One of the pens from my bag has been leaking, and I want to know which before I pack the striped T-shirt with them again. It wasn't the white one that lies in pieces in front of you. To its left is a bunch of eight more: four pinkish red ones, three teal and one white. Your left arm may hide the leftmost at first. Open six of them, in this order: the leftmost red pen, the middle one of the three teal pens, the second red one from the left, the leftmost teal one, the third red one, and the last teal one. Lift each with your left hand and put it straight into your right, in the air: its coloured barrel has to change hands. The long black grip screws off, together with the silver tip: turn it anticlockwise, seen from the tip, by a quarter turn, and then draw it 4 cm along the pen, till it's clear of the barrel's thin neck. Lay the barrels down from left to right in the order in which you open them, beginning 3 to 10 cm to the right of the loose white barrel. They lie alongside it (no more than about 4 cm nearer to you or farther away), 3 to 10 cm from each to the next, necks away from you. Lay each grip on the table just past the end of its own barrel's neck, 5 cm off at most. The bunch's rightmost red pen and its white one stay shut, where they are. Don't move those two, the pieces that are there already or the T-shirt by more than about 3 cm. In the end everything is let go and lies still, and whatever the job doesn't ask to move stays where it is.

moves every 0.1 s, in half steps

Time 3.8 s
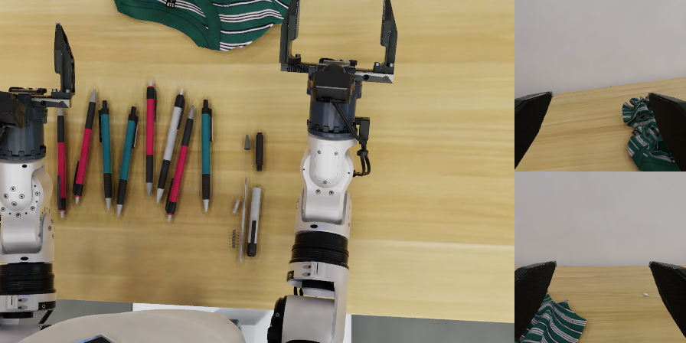C580 R499669318507463593600501493084e490681234 L411668316508468594599515497084e409683225

R497502494500496492500 L501502496499504507500
R494504492500490486500 L503504491499510513500
R487506479501478467500 L505506486499520530500
R483508472501470456500 L508508480498528540500
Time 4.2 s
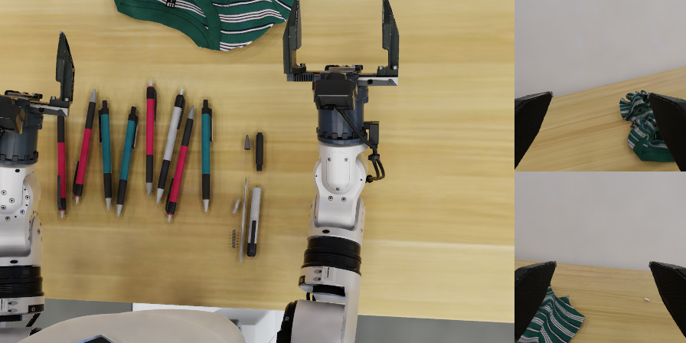C580 R498669316495463593599488501084e493681232 L412669314520471594596527488084e404682224

R477514466501464448500 L510508473498534548500
R474514464502462446500 L511510472496538550500
R474518461502460443500 L510508470496538552500
R478518459501460442500 L507510470495538551500
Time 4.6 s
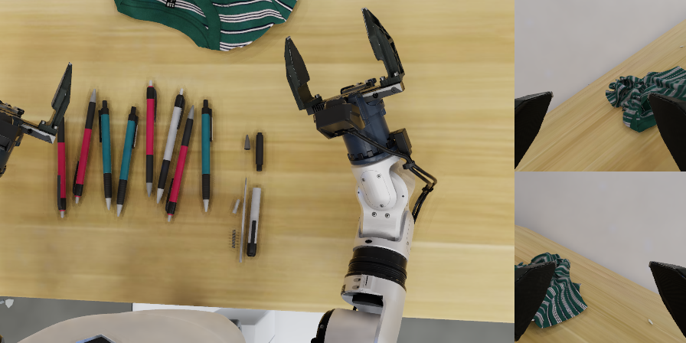C580 R494671310460470587586455524084e503678231 L415671309549486586576556466084e393679223

R478520459501462442500 L505508469496536550500
R481518459502462443500 L504508470496536550500
R481518459502462443500 L503506472498536551500
R484518459502462443500 L503506472498538551500
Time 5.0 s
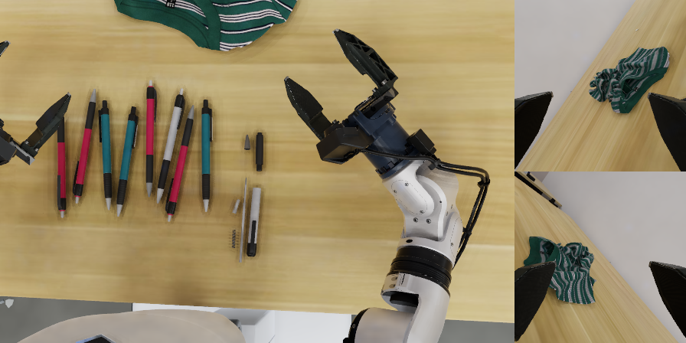C580 R490675303432489573556428541084e511673232 L417674303570508571543575449084e384673225

R484518459501462442500 L504510470496538550500
R485518461501462442500 L503512472496536550500
R485516461502464443495 L501512473495536551500
R485514461504462442495 L500512472496536552500
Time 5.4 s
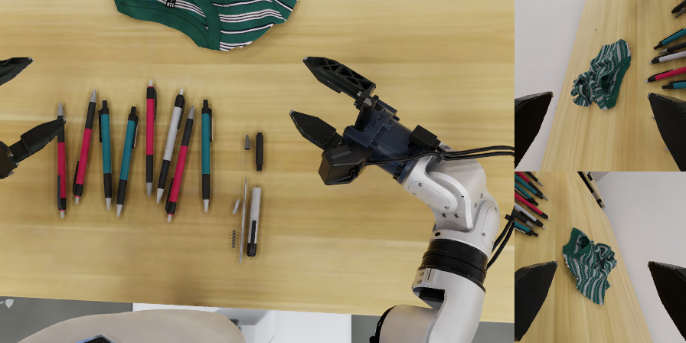C580 R486678295417517554516415550081e517668233 L419676298578534552504581441084e378666229

R487514462504462442489 L500512472496536552495
R490512462504462442491 L500514472496536555495
R488512461502464443487 L498512473496536555493
R490512462502464443491 L497514472496536555500
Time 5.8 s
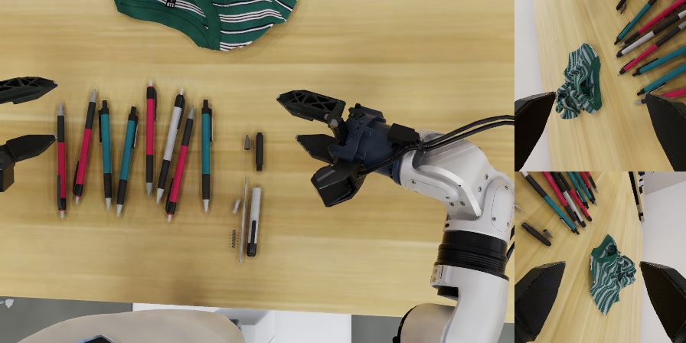C580 R483681287418547533472417548065e521661234 L421679292573561532463574444077e375659235

R490512465505464443487 L497514472496534555494
R491512466505464443491 L497514472496534555500
R491512466504464442486 L495512473496534555494
R491512466502464443490 L493512473496534555500
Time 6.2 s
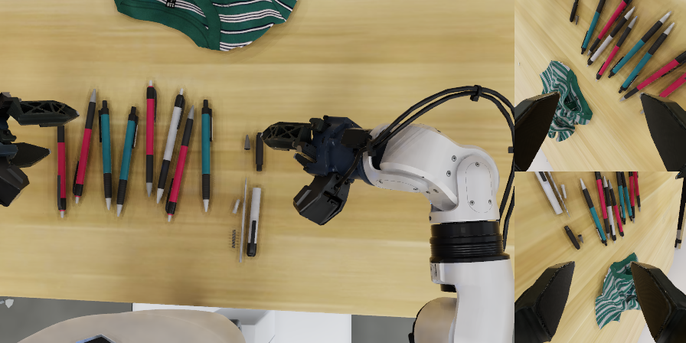C580 R480684280434573515434433534048e524656237 L422682286554583514428554456069e376654242

R491512466502464443487 L491514475496534555495e505456538
R493512465502466443491 L494514475496534555500e508456541
R494512466502468443487 L493516473494532555495
R495512468502468446491 L495516473492530551500
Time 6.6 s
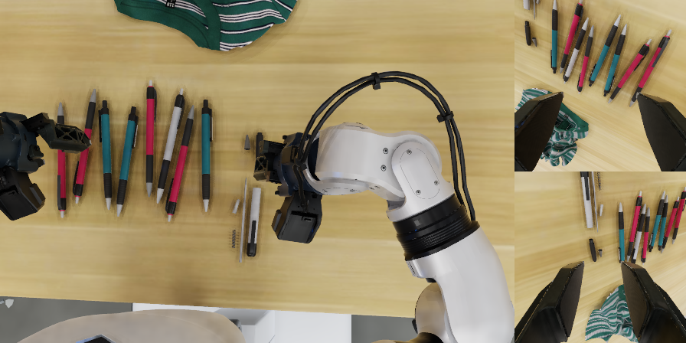C580 R478687274461592503409461513031e523651241 L422685280525597503406525476063e377648249

R497508477502478458493e496464527 L494510483496522538500
R498506484501486470500e499464521 L493506490497514528500
R504504493500496486500 L496504496499504513500
L497498503
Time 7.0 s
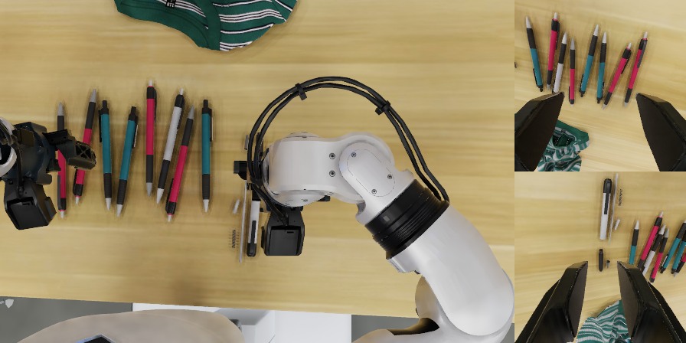C580 R477688270477597499403477502026e522647245 L421687277510599498401510486063e380644253

R503496506 L499494507
R503494508 L497492511
R503494511 L497492511
R502494510 L497492511
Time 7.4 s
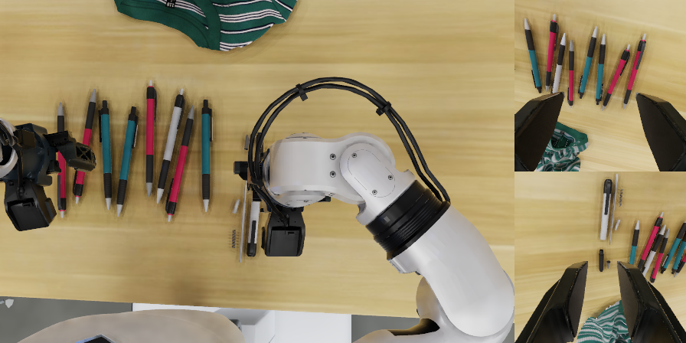C580 R477688270477597500403477503026e523647245 L421687277510600498401509486063e380644253

R501496507 L499492510
R501496504 L500492508
L500496506
hold
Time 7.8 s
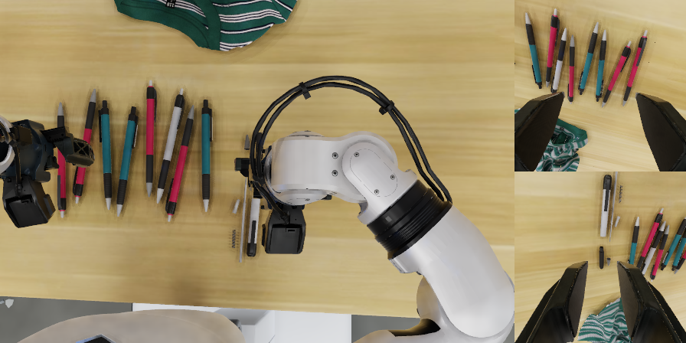C580 R478687271477597501403477504026e523647245 L421686278510599499402510484063e380644253

hold
hold
hold
L487516504500504503488
L475532509500506506488
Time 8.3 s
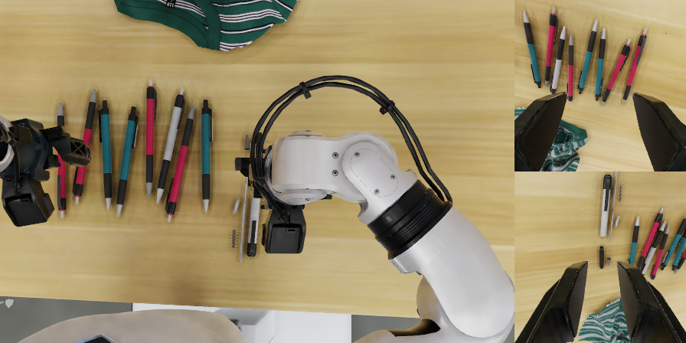C580 R478687271477597501403477504026e523647245 L420687279510600500402510485054e380644253

L451564519499512510473
L431588525497516514478e503506500
L435582521497516514479e504502504
L445566513496514513489
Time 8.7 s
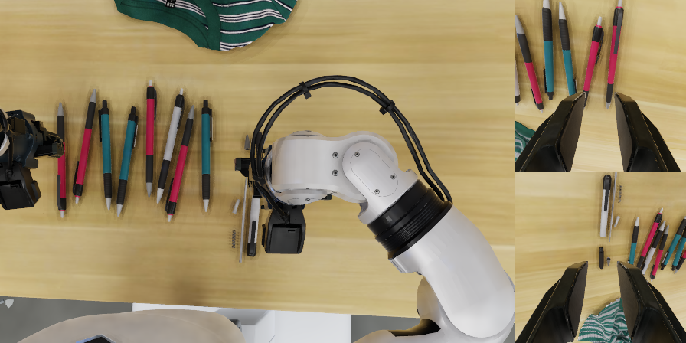C580 R478687271477597501403477504026e523647245 L410699283503600500400503492023e380645253

L472538503496508507495
L487520499497504503500
L497508494
L499506493
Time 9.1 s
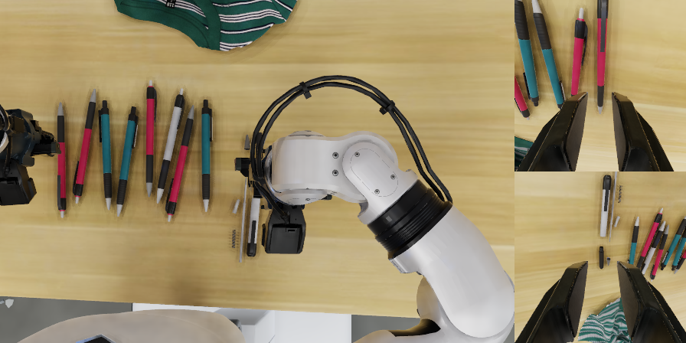C580 R478687271477597501403477504026e523647245 L408702284501600499400501494021e380646253

L500506494
L500506494
L500504494
L501502496
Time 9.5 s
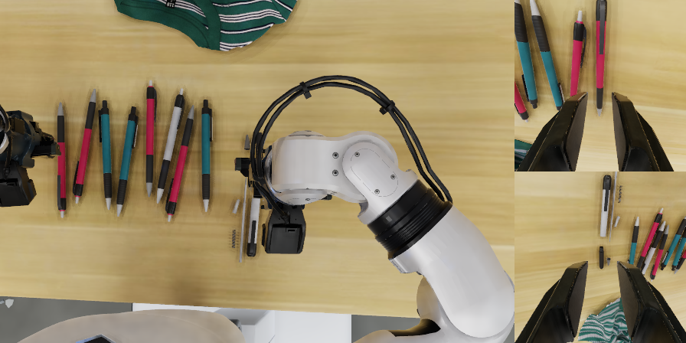C580 R478687271477597501403477504026e523647245 L407703284501600499400501494021e380646253

hold
hold
hold
L500510503
L500518506
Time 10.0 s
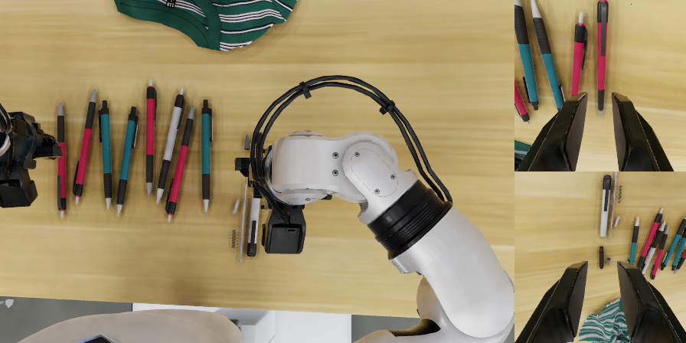C580 R478687271477597501403477504026e523647245 L408704283502600498400502495021e381647253

L499534510
L497546511500502503500
L496546510
L493542507
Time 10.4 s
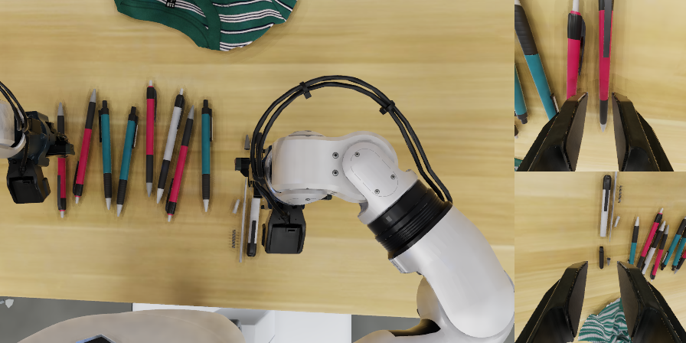C580 R478687271477597501403477504026e523647245 L408711285501600498400501496021e383650254

L493528504
L494518503
L496508501
L499504499
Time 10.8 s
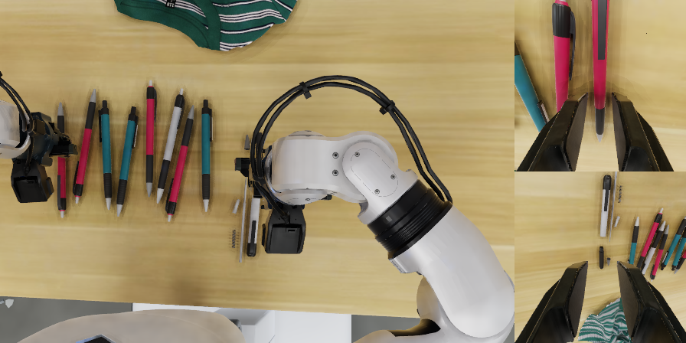C580 R478687271477597501403477504026e523647245 L407714285501600499400501496021e384652255

hold
hold
hold
hold
R497500500500500506500 L500500500500500500480
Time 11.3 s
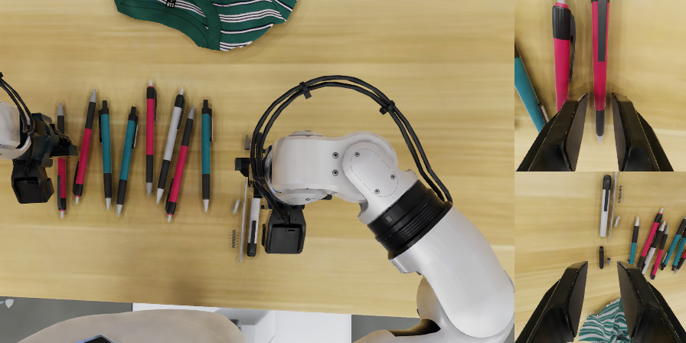C580 R478687271476597501403476504026e523647245 L408714285501600498400501496015e384652255

R496498501499500510500 L500502500500500500480
R489494503497500525500 L500500500500500500492
R486492503496498535500e508496489 L499500501500500500492
R483488503496498544500e507502487 L500488500500500500492
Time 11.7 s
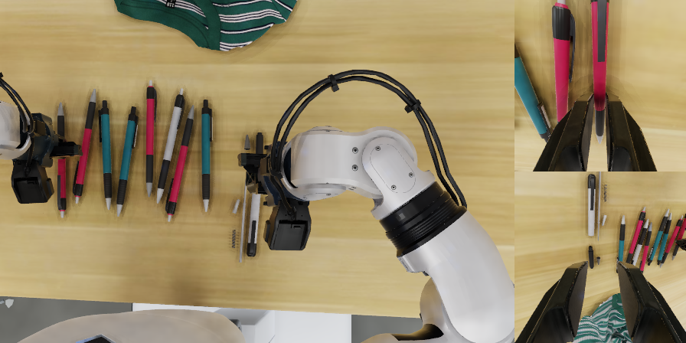C580 R476686272461592500408461505026e523647243 L407714285501600498400500496009e384651254

R483488503496498547500 L499476501
R483490503496498550500 L514452500500498489492
R483486506498498548500 L528436500500498477492
R485486507498498548500 L555436495501498456492
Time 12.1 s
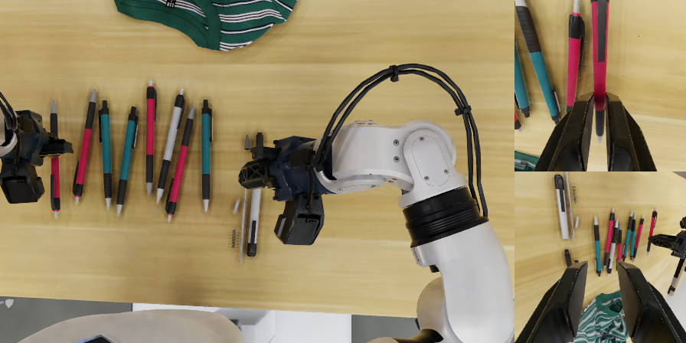C580 R473684272436576497424436506026e523651242 L409707285507600498400506495009e382649253

R486486506498498548500 L573442493502498441492
R487486504498500548500 L589448492502498429492
R489486503496500547500 L592448492502498426492
R489486503496498547505 L593446493502496424492
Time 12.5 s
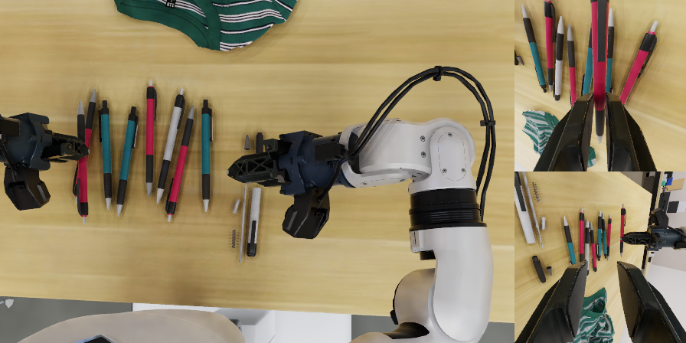C580 R470681274415552496448415508027e519657243 L423700282544590499410544493009e379650250

R489488503496498547505 L590444496503496422492
R493498499496496541500 L589442498503496422492
R493504496493494541500 L586442498505496424492
R490504496493496538500 L582444499505494426492
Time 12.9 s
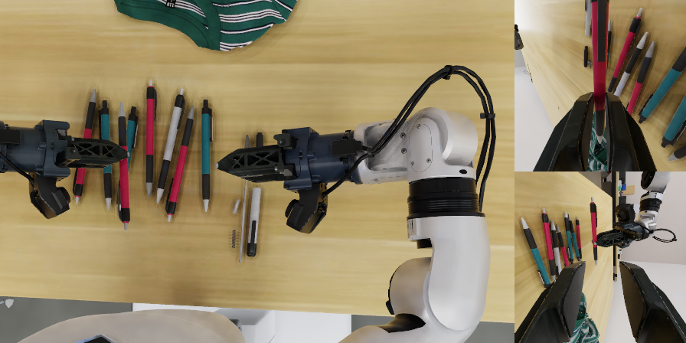C580 R467678275403525495475404509030e518657245 L439691280580561500440579490009e380656247

R484504499496496533500 L579442499505494426492
R472504497497498520500 L575444501505494429492
R460508495499498510500 L568448499505494432492
R455502495500500506500e494506500 L551460499504496448492
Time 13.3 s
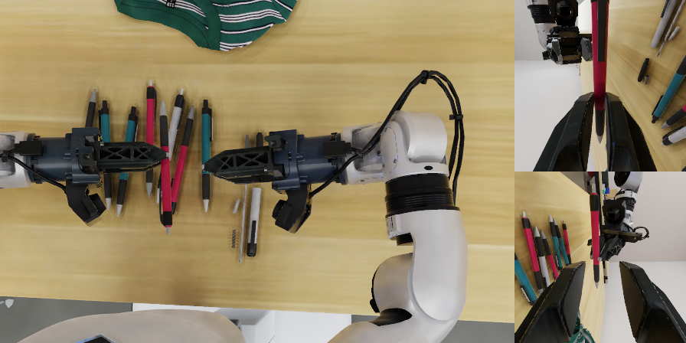C580 R462679275401513495486401510030e515660246 L452683279597522503478597490009e385665244

R455498495e497500503 L534470502504496462492
R457502492 L514482503503498480492
R457500492 L504490501501498490492
R467502493 L500492500
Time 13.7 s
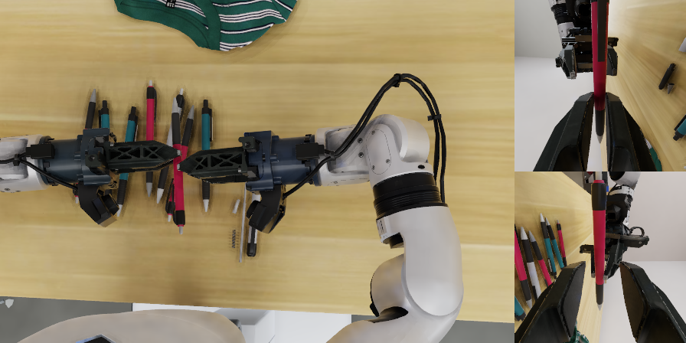C580 R456680275401513496487401509030e515660247 L455681279599511505489599491009e388668243

R474500492 L500492500
R483500492e500496503 L501492501
R490500493e501492504 L501492501
R494500492 L501492501
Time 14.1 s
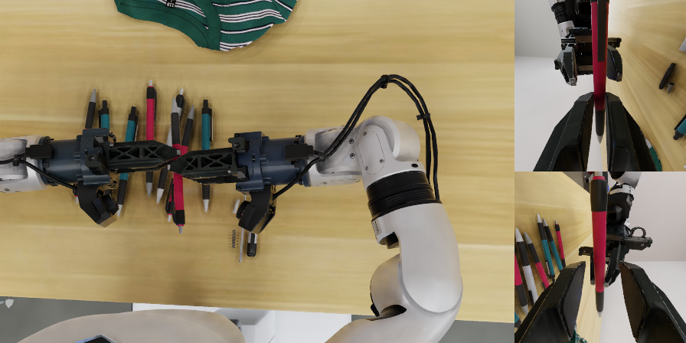C580 R454680275401513496487401509030e514660247 L455681279599511505489599491009e387669243

R494498492 L501494499
R496498493 L501494499
R497500494 L500496500
R497500494
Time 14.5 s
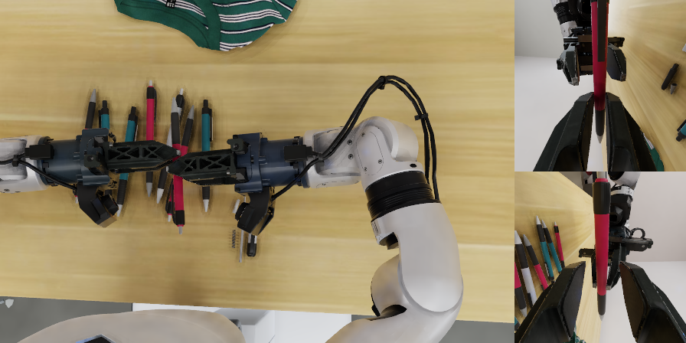C580 R453680274401512495487401510030e514660247 L455680279599510505491599491009e387669243

R497500497
hold
hold
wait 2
R500500503499500501491
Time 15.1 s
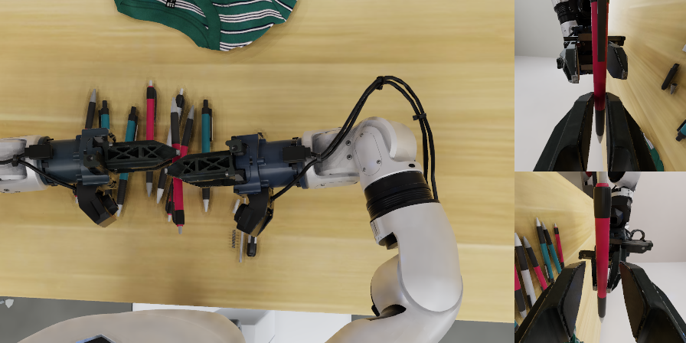C580 R453680274401512494488401510029e514660247 L455680279599510505491599491009e387669243

R500502506499500501491
R500502506499498499474
R501504501500498497478
R501502499500500500492
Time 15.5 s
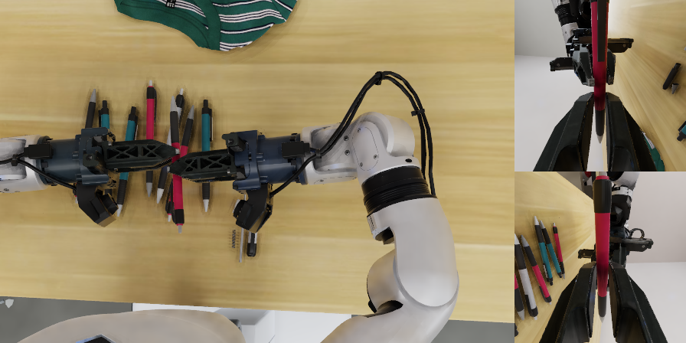C580 R453680275401512494488401510010e514660248 L455680279599509505491599491009e387669243

R501502499500500500492
R500502500500500500492e506490503 L501502499500500503514
Re504488504 L503500500500500503512
L502500510500500500508
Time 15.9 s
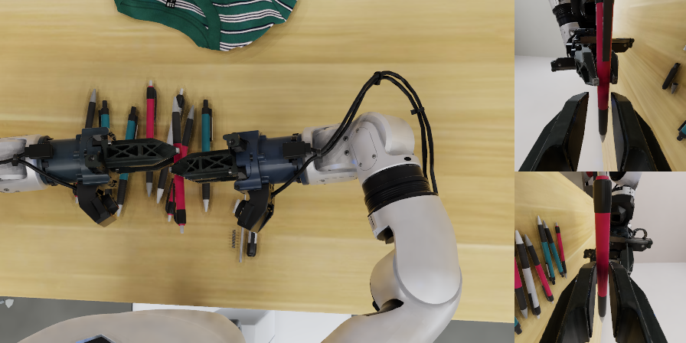C580 R453680275401512494487401510010e514659248 L455679280599510505491599491019e388668244

L500502517
L498506537
L498512548
L495512548
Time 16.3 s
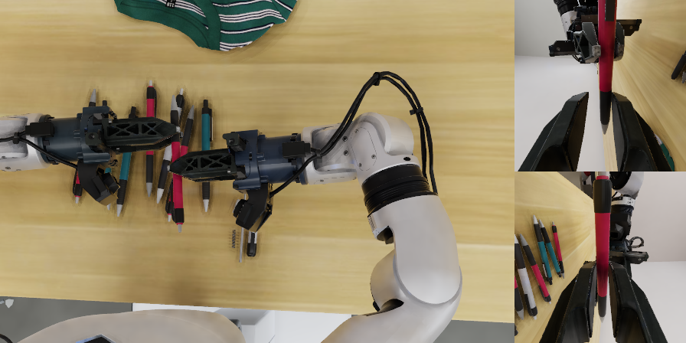C580 R453680275401511494489401510010e514659248 L456679286600509505492599492020e391666249

L495514534
L496512516499500504480
L499510507499500504480
L500500503501500501492
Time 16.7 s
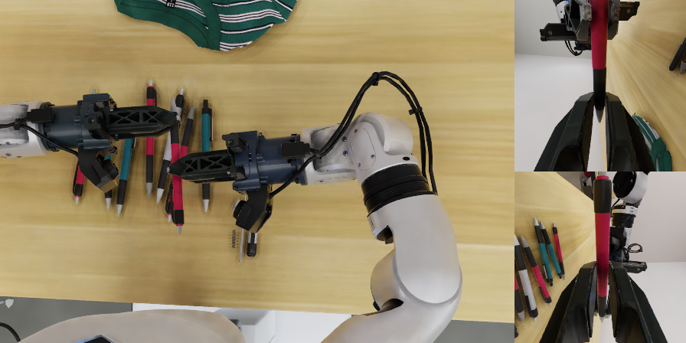C580 R453680274401511494488401510010e514658249 L455681289599510505491599490009e393665253

L500500503501500501493
R500504500501500490492e507484504 L500502503502500510493
R500504500501500482492e510478504 L499504504500502517493
R497506500501498470492 L497504503499502530493
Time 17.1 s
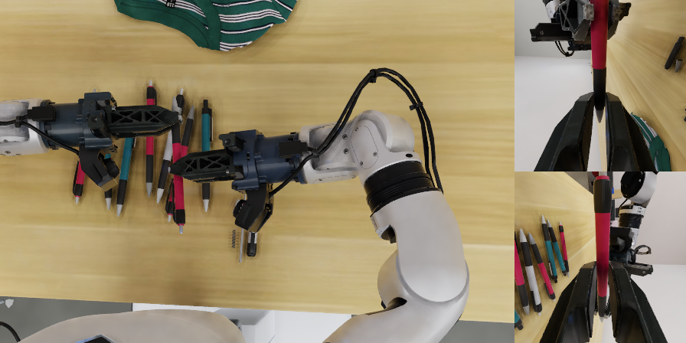C580 R453680275402520493480402509009e515656249 L455682289598517504484598491009e392663253

R494510500501496462492 L493508504498502542493
R493510501502496452492 L492510503498504551493e479464513
R493512501502498446492 L492510503496504555493e483456520
R494514497499498443492 L492514500494504558493
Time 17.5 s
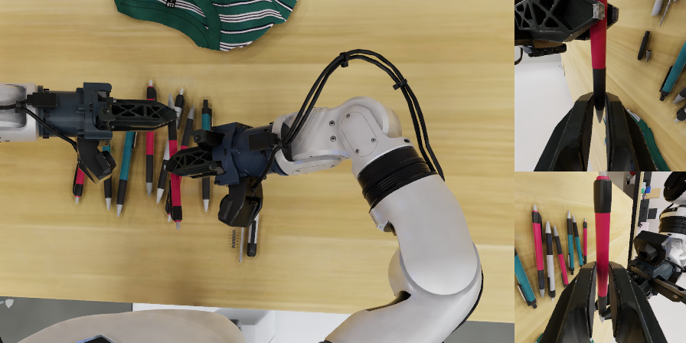C580 R451682276413549492451413504009e516649252 L454683290589546501454588491009e390658256

R496516496498498442492 L490518499492504559492
R496516496498498445492 L490518499492502557492
R494514497498498448492 L487516499494502555492
R496512499500500458492 L489514497495502545493
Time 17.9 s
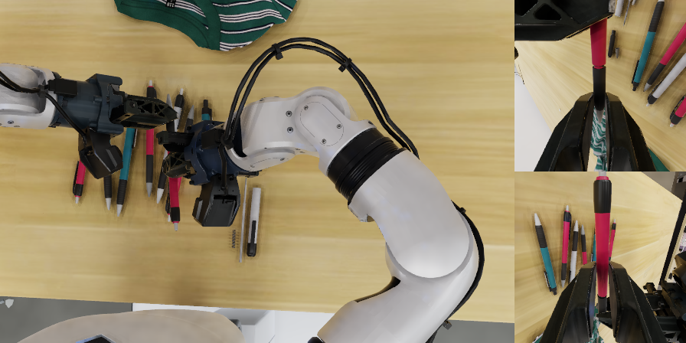C580 R451684275435576491424435501010e514641256 L453686290568573498427568490009e391651260

R497510500498500465492 L490512499496502538493
R497508500498500479492 L493508501497502525493
R497504503500502489492 L493504501499500516493
R499500499 L496502507500500506493
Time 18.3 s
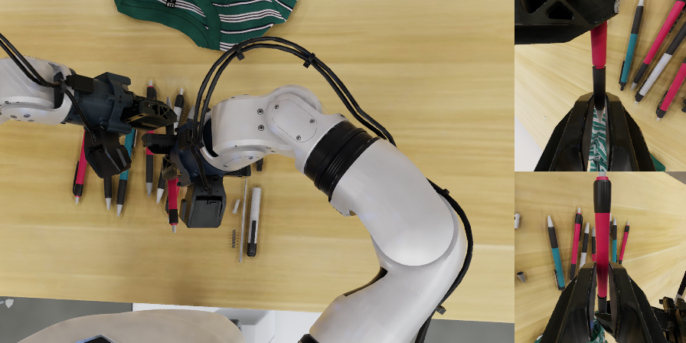C580 R450685275445583490416445501009e512639258 L452688290558582495419557490009e394649262

R500498497 L496500513
R500496494 L495498520
R500496492 L495500523
R500498486 L495502528
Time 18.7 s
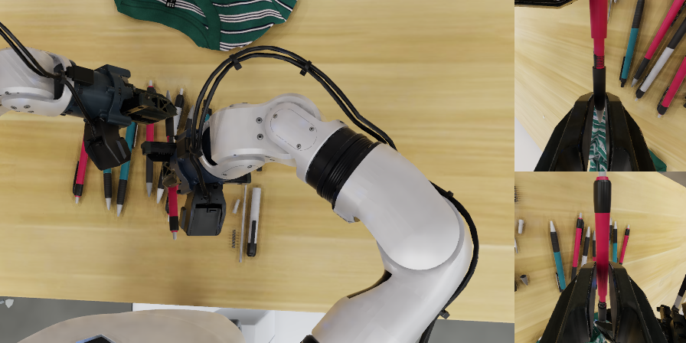C580 R450685272446584490416446501009e513639258 L452688292558581495419557490009e396648264

R500498483 L495502531
R498496484 L492502531
R497496486 L492502528
R496496493 L492502517
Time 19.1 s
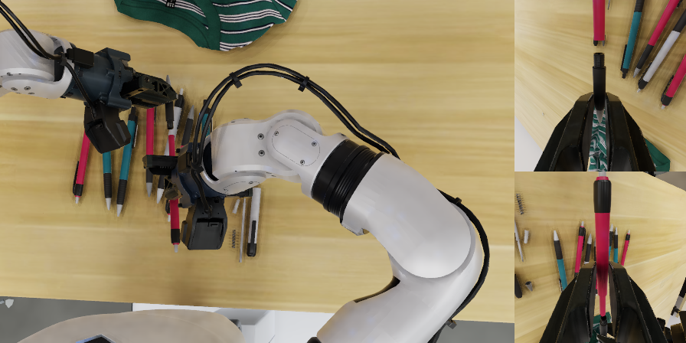C580 R451685269447584490416446501010e515638256 L452688296558582495419557490009e400647266

R497496500 L494502509
R497496506 L496500504
R497498506 L496500504
R496498504 L496500504
R496496504 L496500504
R497496506 L496498504
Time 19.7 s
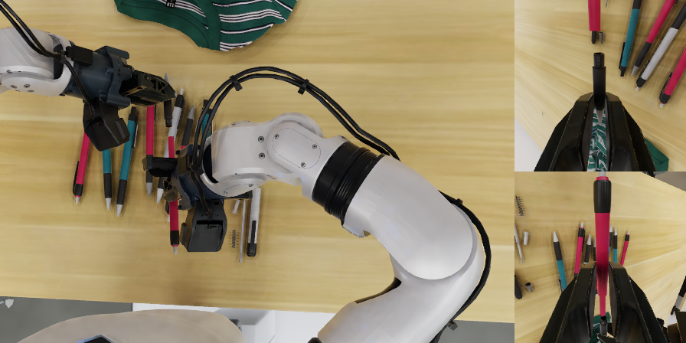C580 R451684269446584490416446501010e515638256 L451688297557582495418557490009e400647266

R497498503 L499498504
hold
hold
hold
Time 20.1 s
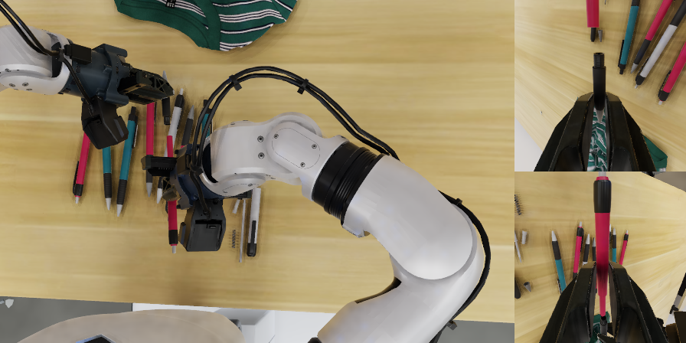C580 R450684269446584491416446501010e515638256 L451688297557582496418556490009e400646266

hold
R508506497500500494492
R517510491500500492492
R549528484503502475492
R575546478505502460492
R600560478506504448492 L504500496501500493492
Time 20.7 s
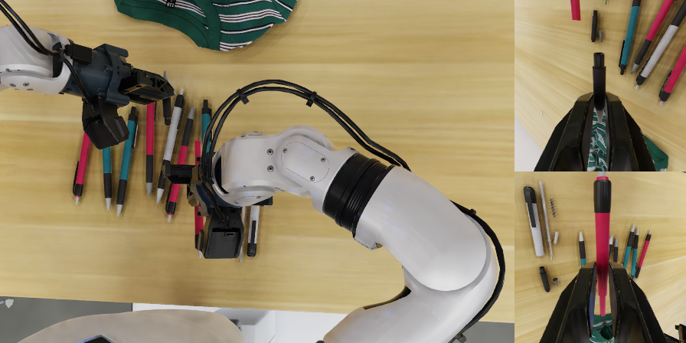C580 R459689268460591494408460502010e517637254 L451688297557582496418557490009e400647266

R610568479508504441492 L507498493501500484493
R613572482508504441492 L515496484504502465492
R609574483506502442492 L521492481505502449493
R585570488505502455492 L525488477508502441492
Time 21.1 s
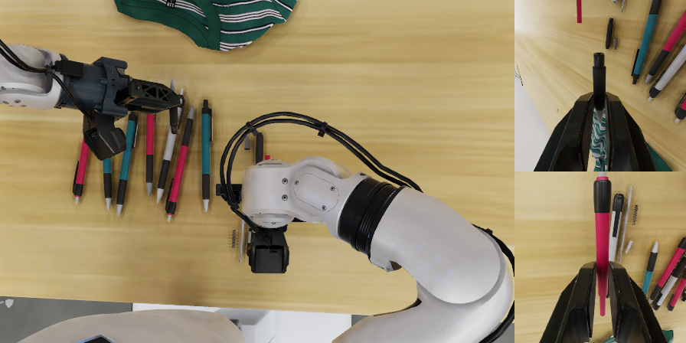C580 R477701265492600498400492504010e520638251 L454688294574567497433573491009e396652263

R561566492504502467492 L528484477509502436493
R532554495503500483492 L527482476509504433493
R520546500501500490492 L525482477509504433493
R510530498 L522488477509502436493
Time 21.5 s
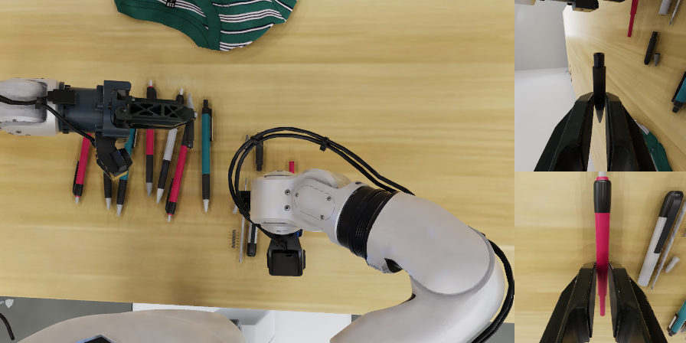C580 R482710264502600500400502504009e519642251 L459685290595532498468595496009e395659258

R507520499 L517492477508500441493
R507512496 L511494483507502456493
R506510494 L507496490505500469493
R506506494499500499517 L503502494503500486493
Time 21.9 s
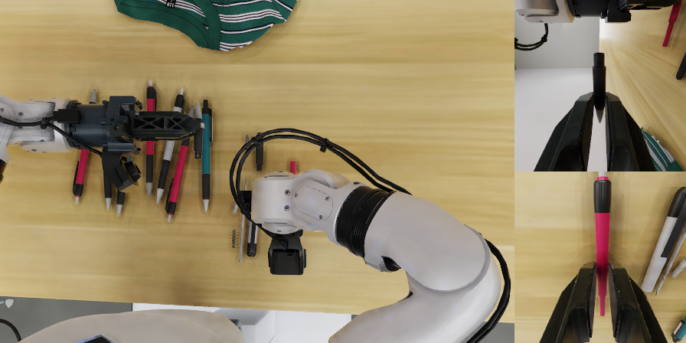C580 R482712264502600500400502504011e519643251 L461683287600506497494600500009e397663256

R506504494499500499517 L500504494500500494493
R506492494499500499512 L503506494
R507482496 L506506494
R499458499504500513500 L510506493
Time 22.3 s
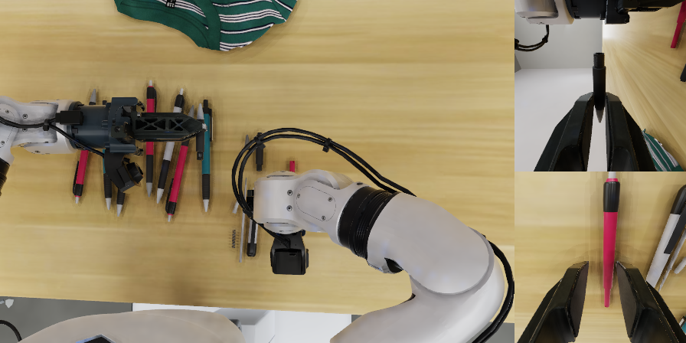C580 R483710265502600501400502505025e520642250 L462683287600505497495600500009e398664256

R489442503507504527500 L514508491
R480432509516506546500 L517506488
R470432513519506561500 L520500491
R472432517523508568500 L520500491
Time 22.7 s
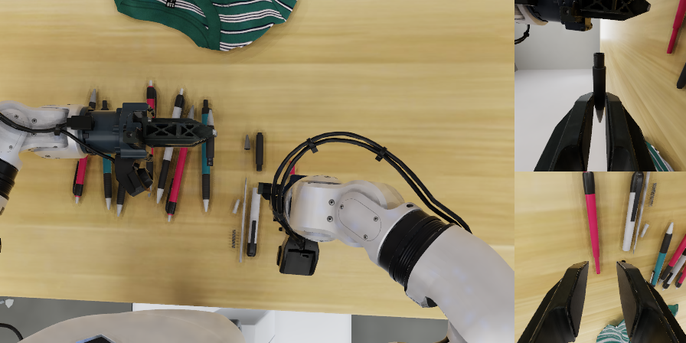C580 R482699267475596512404474511025e526634240 L465685285600507497493600500009e398665255

R469432520526506570500 L520498491
R469432520528508572500 L518498493
R471430522528508572500 L518498493
R472438523525510566500 L514498494
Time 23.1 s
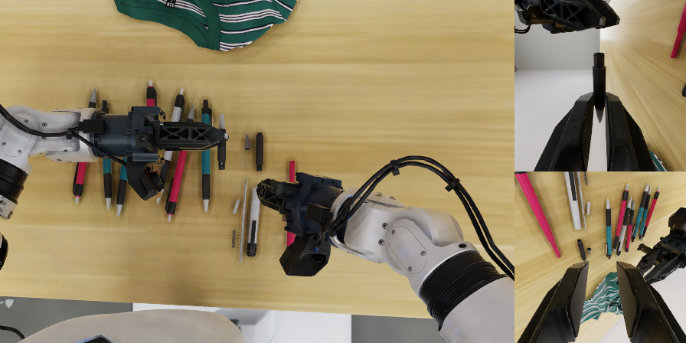C580 R477687270438573528426434509025e529630231 L468685284600507497493600500009e400667254

R473442527525510561500 L511498494
R465470530519508544500 L506496497
R461492532513506530500 L504496499
R459512530506504514500 L503496497
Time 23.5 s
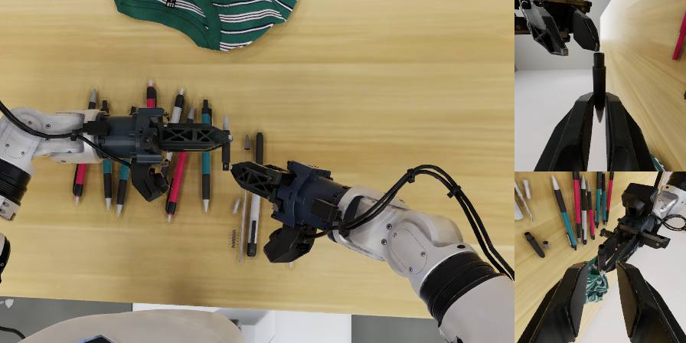C580 R469682275423551537446416504025e529633232 L469685284600507497493600500009e400667254

R465522524501504504500 L501498499
R479522516e496534516
R489516509e497524506
R497504509
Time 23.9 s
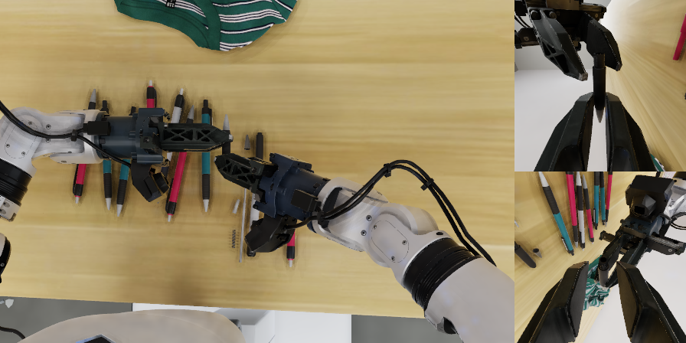C580 R465686278423550538447415505025e529639235 L469685284600506497494600500009e400667254

R499498507
hold
hold
hold
hold
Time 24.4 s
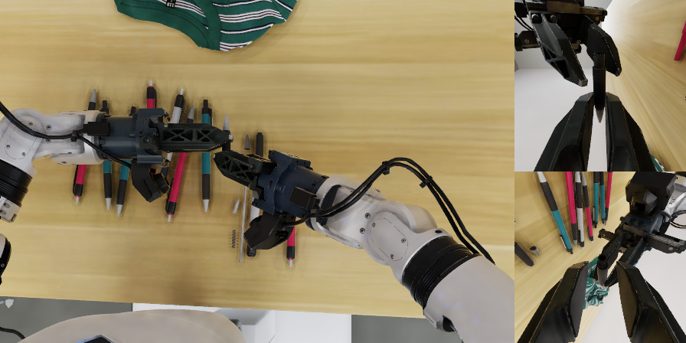C580 R465686278423551539447415505025e529639235 L469685284600505497495600499009e400667254

R500500500501500499475
R500500500500500500475
R500500500500500500490
R501500499500500500493
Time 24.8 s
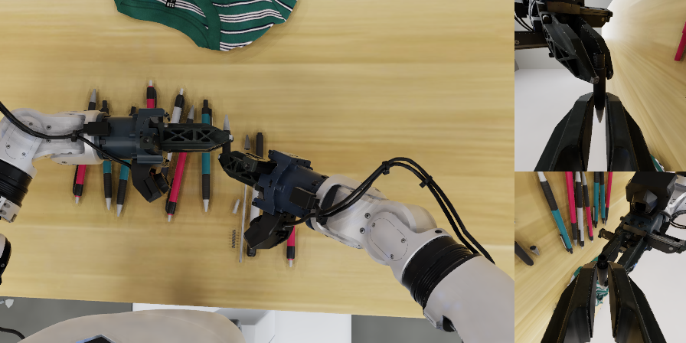C580 R465686278423551539447415505009e529639235 L469685284600505497495600499009e400667254

R501500499500500500493 L500500500500500500514
R501500499500500500493 L499500499501500499512
R508498497500500497493 L489500500500500500508
R513496496499500496493 L477500500
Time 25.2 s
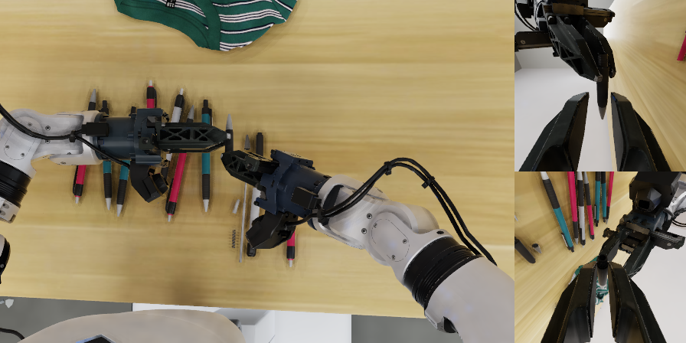C580 R466686278424552540446416505009e529638235 L468685284600504498496600500019e399667254

R523504497498500482493 L458506498502500513500
R528512500500498469493 L445508494502502521500
R531526508499498452493 L441514492503504540500
R533540512496498441493 L446518489505504555500
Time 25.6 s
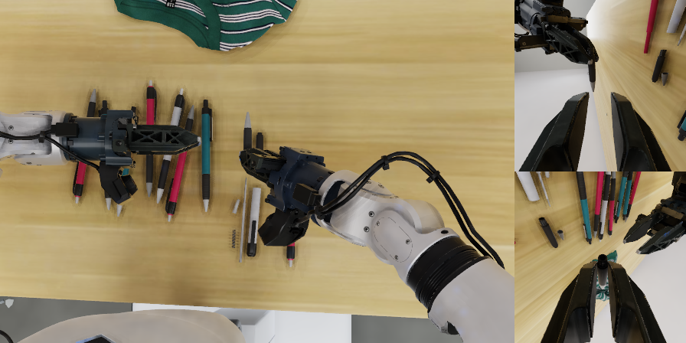C580 R471688280437567539429430505009e529636235 L458688283597523497477597501019e392664252

R534546517496500435493 L450522488505504566500
R538550518496500432493 L452520486504504568500
R540552519498500431493 L452524486504506571500
R541550521498502431493 L449526486504504571500
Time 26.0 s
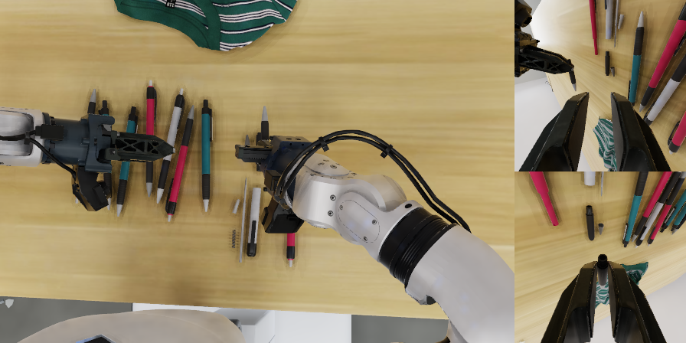C580 R476696283468587537407464503009e525638242 L449693281579562496438579506019e386659252

R546552522499504432493 L447528485504504574500
R546550522499504438493 L446530486504502574500
R537552517499502452493 L445530488502502575500
R528554514501502467493 L440532487502502575500
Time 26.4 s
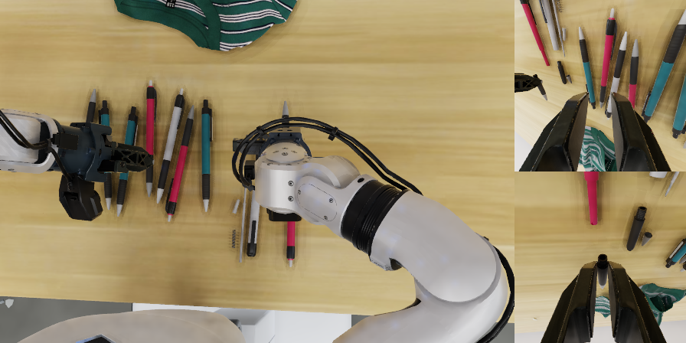C580 R481706286498593537400496503009e520643250 L440698279544590496411544510019e385653255

R521546510501502482493 L440530489504502574500
R514540505501502490493 L442528491504502571500
R509526503e496522496 L453520493505500555500
R503518503e499518496 L463514498505498541500
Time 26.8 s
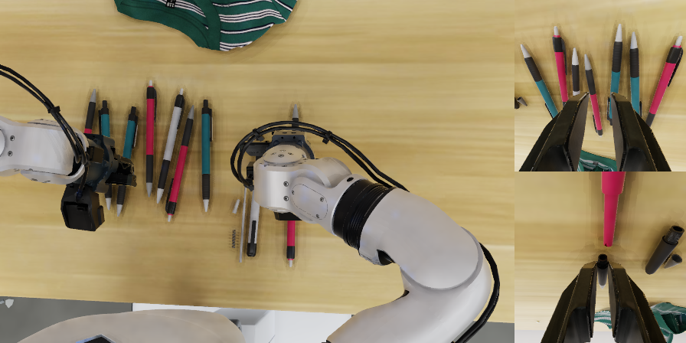C580 R483712286504593536400502505009e518647251 L432703276508600497401509513019e388651258

R500506506 L477506503503498523500e504474513
R500502506 L487502507503498511500e502468513
R500502503500500500518 L490502504
R500502500500500500518 L494504500
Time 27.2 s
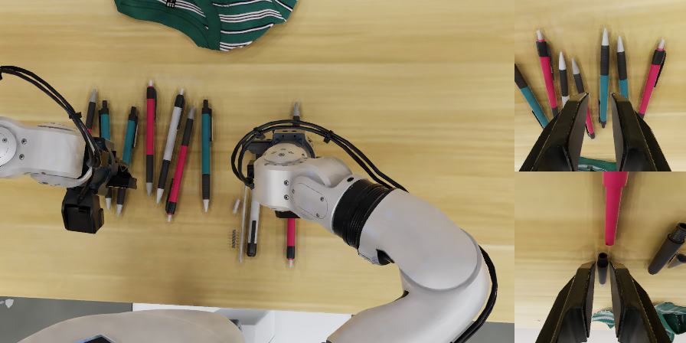C580 R483712287504593537400503505018e518648251 L430703276501600497401501513019e389648260

R500490497499500501512 L494500506
R499478493496498501500 L494498509
R495452476486498500500 L497498509e500478506
R494432463476498502500 L496498507e500476506
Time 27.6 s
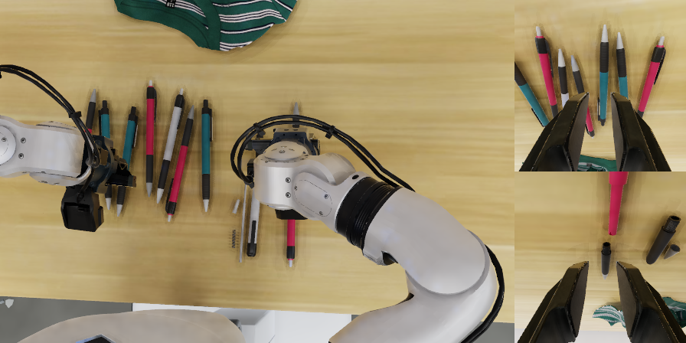C580 R484707285505594534400503505025e519645251 L429703277501600499401501513019e389647261

R491436455472498503500 L496502501
R491452455473498505500 L500504494
R491474469483500503500
R496488484492500503500
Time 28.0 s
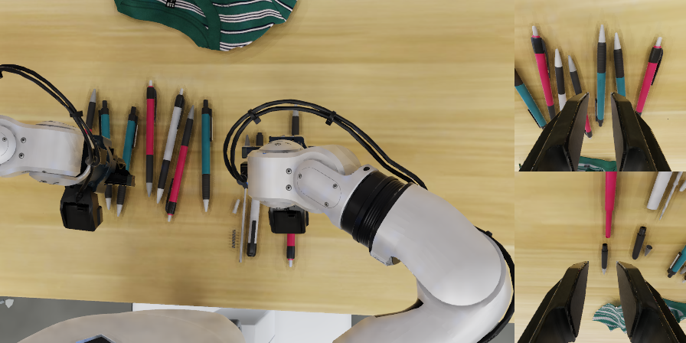C580 R483699279504598522400503504025e520640250 L429703277500600498401500512019e389645261

R496496496
R497496500
hold
hold
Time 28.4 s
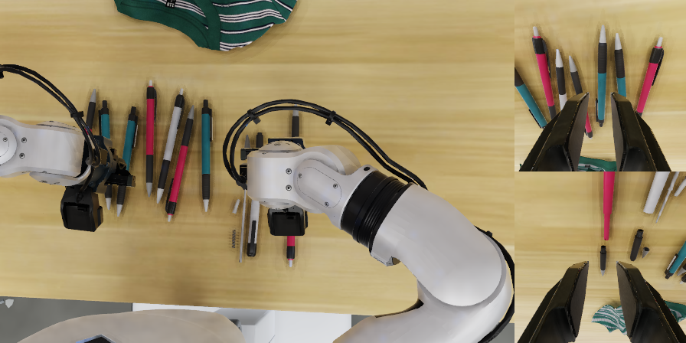C580 R483699279503598521400502504025e520639250 L429703277500600498401501512019e389645261

hold
hold
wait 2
L499510501
L499518501
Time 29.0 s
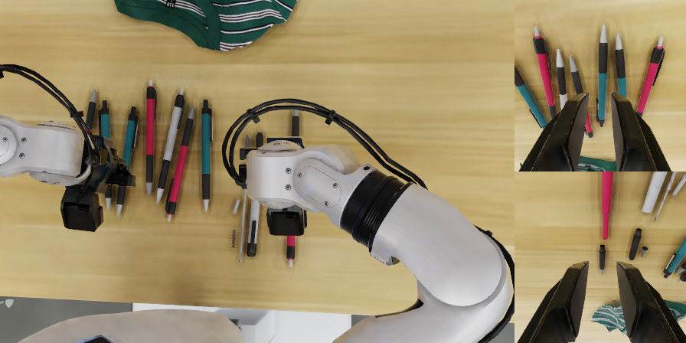C580 R483699279503598521400502504025e520639250 L429704276501600498401501512019e389645261

L497536503
L496550504
L496550504
L494546506
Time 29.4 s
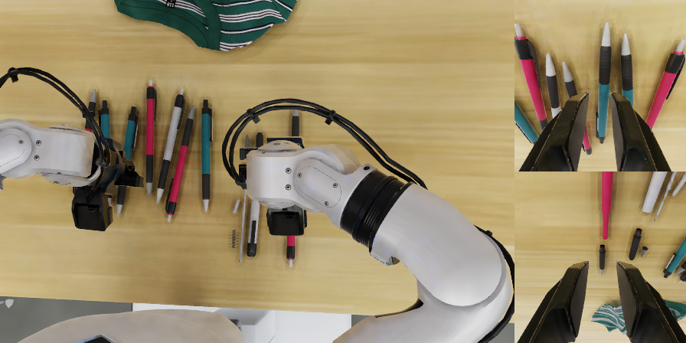C580 R483699279503598521400502504025e520639250 L430711277502600497401502511019e391649261

L496532504
L494522503
L496512501
L497508500
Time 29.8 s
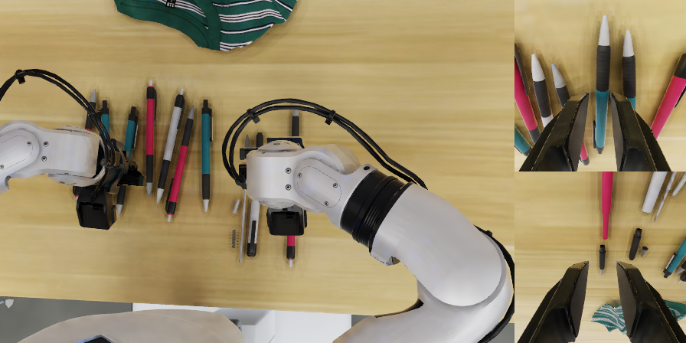C580 R483699279503598521400502504025e520639250 L429714277501600498401501511019e391650261

L499506499
L497506497
L497504497
L499504499
hold
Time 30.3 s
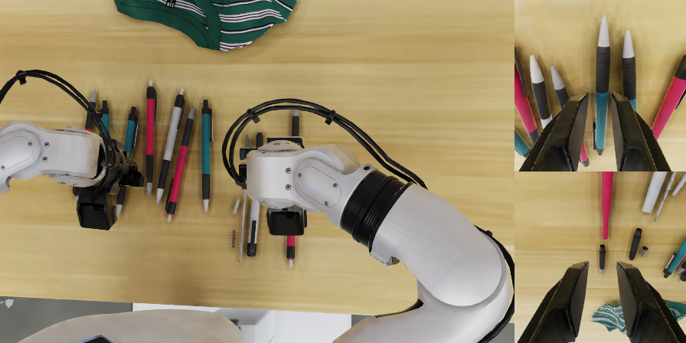C580 R483699279503598521400502504025e520639250 L429714277501600498401501511019e391650261

hold
R501496499503498503500 L497502500500502500481
R500492497507498507500 L496504499500502500481
R500484497516496515500 L496502499500500500491
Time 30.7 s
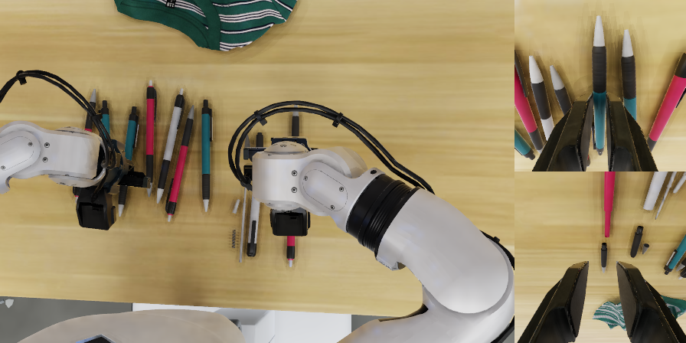C580 R484698279500597523400499504025e522638248 L429714277501600499401501513010e391650261

R497478494520492522500 L496502499500500500491
R496472496526490528500 L496490499499500501491
R491468494527488529500 L496476499
R491468494530488529500 L508452500491492497491
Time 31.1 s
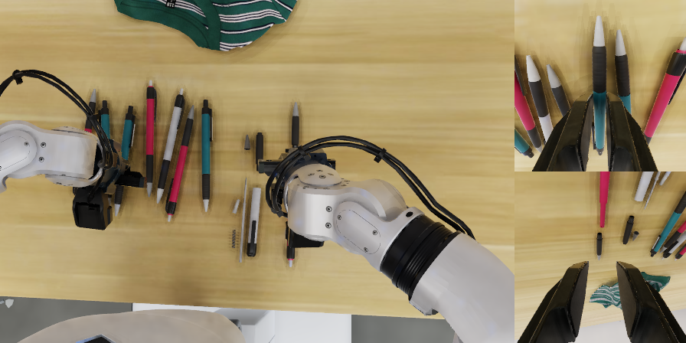C580 R485693278485592536401483500025e527634238 L428712277500600498401500512010e391649261

R491466494530488529500 L523434500484484493491
R491466494529486531500 L540432502470468490491
R491466494529486531500 L548440502457456489491
R491466494529488531500 L558444504450446488491
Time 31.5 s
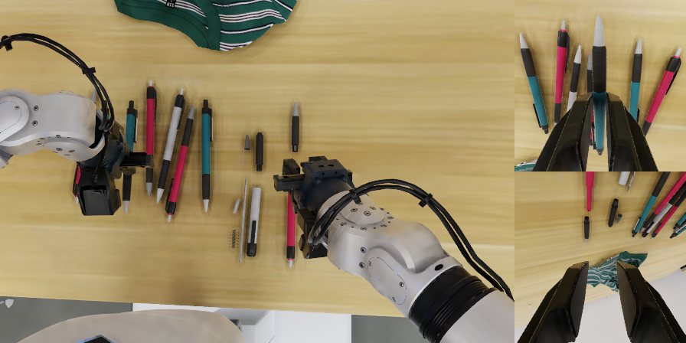C580 R486687277467580550406466491025e530628228 L435702277505598481400504495010e396645264

R490466493529488531500 L561444506446442486491
R493468490529488531505 L564444509446440486491e554480522
R496470490529490531505 L562442511446438486491e553480518
R497470489527490532500 L560446511445438488491
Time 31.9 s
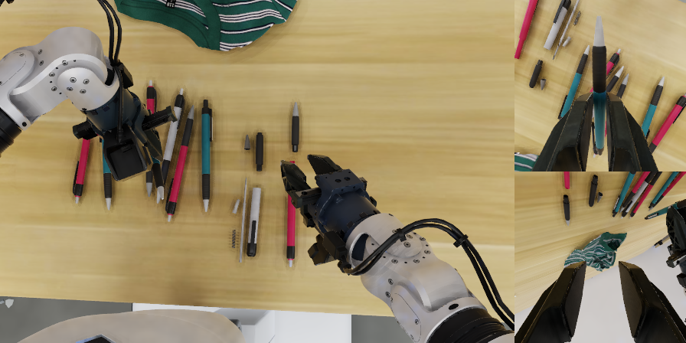C580 R485681277450562561415452479029e529623222 L446693278522587456408503460010e405643268

R497468489526490531500 L561448509443440487491
R503470489527490529500 L562444513446440486491
R507472490526492528500 L558442518448438488491
R507472487526492528500 L558446515446438489491
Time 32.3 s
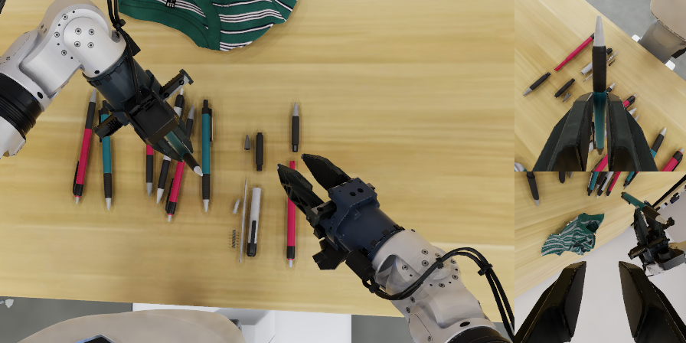C580 R485675276436540566427441465029e529623220 L458685279545567442427490432010e414641269

R507472487526492528500 L561446518446440489491
R507474487524494529500 L561444521445442488491
R506474489523494528500 L560442522446442486491
R500482494517496522500 L562440522446444486491
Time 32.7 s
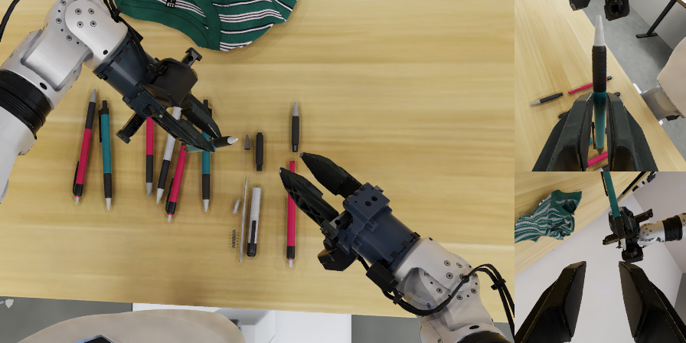C580 R485670275428517568440437452029e530626221 L468677282569545443453469418010e416640269

R496488501513498518500 L565440522446442486491
R485500510506498508500 L562442516448446488491
R478508517 L560442513450448488491
R472510520 L548450511463460489491
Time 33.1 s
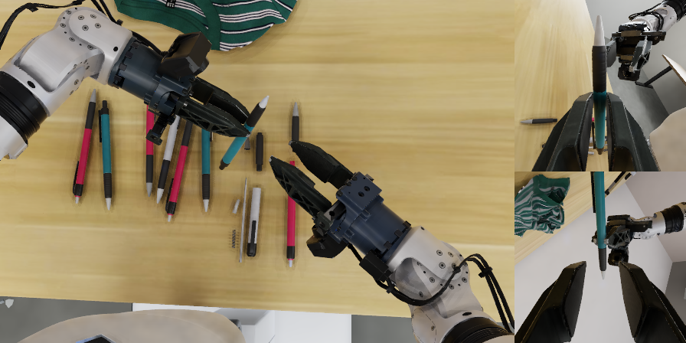C580 R482668278427509568444435448029e530630224 L478669285587527459478446419010e414639269

R471510519 L537458508473472490491
R475510514 L523472505487486493491
R476510513 L511478506494492494491e493512499
R482510510 L504484507499496496491e493516499
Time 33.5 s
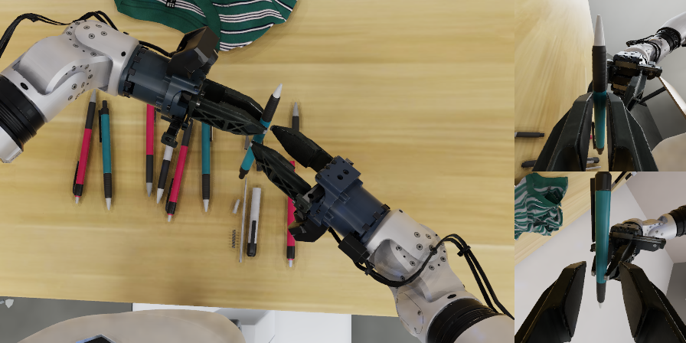C580 R478669282427509568444435448029e531633226 L481667285591521464484438423010e412639269

R485508507 L501488507
R490508502 L501486507
R494506497 L501490504
R497506494 L500492503
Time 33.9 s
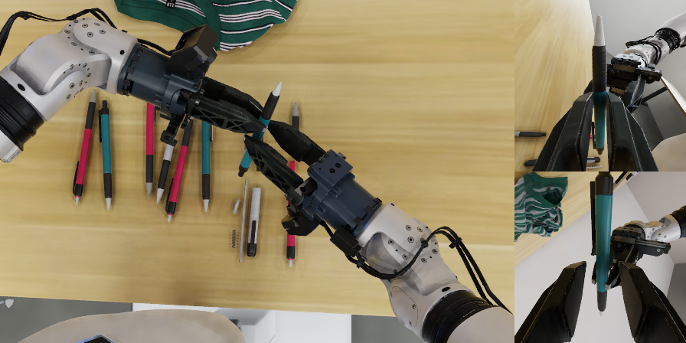C580 R476669283427510568444435449029e531634227 L481666286591521465484439422010e411640269

R499506496 L500492503
R499504496 L501492501
R497504494 L501496501
R497504494
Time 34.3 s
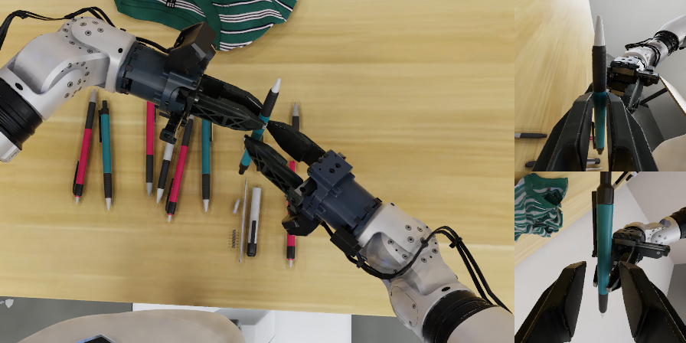C580 R476670283427510568443436448029e531634227 L481665286592520465484439422010e411640269

R499504496
hold
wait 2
R497498500499500501492
R497498503499500501492
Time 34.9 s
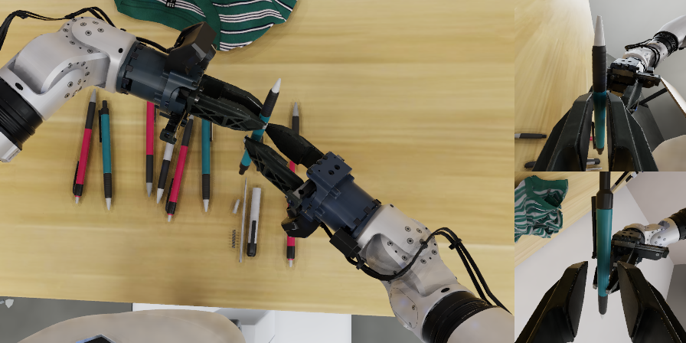C580 R476670283427510567444435448024e531634227 L481665286592520465484439422010e411640269

R497498503499500501474
R500498503499500501478
R500496503499500501490
R500498503499502501491
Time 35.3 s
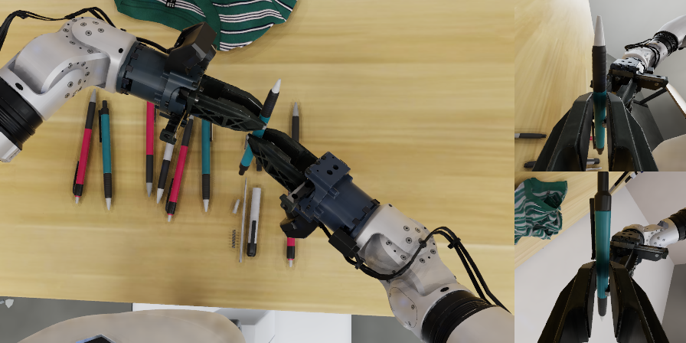C580 R476670282426510567444435449011e531634227 L481665286592520465484439422010e411640269

R501496504500502500491 L500500500500500500514
R501496504 L500500500500500500511
R500498503 L504494504500500500507
L506488508
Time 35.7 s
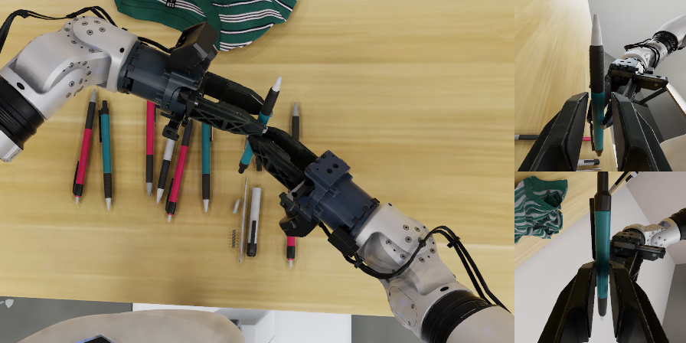C580 R476670283427511567444435449011e530634227 L482664286591520465483439422020e412640269

L510478518
L514470525
L512474525
L505482524
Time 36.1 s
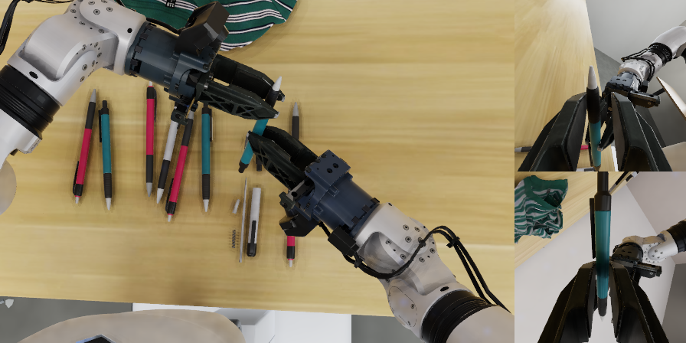C580 R476670283427510568444435449011e530634227 L485659289591519464482439422020e419637269

L497494517499496501480
L496502510500496503480
L496502501499500501491
L496502501499500501492
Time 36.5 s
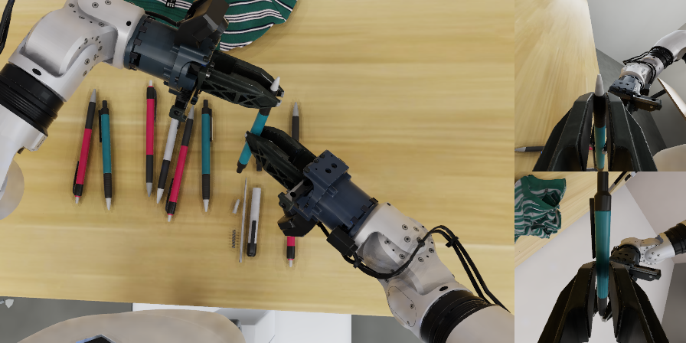C580 R475669283427510567444435449011e530634227 L485658290592520465483439422010e420637269

R506504506496506496491 L501504507503492506492
R510506510494512492491 L503506511504486510492
R516510518488524483491 L512510520512474517492
R521512524484534476491 L517512525514466522492
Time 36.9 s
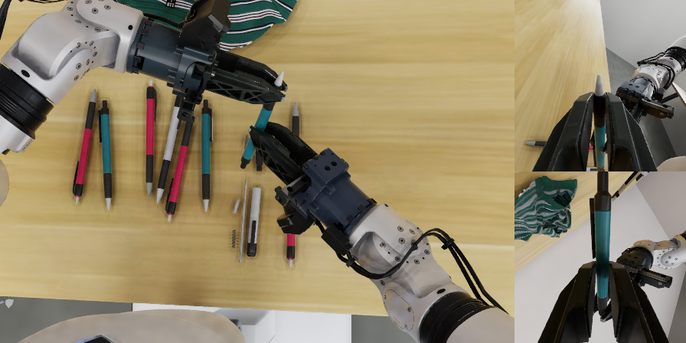C580 R477670285434518573436436457011e530633227 L487660293593528475496443418010e417636270

R526514531480540472491 L520512531519460527492e472502500
R529516531478544471491 L522514532519456529492e483510500
R529518531478546471491 L522514535522456529492
R529516531480546469491 L522512535522456529491
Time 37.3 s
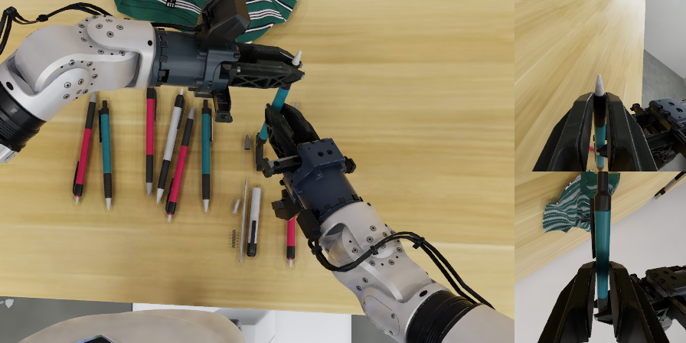C580 R481673291460537584417446484011e530632229 L490663299589546505527456414010e414636270

R530518529478544471491 L520514534520454528492
R529516528478542471491 L519512532519456527492
R524512524481536476491 L514508525516464524492
R523508520487530479491 L513506521512470520492e535520495
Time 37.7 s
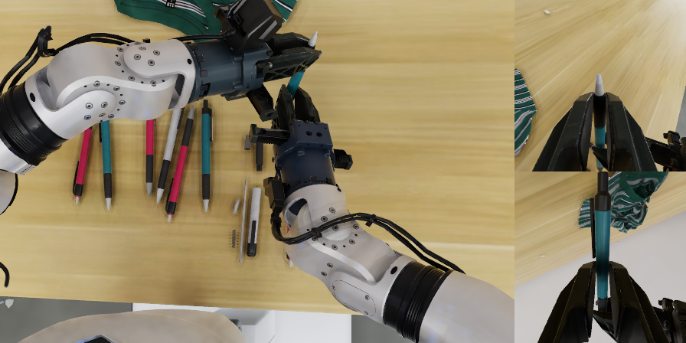C580 R484675295488552584409461511011e529635235 L493665305576558531554473420010e418636269

R519506513491520486491 L507504513506482511492e527526495
R511502508497512492491 L500500511504488504492
R504500504500506497491 L499492507
R503502503 L503492506
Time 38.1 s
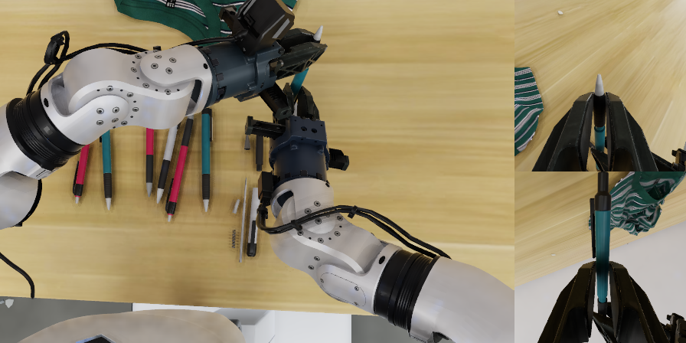C580 R485677296495556583408465517011e528637238 L494665306571560537560477423010e422638269

R501506499 L504488507
R499510496 L507484510
R497514492 L507482510
R498518490 L509482511
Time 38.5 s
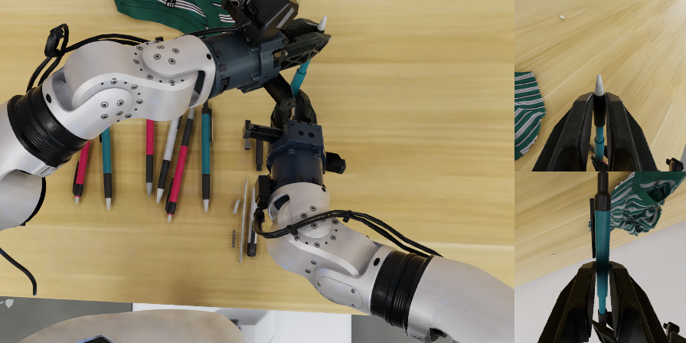C580 R484679295496556583408465519011e527639238 L495663308571559538560477423010e424636269

R498518490 L509484508
R491510494 L506488511
R493500499 L500496508
R496498501 L497500506
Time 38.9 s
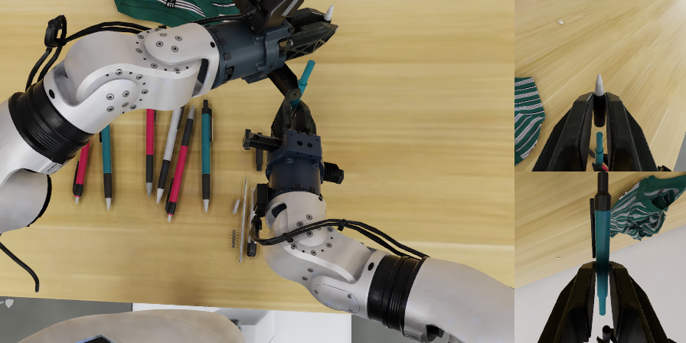C580 R484682293497556583408466520011e527641239 L497660309572559537559476423010e427633268

R497494503 L497504503
R497496503 L499504501
R497496503
R497494503
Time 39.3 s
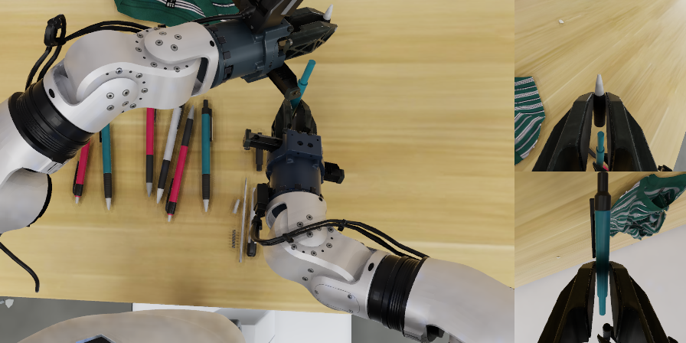C580 R484681293497556583408466520011e527641239 L496660309572559537560476423010e427633268

R497496503
hold
hold
R499506493496498499491 L493498501501502501491
R500516483489496497491 L484494504504502501491
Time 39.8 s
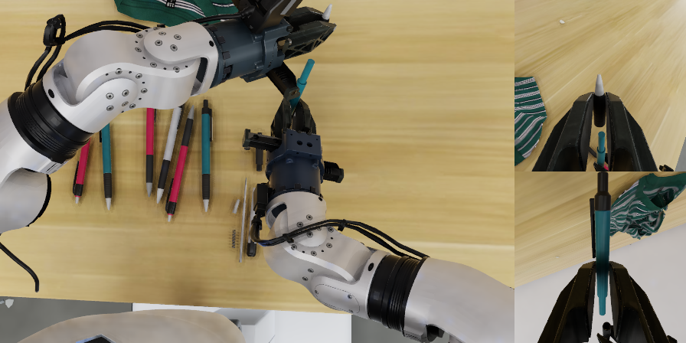C580 R484682293497556583408467519011e527641238 L496660310571559538560477423010e425634268

R507534462470490493491 L472498500518510501491
R511550443452484489491 L465502496531516500491
R515560428436480485491 L466516483550526501491
R515568416425478485491 L476520471561534501491
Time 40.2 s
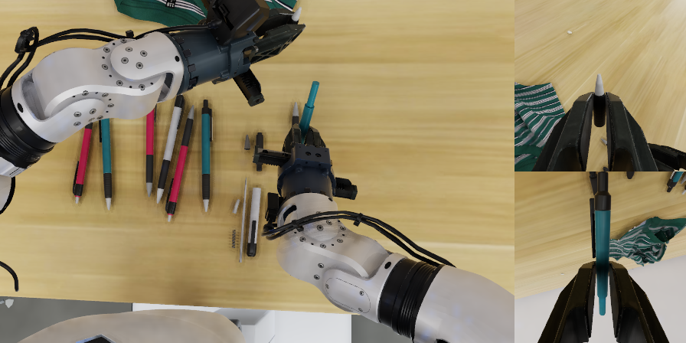C580 R487688285495575565404479518011e528635236 L488662310574552543553495415010e415638269

R522570409421478484491 L480524463568540499491
R526570408421478484491 L481522462571542499491
R527568409422480485491 L481522462572542498491
R529566413423480484491 L481520462572540498491e447548474
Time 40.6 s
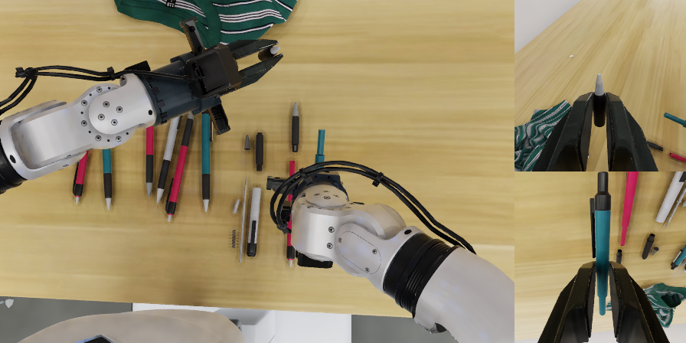C580 R491699271498597526401495509011e527633239 L483668305583535542532531411010e402646266

R523564430438486487491 L478522462572540498491e453546471
R521562447455490489491 L477520463574540499491
R514554469474496495491 L476520465574540499491
R510546482486500497491 L474526464571540499491
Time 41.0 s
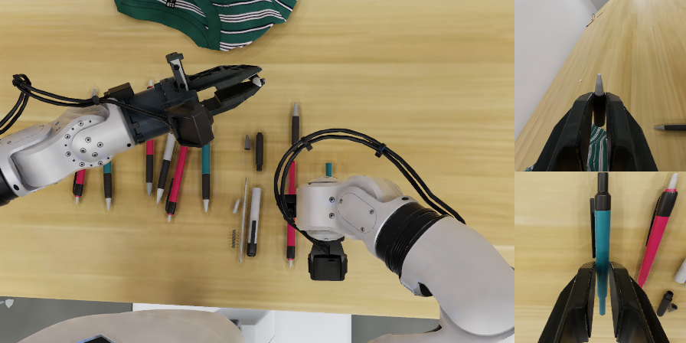C580 R493709263502600502400502503011e525638244 L478672299592518534514567427010e395653262

R506530494 L470532465571540499491
R504520499e499518499 L467534465571538499491
R504510499e501514496 L466536464569538501491
L466538461568538502491
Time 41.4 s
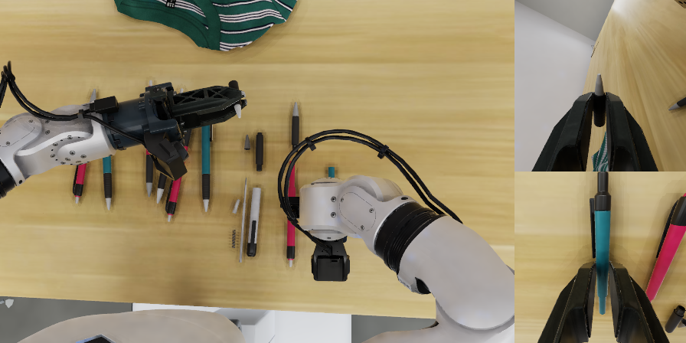C580 R494712263503600500400503503011e524641244 L473677293598506518501592461010e395656260

R499502499500500500516 L464540465564536504491
R500502497499500499516 L463542466561534504491
R499502496499502501511 L471532475545526502491
R497502494 L477524483534518502491
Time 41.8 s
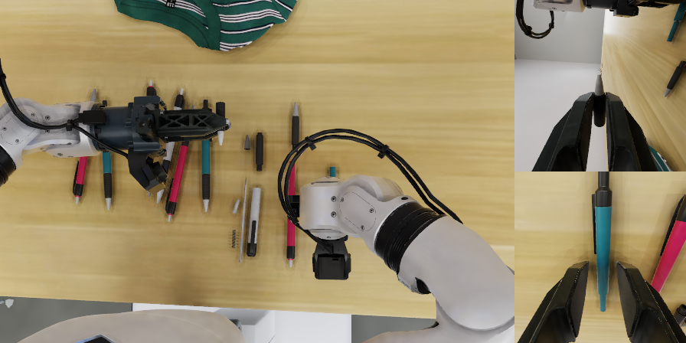C580 R494712263504600501400504503024e525641244 L468682287600504500496600495010e397656261

R496490496 L489514492516510501491
R496480496 L496508496507504501491
R489456506503504514500 L501504499
R479438519510504527500 L501502499
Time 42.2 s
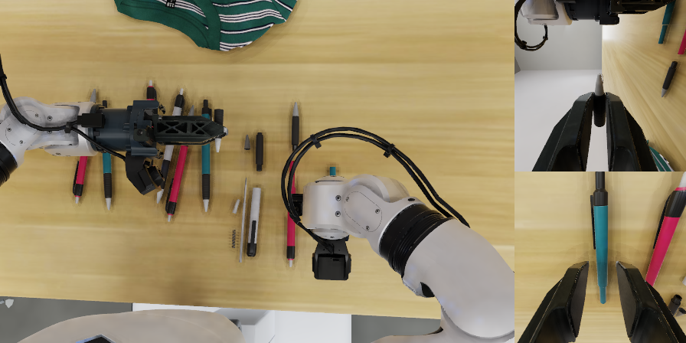C580 R494710263502600501400501505024e525640243 L467684286600505496495600500010e398656261

R464428534516508546500 L503504497
R450428543521508562500 L503506494
R445428553525510569500 L504506493
R448428559526512570500 L506504494
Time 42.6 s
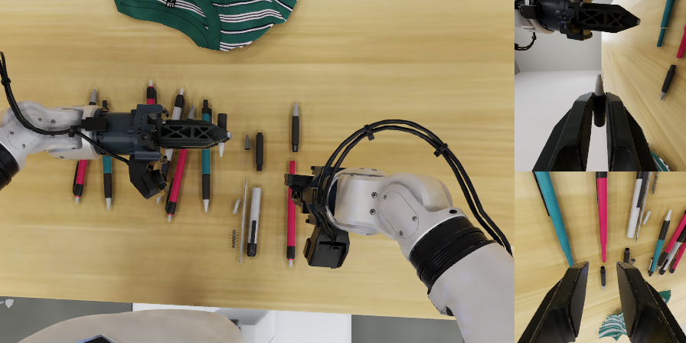C580 R486697271464592515408462510024e528634237 L468684284600506496495600501010e397656261

R453426560529512570500 L504502496
R454424561529514570500 L506502497
R454430561528514566500 L504500499
R454434561528514560500 L503500500497496497491
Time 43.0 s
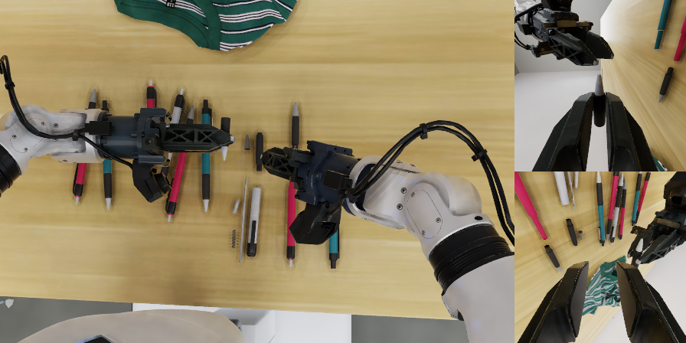C580 R477686279432566530432427508024e529634235 L469685283600506496494600502010e397657261

R451460556520510545500 L501498501496496496491
R450482551516508530500 L501498501496496496491
R454502542509506514500 L499498504
R464510534507506504500 L499498504
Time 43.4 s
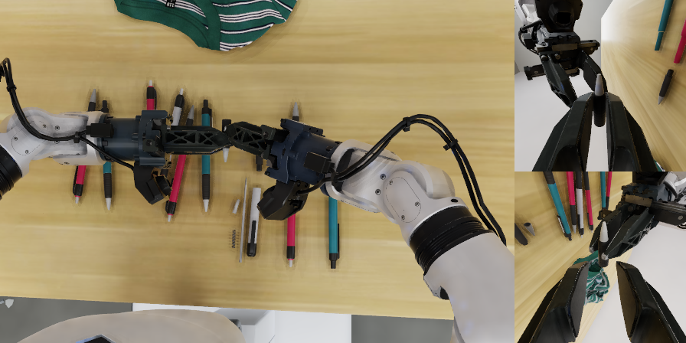C580 R468685286422551537447415505024e527640239 L469685283600506496495600501010e397657260

R478510526 L500496503
R489506517 L500498503
R499502510
R500498506
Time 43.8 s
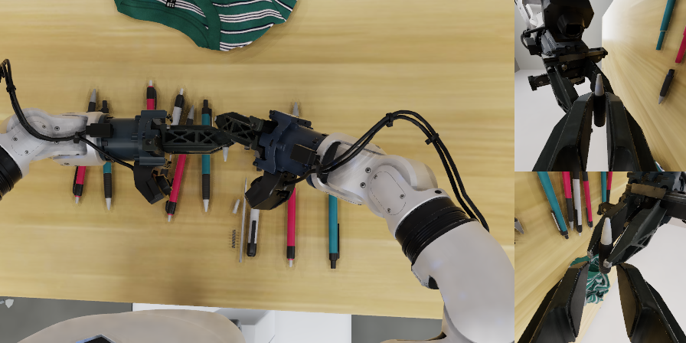C580 R465686289423551539447415505024e526643242 L469685283600505497495600500010e397658260

R501496504
R500496503
R500496503
R500494503
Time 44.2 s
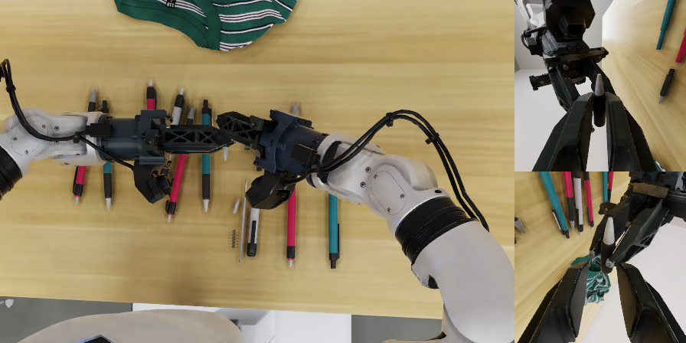C580 R466687289423551539446416505024e525643242 L469685283600505497495600500010e397658260

R499494501
R499496501
R499496501
R499496501
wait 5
R500500500500500500476
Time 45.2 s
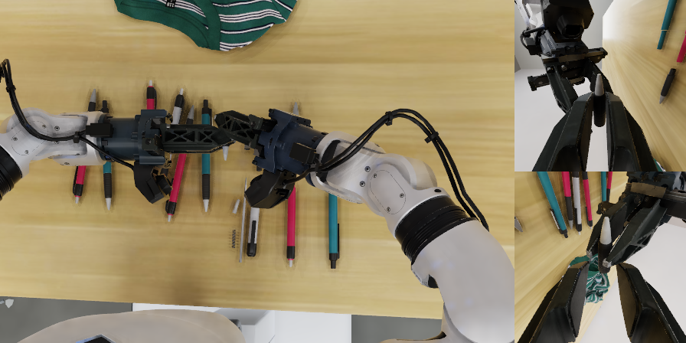C580 R465686289423551539447416504018e525642242 L469685284600504497496600500010e397658260

R500500500500500500476
R500502500499500499490
R503502500499500499492
R501502499499500499492 L500500500501500501514
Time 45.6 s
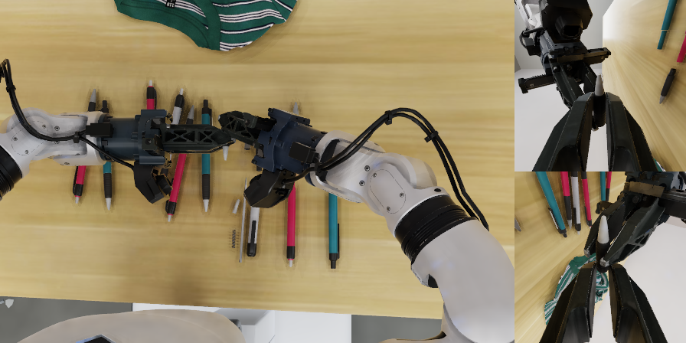C580 R465686289423551539446416504009e525642242 L469685284600504497496600500011e397657260

R501502499500500500492 L500500500501500501511
R508500497499500499492 L489498500500500500507
R514498494499500496492 L477498500
R532506495498500482492 L455502501500502511500
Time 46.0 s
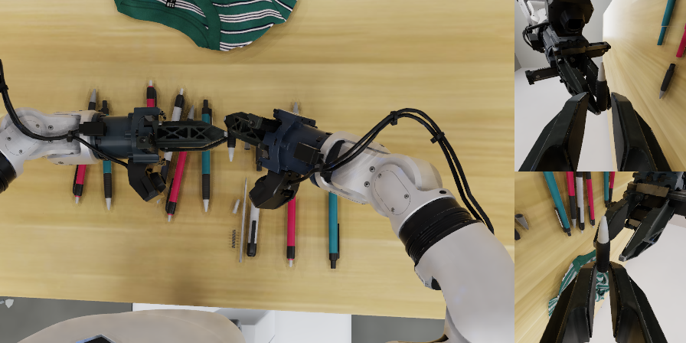C580 R468686289425553539444417505009e526641241 L467684285600505499495600500019e395656260

R544512498500500469492 L438510498503504523500
R552528501499498452492 L428520497503506545500
R558542504498498439492 L429528495504508559500
R559550508498498434492 L429530495501508568500
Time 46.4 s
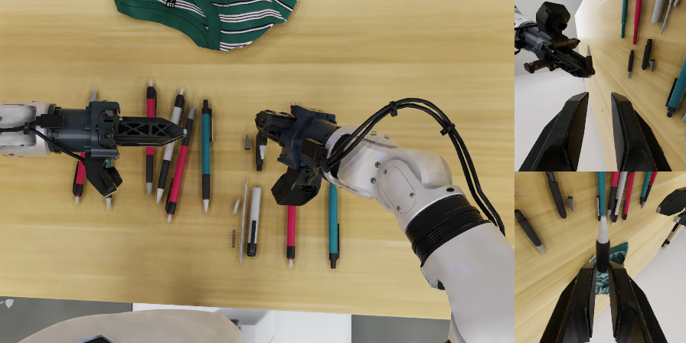C580 R477690290444573539422437505009e526638241 L454688286595532498468595504019e388648259

R564552509498500431492 L429534495501508571500
R564552509498500431492 L425536497501506574500
R568550511499500429492 L421536498502506575500
R564550512499500432492 L419536500502506575500
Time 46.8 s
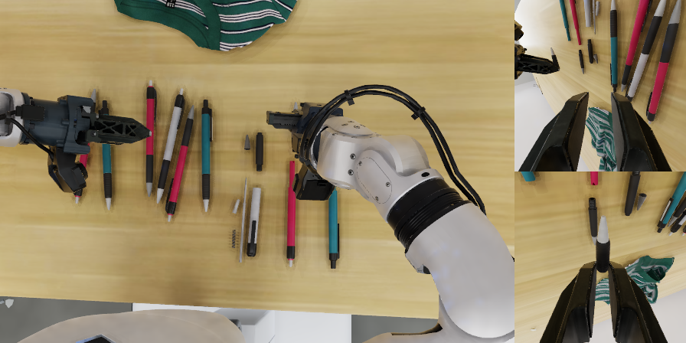C580 R486699291477590537404474504009e524638245 L441693287571570496430571508019e386639259

R564552515501500436492 L417536500502504575500
R552552512501502453492 L415536501502504575500e506480506
R541552509501502467492 L414534502504502576500
R526546508501502482492 L418528507504504574500
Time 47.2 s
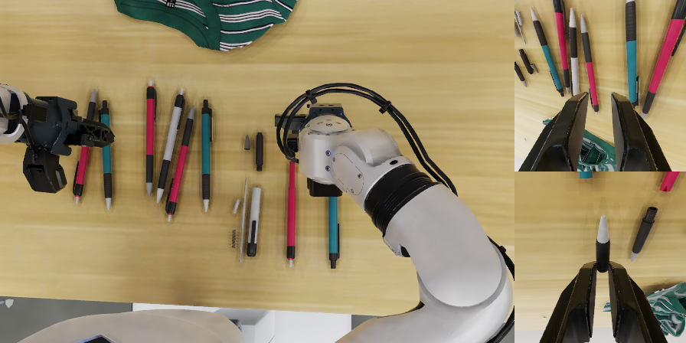C580 R493708292500593536400499504009e521642249 L426700287533594496406533512019e387635261

R514540505501500490492 L422522508505504569500
R511526506 L434520505505502555500
R509518503 L448514505505500541500
R506510503 L470506505503500523500
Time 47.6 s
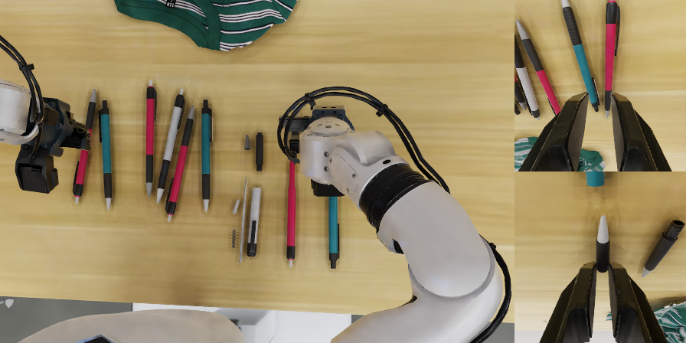C580 R494712293503593536400501504010e519644250 L417703287504600498401505515019e390633263

R504506501 L484502504500498511500
R503504503501500499517 L490500504
R504502501501500499517 L493498504
R504492499500500497512 L492498506
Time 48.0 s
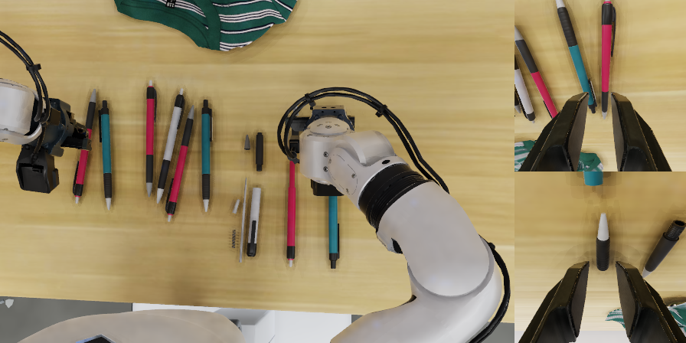C580 R494712293503593537400501504024e519644250 L417704287502600497401503514019e390634263

R504480496 L493498504
R501452479487500499500 L493500504
R494432463476500502500 L494500503
R491436458472498503500
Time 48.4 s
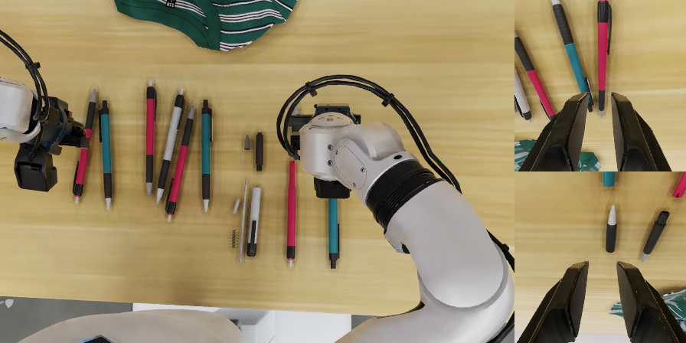C580 R495704290505595530400504505025e521639250 L416703288501600498401502514019e390633263

R490454456473498505500e506480494
R493476470483498503500e504494496
R493488487493498504500
R496496496
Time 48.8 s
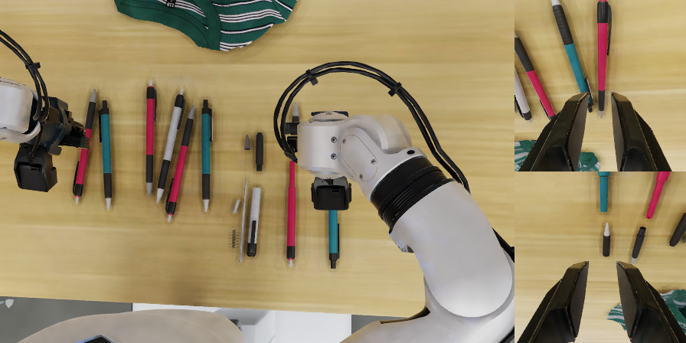C580 R495699286504598521400503504025e522637249 L416703287501600498401502514019e390633263

R497498500
hold
hold
L499508504
L499516507
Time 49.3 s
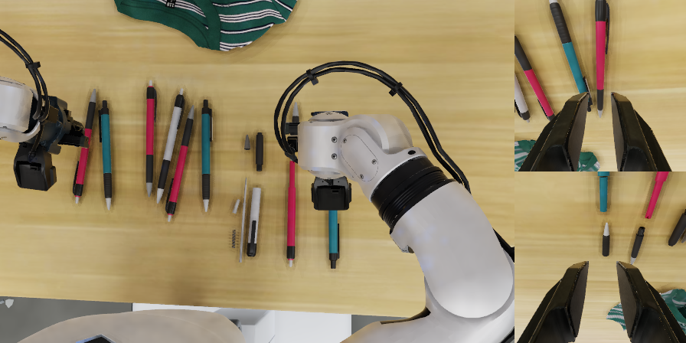C580 R495699286503598521400503504025e522637249 L416704288501600498401501514019e391634263

L499534510
L499546507
L496548507
L496542504
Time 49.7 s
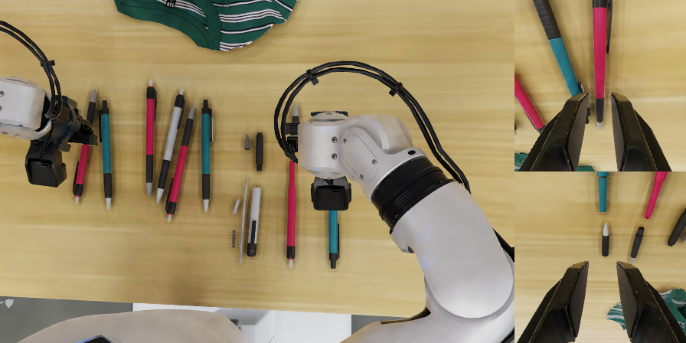C580 R495699286503598521400502504025e522637249 L416711289501600497401501514019e393638265

L497530503
L499520501
L500510500
L500508497
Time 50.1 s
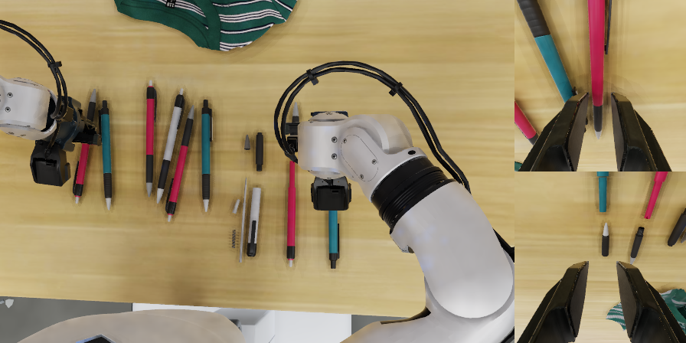C580 R494699286503598521400502504025e522637249 L416714290501600498401501514019e394640265

L499506496
L499506496
L500504497
L499504496
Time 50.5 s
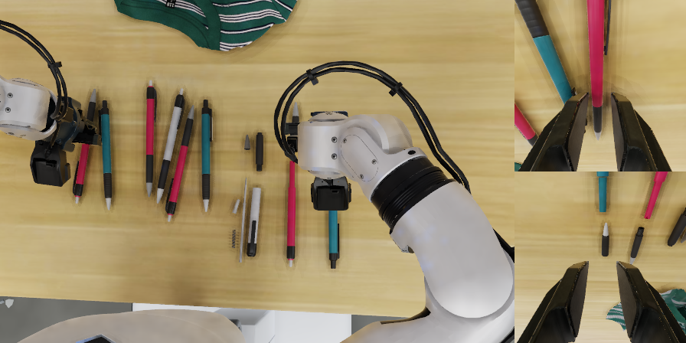C580 R494699286503598521400502504025e522637249 L415714290501600498401501514019e394640265

L500504497
hold
hold
hold
hold
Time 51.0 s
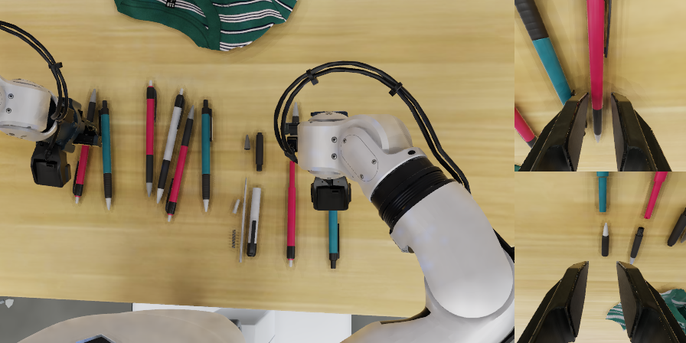C580 R494699286503598521400502504025e522637249 L415714289501600497401501514019e394640265

R494496497499500507500 L501500499500500500481
R490492496497500514500 L504500499500500500481
R479486493495498528500 L504500499500500500492
R473480490492496540500 L503500500501500499492
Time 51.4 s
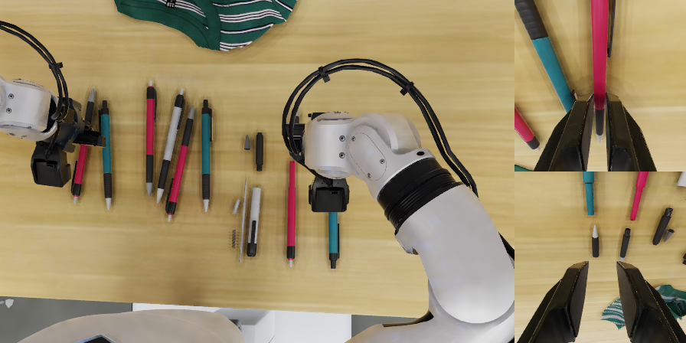C580 R492698285491598518400491502025e522636248 L415714290501600498401501514009e394640265

R467476488491494550500 L503486500501500499492
R463474486491494555500 L503474500
R463472486491494555500 L514452497498498490492
R464472488492496554500 L527438495498496479492
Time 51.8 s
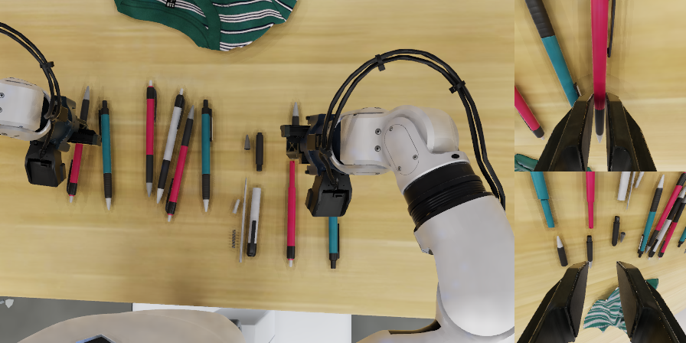C580 R485693282458590511409458501025e524637246 L415710290503600499401503513009e392638264

R466470489492496554500 L547438490497494458492
R467470488492494554500 L563444484495494442492
R467470488492494554505 L579448482495492431492
R467470488489494554505 L583450481495492425492
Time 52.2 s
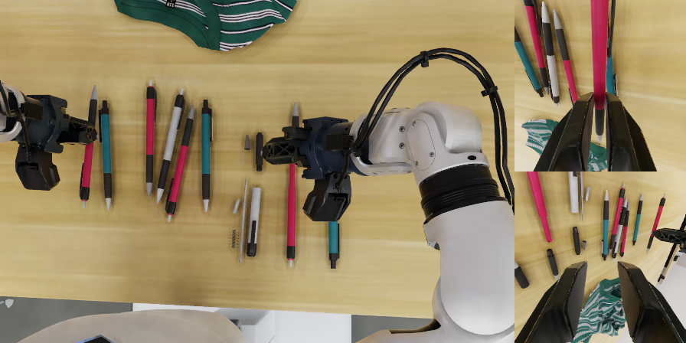C580 R478688279430571505429429502028e523640246 L424701287534594497406534507009e386635260

R469470489489494554500 L585448482495490422492
R469470489491494552500 L582446485496490424492
R472472489491496552500 L578444486498492425492
R470470488492496554500 L576444488499490424492
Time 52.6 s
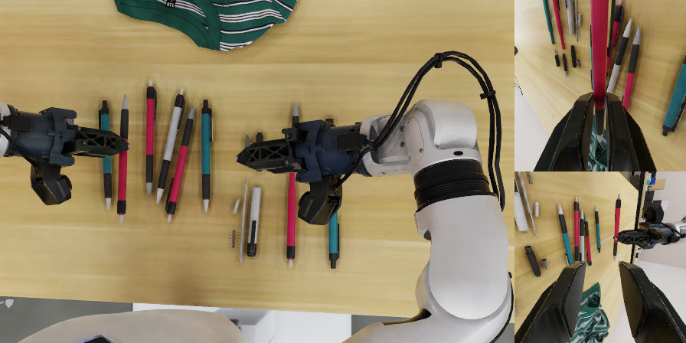C580 R472683277409542498458409505029e521646248 L437694283572570496430572498009e382640256

R470472488492496551500 L575442489499490424492
R469474489492496548500 L573440491499488424492
R463482492495496537500 L569440492501490428492
R459492493496498524500 L568440491501490431492
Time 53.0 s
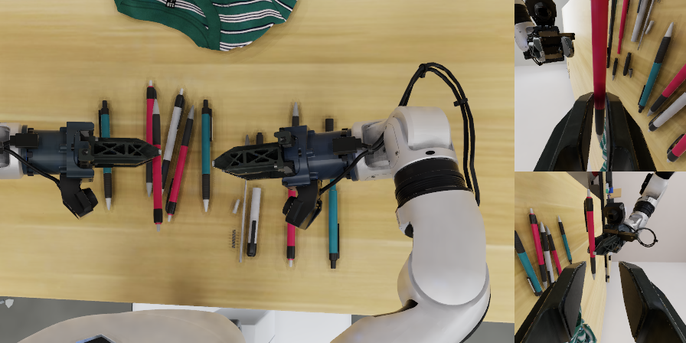C580 R465679275401516494484402509029e518651249 L450686280595532501468594492009e380647253

R453500493497500511500 L551450494501492445492e507548487
R448498496 L535460498501494459492e507540487
R452496498 L518470504503496477492
R459496499 L507478507504498490492
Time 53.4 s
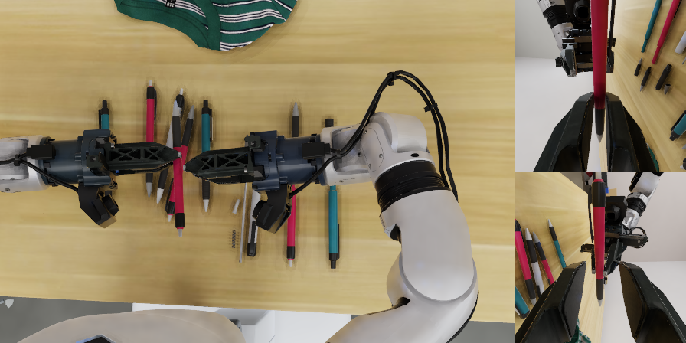C580 R457680275401513494487401510029e516654249 L455681279599512504488599491009e382653251

R469498498 L501486504
R476498496 L501490501
R486498497 L501490501
R493496499 L501490501
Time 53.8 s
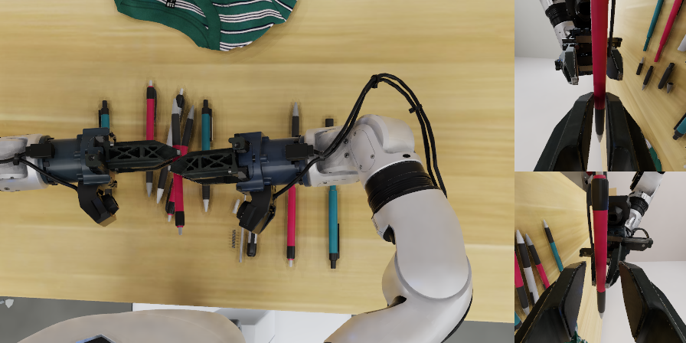C580 R454680275401512495487401510029e516655249 L455681279599512504489599491009e382653251

R496496499 L503492500
R497496497 L503494500
R497496497
R497496497
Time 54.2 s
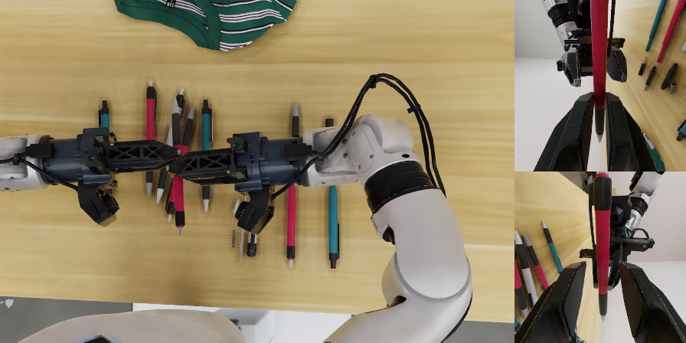C580 R453680274401512495488401510029e516655249 L456680279599511504490599492009e382653251

hold
hold
hold
hold
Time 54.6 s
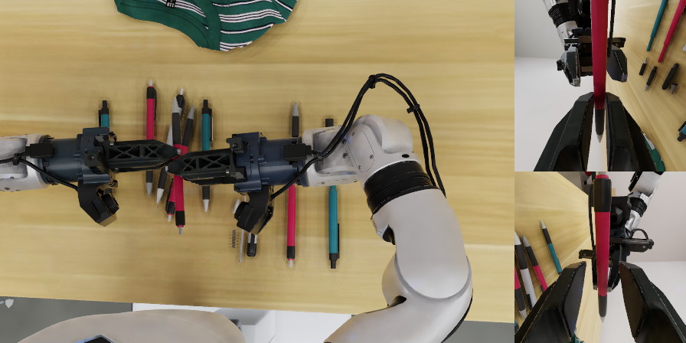C580 R453680274401512495488401510029e516655249 L456680279599510505490599492009e382653251

hold
R500500500500500500471
R500500500500500500471
R500500500500500500485
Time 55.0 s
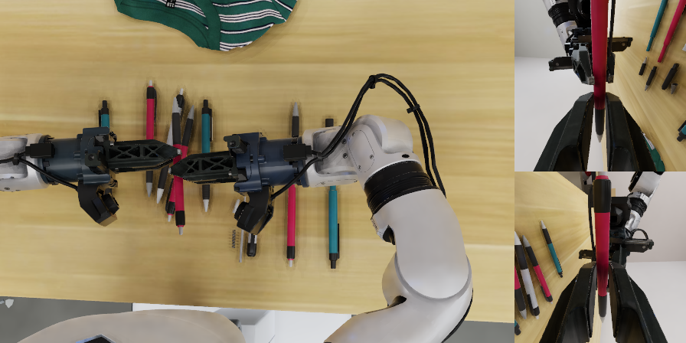C580 R453680274401512495488401510010e516655249 L456680279599510505490599492009e382653251

R500500500500500500492
R500500500500500500492 L500500500500500500514
R500500500500500500492 L500500500500500500512
L500500508500500500508
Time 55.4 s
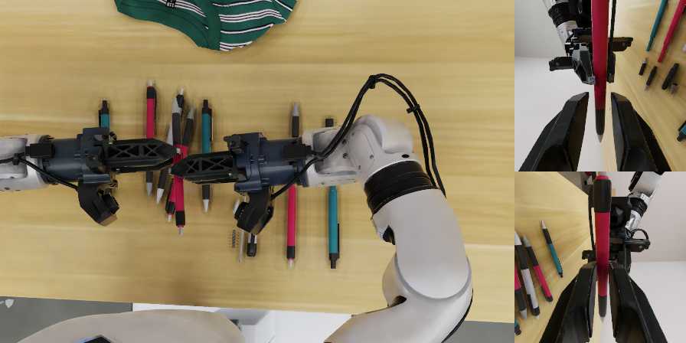C580 R453680274401512495488401510010e516655249 L456680279599510505490599492019e382653252

L499502518
L498504537
L496506550
L493512544
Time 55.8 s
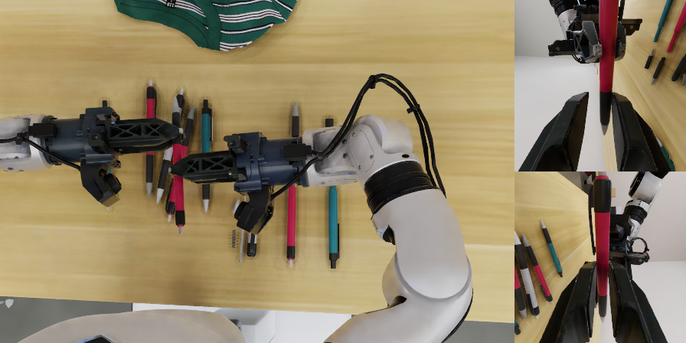C580 R453680274401512495488401510010e516655249 L456679286600508505492599492019e386654255

L491514535
L492512517501500504481
L494510506501502504481
L496504501501502501491
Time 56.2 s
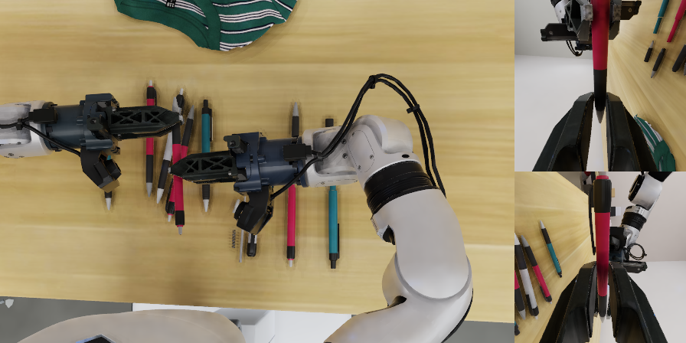C580 R453680274401511495488401510010e516655249 L456680289600509504492599491010e389654257

L497504503500500503492
R500504500501498490492 L496506501500500511492
R497506500503498483492 L494506503500502520492
R497506500502498469492 L493508504499502533492
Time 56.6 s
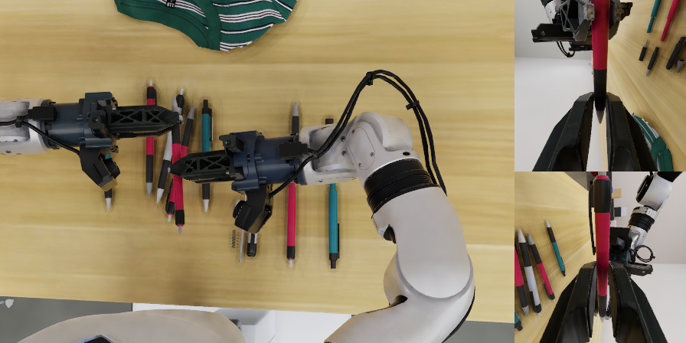C580 R453680275402519494481402509010e516654250 L456681289599517503484598492010e388652258

R496510499501496459492 L492512503498502542492
R494510500501496450492 L490514502495502551492
R493514499499496446492 L489516503495504557491
R494514497499498443492 L490518502495504559491
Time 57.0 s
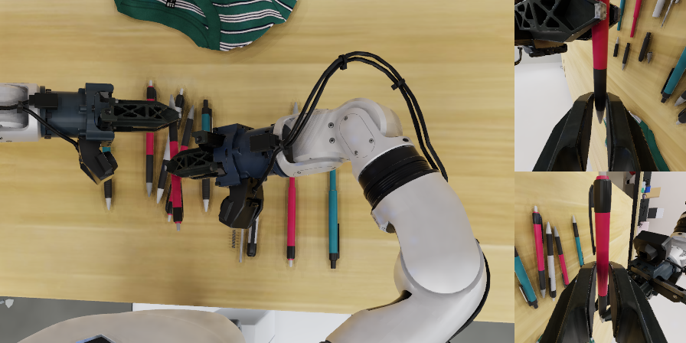C580 R452682275413549493451413505010e517647252 L455683290589546501454589492010e387645260

R494516497499498443492 L487520502495504559491
R496514496498498445492 L486520500494502558492
R496514496498498448492 L486520500495502557492
R497514497498500456492 L486518500495502548492
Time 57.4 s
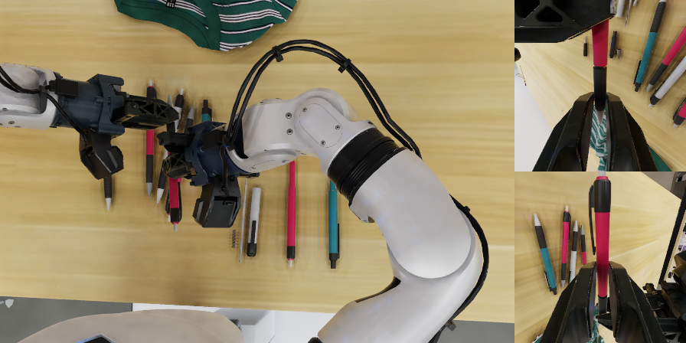C580 R451684275435575491424435502010e514640256 L453686290569573497427568491010e391638263

R497512500498500465492 L487516502495500540492
R499506501500500477492 L489510503497500525492
R499502504498502487492 L493506504499500516492
R500500500 L494504509500500508492
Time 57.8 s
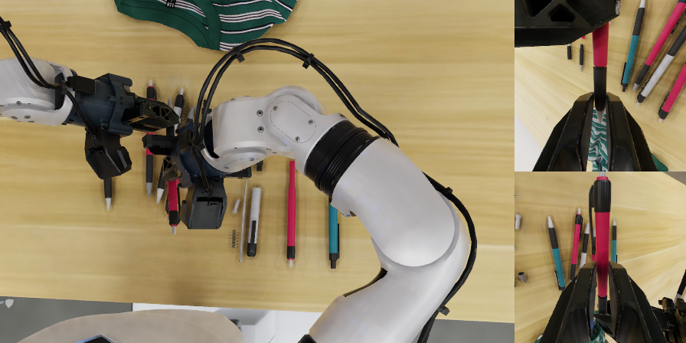C580 R450685274445583490416445502009e512637258 L453687289558581494419557491010e394636265

R500500497 L495502514
R499498493 L493502521
R500496489 L493502524e511510506
R500496486 L492502528
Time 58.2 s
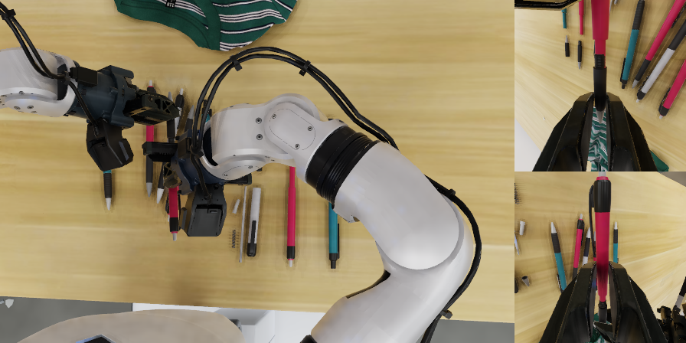C580 R451685272446584489416446502009e513637258 L453688291557582494418557491010e396637266

R498496484 L493500533
R498496484 L492502531
R498496484 L490502530
R497496492 L493498521
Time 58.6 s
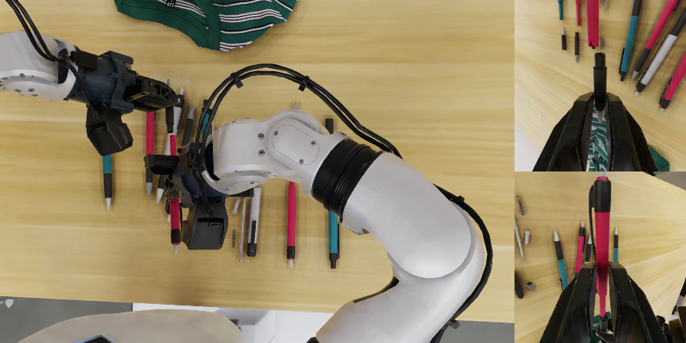C580 R451684269446584490416446502009e514636256 L452689295556582494418556490010e400638267

R496498499 L495496514
R496498504 L497496509
R496498504 L499496507
R496498504 L499496507
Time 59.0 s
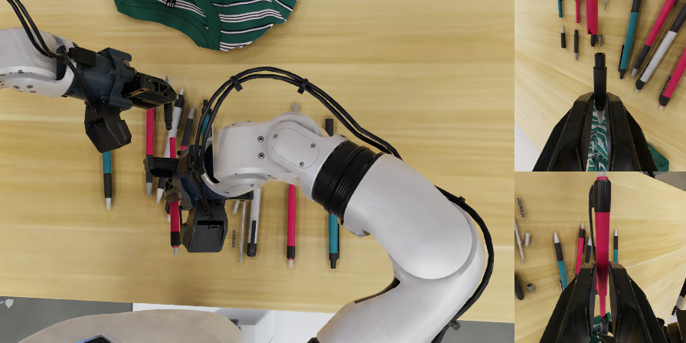C580 R451684269446584490416446502009e515636256 L451689296556582494418556490010e400638267

R496498504 L499496507
R497496503 L499496504
R497498503
hold
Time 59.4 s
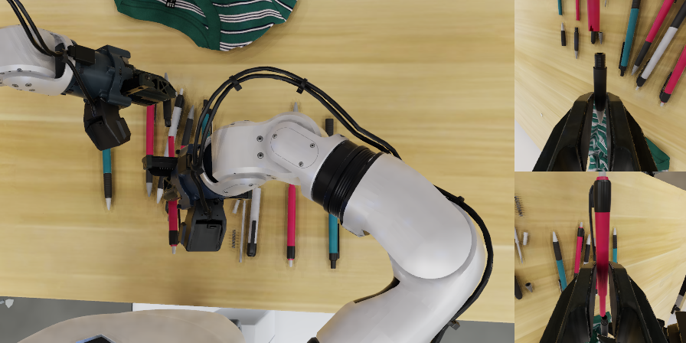C580 R450684269446583490416446502009e515636256 L451688297556583495417556491010e400638267

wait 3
R510502496503500497492
R518506490503500494492
R549516484504500484492
R576528482504500476492
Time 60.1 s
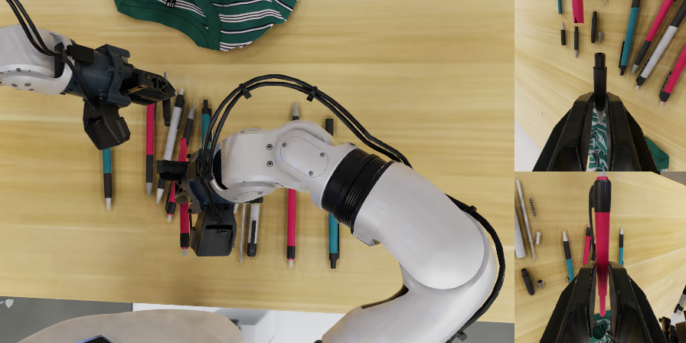C580 R456685268450586493413450503009e517635254 L451688297556583495417556491010e400638267

R604538482504500467492 L504500499501500493492
R617544480502498463492 L507500496501500487492
R624546482502500460492 L517498488503500475491
R627548482502500460492 L522500483502502466491
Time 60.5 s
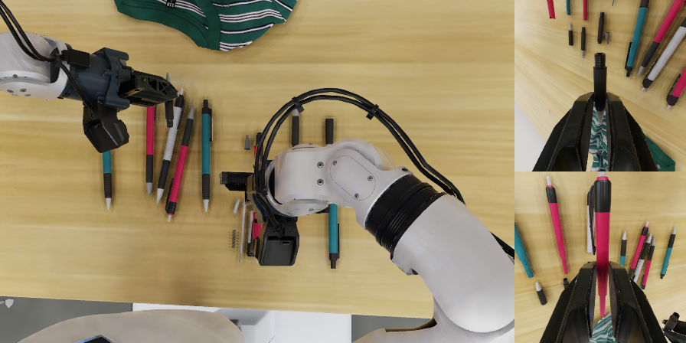C580 R476692266469595497405469504009e523633246 L452688296564577497423563491010e398640266

R627548482504500459492 L528496480504502459491
R629548483504498459492 L532494481505504455492
R621550487502500460492 L532492481505504452492
R617550489502500463492 L529492481505504452492
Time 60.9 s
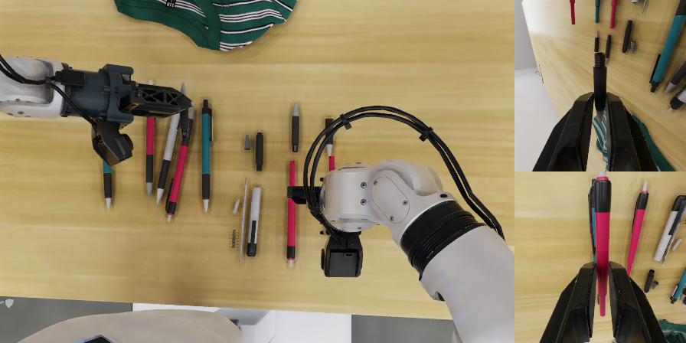C580 R496700264491600499400491503009e527632240 L457687293582557498443582494010e394645264

R590552490503500472492 L529490478504504453492
R566554492501500479492 L529490478505502455492
R535550495500500489492 L529490478507502453491
R520542497500502494492 L531490480507502453492
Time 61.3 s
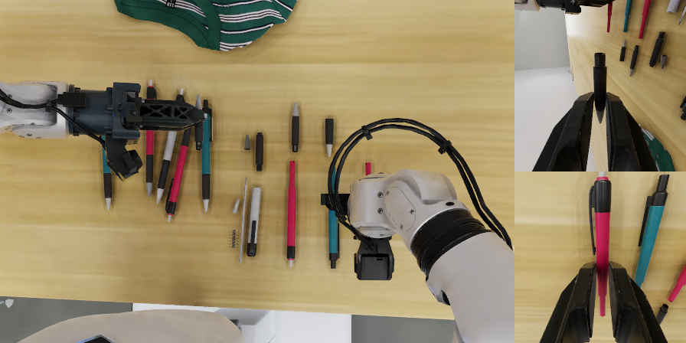C580 R505709263501600500400501503009e527635240 L462685289595532498468595497010e394652261

R513528496 L528490480505504455492
R511520494 L524492484504502456492
R510512496 L515496487504502467492
R510510493 L510500490503500477491
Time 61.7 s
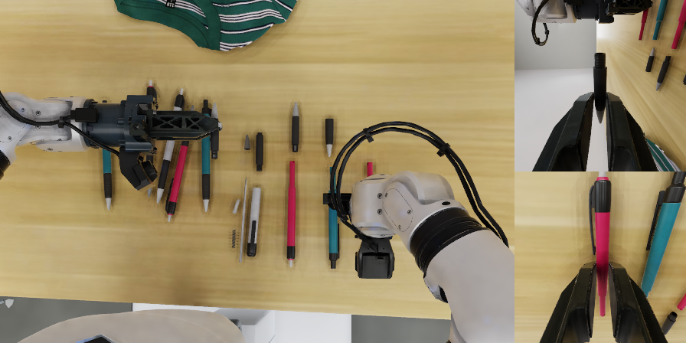C580 R506711264501600501400501503009e527636240 L466684287600509497491600500010e397657260

R508506491499500496517 L504502493501500487492
R508504491499500496517 L504502493499500493492
R507494493497500497512 L503504494
R506482491 L503504491
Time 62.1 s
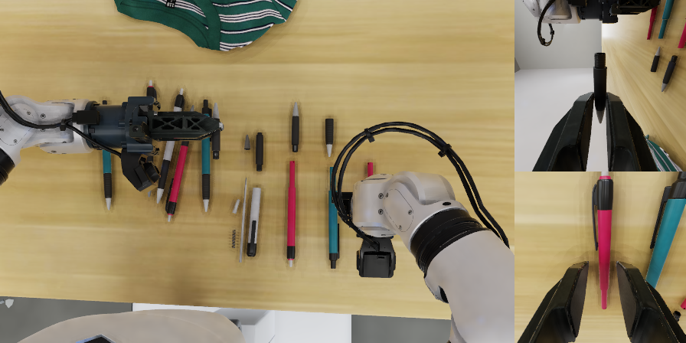C580 R506711264502600502400502504025e527636240 L466683287600505498495600501010e397658260

R489460497503502511500 L506504489
R470444502506506525500 L507506487
R444434512515508548500 L507504490
R424434518519508561500 L508502491
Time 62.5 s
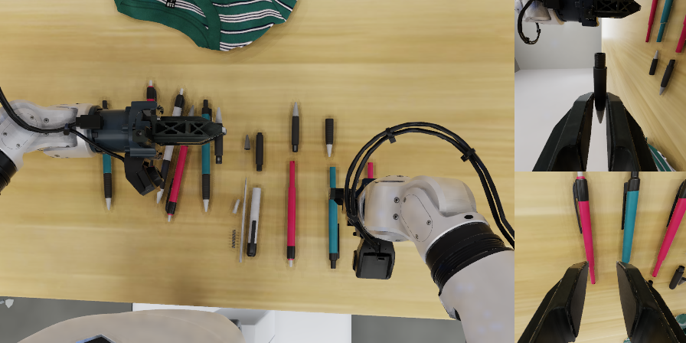C580 R502701265485598508402484508025e528631235 L467684286600505497495600501010e397659259

R418434521523510568500 L510502490
R414434522525512572500 L508502491
R415432526526514573500 L508500491
R417430528528514572500 L510500490
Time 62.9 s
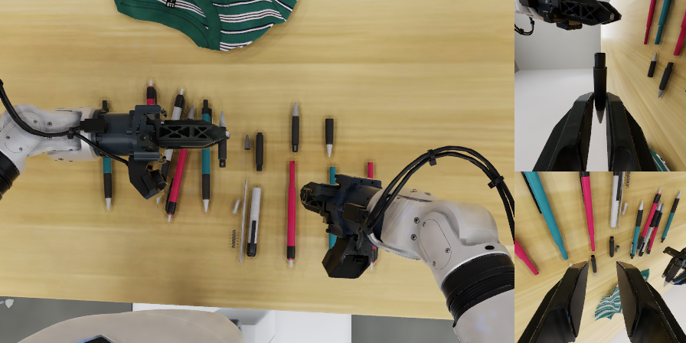C580 R488690269447581524418443509025e529628229 L468685285600506497494600501010e397660259

R418434529525512566500 L508500491
R420440531523512562500 L507500493
R425466531516510546500 L506498494
R431490530510508532500 L506498494
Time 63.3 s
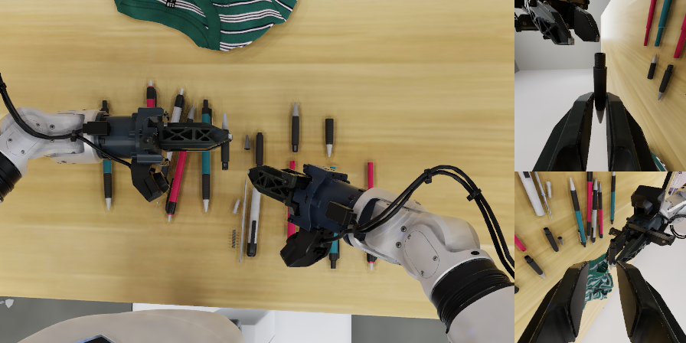C580 R474683274425555537442418505025e530631230 L469685284600506498494600501010e397660258

R444510526504506516500e497552528 L504498496
R456520522501504504500e496550524 L504498496
R473512522 L501498496
R486502523507502499500
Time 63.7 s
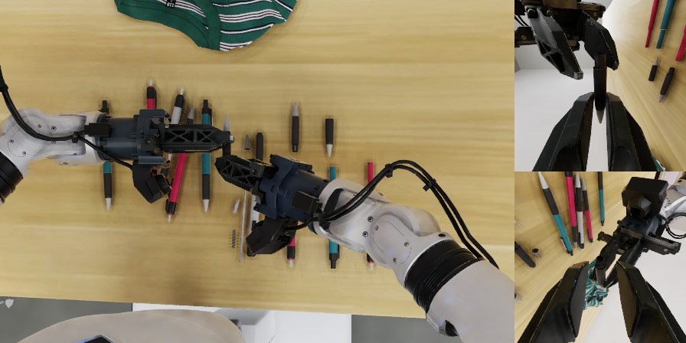C580 R465685277423551538447415505025e529638234 L469685284600505497495600500010e397660258

R499504510
R499502504
hold
hold
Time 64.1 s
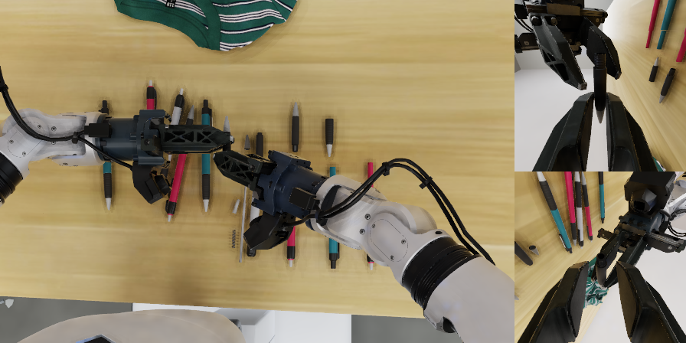C580 R465686278423551539447415505025e529639235 L469685283600504497496600500010e397660258

hold
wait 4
R499500499500500500475
R499500499500500500475
R500500500500500500490
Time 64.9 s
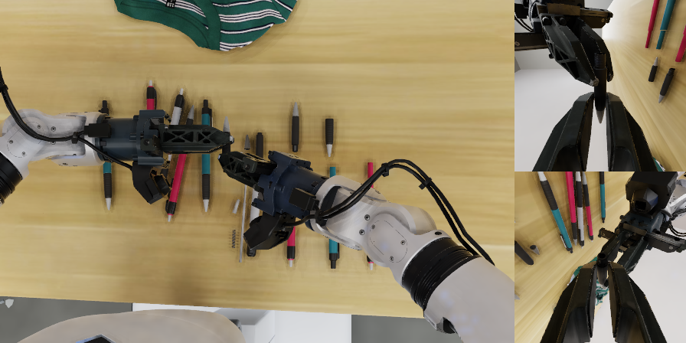C580 R465686278423551540447416505009e529639235 L469685283600505497495600500010e397660258

R501500499499500501492
R501500499499500501492 L500500500500500500514
R500500500500500500492 L500500500500500500511
R510498498500500497492 L489498500500500500507
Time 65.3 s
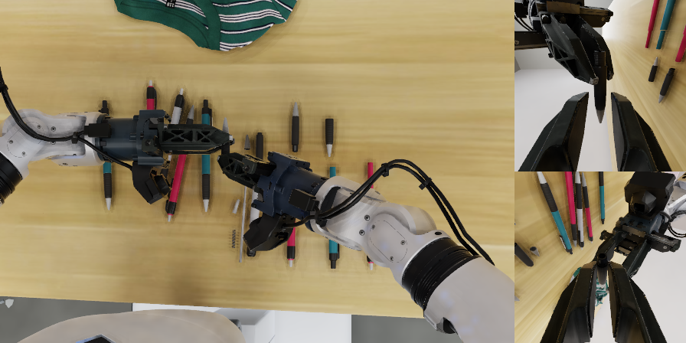C580 R465686278423551539447416505009e529639235 L469685284600505498495600500020e396660258

R520496497500500494492 L479498502
R541504498500500480492 L459502499500500511500
R557510502500498469492 L443510495499502521500
R574526510499498452492 L436516491499502541500
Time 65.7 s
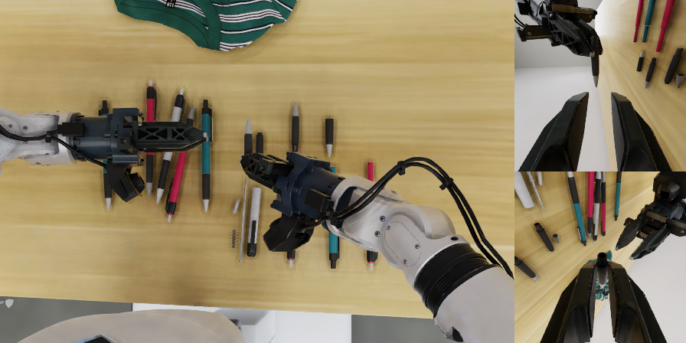C580 R473687278431561539436424505009e529635233 L460686285599514500486599500020e391657257

R585540516498500439492 L442520488496502555500
R592548520498502434492 L445524485497500567500
R598550520498502431492 L446528484497500569500
R601550520498502431492 L445530485497500572500
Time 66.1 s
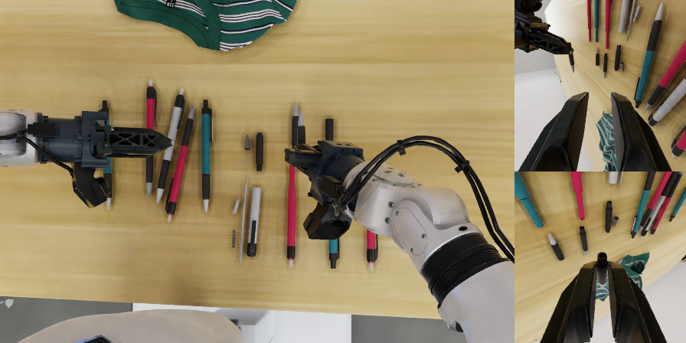C580 R488694281459583538411454504009e529633234 L449691283585552500448585499020e383648255

R601548520498500431492 L440532487497498572500
R595550520498500434492 L438534487495498574500
R592550520499500435492 L435534487495496574500
R571550516499502452492 L433534488497496575500
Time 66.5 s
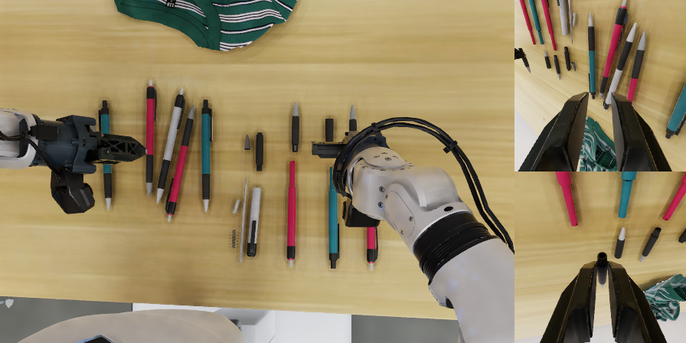C580 R502704284493593536400491503009e528636238 L438697281554584500416554498020e382641256

R552550512501502467492 L429534490497494575500
R531544508503502483492 L431532491495496574500
R520538505501502490492 L433530491495496571500
R511524506 L445522494499496555500e517508514
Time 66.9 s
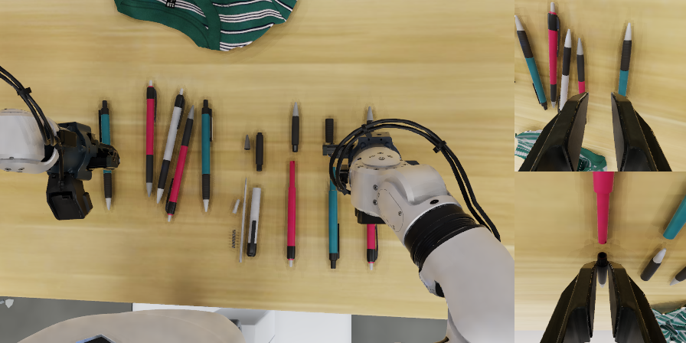C580 R506711285502593537400501504009e526640241 L427702279515599498401515496020e384639259

R507514504 L456516496500496540500e511512508
R509506503 L475506503502498521500
R507504501 L489500509503500511500
R506502503501502499517 L493500510503500506500
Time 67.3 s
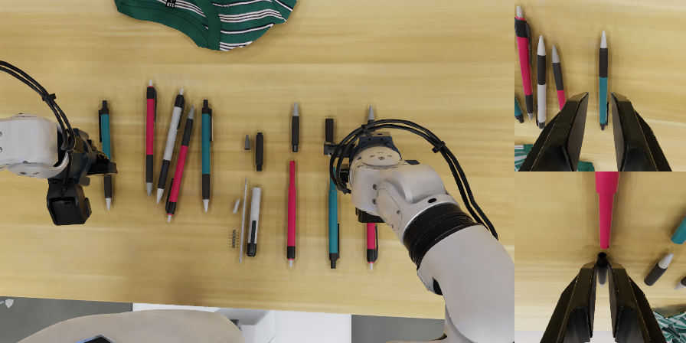C580 R506712285503593537400501504011e526641241 L424704278503600496400503495020e386640259

R504502501501500499517 L494500511504500504500
R506490497499500499512 L496498510
R506480494 L496498510
R503452477486502500500 L496498507
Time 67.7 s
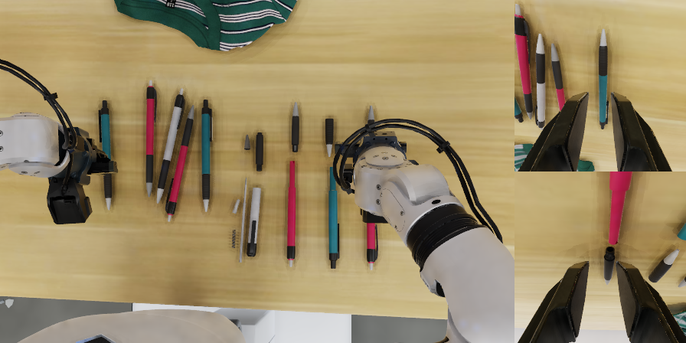C580 R508710285504593536400503504024e526639240 L424703278502600497400502495020e386640260

R494432463476500502500 L497500506
R492434459472500503500
R490454456473498505500
R493476470483500503500
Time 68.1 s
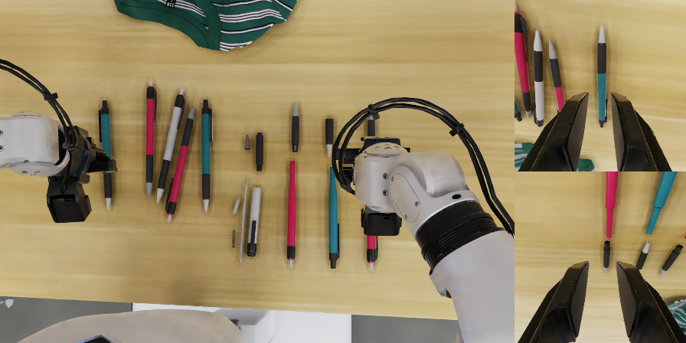C580 R508700279504597523400503504024e527633239 L423704279501600498400501495020e386640260

R494488486493500501500
R494496497
R497496503
R499494504
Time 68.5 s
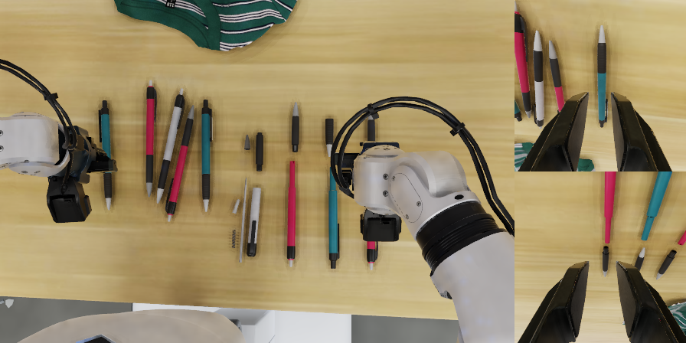C580 R507699277504598520400503503024e527633239 L423704279501600498400501495020e386640260

R499494504
R497496503
hold
hold
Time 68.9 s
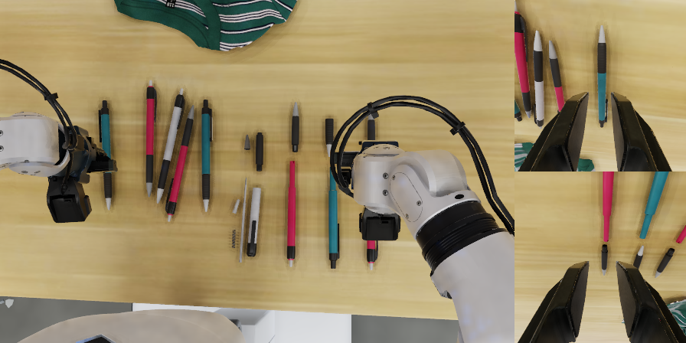C580 R507699278503598521400503504024e527632239 L423704279501600498400501495020e386640260

hold
L500508500
L499516501
L497534500
L494550497499498499500
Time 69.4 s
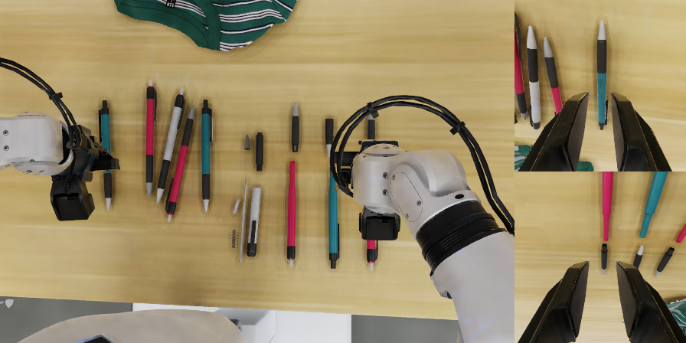C580 R507699278503598521400503504024e527632239 L423707280501600499400501495020e387642260

L494550497
L496544499
L496530499
L496522496
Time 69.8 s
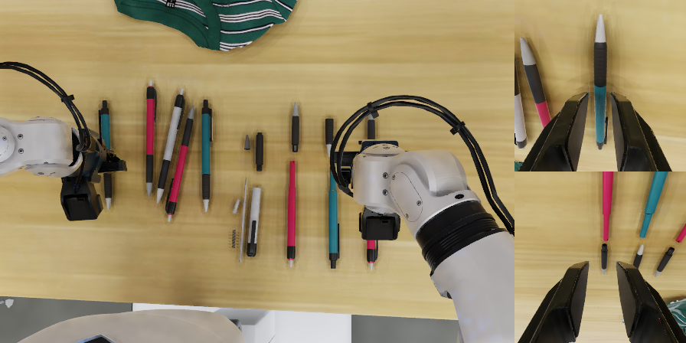C580 R507699278503598521400503504024e527632239 L423713280502600499400501494020e388645260

L496512496
L497508494
L497506494
L499506493
L499506493
L499506493
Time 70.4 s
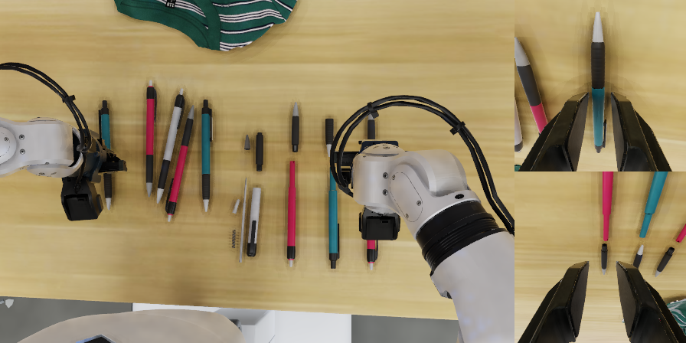C580 R507699278503598521400503504024e527632239 L423714280501600499400501494020e388646260

L500504494
hold
hold
hold
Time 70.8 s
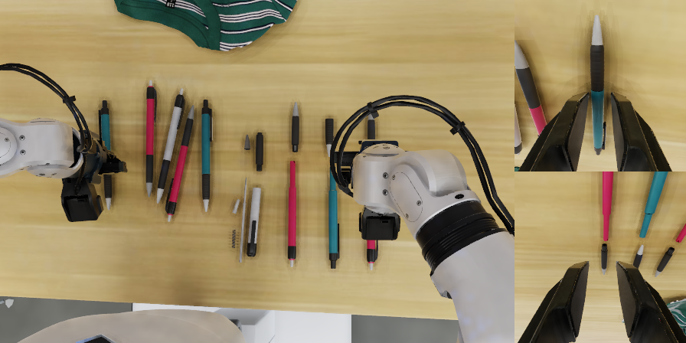C580 R507699278503598521400503504024e527632239 L423714280501600499400501494020e388646260

hold
R497496500503500506500 L501502499500500500481
R496492499506498508500 L501502499500500500481
R489484497513496515500 L504502499500500500491
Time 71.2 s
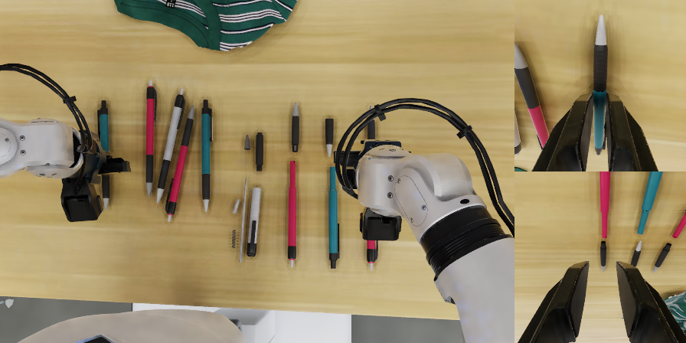C580 R507698278500597523400499504024e528631237 L422714280501600499400501494010e388646260

R482480496519492521500 L503500500500500500491
R476474496524490527500 L501488499500500500491
R469470498529488528500 L501476499
R469468498530488529500 L508452500493494499491
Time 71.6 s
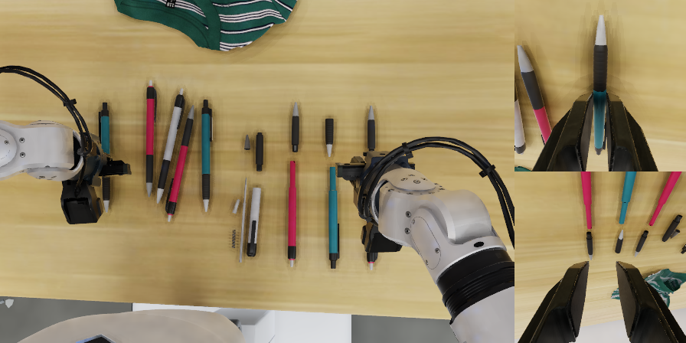C580 R504693277484592537401483500024e529627229 L423713279501600498400501494010e388645260

R467468499529488531500 L518434504487486496491
R470468499527488529500 L540430505474472489491
R470470496527488529500 L551436505463460486491
R472472492527490529500 L564440506455450484491
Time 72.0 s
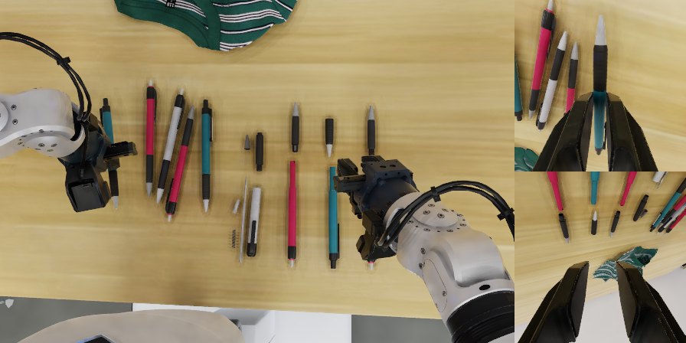C580 R500687277466579551407466490024e529623222 L430703279507598482402503478010e392642263

R472472492526490531500 L567442509450448482491
R472470492526490531505 L568442511450446482491
R474472492524490529505 L568440513450444482491
R477472489526490528500 L568436513450444482491e548488516
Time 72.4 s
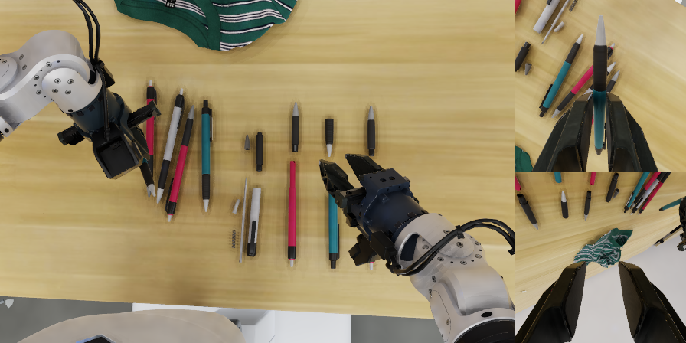C580 R495681277450562561415452479029e528621219 L442695279524587458414499449010e401643267

R477472489526492528500 L568436513450444482491e547488515
R476472488526492531500 L565438513449444484491
R476472488526492531500 L565442511449444484491
R477472486524490529500 L567438515450446482491
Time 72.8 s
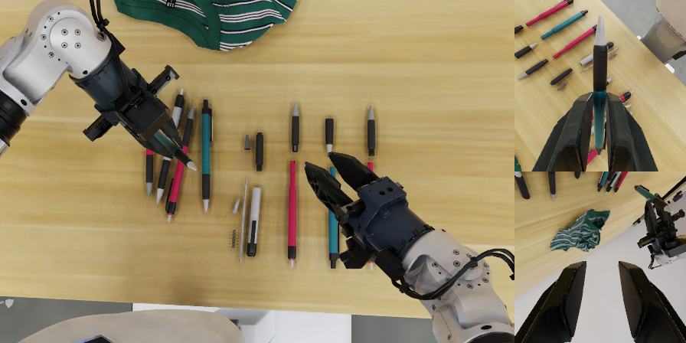C580 R491675276437540567426442466029e529622219 L455686281547569445434486426010e409643269

R479472488524490529500 L567438515450448482491
R479472488524492529500 L567440515449448484491
R480474489523494528500 L565440516449446484491
R480480497519496521500 L568438516450446482491
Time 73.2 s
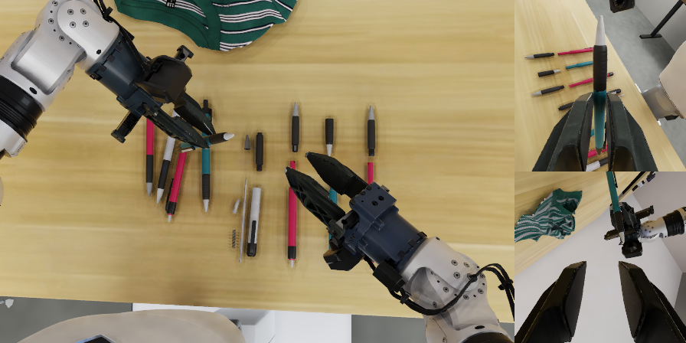C580 R486669275428517568440436452029e530625221 L466678283570548447458466416010e413642269

R479488504514496517500 L571434513450448479491
R476500510504498510500 L568436511450450482491
R473506516 L564438512452452481491
R472508520 L548448508462464485491
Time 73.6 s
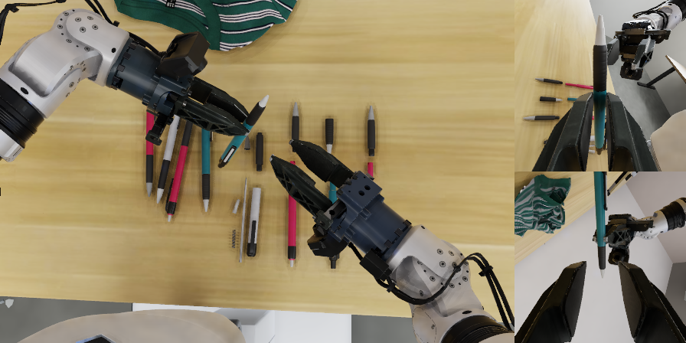C580 R482668279427509568443436448029e530629224 L477670285587528460481445419010e411643269

R468508519 L537456505473476488491
R470510516 L521468504487488490491
R472508512 L510476504494494492491
R477508509 L504480504499498493491
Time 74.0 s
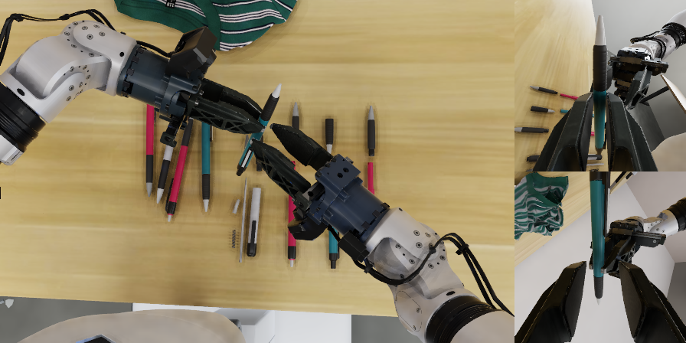C580 R478669282428509568444435449029e530632227 L481668286591523465485439422010e411643269

R482508507 L503480503
R487506502 L503482503
R494506497 L503482503
R497506494 L503484500
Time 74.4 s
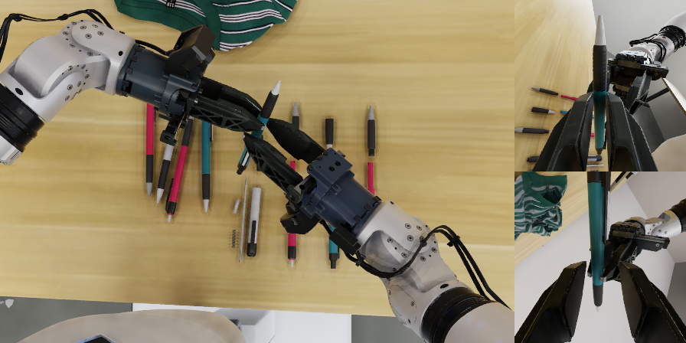C580 R476669284427509568444435449029e530633228 L481667286592522466486439422010e410643269

R497506494 L501486499
R497508494 L501490499
R497508494 L501492499
R497508494 L501494499
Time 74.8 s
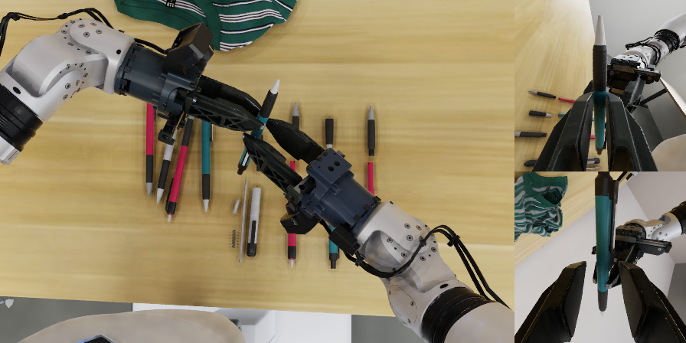C580 R476669284427510568443435449029e530633228 L481665286592520465484439422010e410643269

R497504494
R497502497 L499506501
L499506501
L499506501
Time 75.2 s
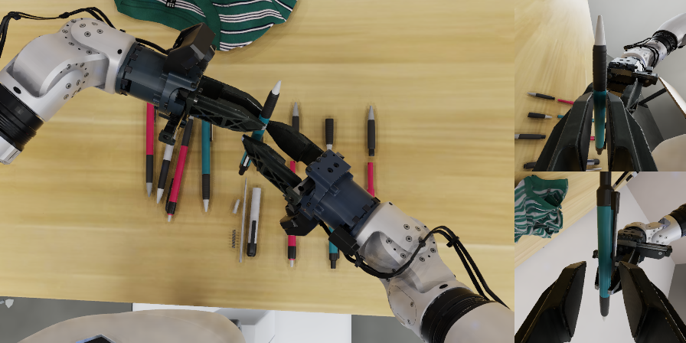C580 R476670283427510568444435449029e530633229 L481665286592519465483439422010e411643269

L499504501
L499504501
L499504501
hold
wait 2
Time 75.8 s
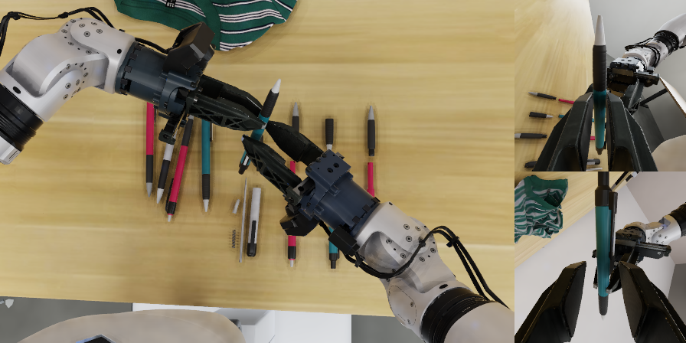C580 R476670283427510568444435449029e530633229 L481665286592520466484439422010e410643269

hold
hold
hold
R501498499501500499471
R500496497501500499471
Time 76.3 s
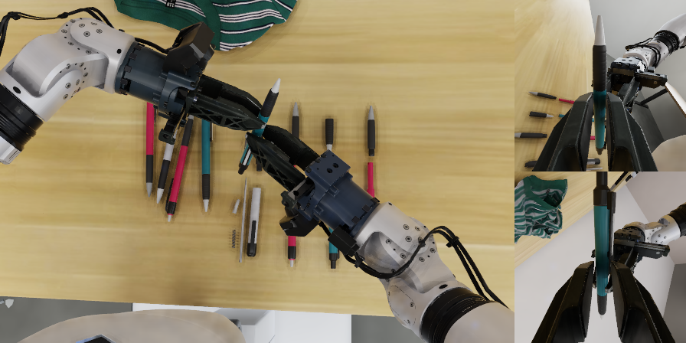C580 R476670283427510567444435449013e530633228 L481665286592520466484439422010e410643269

R500498500500500500486
R500498500500500500491
R501498501500500500491 L500500500500500500514
R500498500500500500491 L500500500500500500511
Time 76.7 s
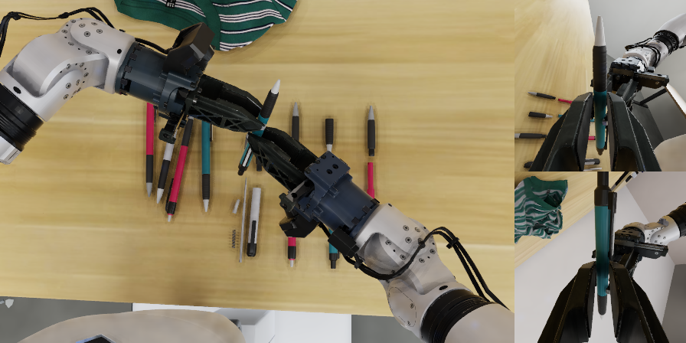C580 R476670283427511567444435449011e530633228 L481665286592520465484439422016e411643269

L504494504500500500507
L509488508
R501498504 L514472517
L519462524
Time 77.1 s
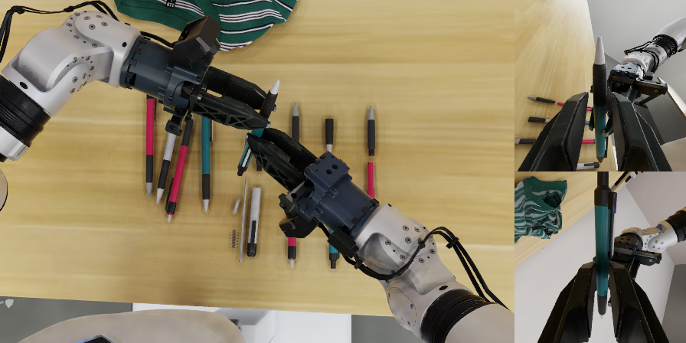C580 R476669283427511567444435449011e530633228 L483662287592519465483439423020e414641269

L514466525
L507476524
L500488514501496501480
L499494507501498501480
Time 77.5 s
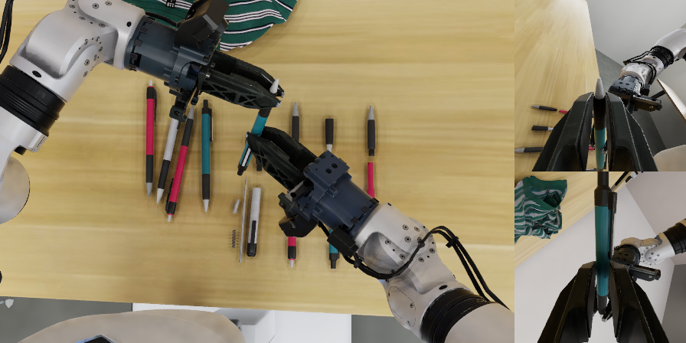C580 R475669283427511567444435449011e530633228 L485658290592519465483439422010e420638269

L499498501501500501491
L499498504500498500491
R506502506499506496491 L503500506504494504491
R509504508496512493491 L506502511507488510492
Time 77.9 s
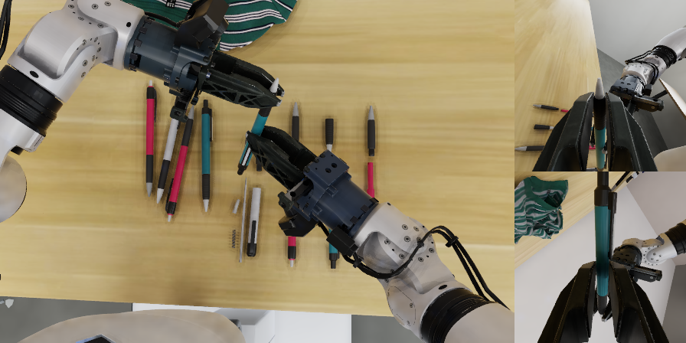C580 R476670283428512568442435450011e530633228 L486659291592521467486440421010e419638269

R516510518488524483491 L513506521512474517492
R521512524486534478491 L517508528516466521492
R524514529483542472491 L520510531517460525492
R529516531480544469491 L523512534520456528492
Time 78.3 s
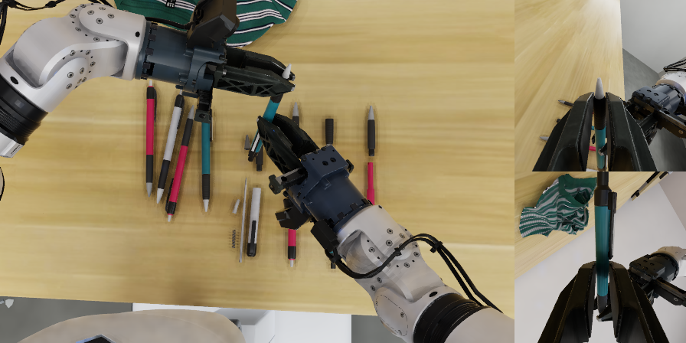C580 R479672288446528579425441470011e530631228 L489661296592537489511448415010e415637270

R530516532478546468491 L523510534520454528491
R530516532478546468491 L523508534520454528492
R527516529478546471491 L520510531519456529492
R529516528480544472491 L522508529517458528492e534518497
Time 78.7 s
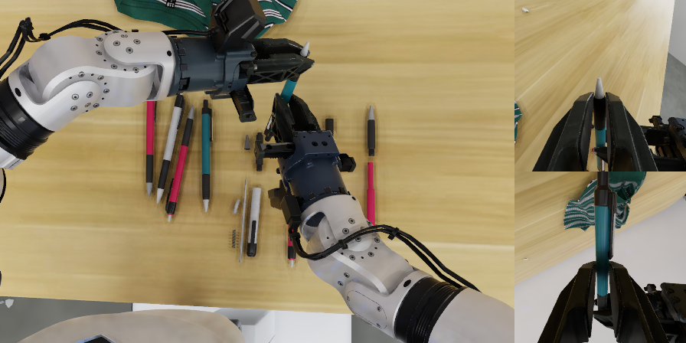C580 R483674293476546585411455499011e529632232 L492664303582553521543465417010e416636270

R526512522484536476491 L517506522514466522492e537522497
R523508520487530479491 L512502522513472515492
R516502515494520486491 L507496515510482510492
R510502510497512492491 L506496508506490506492
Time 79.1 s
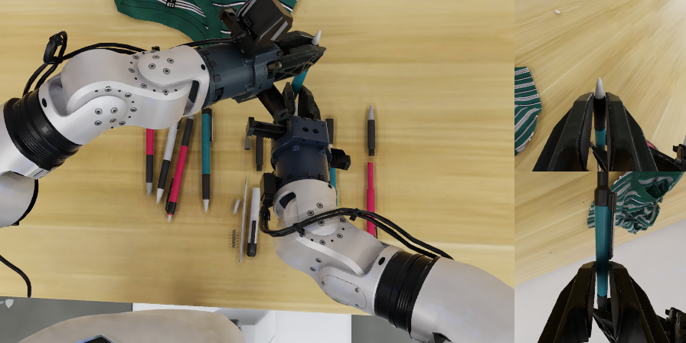C580 R485676296494555583408465517011e528635238 L494666306572559536559477422010e421639269

R506502503499506496491 L506492506
R501502501 L506486506e511504497
R499508496 L507482507e514500497
R497512494 L507478510
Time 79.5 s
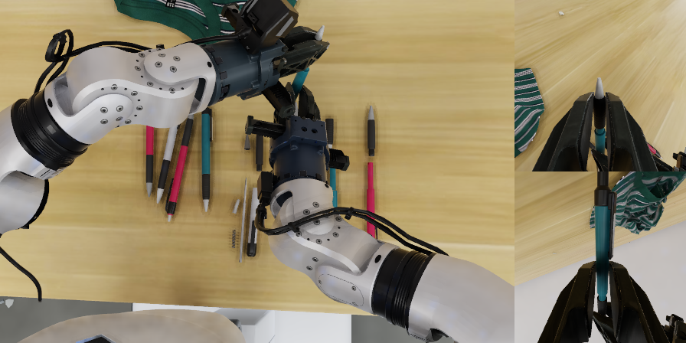C580 R485677296496555583408465518011e527636239 L494665307570560538560478423010e424638269

R496518490 L509476511
R494518489 L510474513
R497518489 L510476510
R496516490 L509482508
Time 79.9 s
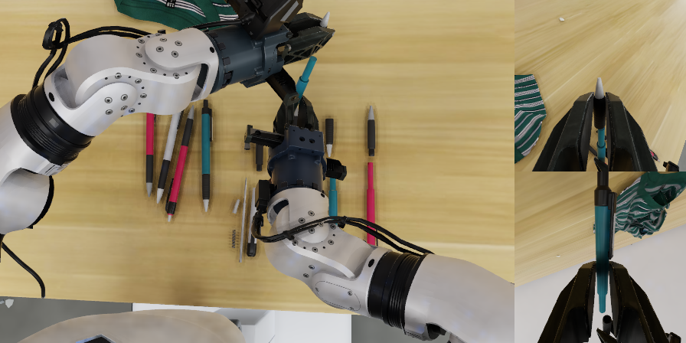C580 R485680294498556583408467520011e527638240 L496661309571560538560477423010e426635268

R493506496 L506490506
R494502497 L503494503
R497498500
R496498501 L501496499
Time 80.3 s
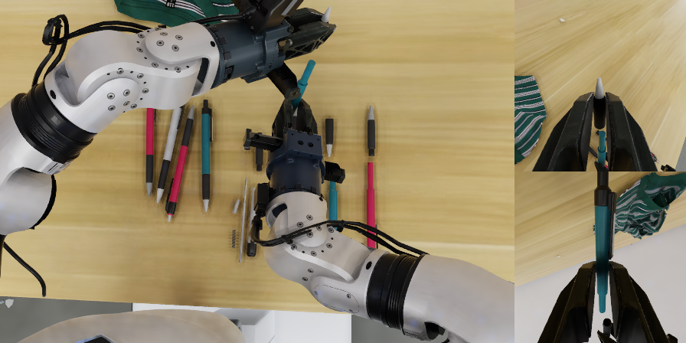C580 R484681293498556583408467520011e527639240 L496661310571560538560477424010e427634268

R496498501 L501496499
R494498500 L503496497
R497498500 L501496499
hold
hold
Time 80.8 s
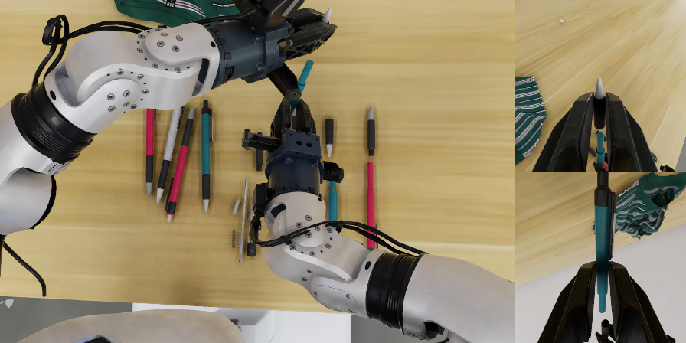C580 R484681293497555583408467519011e527639240 L496660309571559538560477423010e427634268

hold
R504508493496496499491 L493496504
R510516484490496499491 L486492506503502500492
R532536461470492493491 L473496502517510500491
R549552441452486489491 L466504495531516500491
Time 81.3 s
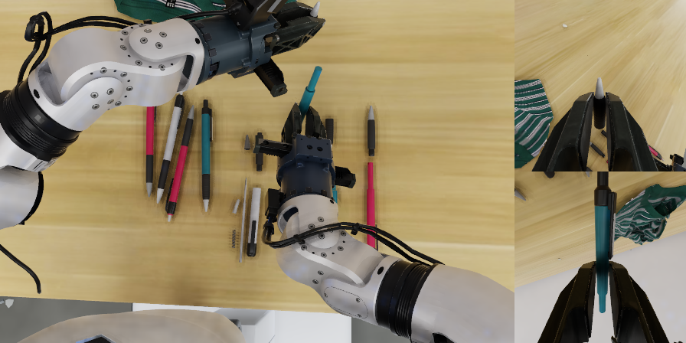C580 R488683290497562579406472518011e528636236 L492659311572557539558481421010e422635269

R567562426435482487491 L469520481550526501491
R568570416425478488491 L477526469562534502491
R580574410419480488491 L480528463569540501491
R582570410418480487491 L481528462571540499491
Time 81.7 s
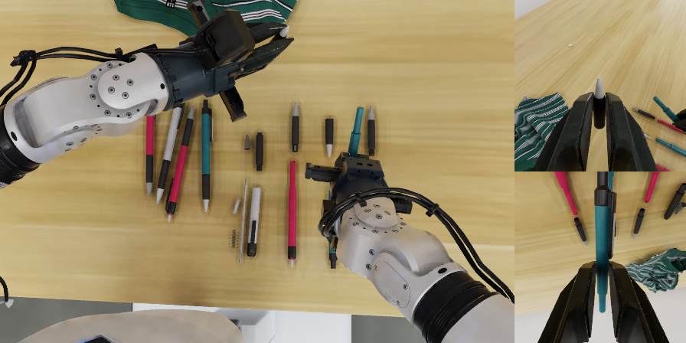C580 R502693277496588547402489513011e529627229 L486664308579543544543512411010e408644268

R587566411422482485491 L480528461571540499491
R587562414425482485491 L481526459571540499491
R573562431439488488491 L480526461574540499491
R560560450455492489491 L477528461572540501491
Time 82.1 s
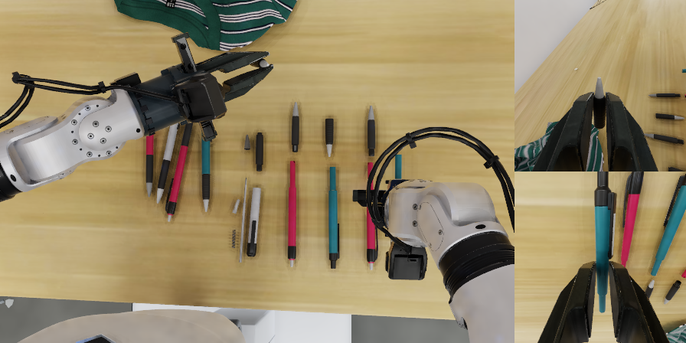C580 R514704265500600508400500504011e529630234 L481669302588526540523550416010e398650264

R538554470476498493491 L475530459571540499491
R522546483490502496491 L473532462571540499491e478536473
R513530496 L473536462569540501491
R507518501 L468536464571538502491
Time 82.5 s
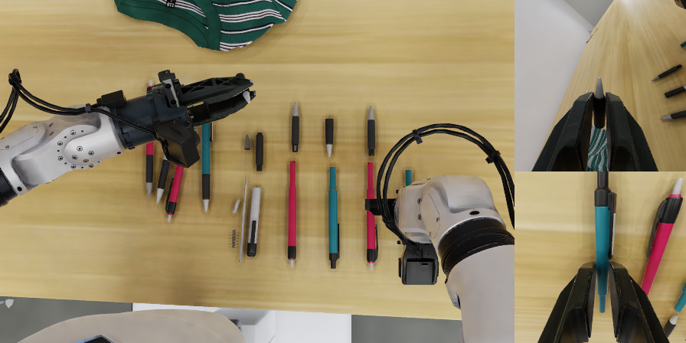C580 R517711262503600500400502502011e528634237 L476674296596512526506581442010e394655260

R504510501 L466534466569538501491
R504508499 L466542461566538501491
R504504499497504500516 L466544461562536502491
R504502499497504500516 L464546462561534504491
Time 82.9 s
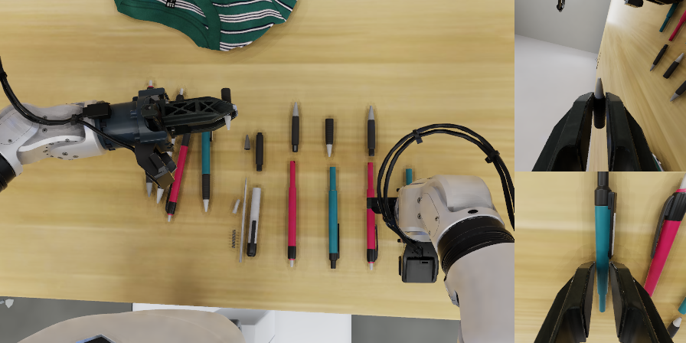C580 R517712262502600501400502502019e528634238 L470679290600504508498598481010e396657260

R503500497499502499511 L471536472545526502491
R503500497 L480528480531520502491
R500490497499502501500 L489516489516510501491
R499480499 L496510493506504500491
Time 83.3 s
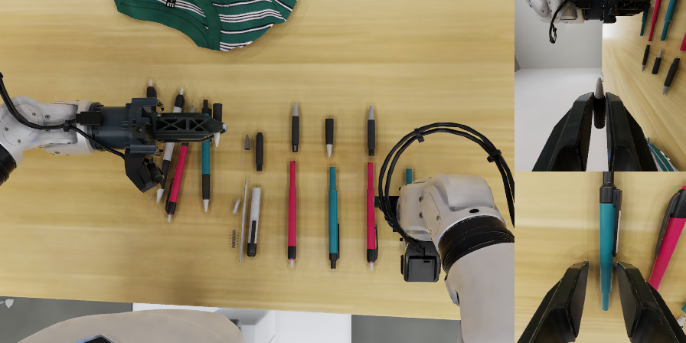C580 R518711263504600501400504503025e528634237 L467683286600505497495600501010e397657261

R477456509504506516500 L500506494
R455440520509508528500 L504506493
R424432535516510549500 L506506491
R400434545519510563500 L506508491
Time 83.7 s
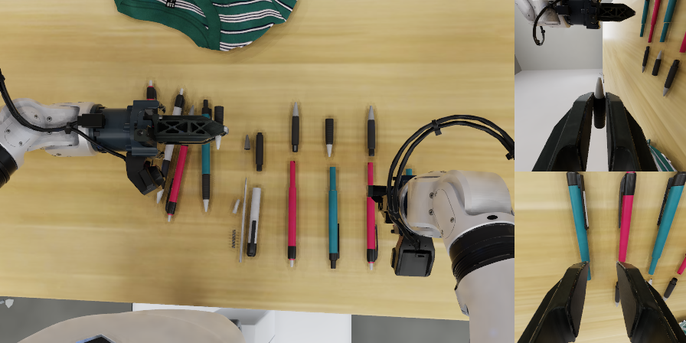C580 R511702266486599507401485507025e528630235 L468684286600505497495600502010e397657261

R389432554523514570500 L507508490
R385428561526514573500 L507508490
R386424565528516575500 L507506490
R388424564528516575500 L506504491
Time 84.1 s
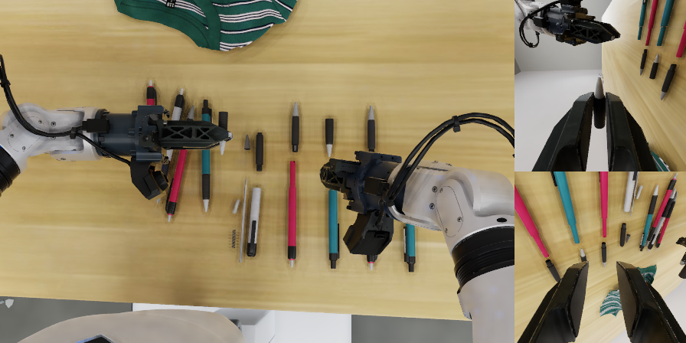C580 R493691275448582523417445509025e529630234 L469685284600505496495600502010e397658260

R389430562528516572500 L506502494
R392434562526514568500 L504502496
R404458558519512549500e495544526
R417478553513510535500e489550531
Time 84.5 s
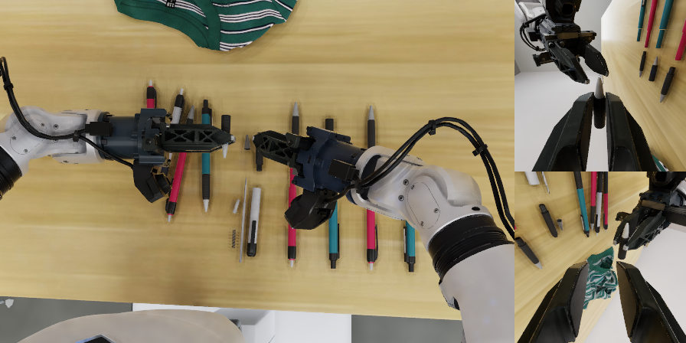C580 R474685283426557535441419506025e528635238 L469685284600506496494600502010e397658260

R437492545510506518500
R454498542509506508500
R475504529503506503500
R483500520
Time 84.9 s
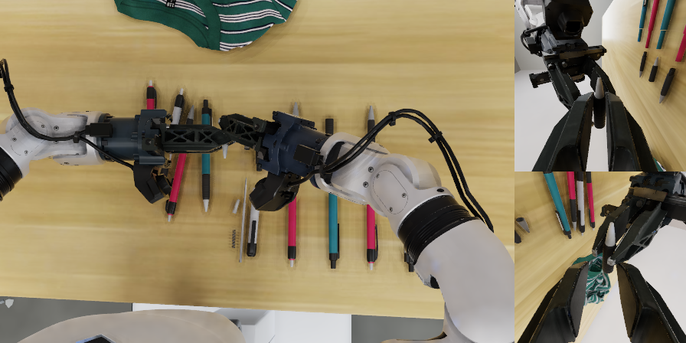C580 R466687288424552538445416505025e526641242 L469685284600505497495600500010e397658260

R492496511
R494492509
R496492507
R497492506
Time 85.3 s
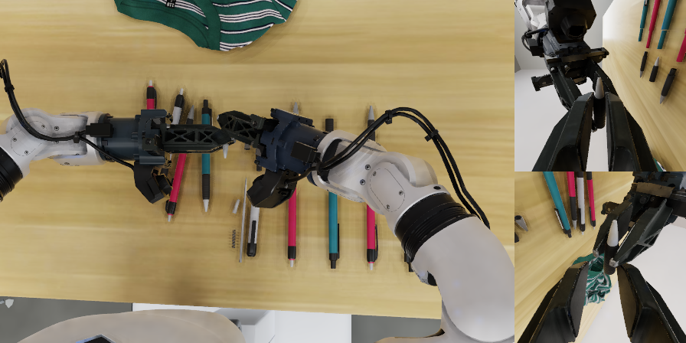C580 R466687289424552539445417505025e525641242 L469685284600504497496600500010e397658260

R496492504
R496490504
R496492504
R497494503
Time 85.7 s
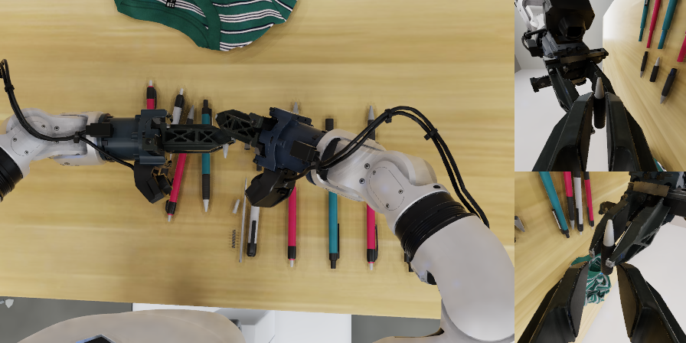C580 R466686289424552539446416505025e525641243 L469685284600504497496600500010e397658260

R500496503
hold
hold
hold
R500500500500500500475
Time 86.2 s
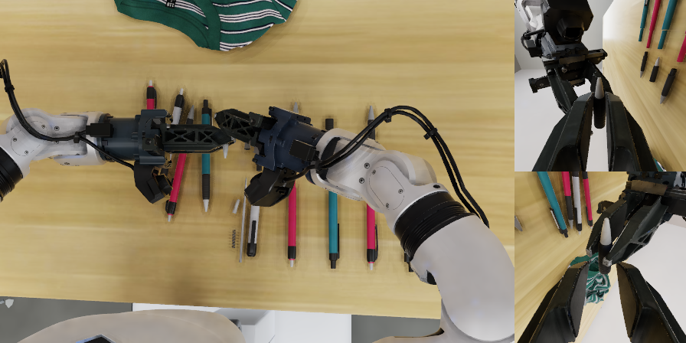C580 R465686290423551539447416505018e525641243 L469685284600504497496600500010e397658260

R499500501500500500475
R501500501501500499490
R501502501501500499492
R500502500500500500492 L499500501501500501514
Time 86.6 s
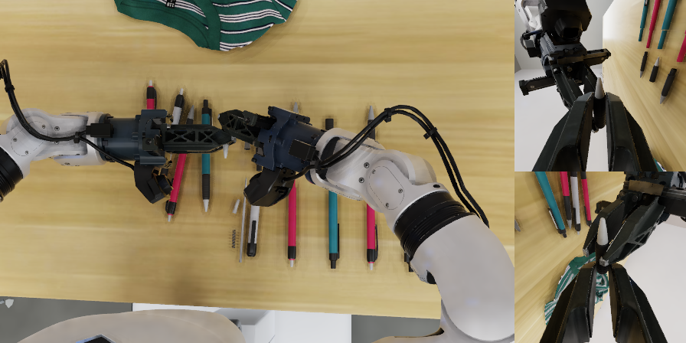C580 R465686290423551539447416505009e525641243 L469685284600504497496600500011e397658260

R501502501500500500492 L499500501501500501511
R511500497500500497492 L487500502501500501507
R518496493500498494492 L476498502
R545504491500498480492 L460502500500500511500
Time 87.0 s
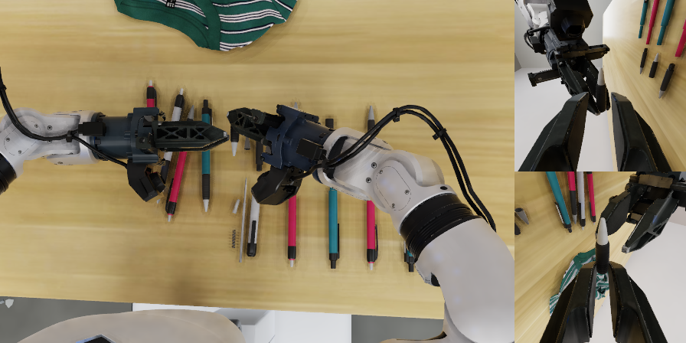C580 R469686290425553540444417505009e526640242 L466685284600505499495600500020e395657259

R565512491500498469492 L450508496500502523500
R592530495497498452492 L450518496500502542500
R607544499496498441492 L459522496499502555500
R617552503496498432492 L463526495498502565500
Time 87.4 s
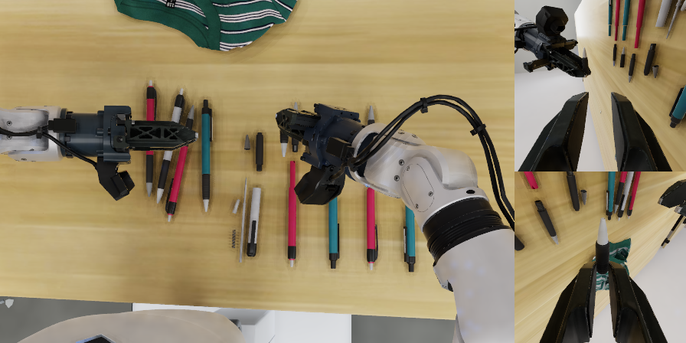C580 R484690290443572539422437504010e527635240 L457689285595532499468595501020e388651259

R623554503495500431492 L466528495498502571500
R625554504496500429492 L463530495498500574500
R627552504496502429492 L460530498498498574500
R622552504496500432492 L458532498498496574500
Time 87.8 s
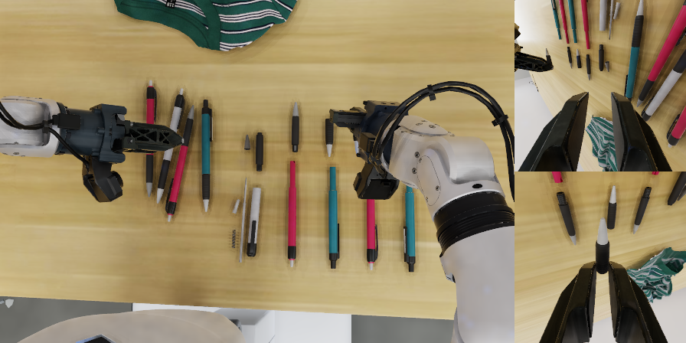C580 R504698291477590538404474504010e526634241 L451694284571570498430571502020e387642260

R613552504496500438492 L456532499498496574500
R586554503498500453492 L455532501498496574500
R562554502500502466492 L453530502498498574500
R538550498498502482492 L452528503499496572500e541496524
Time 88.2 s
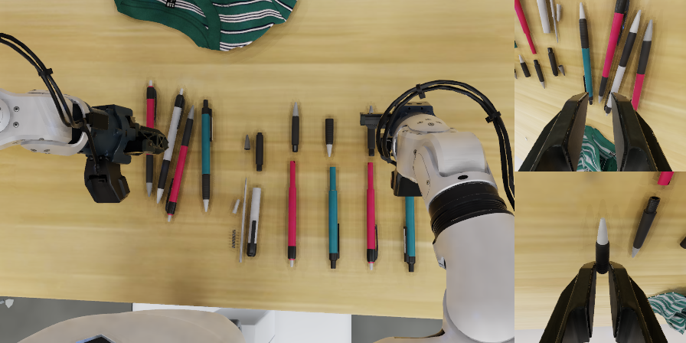C580 R516708292500593537400499504010e525637243 L444700283533594497406533502020e393638264

R523542500500500492492 L451526505501496571500e546502522
R516528498 L462518508503496554500
R511518497 L472508512503496540500
R510510496 L479504510503494523500
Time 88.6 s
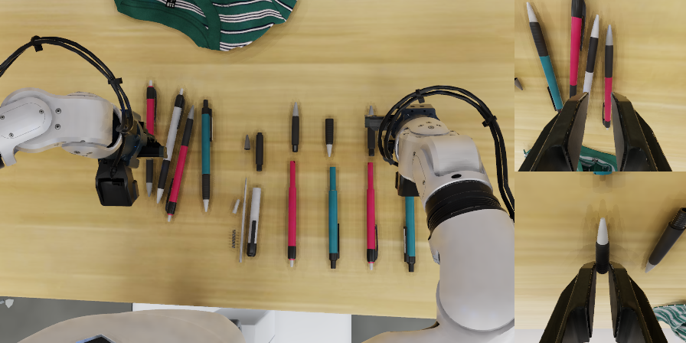C580 R518712293502593538400500504010e524640244 L439703283504600497400504503020e399638267

R507508496 L489500509502496510500
R507506496497500497517 L492498509
R506506494497500497517 L494498509
R507494490497500497512 L496498507
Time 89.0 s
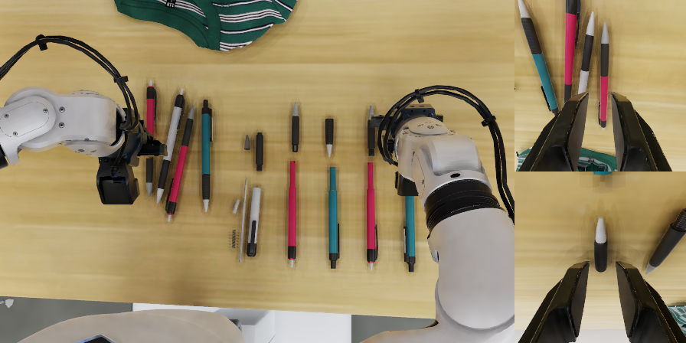C580 R518712293502593538400501504024e524640244 L438704284502600497400502501020e400638267

R506480489494500497500 L496498507
R503454475484500499500 L497498506
R495436459476500502500e507466487 L499498504
R494442452472500503500
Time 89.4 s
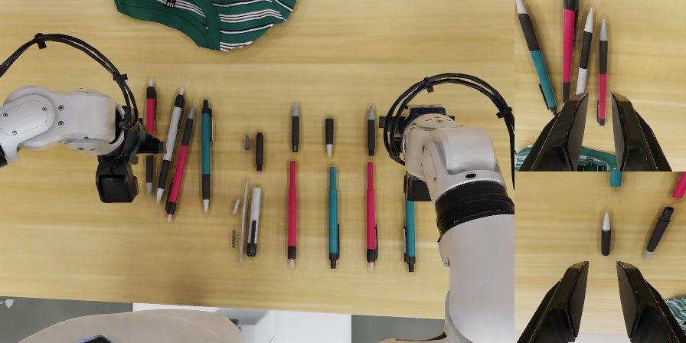C580 R520703289505595530400503505025e525635243 L438703284501600498400501501020e400638267

R488456455472498503500
R491474475483498503500
R498490484490500502500
R503498494
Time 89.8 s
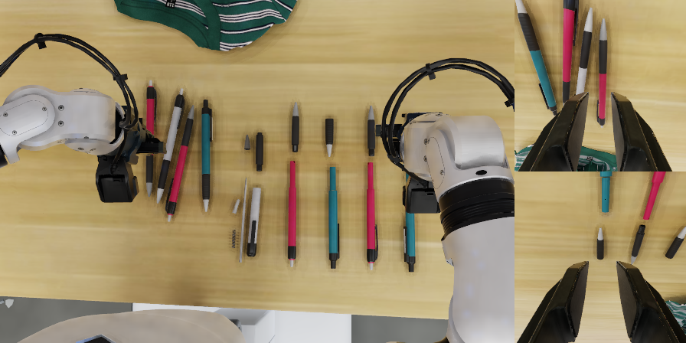C580 R518699285503598520400503503025e526633242 L438703284501600498400501501020e400638267

hold
hold
hold
L499508501
L499516501
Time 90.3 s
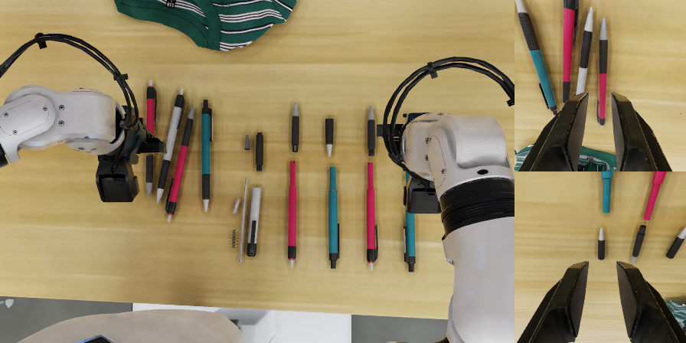C580 R518699284503598520400502503025e525633242 L438704284501600498400501500020e400638267

L496534501
L494550500
L494550503
L494544503
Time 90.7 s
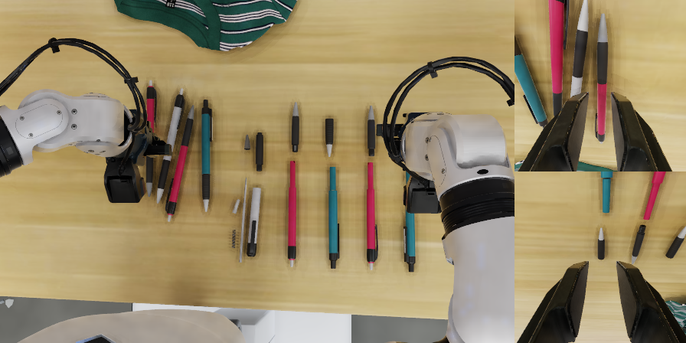C580 R518699284503598520400502503025e525633243 L438711285501600498400501500020e402642267

L496530501
L494522500
L496512499
L497508497
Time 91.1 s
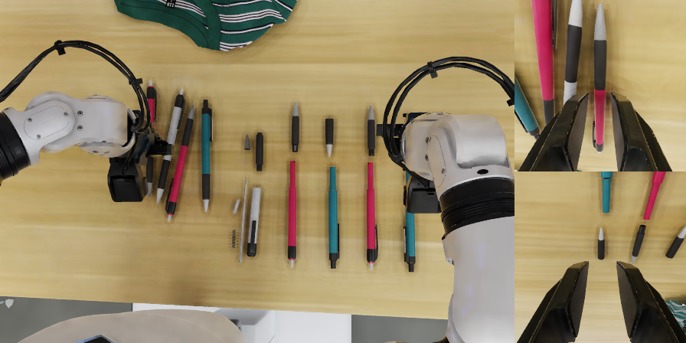C580 R518699284503598520400502503025e525633243 L437714285501600498400501500020e402644267

L499506496
L497506497
L497506497
L499504496
L499504496
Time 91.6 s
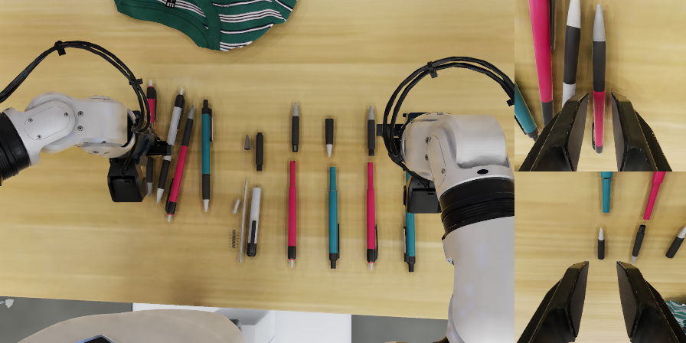C580 R518699284503598520400502503025e525633242 L437714285501600498400501500020e402644267

hold
hold
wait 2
R496496499504500504500 L500500500500500500481
R490492496507498507500 L500502500500500500481
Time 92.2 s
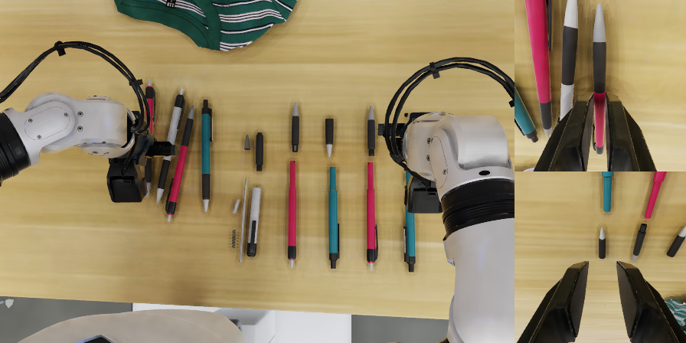C580 R519698285503598521400502504025e526632241 L437714285501600498400501501009e402644267

R479484493516496515500 L501500499500500500492
R467478490520492522500 L501500499500500500492
R462472491526492528500 L501488499500500500492
R456470493527490529500 L501474499
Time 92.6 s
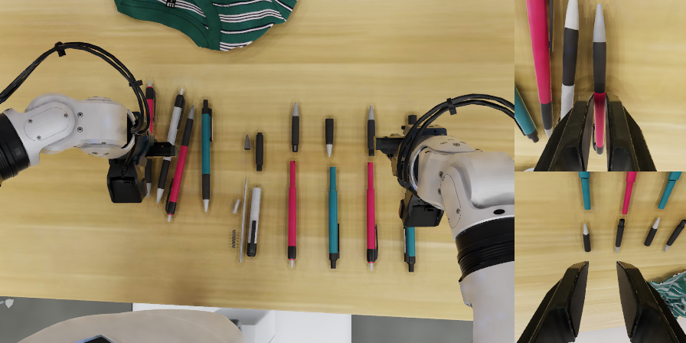C580 R515694282489594533401487502025e528629234 L437714285501600498400501501009e402644267

R457468492529488531500 L508452497493492499492
R456468493529488531500 L520432497487486493492
R457468492530488529500 L535430487472472489492
R457468492529488531500 L545436477460460486492
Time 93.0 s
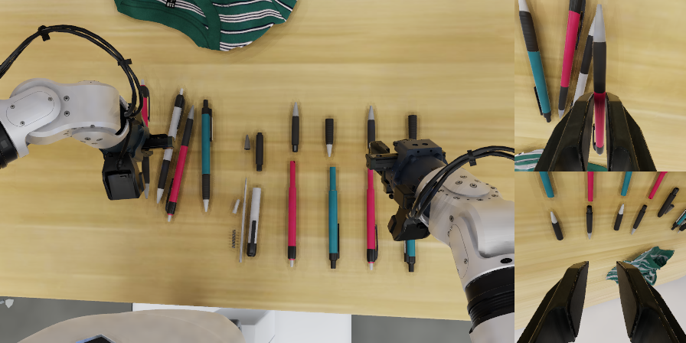C580 R508688281470583547405470493025e529625226 L439705283503599488400502490009e402640268

R459468488527490529500 L556440474452450484492
R460468486527490529500 L556440477452446484492
R459468485527490529500 L559440482450446482492
R460470483527490529500 L559440485450446482492
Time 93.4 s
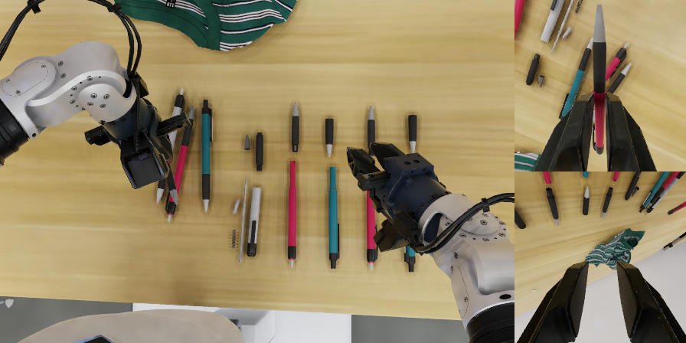C580 R502682280454566559413455482025e529622221 L448696279518591463409502460009e406641268

R462470482526490531505 L559440488447444482492
R463470483526492531505 L558440489447444482492
R464470482526492531500 L558440495447444482492
R464470482526492528500 L559440499447446482492
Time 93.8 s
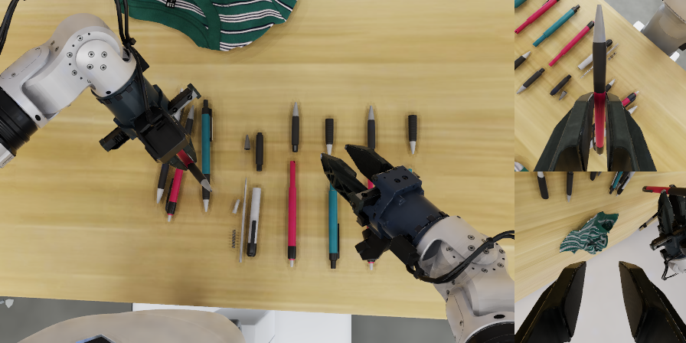C580 R495677278440546566423443469029e529622219 L458688277540575447427492432009e409642269

R466470481526492528500 L558438504446446481492e517494503
R464470479526492531500 L557438508446446481492e514492503
R464470479524492529500 L557440513447446482492
R466470481524492529500 L557440516446446484492
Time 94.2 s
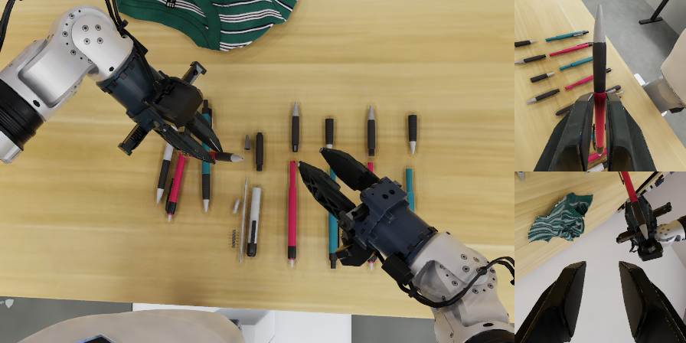C580 R489671276430523568436437456029e529624221 L468679279564553444450473417009e411642269

R466478489519494524500 L557438522447446482492
R465486496513496518500 L557438525447448482492
R466494506507498510500 L557438525450450482492
R468504513 L553440526450452482492
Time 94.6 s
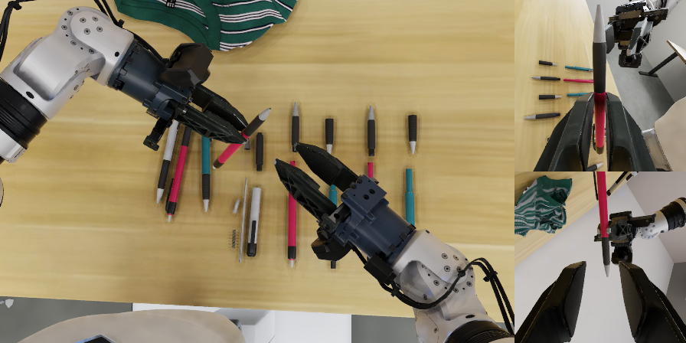C580 R483668277428510568443435449029e530628224 L477671284584532456475451416009e412643269

R466506517 L540450519462462485492
R466504517 L531458514472474486492
R470506513 L518468504484488490492
R473506510 L511476503493496493492
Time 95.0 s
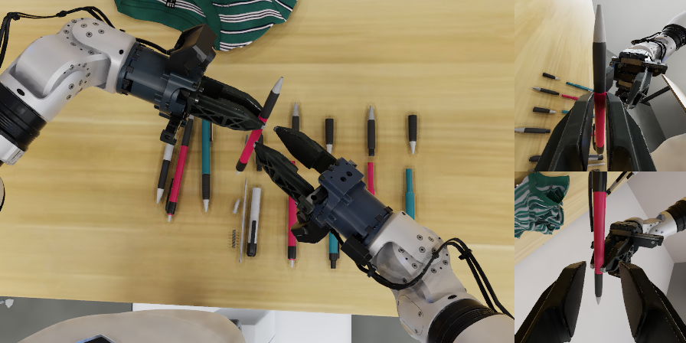C580 R478669282428509569443436449029e530632227 L481667286591523466486439422009e411644269

R477504509 L506482500
R480504506 L503484500
R489504500 L503482500
R494504497 L504482499
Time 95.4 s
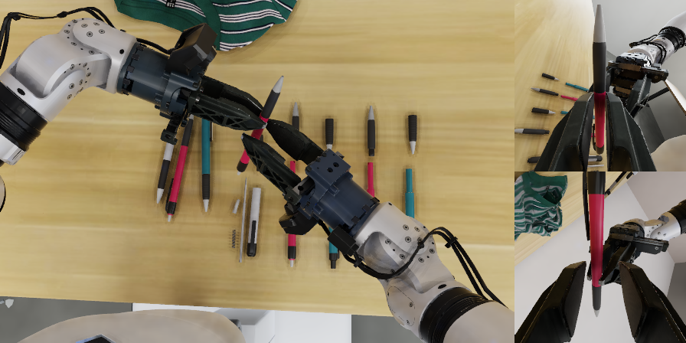C580 R476669283428509568443435449029e530633229 L481667286591522466486439422009e411644269

R497504494 L503484500
R497504494 L501490499
R496502493 L501496499
R496504493
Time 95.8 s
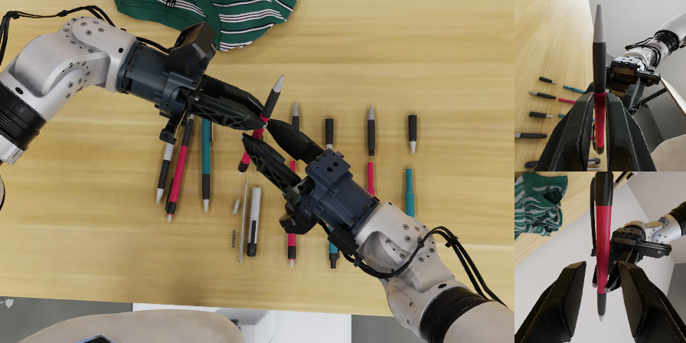C580 R476669284428509568443436449029e530633229 L481665286592520465484439422009e411644269

R497502494
R497502494
R497502497
hold
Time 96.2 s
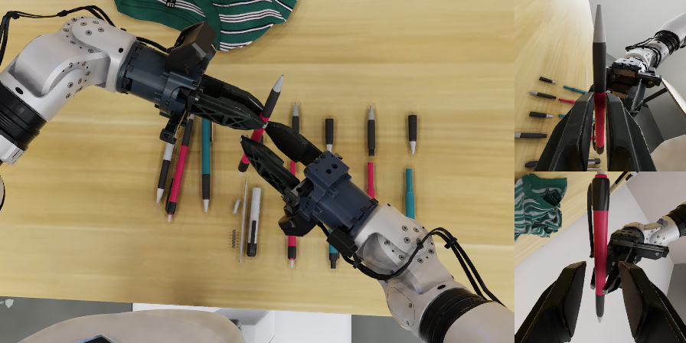C580 R475669283427510568444435449029e530634229 L481665286592520465484439422009e411644269

hold
hold
R501502499499500501471
R501502499497500503471
R500502500499500501485
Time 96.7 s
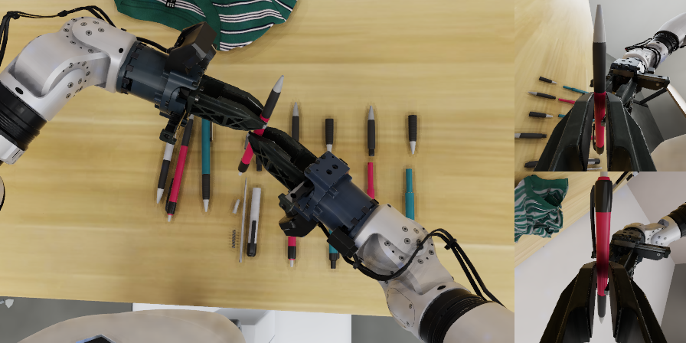C580 R476670283427510568443435449009e530634229 L481665286592520465484439422009e411644269

R499500499499498501492
R499500499499498501492 L501500501500498500514
R499500499499498501492 L501500501500498500512
L503494506500500500508
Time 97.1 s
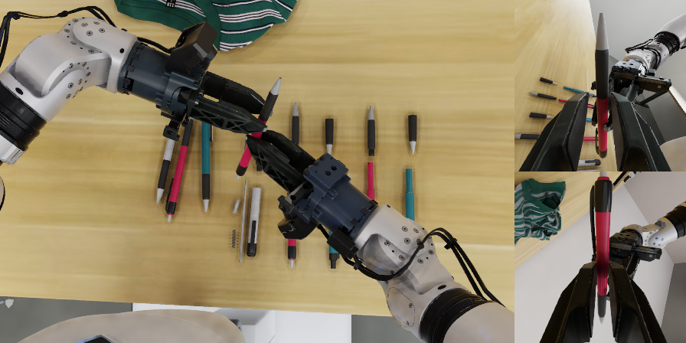C580 R475670282426510567445434449009e530634229 L482665286592520466484439422019e412643269

R501500504 L506488508
R501500504 L510476518
R503500503 L514472522
R503500503 L510476524
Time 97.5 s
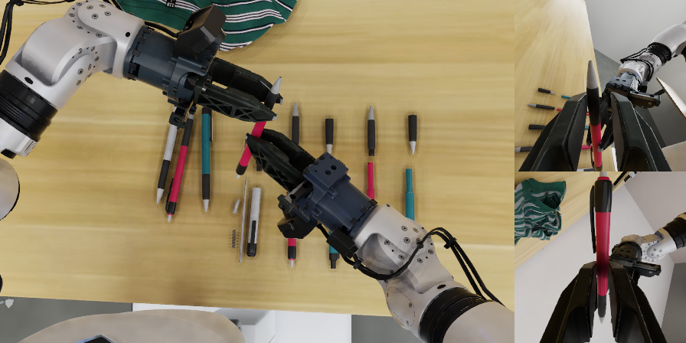C580 R475670282426510567445434449009e530634229 L485659288592518464482440422019e417640269

L504488521
L499500513500498506481
L496508507500498506481
L496508501499500504491
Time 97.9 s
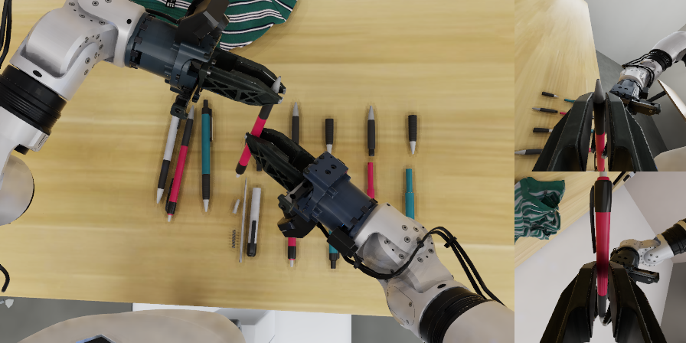C580 R475670283426509567445434448009e530634229 L486657291592519466483439422010e421638269

L496508501499500504491
R506504506497508494492 L499510504503494508491
R507506510494514492492 L503510508507490513491
R516508518488524483492 L510512518512476520491
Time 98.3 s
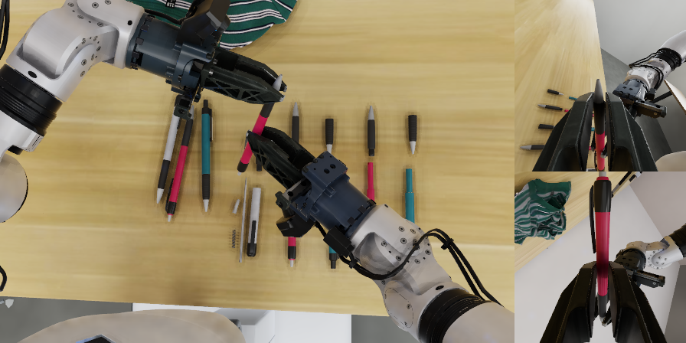C580 R476671284430514570440435454009e530633229 L486659292593524471490441420010e419638269

R521510524486534478492 L516514527514466522491
R526512528483540472492 L520516528519460527491
R527514529480544469492 L520520531519456529491
R529514531478544468492 L520518534519454529491
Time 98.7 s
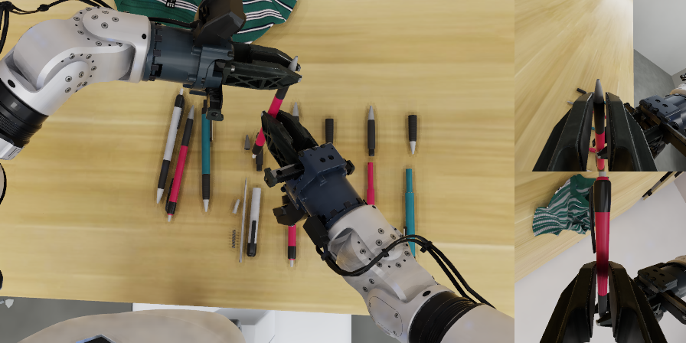C580 R480673289453533582421443477009e530631229 L490661298591541498519453414010e415637270

R529514531477546469492 L519518532519454529491
R527516529478544471492 L519518532519456529491
R529516528480544472492 L519518529517458528491
R526510525484536476492 L514512525513464524491e537516497
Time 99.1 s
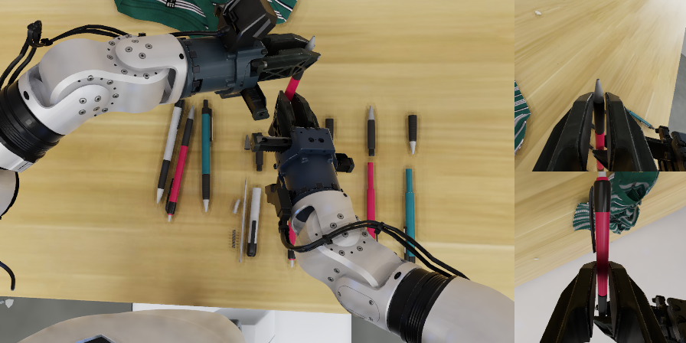C580 R483676294482550585410458506009e529633234 L493664304579555527549470418010e418637269

R521506521488530480492 L510508521512470520491e535518495
R517502514493520487492 L506504514509482511491
R510498510499512493492 L503502508504490507491
R504500504 L503498503
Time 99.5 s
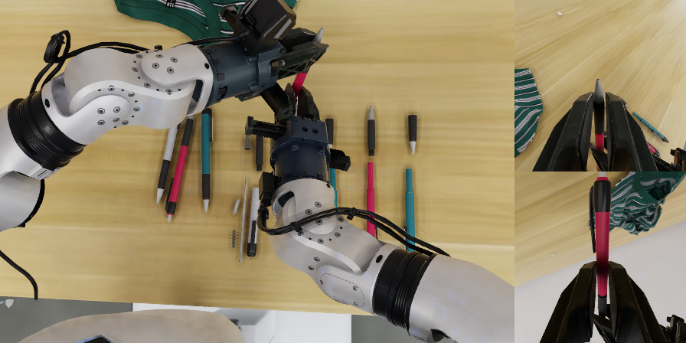C580 R485677296495556583408465518009e527635239 L494665306571560537559477423010e422639269

R501502501 L503496506
R497506497 L506488508
R497510494 L506484511
R494514492 L506482511
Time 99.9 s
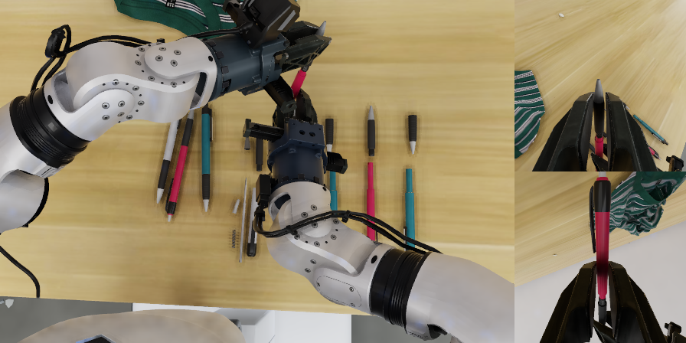C580 R484678295496555583408465518009e527637240 L495663308571560538560477423010e424636268

R494516489 L509482511
R494518489 L509484511
R496516490 L507486510
R493502496 L500496508
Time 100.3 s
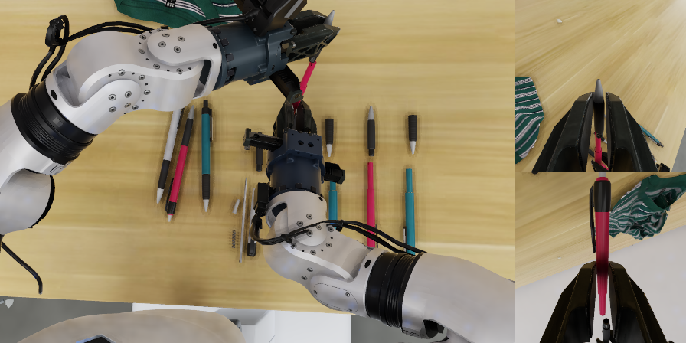C580 R484682293498556583408466521009e526639240 L497660309572559537559476423010e427633268

R493496499 L496502507
R493496501 L497504503
R493496501 L497504503
R493496501 L497504503
R493496501 L497504503
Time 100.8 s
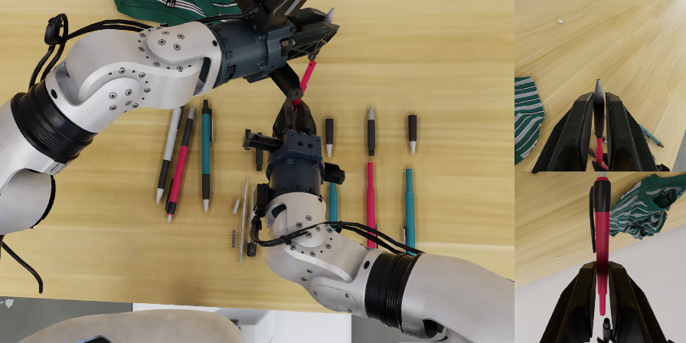C580 R484682293498556583408466520009e526640240 L497660309571560537559477423010e428633268

R494496500 L497504503
R496498499
hold
hold
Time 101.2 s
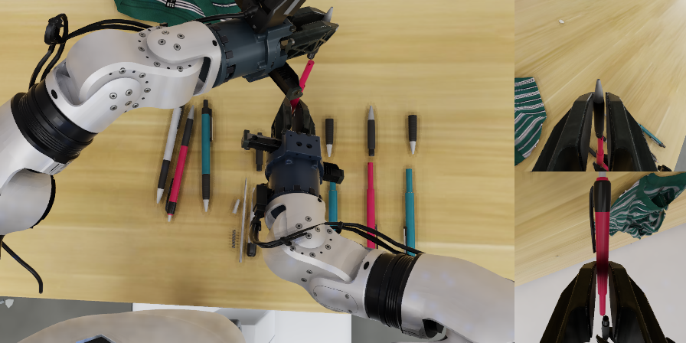C580 R484682293498555584408466520009e526640240 L497660309571560538560477423010e427633268

hold
R504506493494498500492 L492498503503502500491
R510514487490496499492 L484494504
R536532468473492493492 L475496500518510498491
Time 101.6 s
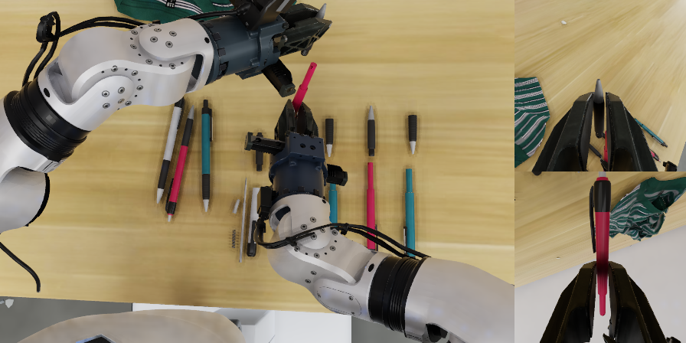C580 R485682292496557582407467519009e527637238 L494660310571559538559479422010e425634268

R557542453460488492492 L469502495531518500491
R581552437445484488492 L470510482552528501491
R584558428436480488492 L478516468564536501491
R594562424431482488492 L483520461571540499491
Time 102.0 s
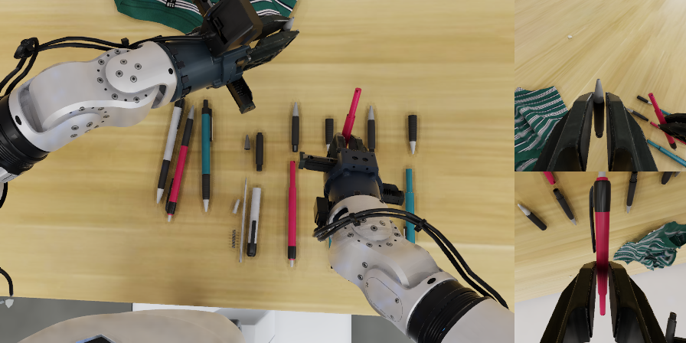C580 R500689282495579561403481516009e529627228 L487664309576549543548503412010e411641269

R598562422431482488492 L484518459572542498491
R605556424432484487492 L483518461574542499491
R611550427433484485492 L483518461574542499491
R608548432439486485492 L481518459572542498491
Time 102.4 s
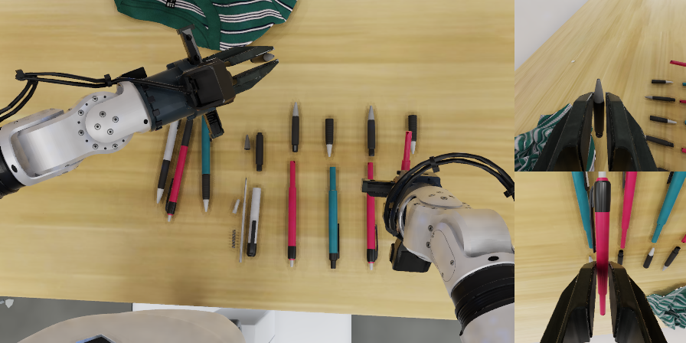C580 R516699270496597525401494508009e529626228 L482669304585532541528540413010e400648265

R605548435443488484492 L480520461574542496491e461540471
R583550450457494486492 L477520461572542498491e469538472
R565550462470498490492 L474520464574540499491
R538542478486502495492 L471522464574540499491
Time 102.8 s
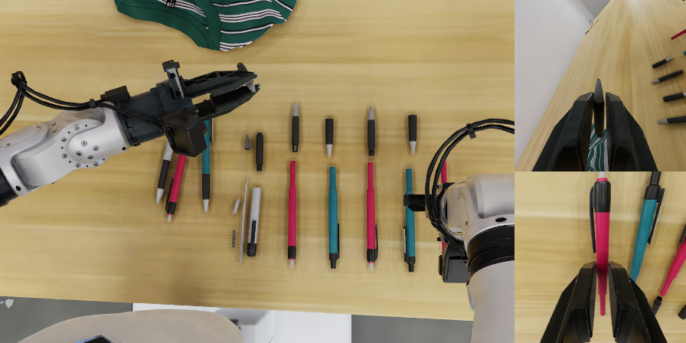C580 R528708263501600502400501502009e528631235 L477674298594516530510574433010e395654261

R525534491494504494492 L471528464574540499491
R513522498 L468530464571540499491
R510514501 L467534462569538501491
R511506500 L466536464565536502491
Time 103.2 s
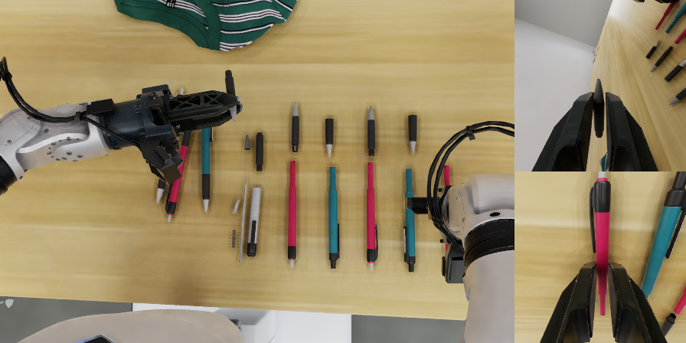C580 R529712262502600500400502502009e528634237 L472679292599505513499596471010e395656260

R510504498 L466538464562536502491
R510502498500504497517 L474530472545528502491
R510500498499504499517 L480520480534520502491
R508490497499504499512 L490508490517510500491
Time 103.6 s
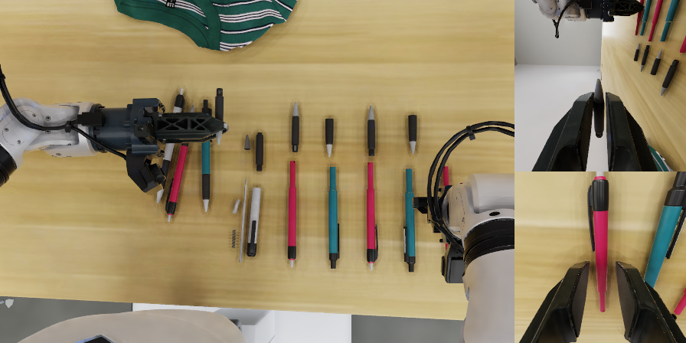C580 R529712262501600500400501502024e528634237 L467684286600505498495600498010e397657261

R508480497 L496502496508504500491
R486460506504504510500 L501498499
R461446515507506521500 L506498497
R421440532515510539500 L506498497
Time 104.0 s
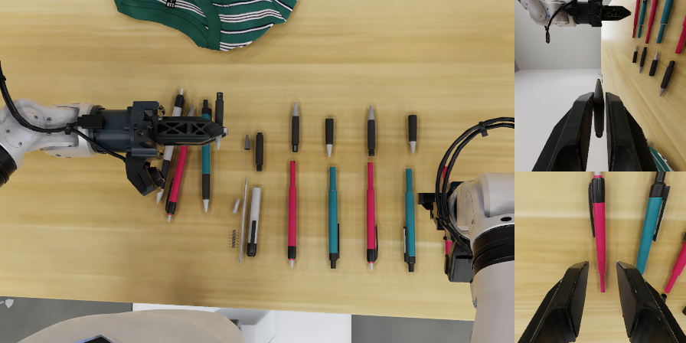C580 R527705264496600504400496505024e528631235 L467684286600506497494600501010e397656261

R394442542518512554500 L504500496
R382442549521512562500 L507500493
R378438554522512563500 L506500494
R376436558523514565500 L506498497
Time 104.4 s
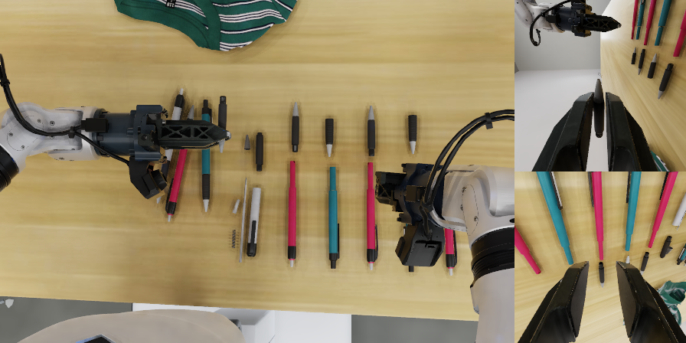C580 R508696271464592515408463509024e529629234 L468685285600506497494600501010e397657260

R375432559526516565500 L507498496
R376432561525516566500 L507498496
R375430559525514566500e501524507 L507496496
R383438559523514559500e499532513 L506494497
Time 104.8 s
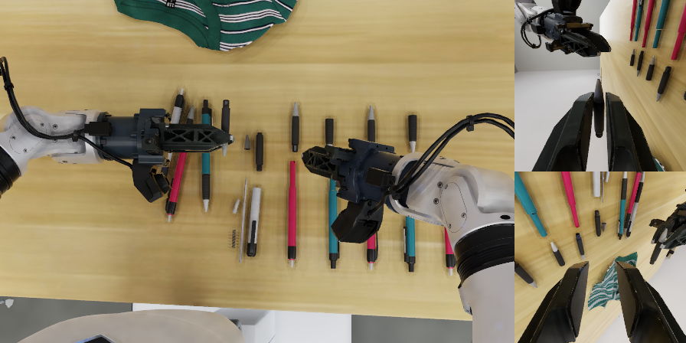C580 R487688279435571529428431509024e528632235 L469686284600507497493600501010e397657260

R388440561523512553500 L504494499
R403458559519510538500 L503494500
R421484549512508525500 L503494503
R444502537507506513500 L503494503
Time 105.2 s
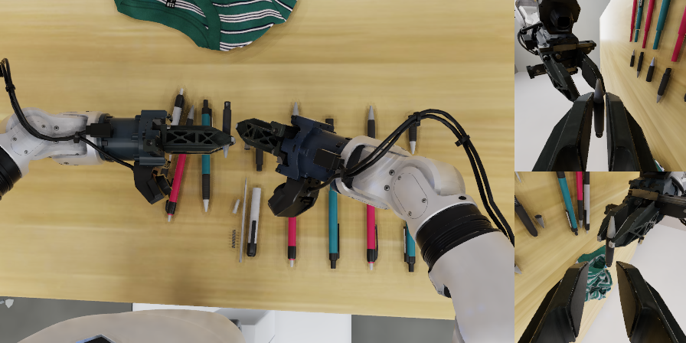C580 R470685287423553537445417504024e527638240 L469686283600507497493600501010e397658260

R459506530504506507500 L501494501
R478504523503506503500 L501494501
R487502519 L501496501
R496498513
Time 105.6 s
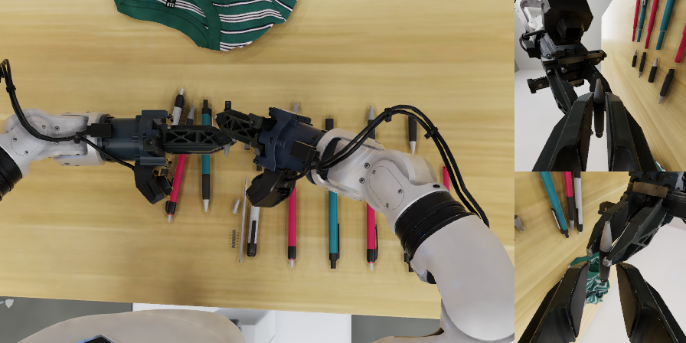C580 R465686289423551538446416504024e525641243 L470685283600505497495600500010e397658260

R497496509
R500494506
R500492506
R500492506
R500492506
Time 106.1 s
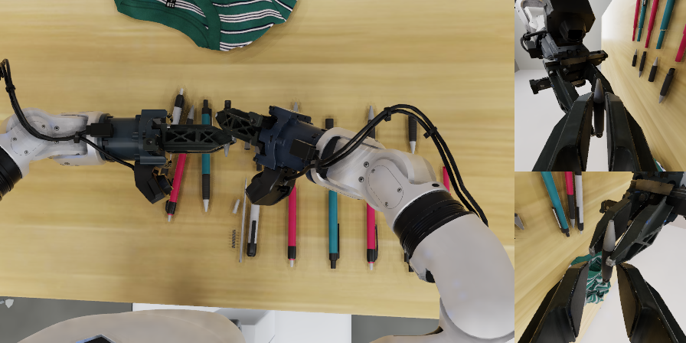C580 R466687290424552539446416504024e525642243 L469685284600505497495600500010e397658260

R499492504
R499494504
R499494504
R500496503
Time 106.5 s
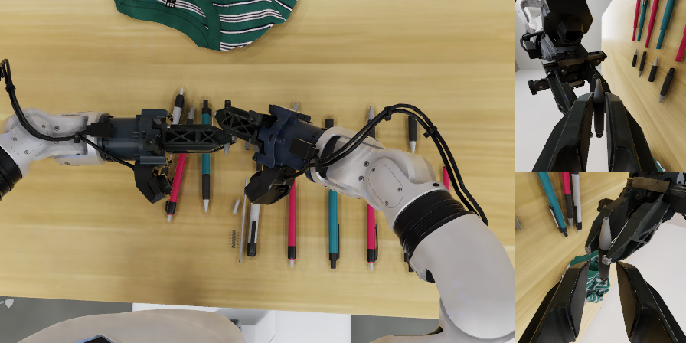C580 R465686290423551539446416505024e525642243 L470685284600505497495600500010e397658260

hold
hold
hold
R501500501500500500476
R499500501500500500476
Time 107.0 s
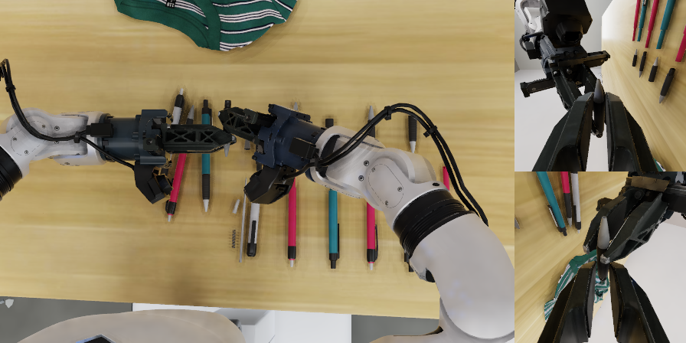C580 R465686290423551539446416505010e525642243 L470685284600505497495600500010e397658260

R500500500500500500490
R500500500500500500492
R500500500500500500492 L500500500500500500514
R500500500500500500492 L497500500500500500511
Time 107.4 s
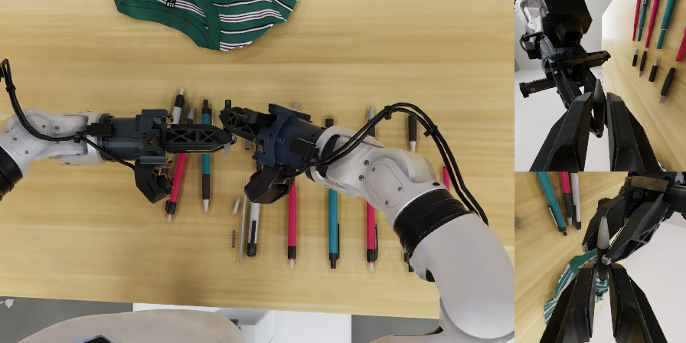C580 R465686290423551539446416505009e525641243 L470685284600505497495600500016e397658260

R511498497500500497492 L489498500500500500507
R523496494499500496492 L477498500
R556504494498498482492 L465504499500500511500
R582512493500498469492 L457510492499502521500
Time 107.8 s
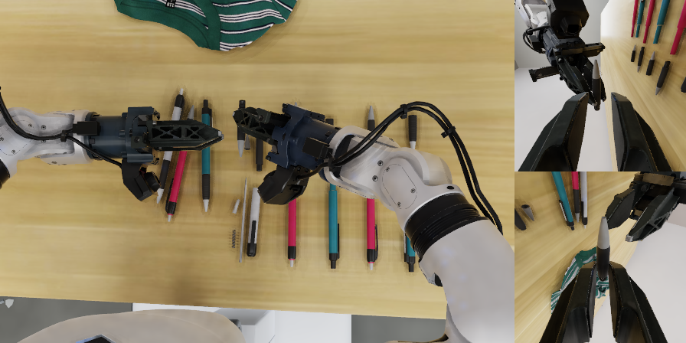C580 R472685290427555540441419505010e526639241 L465685285600508499492600500020e394656259

R615532497498498451492 L467518488499502541500
R629548497495498439492 L483520486499502555500
R640554500495498434492 L493526485498502568500
R646556500495500431492 L496530484497502572500
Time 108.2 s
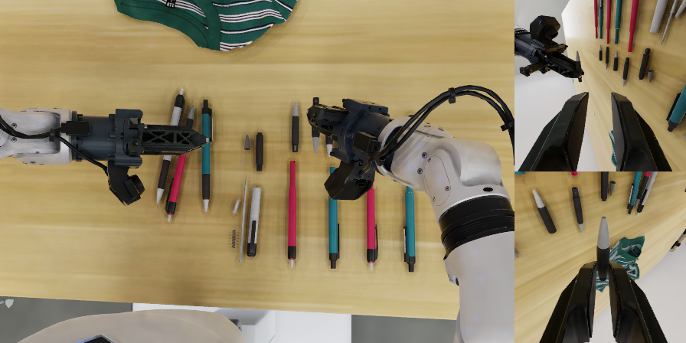C580 R493691291449577539417444504010e527634240 L461689283591542499458591501020e389649259

R648554500495500431492 L493532485497500572500
R651552500495500431492 L490536485497498575500
R650552501496502432492 L486536486498496576500
R644554501496502435492 L484534487498496576500
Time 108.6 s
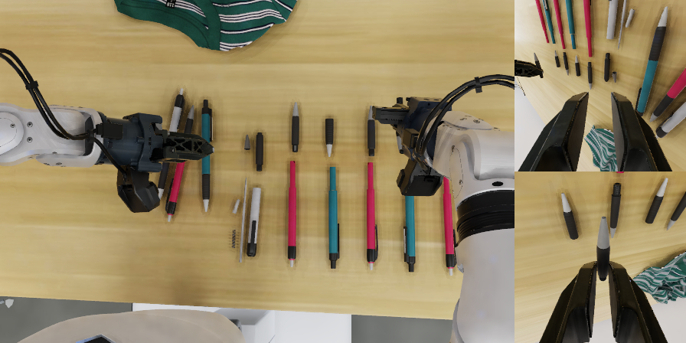C580 R516700292482591538402479504010e526635241 L460695281563578499422563500020e393643263

R616554501498500448492 L480534489498496576500e554488528
R592558498497500458492 L479534490498496576500e567494526
R556554494497500475492 L479528496501496574500
R534546494500500486492 L479522504504494571500
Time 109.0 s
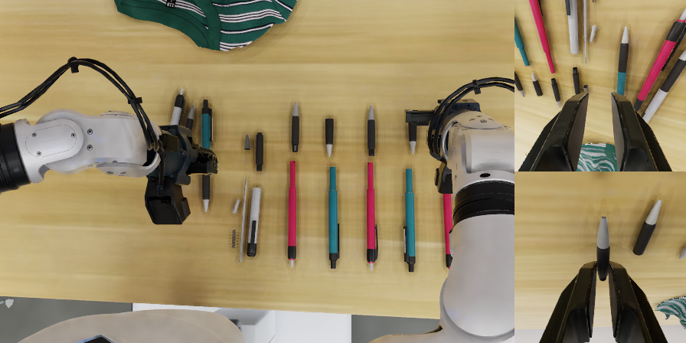C580 R528709293500593538400499504010e525639244 L459701278524597497403524501020e404641268

R523530494499502493492 L476522505502492555500
R516520496 L479516507502492541500
R514512494 L482506510502494524500
R514510491 L489502509503498511500
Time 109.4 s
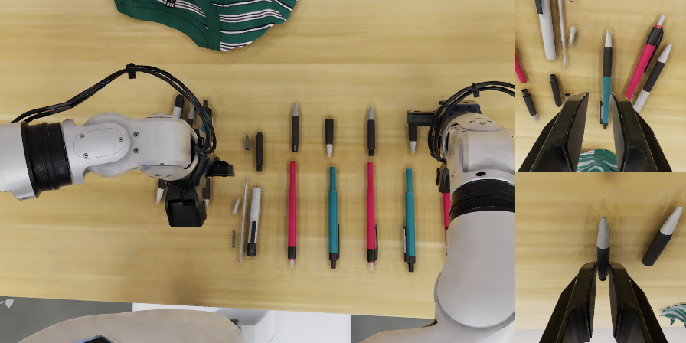C580 R529712294501592538400499505010e524641245 L457704277503600497400503499020e413641269

R513508490497500494517 L490500510503498506500
R511508491497498494517 L493498507
R511494489496498496512 L493498507
R510484484493498496500 L496498507
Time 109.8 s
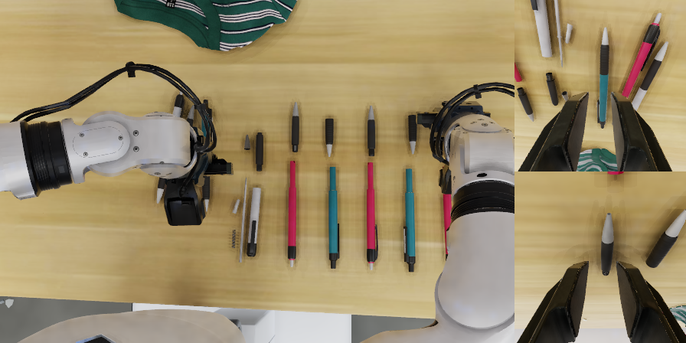C580 R530711293502593538400501505025e524640244 L456703278502600497400502498020e413641269

R504456470483500497500 L496500507
R502438458475500497500 L497500503
R499444449470500499500
R498462448470500502500
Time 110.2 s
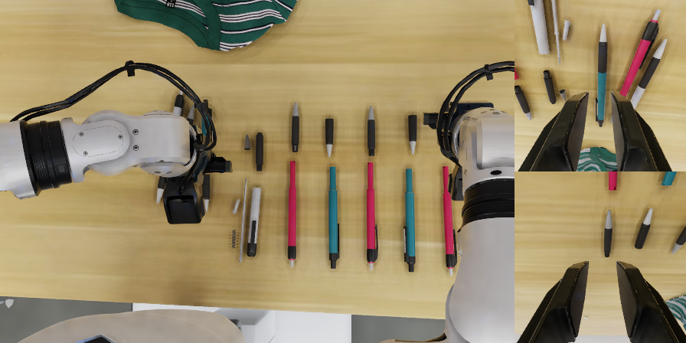C580 R530700288503596527400502504025e525633243 L456703278501600498400501498020e413640269

R500484463480500500500
R504496479490500499500
R504502490
R504502493
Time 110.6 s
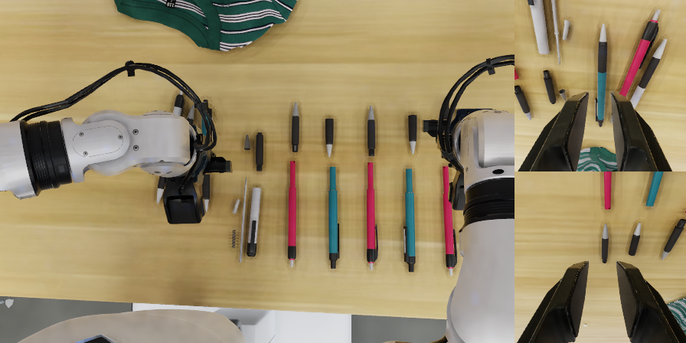C580 R530698285502598522400501504025e525632243 L456703278501600498400501498020e413640269

R504502493
R503502494
R504502496
R503502497
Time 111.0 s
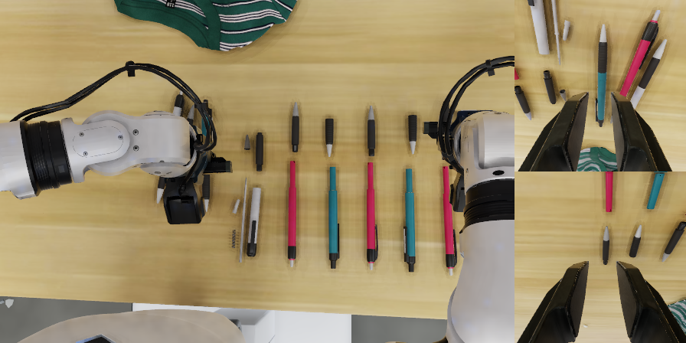C580 R530699285503598521400502504025e525632242 L456703278501600498400501498020e413641269

hold
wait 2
L499508501
L499518501
L499536501500502500500
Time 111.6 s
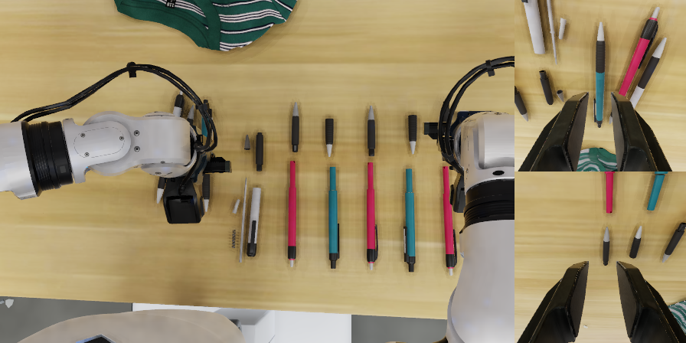C580 R530699285503598521400502504025e525632242 L456705279500600499400500498020e414641269

L499550499
L499550499
L499544501
L500530500
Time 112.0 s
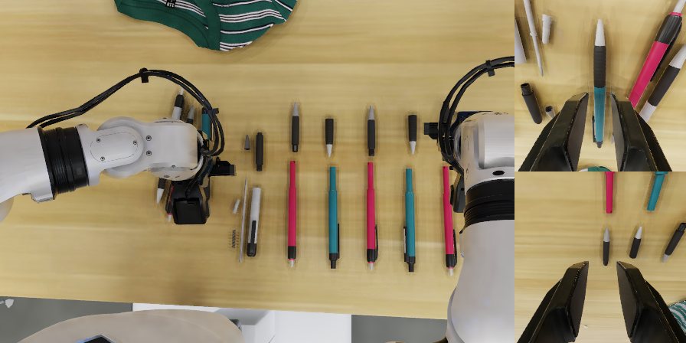C580 R530699285503598521400502504025e525632242 L456713279500600499400500499020e415645268

L499520499
L499512499
L500508497
L501506496
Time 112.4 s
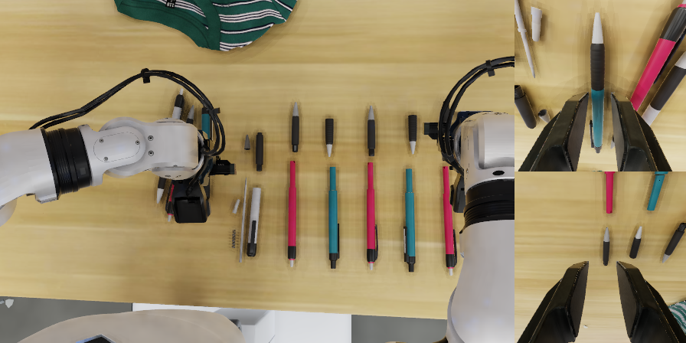C580 R530699285503598521400502504025e525632242 L455714279500600499400500498020e415646268

L503504494
L501504496
L500502497
hold
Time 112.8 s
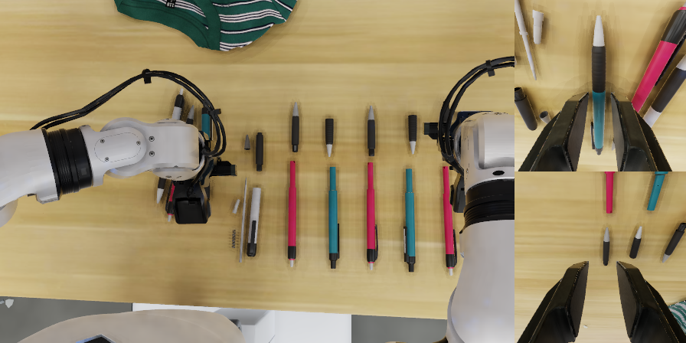C580 R530699285503598521400502504025e525632242 L455714279500600499400500499020e416646268

hold
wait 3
R493496499501498504500 L500502497499500499481
R487492499506498508500 L501504499499500499481
R472484495514494517500 L501502499500500500491
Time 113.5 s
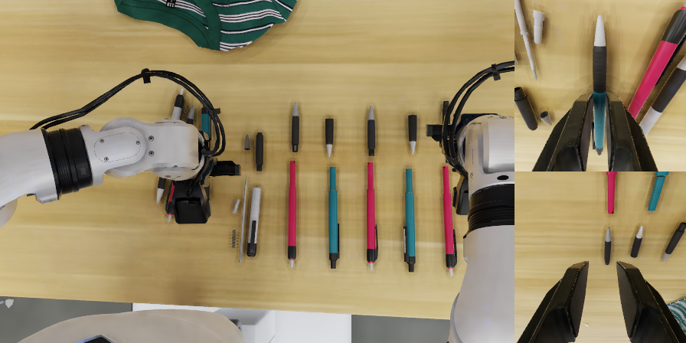C580 R531698284502597523400501504025e526631240 L456714279501600499400501499010e415646268

R455476495521492524500 L501502499500500500491
R439468496526490531500 L500490497500500500491
R431466499529488534500 L500476497
R429466498529488536500 L504454499493494499491
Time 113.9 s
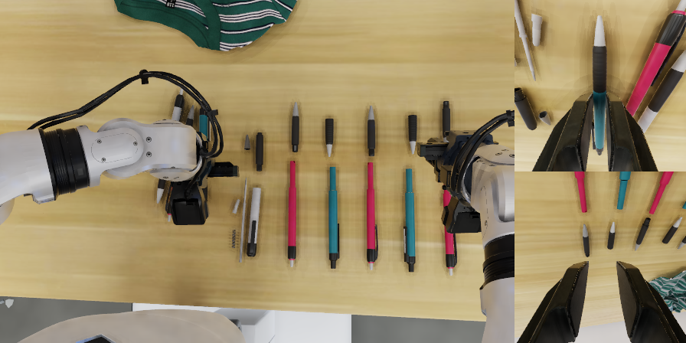C580 R524694281486592536401485500025e529627231 L455713278500600498400500499010e415646268

R431464499530488535500 L513432501486486495491
R432462498530488535500 L523430503473472490491
R433460497530490535500 L530434504463462486491
R435462495530490535500 L535438507455452484491
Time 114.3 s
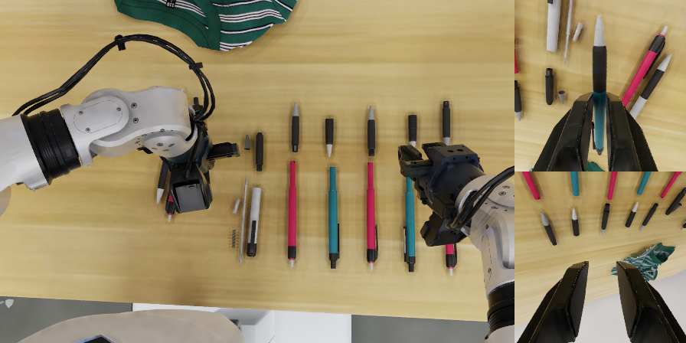C580 R515688280468580550406468491025e529624224 L458703278506598482402503481010e415643269

R436464494530490535500 L537438508450450482491
R438464492529490534500 L537438508449448481491
R439462491529490534500 L534440508449446481491
R440462489527490535505 L533440510447446482491
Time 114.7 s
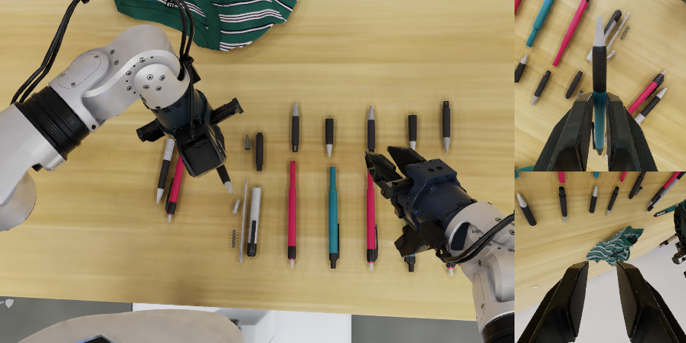C580 R506682278451563560414453479026e529622220 L464694280524588458413500451010e420644268

R443462489527492535505 L533440510449446484491
R446462489527492535500 L533440512449446484491
R448462488529494534500 L530440510452444484491
R465474491517496522500 L520460505469464489491
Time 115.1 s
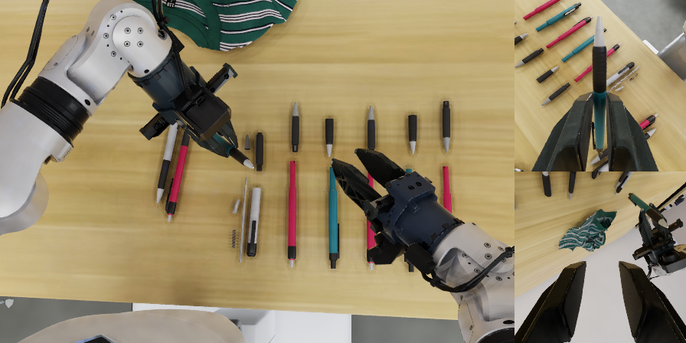C580 R498677277438543566425443466029e529622219 L469685281547570446433489427010e424643268

R479486496507498513500 L510478504486484495491
R491496497500500506500 L503488503
R494498497 L501490504
R493498499 L500490503
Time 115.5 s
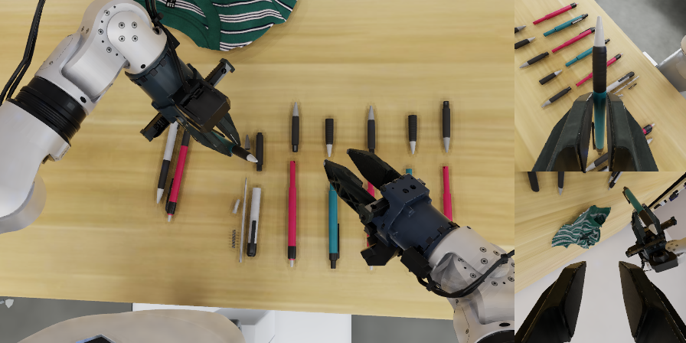C580 R496676277437540566427442464029e529622219 L470684281551567446436487424010e423643268

R494500497 L500492503
L501494501
L500496503
hold
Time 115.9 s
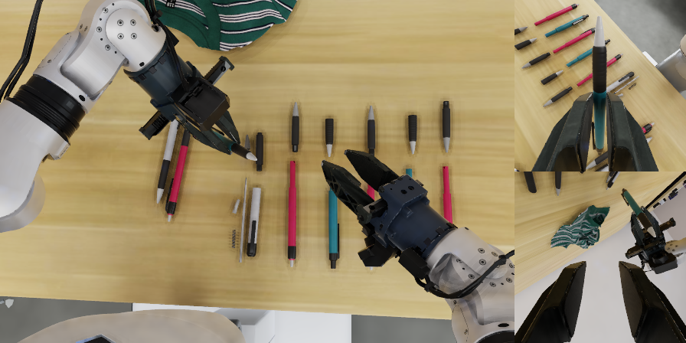C580 R496676276436539566427441465029e529622219 L470683281551567446436487424010e423642268

hold
hold
hold
R494496500504498504500 L504494496493494499491
R489492497507498507500 L508488491487488496491
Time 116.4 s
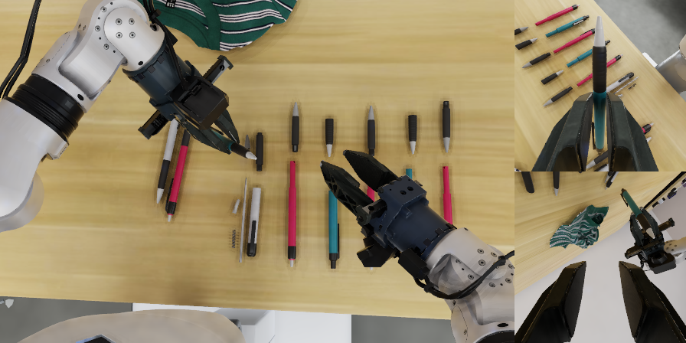C580 R495675276436538567428441464029e529622219 L470683281552566446437486423010e422642268

R477482495513496515500 L517474486473474493491
R467474490520494522500 L527464478462466488491
R460470492523494525500 L532456478453458485491
R460468492526494525500 L535452484449456484491
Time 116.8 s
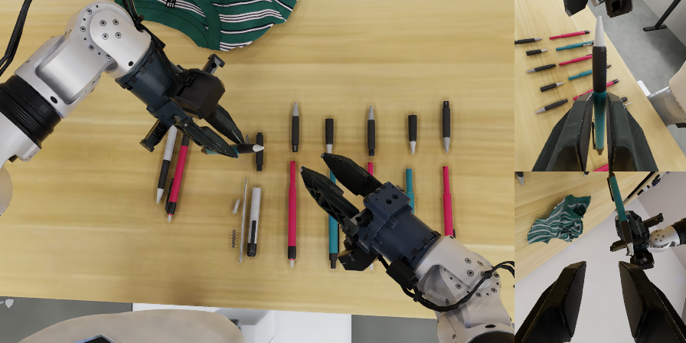C580 R490672275429521567438436455029e530625221 L473677280567551447454472416010e415641269

R460474500520496520500 L535450498449454484491
R463480506516496515500 L535448509449454484491
R465490516509498508500 L533448524452454484491
R468498522 L531450531452456484491
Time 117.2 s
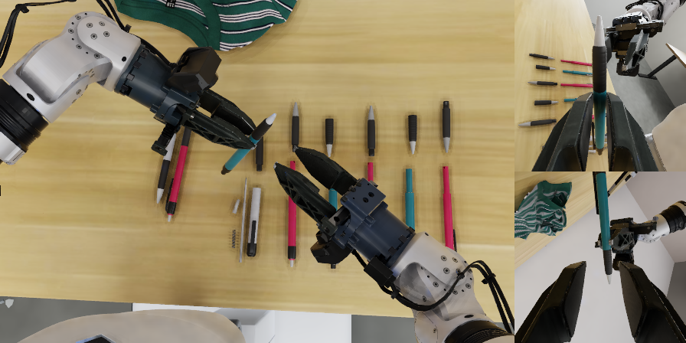C580 R483670277427510568444434450029e530629224 L479670282584531456475450417010e412642269

R468500524 L524460529463464486491
R468498524 L517470525472474489491
R471498522 L509480514484486493491
R473496519 L504488507493494496491
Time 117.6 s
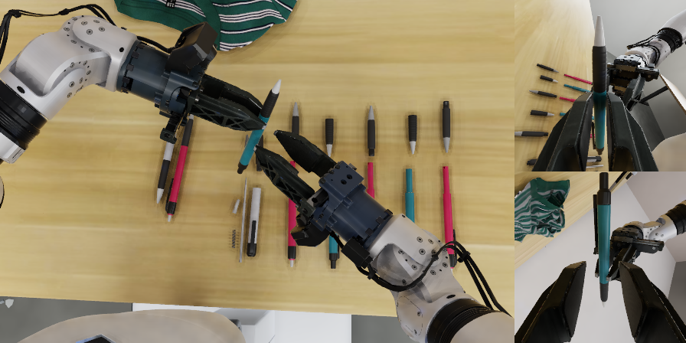C580 R478670281428509568444434450029e530632228 L481666286591521465484439422010e412643269

R478498514 L501494501
R482496513 L501496501
R487496507 L500494500
R493496504 L501494499
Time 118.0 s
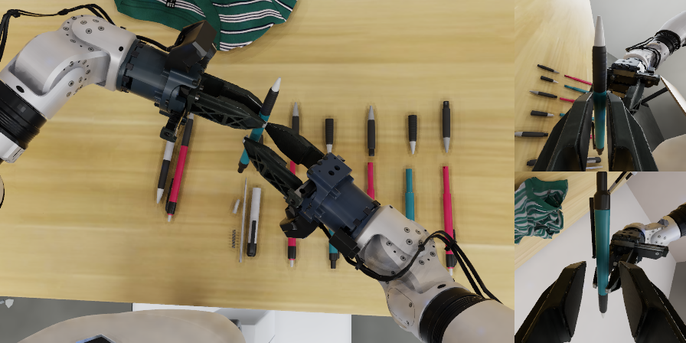C580 R476670283427510568444434450029e530633230 L481665286591521465484439422010e412643269

R496496501 L501496499
R496496501
R496494501
R496494501
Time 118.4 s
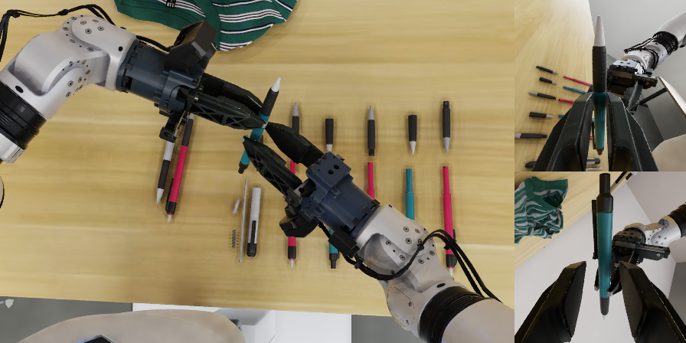C580 R476670283427509568444434449029e530633230 L481665286592520465484439422010e411643269

R497496500
hold
hold
hold
R500496503500500497492
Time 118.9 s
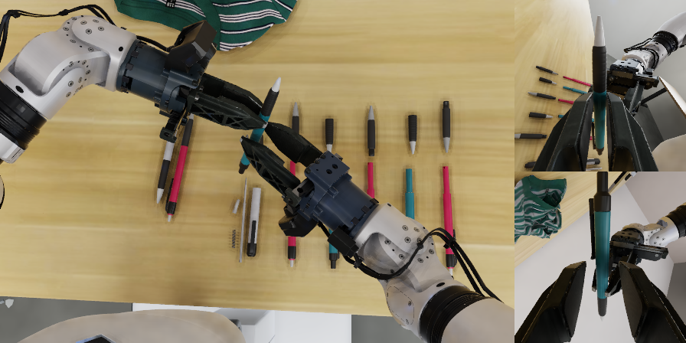C580 R476670283427509567444435449028e530633230 L481665286592520465484439422010e411643269

R500492506500500497492
R500494503499500499474
R499498499499500501478
R499498499499500501490
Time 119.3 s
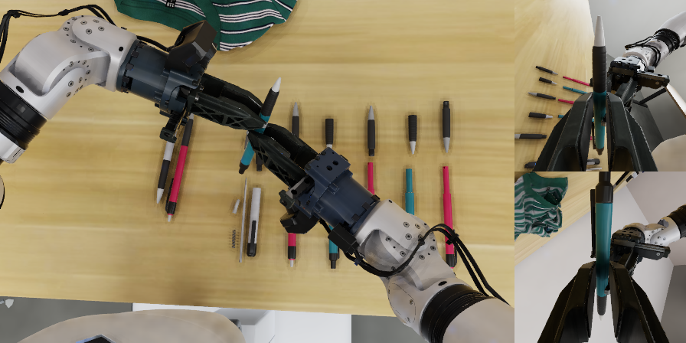C580 R476669284427510567443436448011e530632229 L481665286592520465484439423010e412643269

R499498499499500501491
R499498499499500501491 L500502500500500500514
L500502500500500500511
L504494504500500500507
L507488507
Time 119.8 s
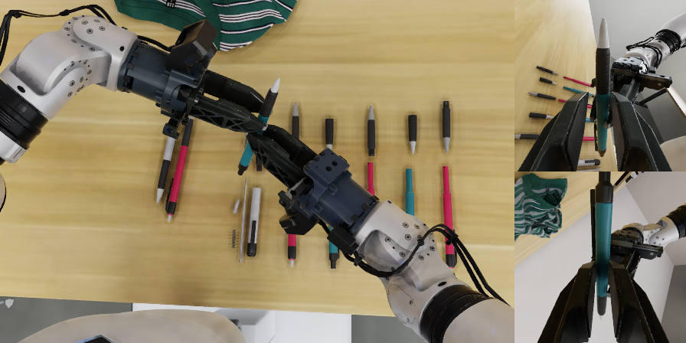C580 R476669283427511567443436448011e530632229 L482665287592520465484439423020e413643269

L513474515
L514466522
L512470522
L504480521500496503500
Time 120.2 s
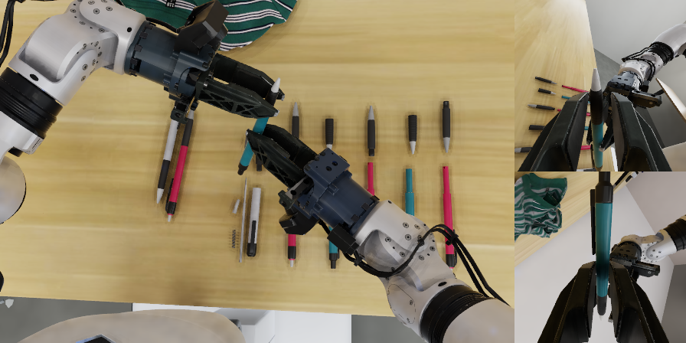C580 R476669283427510567443436449011e530632229 L485659289592518465483439423020e419640269

L499492513501496504480
L499498504501498504480
L499502501501500501491
L499502501501500501492
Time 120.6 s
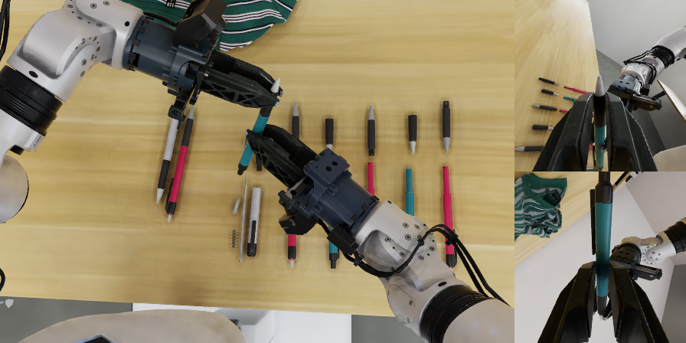C580 R476669283427510567444435449011e530632229 L485658290592519466484439423010e419639269

R503504506497506497491 L503504506504494507492
R506506508494512492491 L506506508507490510492
R513510518488524483491 L513508518513476518492
R519510524486532478491 L517510525516468524491
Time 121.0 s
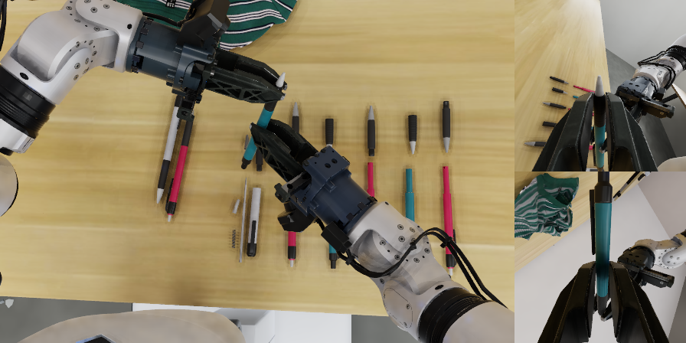C580 R477670286435518573435437458011e530631229 L487660293593528476496442418010e417638269

R524514529481540473491 L522514529519460527491
R526518531478544471491 L523516531519456529491
R526516531480544469491 L522514532520456531491
R527516529480544469491 L522514532520456531491
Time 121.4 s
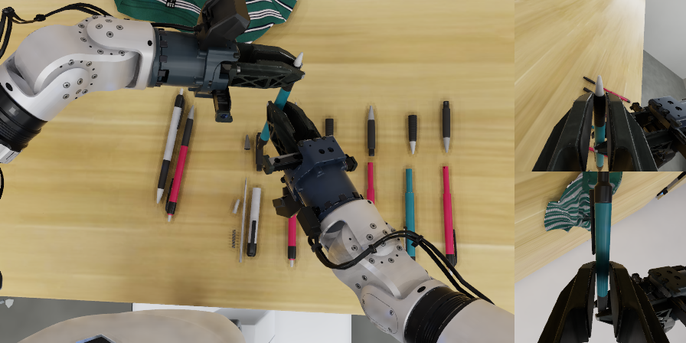C580 R481673291461538584416447485011e530630230 L490663299589546505527456414010e415637270

R527516529478544471491 L520514531519456529491
R526514528480542472491 L520512531519458527491e533516498
R521510524484536476491 L514510525516464524491e535518495
R520508520487530479491 L509506525514470520491
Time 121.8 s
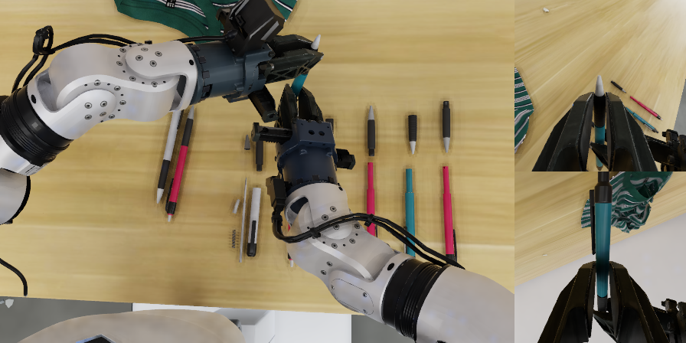C580 R485675295489553584408462512011e528632237 L493665304576558531554472420010e419639269

R510500515494518489491 L504500516509482511491
R509498511499510493491 L504500510506490506491
R503500506 L504496507
R499502501 L504492507
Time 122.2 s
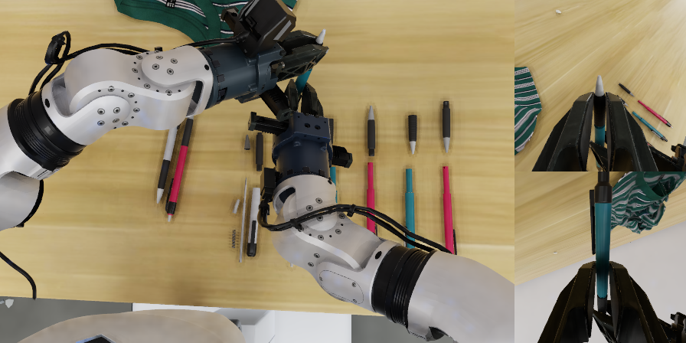C580 R486676296496556583408466519011e527633240 L494665306571560537559477423010e422639269

R496506499 L504486510
R494510494 L506484511
R493514490 L507482513e520490497
R491516489 L507482513e523488494
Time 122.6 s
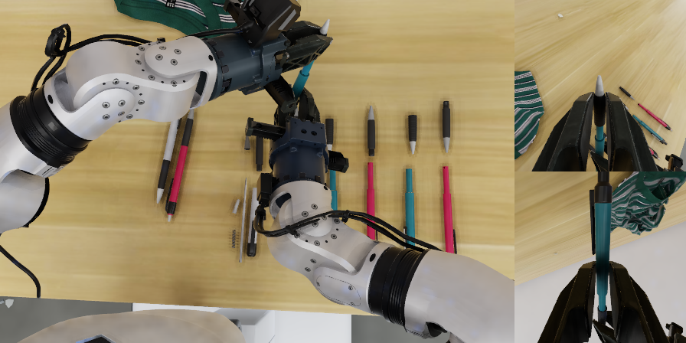C580 R485678295497555583408466519011e527635241 L495663308571560537560477423010e425636268

R490514490 L506480514
R491512492 L506480514
R494506494 L504490507
R496502499 L501496504
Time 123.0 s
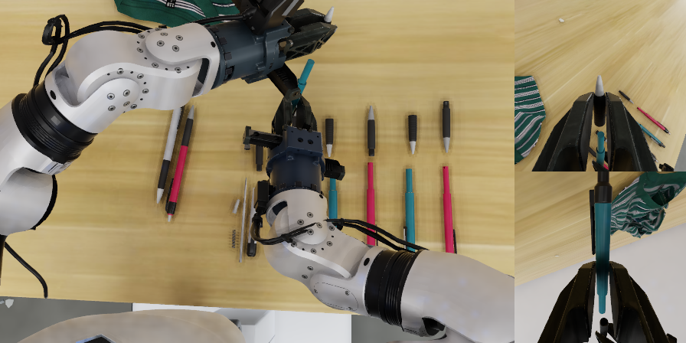C580 R484680294497555584408466519011e526637241 L496661309571560537560477423010e427634268

R494498500
R496500499
hold
hold
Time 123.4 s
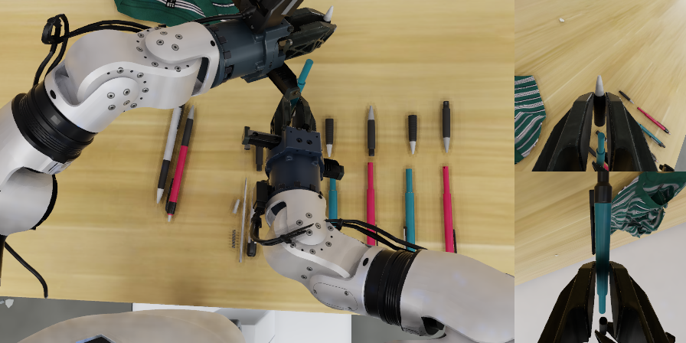C580 R484680294497554584408466519011e526638241 L496661309571560537560477423010e427634268

hold
hold
hold
hold
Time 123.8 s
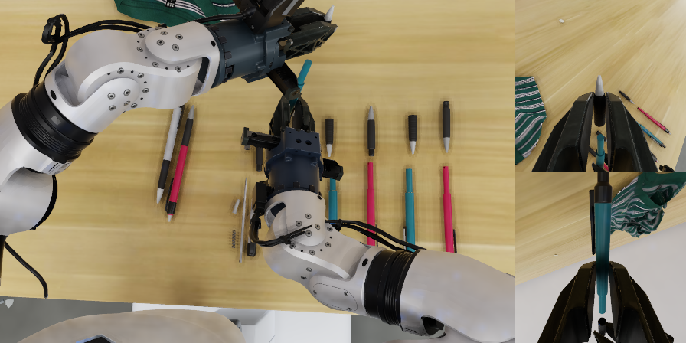C580 R484680294497554584408466518011e526637241 L496660309571560537560477423010e427634268

R507508493496498499491 L493498501
R514514486491496497491 L484494504503502500491
R546530467473492493491 L473496499518510501491
R572544453459490491491 L465504496531516500491
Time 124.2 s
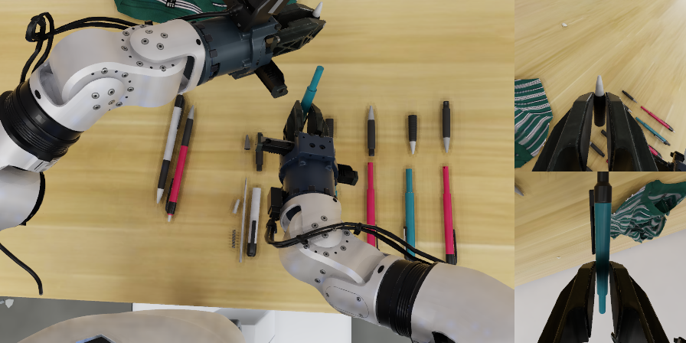C580 R490682291497560580406471518011e528633236 L493660310572557539558481421010e422636269

R597554438446486489491 L466518483550526501491
R602560432439482491491 L474524472562534502491
R617560427435482489491 L478528462569538501491
R618560425432482489491 L480526461572540501491
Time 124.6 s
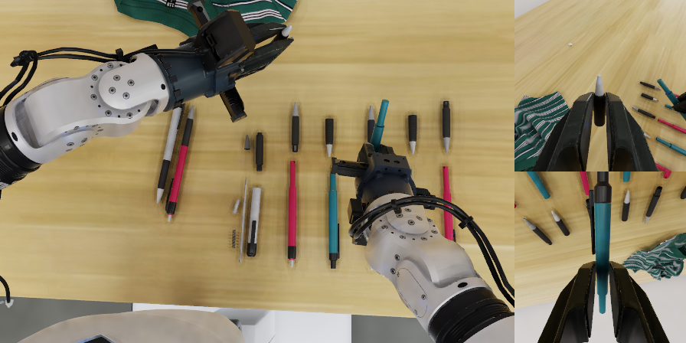C580 R508691280495584554402484515011e529625225 L485664308578544544543512411010e408644268

R624554428435486487491 L480526461572540501491
R631548429436486485491 L480524461572542498491
R631544432440488484491 L477526461571540499491
R632542433443490484491 L476526462571540499491
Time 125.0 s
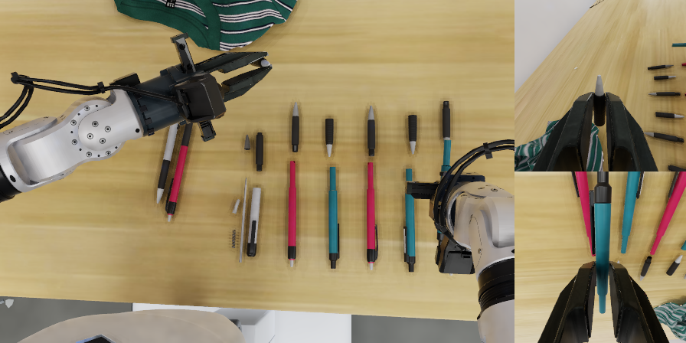C580 R528700269497598519400496506011e529627230 L480669302588526540523550416010e398650264

R608546446455494486491 L475528459571540499491
R591550452464498488491 L473532462571540499491
R558544472483502492491 L470534462572540501491
R537538485494504494491 L467536462569538501491
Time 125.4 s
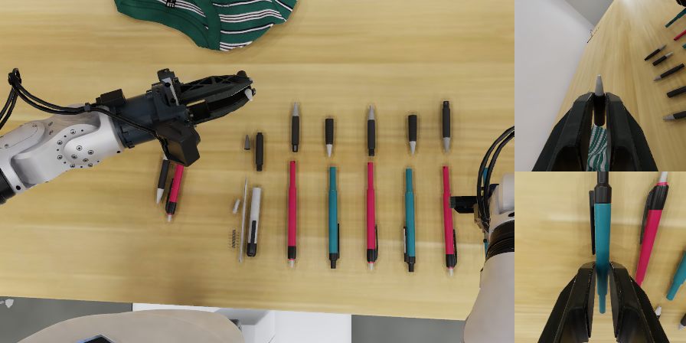C580 R540709262502600500400502501011e528633237 L476674296596512527506581442010e394655260

R520524497500506497491 L464538462569538501491e503524489
R514514500500506497491 L463540461566538501491e510522493
R514504500500506497491 L464538465564536501491
R511502497 L463536469562534502491
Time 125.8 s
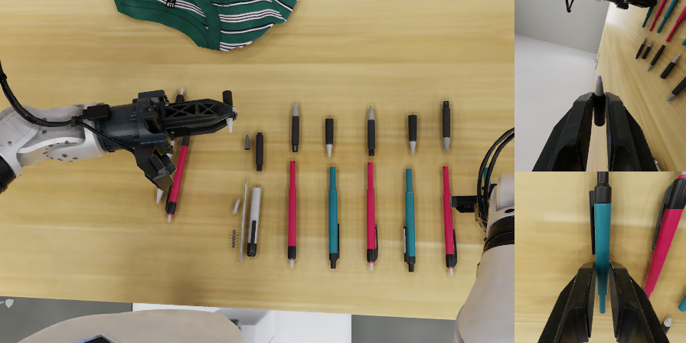C580 R540712263502600501400502501011e527635238 L470680290600505508497598480010e396657260

R510498496501506499516 L470532476547526501491
R510498496501504499516 L477522483533518501491
R508486497501504499511 L487516487516510501491
R506478497 L494508492506504500491
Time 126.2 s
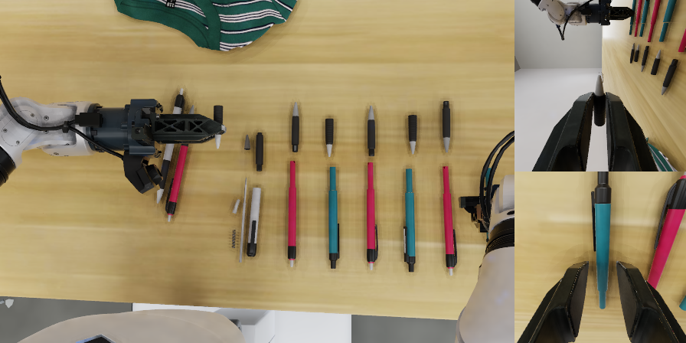C580 R541711263502600501400502501025e528634238 L467684286600505497495600500010e397657260

R484460504503506508500 L497504497
R463450509504506516500 L500502497
R427446523510510532500 L503504494
R397450531515510545500 L504504493
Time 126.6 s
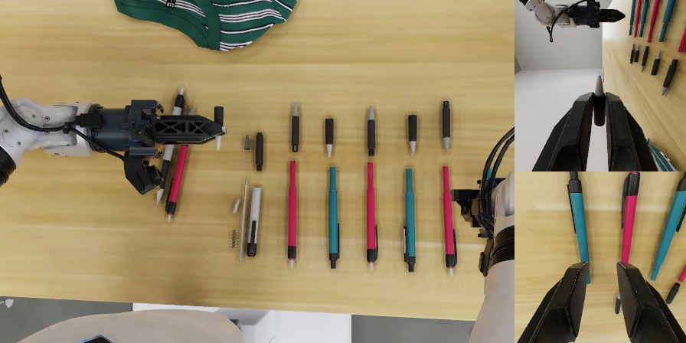C580 R534703265492600505400492504025e528630235 L467684286600505497495600501010e397657260

R382452538516512552500 L504506493
R375450542519512555500 L503504494
R370448547519512555500 L503504494
R372444548522512555500 L504504493
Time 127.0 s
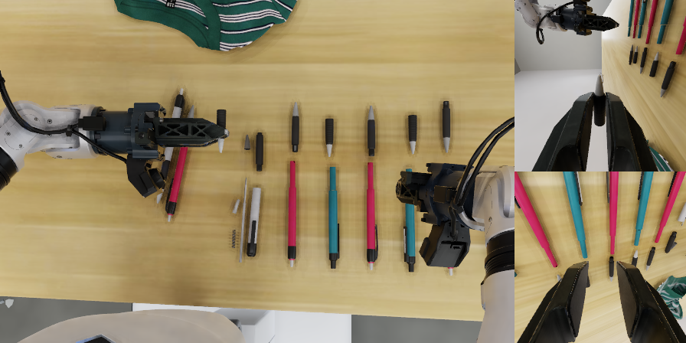C580 R514695271463592515408462509025e528628234 L468684285600505497495600502010e397658260

R373442550522512555500 L504504493
R375442551523512556500 L504502493
R375442551520514556500 L504502493
R375440551520514556500 L506500494
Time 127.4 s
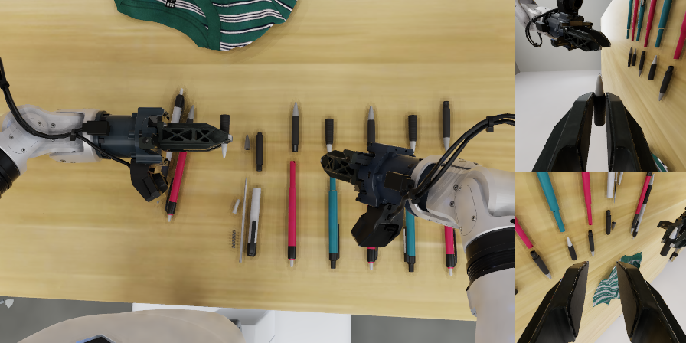C580 R492688278438573528425434508025e528629234 L469685284600506496494600502010e397658260

R379446549519512552500e499528513
R387456549519512546500e497536520 L501498499
R404472549516508532500 L501498499496498496491
R421482549514506520500 L501498499496498496491
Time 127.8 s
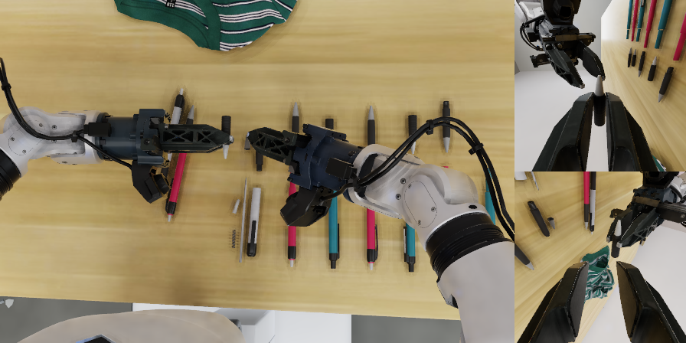C580 R473684285424555536443418504025e528635238 L469685283600506497494600501010e397658259

R445502539507506510500
R459506530503506506500
R476504524501506504500
R487500519
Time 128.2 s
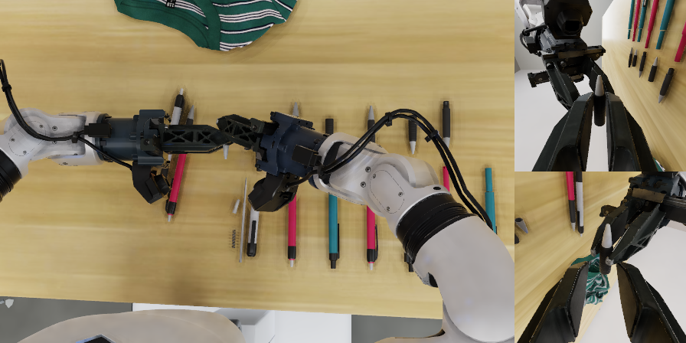C580 R466686288423552538445416503025e525639243 L469685283600505497495600500010e397659259

R494496511
R499494507
R500492506
R500492506
R500492506
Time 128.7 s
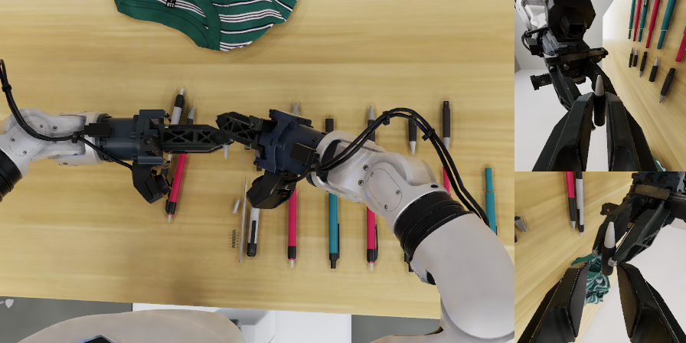C580 R466687289424552538445416504025e525640243 L469685284600504497496600500010e397659259

R500492506
R499494504
R499494504
R500496503
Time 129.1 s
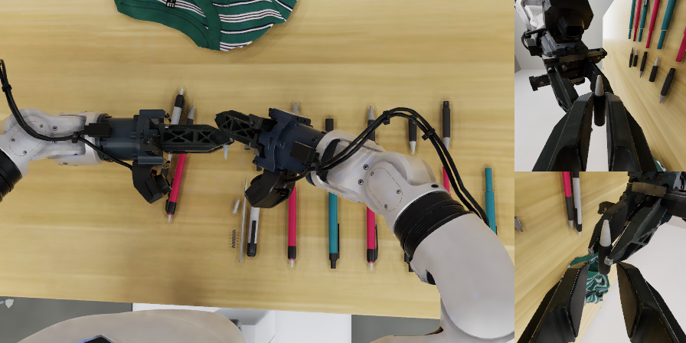C580 R465686289423551539446416504025e525640243 L469685284600504497496600500010e397659259

hold
hold
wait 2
R499500501500500500475
R499500501500500500475
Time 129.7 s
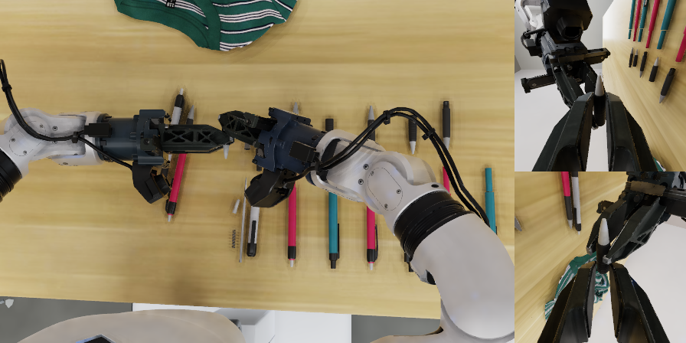C580 R465686289423551539446416504010e525640243 L469685283600504497496600500010e397659259

R500500500500500500490
R500500500500500500492
R500500500500500500492 L499500499500500500514
R500500500500500500492 L497500500500500500511
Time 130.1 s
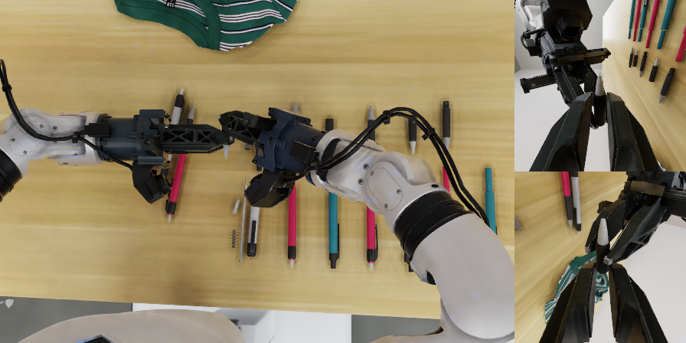C580 R465686289423551539446416504010e525640243 L469685284600504497496600500016e397659259

R511498497500500497492 L494500500500500500507
R523496494500498494492 L492500500
R555500492500498483492 L480500500
R581508492500498475492 L473500499
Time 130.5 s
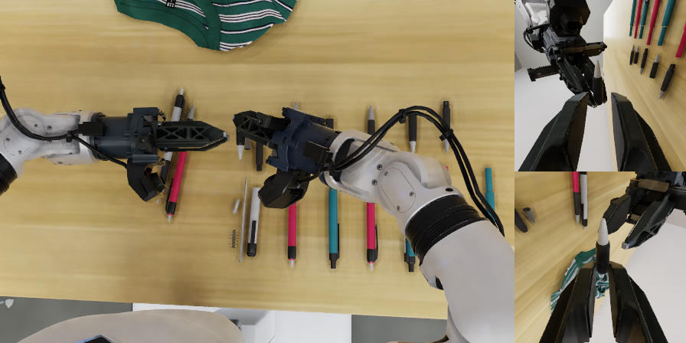C580 R472685289427555540441419504010e526637241 L467684285600504499496600500020e395658259

R613524496498498459492 L467502496500502503500
R626536497498498451492 L465504493500502506500
R637542500498498445492 L460504492500502514505
R641546498497500443492 L457504489500504520505
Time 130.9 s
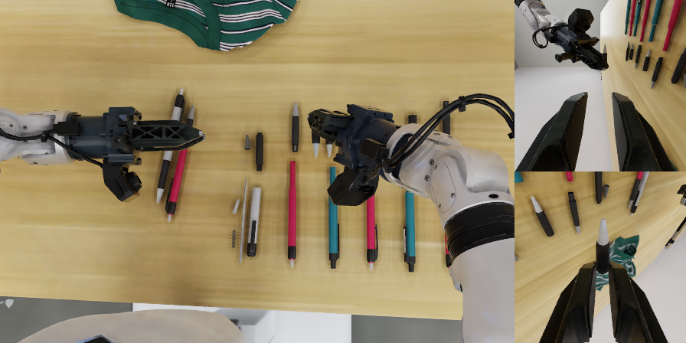C580 R493690290445574539421439503010e527633238 L460685285600508499492600501023e391656258

R646546500495500442492 L457502489499504524507
R648544500495500442492 L457498492499502527505
R651542500496500441492 L456498491499502530508
R651542500496500441492 L455498489499502530506
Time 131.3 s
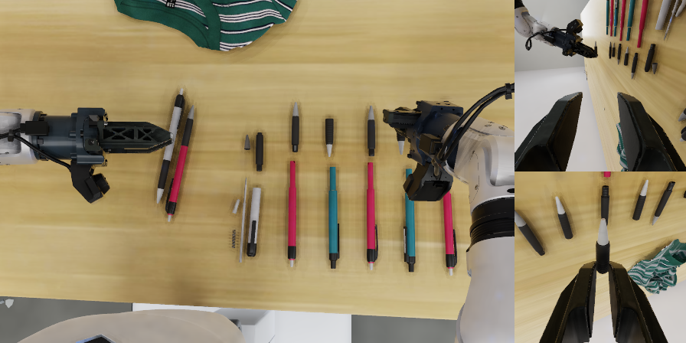C580 R517697291472588538405468504010e527633240 L451684284597525499475597501032e384650256

R648542500498500442492 L455498489497502528508
R644540501498502445492 L455500489497502528506
R616544499498502456492 L453500491499502530508
R590550493497502466492 L453500491499502530506
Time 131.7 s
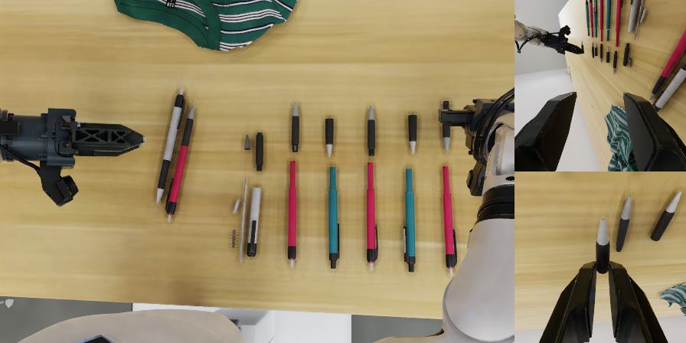C580 R536705292496592538400495504010e525637243 L443684283591542499458591501042e380643254

R556548494498500479492 L453502491497502528507
R537540494498500487492 L455502492499502527505
R524526493497500492492 L465502493499500521505
R520516491499502493492 L472502495499500516500
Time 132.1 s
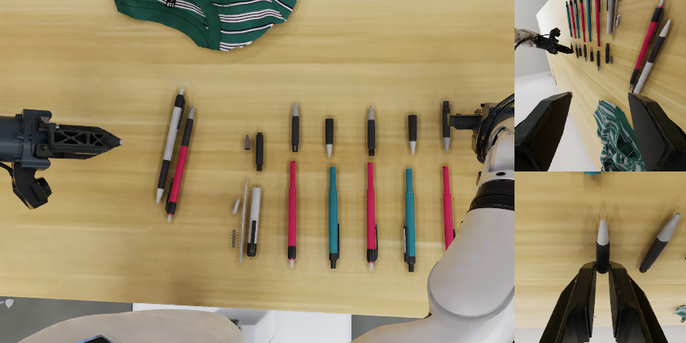C580 R540711292501592539400499504010e523642246 L436684282584554498446584501050e378639252

R518510490497502494492 L484502496497500509500
R514508491 L492502500
R514502491497500494517 L496502501
R513502490497500494517 L496502501
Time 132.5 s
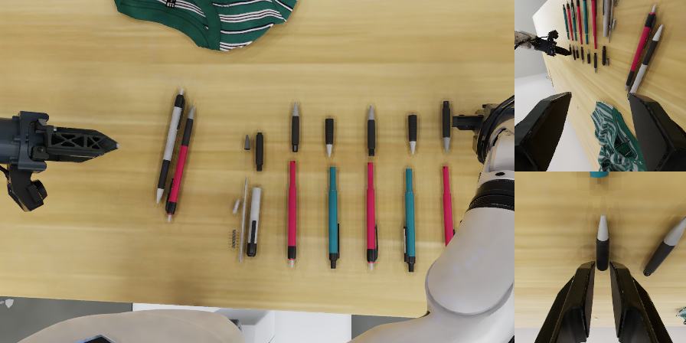C580 R541712292502592539400500504018e523642246 L435684281583556497444583501050e378638252

R508492489496500496512 L496502501
R508482489 L496502501
R493456479489500497508
R480438469484498499508
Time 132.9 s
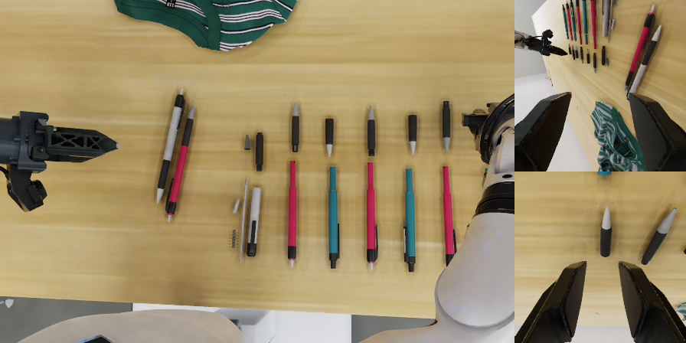C580 R541705291504593537400502505030e525638244 L435684281583556497444583501050e378638252

R458426454476498499516
R444428443470498502513
R449444450473498502512
R461464459479498502506
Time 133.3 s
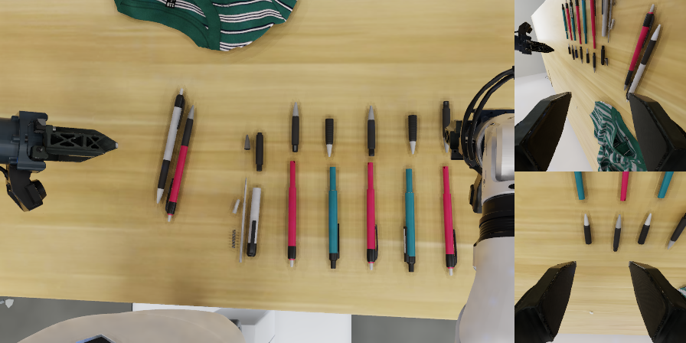C580 R534692285504597525400503504049e526628240 L435684281582557497443582501050e378638252

R479484476486498500500
R491494489493500501500
R499500496
hold
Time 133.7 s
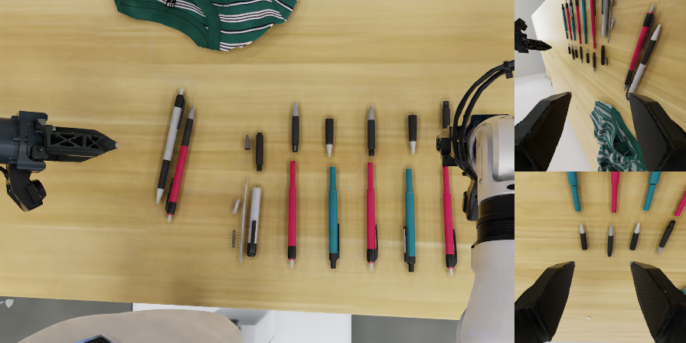C580 R532691282504598521400503504050e526627239 L435684282582557497443582501050e378638252

hold
hold
hold
hold
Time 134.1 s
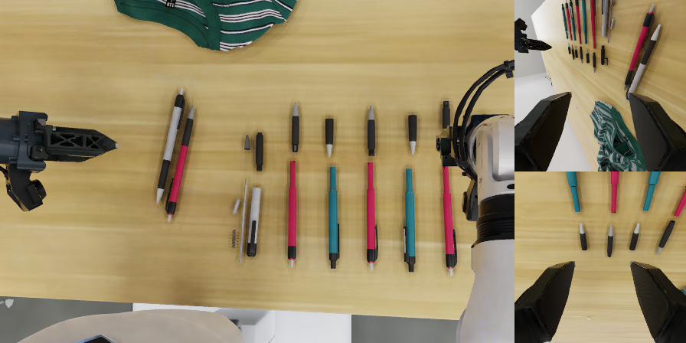C580 R532691282503598521400503504050e526627239 L435684282582557497443582501050e378638252

hold
hold
hold
hold
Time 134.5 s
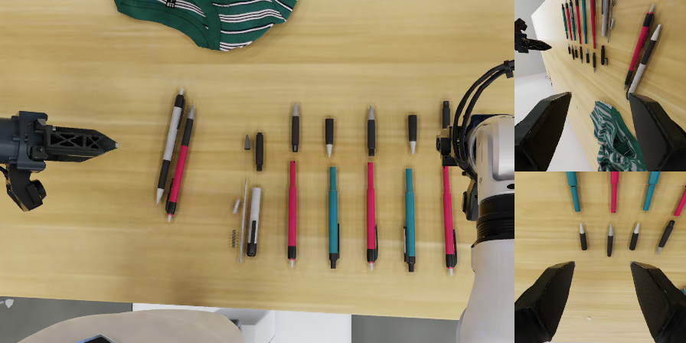C580 R532691282503598521400503504050e526627239 L435684282582557497443582501050e378638252

hold
hold
hold
hold
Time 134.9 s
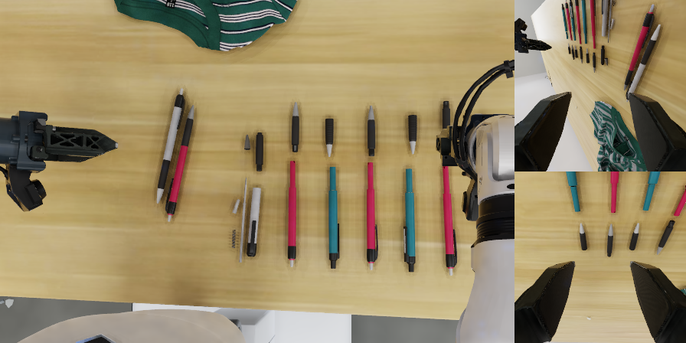C580 R532691282503598521400503504050e526627239 L434684282582557497443582501050e378638252

done
